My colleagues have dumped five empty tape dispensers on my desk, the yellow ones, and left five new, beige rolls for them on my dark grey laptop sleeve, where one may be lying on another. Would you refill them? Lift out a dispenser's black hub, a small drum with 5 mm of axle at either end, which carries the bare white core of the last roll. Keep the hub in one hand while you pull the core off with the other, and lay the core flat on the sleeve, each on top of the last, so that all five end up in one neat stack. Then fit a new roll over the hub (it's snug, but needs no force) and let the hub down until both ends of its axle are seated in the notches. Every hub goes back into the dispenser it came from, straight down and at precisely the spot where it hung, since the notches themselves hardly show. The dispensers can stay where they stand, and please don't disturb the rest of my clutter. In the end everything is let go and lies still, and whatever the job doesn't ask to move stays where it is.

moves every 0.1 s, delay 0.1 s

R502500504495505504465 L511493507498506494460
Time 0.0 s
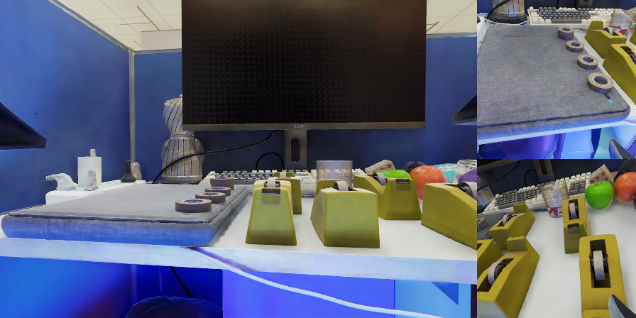C501 R564493328485519597596526509088 L447497324541521589591487461088

R504501508490511507465 L521486515496513488460
R508497514483520514479 L539466526497524477462
R511495519479527519500 L551453533497531469481
R513498520476530521500 L550452530498530469492
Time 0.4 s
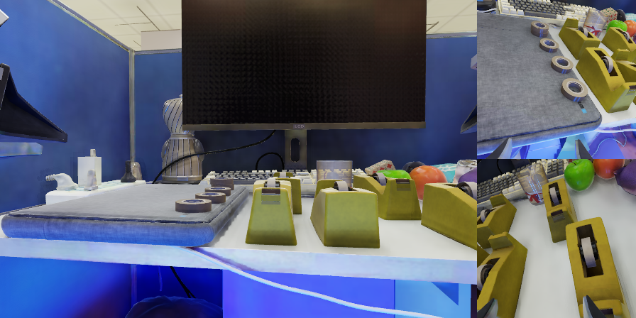C501 R566494332502540592591538482054 L459493333565519573573460445037

R513503518474530521500 L542458523499526473500
R511505516473530521500 L529470514499519481500
R511505514473530520500 L520478508499514487500
R510506513472529520500 L512486503500508493500
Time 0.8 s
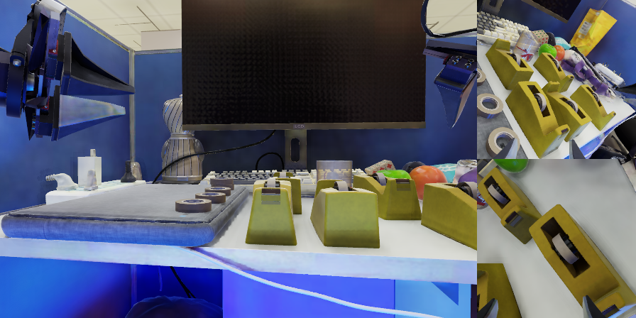C501 R570494341519571568565543437054 L470481342584500555545442432035

R509506512472529521500 L507492500500504496500
R508506510471529521500 L503495499501502498500
R507505509471529521500 L502496499
R506506508471529520500 L501496499
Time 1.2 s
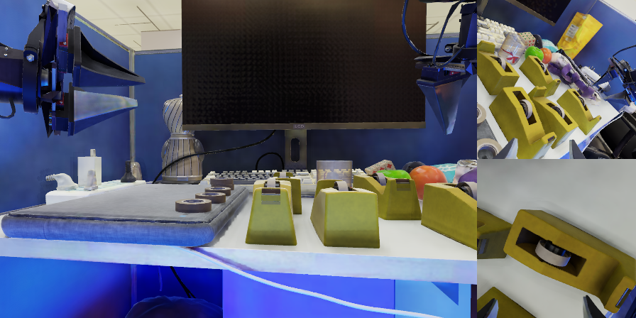C501 R574495348516594531525527407054 L471480342585498553541440431035

R505507507470528520500 L501497499
R502514501477521515500 L501497499
R500520495485513510500 L501497499
R498516494493506505500 L501497498
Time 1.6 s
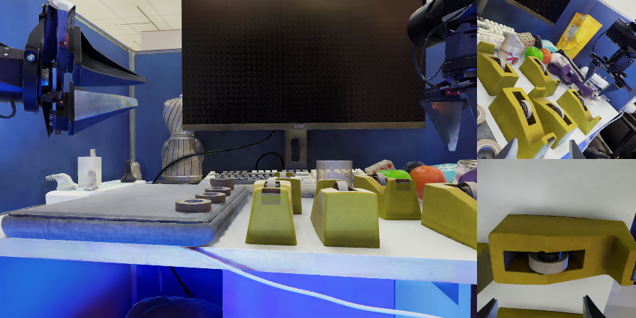C501 R575501352501600500494500400054 L471480342585498552541440431035

R498511496497502502500 L501497498
R499505497 L501497499
R500503497 L501498499
R500501496 L501497499
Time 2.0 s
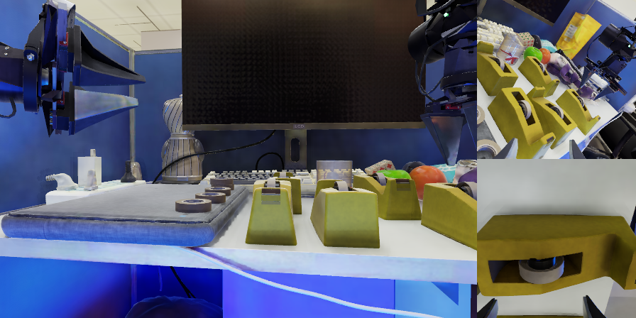C501 R575504352500600499493499400054 L471480342585498552541441431035

R499501496 L501497499
R499501496 L500498499
R499500496 L500498499
R500500495 L501498499
R500500495 L501498499
R499500495 L500498499
R499500496 L500498499
R500500496 L501498499
R500500496 L501498499
R499500495 L500498499
R499500496 L500498499
R499500496 L500498499
R500502498 L501498499
R501504500499500500500 L501498499
R501509501 L500498499
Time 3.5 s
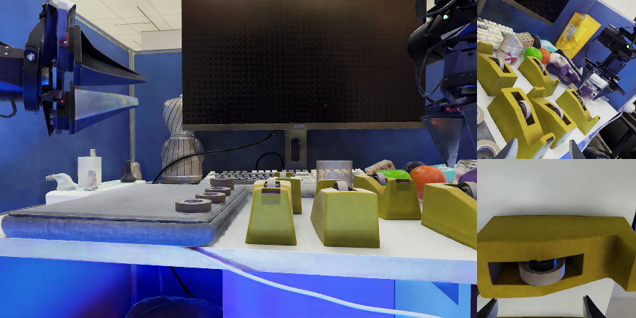C501 R575505352500600499493499400054 L471480342585498552541441431035

R502512499499499500500 L500498499
R501515497 L501498499
R501514497 L501498499
R500510498 L500498499
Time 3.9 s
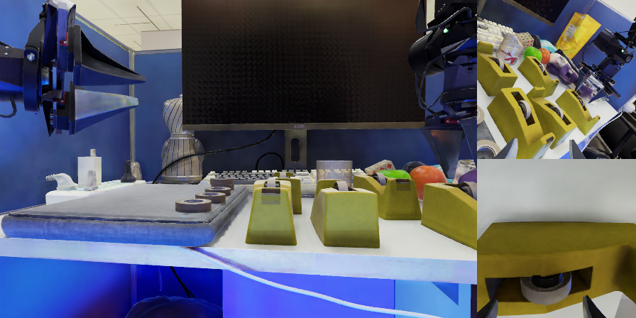C501 R576509353500600499492499400054 L471480342585498552541441431035

R500508497 L500498499
R500507496 L500498499
R500508496 L501498499
R500506497 L501498499
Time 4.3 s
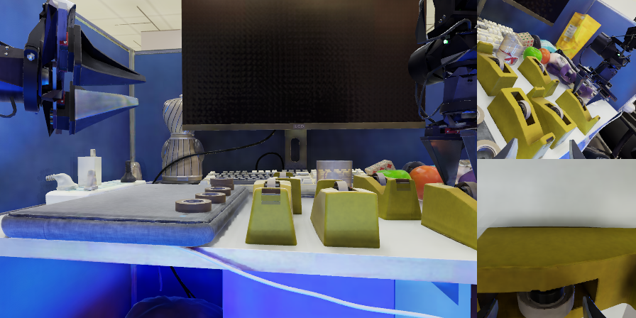C501 R576513353500600500492500400054 L471480342585498552541441431035

R500506497 L500498500
R500507496 L500498500
R499505495 L500498499
R500503496
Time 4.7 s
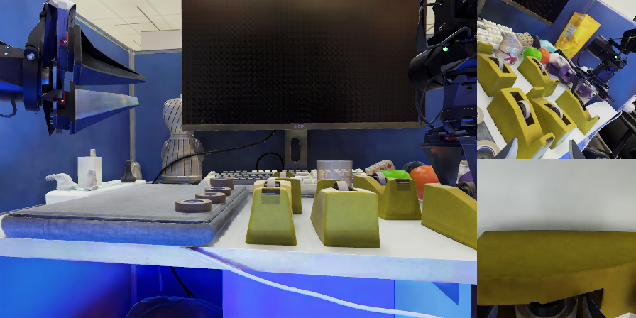C501 R576515353500600500492500400054 L471480342586498552540441430035

R500502496
R500502496
R500502496
R500501496
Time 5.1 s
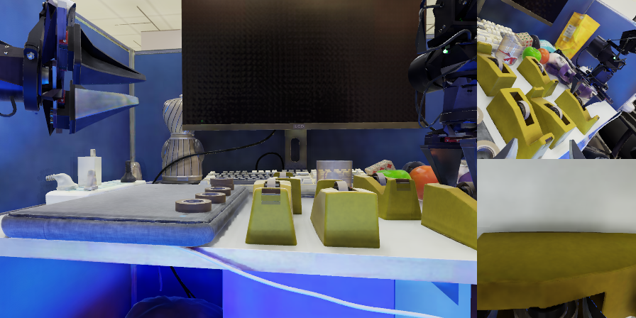C501 R576515353500600500492500400054 L472479341586497551540441430035

R499501496
R499500495
R500500495
R500501495
R500500496
R500500496
R500500496
R499500496
R499500496
R500500496
R499500497
R498500498500500500500
R498500497
R499500495
R498499494
R498498495
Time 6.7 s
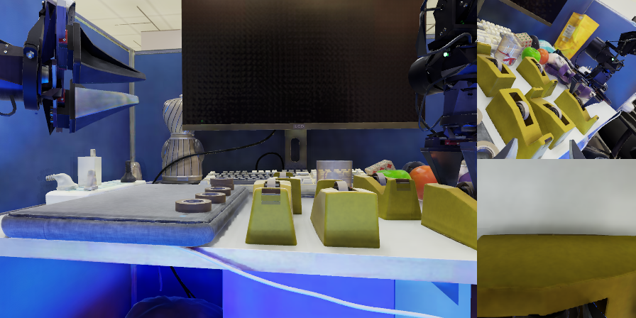C501 R576516353500600500492500400054 L472479341586497551540441430035

R498498496
R498498496
R498498496
R498498496
R499499496
R499500497
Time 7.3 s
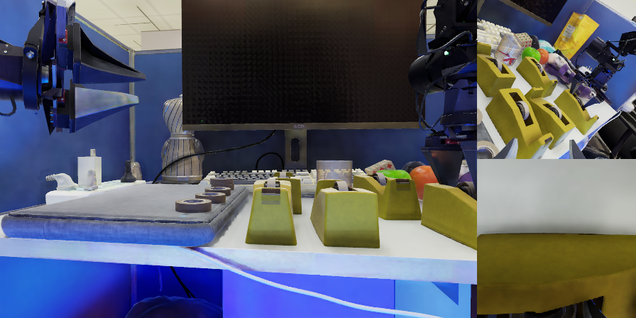C501 R576516353500600500492500400054 L472479341586497551540441430035

hold
hold
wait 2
R500500499500499500470
R500500499500499500470
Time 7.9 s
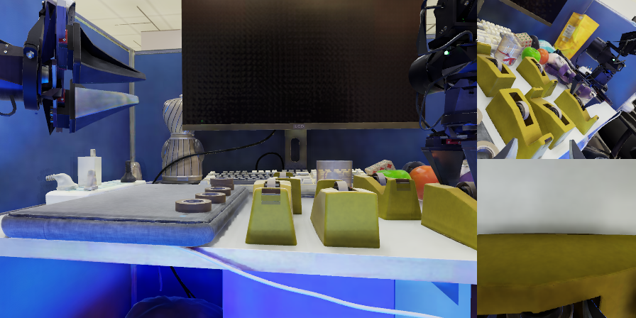C501 R576516352500600500492500400040 L472479341586497551540441430035

R500500500500500500484
R500499500500500500485
R500499500500500500485
R500499500500500500485
R500497501
R500495502
R500489502
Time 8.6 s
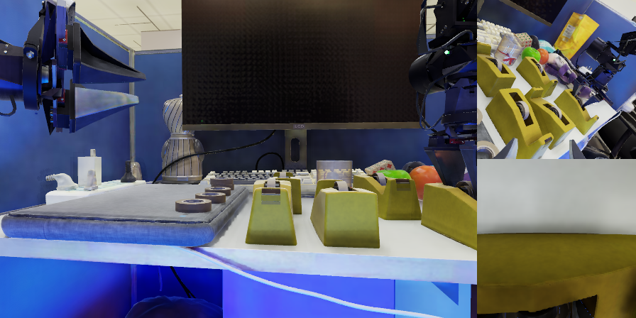C501 R575515352500600499493499400040 L472479341586497551540441430035

R500485502
R501482501
R501481501
R498473500501500500490
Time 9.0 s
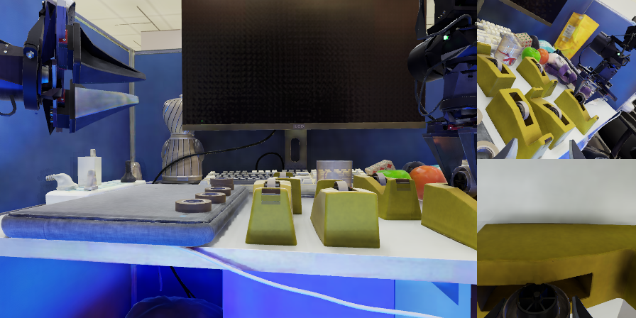C501 R575510352500600500493500400040 L472479341586497551540441430035

R495464500502499500490
R469468499510494500490
R445477498516490499490
R431483501521487500490
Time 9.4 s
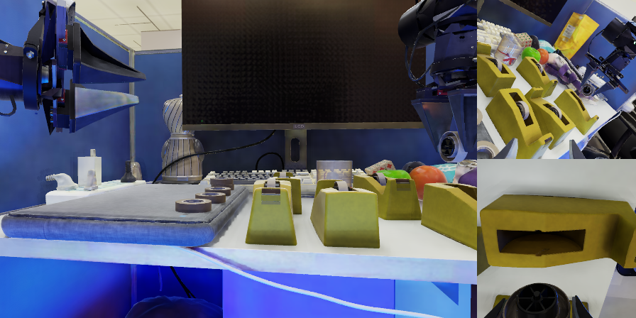C501 R563497351499599510502510401040 L472479341586497551540441430035

R433485504523488501490
R433485506524489502490
R431484507524489503490
R431484507524489504490
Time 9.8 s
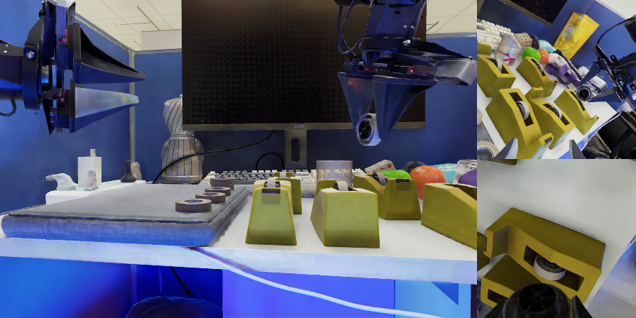C501 R535493350491593536520537409040 L472479341586497551540441430035

R431483507524489505490
R430482507524489507490
R429480507524489508490
R428481507523489510490
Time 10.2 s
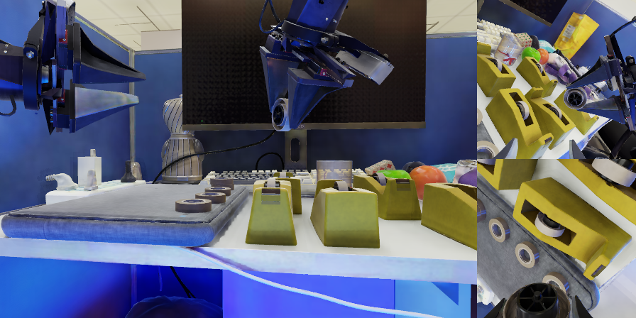C501 R507487349475578557531562428040 L472479341586497551540441430035

R427482506523488510490
R441484503518491508490
R453487500513495506490
R473490501508499503490
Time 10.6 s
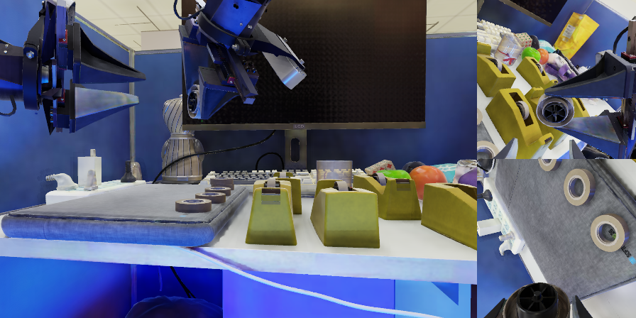C501 R484484347459563566533578446040 L472479341586497551540441430035

R484492501505501502490
R493493503503502501490
R496495504502502502490
R498496505502502501490
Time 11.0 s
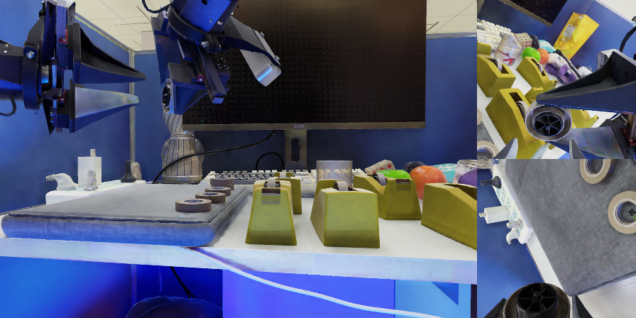C501 R479483346458561567533579448040 L472479341586497551540441430035

R499497505
R499497505
R499497505
R499496505
R499496505
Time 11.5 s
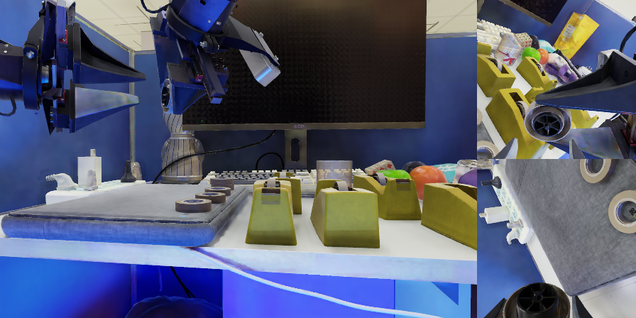C501 R479483347458561567533579449040 L472479341586497551540441430035

R499496504
R499496503
R499497503
R499497503
R499496504
R500497504
R500497503
R499498502
R498499500500500500490
R496498500
R494497501501501501490
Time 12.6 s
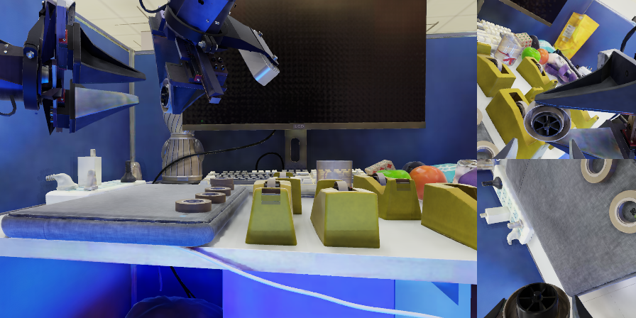C501 R479483346459561567533579448040 L472479341586497551540441430035

R491496500
R490495500
R493495500
R495497500
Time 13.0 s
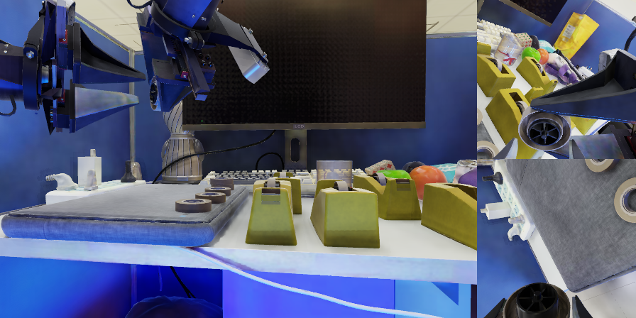C501 R476483345458561567533579449040 L472479341586497551540441430035

R495498500
R495498501
R496498501
R496498501
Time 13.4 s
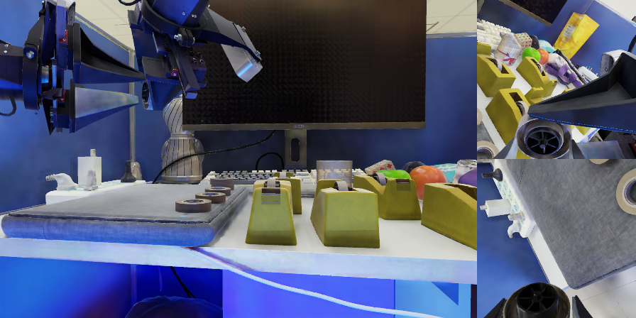C501 R474482344458561567533579449040 L472479341586497551540441430035

R496498500
R498498501
R499498502
R499498502
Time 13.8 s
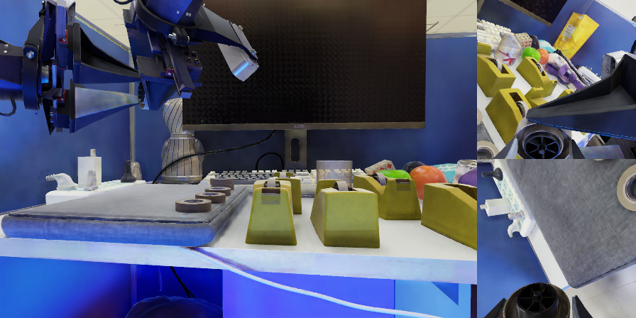C501 R473482344458561568532579449040 L472479341586497551540441430035

R499498502
R499498502
R499498502
R499498502
R499498502
R499498501
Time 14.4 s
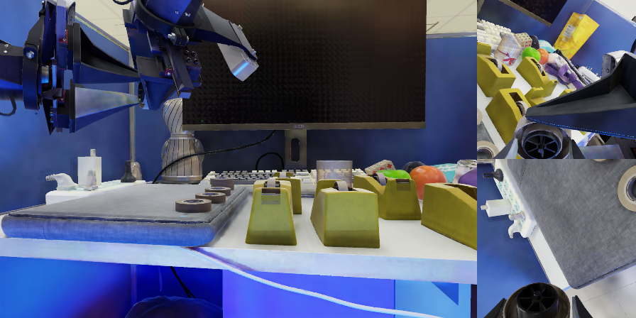C501 R473482344459560568532580449040 L472479341586497551540441430035

hold
L500500500500500500474
L500500500500500500474
L501500500500500500486
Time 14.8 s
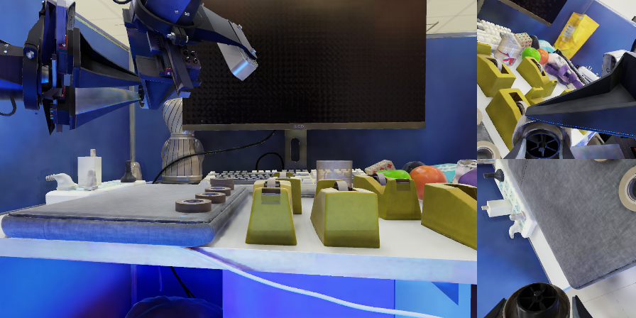C501 R473482344459560568532580449040 L472479341586497551540441430024

L500500500500500500486
L500500501500500500486
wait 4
R500500500500500501515
R500500500500500501515
R500501500500500500511
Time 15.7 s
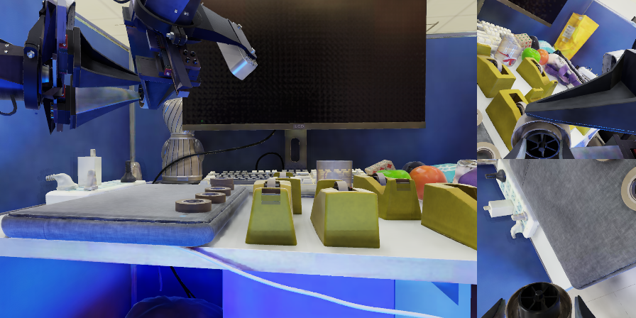C501 R472481344458559569530581450052 L472479342586497551540441430024

R501503499
R502503499
R502503499
R502503499
R502503499498495502500
R503503500496489506500
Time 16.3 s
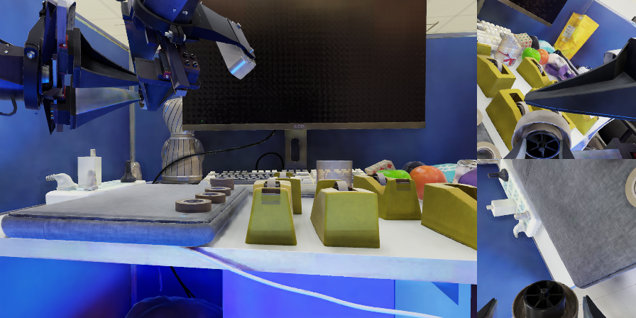C501 R472482344457559569531581450054 L472479342586497551540441430024

R501501499492479512500
R499497499491473516500
R497497496491470517500
R496498493491469518500
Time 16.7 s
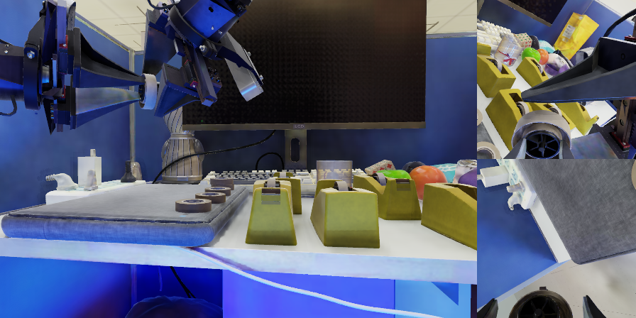C501 R473483346431556546530580448054 L472479342586497551540441430024

R496498492492472516500
R497499493493475513500
R498500492495482509500
R498498494497488506500
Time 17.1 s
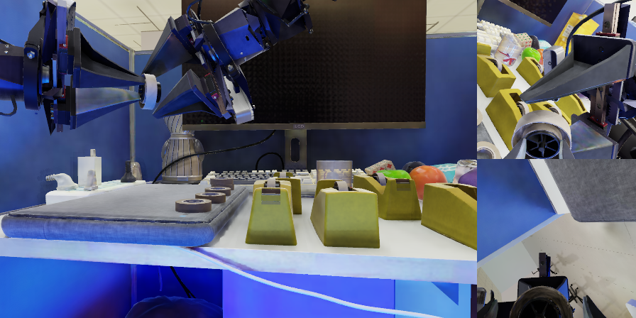C501 R473483345413546518531580448054 L472479342586497551540441430024

R498496495499493504500
R499498497499496502500
R500499497
R500500498
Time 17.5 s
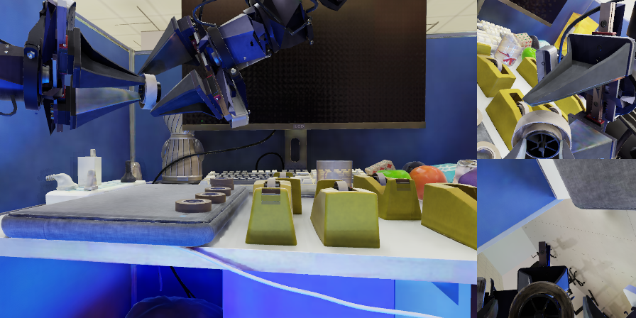C501 R472482344411543514531580449054 L472479342586497551540441430024

R500500498
R500500498
R500499497
R500499497
R500500498
hold
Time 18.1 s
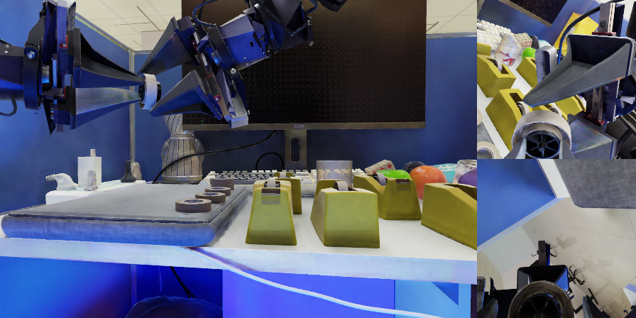C501 R472482344411543513531580449054 L472479342586497551540441430024

hold
hold
hold
hold
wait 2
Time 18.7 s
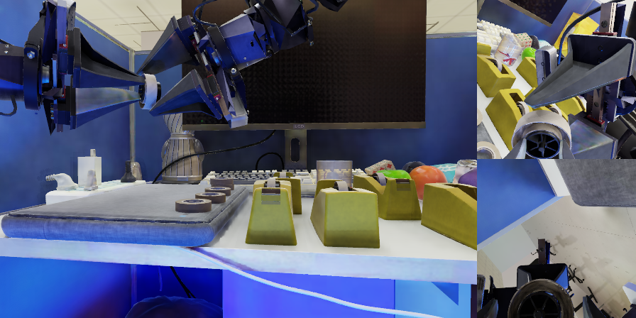C501 R472482344410543512531580449054 L472479342586497551540441430024

R501500500500500500470
R501500500500500500470
R500500500500500500483
R500499500501500500485
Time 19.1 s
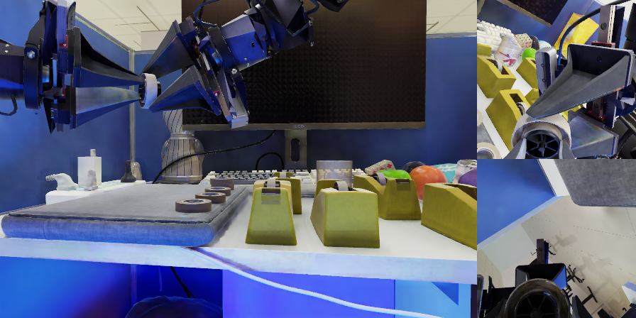C501 R472482344410543512531580449040 L472479342586497551540441430024

R500499500501500500485
R500500500500500500485
R506500503
R511500507
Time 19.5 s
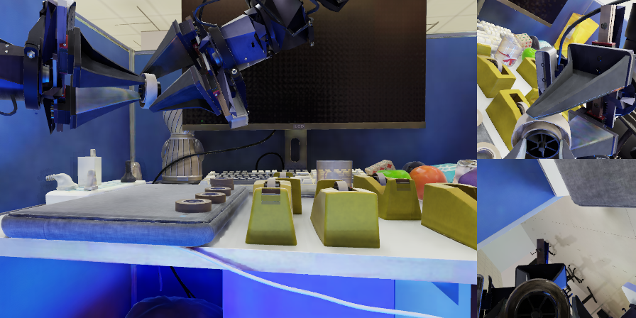C501 R472482344410543512532580449040 L472479342586497551540441430024

R516506517507497495490
R518512527515493489490
R509521534525489480490
R501530536532487474490 L501499498
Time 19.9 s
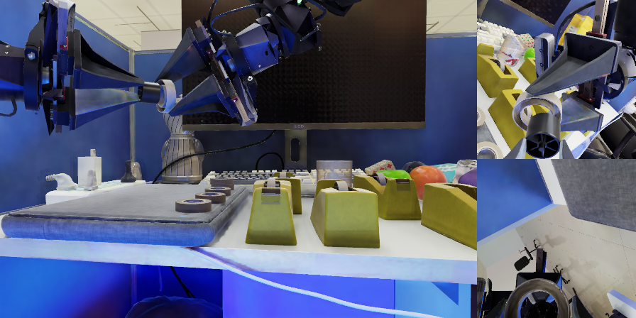C501 R477485355414550513544583466040 L472479342586497551540441430024

R495533531535483472490
R495533532536482471490
R496531534537483471490
R495530534537483471490
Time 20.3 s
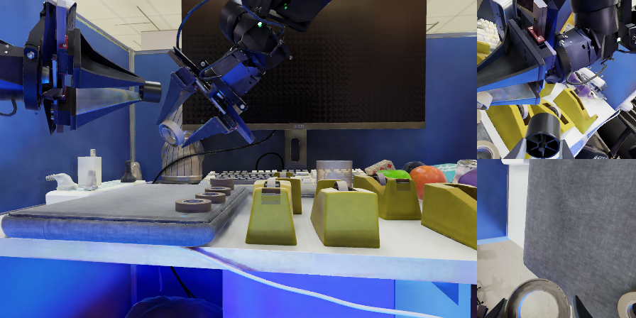C501 R474496368431569523572568515040 L472479341586497551539441430024

R495529534536483471490
R495528535536483471490
R497523531532485474490
R497518528528487478490
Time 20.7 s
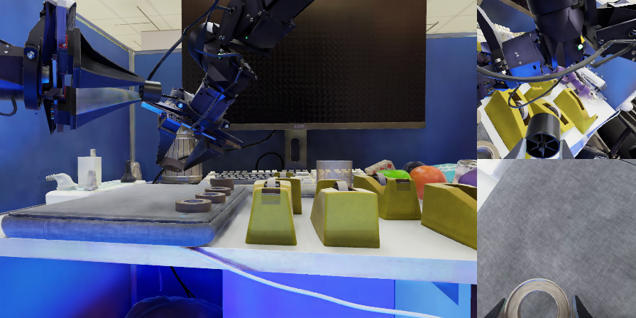C501 R471507380449575541580525554040 L472479341586497551539441430024

R498509521520491485490
R499505515515494490490
R499500509509497494490
R499499505505499497490
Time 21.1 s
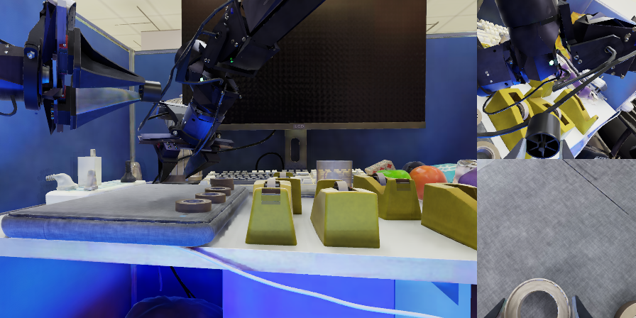C501 R470510386454573551576502565040 L472479342586497551540441430024

hold
hold
hold
hold
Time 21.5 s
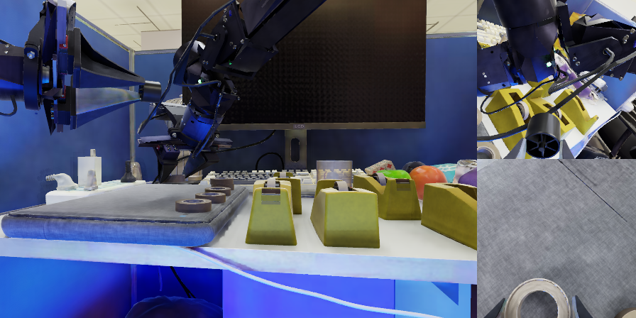C501 R470510386454573551575501566040 L472479342586497551540441430024

R499501502
R497503503
R496506505
R497507505
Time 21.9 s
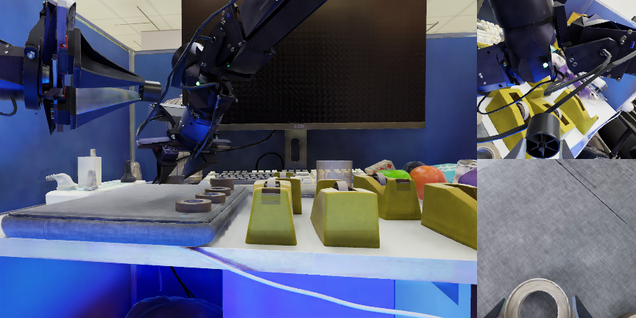C501 R469512387455572552576500566040 L472479342586497551540441430024

R498506504
R499506503
R499506503
R500505503
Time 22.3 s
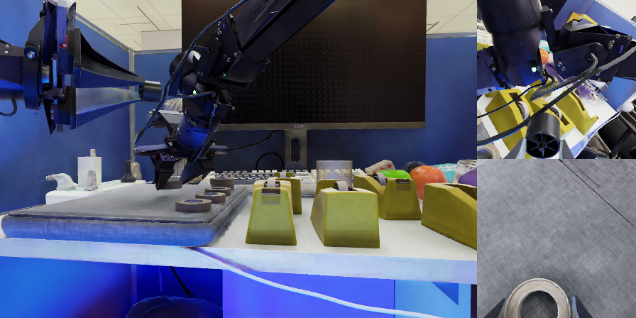C501 R468514388455573552576500566040 L472479342586497551540441430024

R500504502
R501504502
R501504501
R502504501
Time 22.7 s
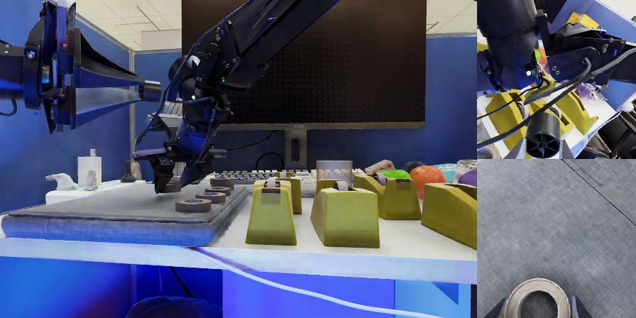C501 R467515389455572552576500566040 L472479342586497551540441430024

R502503500
R502502500
R502502500
R502502500
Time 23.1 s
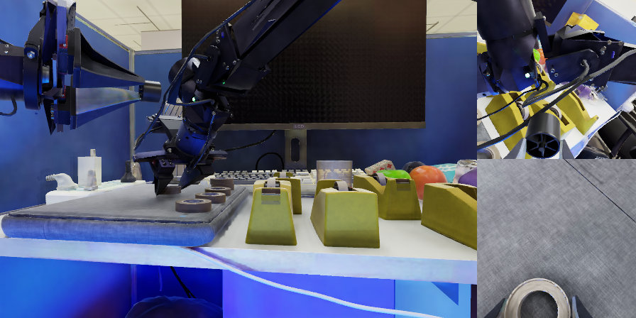C501 R467516389455572552576500565040 L472479342586497551540441430024

R502502501
hold
R502501501
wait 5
R500500499500500500525
R500500499500500500525
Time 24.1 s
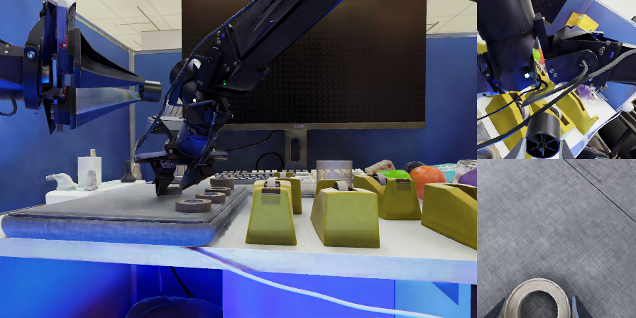C501 R468516389455572552576500565046 L472479342586497551540441430024

R500500499500500500517
hold
hold
hold
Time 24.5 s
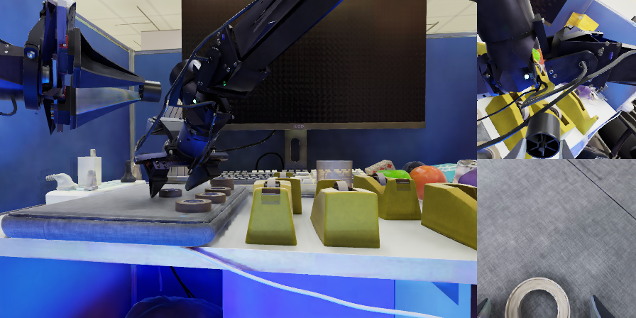C501 R468517389455573552576500565063 L472479342586497551540441430024

hold
R499493500
R499488500
R506477500500501500500
R513468500
R535473521501507500500
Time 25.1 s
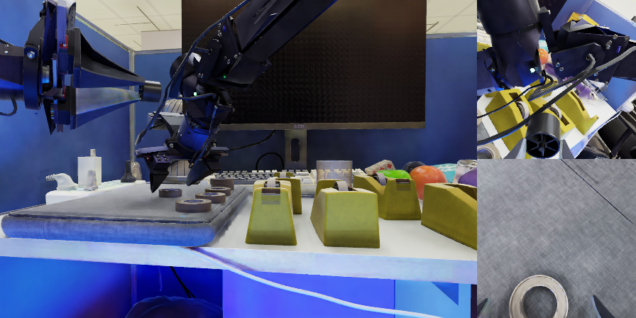C501 R469511388456573552576500565063 L472479342586497551540441430024

R553484539501511500500
R558495543499512499500
R549496536499510499500
R529499522499506500500
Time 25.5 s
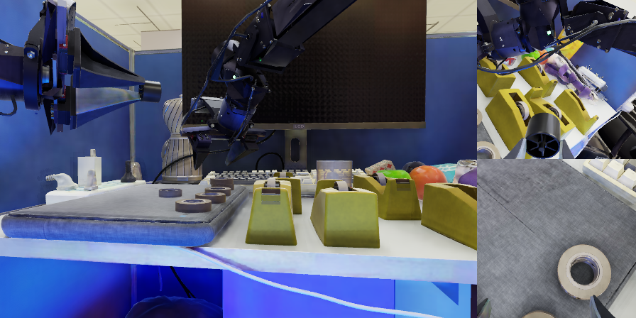C501 R490504405464571560585499552063 L472479342586497551540441430024

R517504512498503500500
R509504506
R505503503
R501503500
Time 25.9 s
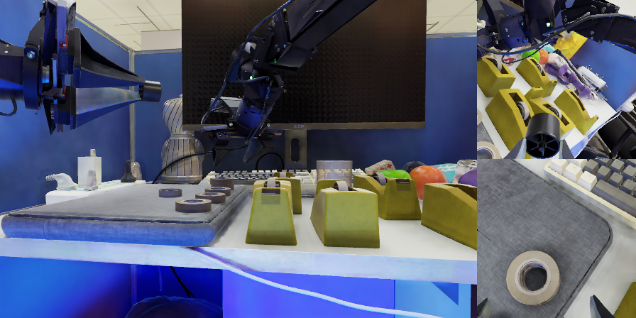C501 R495504408466572561587499549063 L472479342586497551540441430024

R499504499
R499504499
R499504499
R499504499
R499504499
R500503500
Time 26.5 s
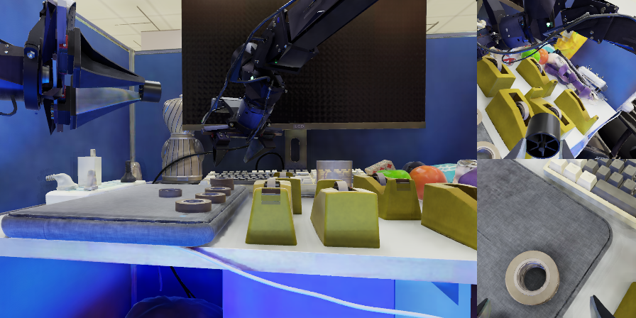C501 R495505408466572560587500550063 L472479342586497551540441430024

R500501500
hold
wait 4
R497501500
R495503499
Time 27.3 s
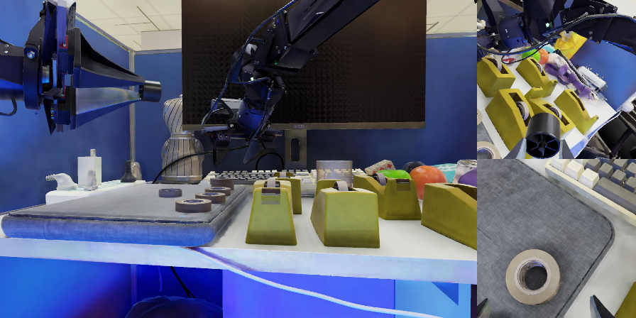C501 R494505408466572560587500550063 L472479342586497551540441430024

R493506500
R491507502
R492510504
R493511505
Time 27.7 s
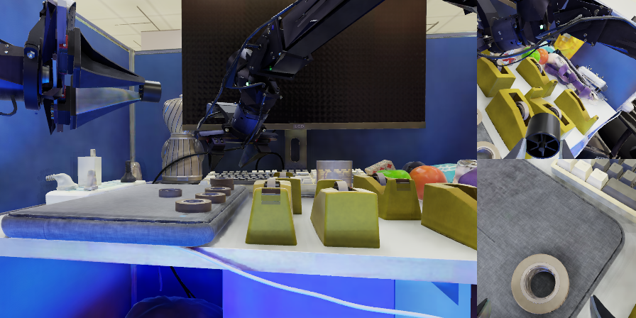C501 R491508409465572559586500551063 L472479342586497551540441430024

R496508504
R497507503
R497505504
R497506504
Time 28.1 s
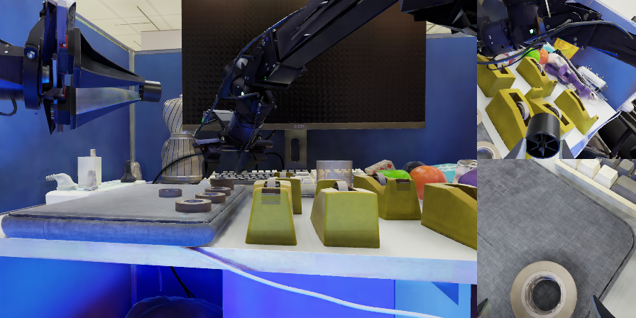C501 R490511410465572559586500551063 L472479342586497551540441430024

R498505502
R498505502
R498505503
R499504502
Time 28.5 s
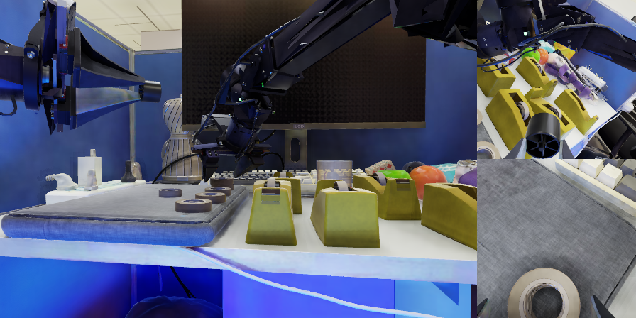C501 R489513411465572559586500551063 L472479342586497551540441430024

R499503501
R499501502
hold
hold
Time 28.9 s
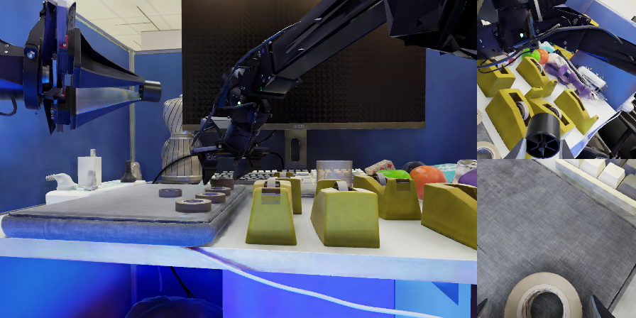C501 R489514412465572559586500551063 L472479342586497551540441430024

hold
hold
hold
hold
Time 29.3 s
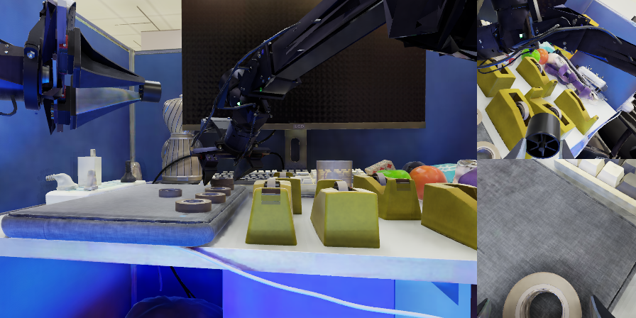C501 R489514412465573559586500551063 L472479342586497551540441430024

hold
hold
R500500500500500500467
R500500500500500500467
R500500500500500500480
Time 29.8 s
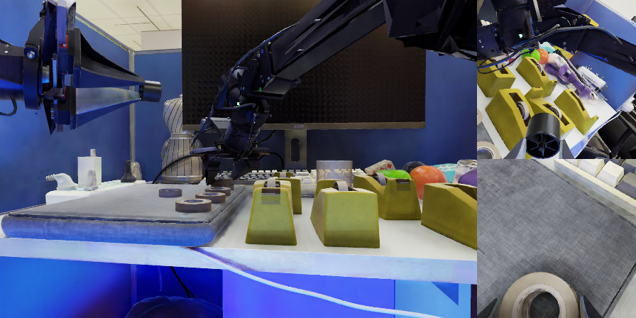C501 R489514412466573560586500550047 L472479342586497551540441430024

R500500500500500500484
R500500500500500500484
R500500500500500500484
R500492500
R500484500
R499473482493505509490
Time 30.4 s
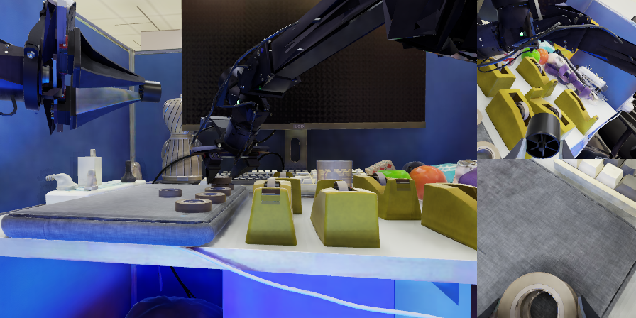C501 R489511412465572560586500550047 L472479342586497551540441430024

R499468465485510517490
R496464451480515526490
R494464445478518531490
R493469443476520533490
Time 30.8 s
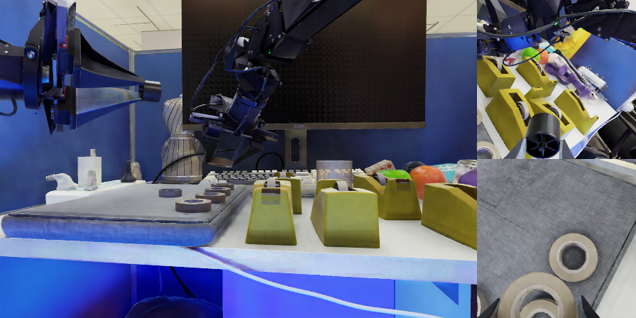C501 R490501395457576549590532530047 L472479342586497551540441430024

R493470444475520533490
R493469444475520533490
R494468444476520533490
R493469444476520533490
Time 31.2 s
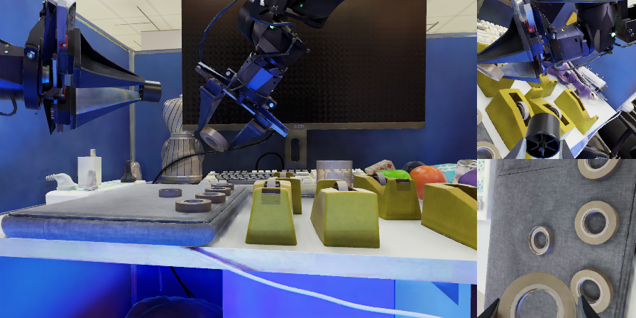C501 R489492372440570539573568490047 L472479342586497551540441430024

R493468445475520533490
R490471449477518530490
R486474452480515527490
R482484467488509517490
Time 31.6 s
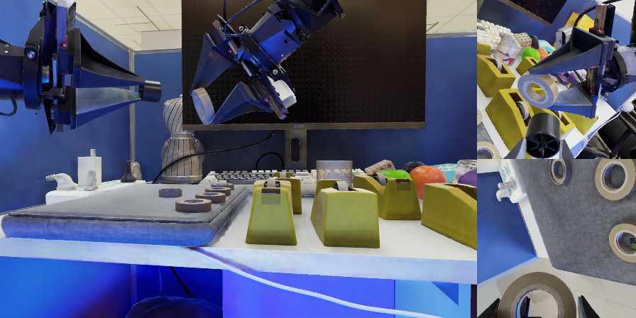C501 R486483351426557537539580454047 L472479342586497551540441430024

R481491482495505508490
R487497493499503502490
R491499496
R495500499
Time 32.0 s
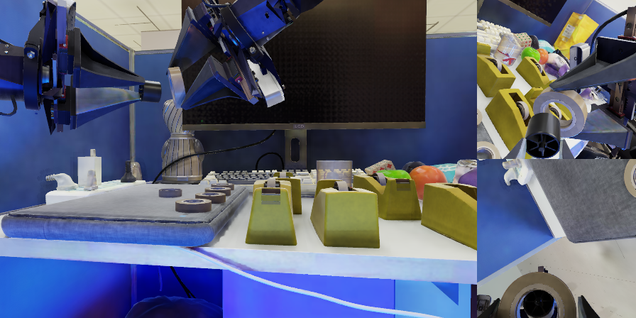C501 R481481346424554537532580449047 L472479342586497551540441430024

R497499500
R499499501
R499499501
R499498501
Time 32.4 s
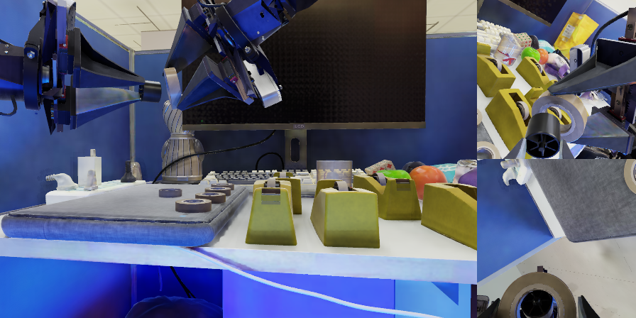C501 R480481345425554537532579448047 L472479342586497551540441430024

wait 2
R499498501500498500490
R498497502499497499490
R498500500499497499490
R497503498
R496504499
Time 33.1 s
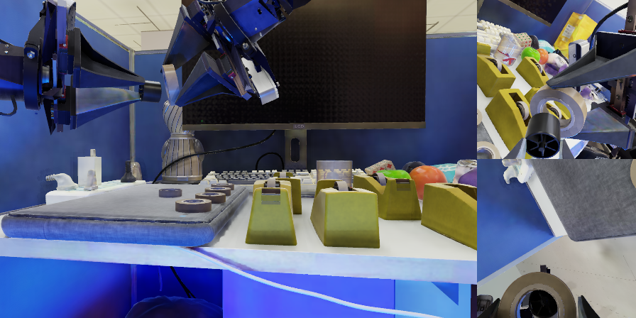C501 R479481346425555536533579448047 L472479342586497551540441430024

R495503500
R495502502
R495501502
R495501502501498501490
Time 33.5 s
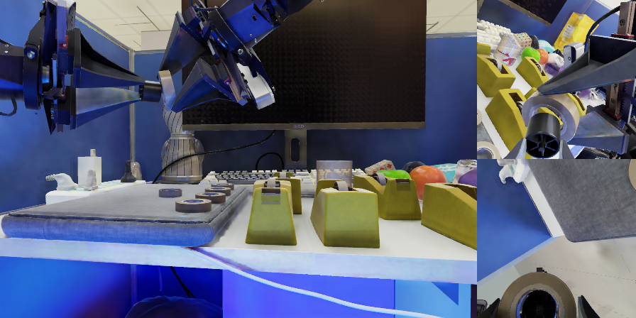C501 R478482346425556535533578448047 L472479342586497551540441430024

R495501501501498502490
R494501499499494503490
R493501497497491505490 L501500498
R492500494496487507490 L502500498
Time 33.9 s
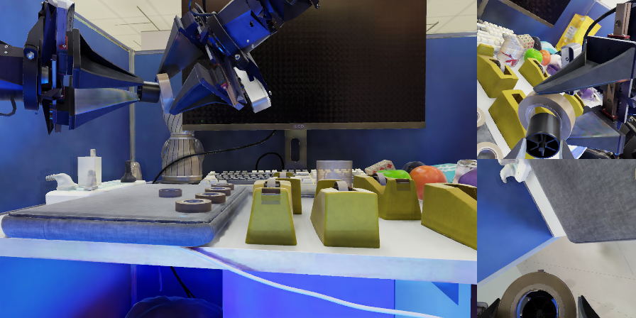C501 R477483348422554532533578447047 L471479342585497552541441430024

R491499492496485508490 L502500498
R490498490496484509490 L502499498
R490497488496483510490 L502499498
R489496486497486508490 L502499498
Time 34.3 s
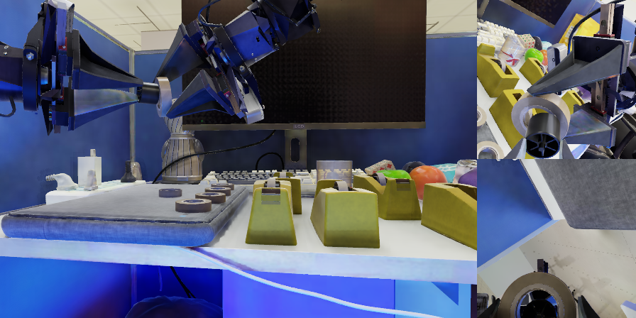C501 R475483348415549519533578447047 L471480342585498553541441431024

R488495485498488506490 L502499498
R489495485499491504490 L503499498
R491495485499491504490 L503499497
R491495485499492503490 L504499497
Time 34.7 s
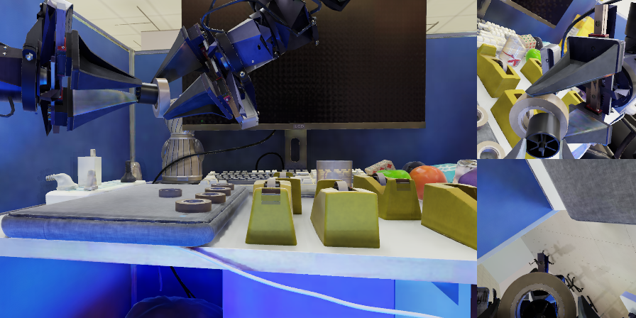C501 R475484348413547516533578447047 L470480342585498553542441431024

R491495484499492503490 L504499497
R491496484499492504490 L504499497
R491496485499492504490 L504499497
R491495485499492504490 L504499497
R491495485499492504490 L503499497
R491496484499492504490 L503499497
R491496484499492503490 L503499497
R491496485499492503490 L503499497
R491496484499492503490 L503499497
R491496484499492504490 L503499497
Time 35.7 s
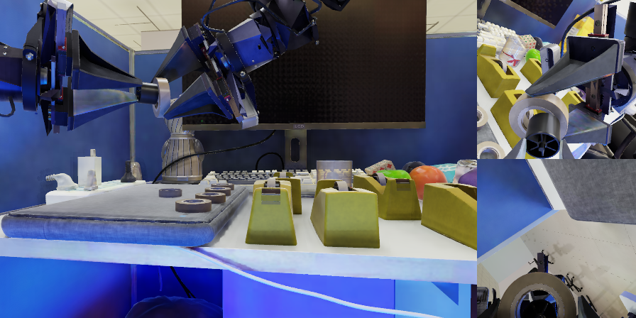C501 R475483348413547515533578448047 L471480342585497553542441431024

R498498494499496502490 L503499497
R505499503500500500490 L503499497
R510497497504509495490
R515494493508518490490
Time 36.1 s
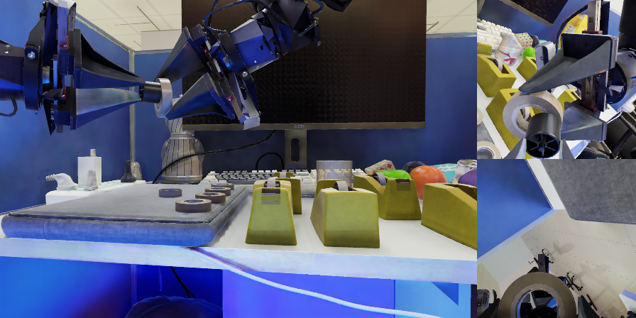C501 R476484348414549518533578447047 L472479341586497550539441429024

R512493493508518491490 L497500503
R508496495505513494490 L495501506499496500490
R505502498502507496490 L496501505499497500490
R503501499501503498490 L496501505499497500490
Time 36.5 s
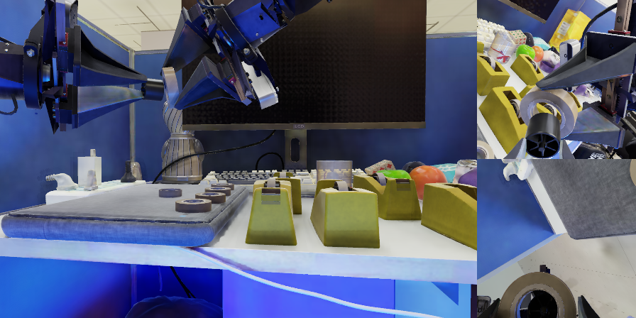C501 R479481345424554537531580448047 L473479340587497548538441428024

L496502505499497500490
L496502504499497500490
L496502504499497500490
L496502504499497500490
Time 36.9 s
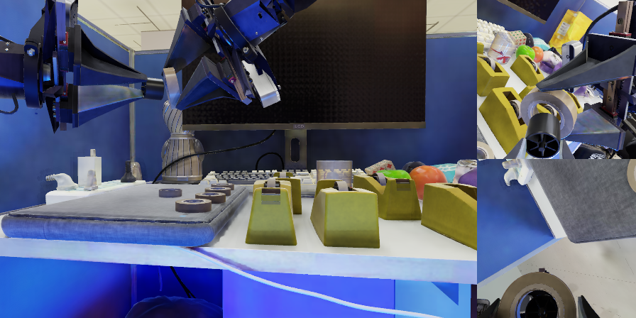C501 R480481346425554538531580448047 L473479340587497548538441428024

L496502504499497500490
L497502504499497500490
L497502504499497500490
L498502503
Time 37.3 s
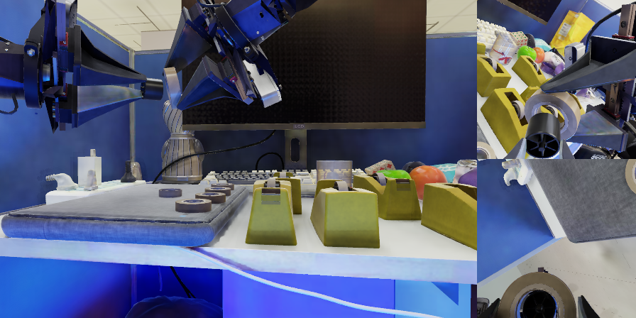C501 R480481345425554538531580448047 L472479341587497549538441429024

L498502502
L498502502
L498502502
L498502502
L498502502
L499501502
hold
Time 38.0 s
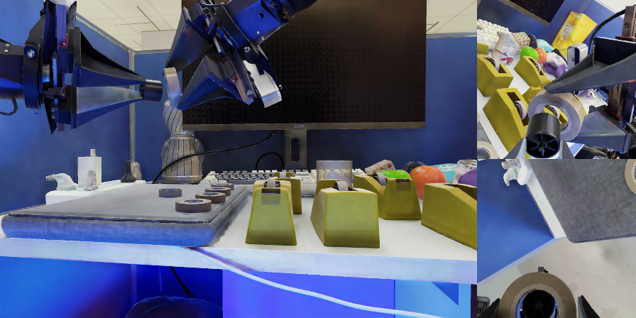C501 R480481345425554538531580448047 L472479341586497551539441430024

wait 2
R499499500
R499497499500499500490
R498498500
R496498500
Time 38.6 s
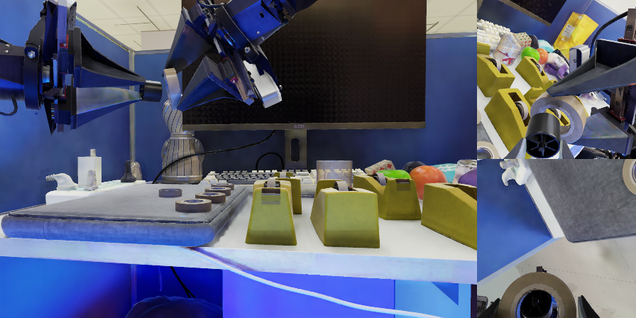C501 R480481345425555537532579448047 L472479341586497551540441430024

R494499501
R494501502
R494502504
R494501505
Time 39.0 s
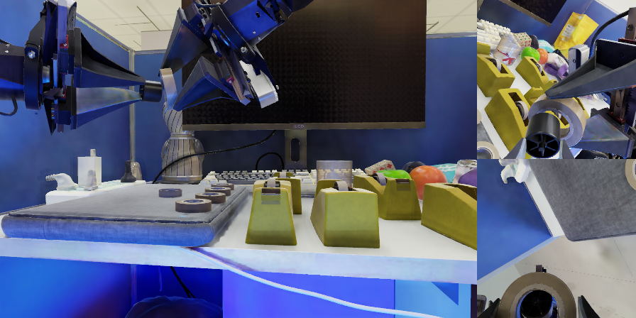C501 R479482345425555537533579448047 L472479341586497551540441430024

R494500505500499502490
R494501504499498502490
R493501501498495504490
R493501499497492505490
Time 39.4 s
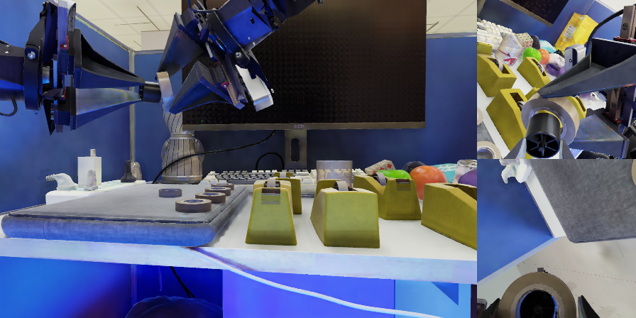C501 R477482346423554535532580448047 L471479342585497552540441431024

R492500497496488507490
R493500496495487508490
R493500495495486508490
R493499494495486508490
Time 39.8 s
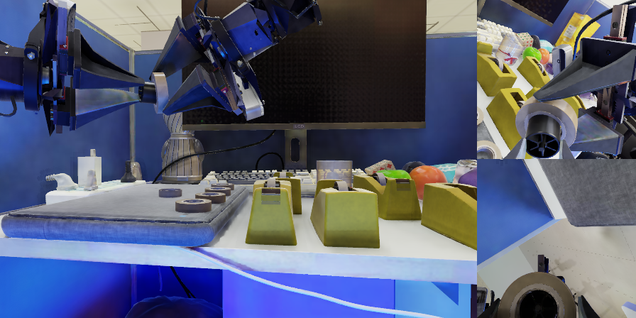C501 R475483345415548521532579448047 L471480342586498552540440430024

R493499494496490506490
R493499494497493504490
R495499496499496502490
R496499498499497501490
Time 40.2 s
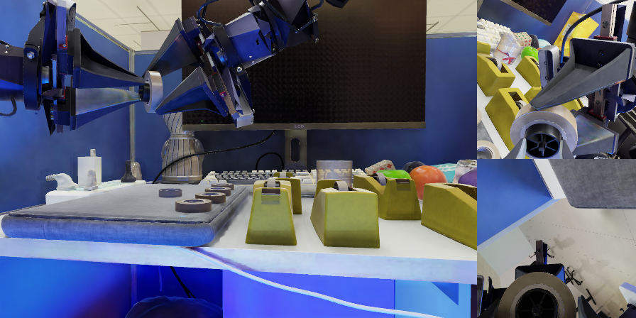C501 R473482344411545512533579448047 L472479341586497551540441430024

R497499498
R498500498
R498500499
R498500499
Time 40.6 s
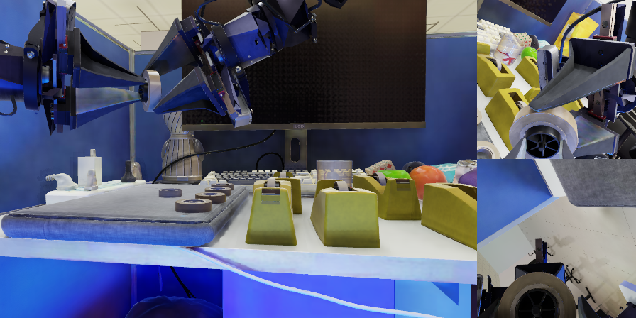C501 R473482344411545511533579448047 L472479342586497551540441430024

R498500499
R498500499
R498500498
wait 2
R500500499500500501515
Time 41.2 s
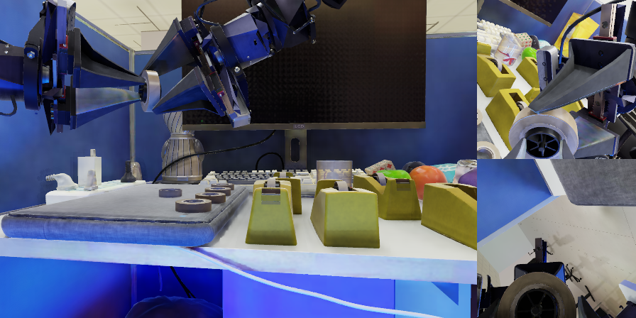C501 R473482344411544511533579448047 L472479342586497551540441430024

R500500499500500501515
R500500499500500501511
hold
hold
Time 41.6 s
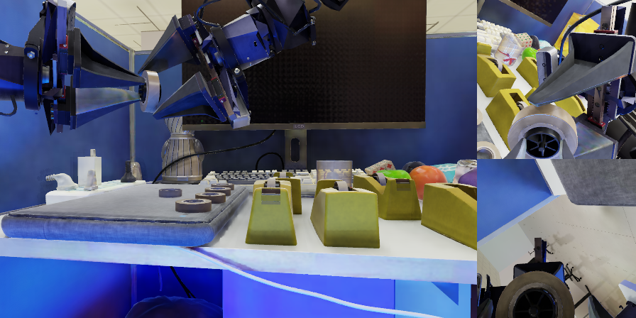C501 R473483344411544511533579449061 L472479342586497551540441430024

hold
hold
R500499500502505497500
R500499501504511493500
R501500502508521488500
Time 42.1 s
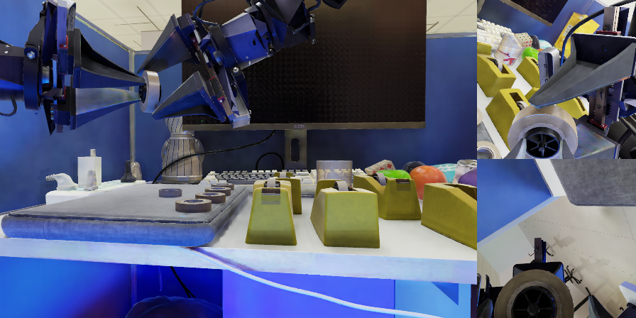C501 R472482343413546516533580449061 L472479342586497551540441430024

R503503504510528484500
R504504506510531482500
R506504508510532481500
R507502508510529484500
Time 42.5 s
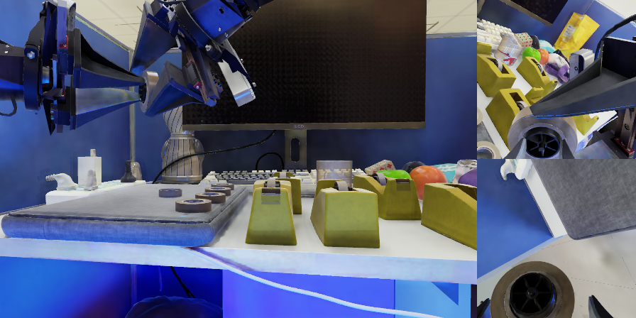C501 R471482342434557549532580450061 L472479342586497551540441430024

R507504508509525486500
R507505507506518490500
R507503506504513493500
R506501506502508496500
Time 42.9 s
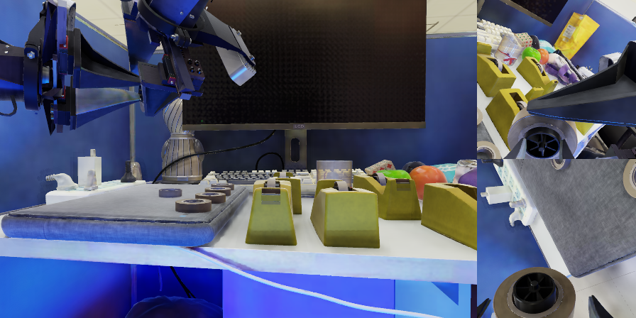C501 R472482343454559566531581450061 L472479342586497551540441430024

R505502504501505497500
R505502504501503498500
R504501503501502498500
R504501503501502498500
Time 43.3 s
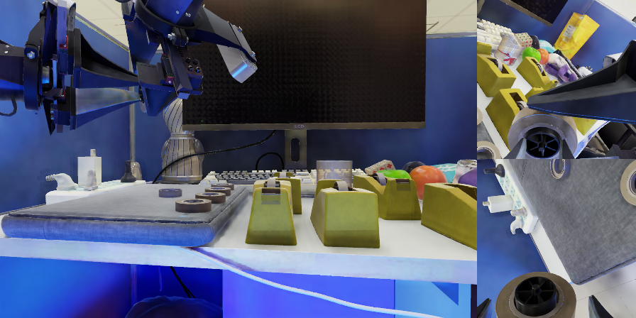C501 R472482343456559567531580449061 L472479342586497551540441430024

R504501503501502498500
R504501503501502498500
R504501503501502498500
R503501503501502498500
R503501503
R502501502
R501501502
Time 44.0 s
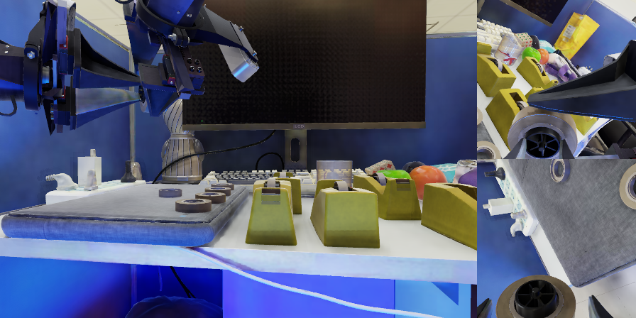C501 R473482344458559568531580449061 L472479342586497551540441430024

R501501502
R501501502
R501500502
R501500502
R502501501
R501501501
hold
R502501501
R501501501500501499469
R501501501500501499469
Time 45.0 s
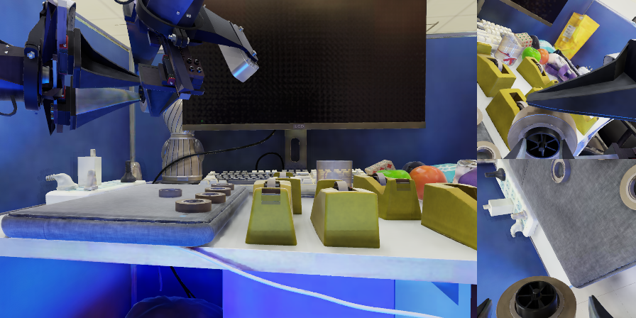C501 R473482344458559568531580449048 L472479342586497551540441430024

R501501501500501500482
R501500501500500500484
R501500501500500500484
R501501501500500500484
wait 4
L500500500500500500514
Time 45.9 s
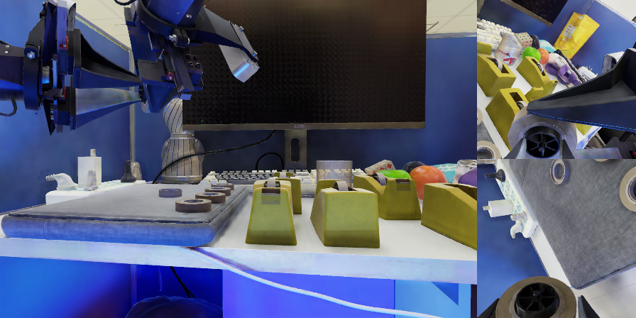C501 R473482344458559569531580449047 L472479342586497551540441430024

L500500500500500500512
L500500500500500500508
hold
hold
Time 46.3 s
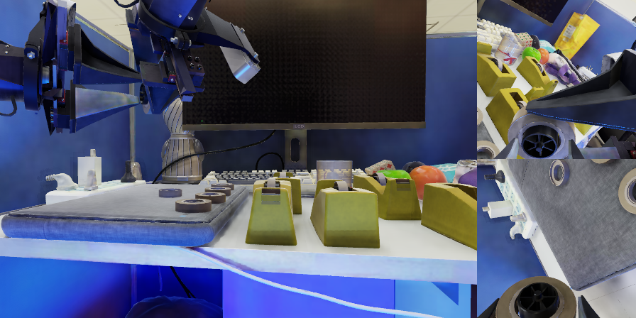C501 R473483344458560569531580449047 L472479342586497551540441430034

hold
R505499503
R511499506
R532501510497503497490
R549502513494506495490
R565507510488510490490
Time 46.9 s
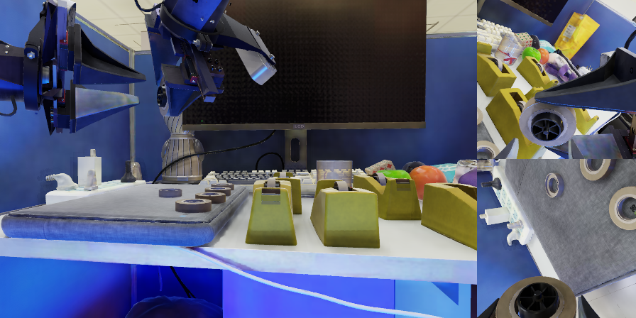C501 R484483348462563568532577445047 L472479342586497551540441430034

R573513505483513487490
R576516501480514486490
R577514500480515487490
R576513500479515489490
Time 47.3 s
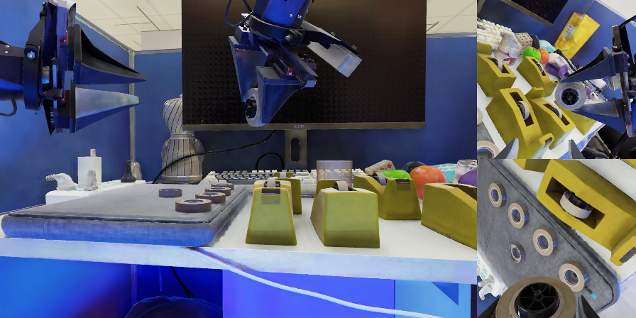C501 R513487351486582556531557424047 L472479342586497551540441430034

R576513499479515490490
R576514498478515491490
R576515498477515490490
R575515497476515491490
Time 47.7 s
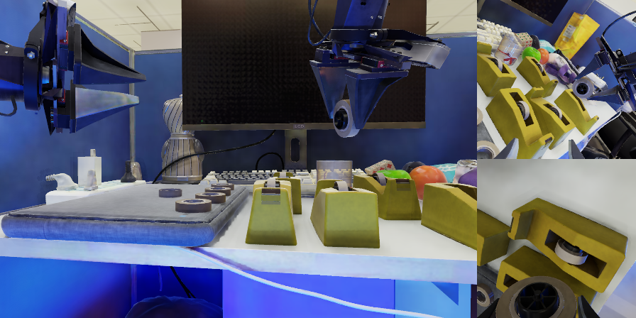C501 R543491353506594534518532407047 L472479342586497551540441430034

R574515496476516493490
R570516496477515495490
R567517496477514495490
R540520494485508497490
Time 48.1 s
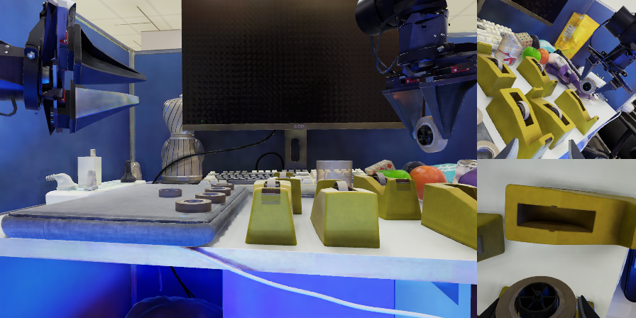C501 R571496354518598504498505400047 L472479342586497551540441430034

R516523493492503499490
R501517495497500500490
R501513498
R501508497
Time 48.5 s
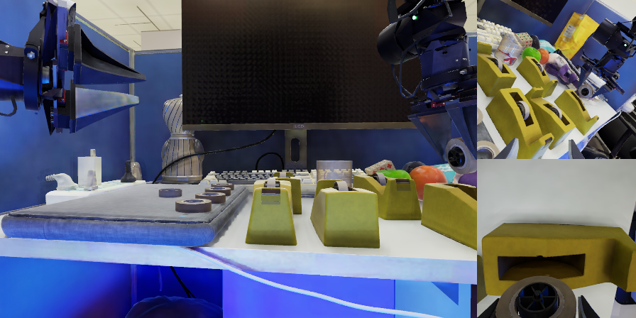C501 R574503353518598499496500400047 L472479342586497551540441430034

R501504497
R501502497
R501502496
R501502496
R501502496
R501501496
R501501496
R501501496
R501501497
R501501497
R501501497
R501501497
R501501497
R500501498
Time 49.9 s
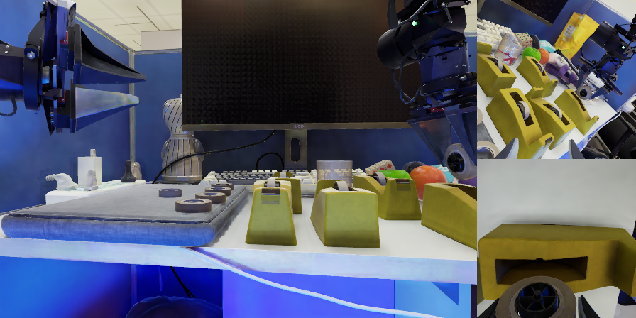C501 R574504353518598498496499400047 L472479342586497551540441430034

hold
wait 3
R501503499500502499490
R502506499500504499490
R503509499500503499490
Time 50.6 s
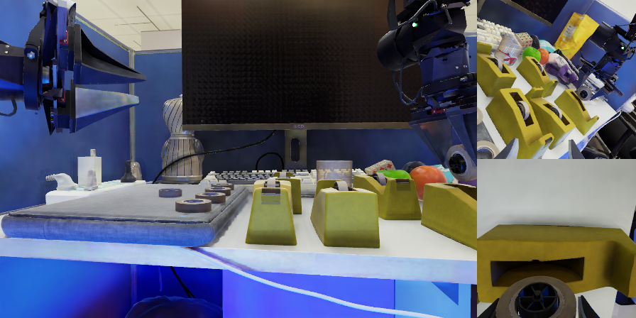C501 R574505352519598497494498400047 L472479342586497551540441430034

R503509500
R504508501
R504507501
R503507500
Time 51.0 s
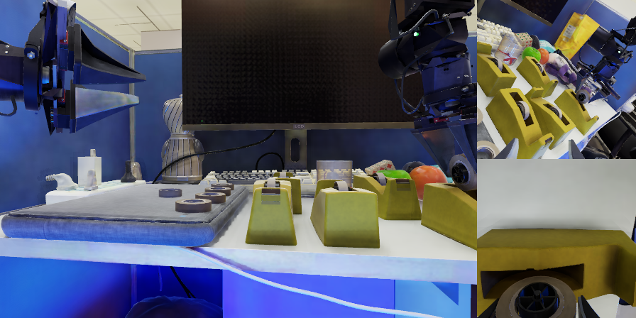C501 R575508352519598497493498400047 L472479342586497551540441430034

R503507500
R502506501
R502506501
R502504500
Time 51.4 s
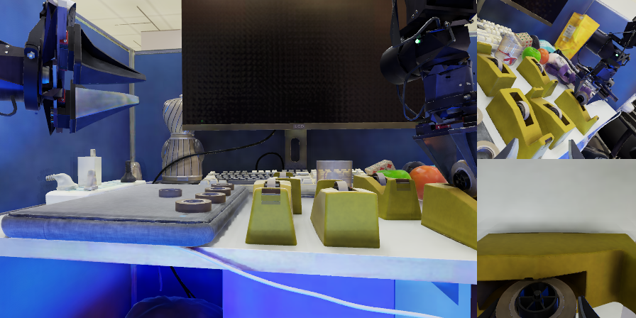C501 R575510352518598497492498400047 L472479342586497551540441430034

R501503500
R501502500
hold
hold
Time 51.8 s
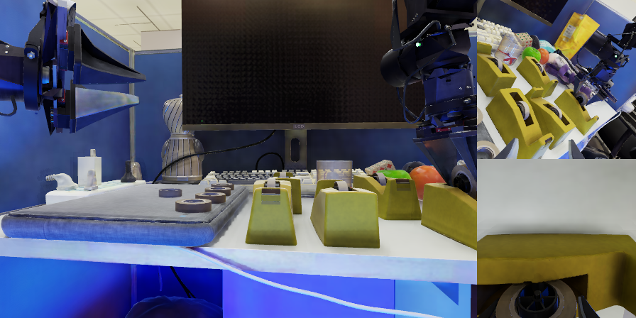C501 R575511352518598497492498400047 L472479342586497551540441430034

hold
hold
hold
hold
hold
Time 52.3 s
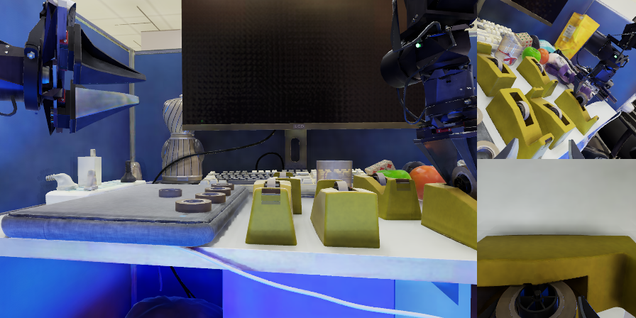C501 R575511352519598497492498400047 L472479342586497551540441430034

hold
R499499501
R497499502
R497499501500501501490
R497499501
R498500501500500506490
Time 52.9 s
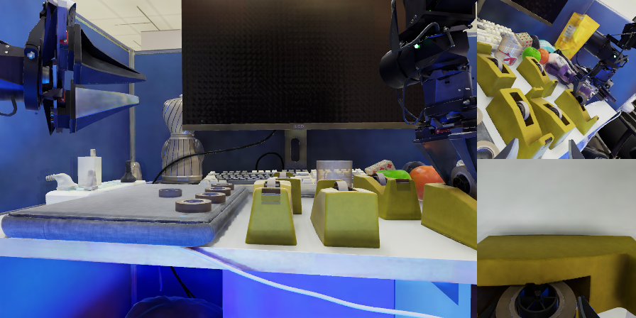C501 R575511352519598497492498400047 L472479342586497551540441430034

R498500500500500510490
R498500500501500513490
R497500500502500513490
R496500501502499510490
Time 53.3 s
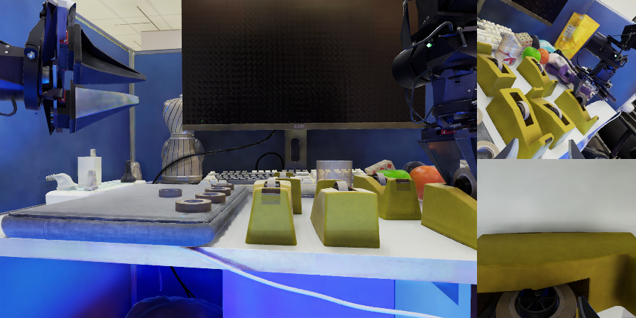C501 R576512352509600496491497400047 L472479342586497551540441430034

R496501501501499508490
R497501501501499505490
R497501501501499503490
R498501501
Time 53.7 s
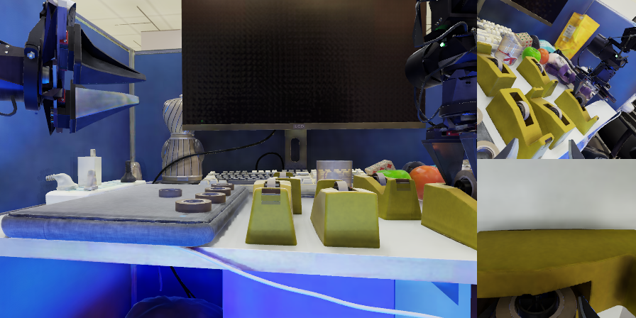C501 R576513352502600497492497400047 L472479342586497551540441430034

R498501500
R499500500
R499500501
R498501501
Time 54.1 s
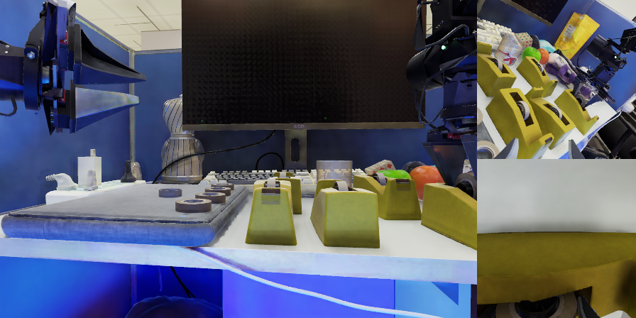C501 R576514352502600497492497400047 L472479342586497551540441430034

R496503501
R496503500
R496503501
R497503501
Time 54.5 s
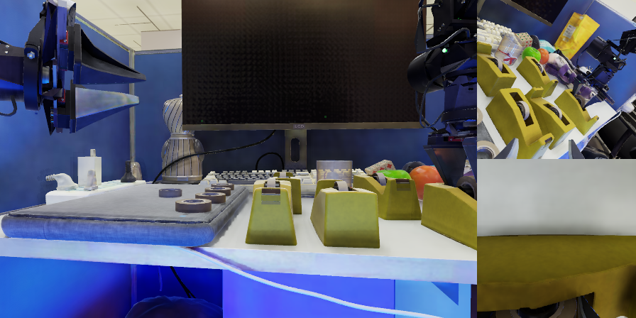C501 R576515352502600497492498400047 L472479342586497551540441430034

R497503501
R497502500
R497501500
R497501500
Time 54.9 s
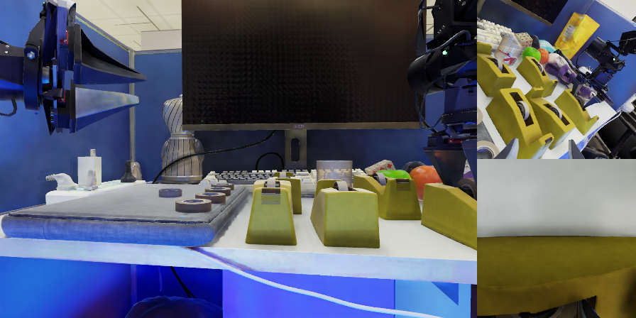C501 R576515352502600498492498400047 L472479342586497551540441430034

R497500500
R497501500
R497501500
R497500500
R497500500
R498501500
R498501500
R497500500
R497500500
R497501500
R497500500500500502514
R497500500500500502507
R498500500
hold
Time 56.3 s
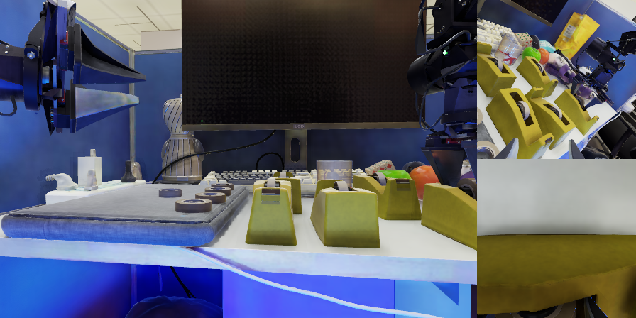C501 R576515352501600498492498400054 L472479342586497551540441430034

hold
R498500500
R498500500
R498495500
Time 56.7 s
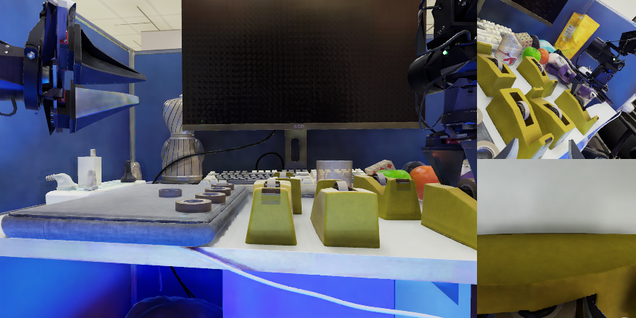C501 R576515352500600498492498400054 L472479342586497551540441430034

R499489500
R499470506501500500500
R498454510503500500500
R494458535509499499500
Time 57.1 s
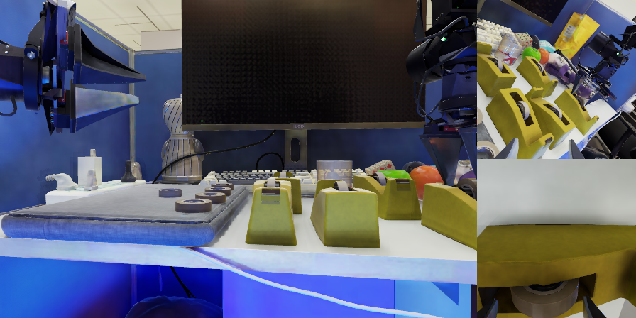C501 R575506355500600501492501400054 L472479342586497551540441430034

R489469556514497499500
R486487571517496499500
R488497575519497498500
R490506567517498498500
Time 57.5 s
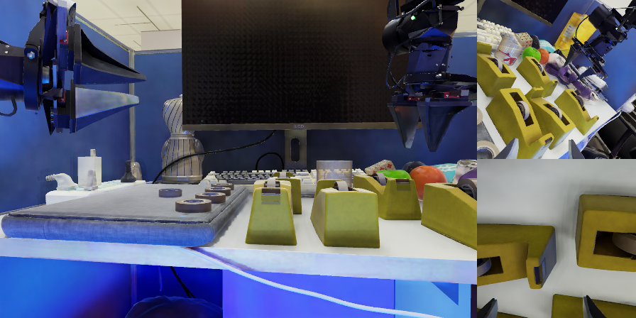C501 R570499380500598520497520402054 L472479342586497551540441430034

R492510557516498499500
R495510539511499499500
R497507529509499499500
R498502517506499499500
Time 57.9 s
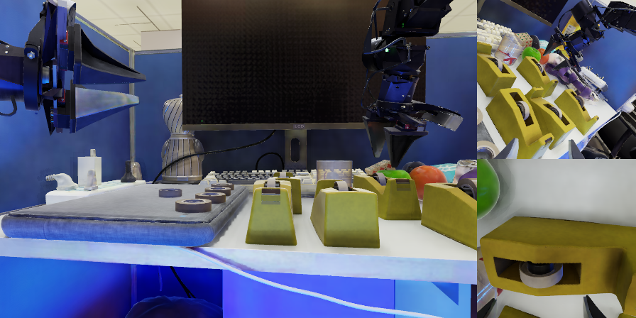C501 R567505395499594533499533406054 L472479342586497551540441430034

R499498511504500499500
R500497506
R500497504
R501497503
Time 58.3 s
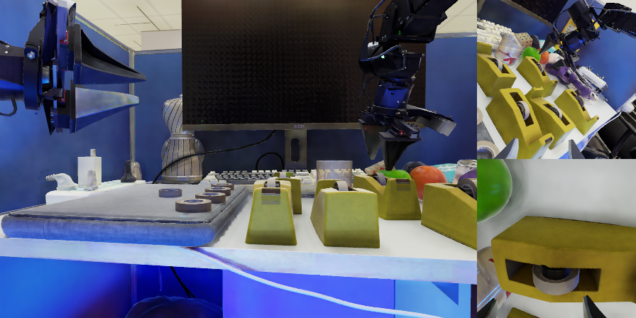C501 R567505397499594535499535406054 L472479342586497551540441430034

R500497503
R500497503
R500497503
R501497503
R501497503
R500497503
R501497503
R501497503
R501497503
R501497503
R500500502498499499500
R500505500493499500500
R500511498488498500500
R500514496485498500500
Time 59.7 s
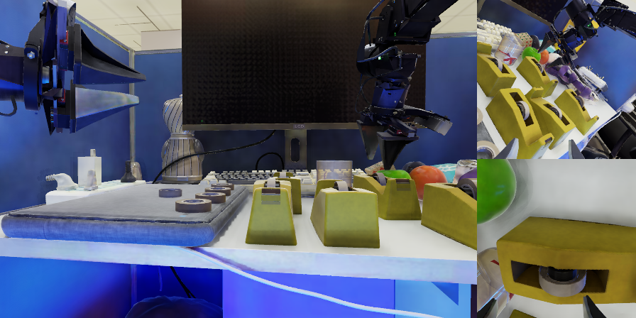C501 R567506399500595530500530405054 L472479342586497551540441430034

R500515494488498500500
R500514491491498500500
R499507496495499500500
R499505498
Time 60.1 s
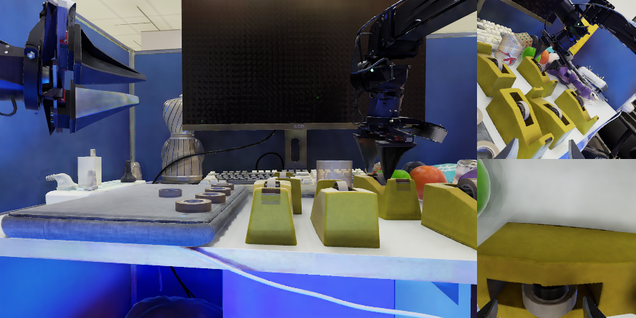C501 R567511399500598520502520402054 L472479342586497551540441430034

R500507496
R500507498
R500501501
R500499502
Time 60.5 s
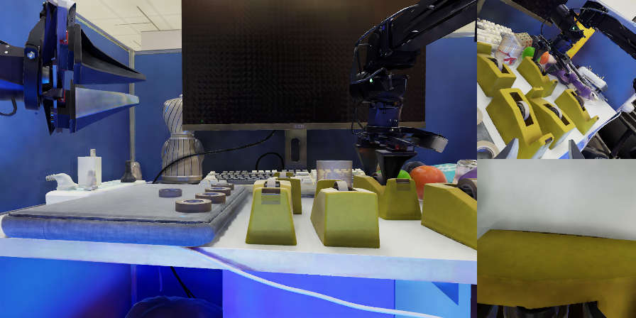C501 R567516398500599516502516401054 L472479342586497551540441430034

R500499501
R499498501
R499495501
R500494500
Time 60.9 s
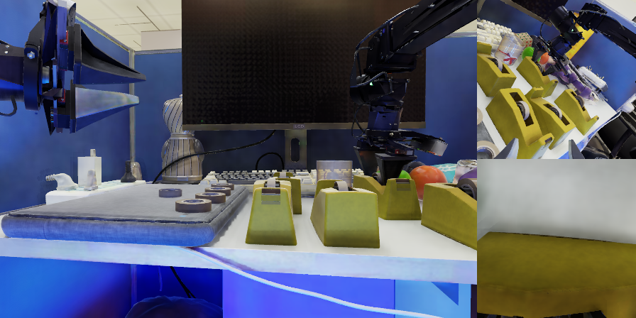C501 R567517398500599516502516401054 L472479342586497551540441430034

R500494500
R500494500
R500495500
R500495500
R499494500
R499495500
R500494500
R500494500
R500495500
R500496499
R500496499
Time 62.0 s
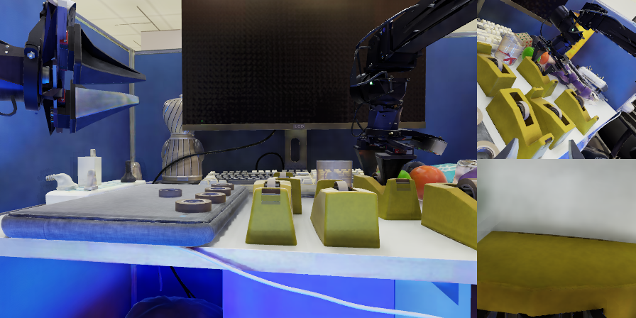C501 R567517398500599517502517401054 L472479342586497551540441430034

R499496499
R499495500
R500495500
R500496499
R500497499
R500497499
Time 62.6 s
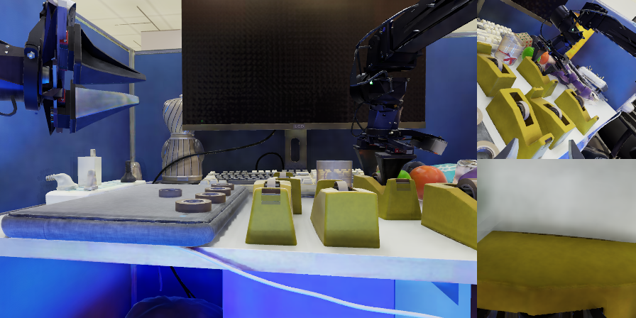C501 R567516398500599517502517401054 L472479342586497551540441430034

R500496499
R500497499
R499495500
R499495500
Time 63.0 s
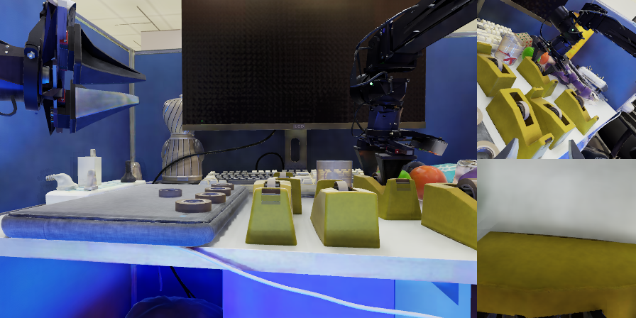C501 R567517398500599517502517401054 L472479342586497551540441430034

R500496500501500501470
R500496500501500501470
R499496500501500501483
R499497500501500501485
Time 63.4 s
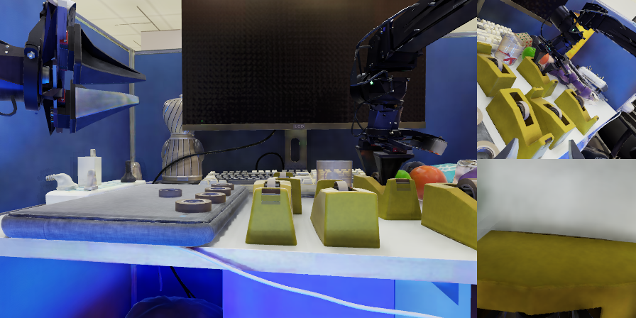C501 R567516398500599517502517402039 L472479342586497551540441430034

R499497500501499501485
R499496501501500501485
R500496501501500500490
R500496501502500500490
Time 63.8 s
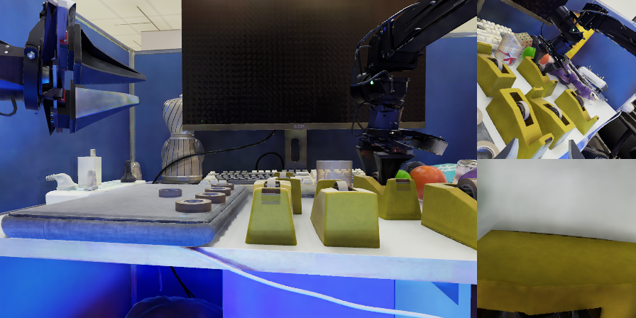C501 R567516398500598518502518402039 L472479342586497551540441430034

R501490500506500500490
R501482501509500500490
R501476503511500500490
R501476502511500500490
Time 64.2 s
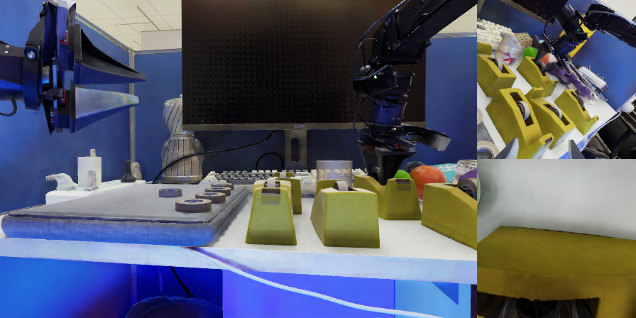C501 R567512398499597526502526403039 L472479342586497551540441430034

R495469500512499500490
R489459497512498500490
R465464485513494500490
R443476472513491501490
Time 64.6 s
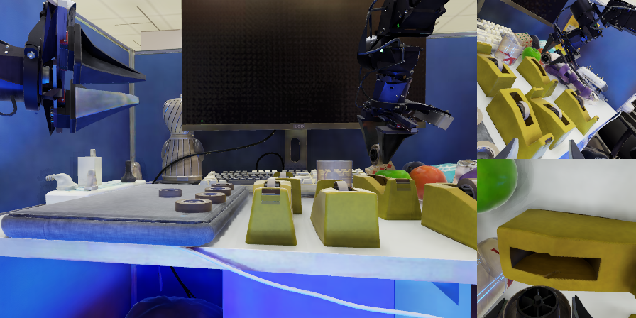C501 R563500394498592539506539408039 L472479342586497551540441430034

R431483468514488502490
R432482470515489503490
R436481471516490503490
R437481470515490503490
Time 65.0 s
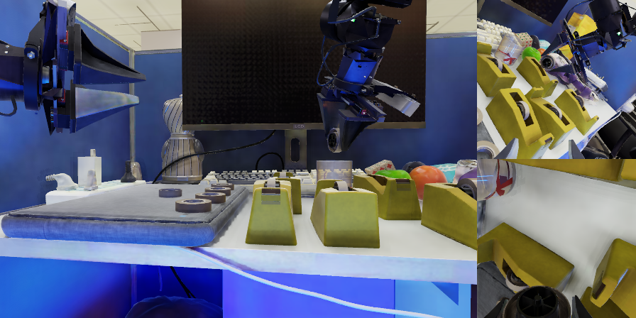C501 R536495379488585552520553418039 L472479342586497551540441430034

R435481469514490504490
R435482469514490505490
R435482468514490506490
R435482468514491506490
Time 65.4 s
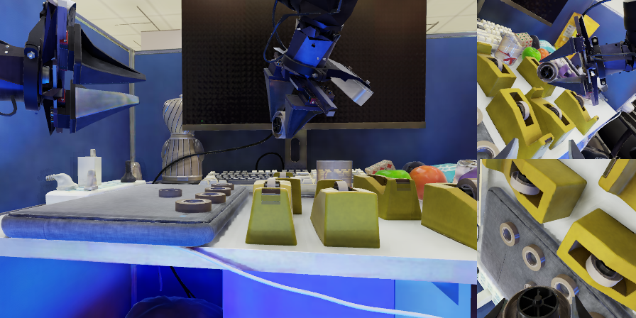C501 R510490365474574562529567431039 L472479342586497551540441430034

R435481468513491506490
R435481468513490507490
R447485474510493506490
R457491479507496504490
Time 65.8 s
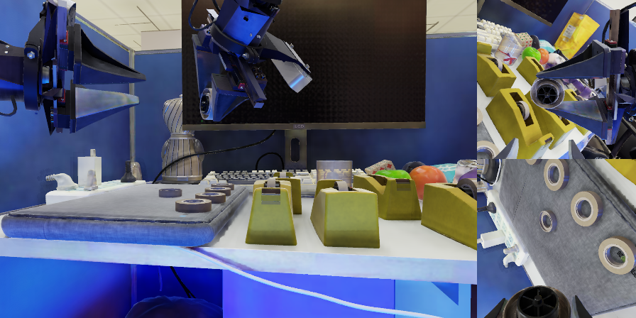C501 R485484352460562567532578447039 L472479342586497551540441430034

R474496489504500502490
R484495494502501502490
R493495500
R496497501
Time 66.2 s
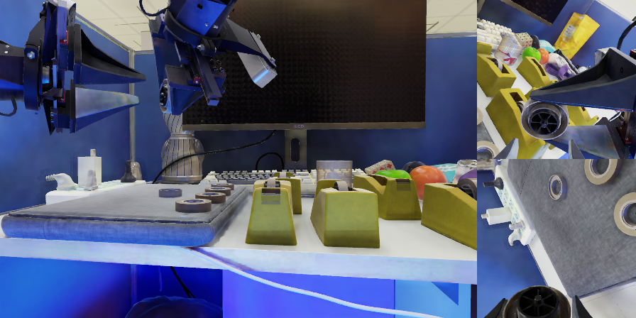C501 R478483348458560568532580449039 L472479342586497551540441430034

R498499501
hold
R498499501
R498499501
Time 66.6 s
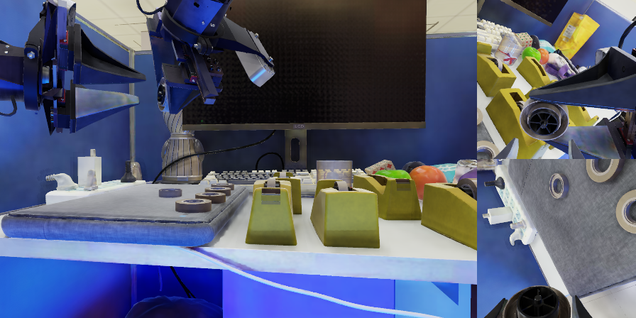C501 R478483348458560568532580449039 L472479342586497551540441430034

hold
hold
hold
hold
hold
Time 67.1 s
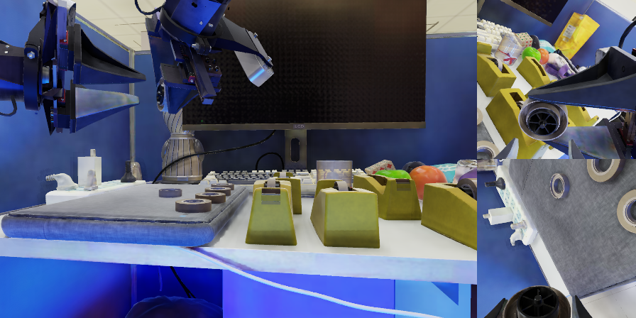C501 R477483348458560569531580449039 L472479342586497551540441430034

R499499500
R498499498
R495499496
R493499496
R495500497
R496501497
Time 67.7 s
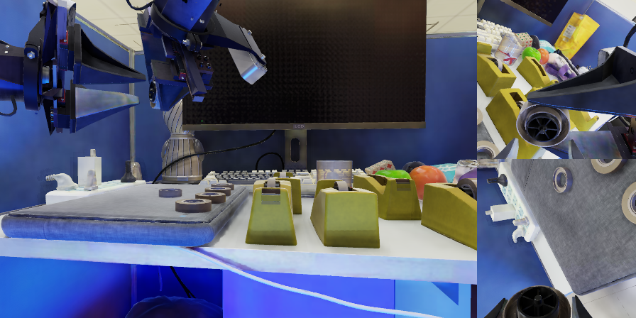C501 R475482347458559569531581450039 L472479342586497551540441430034

R496501497
R496501497
R497501497
R497501497
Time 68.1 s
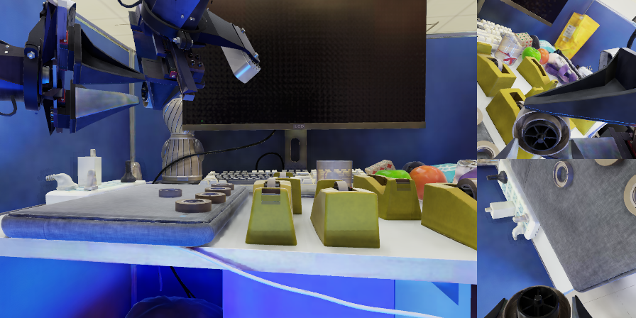C501 R473482346458559569531581450039 L472479342586497551540441430034

R498501497
R499501498
hold
hold
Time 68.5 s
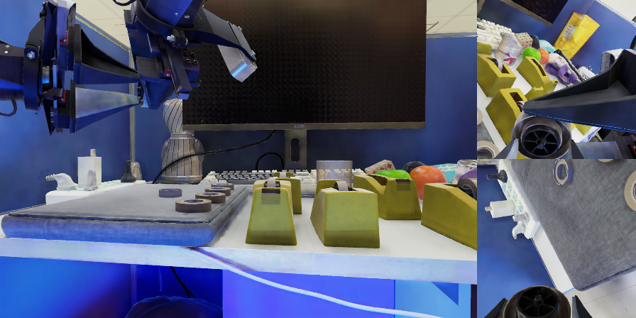C501 R473482345458559569531581450039 L472479342586497551540441430034

hold
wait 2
L500500500500500500475
L500500500500500500475
L500500500500500500486
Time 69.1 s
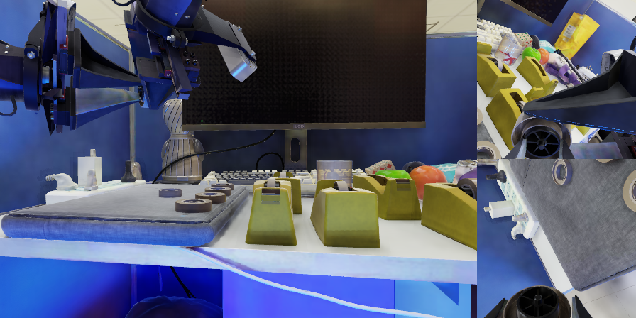C501 R473482345459559569531580449039 L472479342586497551540441430024

L500500500500500500486
L500500500500500500486
hold
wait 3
R500501500500500500515
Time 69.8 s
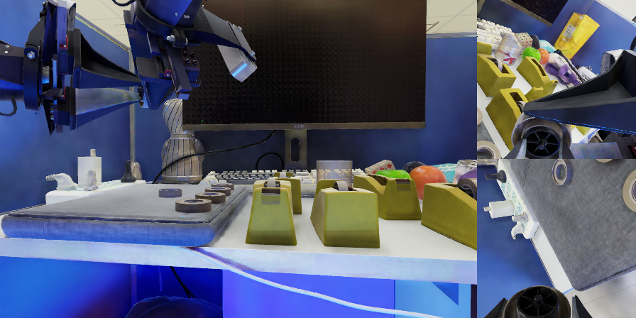C501 R473482345459559569531580449039 L472479342586497551540441430024

R500501500500500500515
R500500500500500500511
hold
hold
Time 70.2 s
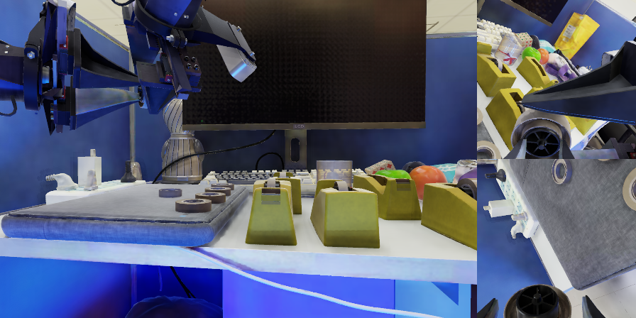C501 R472482345458560569531580449053 L472479342586497551540441430024

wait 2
R500500500498495503500
R500500500496489507500
R500498499494480512500
R499494498492474517500
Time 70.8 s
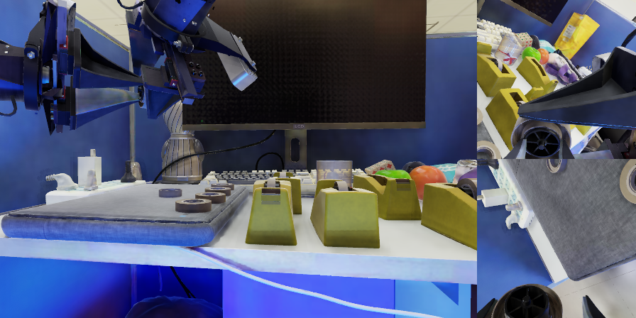C501 R473484344446560559532579448053 L472479342586497551540441430024

R497493496492470518500
R497493495492469519500
R497493494493473517500
R497495494494477514500
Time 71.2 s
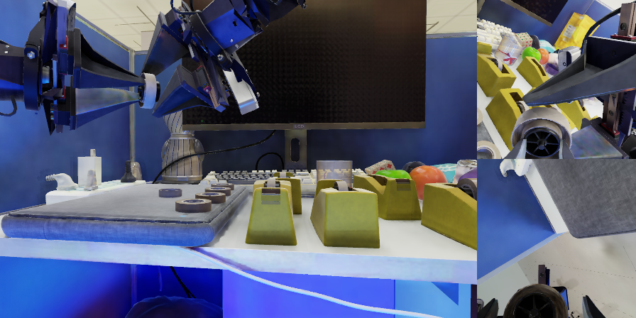C501 R473482345418550528531580448053 L472479342586497551540441430024

R498498494496483509500
R498496496498489506500
R498495498500494504500
R499496499501497503500
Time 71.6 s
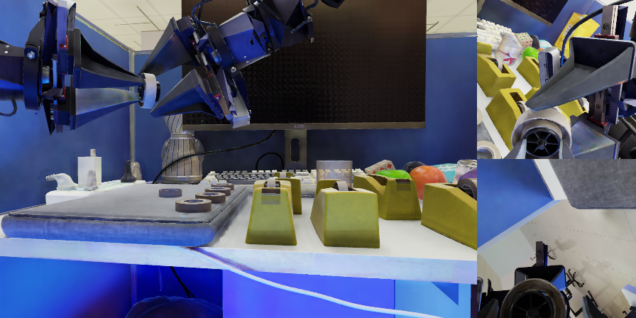C501 R472482344411544513532579448053 L472479342586497551540441430024

R500497500
R500498500
hold
hold
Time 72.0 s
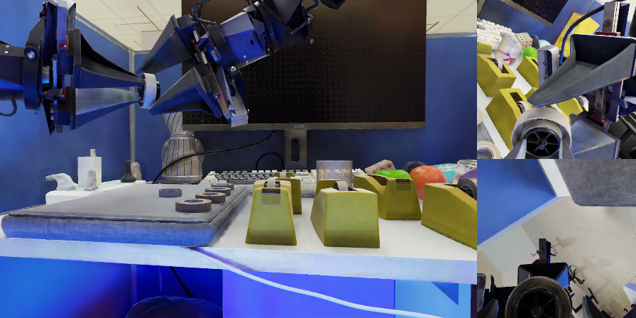C501 R472482344411543513531580449053 L472479342586497551540441430024

R500499499501499500471
R500499499501499500471
R500500499500499500483
R500500499500499500485
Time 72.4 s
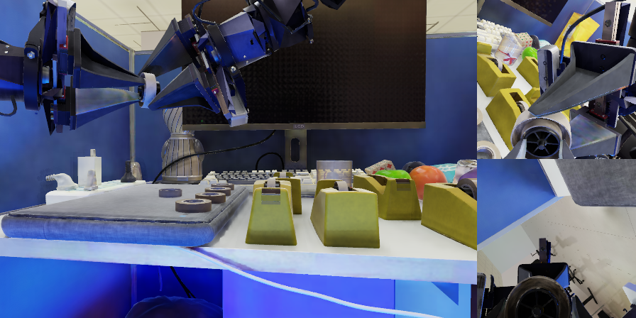C501 R472482344411543513531580449039 L472479342586497551540441430024

R500499499500499500485
R500499499500499501485
R506499503
R512499507
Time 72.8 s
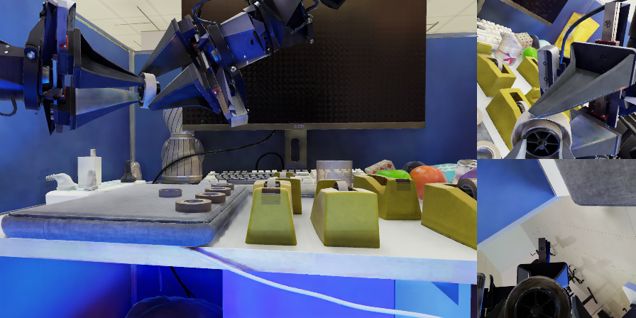C501 R472482344410543512531580449039 L472479342586497551540441430024

R517505517508496495490
R519510525515492489490
R511518531526488481490
R503526532532485475490 L501500498
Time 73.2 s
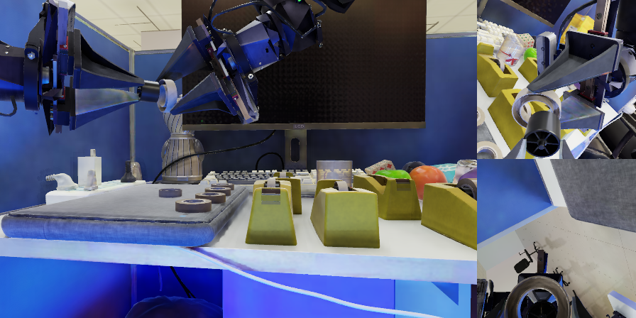C501 R478484354415550513544583466039 L471479342586497552540440430024

R496528529536482472490
R497528529537482471490
R498527531537482471490
R498526532537482471490
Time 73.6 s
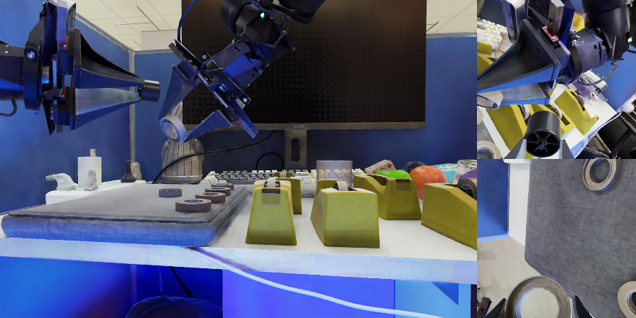C501 R475494366432569523573567515039 L472479342586497551540440430024

R498525533536482471490
R497523533536482472490
R498519529532484475490
R498514527528486479490
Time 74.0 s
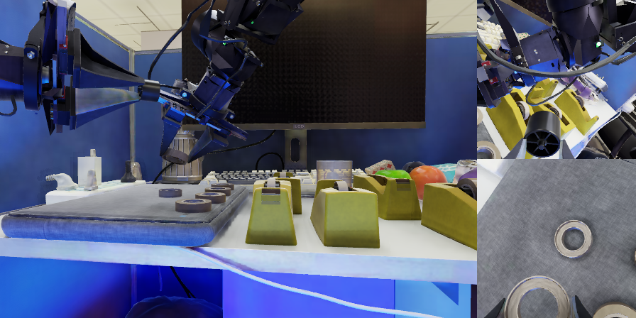C501 R473502376447576539581530550039 L472479342586497551540441430024

R498507520521490486490
R499503515515494490490
R500500509509497494490
R500501505505498497490
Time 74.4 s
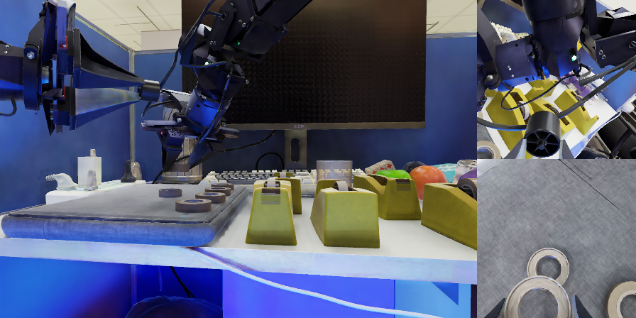C501 R472506383455574551577502564039 L471479342586497551540441430024

R500498503503499499490
R500498502
hold
hold
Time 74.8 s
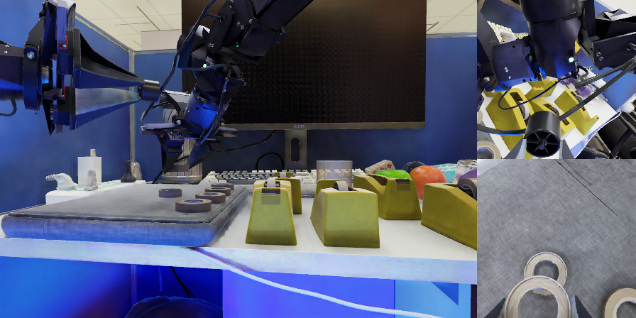C501 R472506383455573552576500565039 L471479342586497551540441430024

R498501503
R495502505
R492504508
R492505510
R494509509
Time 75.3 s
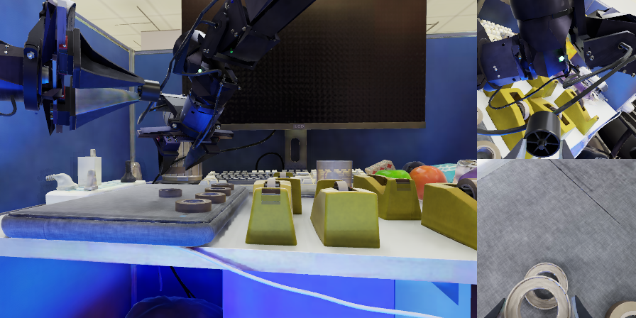C501 R469507386455572553576500565039 L471479342586497551540441430024

R497510507
R499507505
R500505504
R500505503
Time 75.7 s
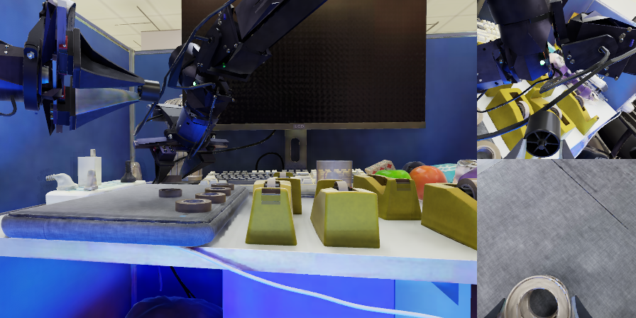C501 R468511388455573552576500565039 L471479342586497551540441430024

R500505503
R500503503
R500503502
R501505502
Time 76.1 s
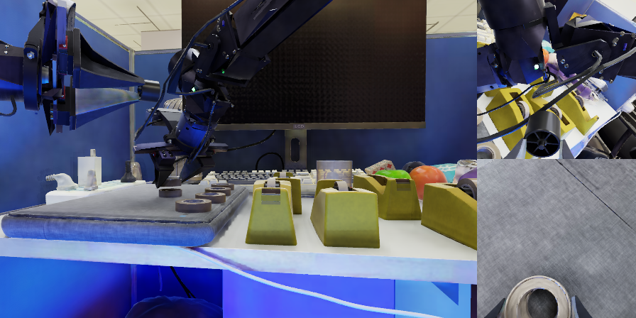C501 R468513388455573552576500565039 L471479342586497551540441430024

R501505501
R501505501
R501502501
R502501501
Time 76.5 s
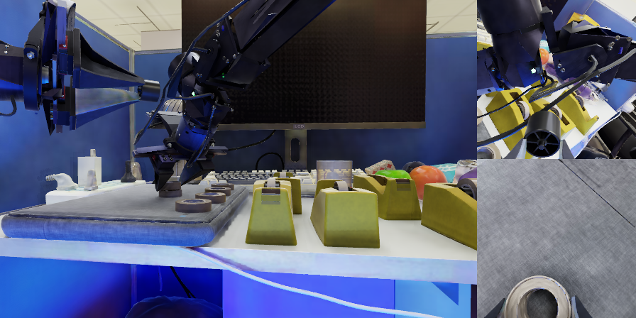C501 R467514389455572553576500565039 L471479342586497551540441430024

R502501501
R502501501
R502501501
R502501501
R502501501
R502501501
R502501500
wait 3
R501501500500500500526
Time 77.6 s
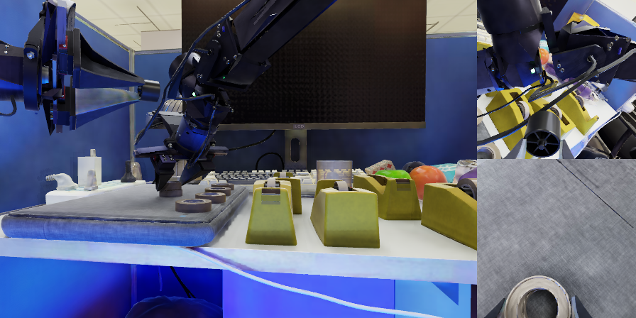C501 R468514389455572553576499565039 L471479342586497551540441430024

R501501499500500500526
R500500500500500500518
R499497501
R499496501
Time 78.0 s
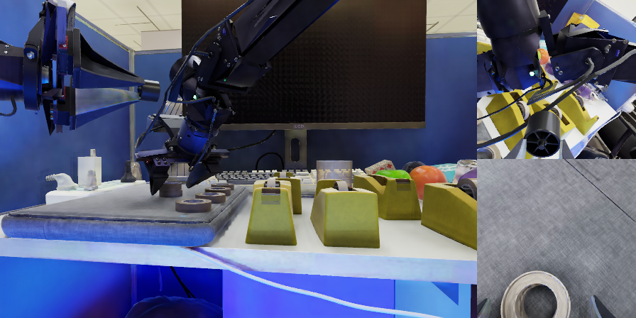C501 R468515388456573552576499565064 L471479342586497551540441430024

R499497501
R499497501
R499492501
R499488501
R500479499
R502473497
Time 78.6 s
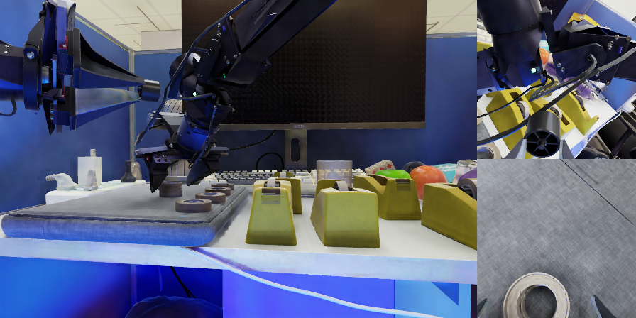C501 R468514388456573552576499565064 L472479342586497551540441430024

R517477498501506501500
R530482500502511501500
R535489503502514501500
R523492505502510502500
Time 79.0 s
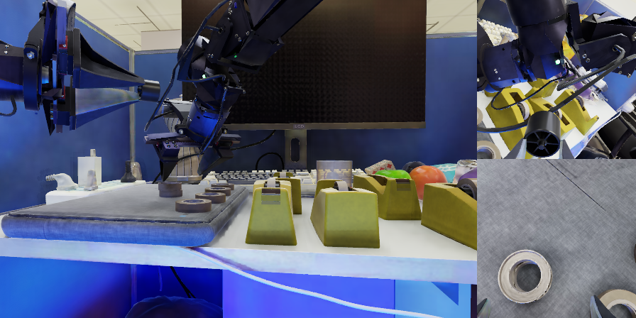C501 R478510387462574555582498558064 L472479342586497551540441430024

R517492505502509503500
R515493502501508503500
R517493503501508502500
R515493504502507502500
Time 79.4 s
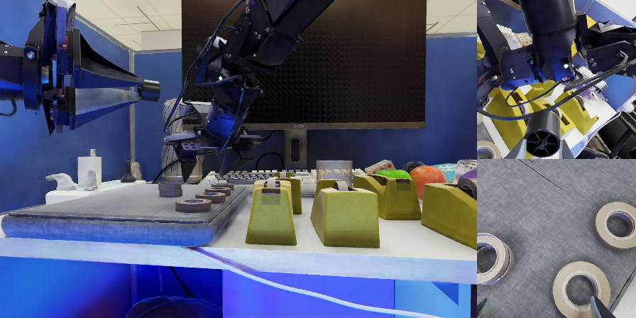C501 R485510388468574559587499549064 L472479342586497551540441430024

R512493504502506502500
R505493502502503502500
R504492502502503501500
R506493502502504501500
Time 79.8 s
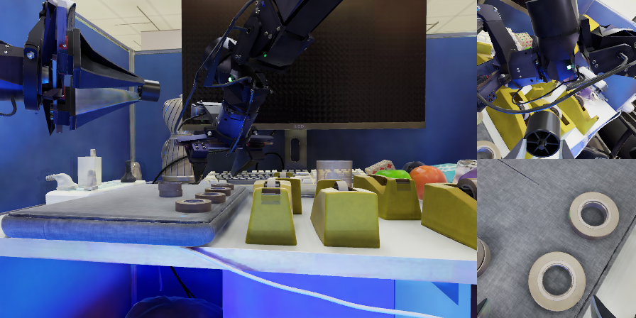C501 R489510388471574561589498545064 L472479342586497551540441430024

R508493502502504501500
R508493502502504502500
R505493503502503502500
R503492503502503502500
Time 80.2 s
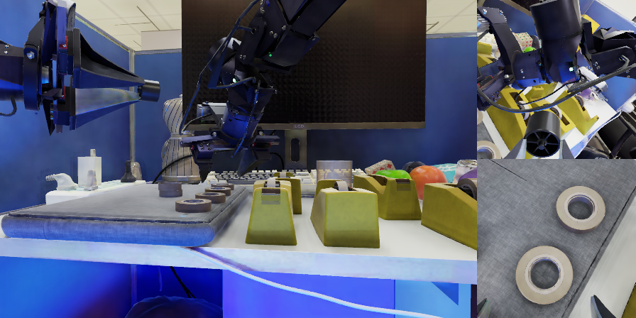C501 R492510388473574562591498542064 L472479342586497551540441430024

R502493502
R502493502
R501493502
R500493502
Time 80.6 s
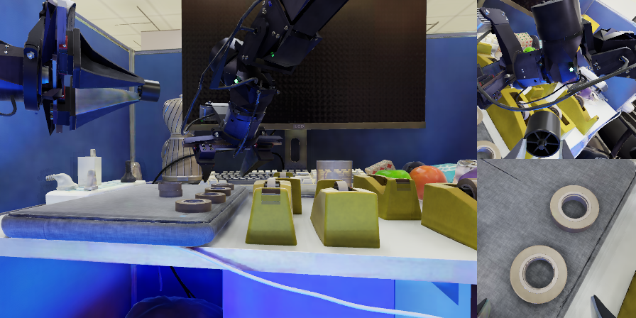C501 R492510389474573563591498541064 L472479342586497551540441430024

R499493501
R499492501
R499492501
R499492501
R499493501
R499493501
R499495501
R499496501
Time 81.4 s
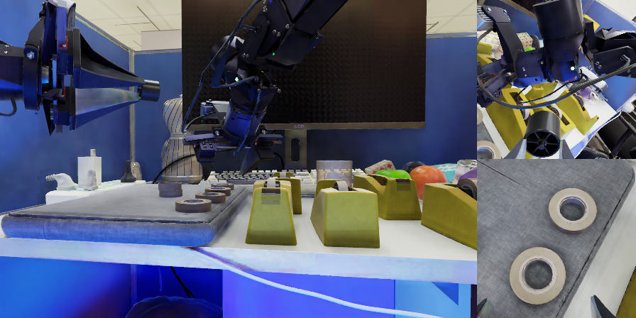C501 R493509389473573563592498540064 L472479342586497551540441430024

R499496501
R499496500
R499497500
hold
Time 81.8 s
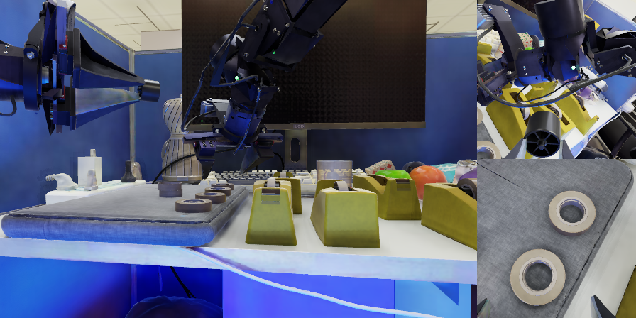C501 R492508389473572564592499540064 L472479342586497551540441430024

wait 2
R499502502
R498504503
R495509506
R494515508
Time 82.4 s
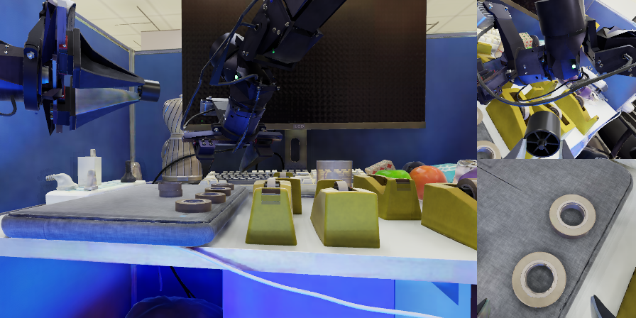C501 R491509390473572564592499540064 L472479342586497551540441430024

R496514506
R496511505
R496509506
R497510505
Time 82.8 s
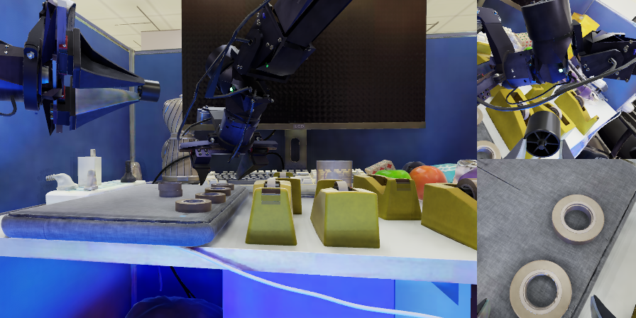C501 R490512392473572564592499540064 L472479342586497551540441430024

R498510504
R498508504
R498509505
R499509504
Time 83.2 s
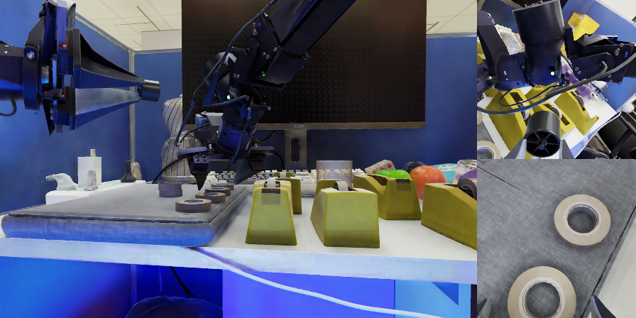C501 R489514393473572564592499540064 L472479342586497551540441430024

R500508503
R500506503
R500505503
R500504502
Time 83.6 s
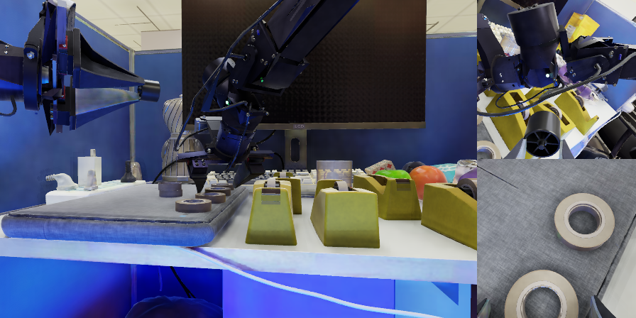C501 R489516394473572564592499540064 L472479342586497551540441430024

R500504502
R500504502
R501505501
R501504501
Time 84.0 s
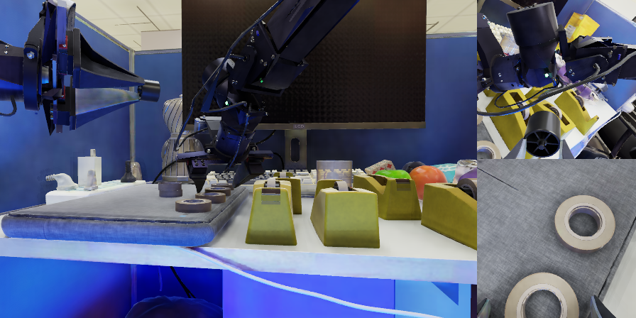C501 R489516394473572564592499540064 L472479342586497551540441430024

R501504501
R501504501
R501504500
R501504500
R501504501
R501504501
R501504500
R500504500
R501504501
R501504501
R501505501
R501505501
R501505501
R500505500
R500505500
R500505500
R500505500
R500505500
R500504500
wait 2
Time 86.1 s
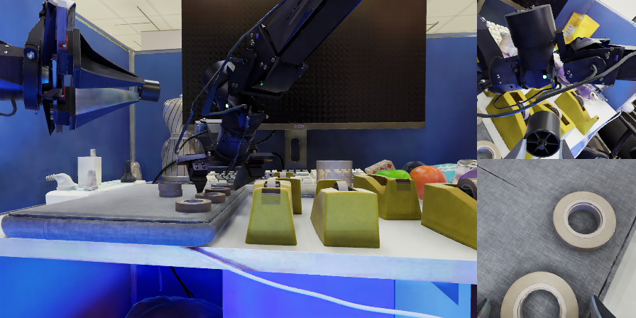C501 R489517394473572564592499540064 L472479342586497551540441430024

hold
hold
R500499501501500501466
R500500501501500501466
R501500500500500500480
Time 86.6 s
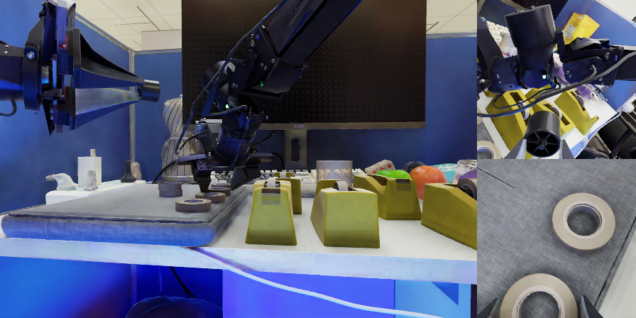C501 R489517395473571565592499539048 L472479342586497551540441430024

R501500499500500500483
R501501498499500500483
R501501499499500500483
R501493498
R501485498
R500471486493505508490
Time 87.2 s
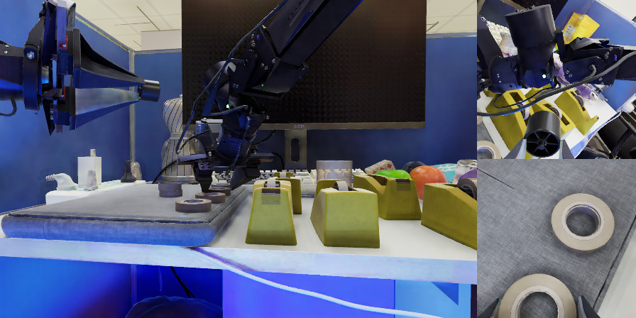C501 R489516394473572564592499539047 L472479342586497551540441430024

R498459475487509517490
R496458464481513526490
R496465458478516531490
R498473455475517532490
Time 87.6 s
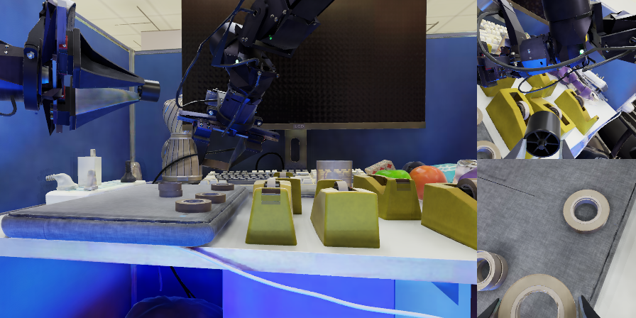C501 R489502383461575554592532522047 L472479342586497551540441430024

R498473456475517532490
R497470457475517533490
R497468458476517533490
R496467459476517533490
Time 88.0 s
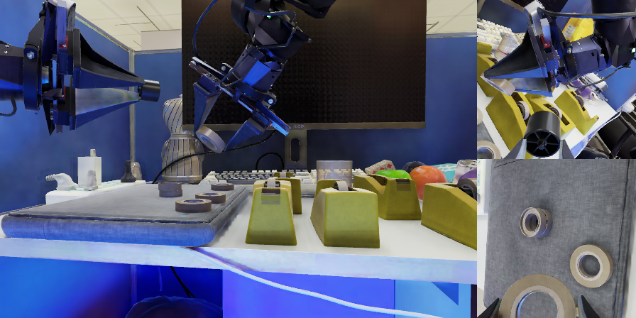C501 R489492367442570542573567487047 L472479342586497551540441430024

R496467459476517533490
R490470460478515530490
R486473462480513527490
R482483472488508517490
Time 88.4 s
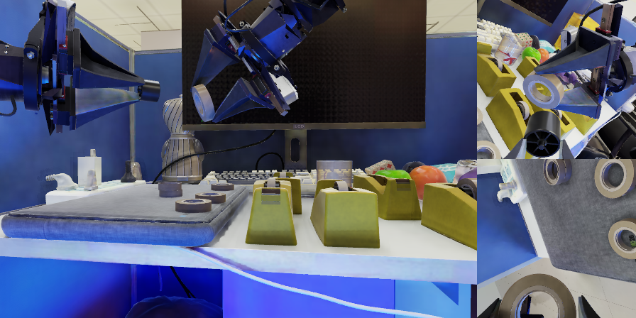C501 R487482351427557538539580454047 L472479342586497551540441430024

R481492482495504508490
R486498490499502503490
R491499495
R496500498
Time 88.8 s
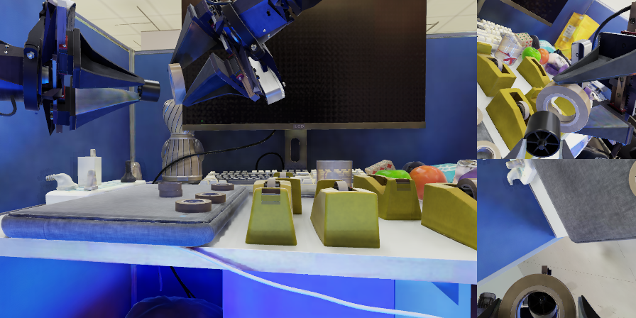C501 R481480346424553537531580449047 L472479342586497551540441430024

R497500499
R499500500
hold
hold
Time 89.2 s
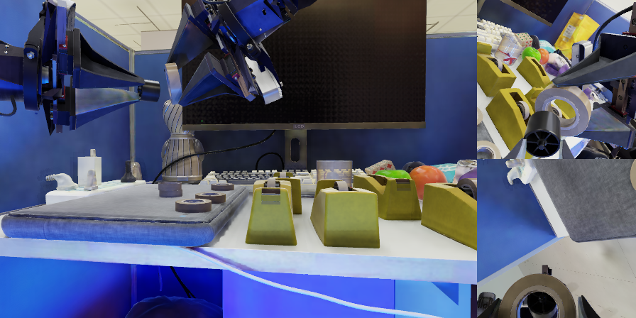C501 R480480346424553538531580449047 L472479342586497551540441430024

hold
R498502500500499500490
R496503501
R495503500
R495500499
R494499500
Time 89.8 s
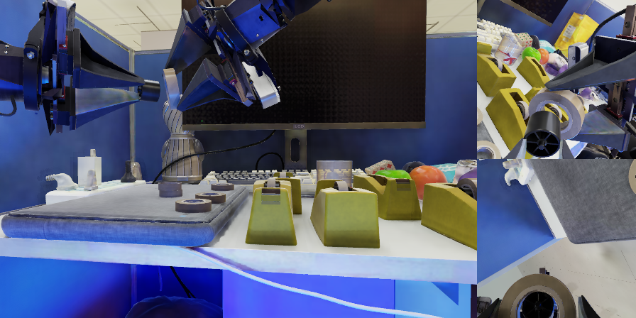C501 R479481346424554537532580449047 L472479342586497551540441430024

R494501501
R495502502
R495502502
R495501502500499501490
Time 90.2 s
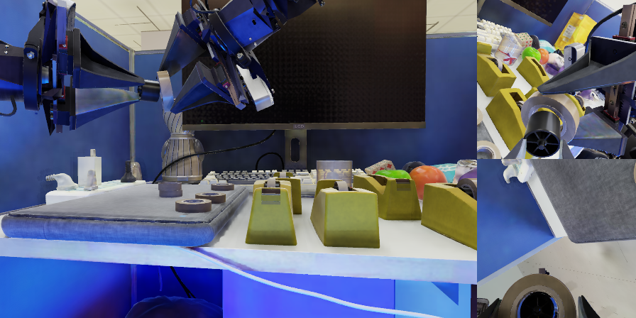C501 R477482347424553537532580449047 L471479342585497552540441431024

R495502502499498502490
R495502500498495503490
R496502499497493504490 L501499498
R496502498496490505490 L502499498
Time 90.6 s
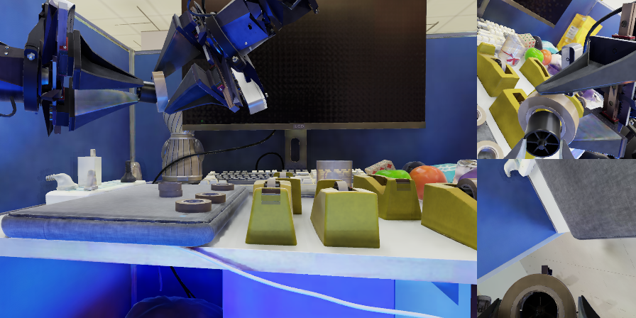C501 R475482347420551531531580449047 L471480342585498553541440431024

R495501497496487507490 L502498498
R495501496496487507490 L502498498
R495500495497487507490 L502498498
R495500495498491505490 L501498498
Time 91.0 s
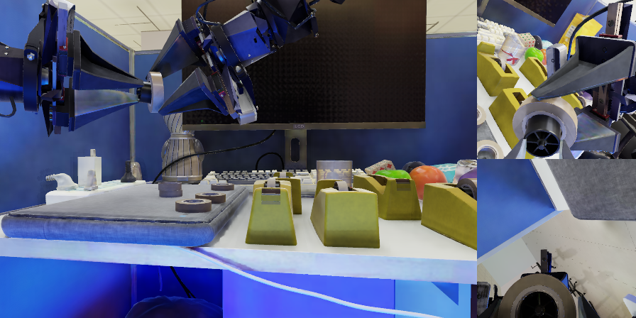C501 R473482346412545515531580449047 L471480342585498552541440431024

R495499495499494503490 L501498498
R497499497500497501490 L501498499
R498500499
hold
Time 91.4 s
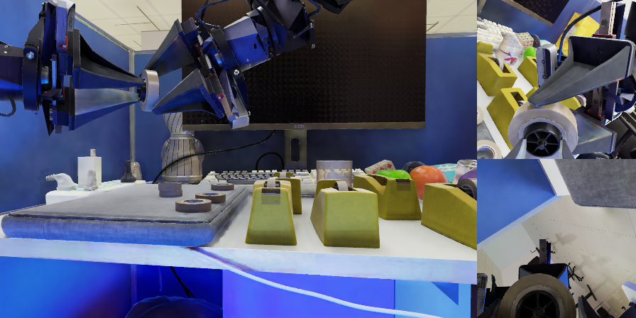C501 R472482345410542511532580449047 L471480342585498552540440431024

hold
hold
R500500500500500500515
R500501500500500500515
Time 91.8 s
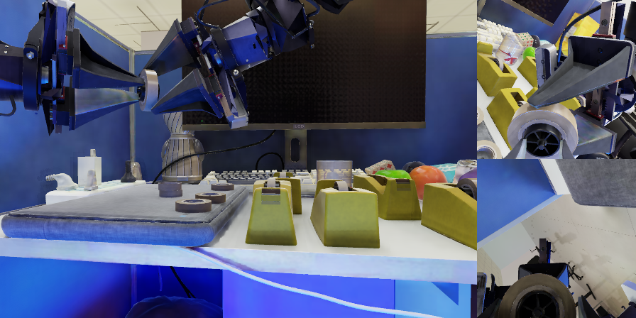C501 R472482345410542510532580449050 L472479342586498551540440430024

R500501500500500500511
L498500503
L498501503
L498501503
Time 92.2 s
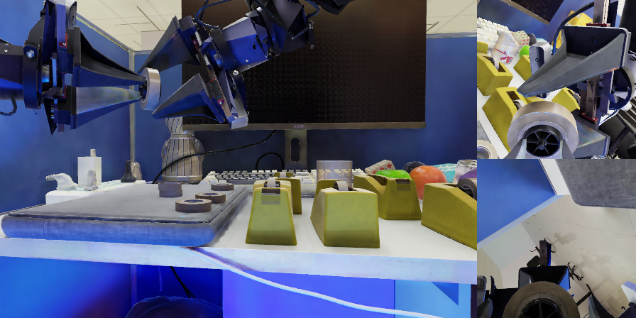C501 R472482345410542511532580449061 L472479341586497550539441430024

L498501502
R500500499502505497500 L498501502
R501500499504511493500 L499501501
R501499499507520488500
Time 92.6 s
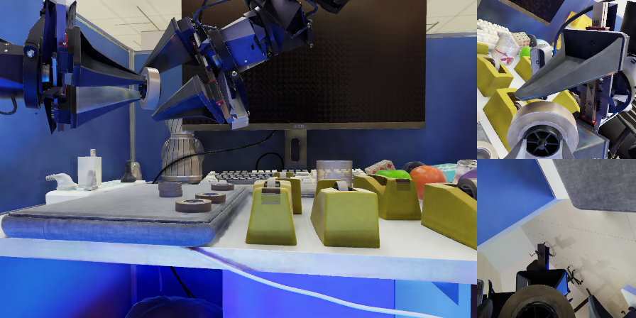C501 R472483344413545517532580450061 L472479341586497550539441429024

R503498501509527484500 L499502501
R504500501509531482500 L499502502
R506501503509532482500 L499502502
R507499504509528485500 L498502502
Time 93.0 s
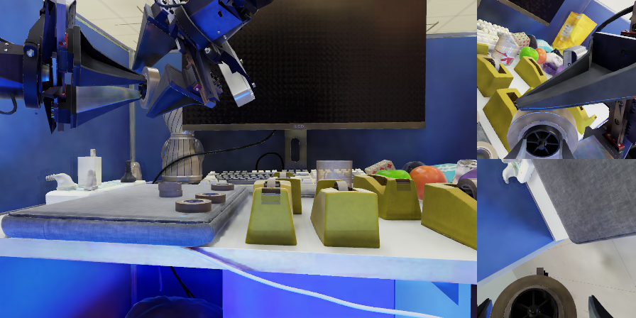C501 R471482343435557550532580450061 L472479341586497550539441429024

R508500505508524487500 L498502502
R508503504505517490500 L499502501
R507502503503512493500 L499502501
R505501503501507497500 L499502502
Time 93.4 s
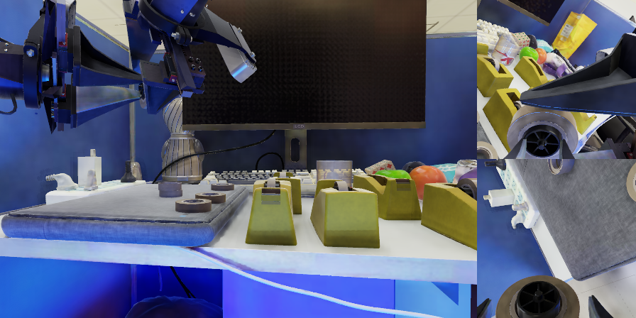C501 R472481344456559567532581450061 L472479341586497550539441429024

R504501502500504499500 L499502501
R503501501 L499502501
R503500501 L499502502
R503500501 L499502502
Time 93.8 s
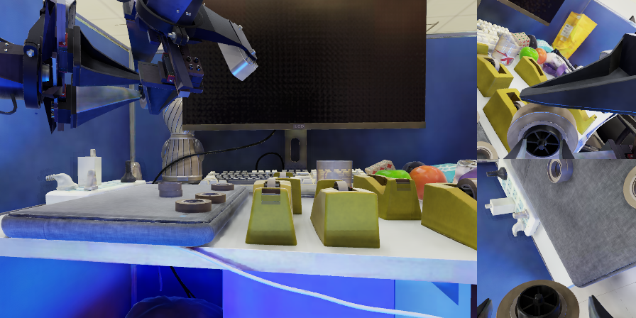C501 R473482344457559568531581450061 L472479341586497550539441429024

R503500501 L499502501
R503500501 L499502501
R503500501 L499502502
R502500501 L499502502
L499502502
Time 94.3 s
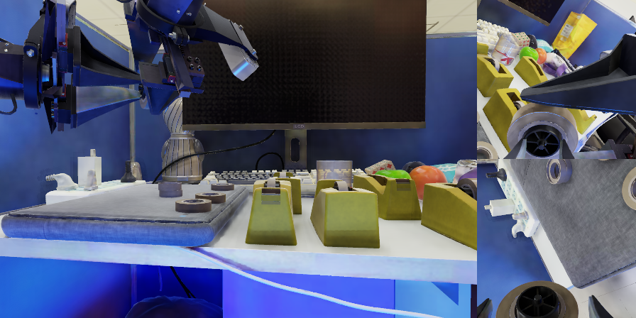C501 R473482344458559569531581449061 L472479341586497550539441429024

L499501502
L499502502
L499501501
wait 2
R500500500500500500469
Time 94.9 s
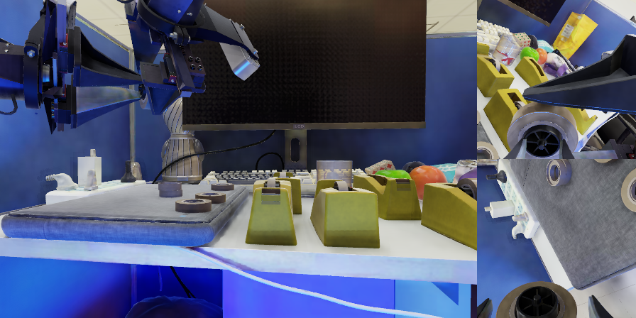C501 R473482344458559569531580449061 L472479341586497551539441430024

R500500500500500499469
R500500500500500500482
R500500500500500500483
R500500500500500500483
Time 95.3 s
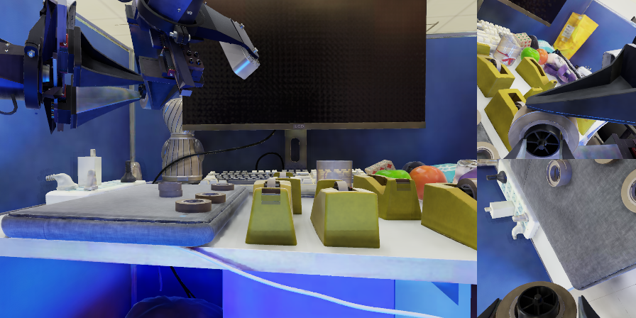C501 R473481344459560569531580449047 L472479341586497551540441430024

R500501500500500500483
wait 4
L500501500500500500514
L500501500500500500512
L500501500500500500508
hold
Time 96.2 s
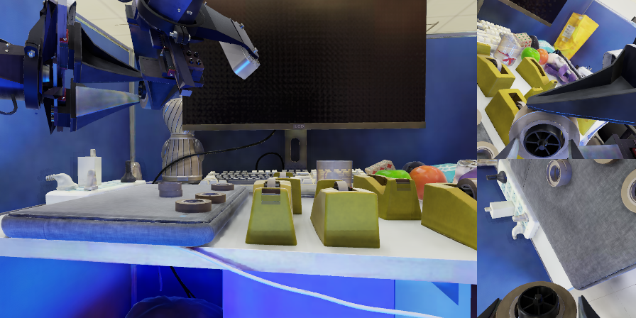C501 R473481344459560569531580449047 L472479342586497551540441430034

hold
hold
R506500503
R512500507
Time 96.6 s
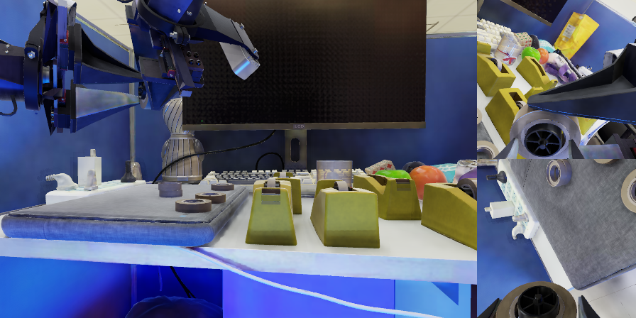C501 R474482345459560569531580449047 L472479342586497551540441430034

R531500518498501498490
R546500527497503497490
R560505534494507493490
R564510535491508491490
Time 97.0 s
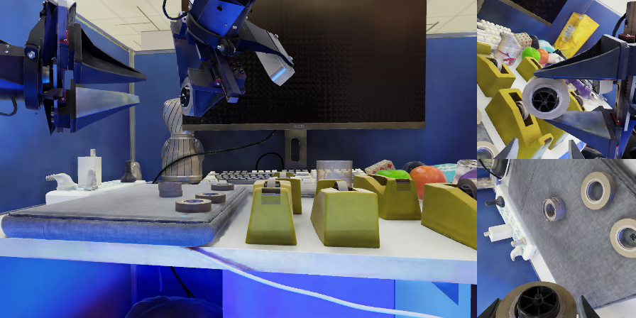C501 R491483356467564570530577444047 L472479342586497551540441430034

R566512534490508491490
R565510534490509491490
R565510534489509492490
R565512534488509492490
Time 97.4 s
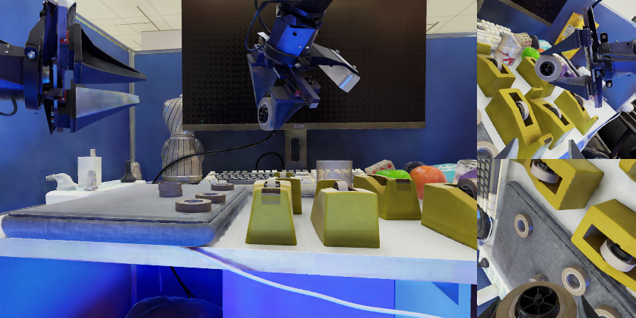C501 R517487371485575565528566430047 L472479342586497551540441430034

R565514533488509492490
R564514533488509492490
R564514533487510493490
R565513533486510494490
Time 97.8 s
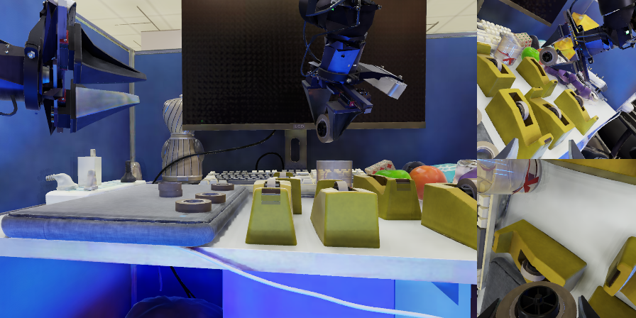C501 R544492387503584555521553418047 L472479342586497551540441430034

R563515531486510495490
R562517529486510495490
R537522514490505497490
R514525500494501499490
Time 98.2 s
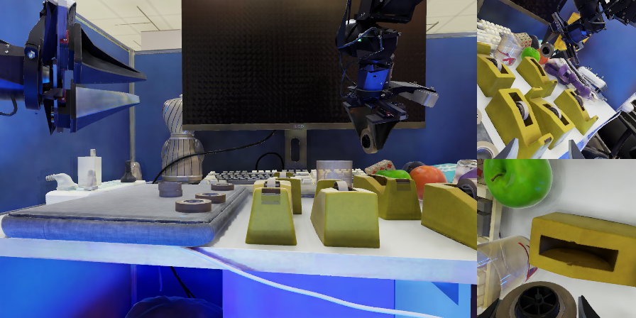C501 R567499399516590541511539409047 L472479342586497551540441430034

R498517497
R497511500
R498504500
R498500499
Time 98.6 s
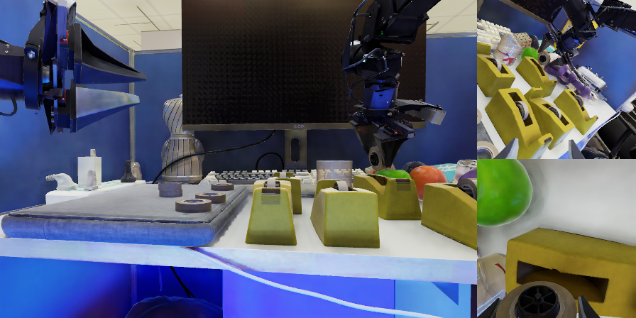C501 R567505399516591539512537408047 L472479341586497551540441430034

R498499499
R498498498
R498497498
R498498498
R498497498
R498497498
R498497498
R498497498
R498497498
R498497498
R498497498
R498497499
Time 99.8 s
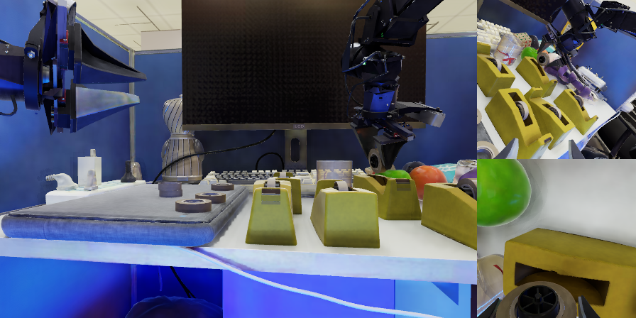C501 R567505399516591539512538408047 L472479341586497551540441430034

R498498499
R498498499
R498498499
R499498499
R499498499
R499498499
R499498499
R499498499
R499498499
hold
R499502499498503498490
R498505498497506496490
R500511498495506496490
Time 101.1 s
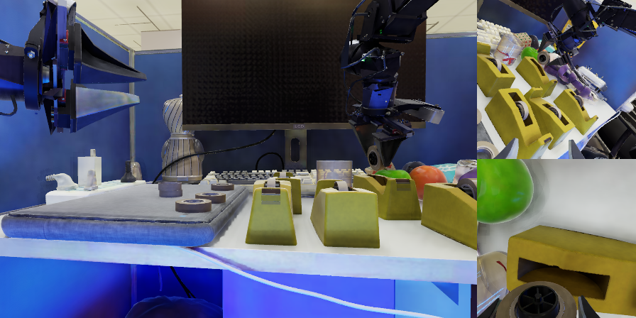C501 R566504399518591538511537408047 L472479341586497551540441430034

R503514497494504498490
R506512498495503499490
R507510499495502499490
R505510499495502499490
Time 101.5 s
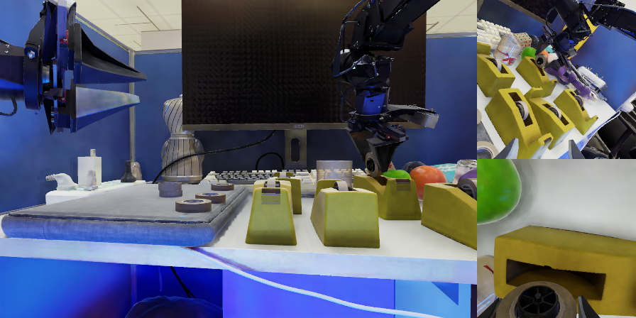C501 R566507399520592533509531406047 L472479341586497551540441430034

R504510497495502499490
R503510497496502499490
R502509498496501499490
R502507499497501499490
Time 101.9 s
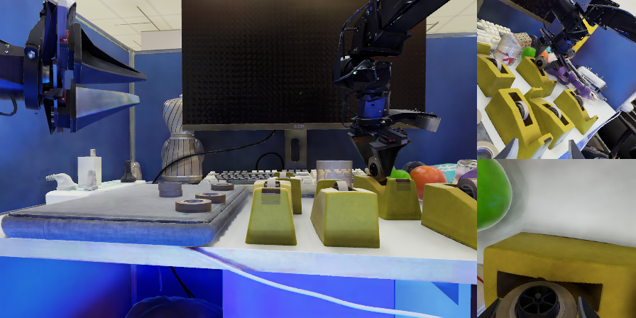C501 R567509398521594529508527404047 L472479341586497551540441430034

R502506498
R502505498
R502504499
R502504499
R502504499
R502504499
R502504499
R502504499
R502504499
R502504499
R502504499
R502504499
R502504499
R502504499
R500504499
R499505499
R498505499499501501490
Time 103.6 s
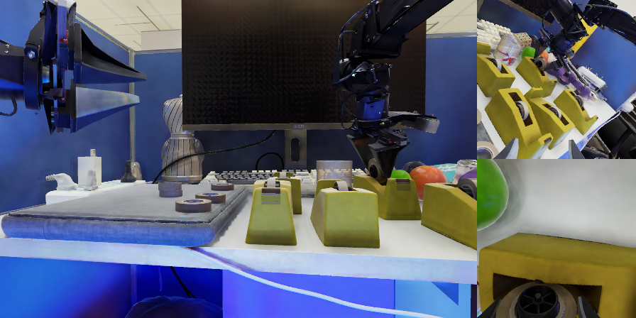C501 R567510398521594528508526404047 L472479341586497551540441430034

R498505499
R499505499499501505490
R500506499498501509490
R500505499498501512490
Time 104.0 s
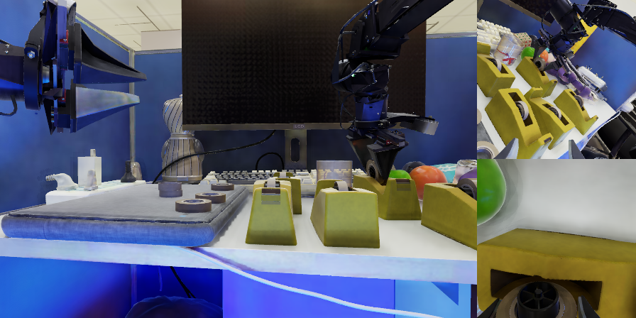C501 R566511398516595527506526404047 L472479341586497551540441430034

R500504499499500513490
R500504499498500509490
R499503500498500506490
R500504500498500503490
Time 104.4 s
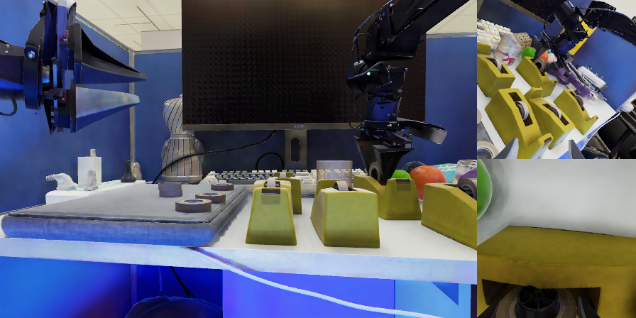C501 R567511398505596526502526403047 L472479341586497551540441430034

R499509498497500502490
R501508498497500501490
R502506498
R503505498
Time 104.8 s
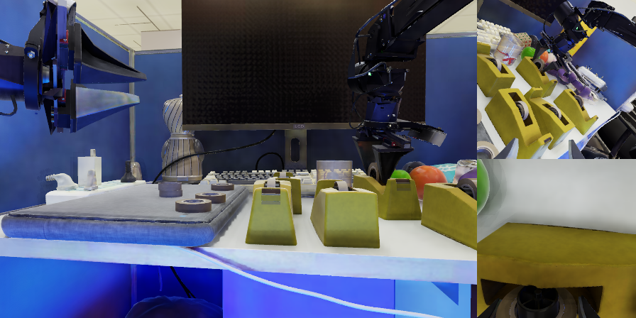C501 R566512398503597524502524403047 L472479341586497551540441430034

R503506499497500500490
R502507499497500500490
R500510497496500500490
R499510497495500500490
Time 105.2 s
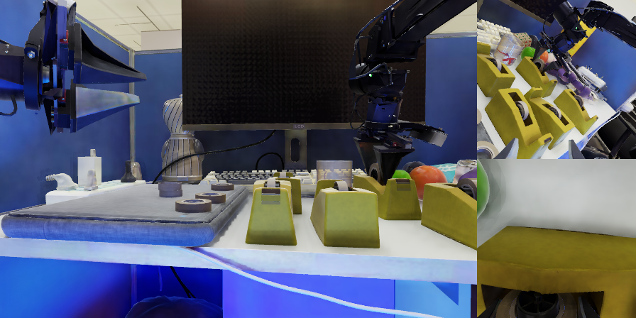C501 R567513398503597523502523403047 L472479341586497551540441430034

R500511497495500500490
R500512497496501500490
R500513497496501500490
R501512497496501500490
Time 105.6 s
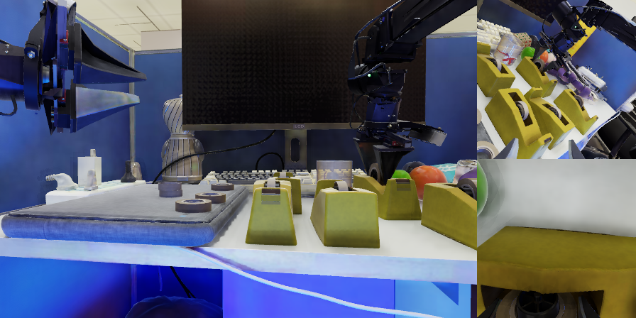C501 R567513398503598521502521402047 L472479341586497551540441430034

R501512497497500500490
R501512497
R501512498497501500490
R500512498497501500490
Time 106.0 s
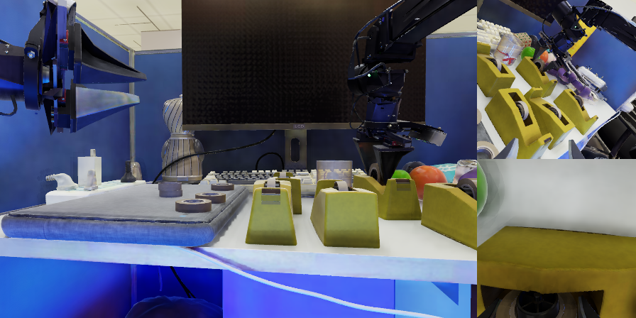C501 R567513398503598521502521402047 L472479341586497551540441430034

R501512497497500500490
R501512497497500500490
R501512498497501500490
R501512498497501500490
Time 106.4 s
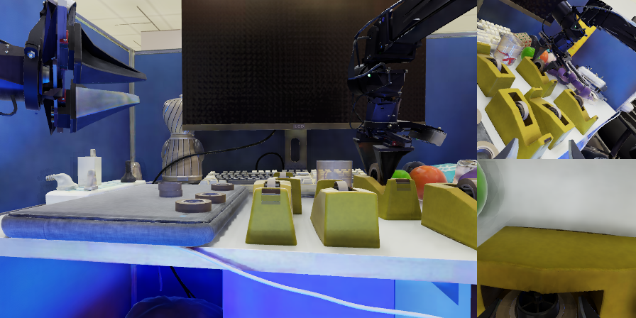C501 R567513398503598521502521402047 L472479341586497551540441430034

R501512497497501500490
R501512497497500500490
R501512498497500500490
R500512498497501500490
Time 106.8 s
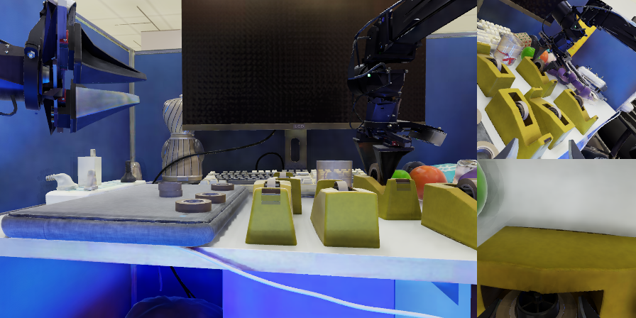C501 R567513398503598521502521402047 L472479341586497551540441430034

R500505498501501500490
R500498498505501500490
R501497498505500500490
R501495501504500500490
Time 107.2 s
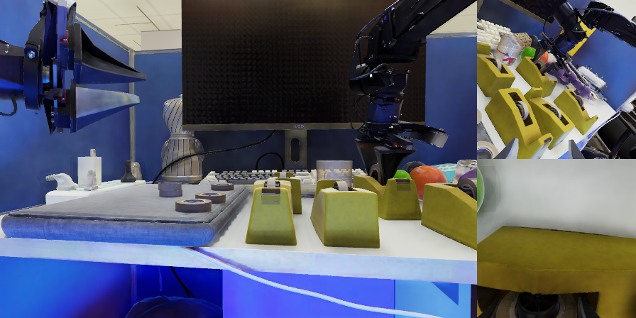C501 R567513398503597524502524403047 L472479341586497551540441430034

R500495501
hold
hold
hold
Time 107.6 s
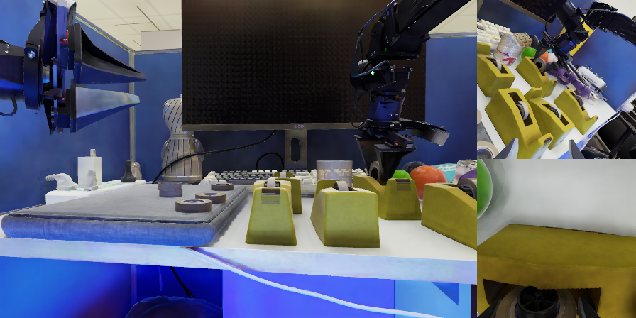C501 R567512398503596526502526404047 L472479341586497551540441430034

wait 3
R500499500
R500500500499500500490
R500501500498500500490
R500504500
R500509498496500500490
R500508498496500500490
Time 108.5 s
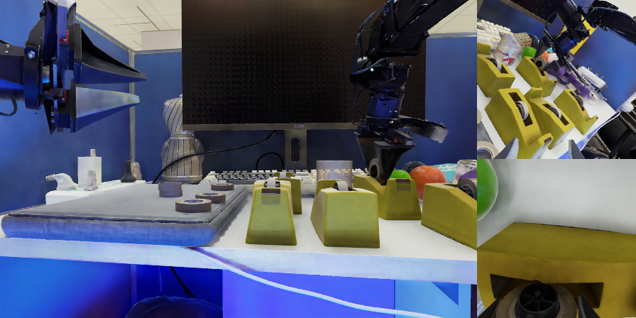C501 R567511398503597526502526403047 L472479341586497551540441430034

R500508498497500500490
R501507498
R502507499498500500490
R503507499
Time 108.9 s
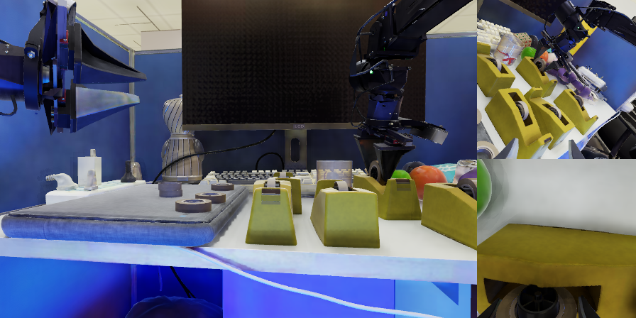C501 R567512398503597524502524403047 L472479341586497551540441430034

R503507499497501500490
R502508499496500500490
R501510498495500500490
R500511498495500500490
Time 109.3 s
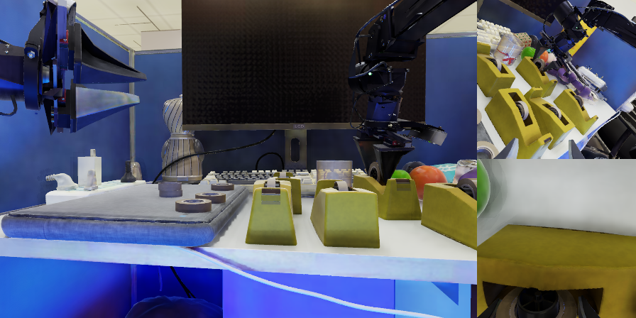C501 R567513398503597522502522402047 L472479341586497551540441430034

R500510497496500500490
R501510498497500500490
R501508499
R501507499
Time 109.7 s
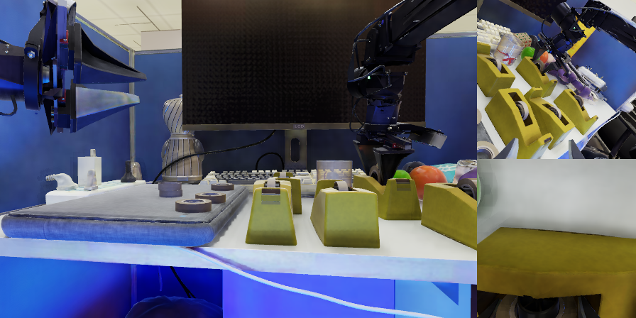C501 R567514398503598520502520402047 L472479341586497551540441430034

R501505499
R501505499
R501505499
R501505499
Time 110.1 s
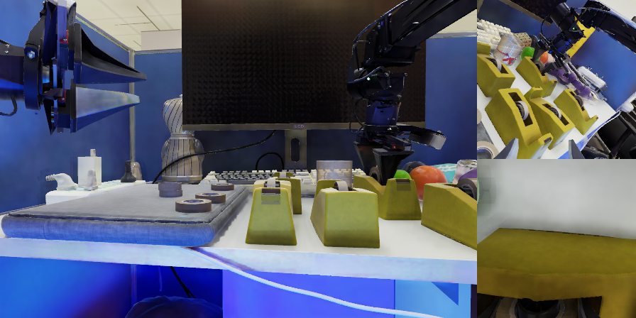C501 R567514398503598520502520402047 L472479341586497551540441430034

R501505499
R501505499
R501505499
R500504499
R500502499
hold
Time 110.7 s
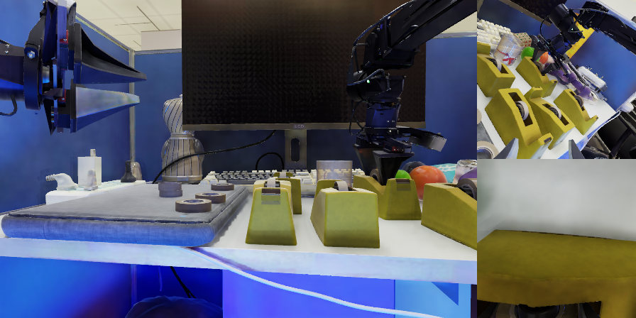C501 R567516398503598519502518402047 L472479341586497551540441430034

hold
R500501499499500500514
R500501499499500500506
hold
hold
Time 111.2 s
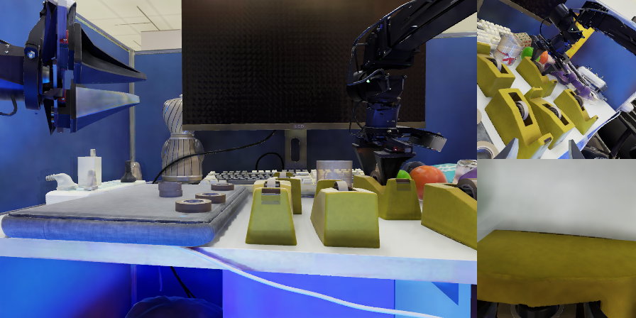C501 R567515398503598518502518402054 L472479341586497551540441430034

hold
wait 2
R500495500
R500490500
R498476498510500501500
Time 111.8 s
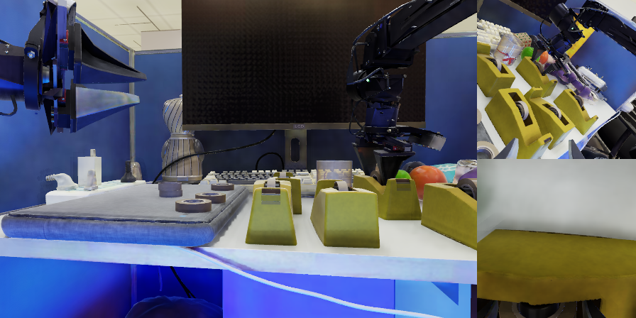C501 R567514398503598519502518402053 L472479341586497551540441430034

R496465495518501501500
R481460483515503501500
R467468468504504501500
R457488451492504502500
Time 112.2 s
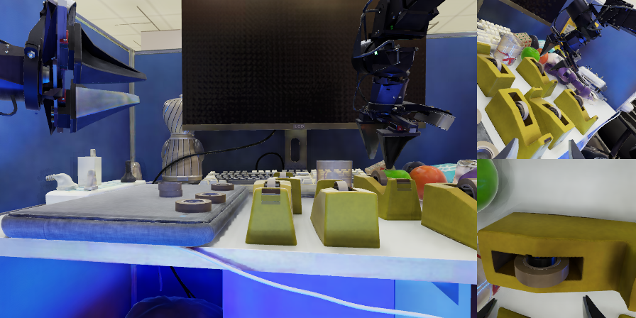C501 R561503390503595530500530405053 L472479341586497551540441430034

R459497443487505502500
R462500442486507502500
R461501442487507502500
R466504450488506502500
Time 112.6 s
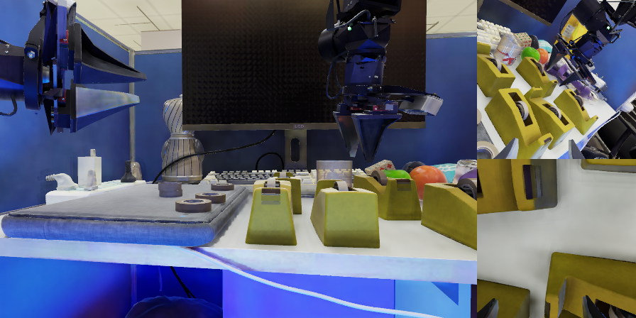C501 R545503368502599513495513401053 L472479341586497551540441430034

R471506458490505502500
R481506471493504501500
R487503480495504501500
R493501488497503501500
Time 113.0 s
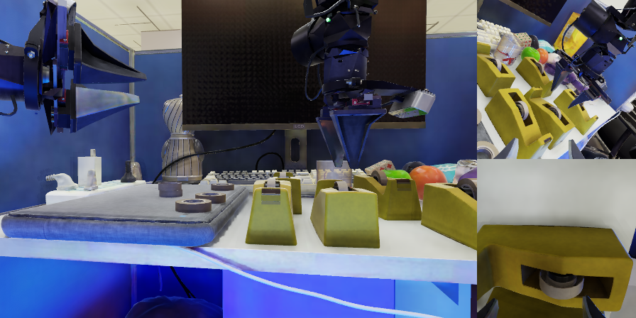C501 R536505356501600502491503400053 L472479341586497551540441430034

R496500492
R499499496
R499498497
R499498497
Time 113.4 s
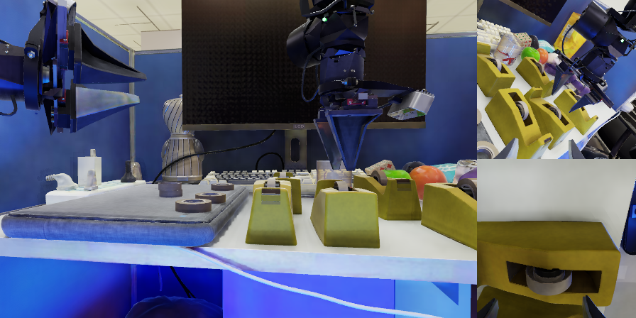C501 R535505354501600501489501401053 L472479341586497551540441430034

R500498497
R500498497
R500498497
R500499497
R500499497
R500498498
R499498498
R499498498
R499498498
R499498498
R499501499
R499504499
R498508499
R498511498500499500500
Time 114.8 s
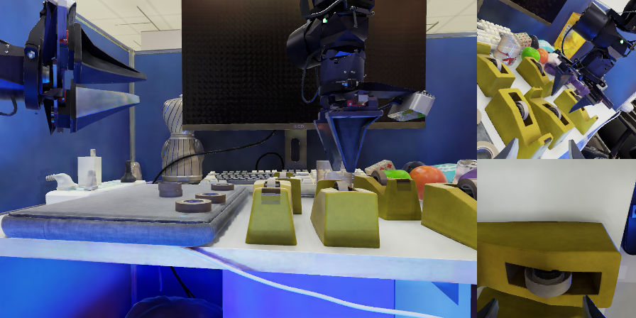C501 R535507354501600501489501401053 L472479341586497551540441430034

R498513498
R498513499
R498508499
R499507499
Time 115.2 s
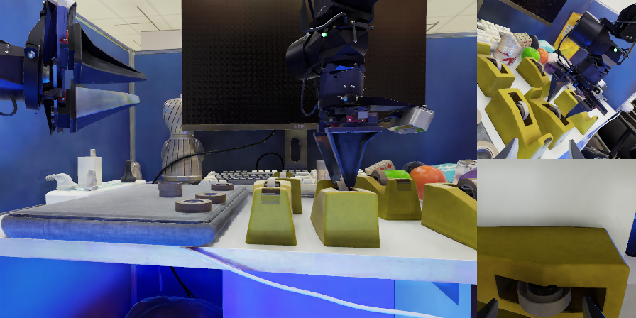C501 R535511354501600501490501401053 L472479341586497551540441430034

R499508499
R499508499
R499508499
R500509498
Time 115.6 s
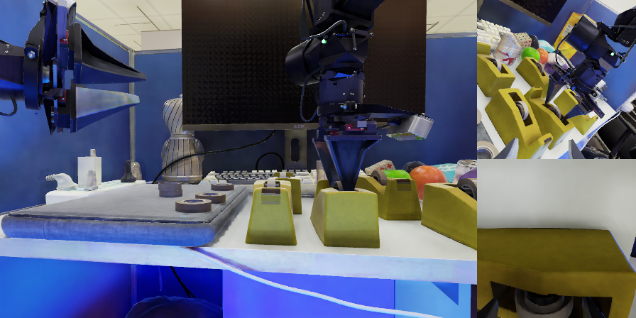C501 R535513354500600502490502401053 L472479341586497551540441430034

R500507499
R500505499
R500503499
R500502498
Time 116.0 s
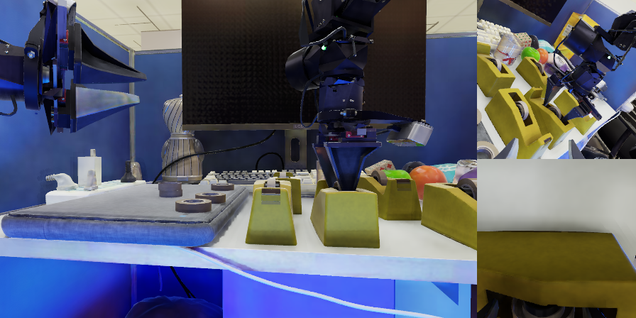C501 R535515354500600502490502401053 L472479341586497551540441430034

R500502498
R500502498
R500502498
R500502498
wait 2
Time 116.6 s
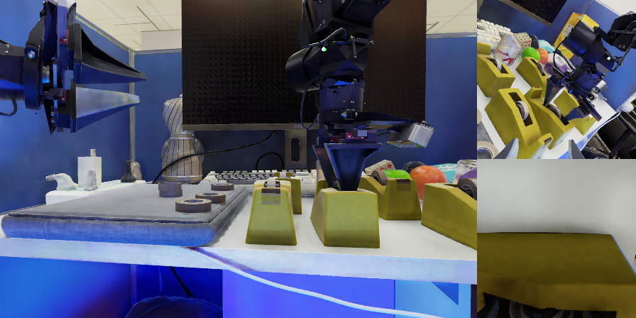C501 R535515354501600501490502401053 L472479341586497551540441430034

R500501499500500500471
R500500499500500500471
R500499500500500500484
R500499501500500500485
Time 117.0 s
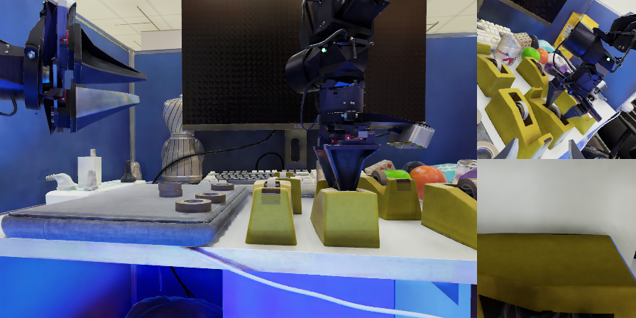C501 R535515354501600501490501401040 L472479341586497551540441430034

R500499501500500500485
R500499500500500500485
R501497500
R502494501
R502488501
R502483501
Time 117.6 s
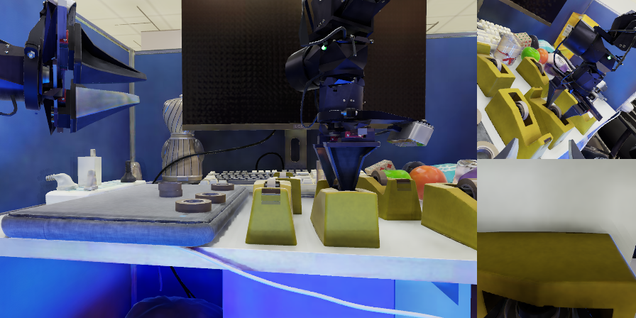C501 R535514354501600501490501401040 L472479341586497551540441430034

R502480501
R502478500
R496467498505498499490
R489457497509495499490
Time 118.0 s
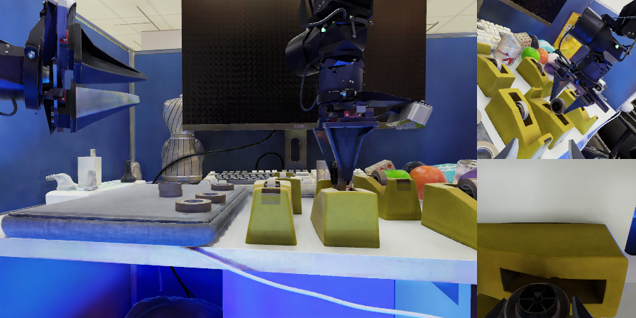C501 R534506354501600502490502400040 L472479341586497551540441430034

R462458496522486500490
R442467495532479500490
R427471496538475504490
R427470501539475507490
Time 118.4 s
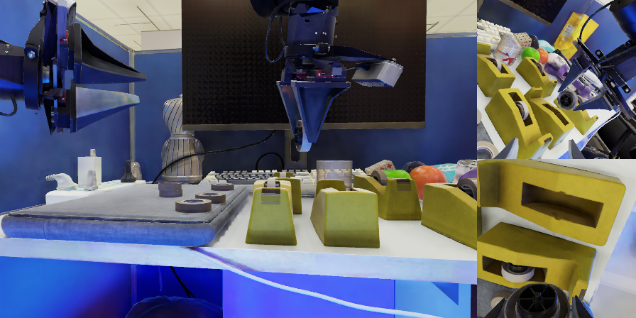C501 R514494350494594534516535408040 L472479341586497551540441430034

R427467503539476511490
R426466503539475513490
R436470499531481512490
R448473497523487511490
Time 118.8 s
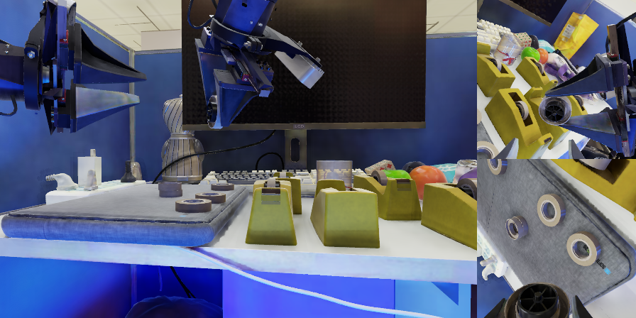C501 R487486348466569564533572439040 L472479341586497551540441430034

R469482498513494507490
R482490499506498503490
R493495500
R496494501
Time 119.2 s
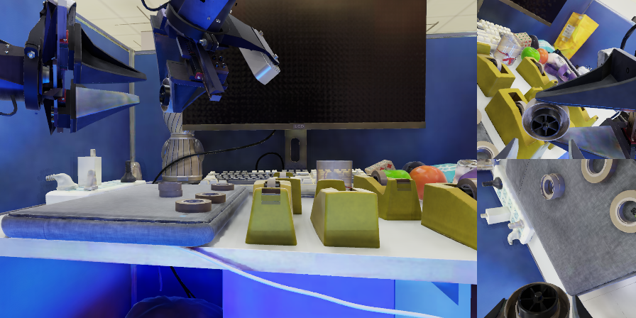C501 R479483346458561567533579448040 L472479341586497551540441430034

R498494502
R499495503
R499495503
R499495503
R499495503
R499494503
R499494503
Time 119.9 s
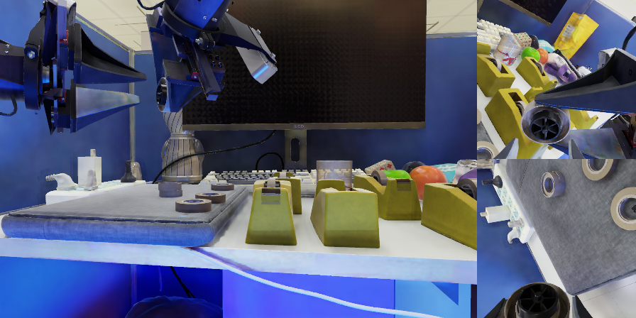C501 R478482346458561568532579449040 L472479341586497551540441430034

R499495502
R499496502
R499496502
R499497501
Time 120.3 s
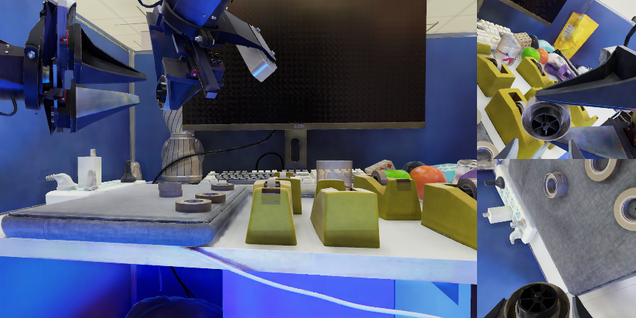C501 R478482346458560568532580449040 L472479341586497551540441430034

R499498501
R499498501
R499498501
R499498501
R499498501
R499498501
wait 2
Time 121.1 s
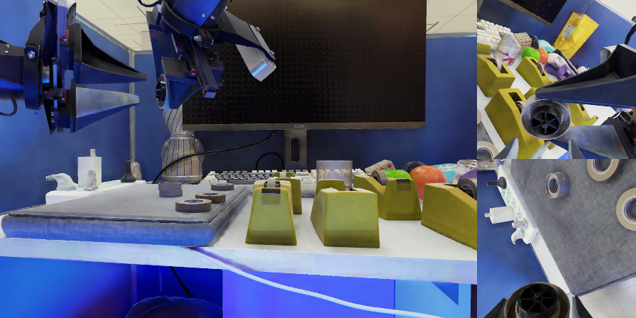C501 R478481347458560568531580449040 L472479341586497551540441430034

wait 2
R499500500
R498501499
R495501497
R493500496
R495500497
R496500497
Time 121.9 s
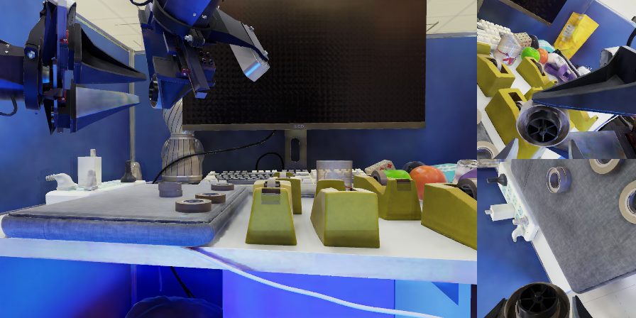C501 R476481346458559569531581450040 L472479341586497551540441430034

R495501497
R496501497
R498502497
R498501498
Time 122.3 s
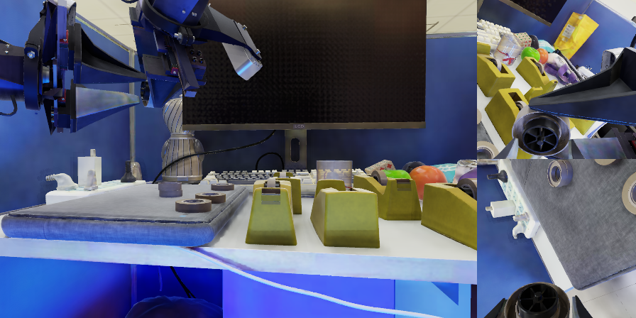C501 R474481345458559569531581450040 L472479341586497551540441430034

R498501498
R499501498
R500502499
hold
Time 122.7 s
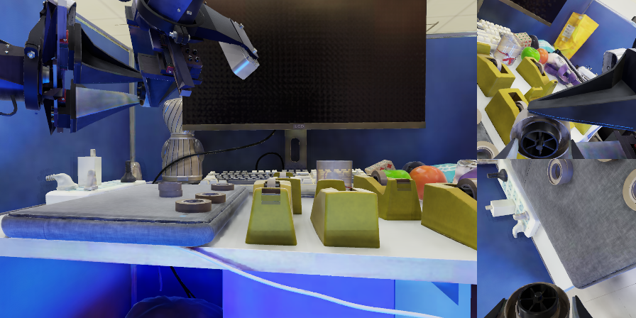C501 R473481344458559569531581450040 L472479341586497551540441430034

hold
hold
hold
L500500500500500500475
L500500500500500500474
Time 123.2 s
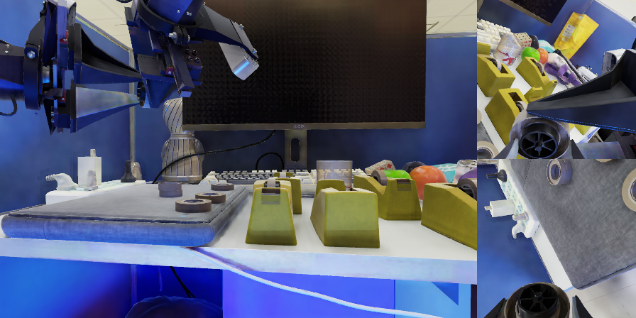C501 R473482344458559569531580450040 L472479342586497552540441430024

L500499499500501500486
L500499499500501500486
L501500499500500500486
L501499500
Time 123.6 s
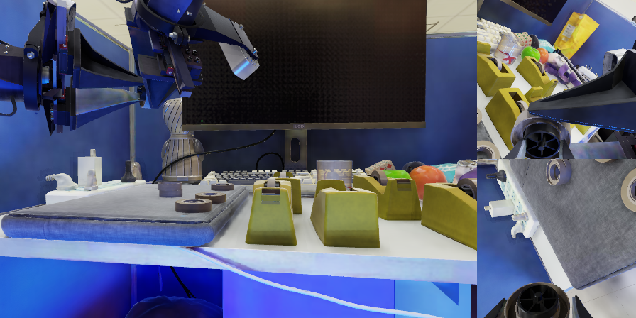C501 R473482344458559569531580449040 L472479341586497551540441430024

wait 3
R500500499500500500515
R500500499500500500515
R500500500500500500510
hold
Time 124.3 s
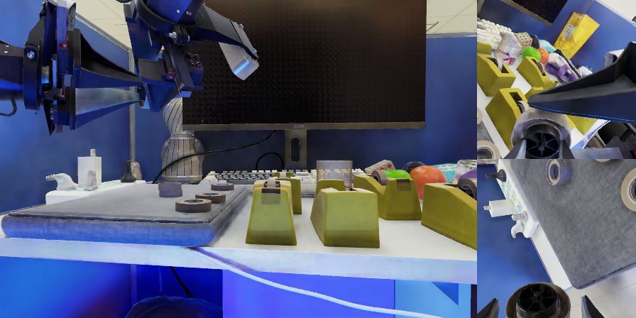C501 R473482344458559569531580449053 L472479342586497551540441430024

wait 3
R500500500498495503500
R500500500496489507500
R499498500493480513500
R498495500492473517500
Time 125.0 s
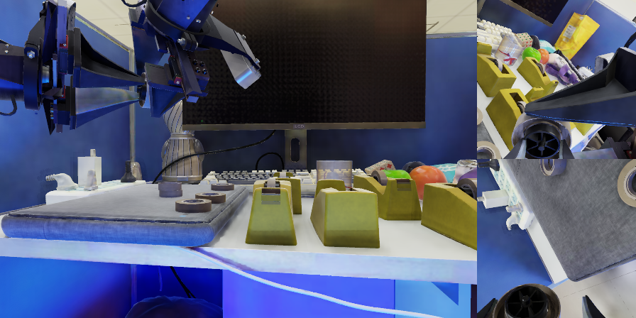C501 R473483344446560559531579448053 L472479342586497552540441430024

R496495498492470518500
R495495496492469519500
R493494494493472517500
R494497494494476514500
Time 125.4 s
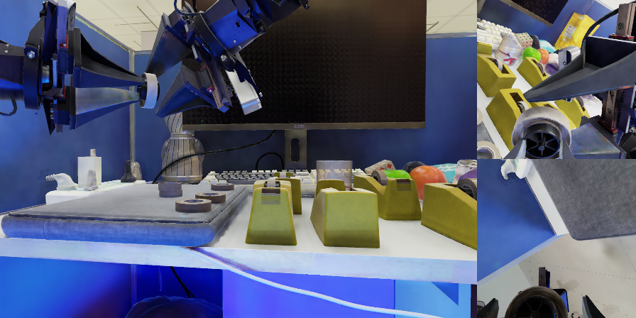C501 R473483346418550528531580448053 L472479342586497552540441430024

R496497494496483510500
R497494496498488508500
R497494497500493505500
R498495498501497502500
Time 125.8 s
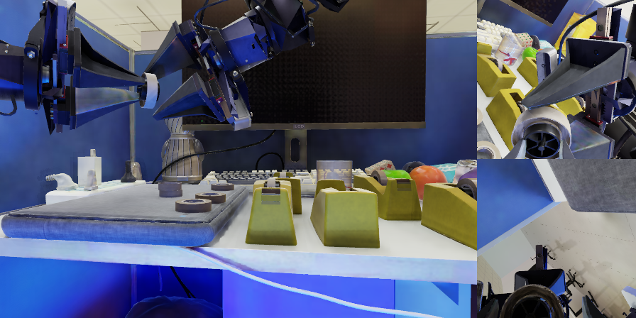C501 R472483345411544513532579448053 L472479342586497552540441430024

R498496499
R498497499
R499498498
R499498498
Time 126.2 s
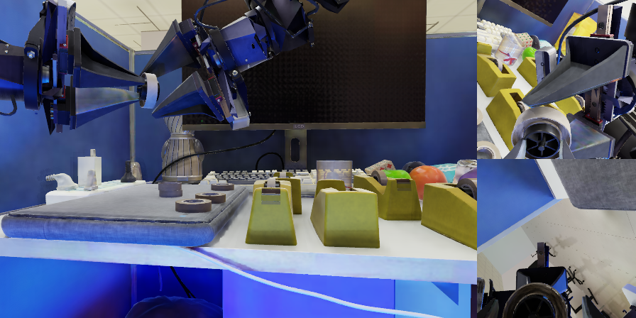C501 R472483345411544513532580448053 L472479342586497552540441430024

R499498499
R499498499
R499498499
R499498499
R499498499
R499498499
R499498499
R499498499
R499498499
hold
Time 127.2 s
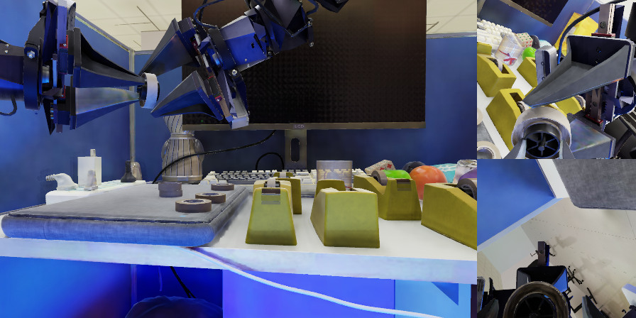C501 R472482344411543512532580449053 L472479342586497552540441430024

hold
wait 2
R500500500500500501471
R500500500500500500471
R501501500500500500484
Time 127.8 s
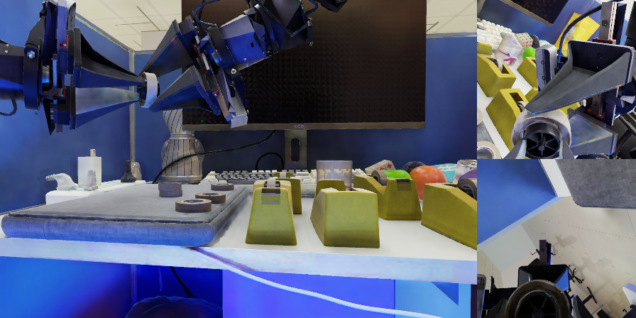C501 R472482344410542512531580450040 L472479342586497552540441430024

R501502499499500500485
R501501500499500500485
R501501500499500500485
R507502503
R513502507
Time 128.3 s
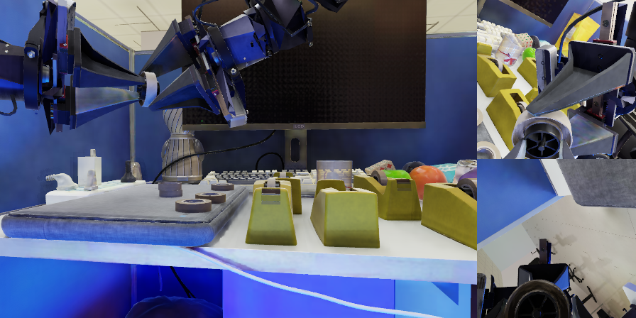C501 R472482344410542512531581450040 L472479342586497552540441430024

R518506517507496494490
R520511526515493488490
R511519531525489480490
R503526531531486474490 L501501498
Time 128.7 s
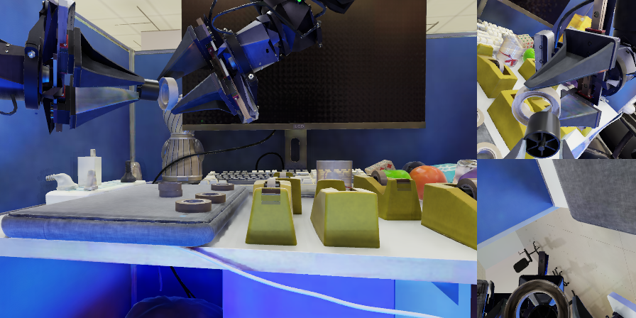C501 R477483355414550513544584467040 L471479342585497552540441430024

R498530528534483471490
R499530529535483470490
R499530530536483470490
R500528532536483471490
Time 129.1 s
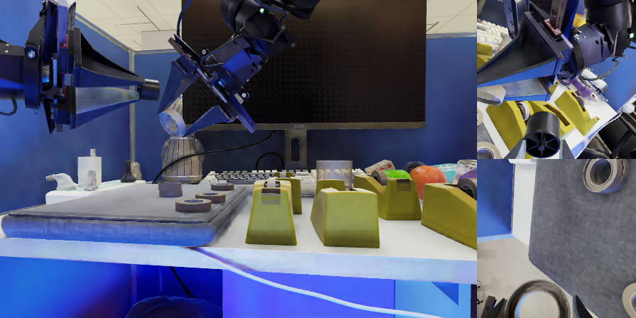C501 R474492366431568523572567516040 L472479342586497552540441430024

R500527532536483471490
R500526533536484471490
R500521529531486474490
R500516527527488478490
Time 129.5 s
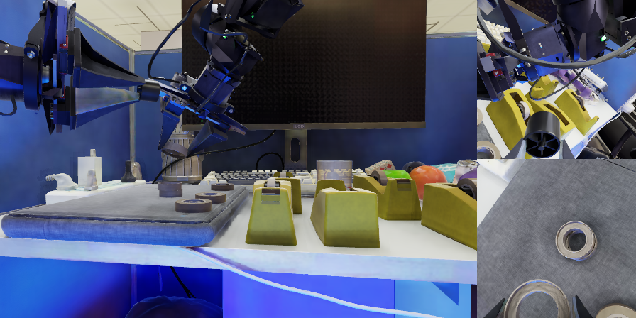C501 R472501377448575541580525555040 L472479342586497552540441430024

R501510521520492485490
R501507515514495489490
R501504509508498493490
R502503505504499496490
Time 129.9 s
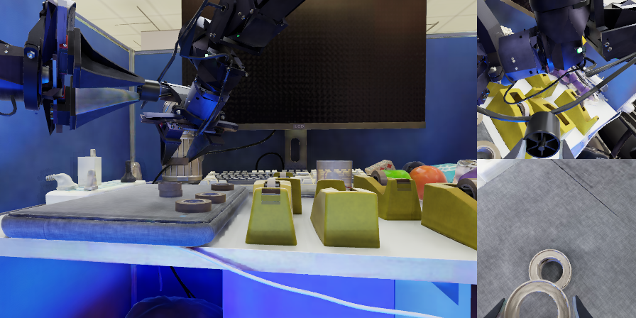C501 R472503383454573551576503565040 L472479342586497552540441430024

R503502503
R503501502
R503502502
R503502502
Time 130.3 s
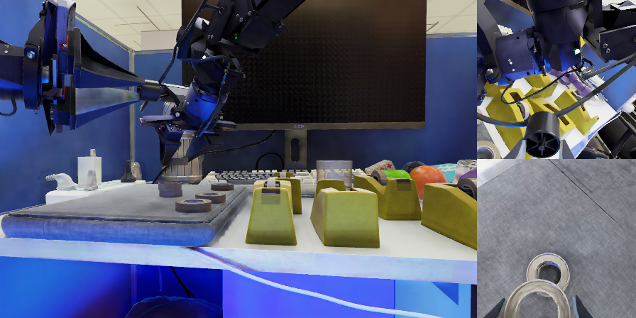C501 R471503383454572552575500566040 L472479342586497552540441430024

R503502502
R503502502
R503502502
R503503502
R503502501
R503502501
R503502501
R503502501
R503502501
R499502504
R495502505500500500490
R494504508
R493506511500501499490
R495510510
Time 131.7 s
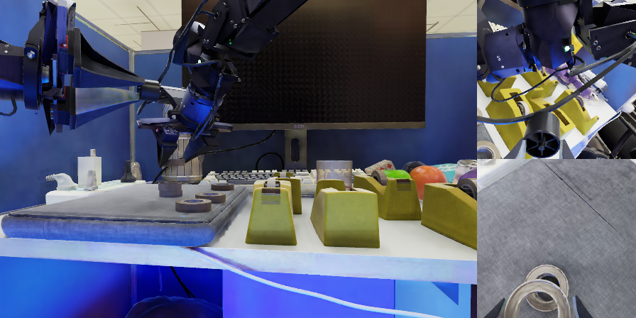C501 R469504387454571553575500566040 L472479342586497552540441430024

R497511507
R499508504
R500506503
R500506502
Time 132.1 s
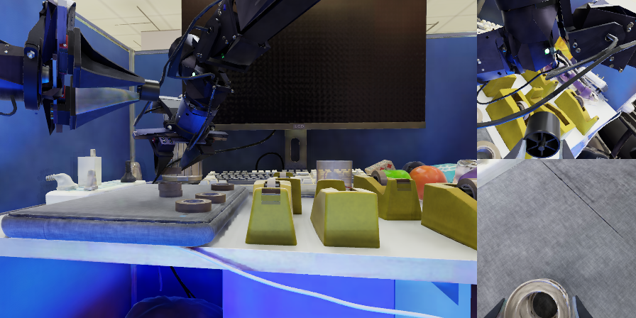C501 R468508389455572552576500566040 L472479342586497552540441430024

R500507503
R500507502
R500508501
R500506501
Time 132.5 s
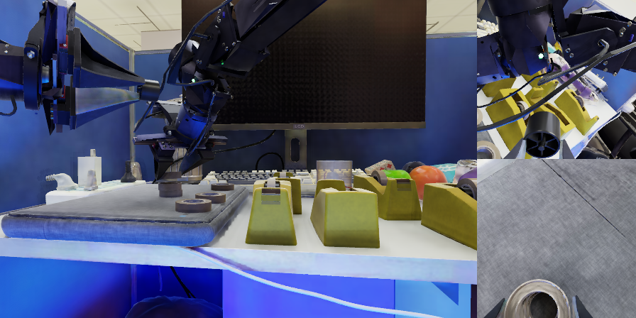C501 R467510389455572552576500565040 L472479342586497552540441430024

R501505501
R501503500
R501502500
hold
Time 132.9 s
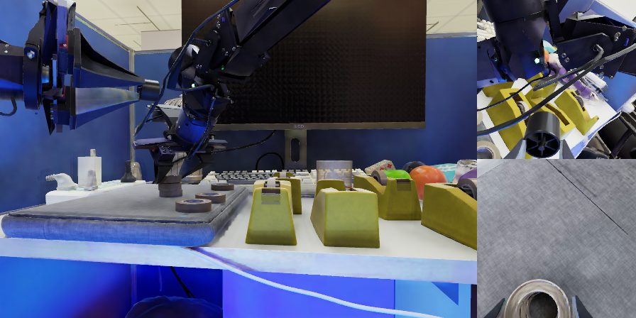C501 R467511389455572552576500565040 L472479342586497552540441430024

hold
R501501500500500500525
R501501500500500500525
R501500500499500500517
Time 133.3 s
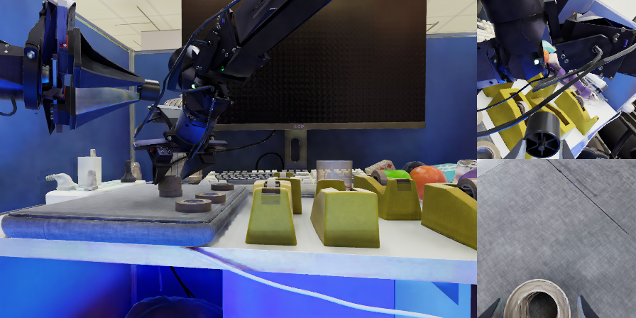C501 R468512389455572552576500565061 L472479342586497552540441430024

R500498501
R500498501
hold
hold
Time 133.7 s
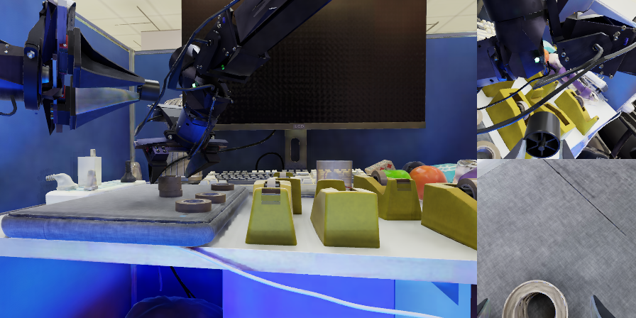C501 R468511389455572553576500565063 L472479342586497552540441430024

R500496499
R500490499
R505479499500501500500
R511471498
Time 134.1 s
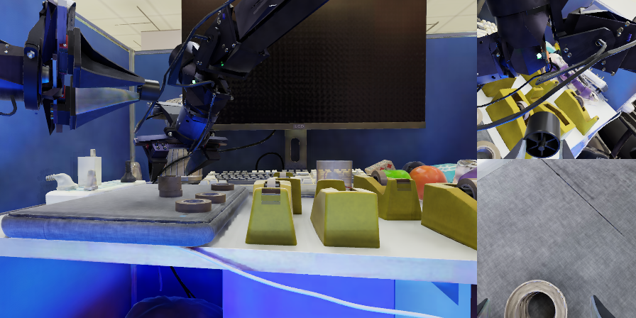C501 R468509389456573552576500565063 L472479342586497552540441430024

R531477519500507500500
R547486540501512501500
R552503544500513500500
R544516537499511499500
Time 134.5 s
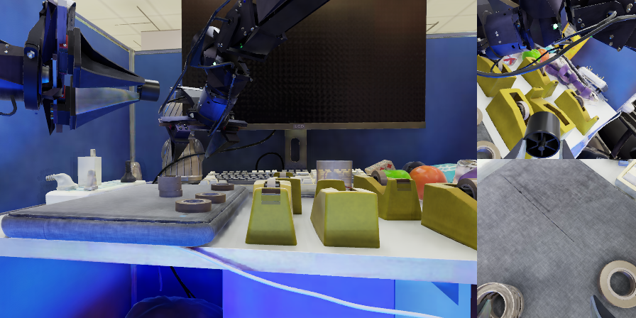C501 R483502401462572558583499556063 L472479342586497552540441430024

R524517521499506499500
R512512512499503500500
R505504507
R503501505
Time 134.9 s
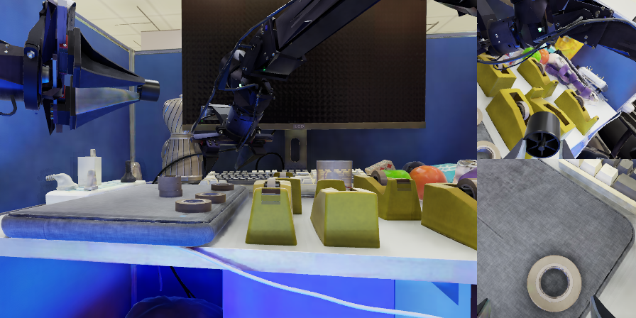C501 R491509408467573559586498550063 L472479342586497552540441430024

R500499502
R498499501
R498499500
R498499500
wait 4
R499502501
R500505502
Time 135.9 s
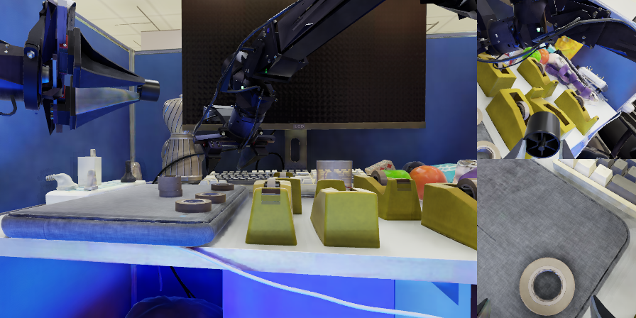C501 R491508408466573560586499550063 L472479342586497552540441430024

R500511504
R500515506
R501512504
R499507504
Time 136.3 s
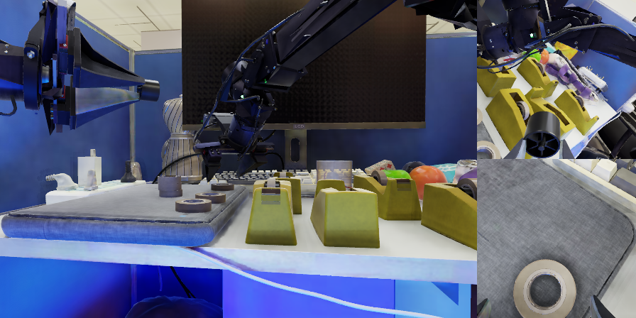C501 R491514409467574559586499550063 L472479342586497552540441430024

R498504505
R498507504
R499506503
R499504504
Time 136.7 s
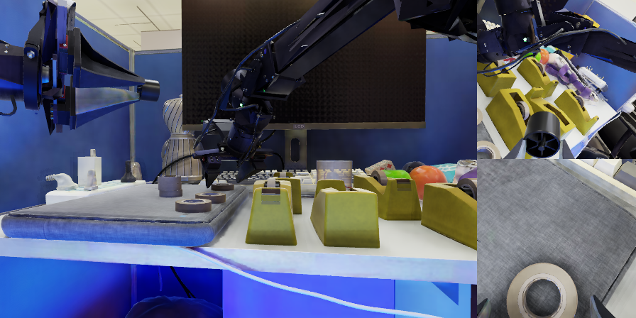C501 R490516411466573559586499550063 L472479342586497552540441430024

R498504505
R499504504
R500504502
R500503501
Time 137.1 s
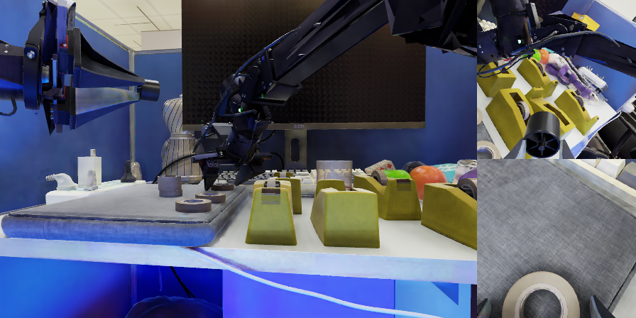C501 R490517412466573560587499550063 L472479342586497552540441430024

hold
hold
hold
hold
R501500500500500500467
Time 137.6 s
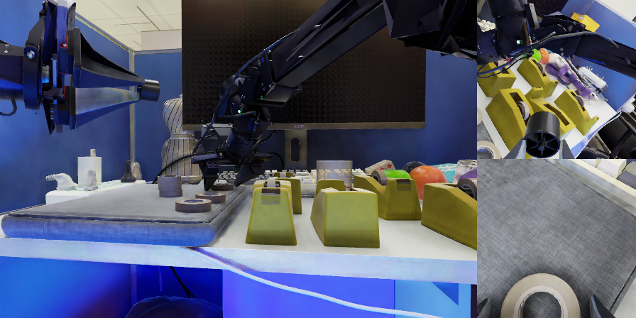C501 R489518412466573560586499550063 L472479342586497552540441430024

R501501500500500500467
R501501500500500500480
R501501500500501500484
R501501499500501500484
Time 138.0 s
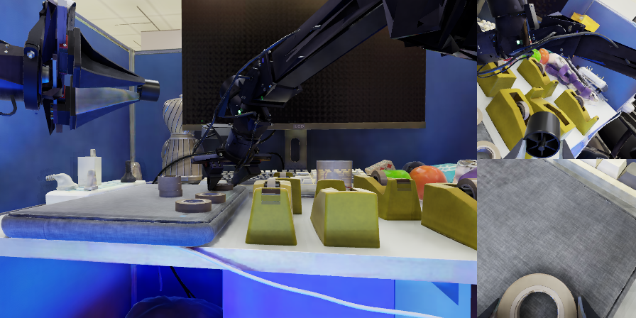C501 R489518412466572560586499550047 L472479342586497552540441430024

R501501499500500500484
R501493499
R501485499
R499472483493505508490
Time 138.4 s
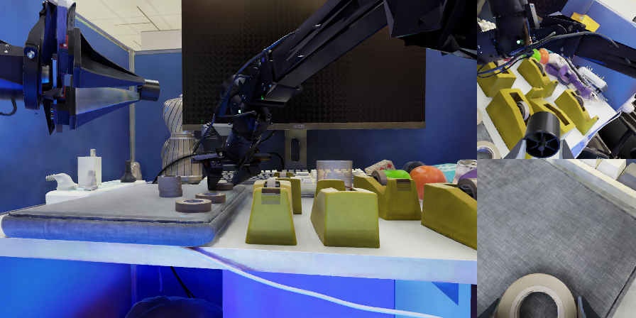C501 R489515412466572560586499550047 L472479342586497552540441430024

R498464467486511516490
R495461452480516525490
R493460445477518530490
R493465443476520532490
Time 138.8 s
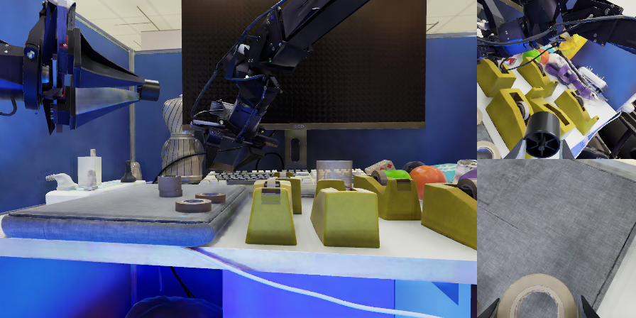C501 R490504396457576549590531531047 L472479342586497552540441430024

R494468444475521532490
R493466445476521533490
R492465445475521533490
R492464445475521533490
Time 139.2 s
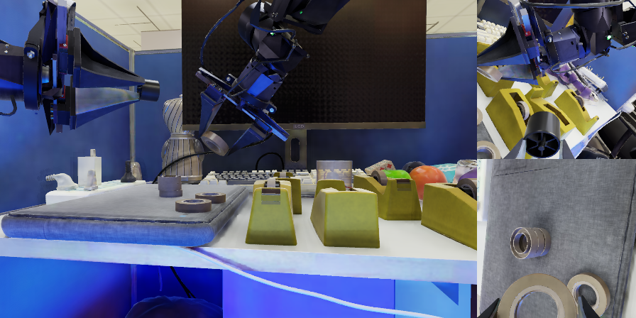C501 R489494374440570539573568490047 L472479342586497552540441430024

R493465445475520533490
R490469448478518530490
R486472453480517526490
R481481468488510517490
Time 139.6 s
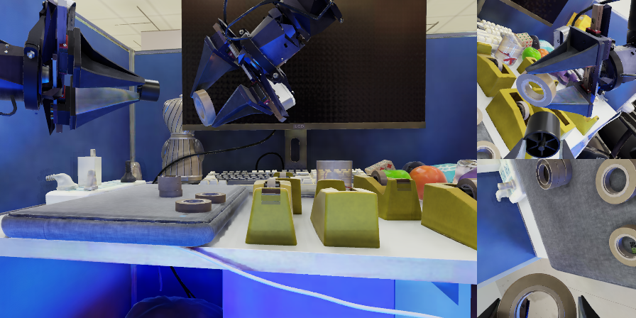C501 R486483352426557536539580454047 L472479342586497552540441430024

R481490483495506508490
R487497493499503502490
R491499495
R496500499
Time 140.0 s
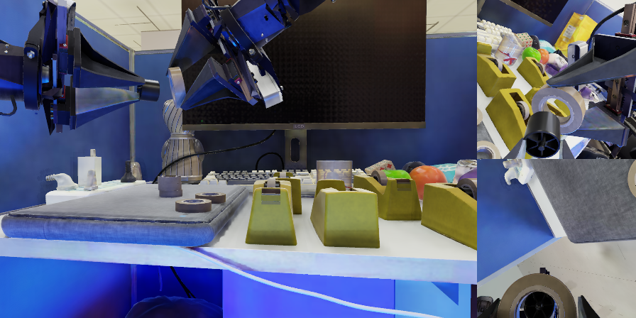C501 R480481346424554536532580449047 L472479342586497552540441430024

R497499501
R499498502
R499498502
R499498502
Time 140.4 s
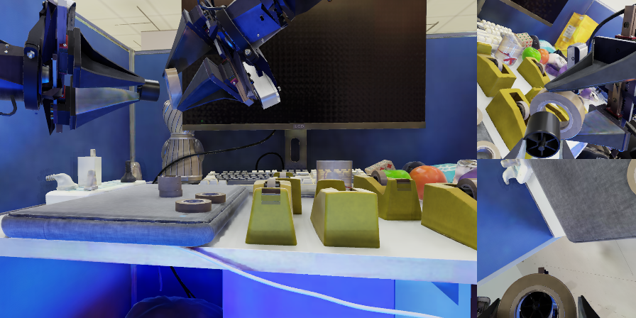C501 R480481346424554536532579449047 L472479342586497552540441430024

R499498502
R499498502
R499498502
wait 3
R498498499500499501490
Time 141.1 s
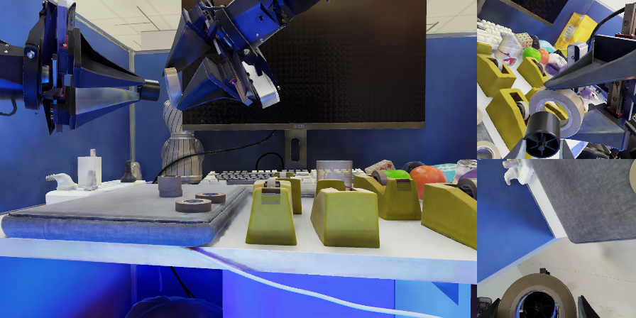C501 R479481347424554537532580449047 L472479342586497552540441430024

R497498497499498501490
R496499496
R495501496
R495503498
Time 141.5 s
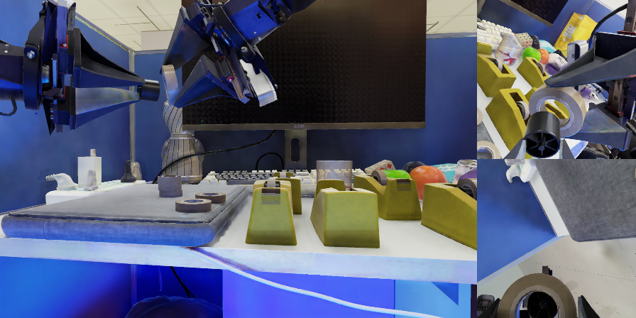C501 R478480346423553536532580449047 L472479342586497552540441430024

R495503500
R496503501
R496502501
R495502502
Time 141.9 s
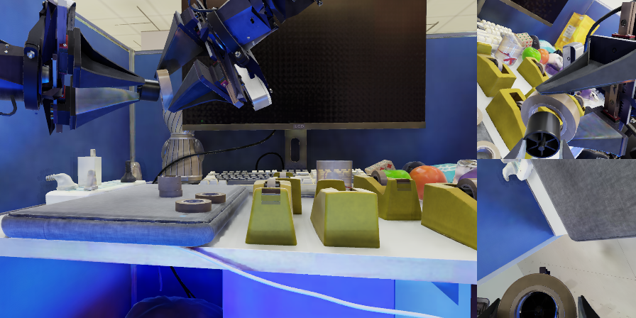C501 R477482346423554535532580449047 L472479342586497552540441430024

R495502502499498501490
R495503500498495503490
R496502498497492504490 L502500498
R496502497496490506490 L502499498
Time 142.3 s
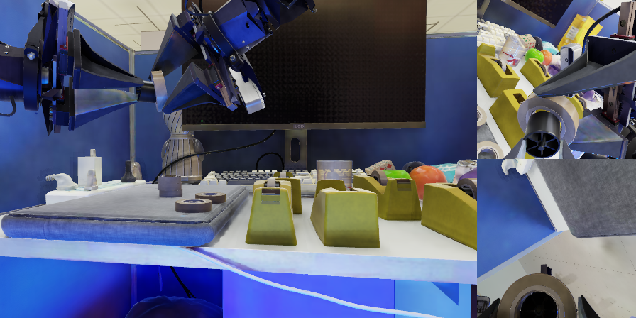C501 R475482347420552530532579448047 L471480342585498553542440431024

R496501496496488507490 L502499498
R495501496496487507490 L502499498
R495500495496487507490 L502499498
R495500495498491505490 L501499498
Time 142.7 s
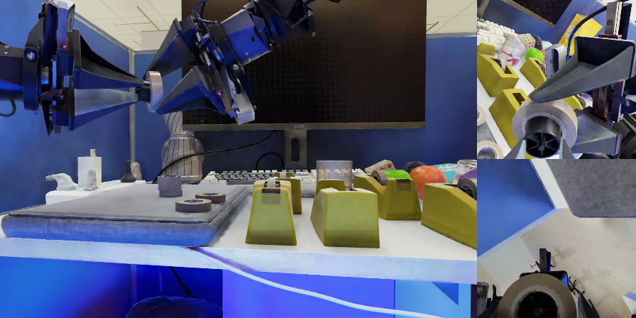C501 R473482345412545514532579448047 L471480342585498553541440431024

R495500495499494503490 L501499498
R497500497500497501490
R499500498
hold
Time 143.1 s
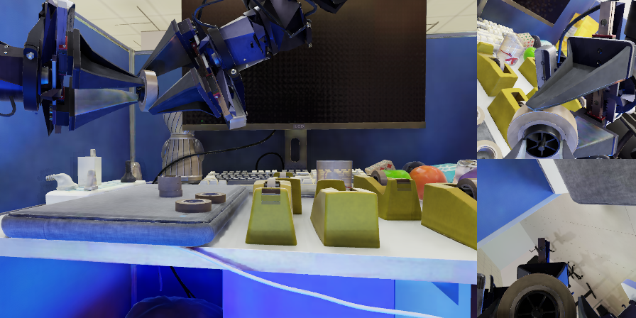C501 R472482344410543510532579448047 L471480342585498552541440431024

hold
R500500499500499500515
R500500500500499500515
R500500500500499500511
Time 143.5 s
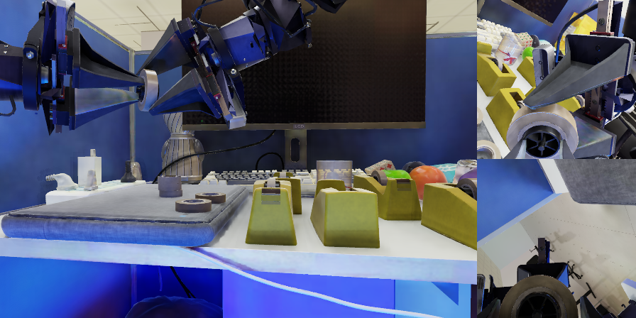C501 R471482344410543509532579448059 L472479341587497550539441429024

L498501504
L498501504
L498500503
L498501503
R501501499502505497500 L498501503
R501501499504511493500 L498501503
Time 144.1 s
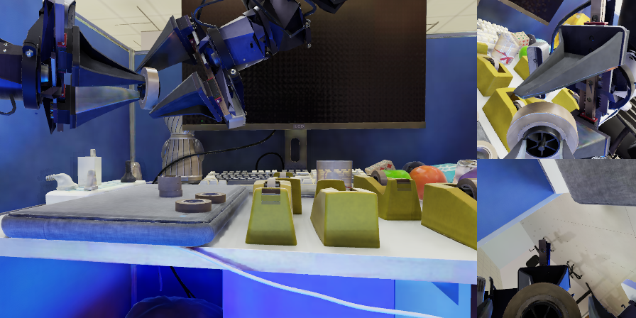C501 R471483345411544511533579449061 L472479341587497550539441429024

R502500500508521488500 L498501503
R503499501510528484500 L498501503
R505500503511532482500 L498501503
R507501504510533482500 L499501503
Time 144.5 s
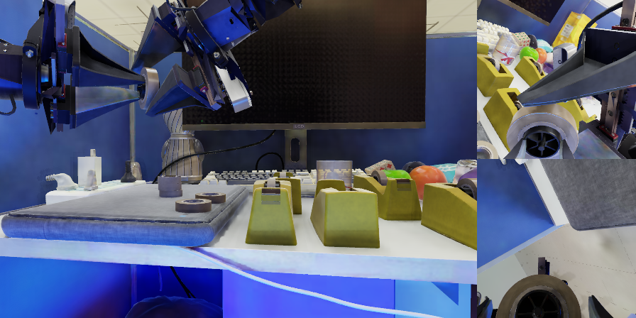C501 R471482343428556541533580450061 L472479341586497551539441430024

R508499506510529485500
R508500506509525487500
R508504505505518491500
R507502503503513494500
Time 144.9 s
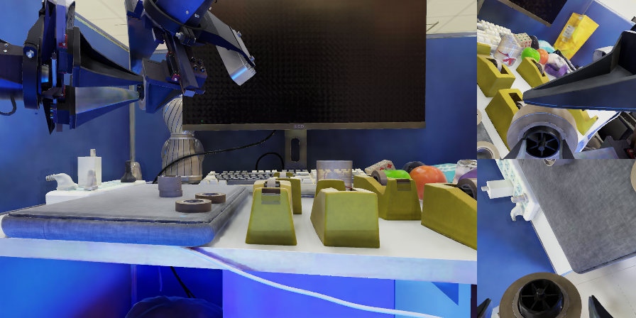C501 R472481344450559563532580450061 L472479341586497551540441430024

R505500503502507497500
R504500502501504498500
R504501502
R504500502
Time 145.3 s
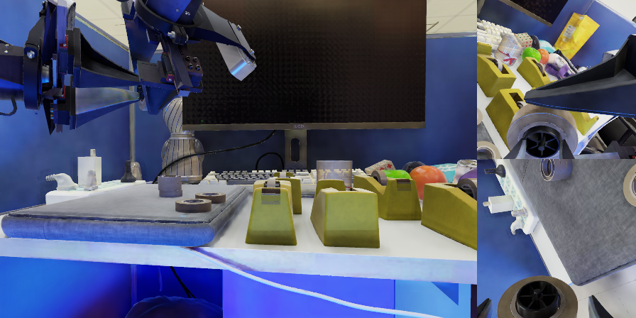C501 R472482344457560567532580449061 L472479342586497552540441430024

R503500502
R503500502
R503500502
R503500502
R503500502
R503500502
R504500502
R504500502
R503500502
R503500502501502499469
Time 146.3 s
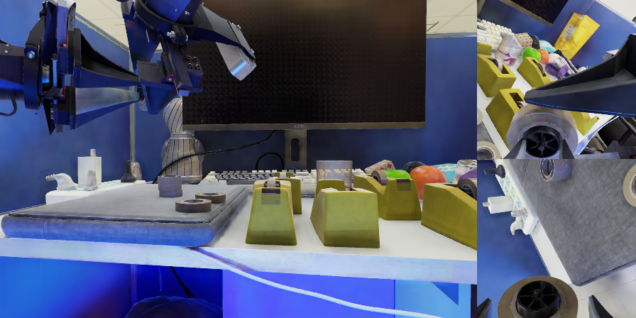C501 R472482344457560567532580449061 L472479342586497552540441430024

R504500502501502500469
R504500502501502500482
R503500502501502499484
R503500501501502499484
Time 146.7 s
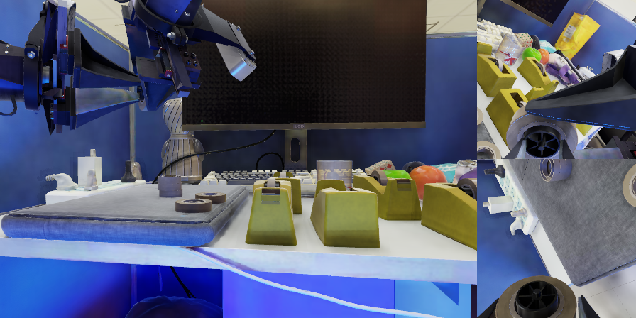C501 R472482344457560567532580449047 L472479342586497552540441430024

R504500501501502499484
R504500502
R503500502
R503500501
R504500502
R503500502
R503500501
R504500501
R504500502
R503500502
R503500501
R504500501
R504500502
R503500502
R503500501 L500500499500501500514
R503500501 L500500499500501500512
R504500502 L500500499500501500508
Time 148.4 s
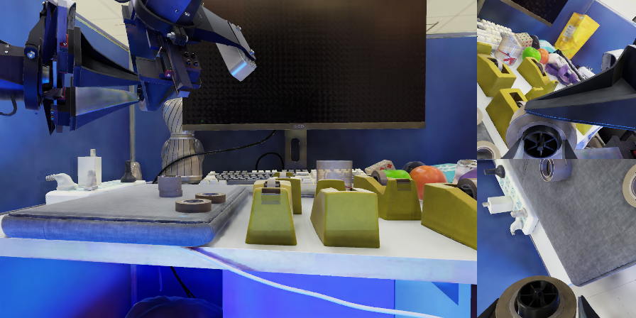C501 R472482344457560567532580449047 L472479342586497551540441430030

R504500502
R503500502
R503499501
R509499505
R514500508
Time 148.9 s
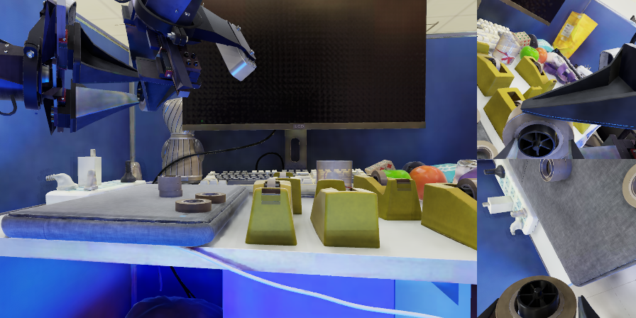C501 R473482344457560567532580449047 L472479341586497550539441430034

R532503512497506496490
R545504515492510493490
R559511513483517487490
R567518509477522483490
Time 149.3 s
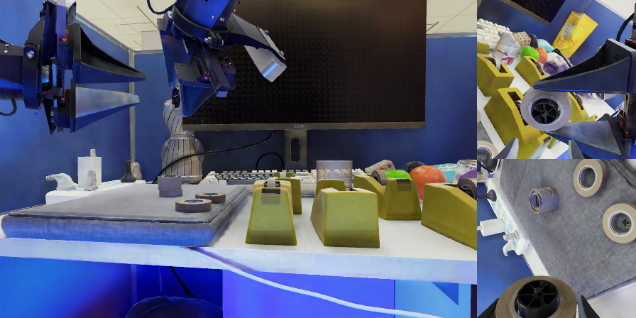C501 R487483350470570565532572438047 L472479341586497551539441430034

R571523504472525482490
R573527502469526483490
R572524501469526486490
R571522500469527487490
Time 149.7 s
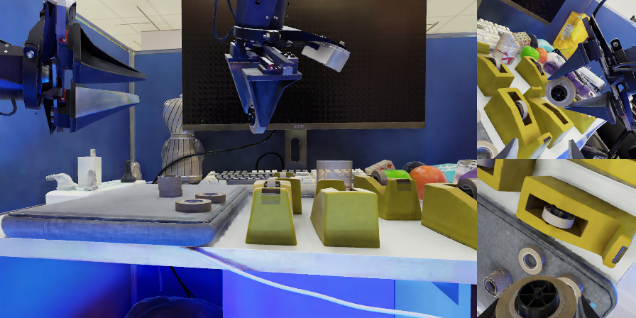C501 R513490354503592540518538409047 L472479341586497551539441430034

R564523497470525490490
R558525495471523492490
R535524493480514495490
R516522492489507497490
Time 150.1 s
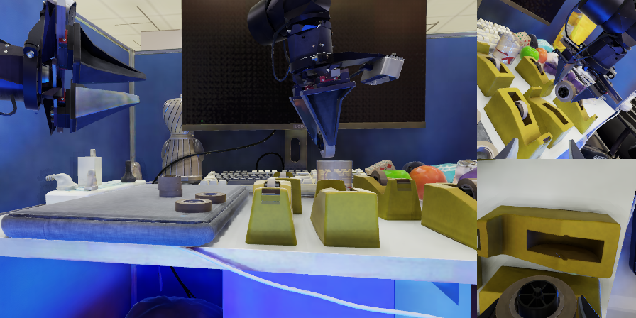C501 R533499356519598504492506400047 L472479341586497551539441430034

R502515493496502499490
R502511496498501498490
R503506497
R504504496
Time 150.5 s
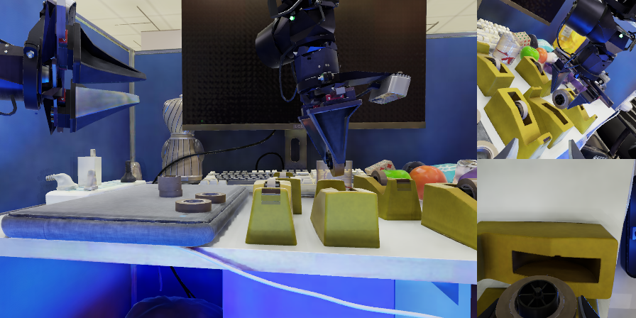C501 R533503355518598502492503400047 L472479341586497551539441430034

R504503496
R504501496
R504501496
R504501496
R504501496
R504501496
R504501496
R504500497
R504500497
R504500497
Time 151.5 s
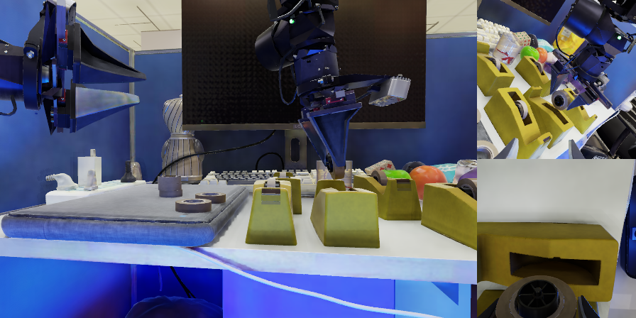C501 R533504355518598501491502400047 L472479341586497551539441430034

R503500498
R502500499
hold
hold
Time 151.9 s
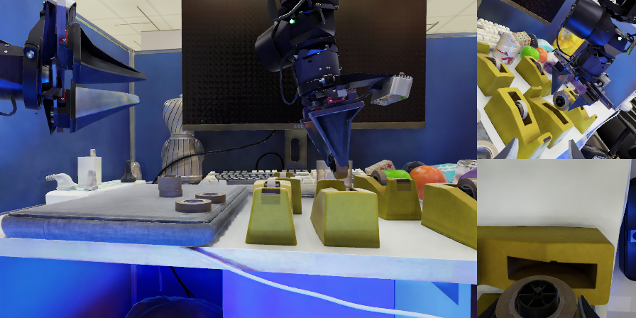C501 R533504354519598500491502400047 L472479341586497551539441430034

R500504499
R499508498499501499490
R499508499
R501508500
R502508501
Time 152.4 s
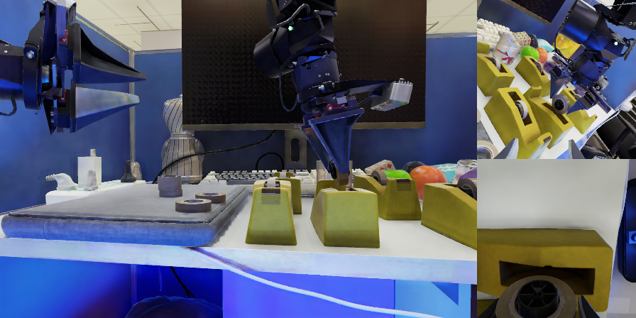C501 R533507353521598499491501400047 L472479341586497551539441430034

R502506502
R502505502
R502504502
R501503502
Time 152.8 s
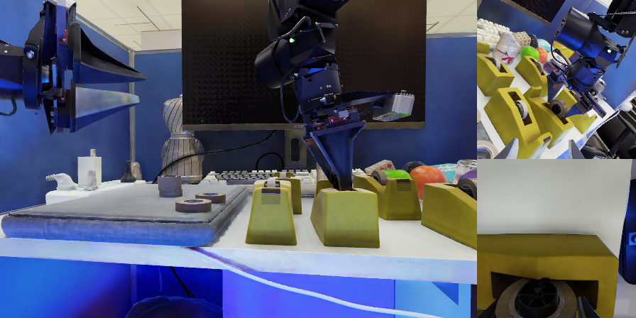C501 R534510353521598498490500400047 L472479341586497551539441430034

R500502502
R500503502
R501501502
hold
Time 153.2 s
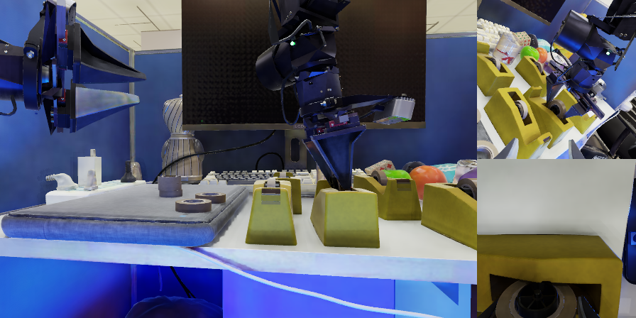C501 R534511353521598499490501401047 L472479341586497551539441430034

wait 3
R498499501
R496499501
R497499500501500501490
R498500499500500502490
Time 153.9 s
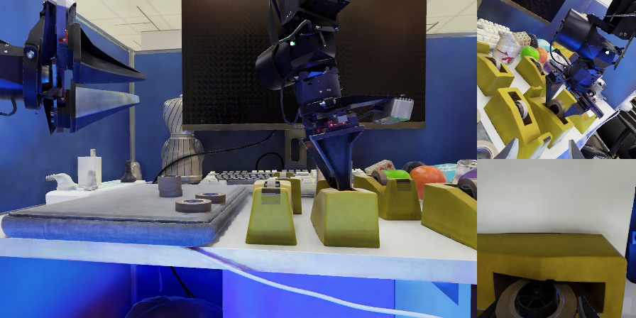C501 R534511354520598500490502401047 L472479341586497551539441430034

R498500500501500506490
R498499500501500510490
R497499500501499513490
R497499501502499513490
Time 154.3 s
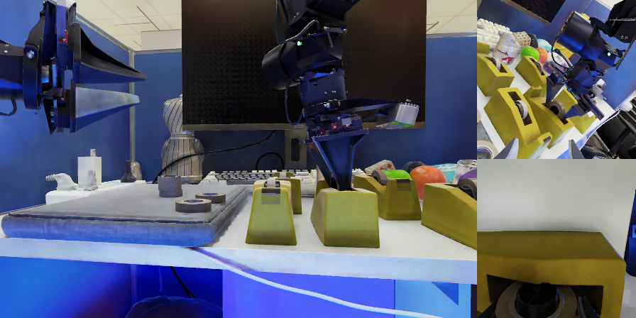C501 R534512353512599500489501401047 L472479341586497551539441430034

R496500501502499510490
R495500501501499508490
R495501501501499505490
R497500501500500503490
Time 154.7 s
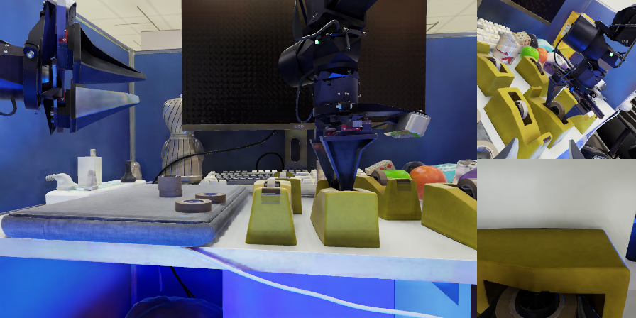C501 R534513353503600501489501401047 L472479341586497551539441430034

R498500500
R499500500
R500500500
R500500500
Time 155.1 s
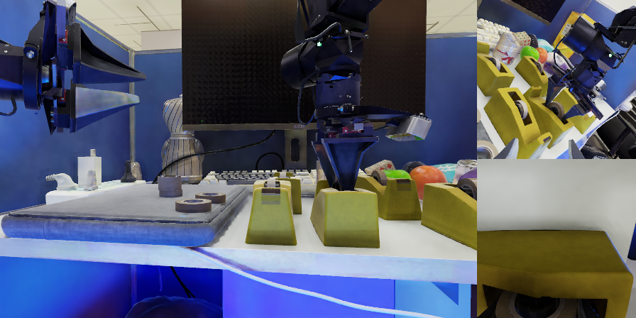C501 R535513353503600501489501401047 L472479341586497551539441430034

R499501500
R497502500
R497502500
R496502501
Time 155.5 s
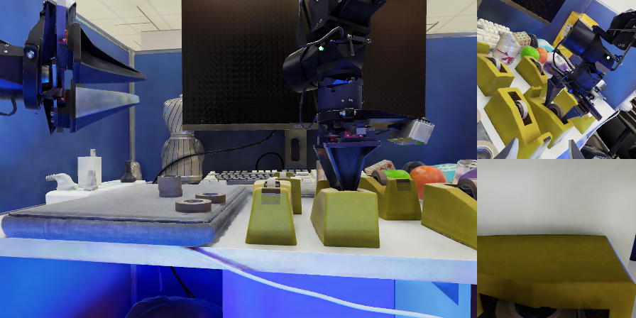C501 R535515353503600500489501401047 L472479341586497551539441430034

R496502501
R497502500
R497501499
R497501500
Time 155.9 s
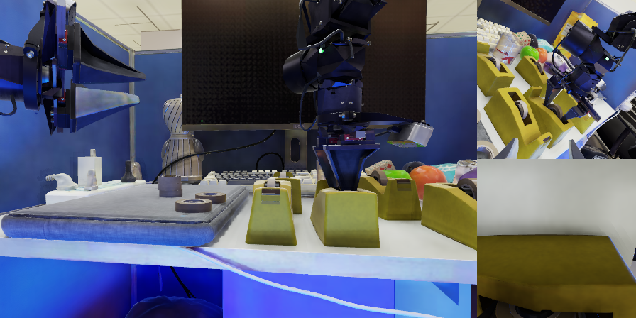C501 R535515353503600501489501401047 L472479341586497551539441430034

R497501499
R497501500
R497501500
R497501499
R497501499
R497501500
R497500500
R497501499
R497501499
R497501500
R497500500
R497500499500499501514
R497501499500499502507
R497501500
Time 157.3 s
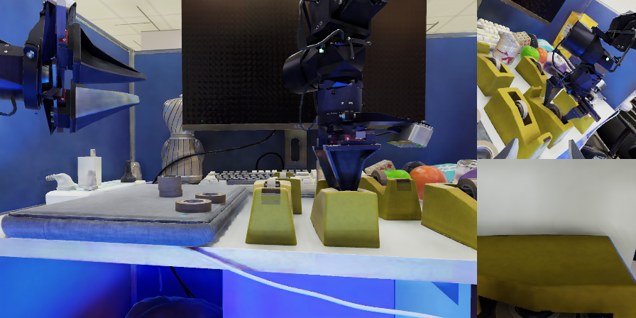C501 R535516353503600501489501401056 L472479341586497551539441430034

R497499500
R497498500
R497498500
R497498500
R497494500
R497489500
R496476501
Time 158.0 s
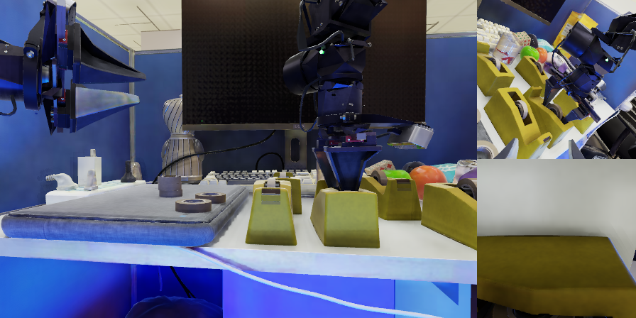C501 R534515353502600501489501401054 L472479341586497551539441430034

R495466502502500501500
R477472511510500499500
R459482519517501498500
R453492523520501498500
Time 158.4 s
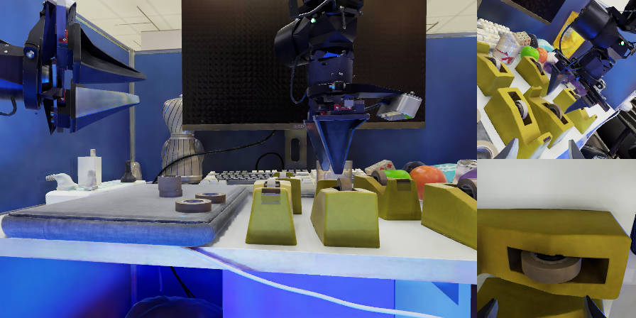C501 R526504357503599512491513401054 L472479341586497551539441430034

R460499524519502498500
R474500520514503499500
R482499516511503499500
R490498510506502500500
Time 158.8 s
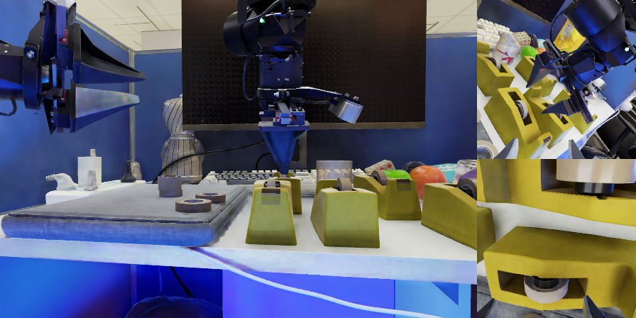C501 R514505363504595530490530405054 L472479341586497551539441430034

R494499506504501500500
R497499504
R498500503
R499500502
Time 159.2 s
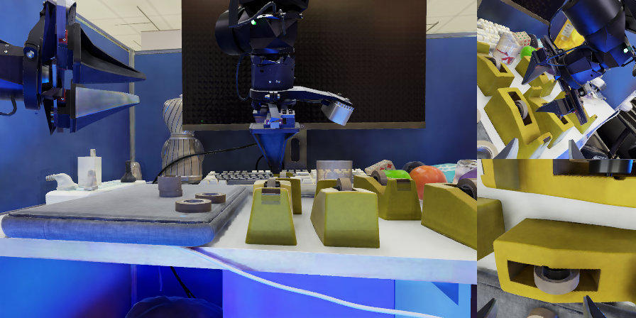C501 R513504364505594533490533406054 L472479341586497551539441430034

R499500502
R499500502
R499500502
R499500502
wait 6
R500503500495500500500
R500505500490499501500
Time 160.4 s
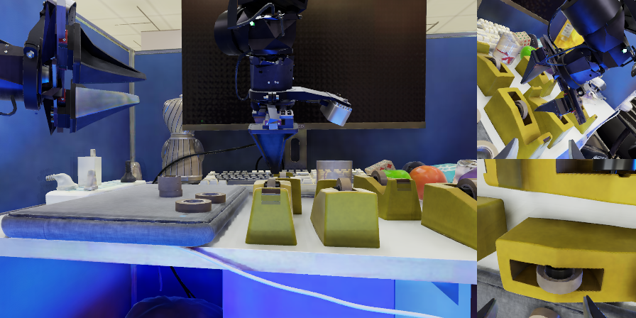C501 R512504366505594533489533406054 L472479341586497551539441430034

R501510497483498502500
R501514495480498502500
R501516493483498502500
R501515492488498501500
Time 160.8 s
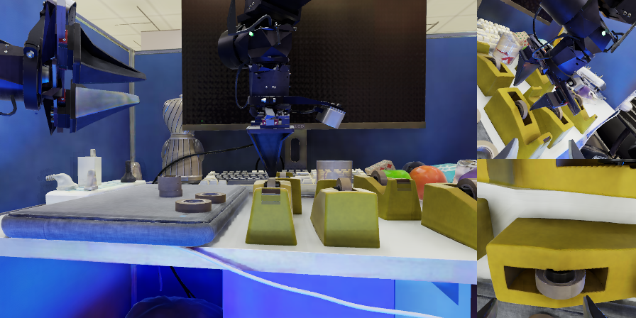C501 R513509366503599514489514402054 L472479341586497551539441430034

R499508494493498501500
R500506496496499501500
R501507496
R500509497
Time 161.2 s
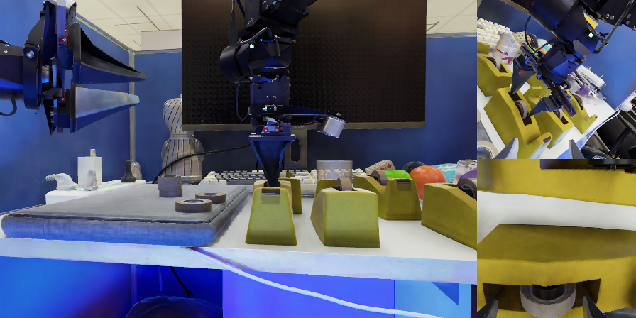C501 R513511365503600509490510401054 L472479341586497551539441430034

R499507498
R499506498
R500504498
R500502498
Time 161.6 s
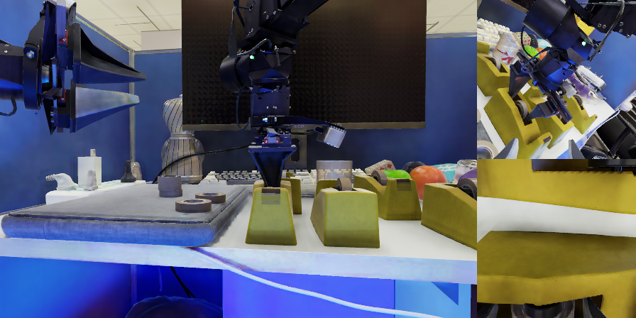C501 R513515365503600509490509401054 L472479341586497551539441430034

R500500498
R500499498
R500498498
R500499497
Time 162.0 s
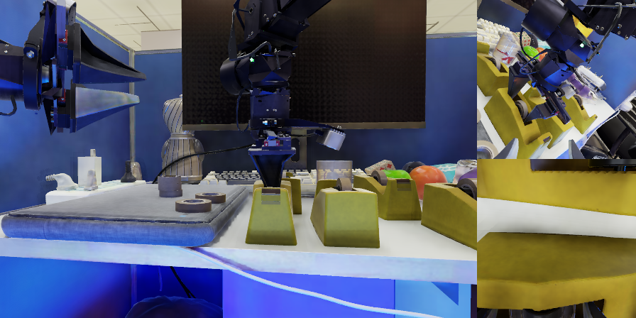C501 R513516365503600509490509401054 L472479341586497551539441430034

R500498497
R500498498
R500498498
R500497498
R500497498
R500497498
R500497498
R499497498
R500498498
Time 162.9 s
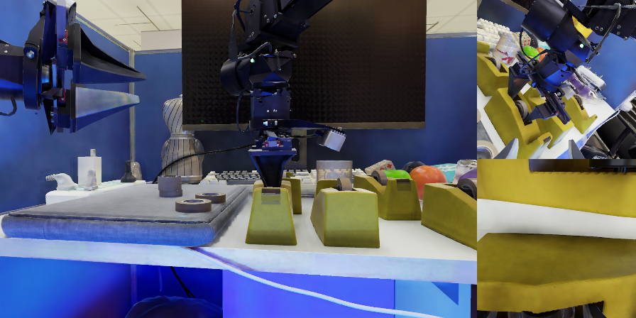C501 R513516365502600508490508401054 L472479341586497551539441430034

R500498498
R500498499
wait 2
R500499499500499500470
R500499499500499500470
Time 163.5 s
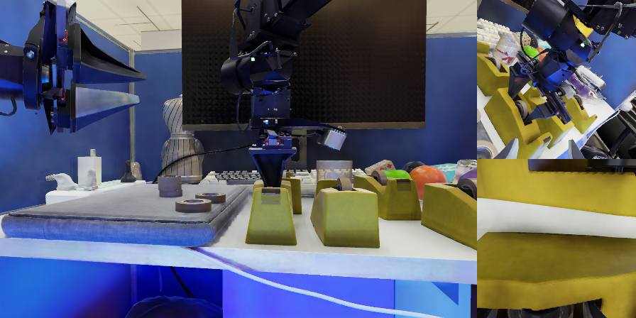C501 R513515365502600508490508401041 L472479341586497551539441430034

R500499499500500500484
R500499500500500500485
R500499500500500500485
R500499499500500500485
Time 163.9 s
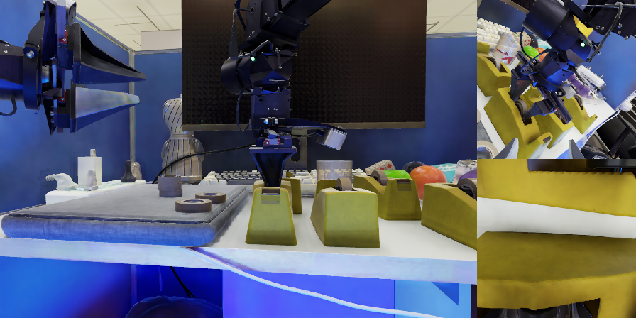C501 R513515365502600508490508401040 L472479341586497551539441430034

R501498500502500500490
R502496501504501499490
R501488502509501499490
R501483501513500499490
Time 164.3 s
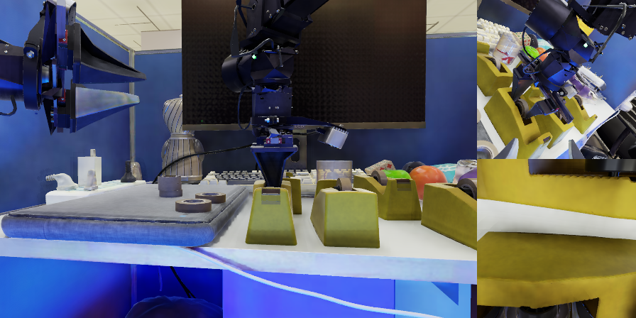C501 R513514365503599512491512401040 L472479341586497551539441430034

R500479502515500499490
R500479504516501498490
R493468501518497498490
R486456497519492499490
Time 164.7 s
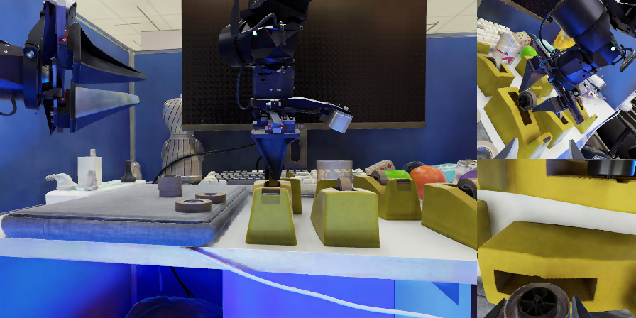C501 R513505364504595531493531405040 L472479341586497551539441430034

R467456487525481501490
R453464479530471502490
R442467475532466505490
R440463478533466509490
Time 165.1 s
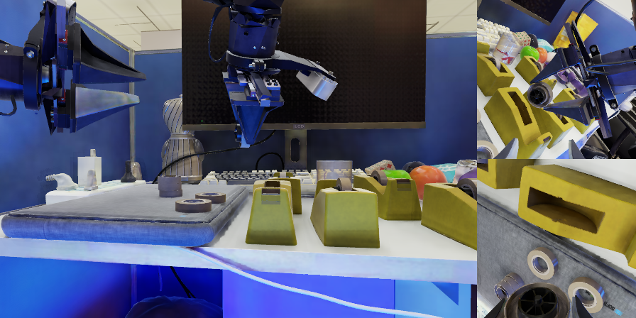C501 R497491355484580557521560422040 L472479341586497551539441430034

R448467483527474509490
R454474484520481508490
R470486489511490505490
R482493494506497503490
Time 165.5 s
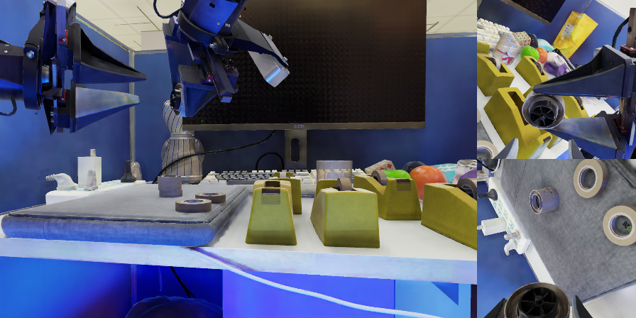C501 R480483347459562567532579447040 L472479341586497551539441430034

R492497499503500501490
R495499501
R497499502
R498498502
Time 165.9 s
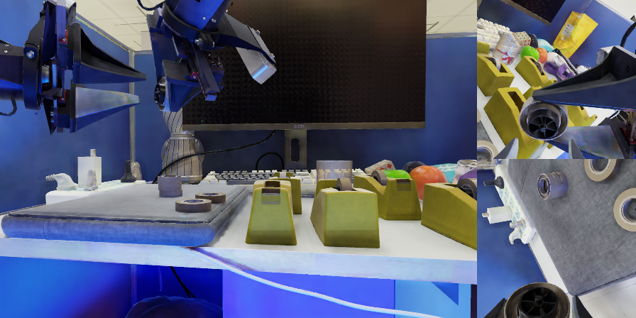C501 R478482347458560568532580449040 L472479341586497551539441430034

R498499502
R498499502
R498499502
R498499502
R498499502
R498498501
R499498501
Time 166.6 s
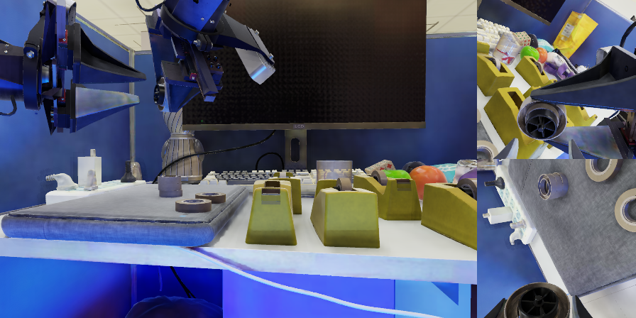C501 R478482347459560568532580449040 L472479341586497551539441430034

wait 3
R499499500
R498500498
R495500496
R494499496
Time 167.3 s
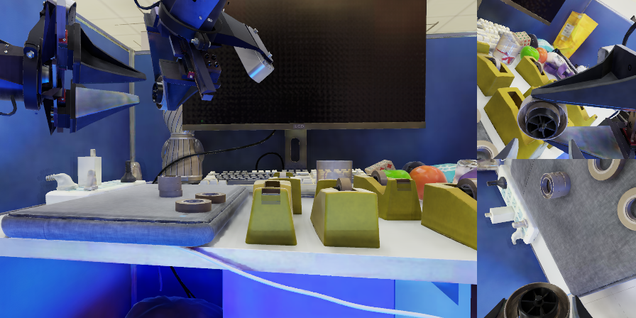C501 R477482347458559569532580450040 L472479341586497551539441430034

R496499497
R497500497
R496501496
R496502496
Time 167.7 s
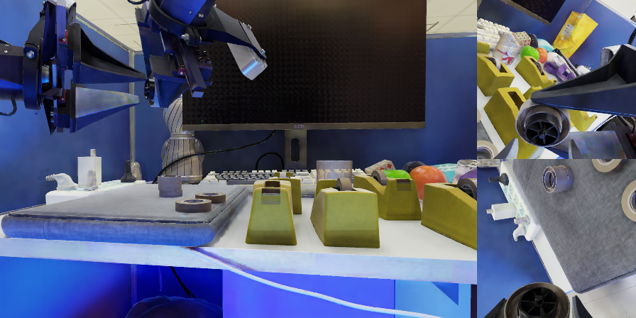C501 R475481345458559569531581450040 L472479341586497551539441430034

R497502497
R498501498
R498501498
R499501499
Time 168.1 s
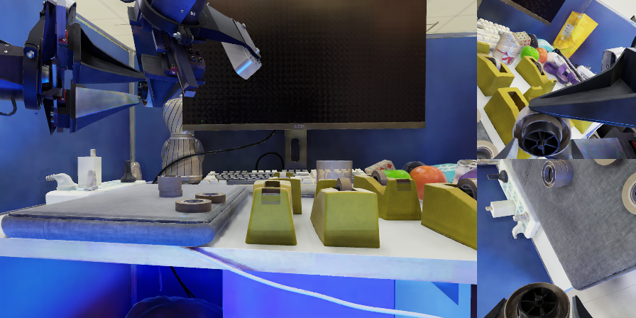C501 R474481344458559569531581450040 L472479341586497551539441430034

R500502499
hold
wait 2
L500500500500500500474
L500500500500500500474
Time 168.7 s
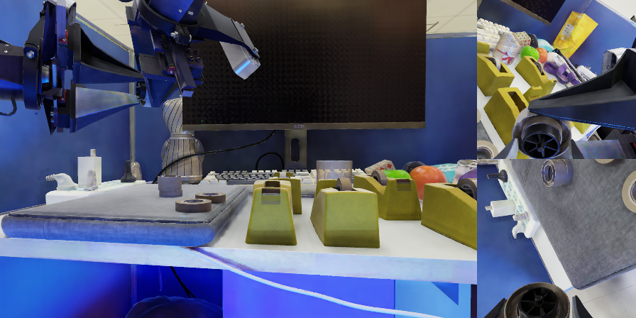C501 R473481344458559569531581450040 L472479341586497551539441430029

L500500500500500500486
L500500500500500500486
L500500500500500500486
hold
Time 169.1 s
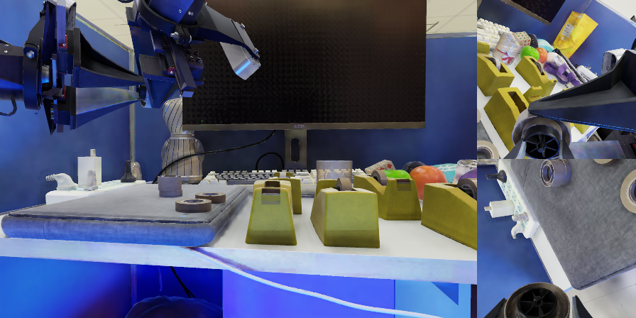C501 R474482344458559569531580450040 L472479341586497551539441430024

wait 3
R500500500500500500515
R500500500500500500515
R500500500500500500510
hold
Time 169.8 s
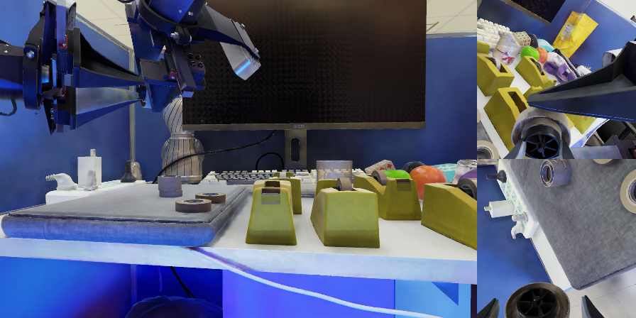C501 R474482344458559569531580450053 L472479341586497551539441430024

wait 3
R500500500498495504500
R500500500496489507500
R499498499493479512500
R498495498491472517500
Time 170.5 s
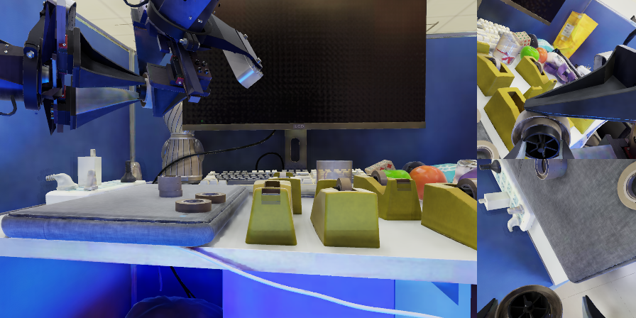C501 R474483344447560560532579448053 L472479341586497551539441430024

R496494496491469519500
R495494494491468519500
R494494492493471517500
R495496493494475515500
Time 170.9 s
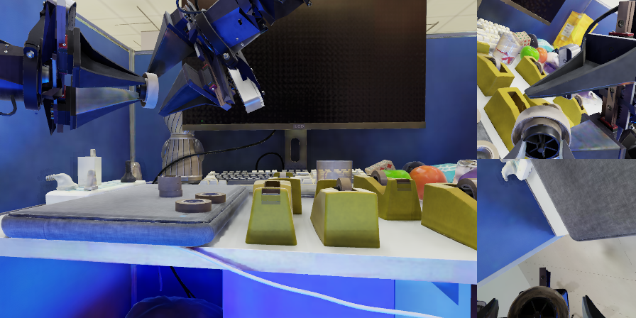C501 R474482346419550529531580448053 L472479341586497551539441430024

R496498493496482510500
R497496494497488507500
R497494495500493505500
R498495497501496503500
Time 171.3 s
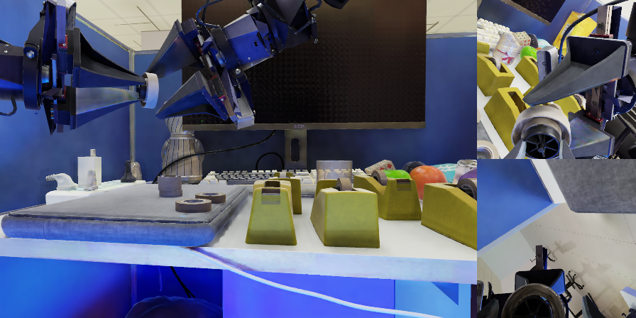C501 R473483345412544514532579448053 L472479341586497551539441430024

R499496498501497502500
R499497497500497502500
R499497497500497502500
R499497497500497502500
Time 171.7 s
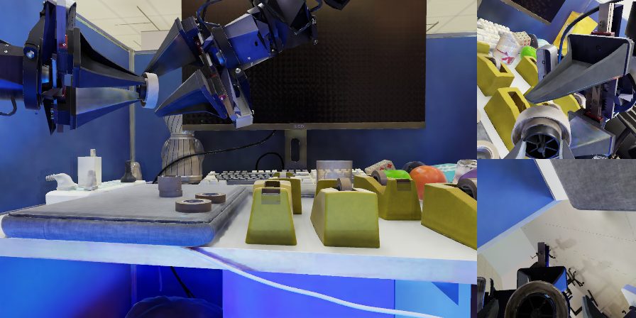C501 R473482344411544513532580448053 L472479341586497551539441430024

R499497498
R499497498
R499497498
R499497497
R499497497
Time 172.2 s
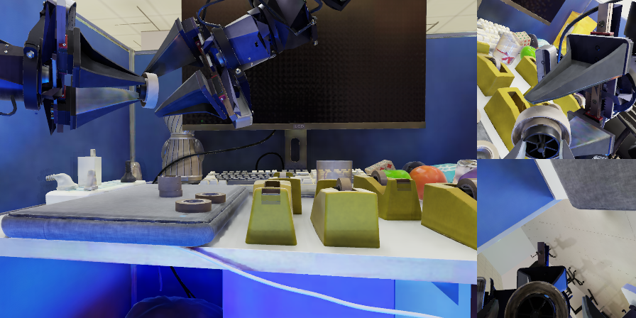C501 R473482344411544512532579448053 L472479341586497551539441430024

R499498498
R499498499
R500498499
R500498498501499501471
R499498498501499501471
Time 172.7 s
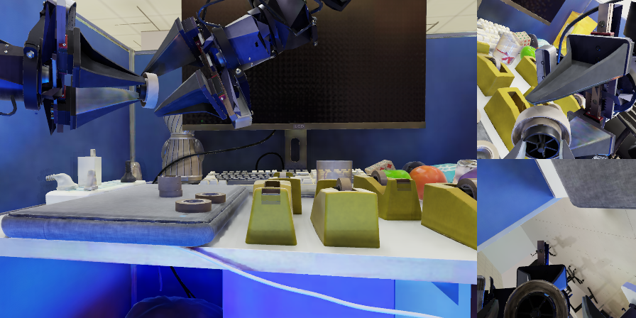C501 R473482344411543512531580448041 L472479341586497550539441430024

R499498498501499501484
R500499498501499500485
R500499498501499500485
R500499498500499500485
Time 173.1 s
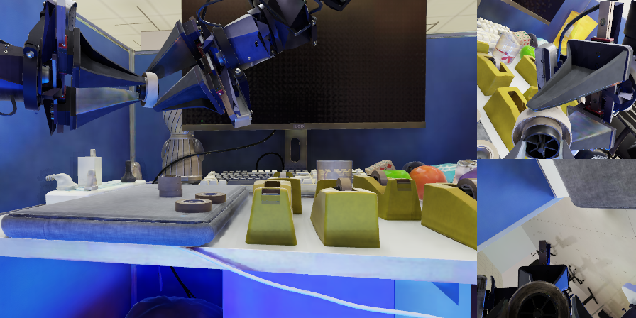C501 R473482344411543512531580449039 L472479341586497550539440430024

R506499502
R511498505
R516502515508495495490
R518506524515492490490
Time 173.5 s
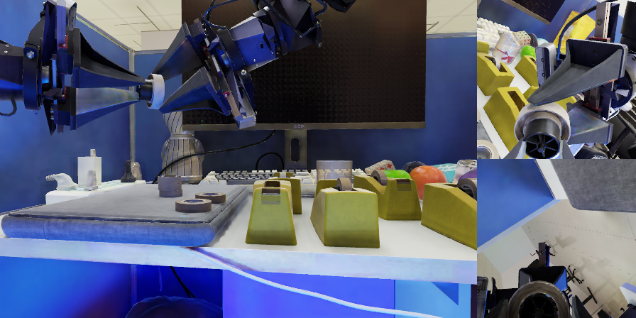C501 R476482347411545512534580451039 L472479342586497551540441430024

R510514529525487482490
R500520528532483476490
R495523526535481472490
R495523527536481472490
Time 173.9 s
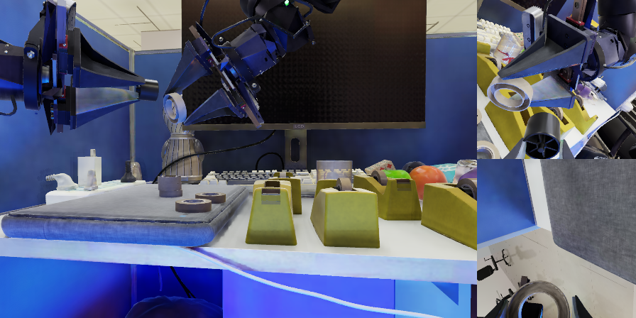C501 R477487361423561517560579490039 L472479341586497551539441430024

R496523529536481472490
R496522530536481471490
R496520531536481471490
R496519531536481472490
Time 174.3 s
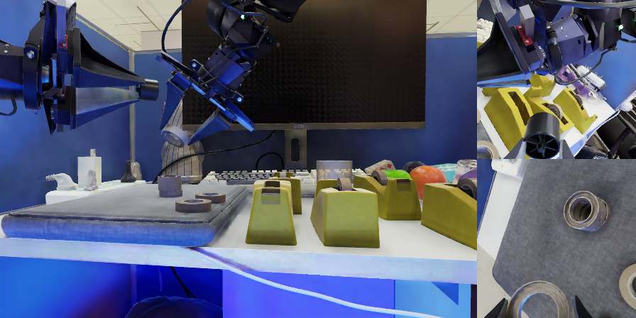C501 R474495373441574533580547537039 L472479341586497551539441430024

R497516527531484476490
R497511525527487480490
R497505519520490486490
R497502514515493490490
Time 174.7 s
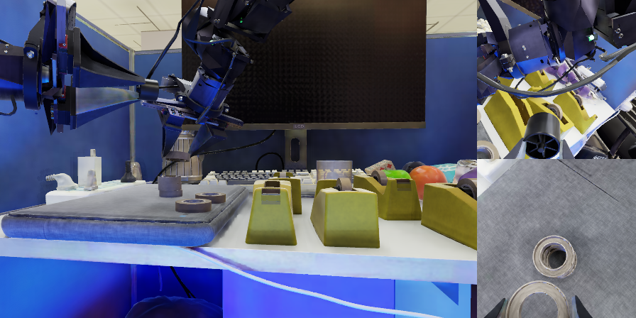C501 R473500381453575547579512560039 L472479341586497551539441430024

R498500508509496495490
R498498504505497498490
R499498502
hold
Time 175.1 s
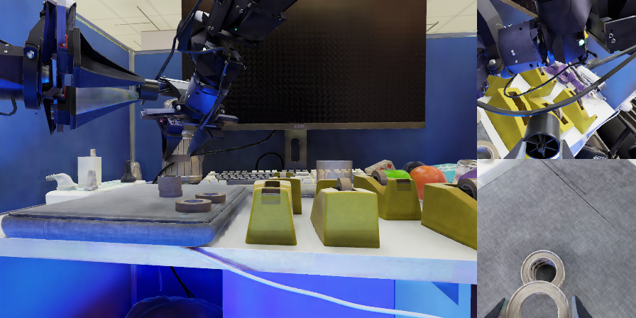C501 R472501384456573552576500565039 L472479341586497551539441430024

hold
hold
R497500503
R495502505
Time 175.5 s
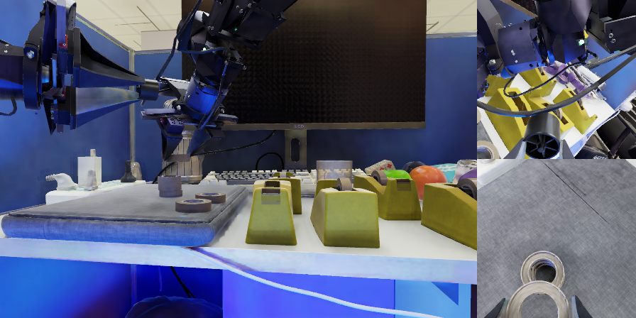C501 R472501384455572553576499565039 L472479341586497551539441430024

R493504508
R492505510
R495504506
R497506504
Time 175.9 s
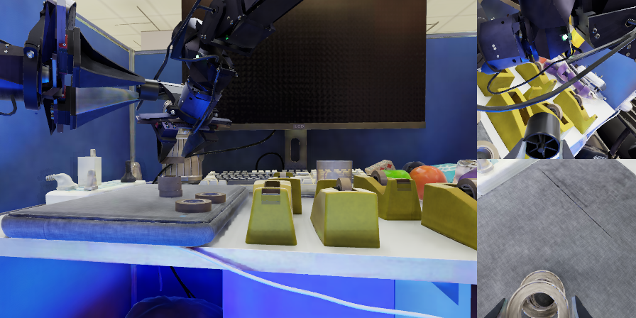C501 R469502388455572553576499565039 L472479341586497551539441430024

R497506504
R497506504
R498506502
R498506501
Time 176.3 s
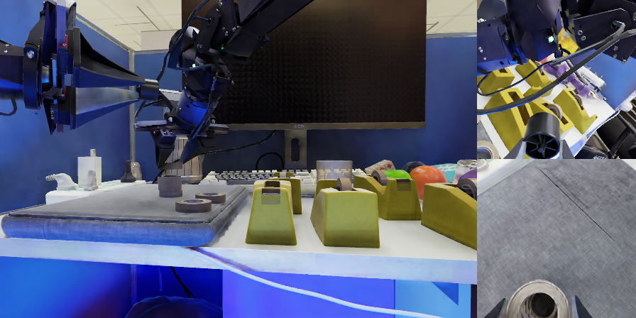C501 R468504389455572553576499565039 L472479341586497551539441430024

R499505501
R499504501
R499504500
R499504499
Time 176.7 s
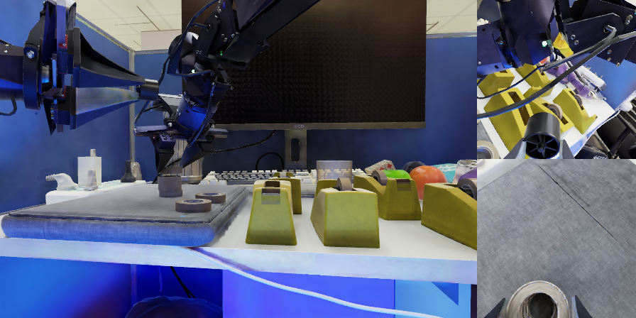C501 R468507390456572553576499565039 L472479341586497551539441430024

R499503499
hold
hold
hold
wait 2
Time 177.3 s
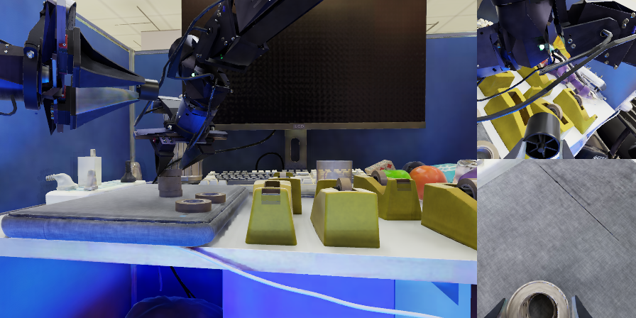C501 R468507390455572553576499565039 L472479341586497551539441430024

hold
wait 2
R500501499499500500525
R500501499500500500525
R500500499500500500517
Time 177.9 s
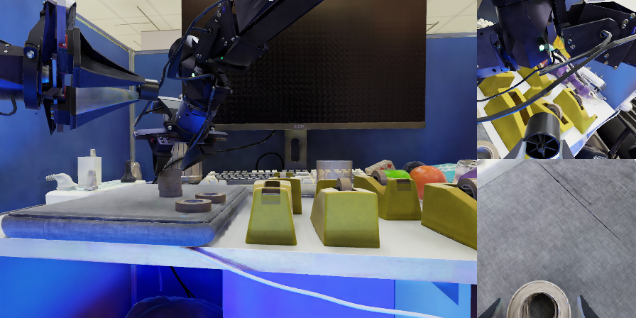C501 R468508389455573552576500565061 L472479341586497551539441430024

R500498501
R499496501
R499495501
R499495501
R499491501
R499486501
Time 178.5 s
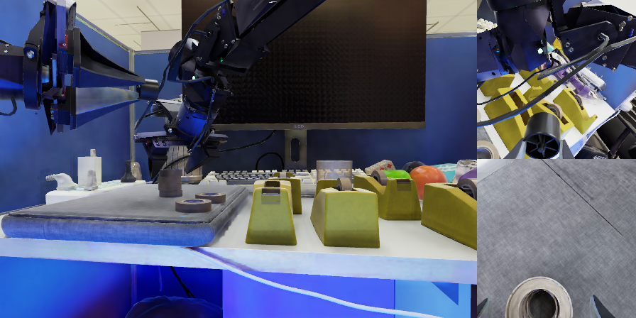C501 R468508389456573552576500565063 L472479341586497551539441430024

R504476497501499500500
R509471493
R529485479499484498500
R548502469498471497500
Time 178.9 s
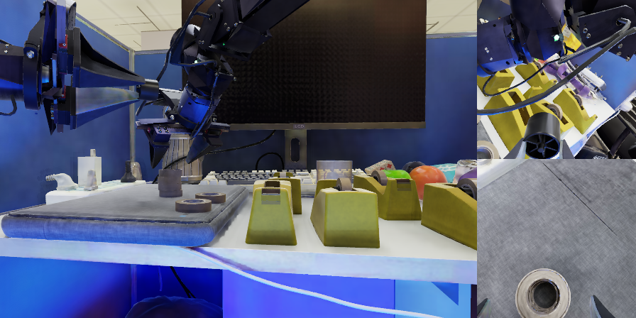C501 R471503384453575547570500571063 L472479341586497551539441430024

R550511472499469497500
R542509477501472498500
R523503481502477500500
R514500485501483500500
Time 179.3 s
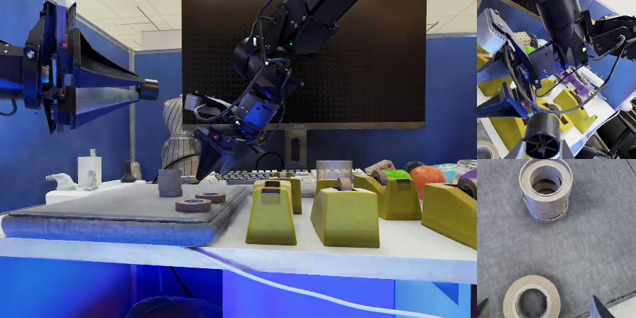C501 R489509375443578525542502591063 L472479341586497551539441430024

R508498491501490500500
R504496495501495500500
R501495498
R501495499
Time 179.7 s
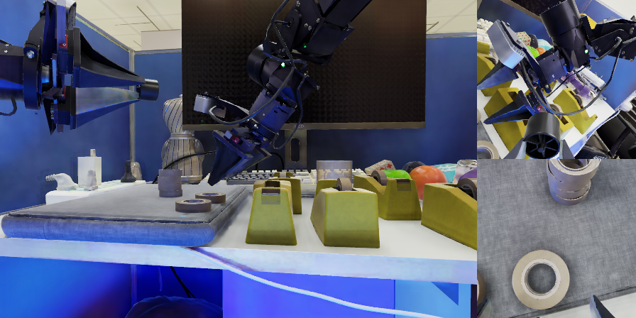C501 R491510373442578521535501594063 L472479341586497551539441430024

R501495499
R500494499
R500494499
R500495499
R500495500
R500495500
R500495500
R500494500
R500495500
R500495500
R500495500
R498499500
R497503501
R493508502
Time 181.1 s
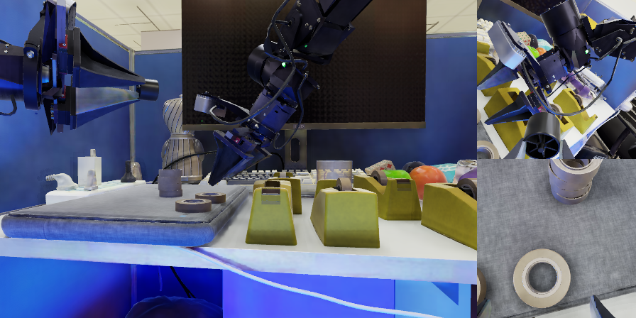C501 R491510373441578521535500594063 L472479341586497551539441430024

R491512502
R493510501
R495507502
R495506503
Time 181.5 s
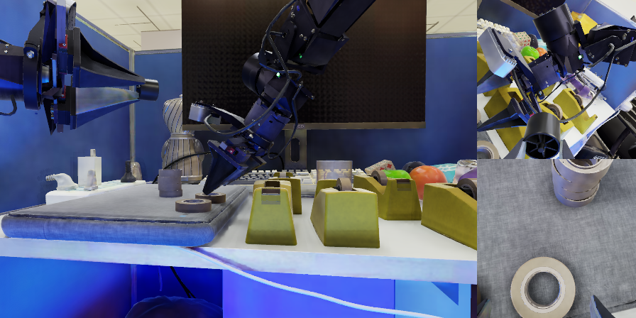C501 R489513373441578521534500594063 L472479341586497551539441430024

R494507502
R495505502
R496504504
R496505504
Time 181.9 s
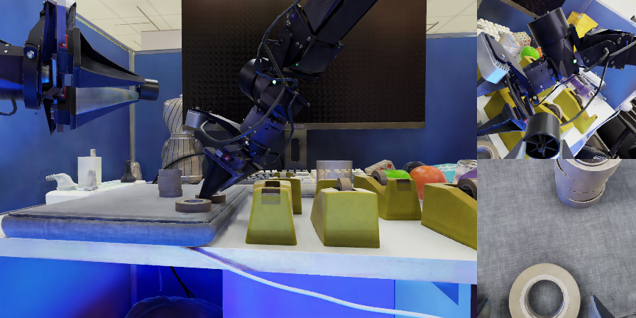C501 R487516373441578520533501594063 L472479341586497551539441430024

R497504503
R497503503
R498502503
R499502503
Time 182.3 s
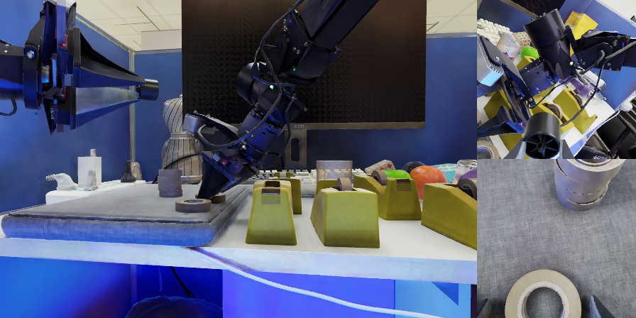C501 R487517373441578520533501594063 L472479341586497551539441430024

R499501503
R499501503
R499500502
hold
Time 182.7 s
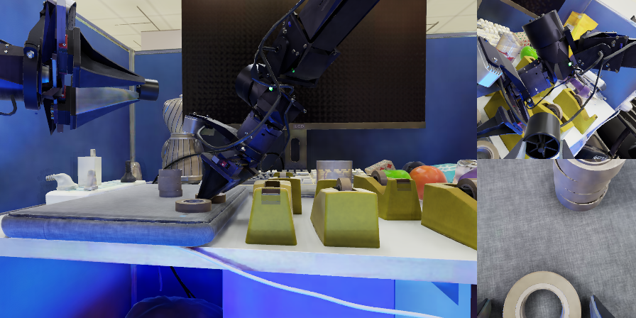C501 R486517373440578520533501594063 L472479341586497551539441430024

R500500502
R500500503
R500500503
R500500502
R500500502
R500500502
R500500502
R500500502
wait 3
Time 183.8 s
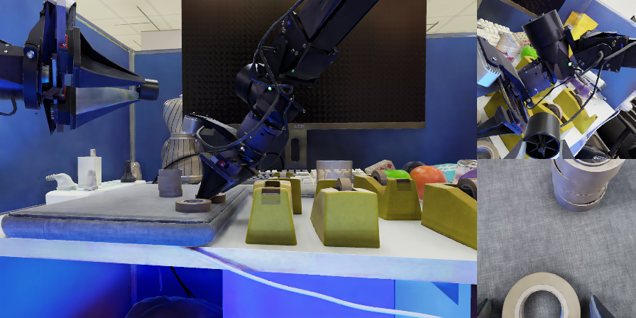C501 R486517374441578521534500594063 L472479341586497551539441430024

hold
hold
R500501501500500500467
R500501500500500500467
R501500500500500500480
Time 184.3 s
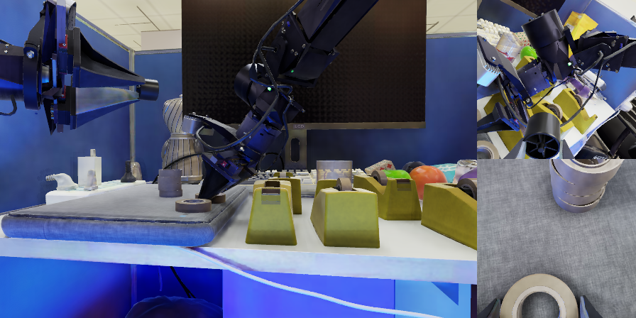C501 R486517374441578521534500594047 L472479341586497551539441430024

R501500500500500500483
R501500500500500500484
R501500500499500500484
R500492499
R500485498
R501473491490508506490
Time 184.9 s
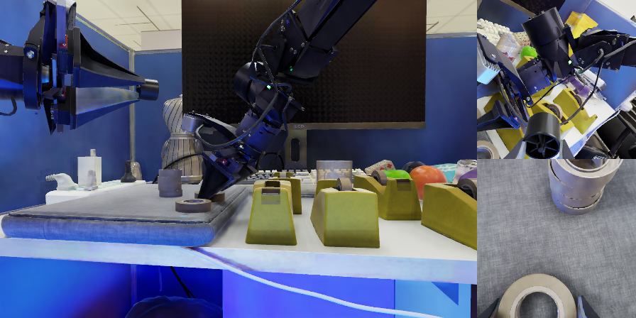C501 R486516374441578521534501594047 L472479341586497551539441430024

R501462485481517511490
R499460481475524516490
R499468480471527518490
R500474479469528519490
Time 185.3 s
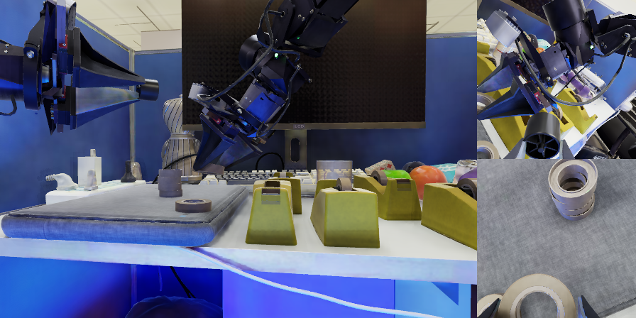C501 R486504369435574518556531577047 L472479341586497551539441430024

R500474480469529519490
R499471482470529519490
R498470482470529519490
R498472481470528519490
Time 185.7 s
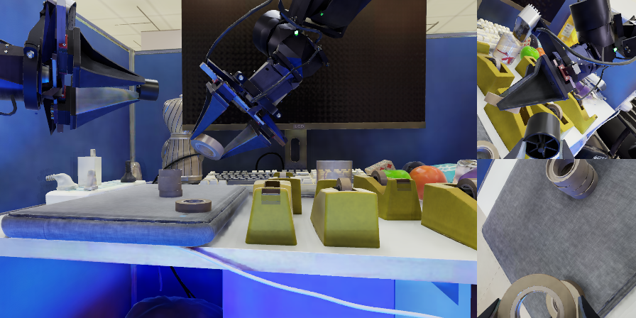C501 R487495362427566518567566533047 L472479341586497551539441430024

R498472481470528520490
R498472482470529520490
R498471483470529519490
R495472482471528518490
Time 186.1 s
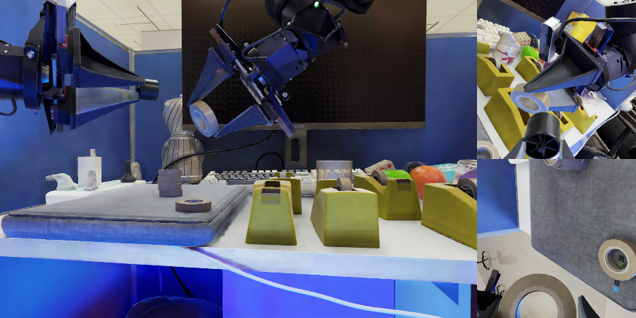C501 R487488355421557523556582487047 L472479341586497551539441430024

R492475481472528517490
R487484484482518511490
R484492489492509506490
R488498493498504502490
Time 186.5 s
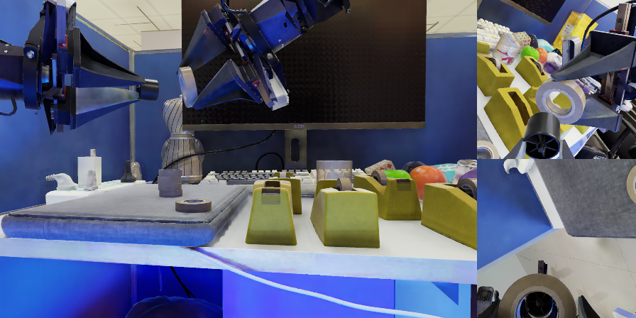C501 R482480347419551529533580450047 L472479341586497551539441430024

R491499495
R496500499
R498500500
hold
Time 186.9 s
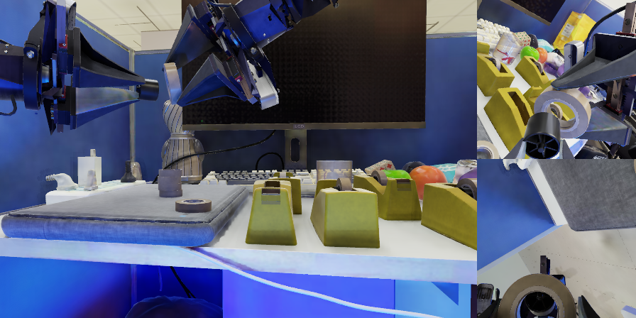C501 R480480345419551530531580449047 L472479341586497551539441430024

hold
hold
hold
hold
hold
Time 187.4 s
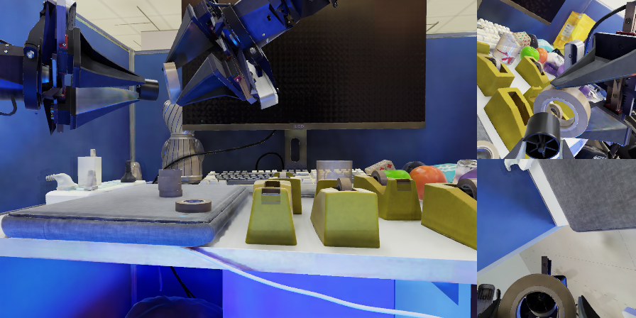C501 R480480345419551531531580449047 L472479341586497551539441430024

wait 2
R497501500500498500490
R493502500499497500490
R492501500499497500490
R493499499
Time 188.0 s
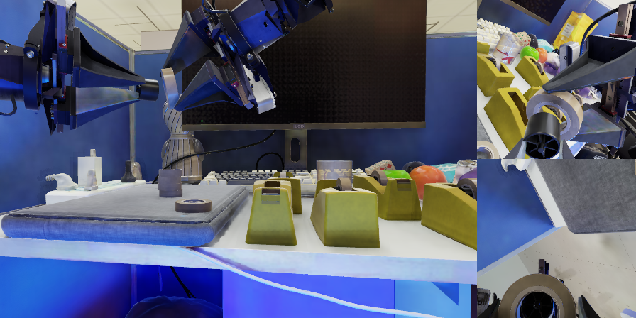C501 R478481346419551530532580449047 L472479341586497551539441430024

R495500500
R495501500
R495500500500498501490
R494499501500497502490
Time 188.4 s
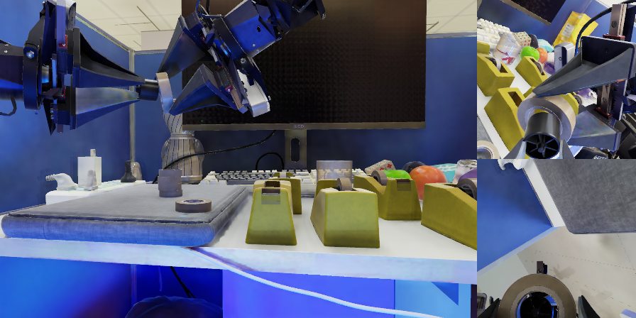C501 R477483346420552529533580449047 L471479342586497551540441430024

R493498499499494504490
R493498496497491506490
R492497493496487508490
R491496492495485509490 L502499499
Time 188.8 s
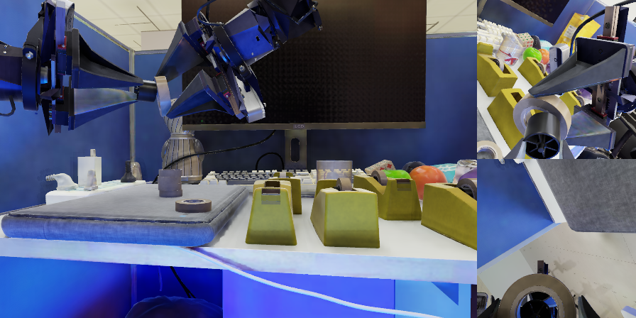C501 R476483348415548522532580449047 L471479342585498552540440431024

R490495490495484509490 L502499499
R490494488495484509490 L502499499
R489493486497486508490 L502499498
R489493484498489506490 L502499498
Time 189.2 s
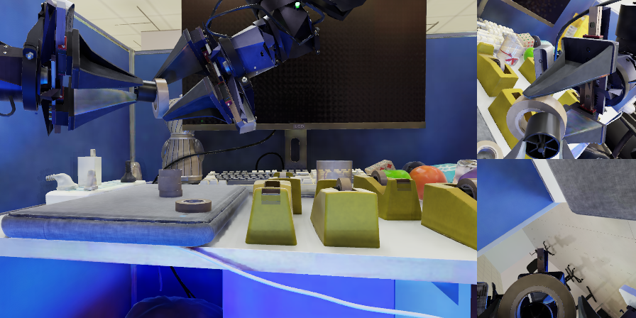C501 R474484348410542509532579448047 L471479342585498552541440431024

R490493485499491504490 L502499498
R490493485499492504490 L502499498
R491493484499492504490 L503499498
R491493484499492504490 L503499498
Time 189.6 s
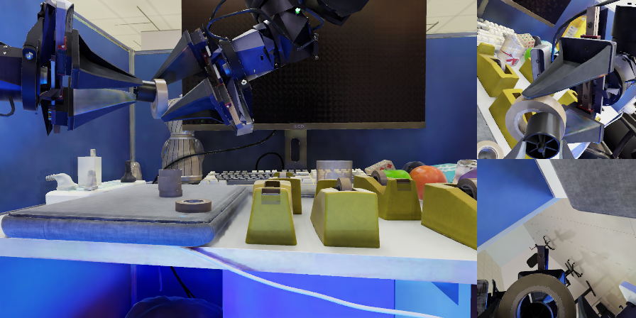C501 R474484348410542508532580449047 L471479342585498552541440431024

R491493484499492504490 L503499498
R491493484499492504490 L503499498
R491493484499492504490 L503499498
R491492484499492504490 L503499498
R491493485499493504490 L502499498
R491493485499493504490 L502499498
R491493485499493504490 L503499498
R491493485498493503490 L502500498
R491493485498493503490 L502499498
R498496494499497502490 L503499498
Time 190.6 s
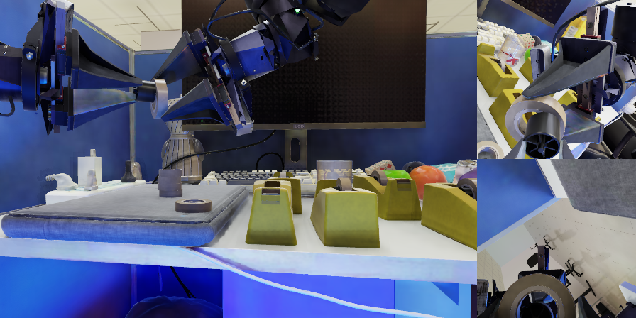C501 R474484348410542508532580449047 L471479342585498552541440431024

R506500503500500500490 L503500498
R512495499504509495490 L502500498
R517490494507518490490
R515488495507519490490 L498500502
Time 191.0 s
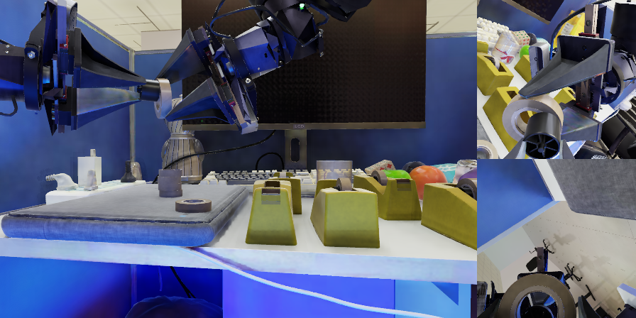C501 R477482346413546518532580450047 L472479341587497549538441429024

R511491499505515492490 L496500504500497500490
R509501503501510494490 L495500504500496500490
R507503504500506497490 L495501505500496500490
R506502504499504498490 L495501505500496500490
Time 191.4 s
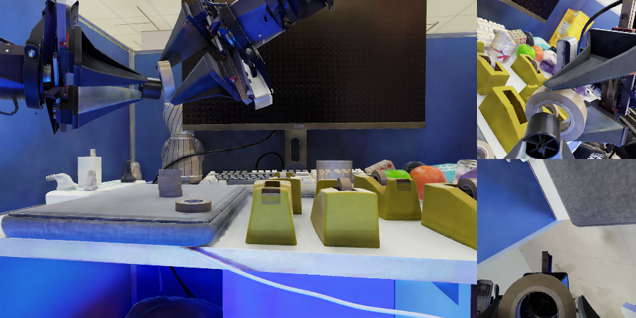C501 R478480344418550528532581450047 L473479340588497548537441428024

R505499504500504499490 L494501505500496500490
R505498504500503499490 L494502505499496500490
R505498505 L494502505499496500490
R505499505 L495502505499496500490
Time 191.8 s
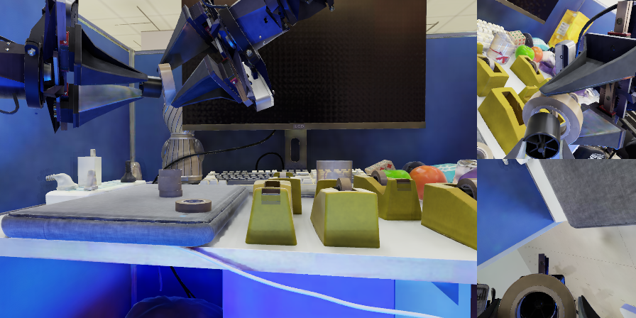C501 R478481344418550529532580450047 L473479340588497548537441428024

R505498505 L495502505499496500490
R505498505 L494502505499496500490
R505498505 L494502505499496500490
R505498505 L494502505499496500490
R505498505 L494502505499496500490
R504498504 L494502505499496500490
R502498503 L496502504499497500490
L498501503
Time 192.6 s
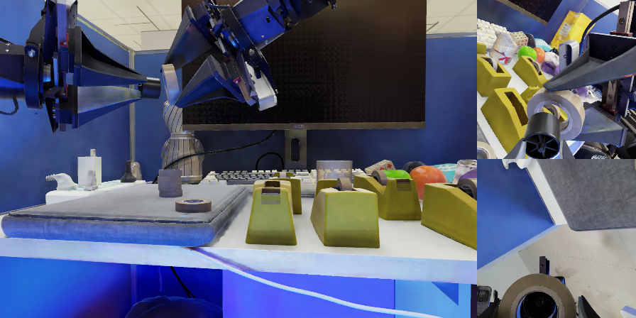C501 R479480345419551530532580450047 L472479341587497550539441429024

L498501501
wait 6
R497501499500498500490
R494502499499497500490
R493504499499497500490
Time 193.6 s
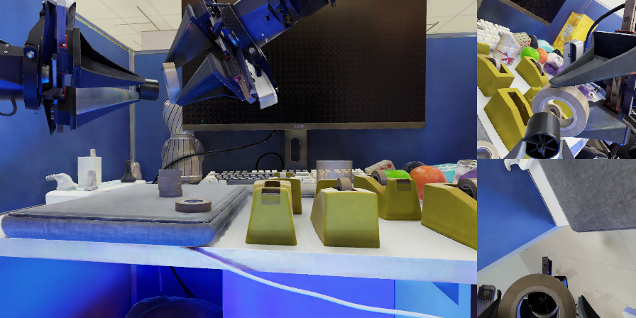C501 R479479346419550530531580450047 L472479341586497551539441430024

R494506499
R494506499
R493505499
R493505499500497500490
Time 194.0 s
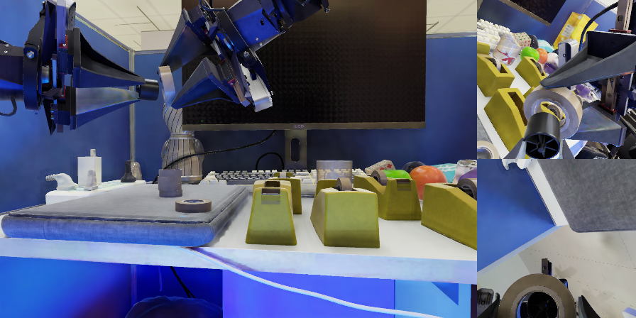C501 R478481346419551529532580449047 L472479341586497551539441430024

R493504500500496501490
R493502499499494503490
R492502497498491505490
R492501494496487507490
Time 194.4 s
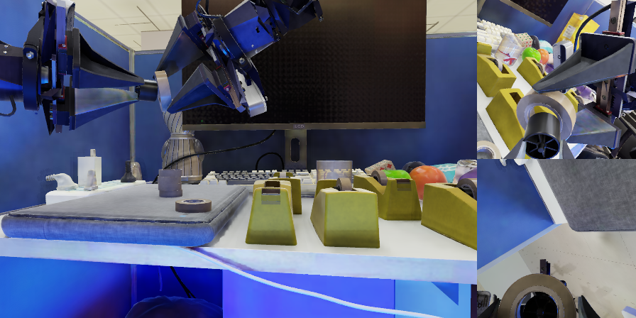C501 R476482347417550525533580449047 L471479342585497552540441430024

R492501492495485508490
R491500490495484509490
R490499489496484509490
R489498487497487507490 L502499499
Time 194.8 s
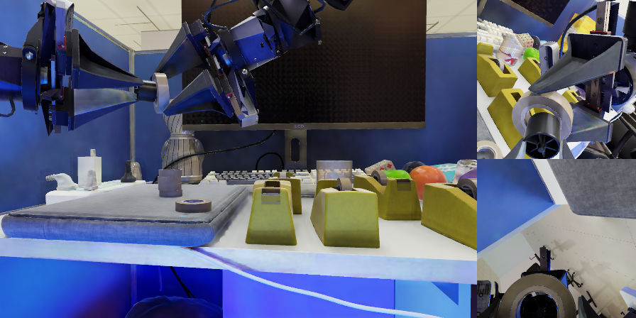C501 R475482347410543510532579448047 L471480342585497552541440431024

R489498486498489505490 L502499499
R490498486499491504490 L502499499
R491498485499492503490 L503499498
R491498485499493503490 L503499498
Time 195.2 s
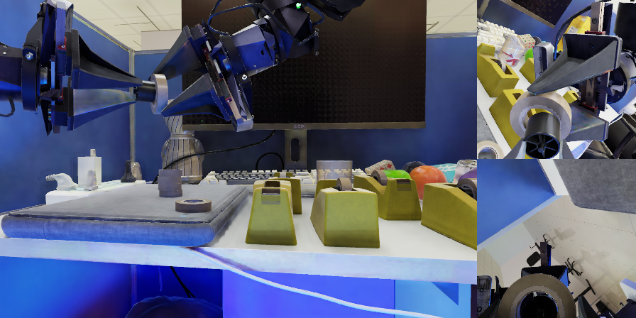C501 R474483348409542507532579449047 L471480342585497553541440431024

R491498485499493503490 L503499498
R491498485499493503490 L503499498
R491498485499493503490 L503499498
R491498485499493503490 L502499498
R491498486499493503490 L502499498
R491498486499493503490 L503499498
R491498485499493503490 L503499498
R491498485499493503490 L503499498
R491498485499493503490 L503499498
R491498485499493503490 L503499498
R498499494499497501490 L503499498
R505500503500500500490 L503499498
R511497499504509495490 L503499498
R516493495507518490490
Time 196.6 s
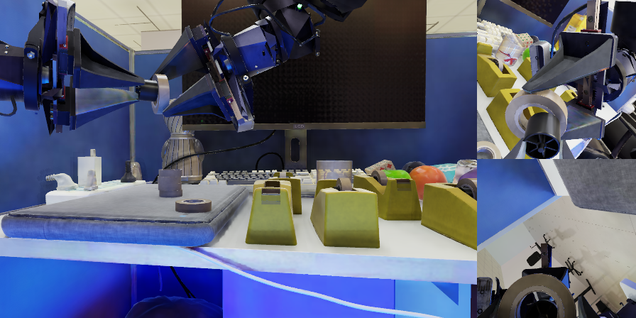C501 R476483347410543510532580449047 L472479341587497550539441429024

R513493495507518490490 L496501503
R510498499505515491490 L496501504
R508505503502510494490 L497501503
R505505503500505497490 L497501503
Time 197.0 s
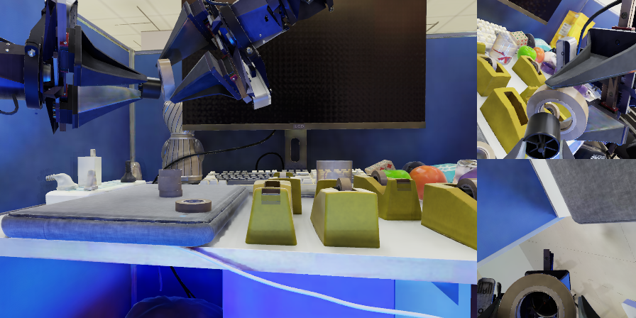C501 R478479344418549528532581450047 L473479341587497549538441429024

R504504504500503498490 L497502503
R504503504500503498490 L497501503
R504503504500503498490 L497501503
R504503504 L497501503
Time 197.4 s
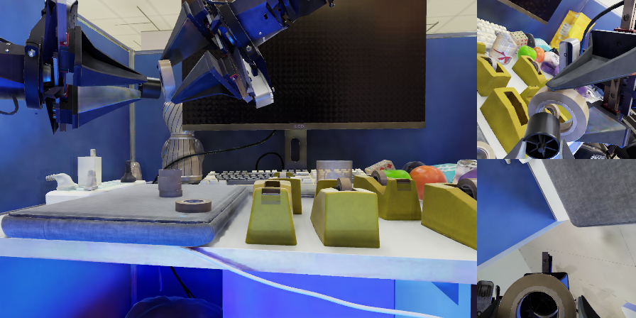C501 R478479344418550529532580450047 L473479341587497549538441429024

R504503504 L497501503
R504502504 L497501503
R503502503 L498502502
R503502503 L499501501
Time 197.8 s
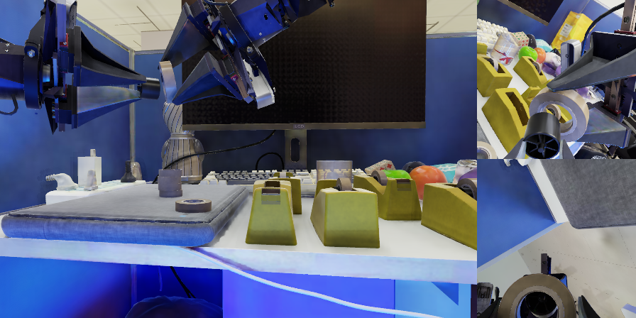C501 R479480345419550529532580450047 L472479341586497550539441429024

R503502503 L499501501
R503502503
R503501503
R502501502
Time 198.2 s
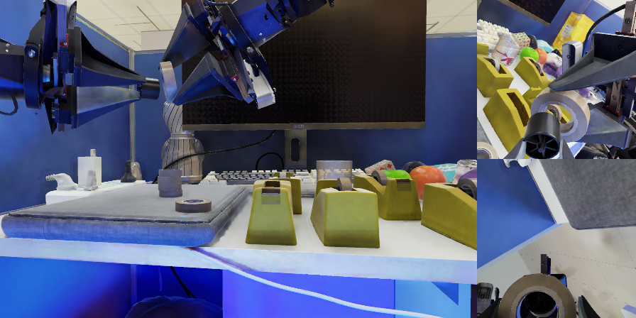C501 R479480345419551530532580450047 L472479341586497550539441429024

R501501501
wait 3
R499502501500499500490
R497503500500498500490
R496504501
R494502501
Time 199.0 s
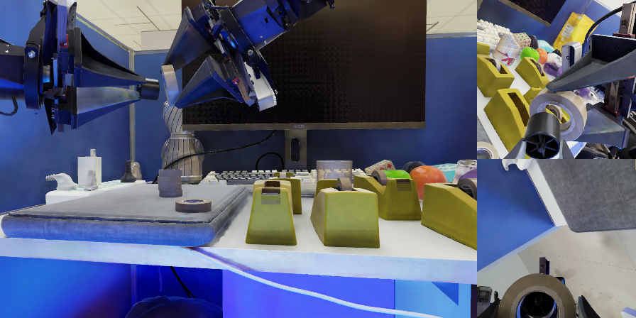C501 R479481345420552530532580449047 L472479341586497551539441430024

R493501502
R493501502
R493501501500497501490
R493501501500497501490
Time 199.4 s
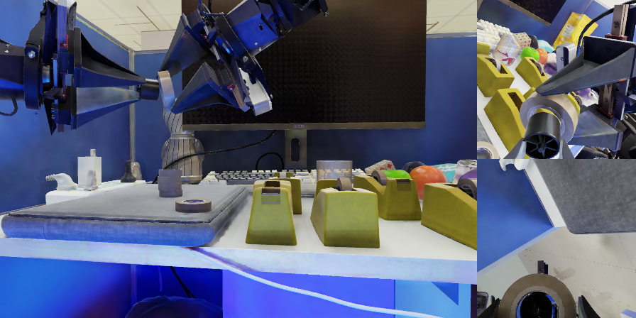C501 R477482346419552529533580449047 L472479341586497551539441430024

R493500499499494503490
R493500497498491505490
R493499495496487507490
R492498494496485508490
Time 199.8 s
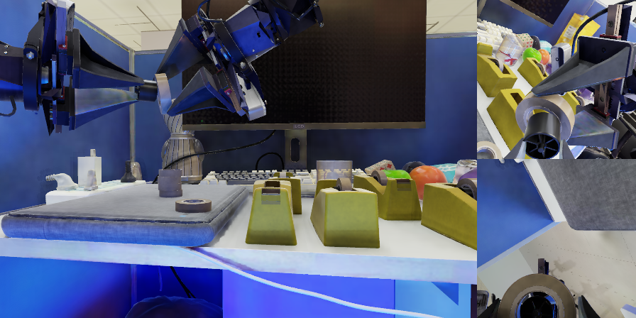C501 R476483347416549522533579449047 L471479342585497552540441430024

R491498492496484509490
R490497490496484509490
R490496488497487507490 L501499499
R489496487498490506490 L502499498
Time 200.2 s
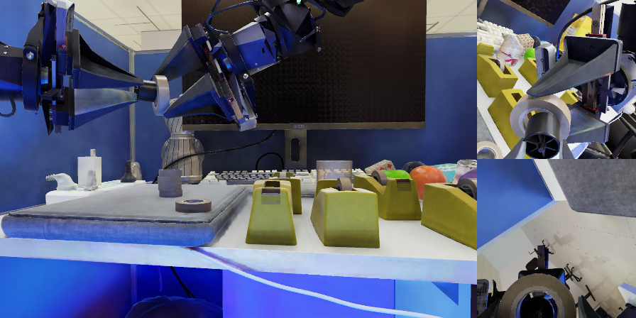C501 R475483347410543508533579448047 L471479342585497552541440431024

R490496487499492504490 L502500498
R491496487499493504490 L502499498
R491495486499493504490 L502499498
R491495487499493504490 L502499498
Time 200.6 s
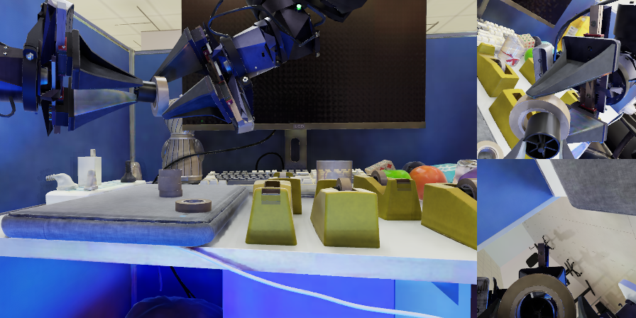C501 R474483347410542508533579448047 L471480342585497553541440431024

R491495486499493503490 L502499498
R491496486499493503490 L502499498
R492496486499493503490 L502499498
R491496486499493503490 L503499498
R491496486499493503490 L503499498
R491496486499493503490 L502499498
R491496486499493503490 L502499498
R492496487499493503490 L503499498
R492496487499493503490 L503499498
R493496487499493503490 L503499498
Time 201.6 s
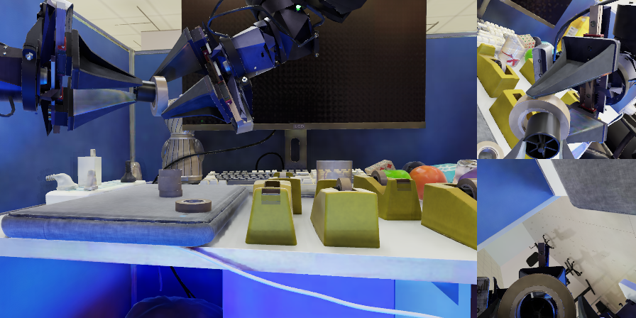C501 R474483347410542507533579448047 L471480342585497553541441431024

R493496487499494503490 L503499497
R493496487499494503490 L503499497
R493496487499494503490 L503499497
R493496487499494503490 L503499497
R493496487499494503490 L503499498
R493496487499494503490 L503499498
R493496487499494503490 L503499497
R493496487499494503490 L503499498
R499498495500497501490 L503499498
R505500503500500500490 L503499497
R511495500504509495490 L503499498
R516491497508519490490 L503499498
R514491498508520489490
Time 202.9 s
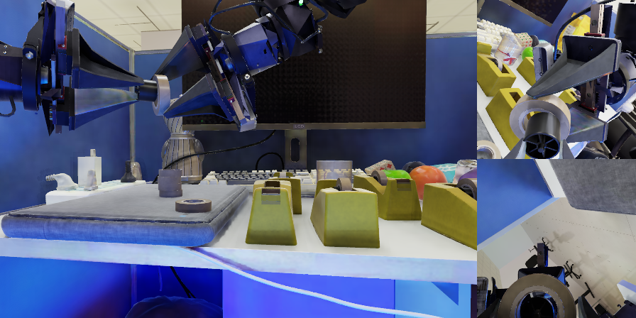C501 R476481345413546516533580450047 L472479341586497551539441430024

R511495502506516492490 L499500502
R510501506502511495490 L498500502
R508501507501507497490 L498500503
R507501508501505498490 L498501503
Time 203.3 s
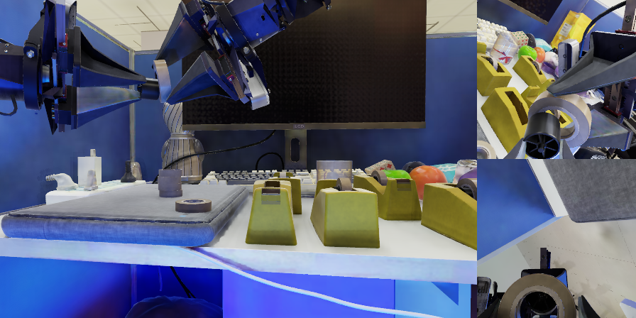C501 R477480343417550526533580450047 L472479341587497550538441429024

R507501508501505498490 L498500503
R507501508501505498490 L497500503
R507501508501505498490 L497500503
R508501508501505499490 L498500503
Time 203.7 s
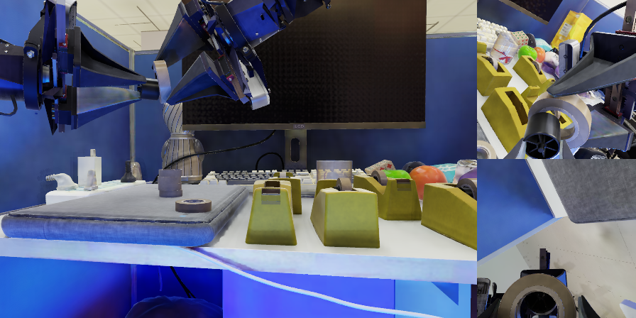C501 R477480343418550527533580450047 L472479341587497550538441429024

R508500508501505499490 L498500503
R507500509501504499490 L498500503
R507500509501504499490 L498500503
R507500509501504499490 L498500503
R507500509501504499490 L497500503
R507500509501504499490 L497500503
R507500509501504499490 L498500503
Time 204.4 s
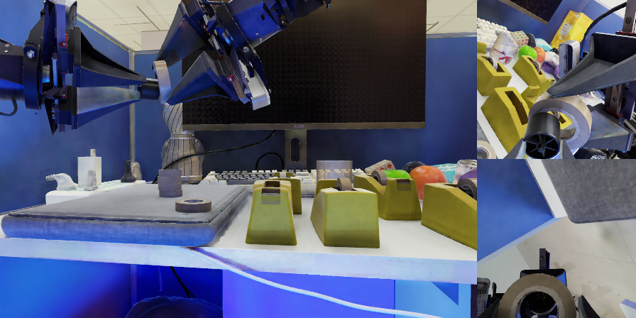C501 R477480343418550527532580450047 L472479341587497550538441429024

R506500507501504499490 L498500503
R504500505501503499490 L497500503
R502500503 L498500503
R502501502 L498500503
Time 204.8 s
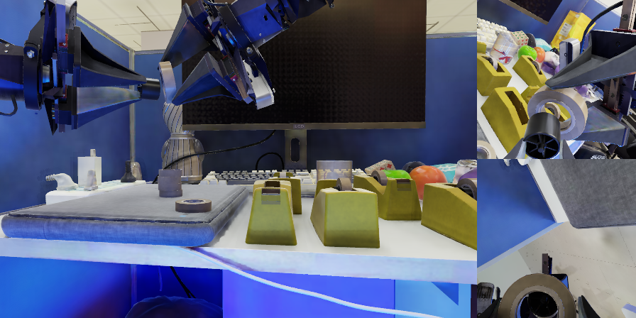C501 R478480345419550529532580450047 L472479341587497550538441429024

R502501502 L498500503
R502501502 L497500503
R502501502 L497500503
R502501502 L498500503
R502500502 L498500503
R501500501 L498500503
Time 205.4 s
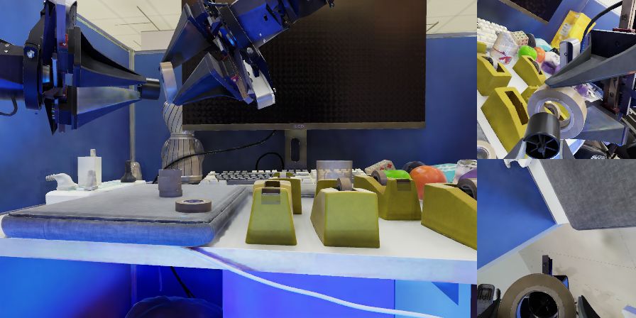C501 R479480345419550530531580450047 L472479341587497550538441429024

L498500503
L497500503
L497500503
L498500503
L498500503
L498500503
L498500503
L498500503
L498500503
L497500503
L497500503
L498500502
L498500502
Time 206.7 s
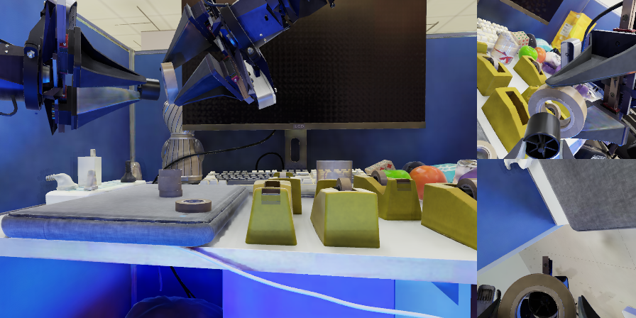C501 R479480345419551530531580449047 L472479341586497550539441429024

L498500502
L498500502
L498500502
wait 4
R498501500
R496502500500499500490
R495503501
R494504502
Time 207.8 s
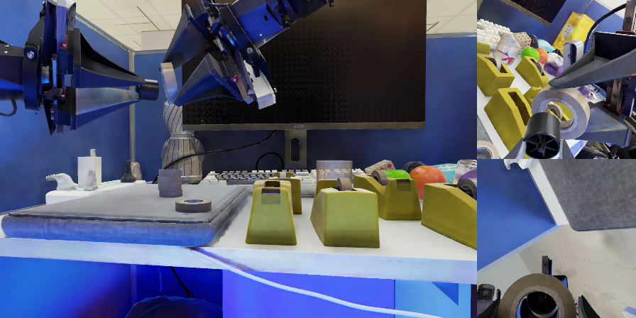C501 R479480345419551530532580449047 L472479341586497551539441430024

R493504502
R492502502
R493502502500498501490
R493502503
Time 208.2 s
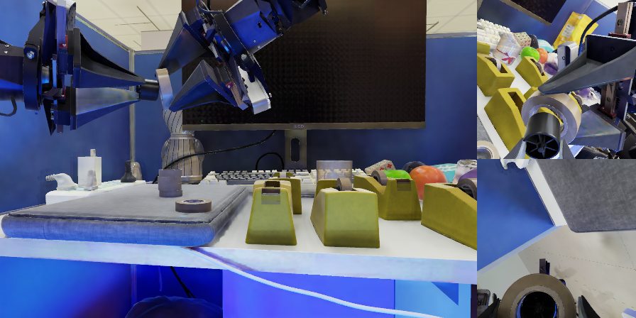C501 R477482346419551529532580449047 L472479341586497551539441430024

R493502501499495503490
R493501499498492505490
R494501497496488507490 L502499499
R493500496496486507490 L501499499
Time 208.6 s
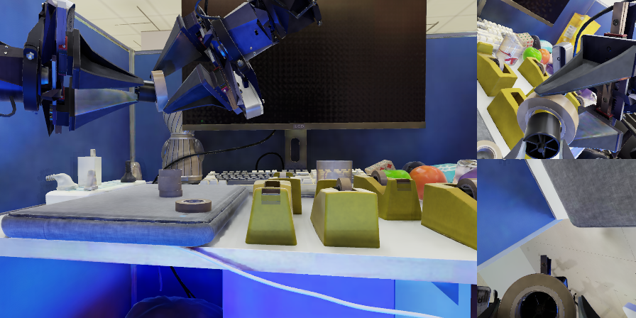C501 R475482346415548521532580449047 L471480342585497552540440431024

R493500495496486508490
R493500494496486508490
R493499494497490506490
R493499494499493504490
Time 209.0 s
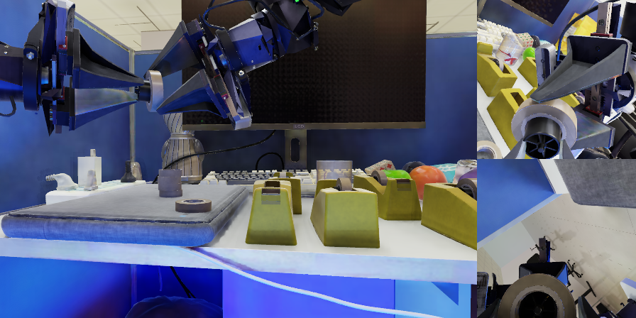C501 R473482345409541508532580449047 L471479342586497552540440431024

R495499495500496502490
R496500497500497501490
R497500498
R497500497
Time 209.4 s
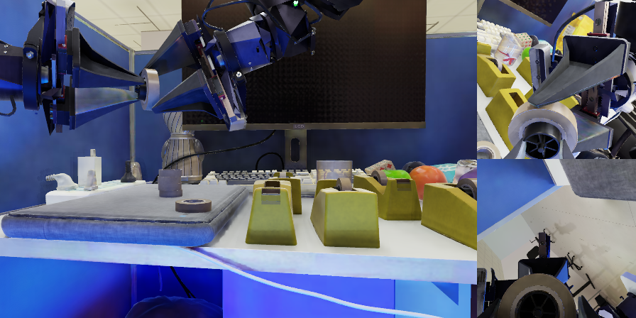C501 R472482344408540504532580449047 L471479342586497551540441430024

R498501498
R498501498
R498501498
R498501498
R498501498
R499501498
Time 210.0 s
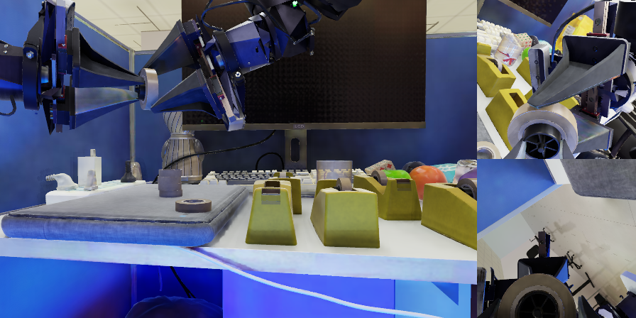C501 R472482344408539504532580449047 L471479342586497551540441430024

hold
hold
hold
R499500499500499500515
R499500499500499500515
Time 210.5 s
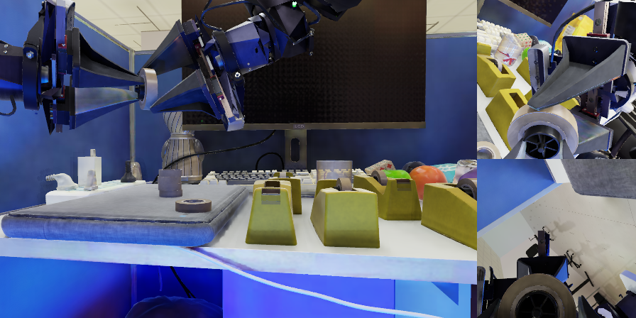C501 R472482344408539503533580450050 L471479342586497551540441430024

R500501499500500500511
R500500500
hold
hold
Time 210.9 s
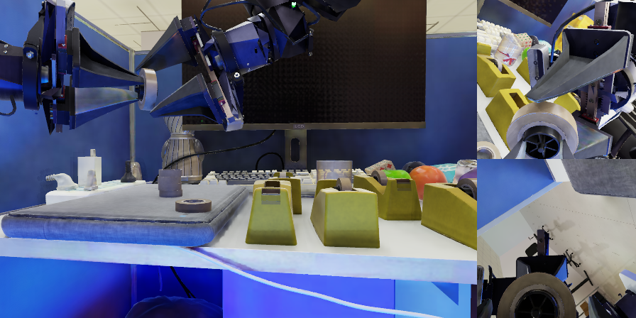C501 R472482344408539503533580450061 L471479342586497551540441430024

hold
R501500500502507497500
R501500500504513493500
R501498502508523487500
R503499504511531483500
R505501504512535480500
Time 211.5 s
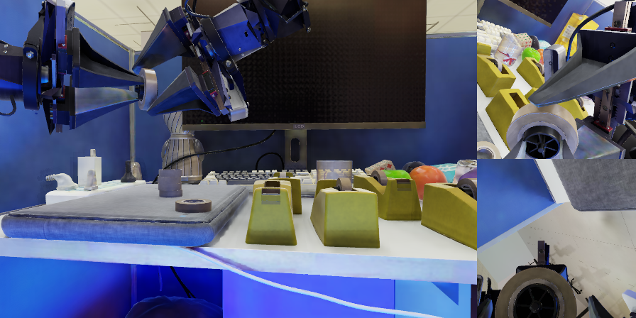C501 R471481343418550528532581451061 L471479342586497551540441430024

R508503506511536480500
R509501507510532483500
R509499508509528486500
R509503507506520489500
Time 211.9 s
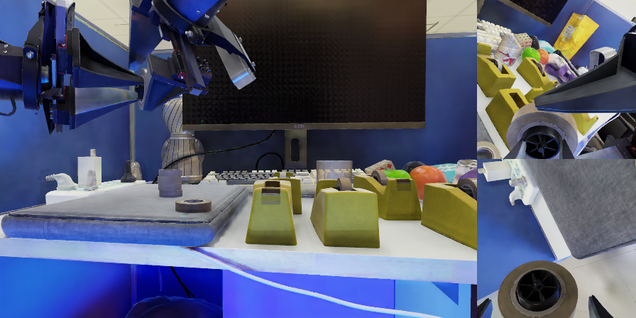C501 R471480343446558561532581450061 L471479342586497551540441430024

R509503505504514492500
R507501505502508496500
R505500504501505498500
R505500503501503499500
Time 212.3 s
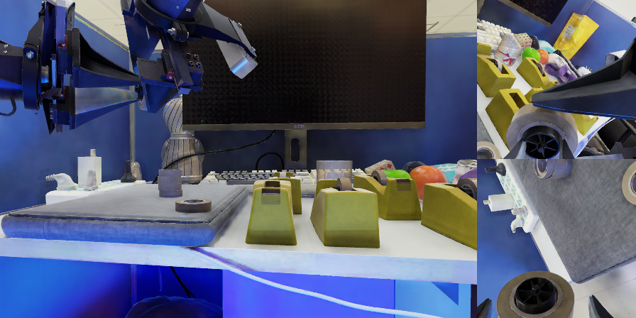C501 R472481343456560567532580450061 L471479342586497551540441430024

R504500503501503499500
R504500503
R504500503
R504500503
R504500502
R504500502
R503501502
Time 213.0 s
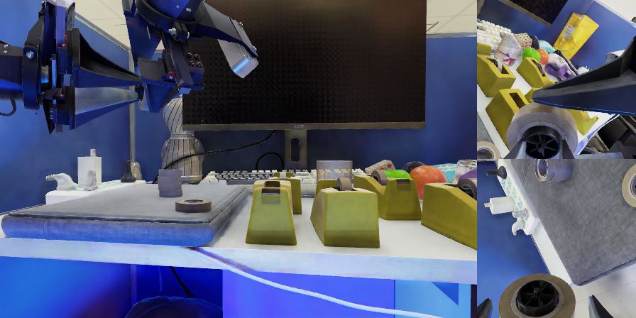C501 R473481343457559568531581450061 L471479342586497551540441430024

R502501501
R502501501
R502501501
R503501502
R503501502
R502501501
R502501501
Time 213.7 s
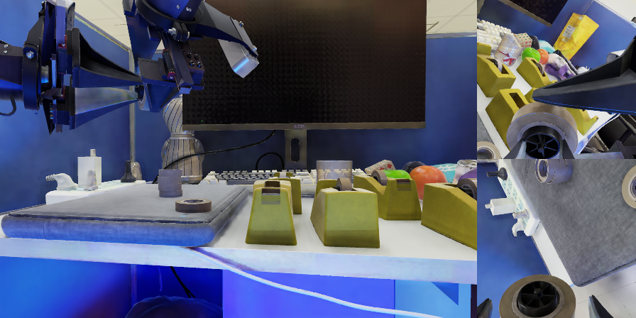C501 R473481344458559569531581450061 L471479342586497551540441430024

R502501501
R502501501
R500501501
R498501501500500500500
R497500500
R497498500
R498498500
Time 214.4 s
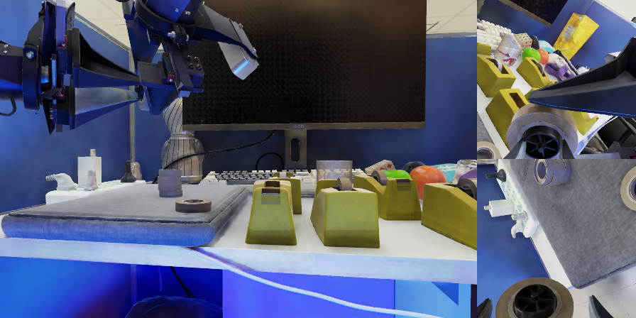C501 R473481344458559569531581450061 L471479342586497551540441430024

hold
hold
hold
R499499500500499500469
R499499500500499500469
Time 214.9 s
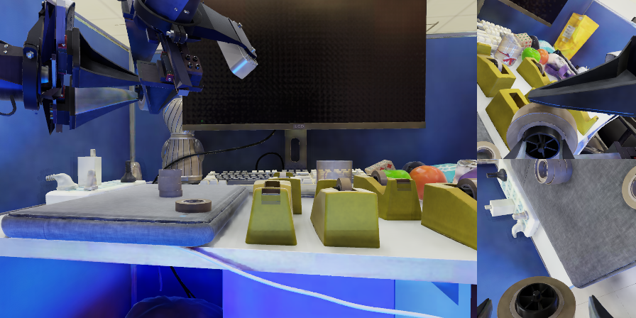C501 R473481344458559569531581450049 L471479342586497551540441430024

R499500500500499500482
R499500500500499500484
R499500500500499500484
R499500500500499500484
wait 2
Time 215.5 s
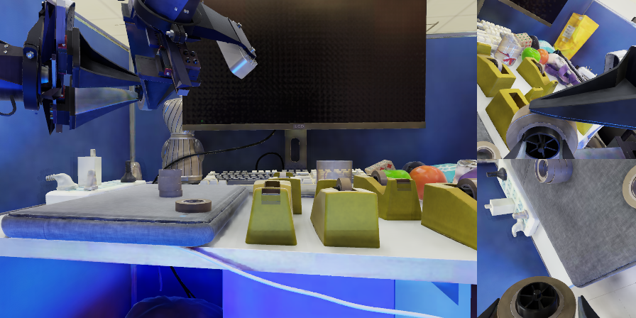C501 R472481344458559569531580450047 L471479342586497551540441430024

hold
hold
L501500500500500500514
L501500500500500500512
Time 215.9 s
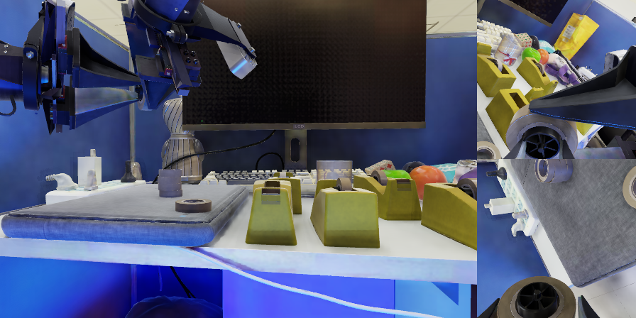C501 R472481344458559568532580450047 L471479342586497551540441430026

L500500500500500500508
hold
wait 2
R505499503
R511499506
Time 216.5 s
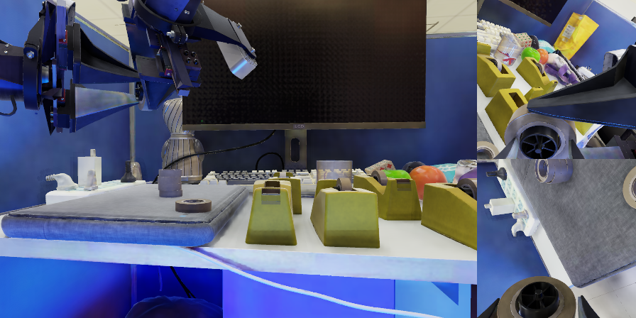C501 R472481344457559568532580450047 L472479342586497551540441430034

R528504515497507496490
R541507523493513492490
R551515527486522487490
R556522529481528483490
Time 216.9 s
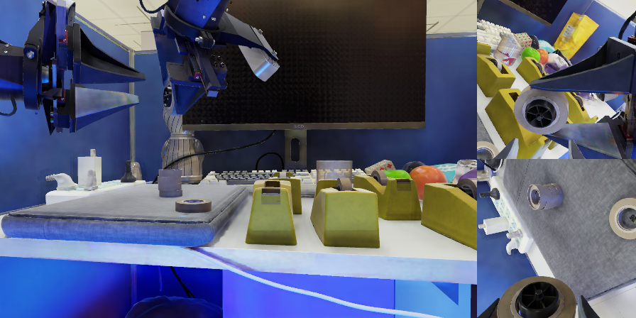C501 R484483352471567568529574439047 L472479342586497551540441430034

R560529526476532482490
R562530522474533483490
R558529518476531486490
R554530514477528488490
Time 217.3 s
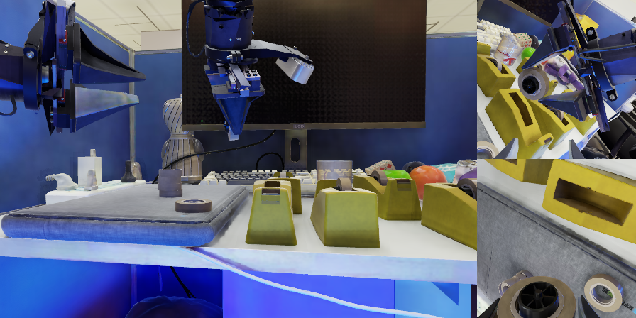C501 R503492364509587548511547413047 L472479342586497551540441430034

R534527504484518493490
R518525495492508495490
R505515494497502498490
R503510497
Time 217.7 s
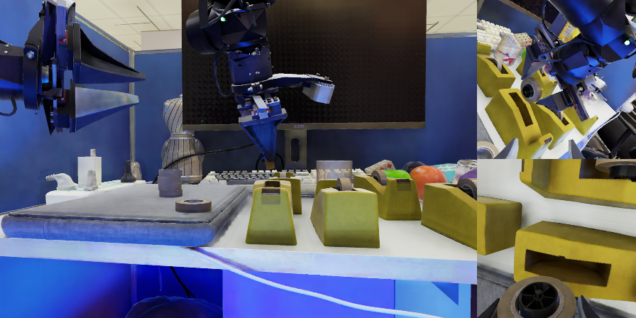C501 R511502366521592534501534406047 L472479342586497551540441430034

R504503498
R505501498
R505498498
R506498497
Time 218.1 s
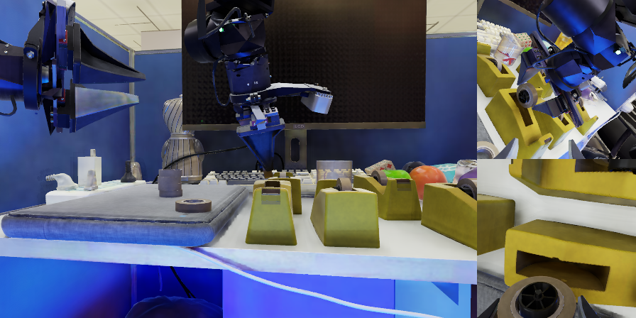C501 R510504366520592534501535406047 L472479342586497551540441430034

R506498497
R506497497
R505496498
R505497497
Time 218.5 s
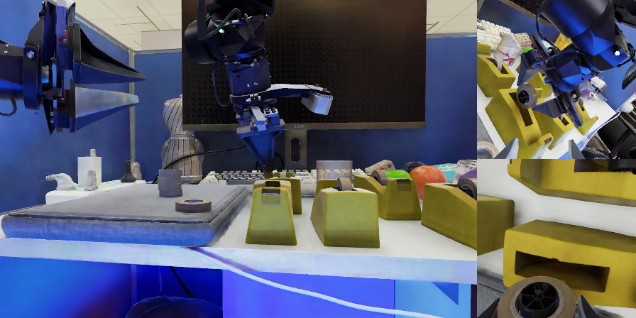C501 R511504366520592534501534406047 L472479342586497551540441430034

R506497497
R506497497
R505497497
R505496498
R505496498
R506497497
R506498497
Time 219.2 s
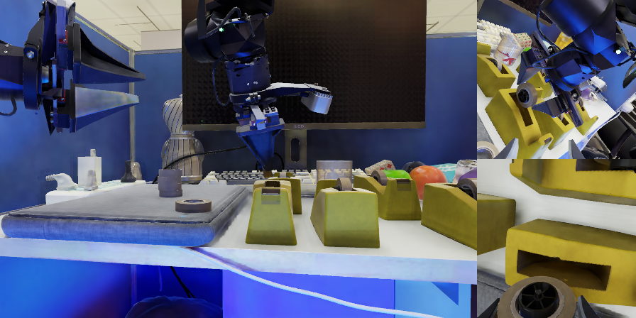C501 R510504366520592534501535406047 L472479342586497551540441430034

R506498497
R506497497
R506497497
R506498496499503498490
R507499496499504498490
R507502496497504498490
R506506496495503498490
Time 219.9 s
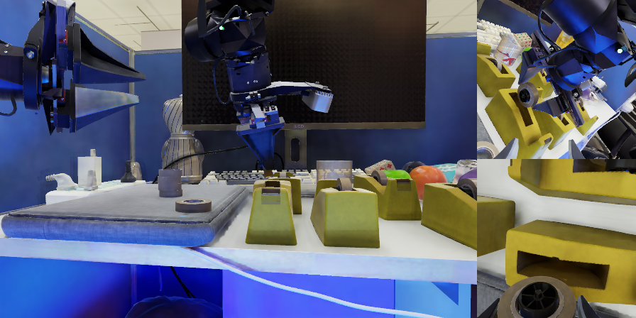C501 R511503366520592533498534406047 L472479342586497551540441430034

R507508496493502498490
R507508495493502498490
R508508495493502498490
R508508495493502498490
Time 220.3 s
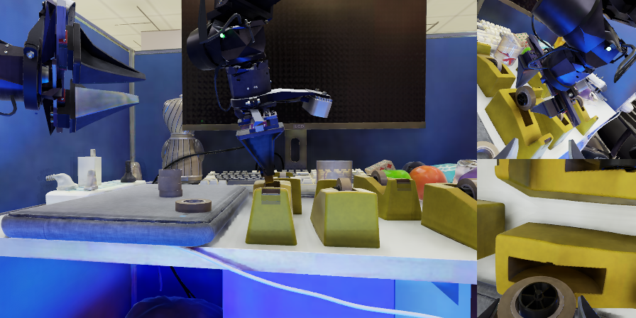C501 R511506366521594527496528404047 L472479342586497551540441430034

R508507495494502499490
R508507495494502498490
R507506496494502498490
R507506495494502498490
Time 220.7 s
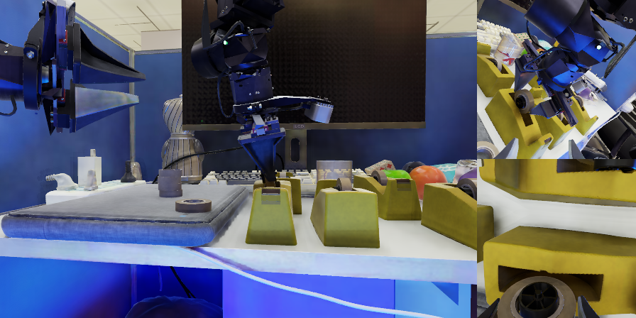C501 R512508366520596521495523403047 L472479342586497551540441430034

R506505494495501498490
R506505495496501498490
R506505495496501497490
R506505494496501497490
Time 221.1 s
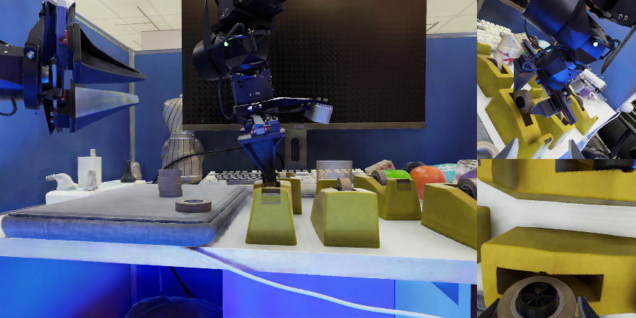C501 R512509366520596520494521403047 L472479342586497551540441430034

R506505494497501498490
R506505495497501498490
R506505495497501497490
R506505494497501497490
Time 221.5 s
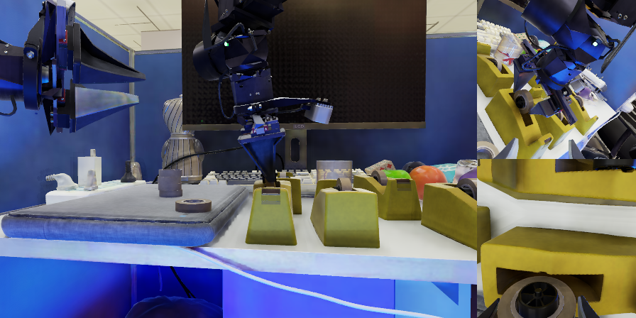C501 R512509366520596520494521402047 L472479342586497551540441430034

R506505494497501497490
R506505495497501497490
R506505495497501497490
R506505494497501497490
R506505494497501497490
R506505495497501497490
R506505495497501497490
R503499497498500499490
R500494500500500500490
R501489499503500502490
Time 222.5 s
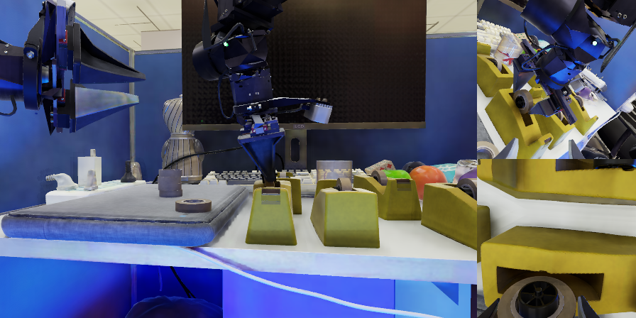C501 R511508366519596520494522403047 L472479342586497551540441430034

R504486497505500504490
R503484496510500508490
R503485497513499511490
R501490500511500509490
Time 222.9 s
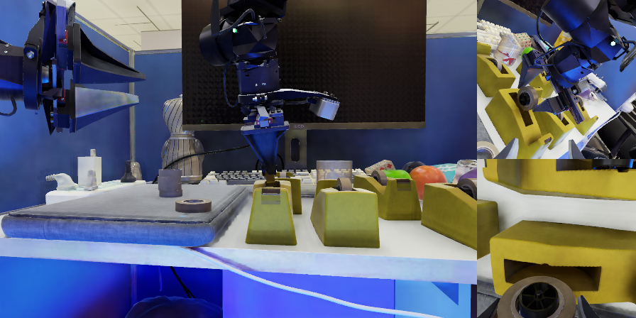C501 R512504365509595530492531405047 L472479342586497551540441430034

R500493502506500505490
R502498500
R504499498
R504498497
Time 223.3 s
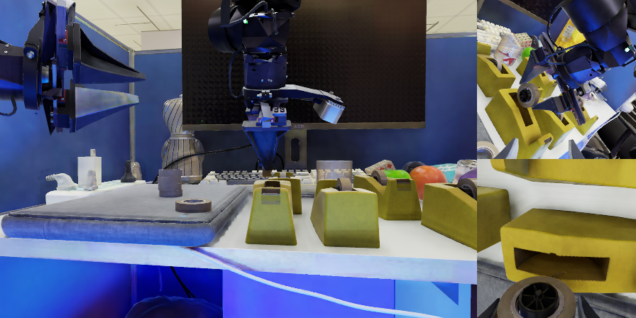C501 R511503366504594535491535407047 L472479342586497551540441430034

R505498497
R505498497
R505498497
R505498497
R505498497
R505498498
R504498498
R504499498
R504499498
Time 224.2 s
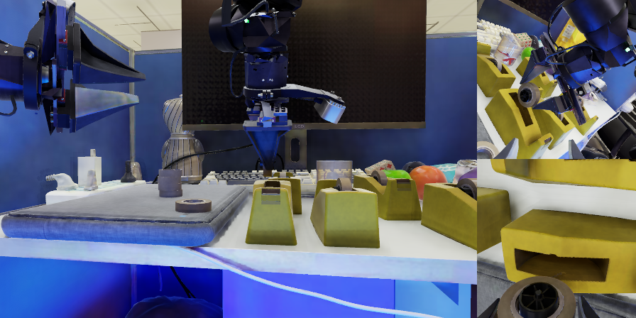C501 R511503366504594535491535407047 L472479342586497551540441430034

R503499498
R503499497
R504499497
R503499498
R503499498
R503499498
R503498498
R503499498
R503499498
R503499498
R503498498
R503499498
R503499498
R503498498
R503499498
R503499498
R503498498
R503498498
R503499498
R503499498
R503499498
R503498498
R503498498
R503499498
R503499498
R503499498
R503499498
R503498498
R503499498
R503499498
R503499498
R503499498
R503499498
R503499498
R503499499
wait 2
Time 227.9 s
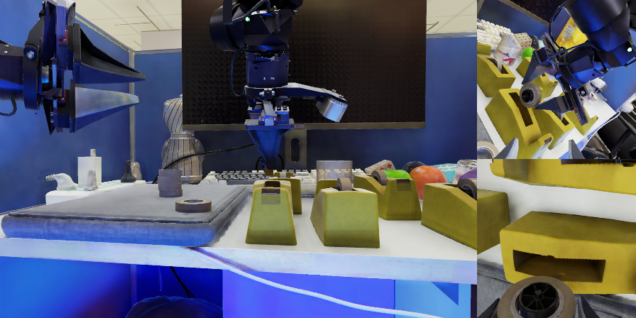C501 R512503365505594534491535407047 L472479342586497551540441430034

hold
R501500500500500496490
R501501500499500492490
R500503500498501488490
R502507498496501485490
R504506498497501487490
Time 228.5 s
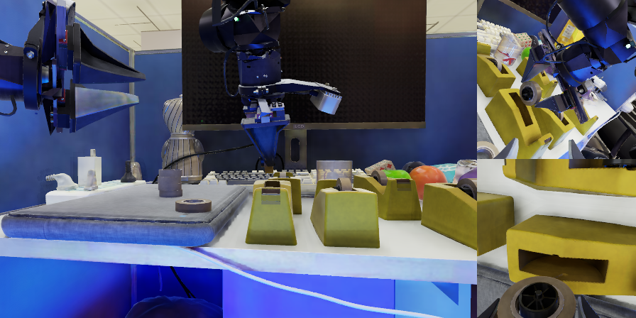C501 R511502366516593533495534406047 L472479342586497551540441430034

R505505498498501490490
R503503499499501495490
R502503499
R501503500
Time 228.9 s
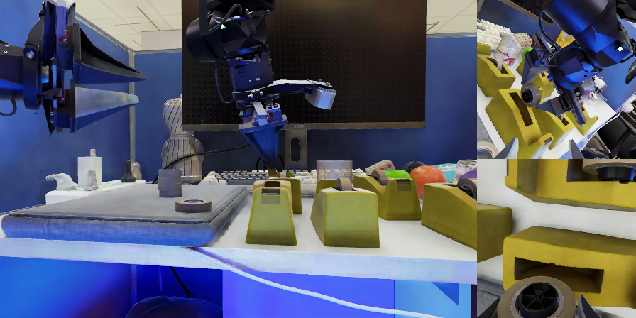C501 R512503365522592531497533406047 L472479342586497551540441430034

R501503500
R501503500
R500503500
R500503500
R501503500
R501503500
R500503500
R500503500
R501503500
R500503500
R500503500
R501503500
R500506500499501500490
R499508500497501501490
R500510500495501501490
R501512499494501501490
R502512498494501500490
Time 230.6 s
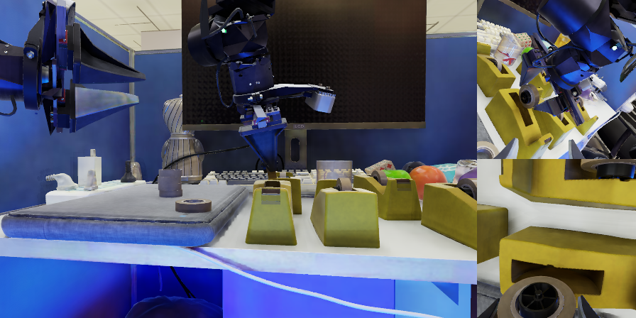C501 R512505365522594528496529404047 L472479342586497551540441430034

R502511498494501500490
R501511498494501500490
R501510498494501501490
R500509497494501500490
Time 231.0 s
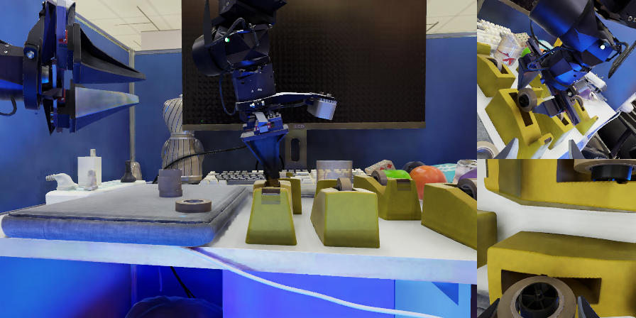C501 R513508365521595522494524403047 L472479342586497551540441430034

R500509498495501500490
R500508497496500500490
R500506498497500500490
R500504498
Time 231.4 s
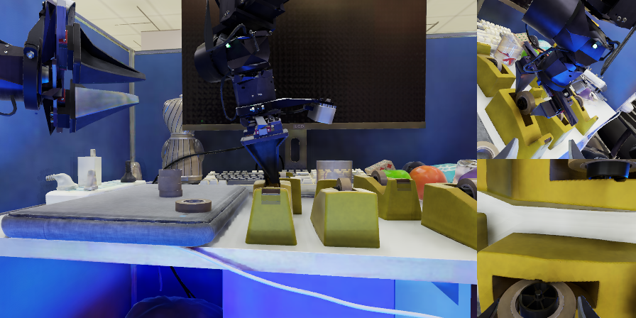C501 R513509365521596519493521402047 L472479342586497551540441430034

R500504498
R500504498
R500504498
R500504499
R500504498
R500504498
R500504498
R500504498
R500504498
R500504498
R500504498
R500504498
R499504498
R497503498
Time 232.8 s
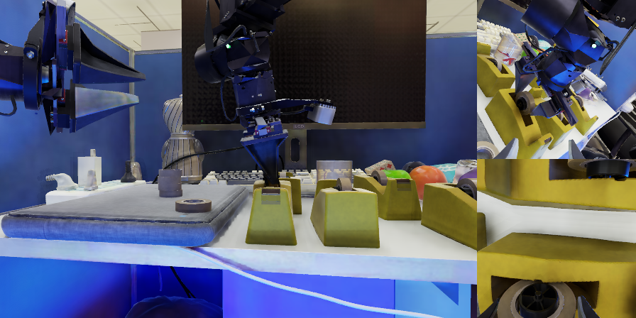C501 R513509365521596518493520402047 L472479342586497551540441430034

R497503499499500501490
R496502499
R498501499500500506490
R499502499501500509490
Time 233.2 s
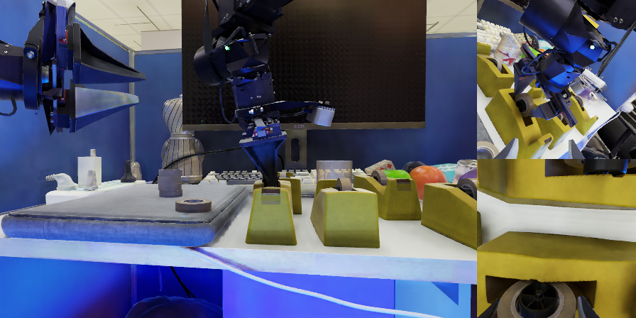C501 R512511364520597516493518402047 L472479342586497551540441430034

R498499502502500512490
R498498504502500513490
R497499503501500511490
R497500503500500508490
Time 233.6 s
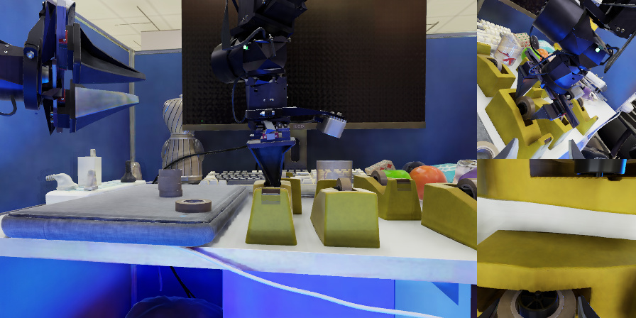C501 R513512364507598516490517402047 L472479342586497551540441430034

R497501501499500504490
R498500500498500502490
R499500500
R501502500
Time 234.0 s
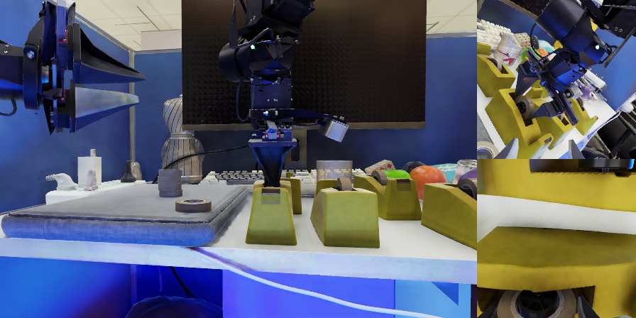C501 R513512364503599515489515402047 L472479342586497551540441430034

R502503500498500501490
R502504499
R499505499497500500490
R497506499497499500490
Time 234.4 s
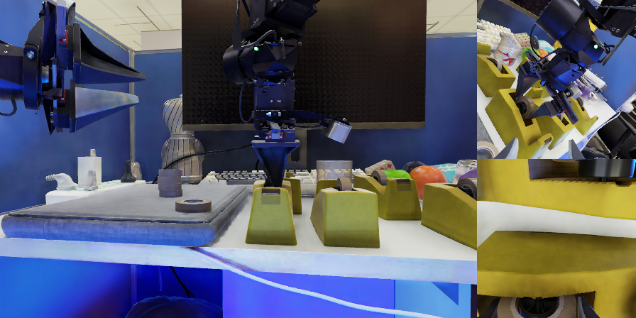C501 R513513364502599513489513402047 L472479342586497551540441430034

R497506499496499501490
R498505499496500501490
R499504500497500501490
R499503500
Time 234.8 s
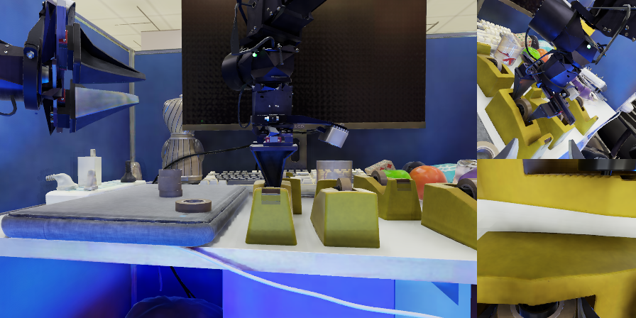C501 R513515364502600509489509401047 L472479342586497551540441430034

R499502500
hold
hold
hold
R499501500499500500514
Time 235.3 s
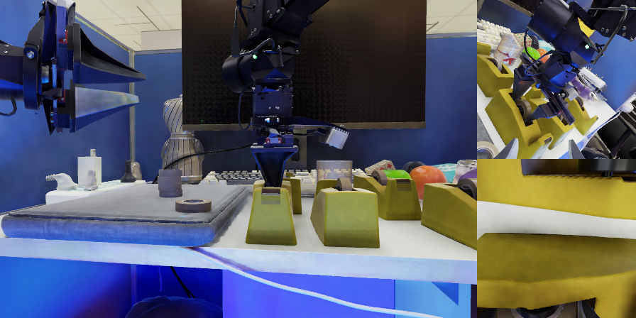C501 R513515364502600508489509401047 L472479342586497551540441430034

R499501500500500500507
hold
hold
hold
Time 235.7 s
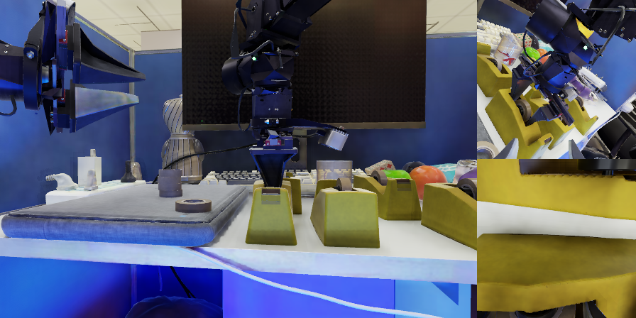C501 R513515364502600508489508401054 L472479342586497551540441430034

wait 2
R500493500 L500500500505500504500
R500487500 L500500500511500507500
R501472503513498498500 L500500500520500512500
R502461506526495495500 L500499500526500515500
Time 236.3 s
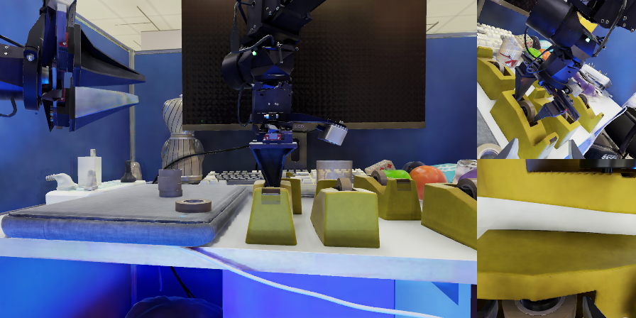C501 R513512364503599512490512401054 L472480341586498551544453424034

R503457522527480489500 L500499500526500515500
R505463536519468483500 L500499500523500513500
R513480540510462476500 L500499500515500508500
R515490538506459473500 L500499500508500505500
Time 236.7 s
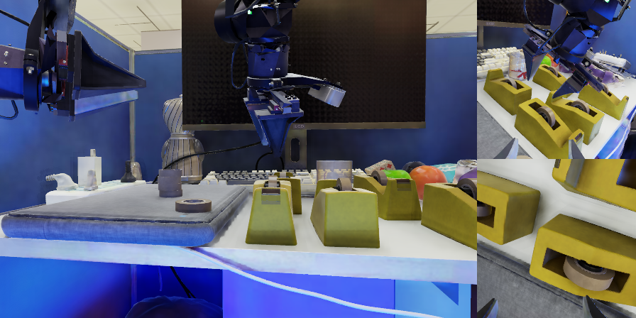C501 R514496375507591541527537411054 L472479341587498550549482415034

R514497536503458472500 L500500500503500502500
R512498538504458472500
R511501538504458473500
R510503539505458473500
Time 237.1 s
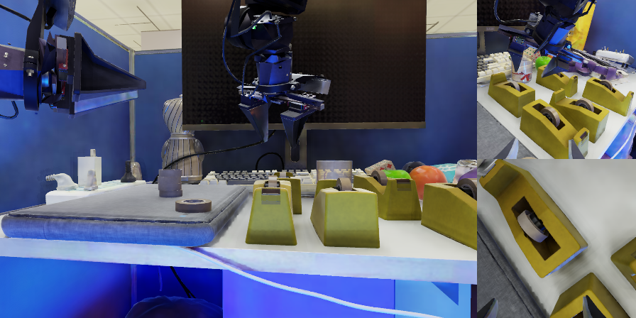C501 R518496388512586549577523441054 L472480341587499550549485414034

R509507535505463477500
R507510531505468480500
R504511523503477486500
R501509517502484490500
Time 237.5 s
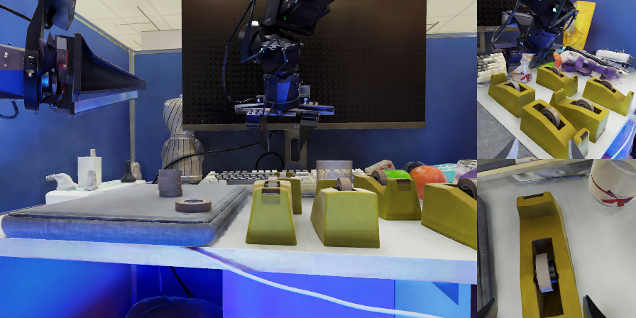C501 R522499399511581557597503478054 L472480341587499550549485414034

R499505510501490495500
R499503506501495498500
R499502504
R499502503
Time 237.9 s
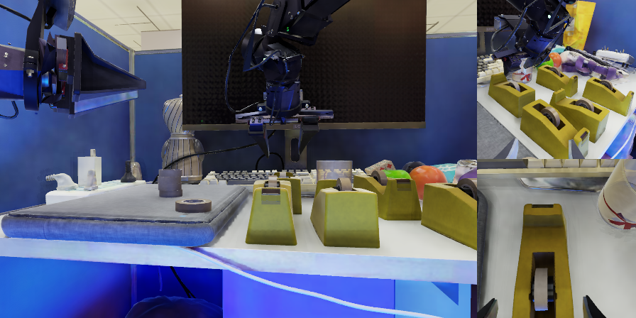C501 R522500401510581558599498486054 L472480341587499550549485414034

R499501503
R499500503
R499500503
R499500503
R499500503
R499500503
R499500503
R499500503
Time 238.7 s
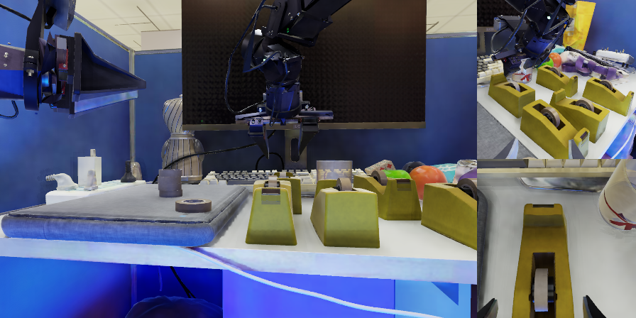C501 R521501401510580559599498486054 L472480341587499550549485414034

R499500502
hold
hold
hold
R500501501500500500472
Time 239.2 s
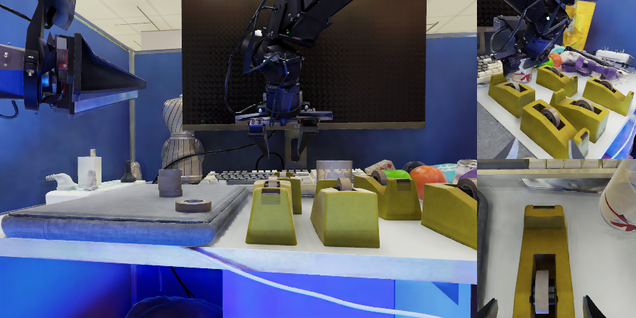C501 R521501402510580559599498486054 L472480341587499550549485414034

R501503500500499500472
R501507500500499500485
R502510499
R501508500
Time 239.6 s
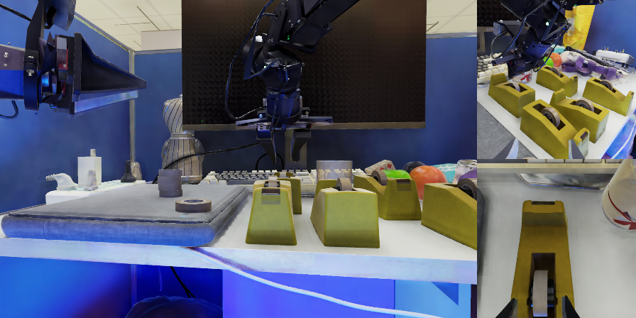C501 R522505402510581558599497487026 L472480341587499550549485414034

R501506500
R500501501
R500500501
R500502500
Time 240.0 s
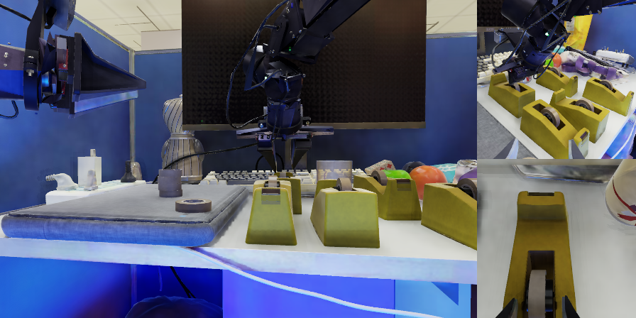C501 R522508402509581559599498487026 L472480341587499550549485414034

R501503499
R501502499
R500500500
R500499500
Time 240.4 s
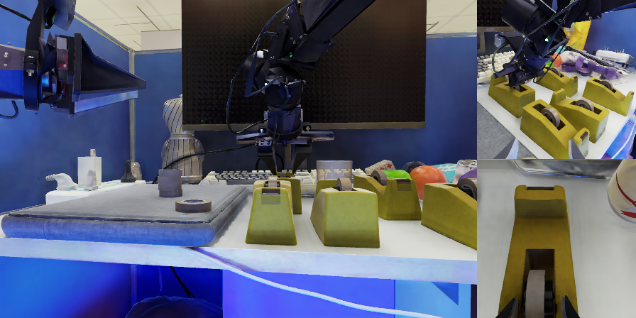C501 R522510402509580559599498487026 L472480341587499550549485414034

R500500499
hold
hold
R501499498
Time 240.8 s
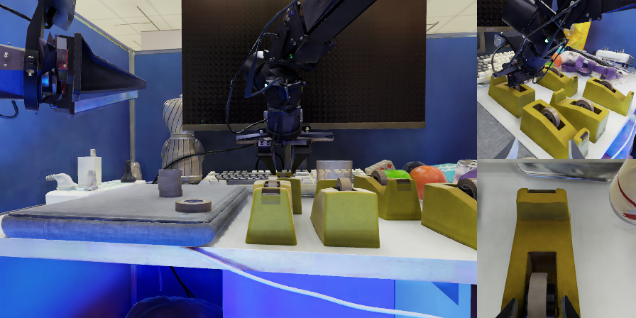C501 R522510402509580559599499487026 L472480341587499550549485414034

R501500498
R501500498
R501500498
R501499498
R501500498
R501500498
R501500498
R501500498
R501500498
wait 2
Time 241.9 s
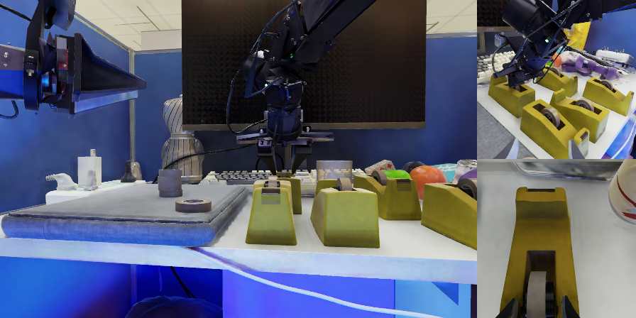C501 R522510402509580559599498487026 L472480341587499550549485414034

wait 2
R500500500500499500474
R500500500500499500474
R500499501501499500488
R500499501501500500490
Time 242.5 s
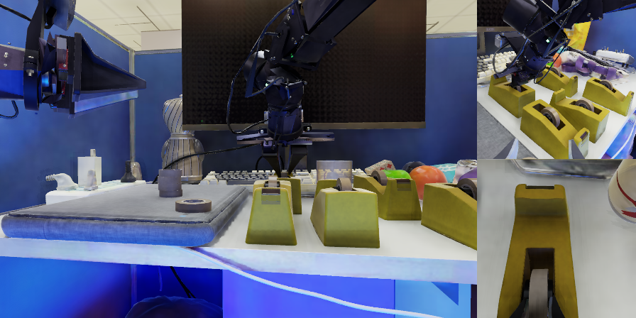C501 R522510401509580559599498488011 L472480341587499550549485414034

R500499502501500500490
R500499502501500500490
hold
R500499502
R499497502
R499494503500501501490
R500488502
R500485502
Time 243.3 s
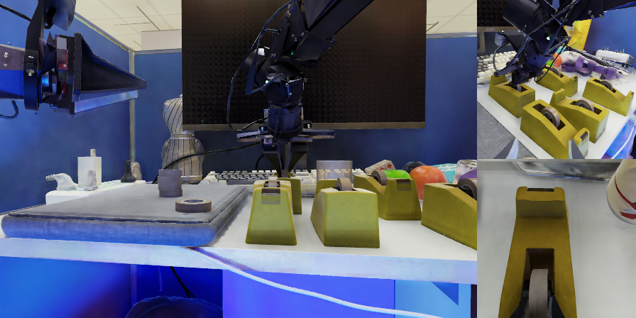C501 R522507401509580559599498488011 L472480341587499550549485414034

R500485501
R499482502
R494474494502498500490
R488467485504495500490
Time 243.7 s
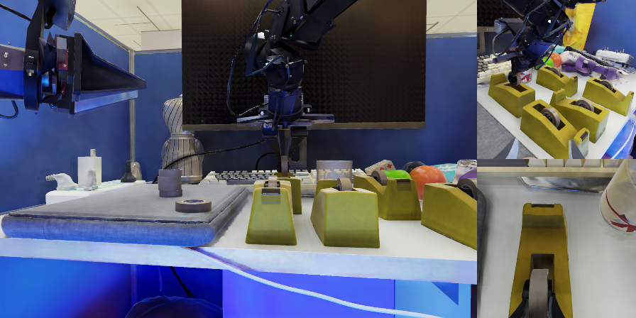C501 R522501401509580559599498488011 L472480341587499550549485414034

R473466466504487500490
R462469453504482500490
R455475447504479501490
R454477447503478501490
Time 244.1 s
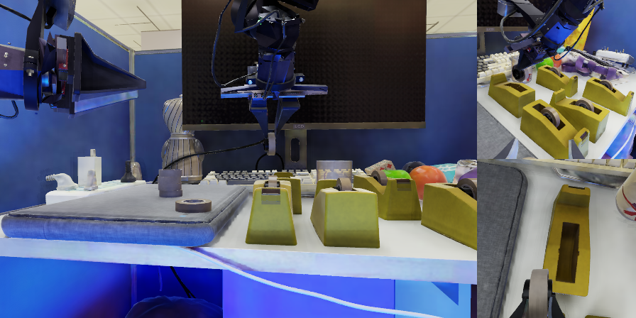C501 R510490383496579562600497509011 L472480341587499550549485414034

R455476448503478502490
R456476447503479502490
R456477446502479502490
R456477445502478502490
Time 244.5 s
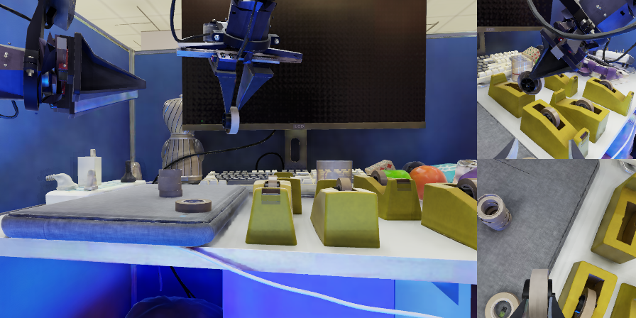C501 R495482364480577560594498533011 L472480341587499550549485414034

R462484456501484501490
R468490467501490500490
R479496483501496500490
R486499493
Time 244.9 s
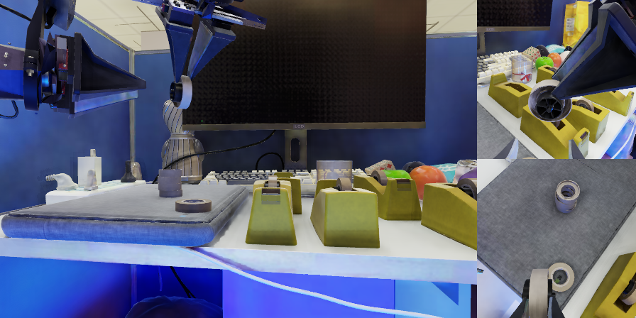C501 R480476346467576556585499553011 L472480341587499550549485414034

R493500501
R495499502
R496499502
R497500502
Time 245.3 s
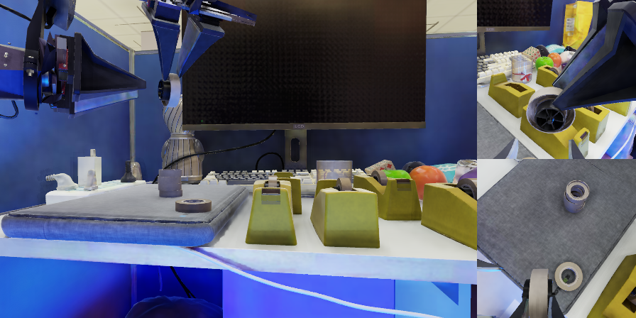C501 R479476346467576556585498552011 L472480341587499550549485414034

R497500502
R498499503
R498499502
R498500502
R498500503
R497499503
R497499502
R498499502
R498500503
R498500503
R498499503
R497500501
R497501500
R493502499
R490502500
R491501501
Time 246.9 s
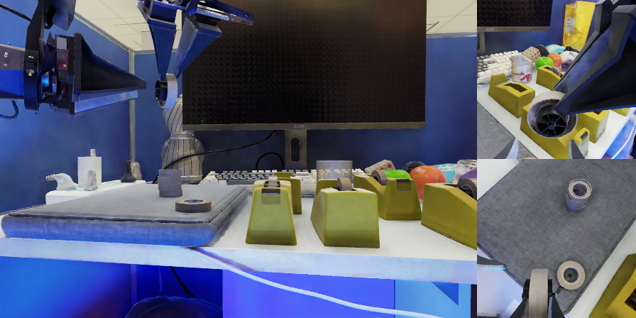C501 R477477345467576556585498552011 L472480341587499550549485414034

R492500501
R492499500
R492500500
R493500500
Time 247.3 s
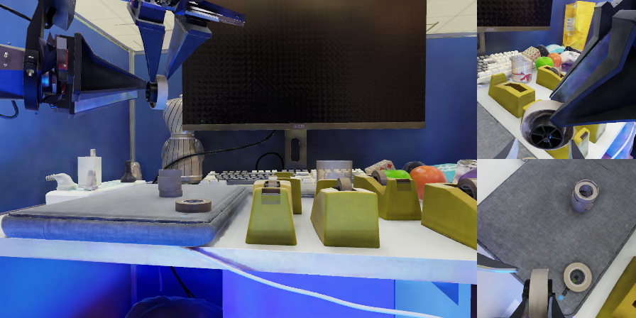C501 R475477344467576556585498553011 L472480341587499550549485414034

R494500500
R494499500
R495499501
R497499502
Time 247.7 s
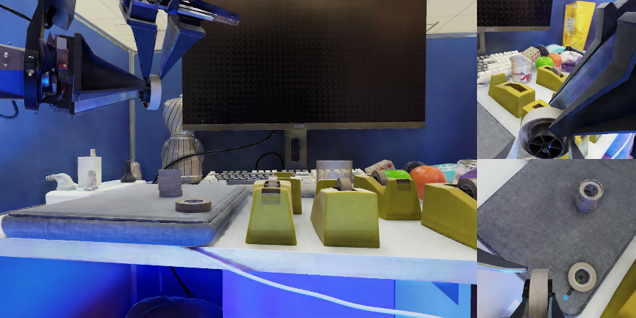C501 R474477343467576556585498552011 L472480341587499550549485414034

R498500502
R498500502
R498500502
R497500502
R497500502
R498499502
R498499503
R498500503
R498500502
R498500502
R498500503
R498500503
R498500502 L500500500500500500474
R498500503 L500500500500500500474
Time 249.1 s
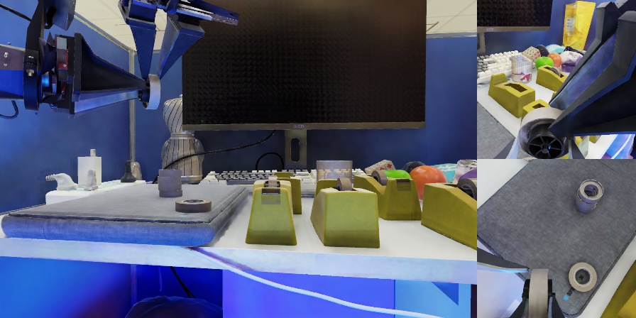C501 R474477343467576556585498552011 L472479341587498549548485414024

R497500502 L500500500500499500486
R497499502 L500501500500500500486
R498499502 L499501500500500500486
R497499502
R497500502
R497500502
R498500502
R498500502
R497500502
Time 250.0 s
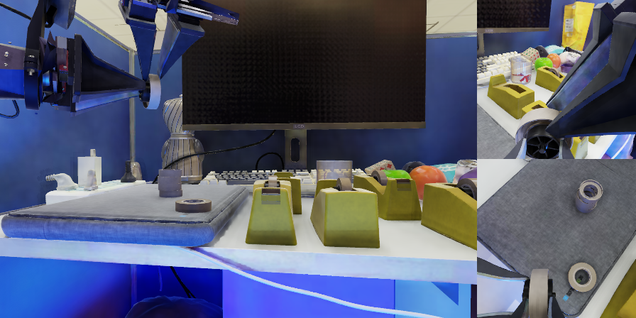C501 R474477343467576556585498552011 L472479341587498549549486414024

R497500502
R497500502
R498500502
R497500502
R497500502
R498500502
R497500502
R499498501500500500540
R500496499500500500540
R501493500495503505533
R501491501490505510513
R502493503481509519500
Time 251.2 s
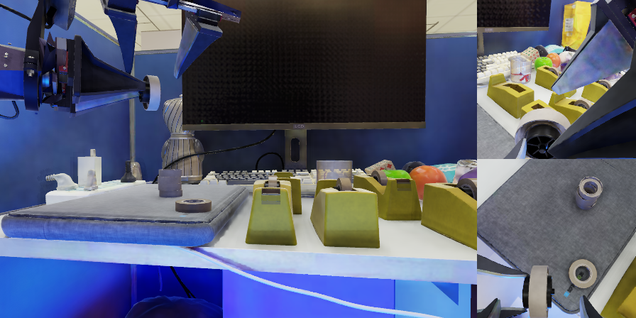C501 R475476343466578552586505550052 L472480341587498549549485414023

R503496505474513526500
R503498505471515530500 L500500500496500498490
R501500503470515530500 L500499500493500496490
R498500502469514531500 L500499500486500492490
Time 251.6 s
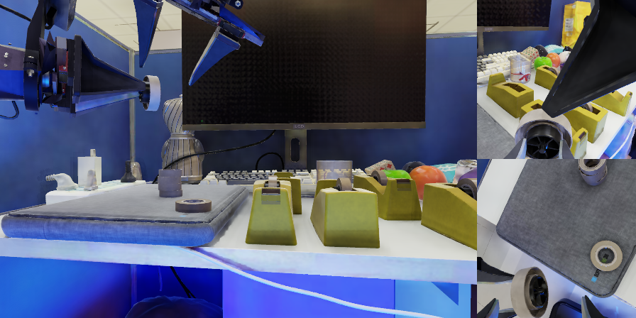C501 R479477345448579532586546523052 L472480341587498549548481414023

R498499502470514531500 L500499500482500489490
R498500502470514531500 L500499500480500488490
R496499501471514532500 L500498500480500488490
R491500500473513530500 L500499500482500489490
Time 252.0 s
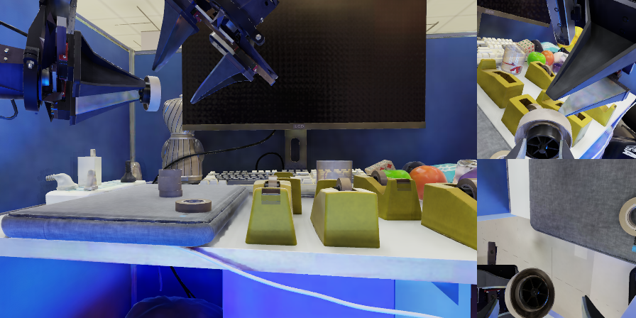C501 R481481345427566516563575482052 L472480341586498550544456422023

R487499500475511528500 L500499500485500491490
R483497499481509523500 L500498501491500494490
R482496498485507519500 L500498501495500496490
R484493498492504513500
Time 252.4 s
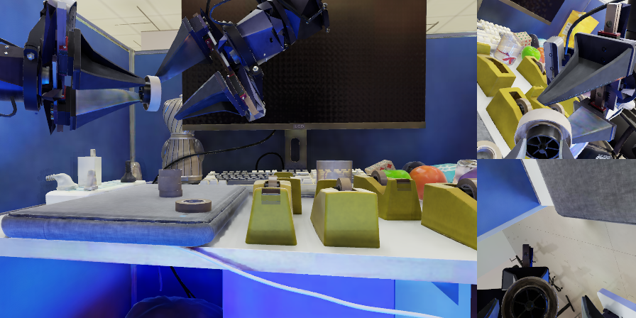C501 R476484344413548512537580452052 L472480341586498551540441430023

R488494499496501508500 L500498500
R492496500499500504500
R495499500
R496500500
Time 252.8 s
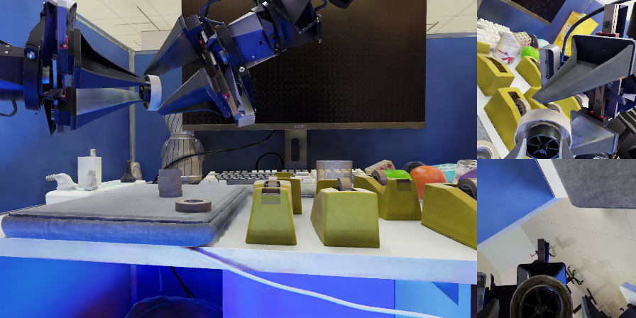C501 R474482344411543513532580449052 L472479341586497551539441430023

R497500500
R497500500
R497499500
R498499500
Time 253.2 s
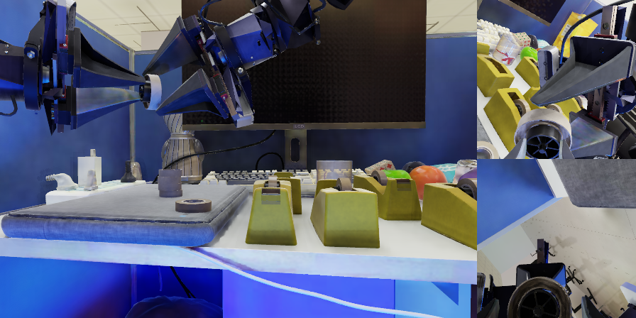C501 R474482344411543513531580449052 L472479341586497551539441430023

R498499500
R498499500
R498499500
R498499500
R498499500
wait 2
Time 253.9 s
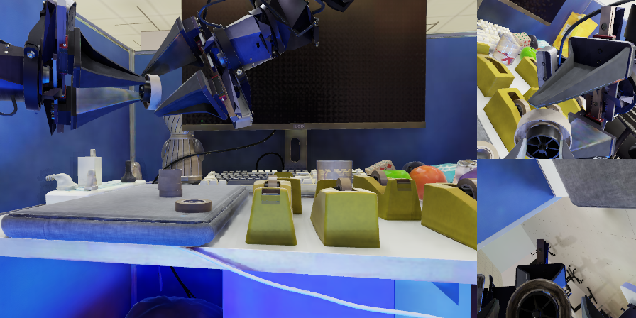C501 R473483344410543512531580449052 L472479341586497551539441430023

R499498500
R499498500
R500498500500499500472
R500499500500500500472
R500500500500500500484
R500500501500500500485
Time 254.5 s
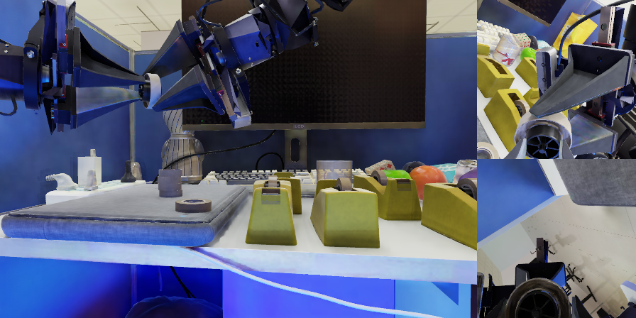C501 R473482344410542511531580449039 L472479341586497551539441430023

R501500501500500500485
R501500500500500500485
R506500504
R512500508
R517504518508497494490
R520507527516493488490
R512513533526489480490
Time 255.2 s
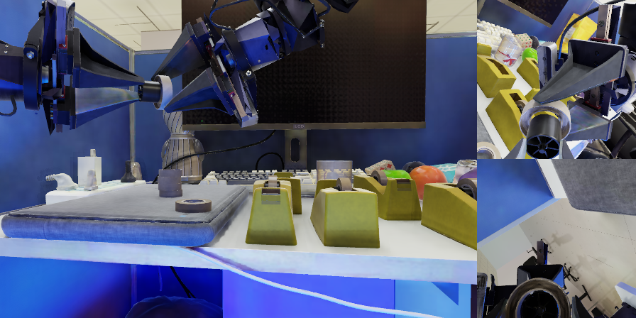C501 R477482350412546511537582458039 L471479342586497551540441430023

R502519531532485474490
R497523528535483471490
R498523529536482471490
R499522531536482470490
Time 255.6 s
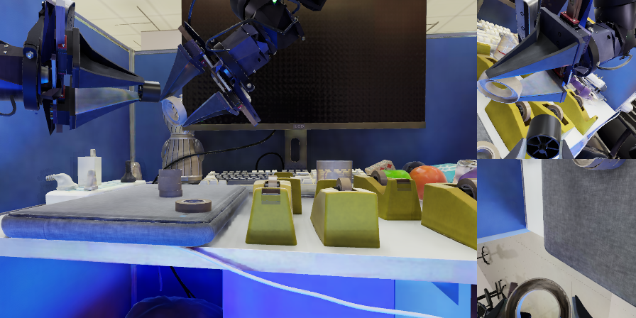C501 R476487363426565519566575503039 L471479341586497551539441430023

R499521532537483470490
R499520532536483470490
R499518533536483471490
R501515530532485474490
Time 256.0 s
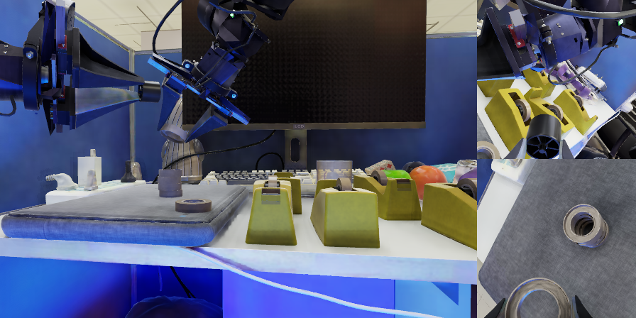C501 R473494375445575537580536547039 L472479341586497551539441430023

R500511526528487478490
R500506520520491484490
R501503515515494489490
R502500509509497494490
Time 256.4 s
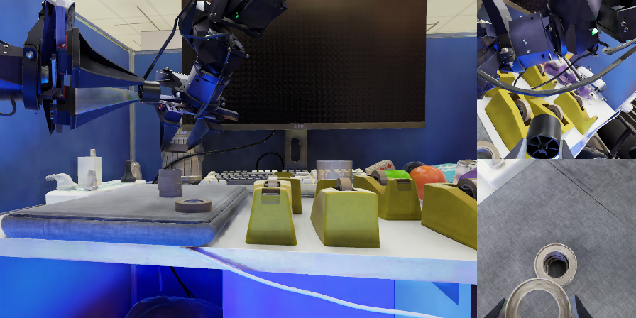C501 R472498382454573550577505564039 L472479341586497551539441430023

R502500506505499496490
R503502503502500497490
R503502501
R503500501
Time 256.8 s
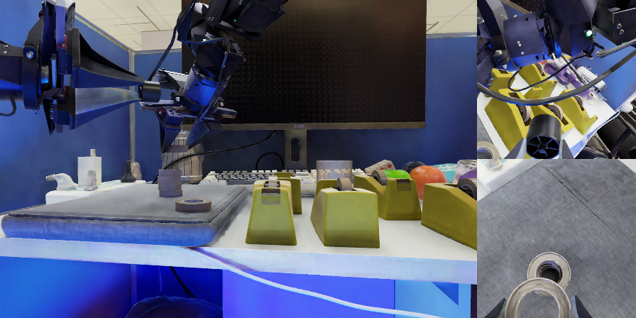C501 R471498383454572552575501566039 L472479341586497551539441430023

R503500501
R503500501
R503500501
R503500501
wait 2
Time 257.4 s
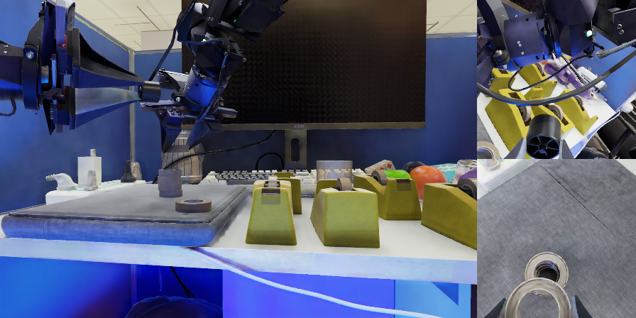C501 R472498384455572552576500565039 L471479342586497551540441430023

hold
hold
R498500503
R495501506
R492504509
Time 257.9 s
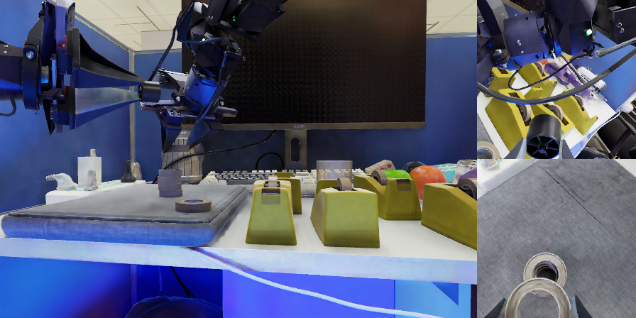C501 R471497385455572553576500565039 L471479342586497551540441430023

R491508510
R492511509
R495511507
R497507505
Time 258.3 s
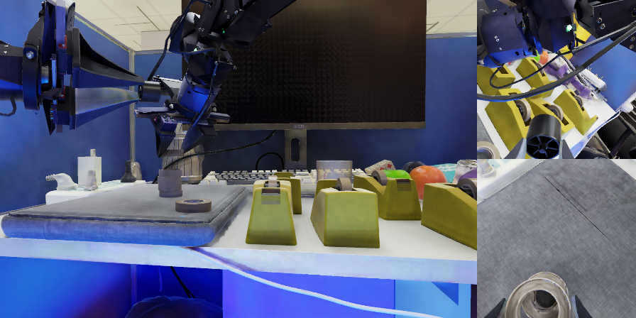C501 R468501388455573552576499565039 L471479342586497551540441430023

R498506504
R499506503
R499507503
R499508503
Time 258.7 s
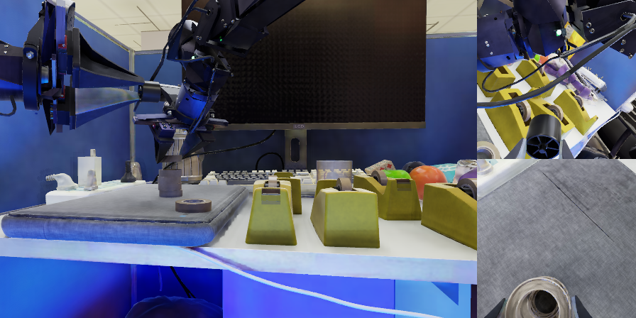C501 R468502389455573552576499565039 L471479342586497551540441430023

R499509502
R500507502
R500505502
R500503502
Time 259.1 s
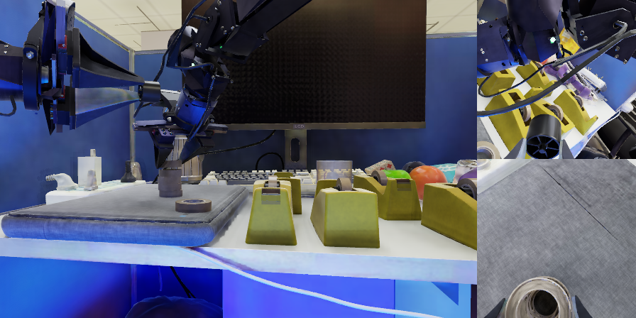C501 R468505389456573552576499565039 L471479342586497551540441430023

R500502502
R500500502
R500500502
R500501502
R500501502
R500500502
R500501502
R500501502
R500500502
R500501502
R500501502
R500500502
R500500502500500501526
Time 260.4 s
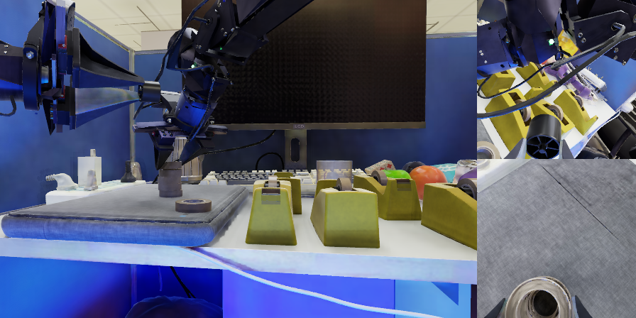C501 R468505389456573552576499565039 L471479342586497551540441430023

R500501502500500501526
R500501502500501500518
hold
hold
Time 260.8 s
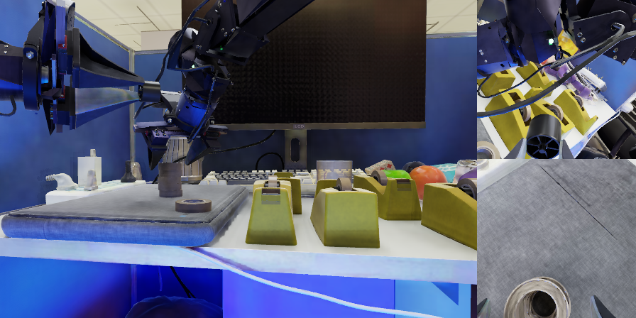C501 R468505389456573552576499565064 L471479342586497551540441430023

hold
hold
R499495501
R500490501
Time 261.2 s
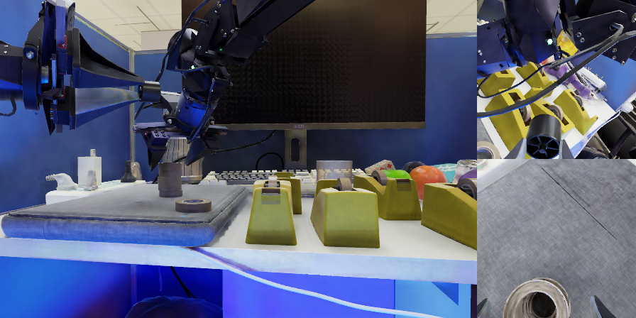C501 R468505389456573552576499565064 L471479342586497551540441430023

R505479494
R509471488
R522459470499499500500
R533452454499498499500
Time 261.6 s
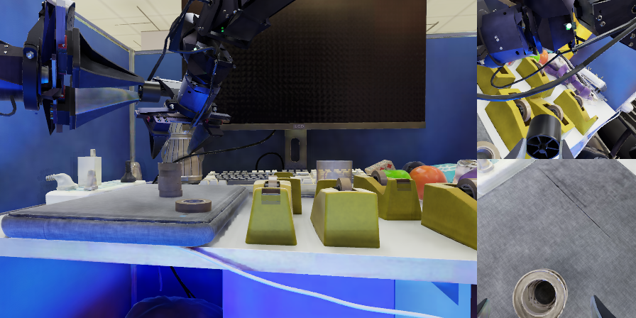C501 R472496384457575551576499565064 L471479342586497551540441430023

R538464443498498498500
R538480437497497497500
R531512440494497495500
R525533445494497495500
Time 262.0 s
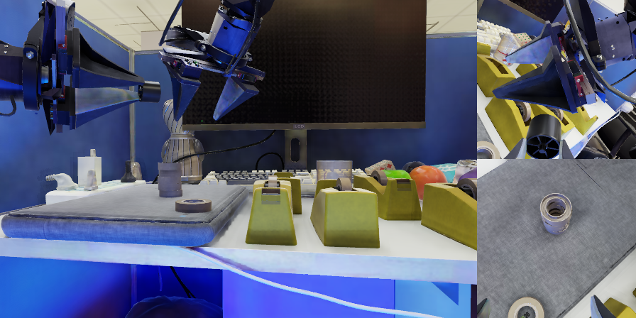C501 R487488360459579546573499568064 L471479342586497551540441430023

R509545469495497496500
R496545491497498498500
R491534504
R493527502
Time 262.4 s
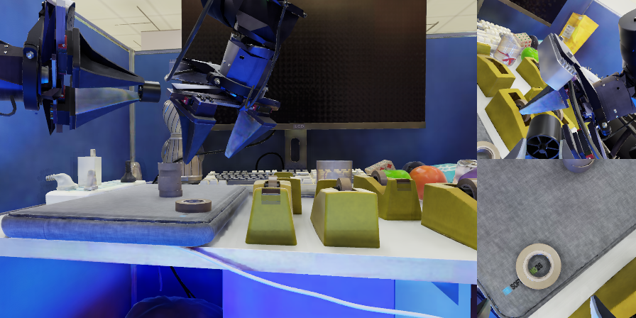C501 R489505352462583540571499570064 L471479342586497551540441430023

R495512502
R497506502
R499503501
R500503500
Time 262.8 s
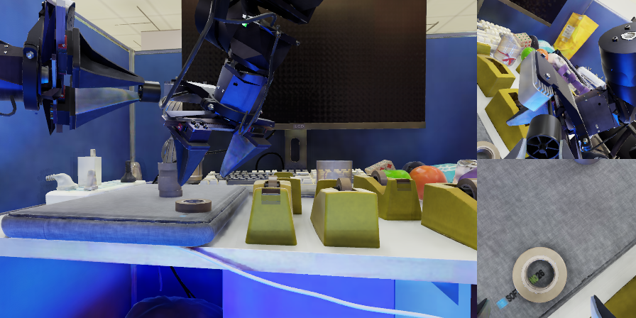C501 R487508353461583541571499570064 L471479342586497551540441430023

R500502499
R500502500
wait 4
R499503500
R497504501
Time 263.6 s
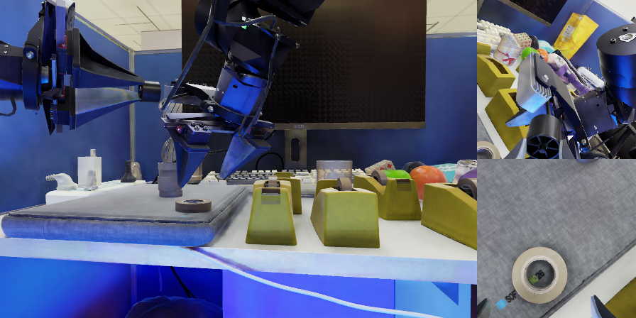C501 R487508353461583540571499570064 L471479342586497551540441430023

R495510503
R494513504
R495508503
R495505503
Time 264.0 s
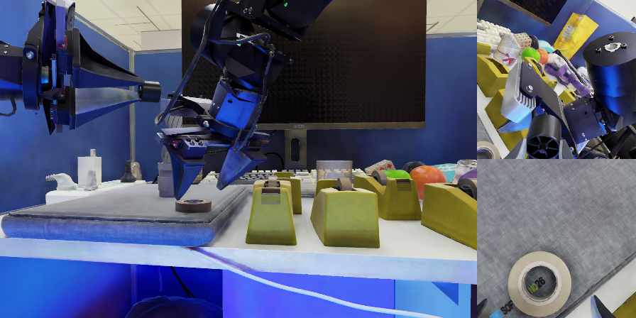C501 R486513354462583540571499570064 L471479342586497551540441430023

R495505504
R495507504
R496504503
R496503503
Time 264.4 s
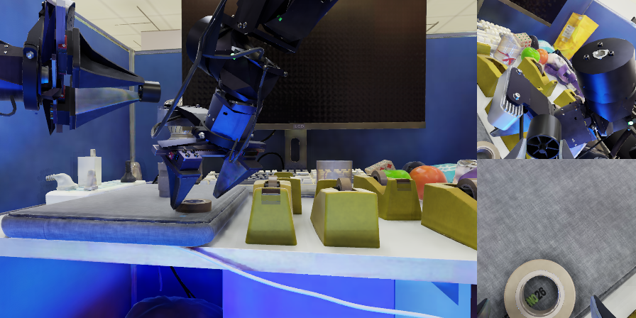C501 R484516355461583540571499570064 L471479342586497551540441430023

R495503504
R496503503
R497502502
R497501502
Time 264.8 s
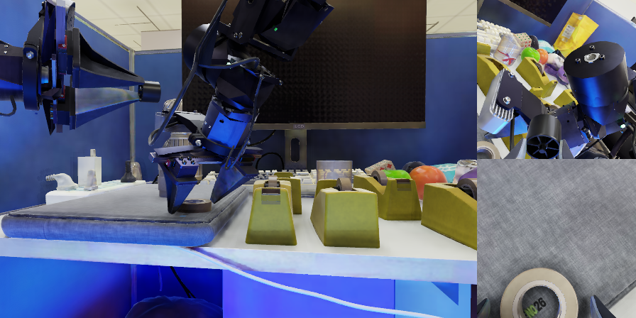C501 R483517355461583540571499570064 L471479342586497551540441430023

R498500502
hold
hold
hold
R500500500500500499466
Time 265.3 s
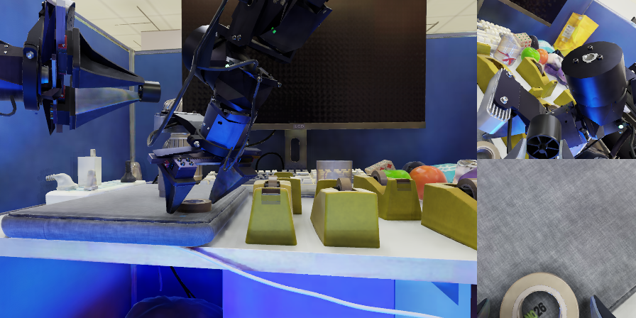C501 R483517356461583540571499570064 L471479342586497551540441430023

R500500500500500499466
R500500499500500499480
R500500499500499500483
R500500499499499500483
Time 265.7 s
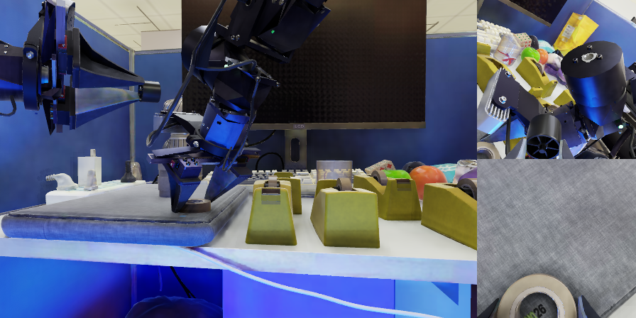C501 R483517356461583540571499570048 L471479342586497551540441430023

R500500500500500500483
R501492499
R501484499
R507467492492507508490
R512453486484514516490
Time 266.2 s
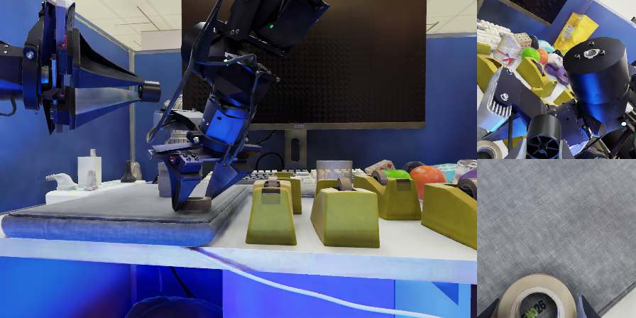C501 R484513355461584539573502568048 L471479342586497551540441430023

R512453483477519523490
R512462484472522526490
R509469485470523527490
R505471486469523527490
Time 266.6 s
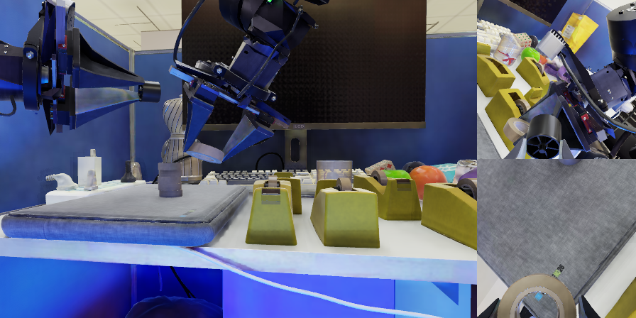C501 R489498351445579527581544539048 L471479342586497551540441430023

R502471489470523527490
R502471491470524527490
R499470495471524528490
R497470498471523528490
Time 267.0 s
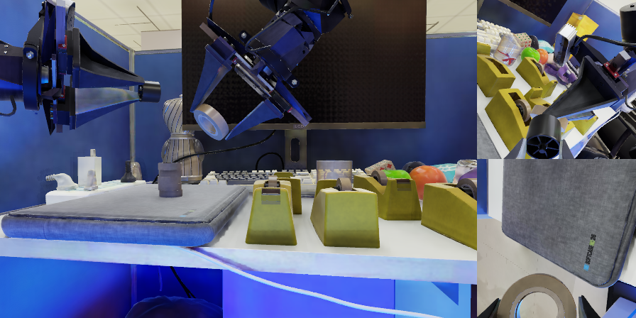C501 R491489348428567520566574491048 L471479342586497551540441430023

R488474500472522528490
R481477502472522527490
R477483497482514518490
R476488491492506510490
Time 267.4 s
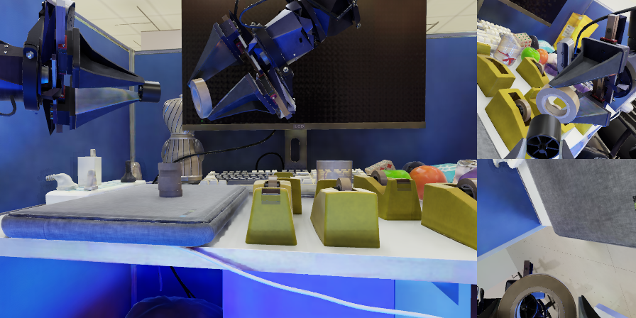C501 R486483349418552523538580454048 L471479342586497551540441430023

R482494491498502504490
R490497494
R496498498
R497499499
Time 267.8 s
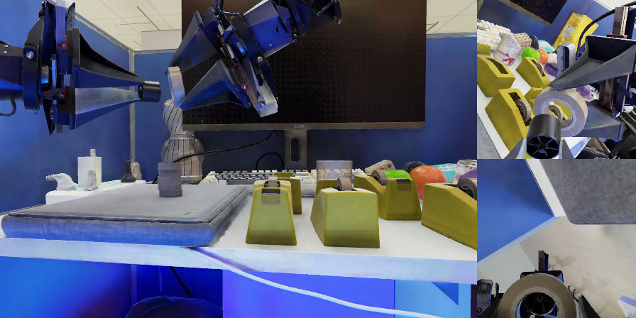C501 R480481346416549523532580449048 L471479342586497551540441430023

hold
hold
hold
hold
hold
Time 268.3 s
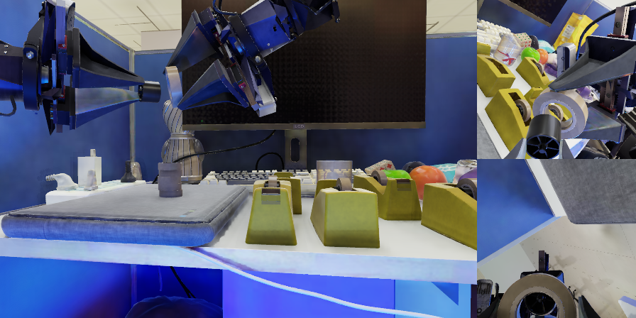C501 R480481345416548523532580449048 L471479342586497551540441430023

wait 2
R499501499500499499490
R497501499500498497490
R496502499500499497490
R496502499
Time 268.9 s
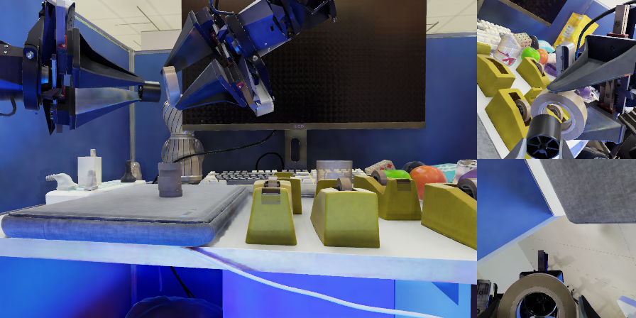C501 R479481345416550523534580450048 L471479342586497551540441430023

R497502499
R496501500
R496500501
R496500502
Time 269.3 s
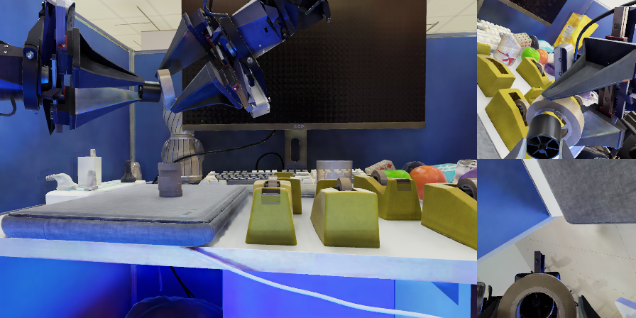C501 R477482345417551522535579449048 L471479342586497551540441430023

R497500503
R497501502
R497502502500499501490
R497502503499498501490
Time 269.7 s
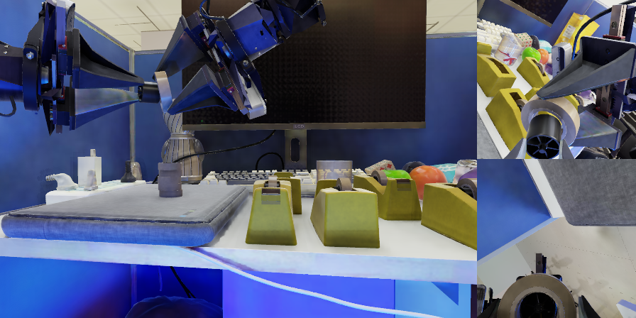C501 R476482346416550523534580450048 L471480342586497552540440430023

R497502501498495502490
R497502500497493503490 L501498499
R497502498496490505490 L502498498
R496501497495488507490 L502499498
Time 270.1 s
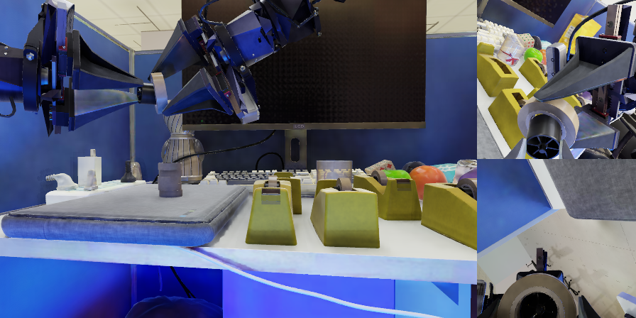C501 R475483346412546513534579450048 L471480342585498552541440431023

R496500496495487507490 L502498498
R496500495496487507490 L502498498
R496499495497491505490 L501498498
R496499495498494503490 L501498499
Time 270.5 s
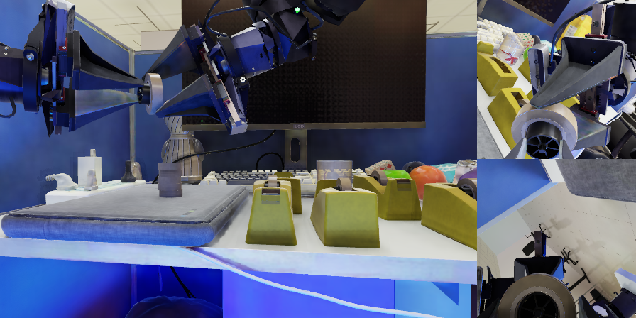C501 R473483344408539498535579450048 L471480342586498552540440431023

R497499497499497501490 L501498499
R499499498 L501498499
hold
hold
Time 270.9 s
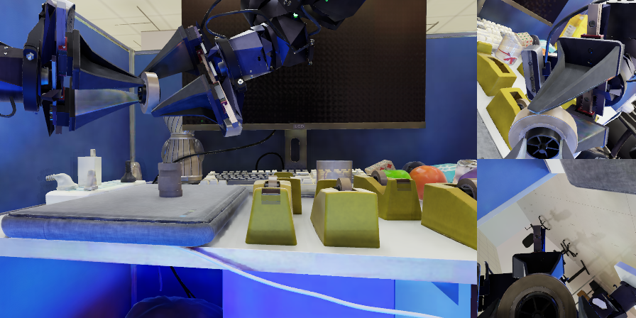C501 R472483344408538496535579450048 L471480342586497552540440430023

hold
hold
R500500499500499500515
R500500500500500500515
R500500500500500500511
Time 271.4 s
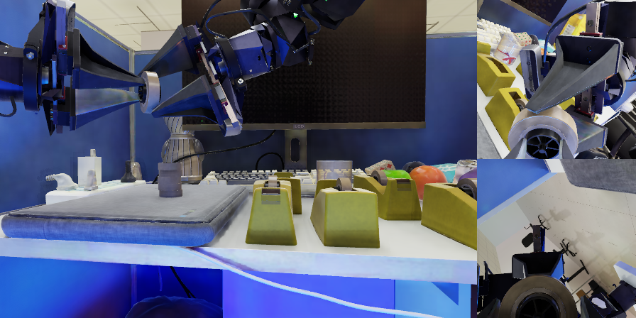C501 R472483344408538495535579450055 L472479341586497551539441430023

L498500502
L499500502
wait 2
R503499500 L498500502
R506498500 L498500502
R511495501506498495500
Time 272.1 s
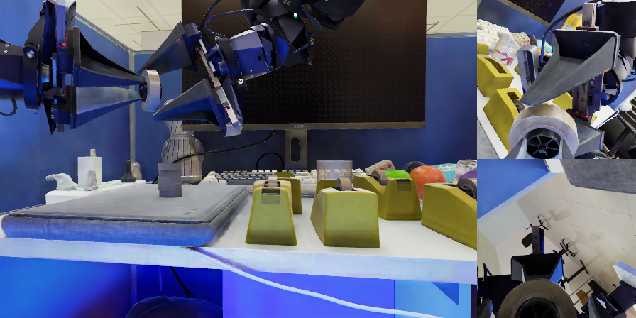C501 R473483344408538496535579450061 L472479341586497550539441429023

R515492500513495491500
R515489500523493483500 L500501501503499503490
R513489500530491477500 L500501501507499505490
R508493498533489473500 L499501501513499508490
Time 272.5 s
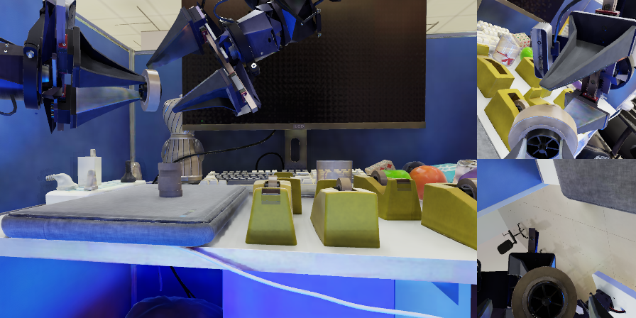C501 R477478345416555501553581474061 L472479341586497551541445427023

R504497497533489472500 L499501501517499511490
R502501497533490472500 L499501501520499512490
R501503499532490472500 L499502501520499512490
R500500500533490472500 L499502501518499511490
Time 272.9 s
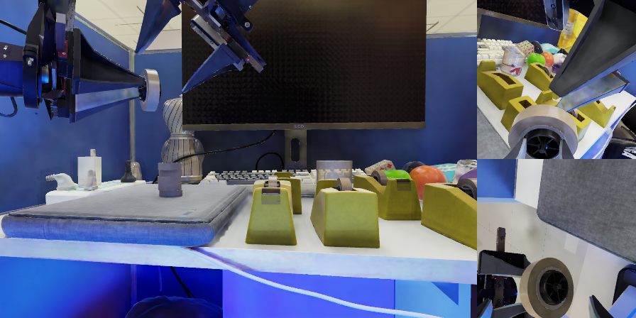C501 R476475344437575519578561516061 L472479341587497550547469417023

R500500500533490472500 L499502501515499509490
R499500499532491473500 L499502501509499506490
R499500500530492475500 L499502501504499504490
R500499501524494480500 L499503501
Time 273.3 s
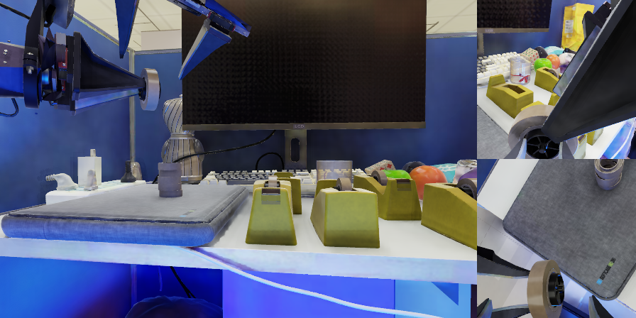C501 R474474343456580541586526543061 L472479341587498549549485414023

R501499502519496485500 L499503501
R502499503512499491500 L499502501
R502500503507500495500 L499501501
R502499503504501497500 L499502501
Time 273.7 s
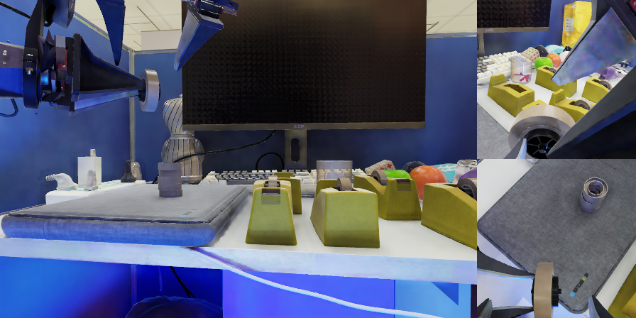C501 R473473342466576555586501552061 L472479341587499549549486414023

R502500502 L500502501
R502500501 L500502501
R502500502 L499502501
R502500502 L499502501
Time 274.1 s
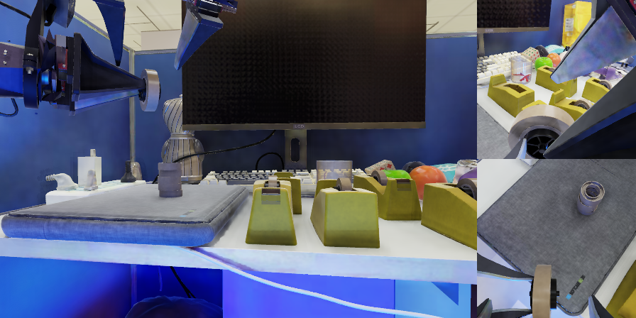C501 R473474342467576556585499552061 L472479341587499550549486414023

R502500502 L499502501
R502500502 L499502501
R502500502 L500502501
R502500502 L500502501
R502500502 L499502501
R502500502 L499502501
L499502501
L499502501
L499502501
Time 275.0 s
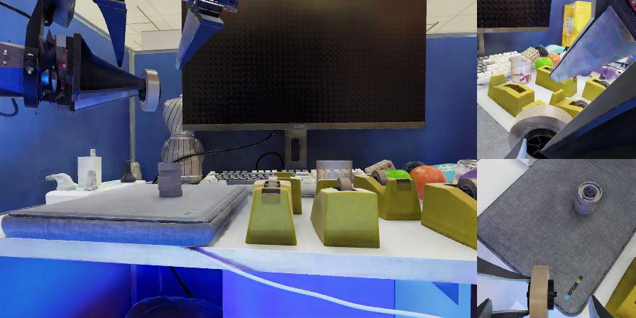C501 R474473343468576557586498551061 L472479341587499550549486414023

hold
R500501500500500500464
R499502500500500500464
R499504500500500500478
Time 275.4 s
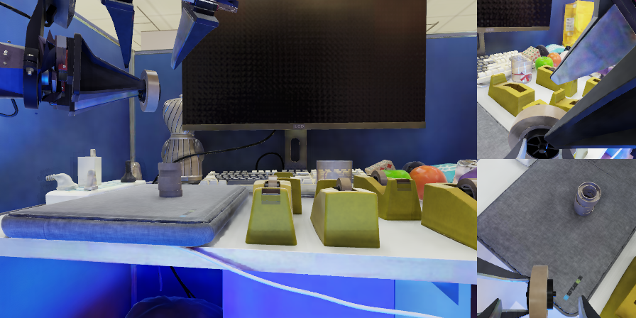C501 R474473343468576557586498551031 L472479341587499550549486414023

R500506500500500500495
R500506500
R500503500
R500500501
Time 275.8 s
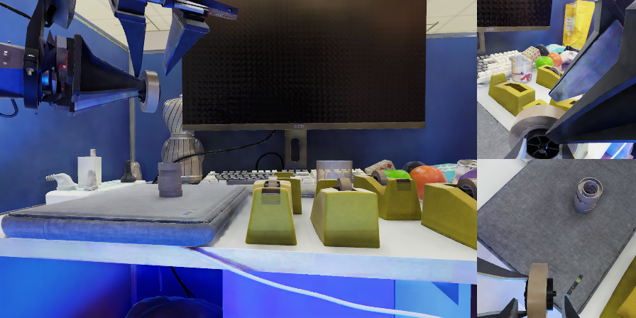C501 R474476343468576557586498551026 L472479341587499550549485414023

R500499500
hold
hold
hold
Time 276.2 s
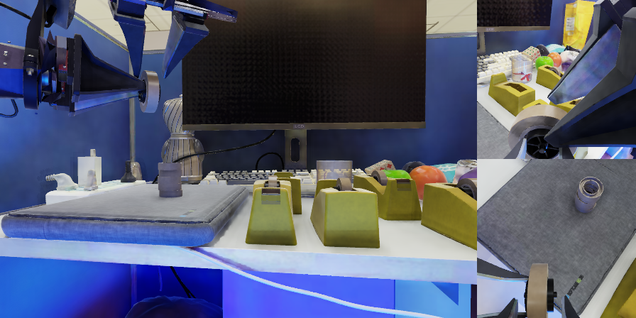C501 R474477343468576557586498551026 L472479341587499550549485414023

hold
hold
hold
hold
hold
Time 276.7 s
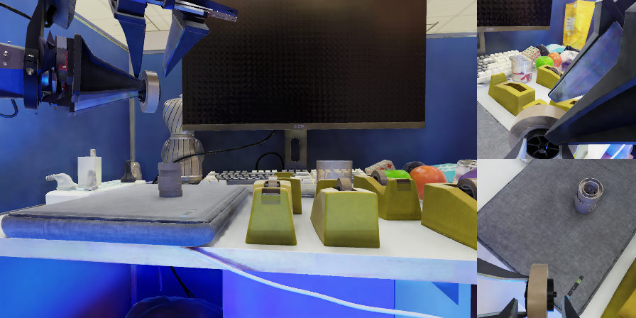C501 R474476343468576557586498551026 L472479341587499550549485414023

hold
R500500500500500501474
R500500500500500500474
R500500500500500500488
R500500500500500500489
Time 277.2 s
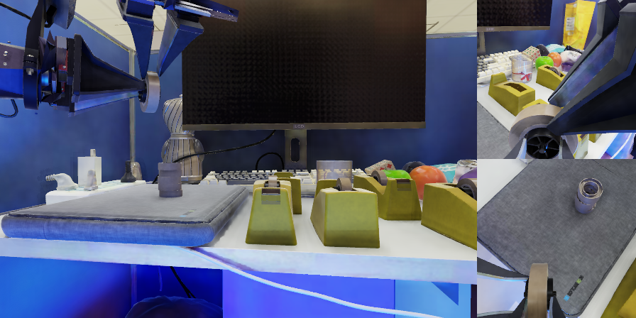C501 R474476343468576557586498551012 L472479341587499550549485414023

R500500500500500500489
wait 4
L500500500500500500514
L500500500500500500512
L500500500500500500508
hold
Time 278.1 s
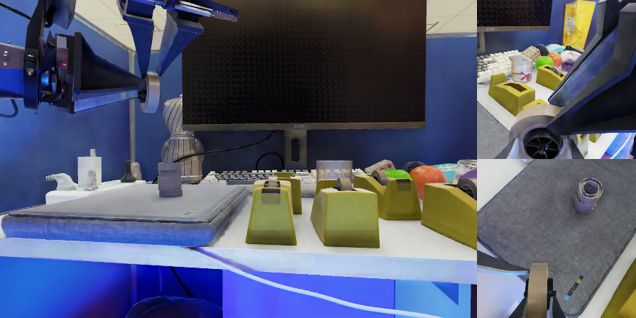C501 R474476343468576557586498551012 L472479341587499550549485414034

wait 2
R506500504
R512500508
R525503523499504502490
R537506537498508503490
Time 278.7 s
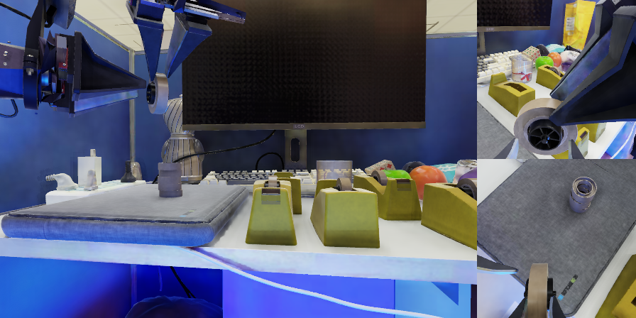C501 R477476345468576557587498550012 L472479341587499550549485414034

R544511550498514505490
R545513555498518506490
R543514557498519507490
R543517559498520507490
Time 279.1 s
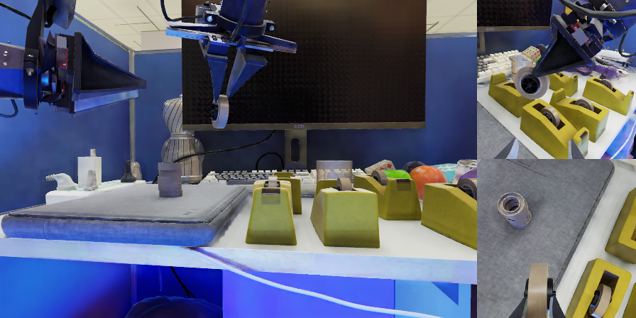C501 R498481368478575562596505527012 L472479341587499550549485414034

R543518559499520507490
R543516559500520508490
R542516558500520508490
R541517557499519508490
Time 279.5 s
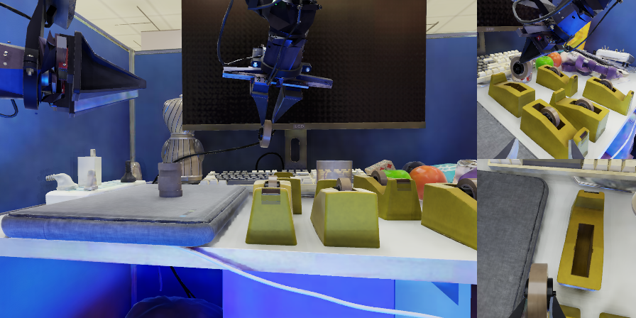C501 R517488391491574566599512499012 L472479341587499550549485414034

R525522536496512506490
R510526515494504504490
R497521502494499502490
R496514501495499502490
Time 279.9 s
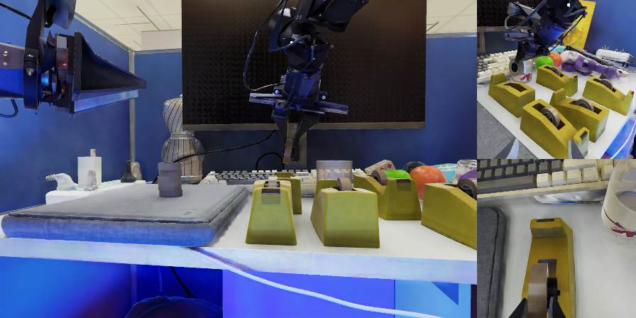C501 R524495401495577564598516488012 L472479341587499550549485414034

R498508501497500501490
R499506500
R499504499
R499503500
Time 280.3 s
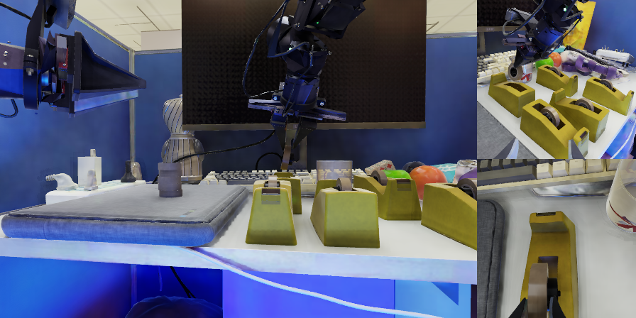C501 R524497401494578562598517488012 L472479341587499550549485414034

R499504499
R499503499
R499503500
R499503500
R499503500
R499503500
R499503500
R499503499
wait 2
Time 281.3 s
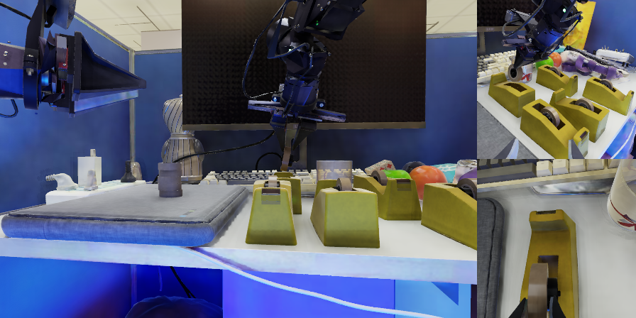C501 R524498401494579561598517488012 L472479341587499550549485414034

hold
R499504500
R499507500
R498509500
R497510500
R496509500
R496508501
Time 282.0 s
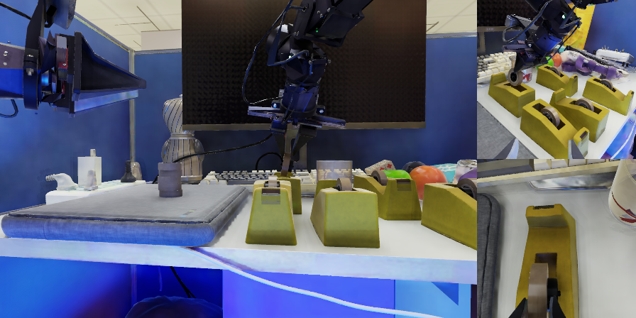C501 R523501401494579561598517488012 L472479341587499550549485414034

R496507501
R497506501
R498506500
R499506500
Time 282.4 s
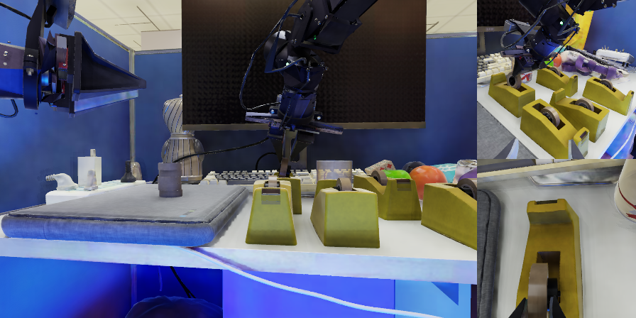C501 R522504401494579561598517488012 L472479341587499550549485414034

R499504501
R499502501
hold
hold
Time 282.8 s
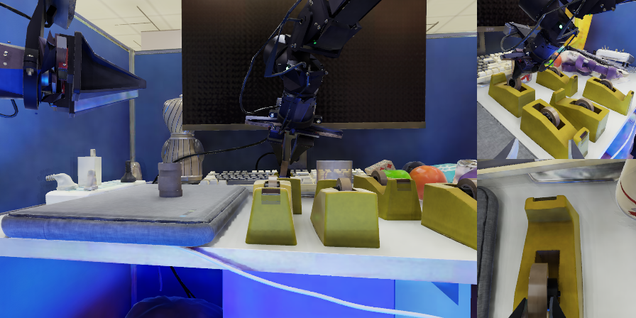C501 R522505401494579561598517488012 L472479341587499550549485414034

hold
hold
hold
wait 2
R502500500500499499490
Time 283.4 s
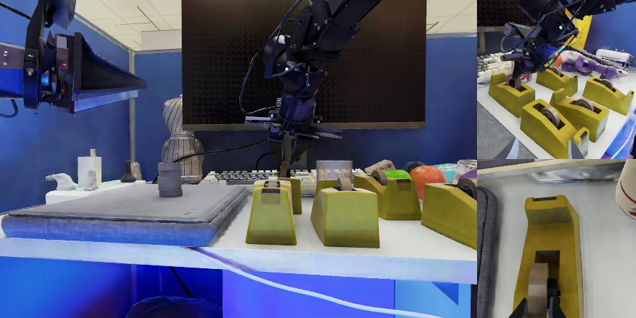C501 R522505401494579561598517488012 L472479341587499550549485414034

R504500500500500498490
R503500500499500495490
R502500500499500491490
R499501499498499488490
R498502499498499487490
R501503499498500489490
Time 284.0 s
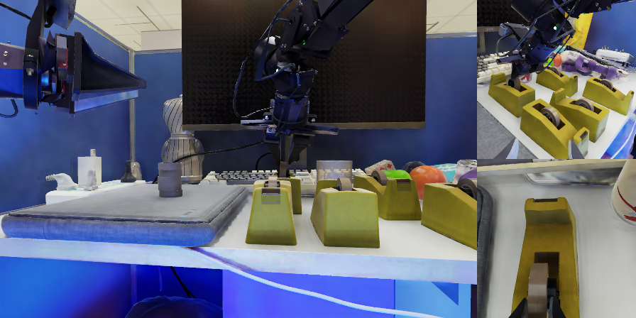C501 R521505401502580561599507488012 L472479341587499550549485414034

R503503499498500492490
R503502499499500496490
R503502499
R501502500
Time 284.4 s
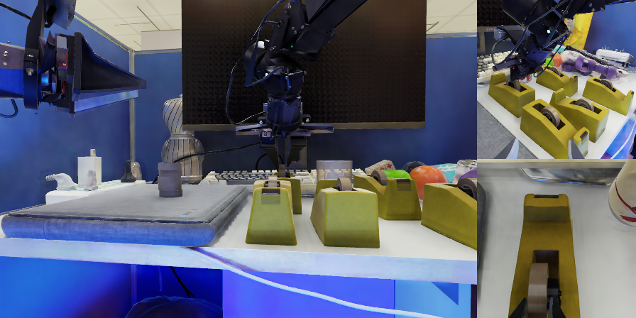C501 R521507401507580559599500488012 L472479341587499550549485414034

R500501501
R500501501
R500501501
R502501501
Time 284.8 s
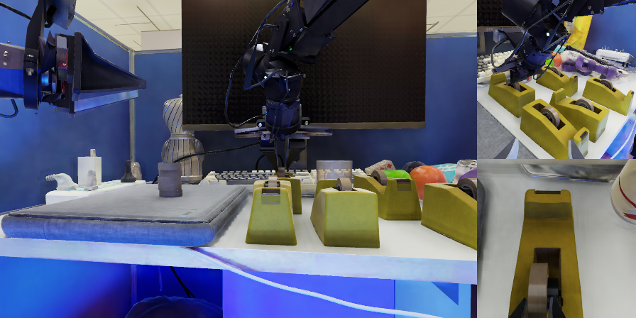C501 R520507401507580559599499489012 L472479341587499550549485414034

R504503501
R504504500
R505503500
R504501501
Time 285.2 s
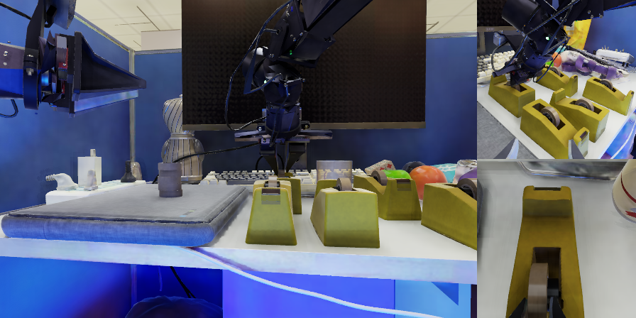C501 R521509401507580560599499488012 L472479341587499550549485414034

R504502499
R504502499
R504502499
R504502499
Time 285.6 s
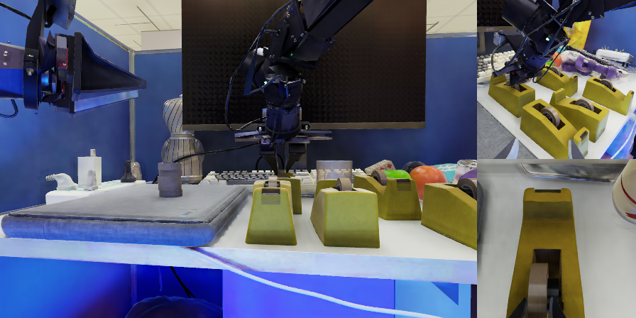C501 R521509401507580560599500488012 L472479341587499550549485414034

R504502499
R502501499
R502501499
R502502498
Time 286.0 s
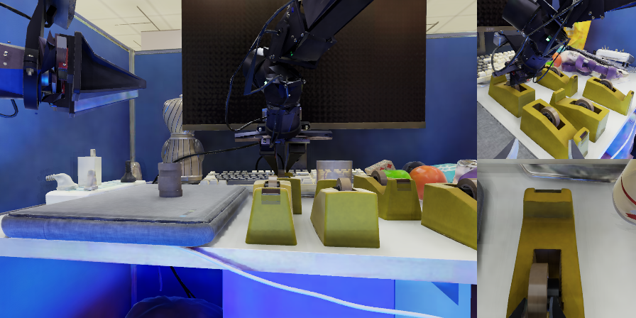C501 R521509401507579560599499489012 L472479341587499550549485414034

R502501498
R502501499
R502501499
R502501499
R502501498
R502501499
R502502499
R501500498
R501498498
R502498498
R502498499
R502498499
R501499499
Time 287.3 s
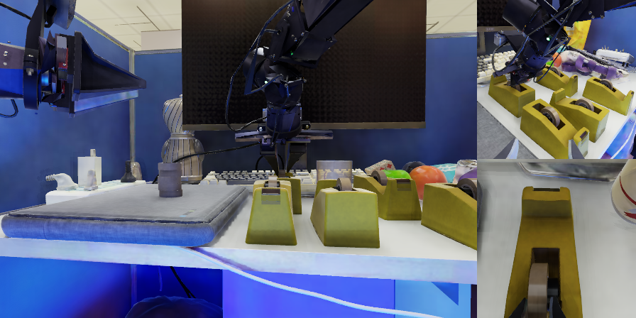C501 R521509401508580560599499489012 L472479341587499550549485414034

hold
R501500500
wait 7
R502499500
R502500500
R502500500
hold
R501500499
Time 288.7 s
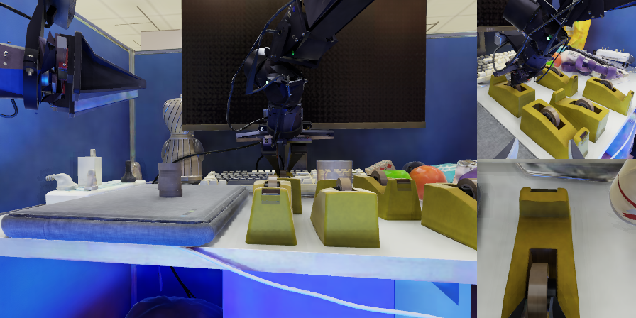C501 R522509401508580560599499489012 L472479341587499550549485414034

hold
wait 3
R500500500500500500523
R500500500500500500523
R500500500500500500517
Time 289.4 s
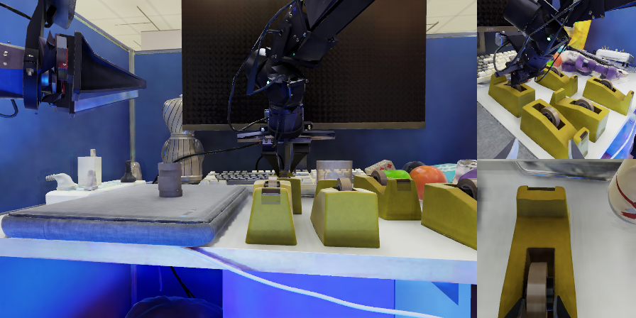C501 R523510401508580559599498488031 L472479341587499550549485414034

R499498501
R497497501
R497497502
R497497502
R497492500
R496487498
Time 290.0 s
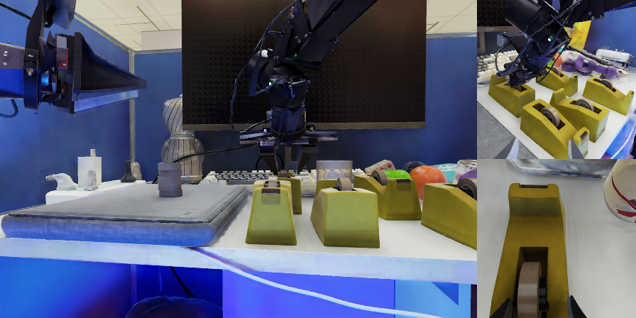C501 R523510401509581558599498488034 L472479341587499550549485414034

R498477492
R498466487504500502500
R503467479507500503500
R508474474508501503500
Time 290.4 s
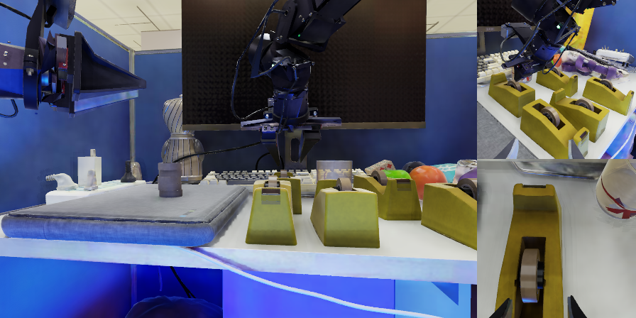C501 R524502394508580559599498489034 L472479341587499550549485414034

R510477474509501503500
R505482487507501503500
R504481487508501503500
R507483481508501503500
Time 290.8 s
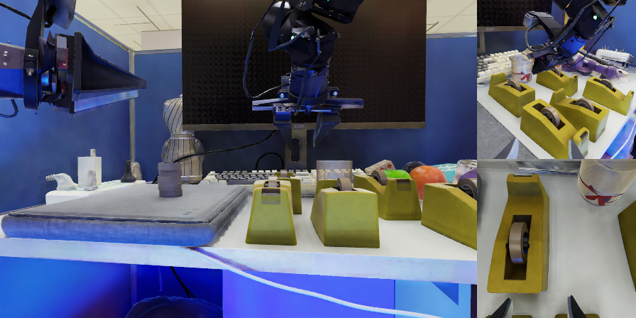C501 R529497385506577564599501489034 L472479341587499550549485414034

R507480479508501503500
R505481485508501503500
R504485489507501502500
R503488491506501502500
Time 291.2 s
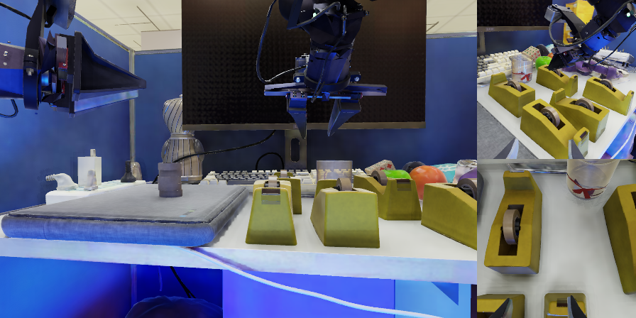C501 R532492377505573569599504489034 L472479341587499550549485414034

R502488494505501502500
R501490496504501502500
R500491497504501502500
R500491496504500502500
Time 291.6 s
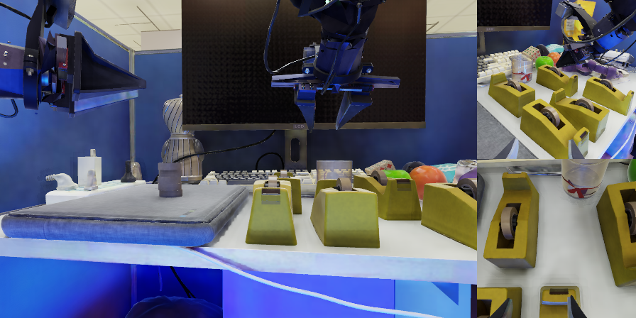C501 R534490373504571570599505489034 L472479341587499550549485414034

R500491497504500502500
R499491498504500502500
R499493499504501501500
R498494500503501501500
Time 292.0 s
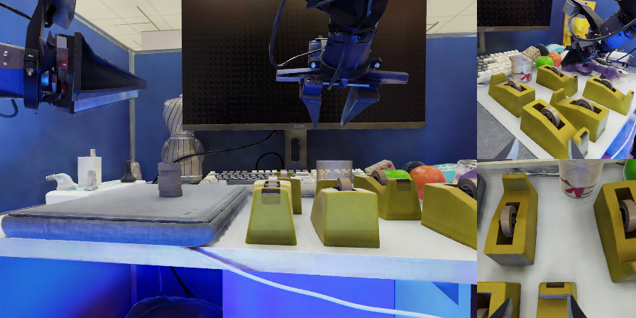C501 R535488371503570572599506489034 L472479341587499550549485414034

R497494502
R498494503
R498495503
R498495503
R498495503
R498495503
R498494503
R498495503
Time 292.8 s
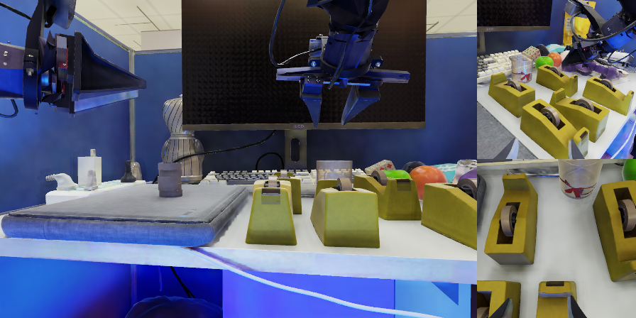C501 R535488371504569572599506489034 L472479341587499550549485414034

R498496502
R498496502
R499496502
R499496502
R499497502
R499497502
R499497502
R499497502
R499497502
R499497501
R499498501
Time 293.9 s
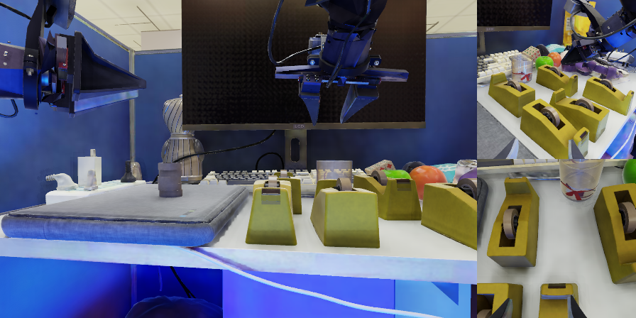C501 R534487371503568573599507489034 L472479341587499550549485414034

hold
hold
hold
hold
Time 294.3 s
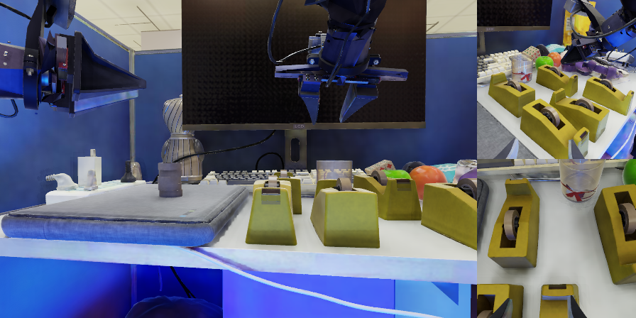C501 R534487371503568573599507489034 L472479341587499550549485414034

hold
hold
hold
hold
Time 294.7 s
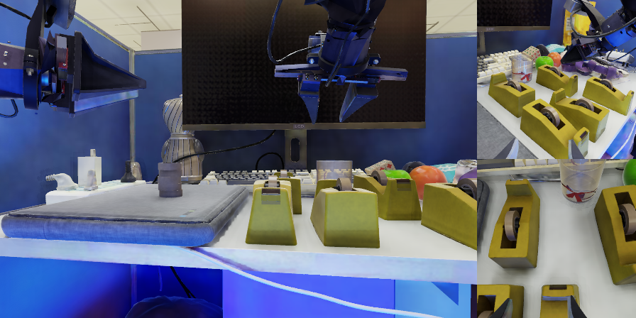C501 R534487371503568573599507489034 L472479341587499550549485414034

hold
hold
hold
hold
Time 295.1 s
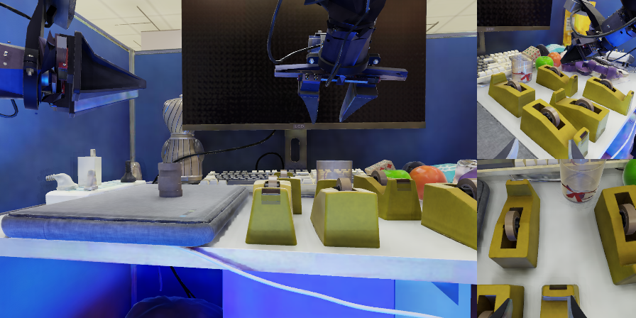C501 R534487372503568573599507489034 L472479341587499550549485414034

done
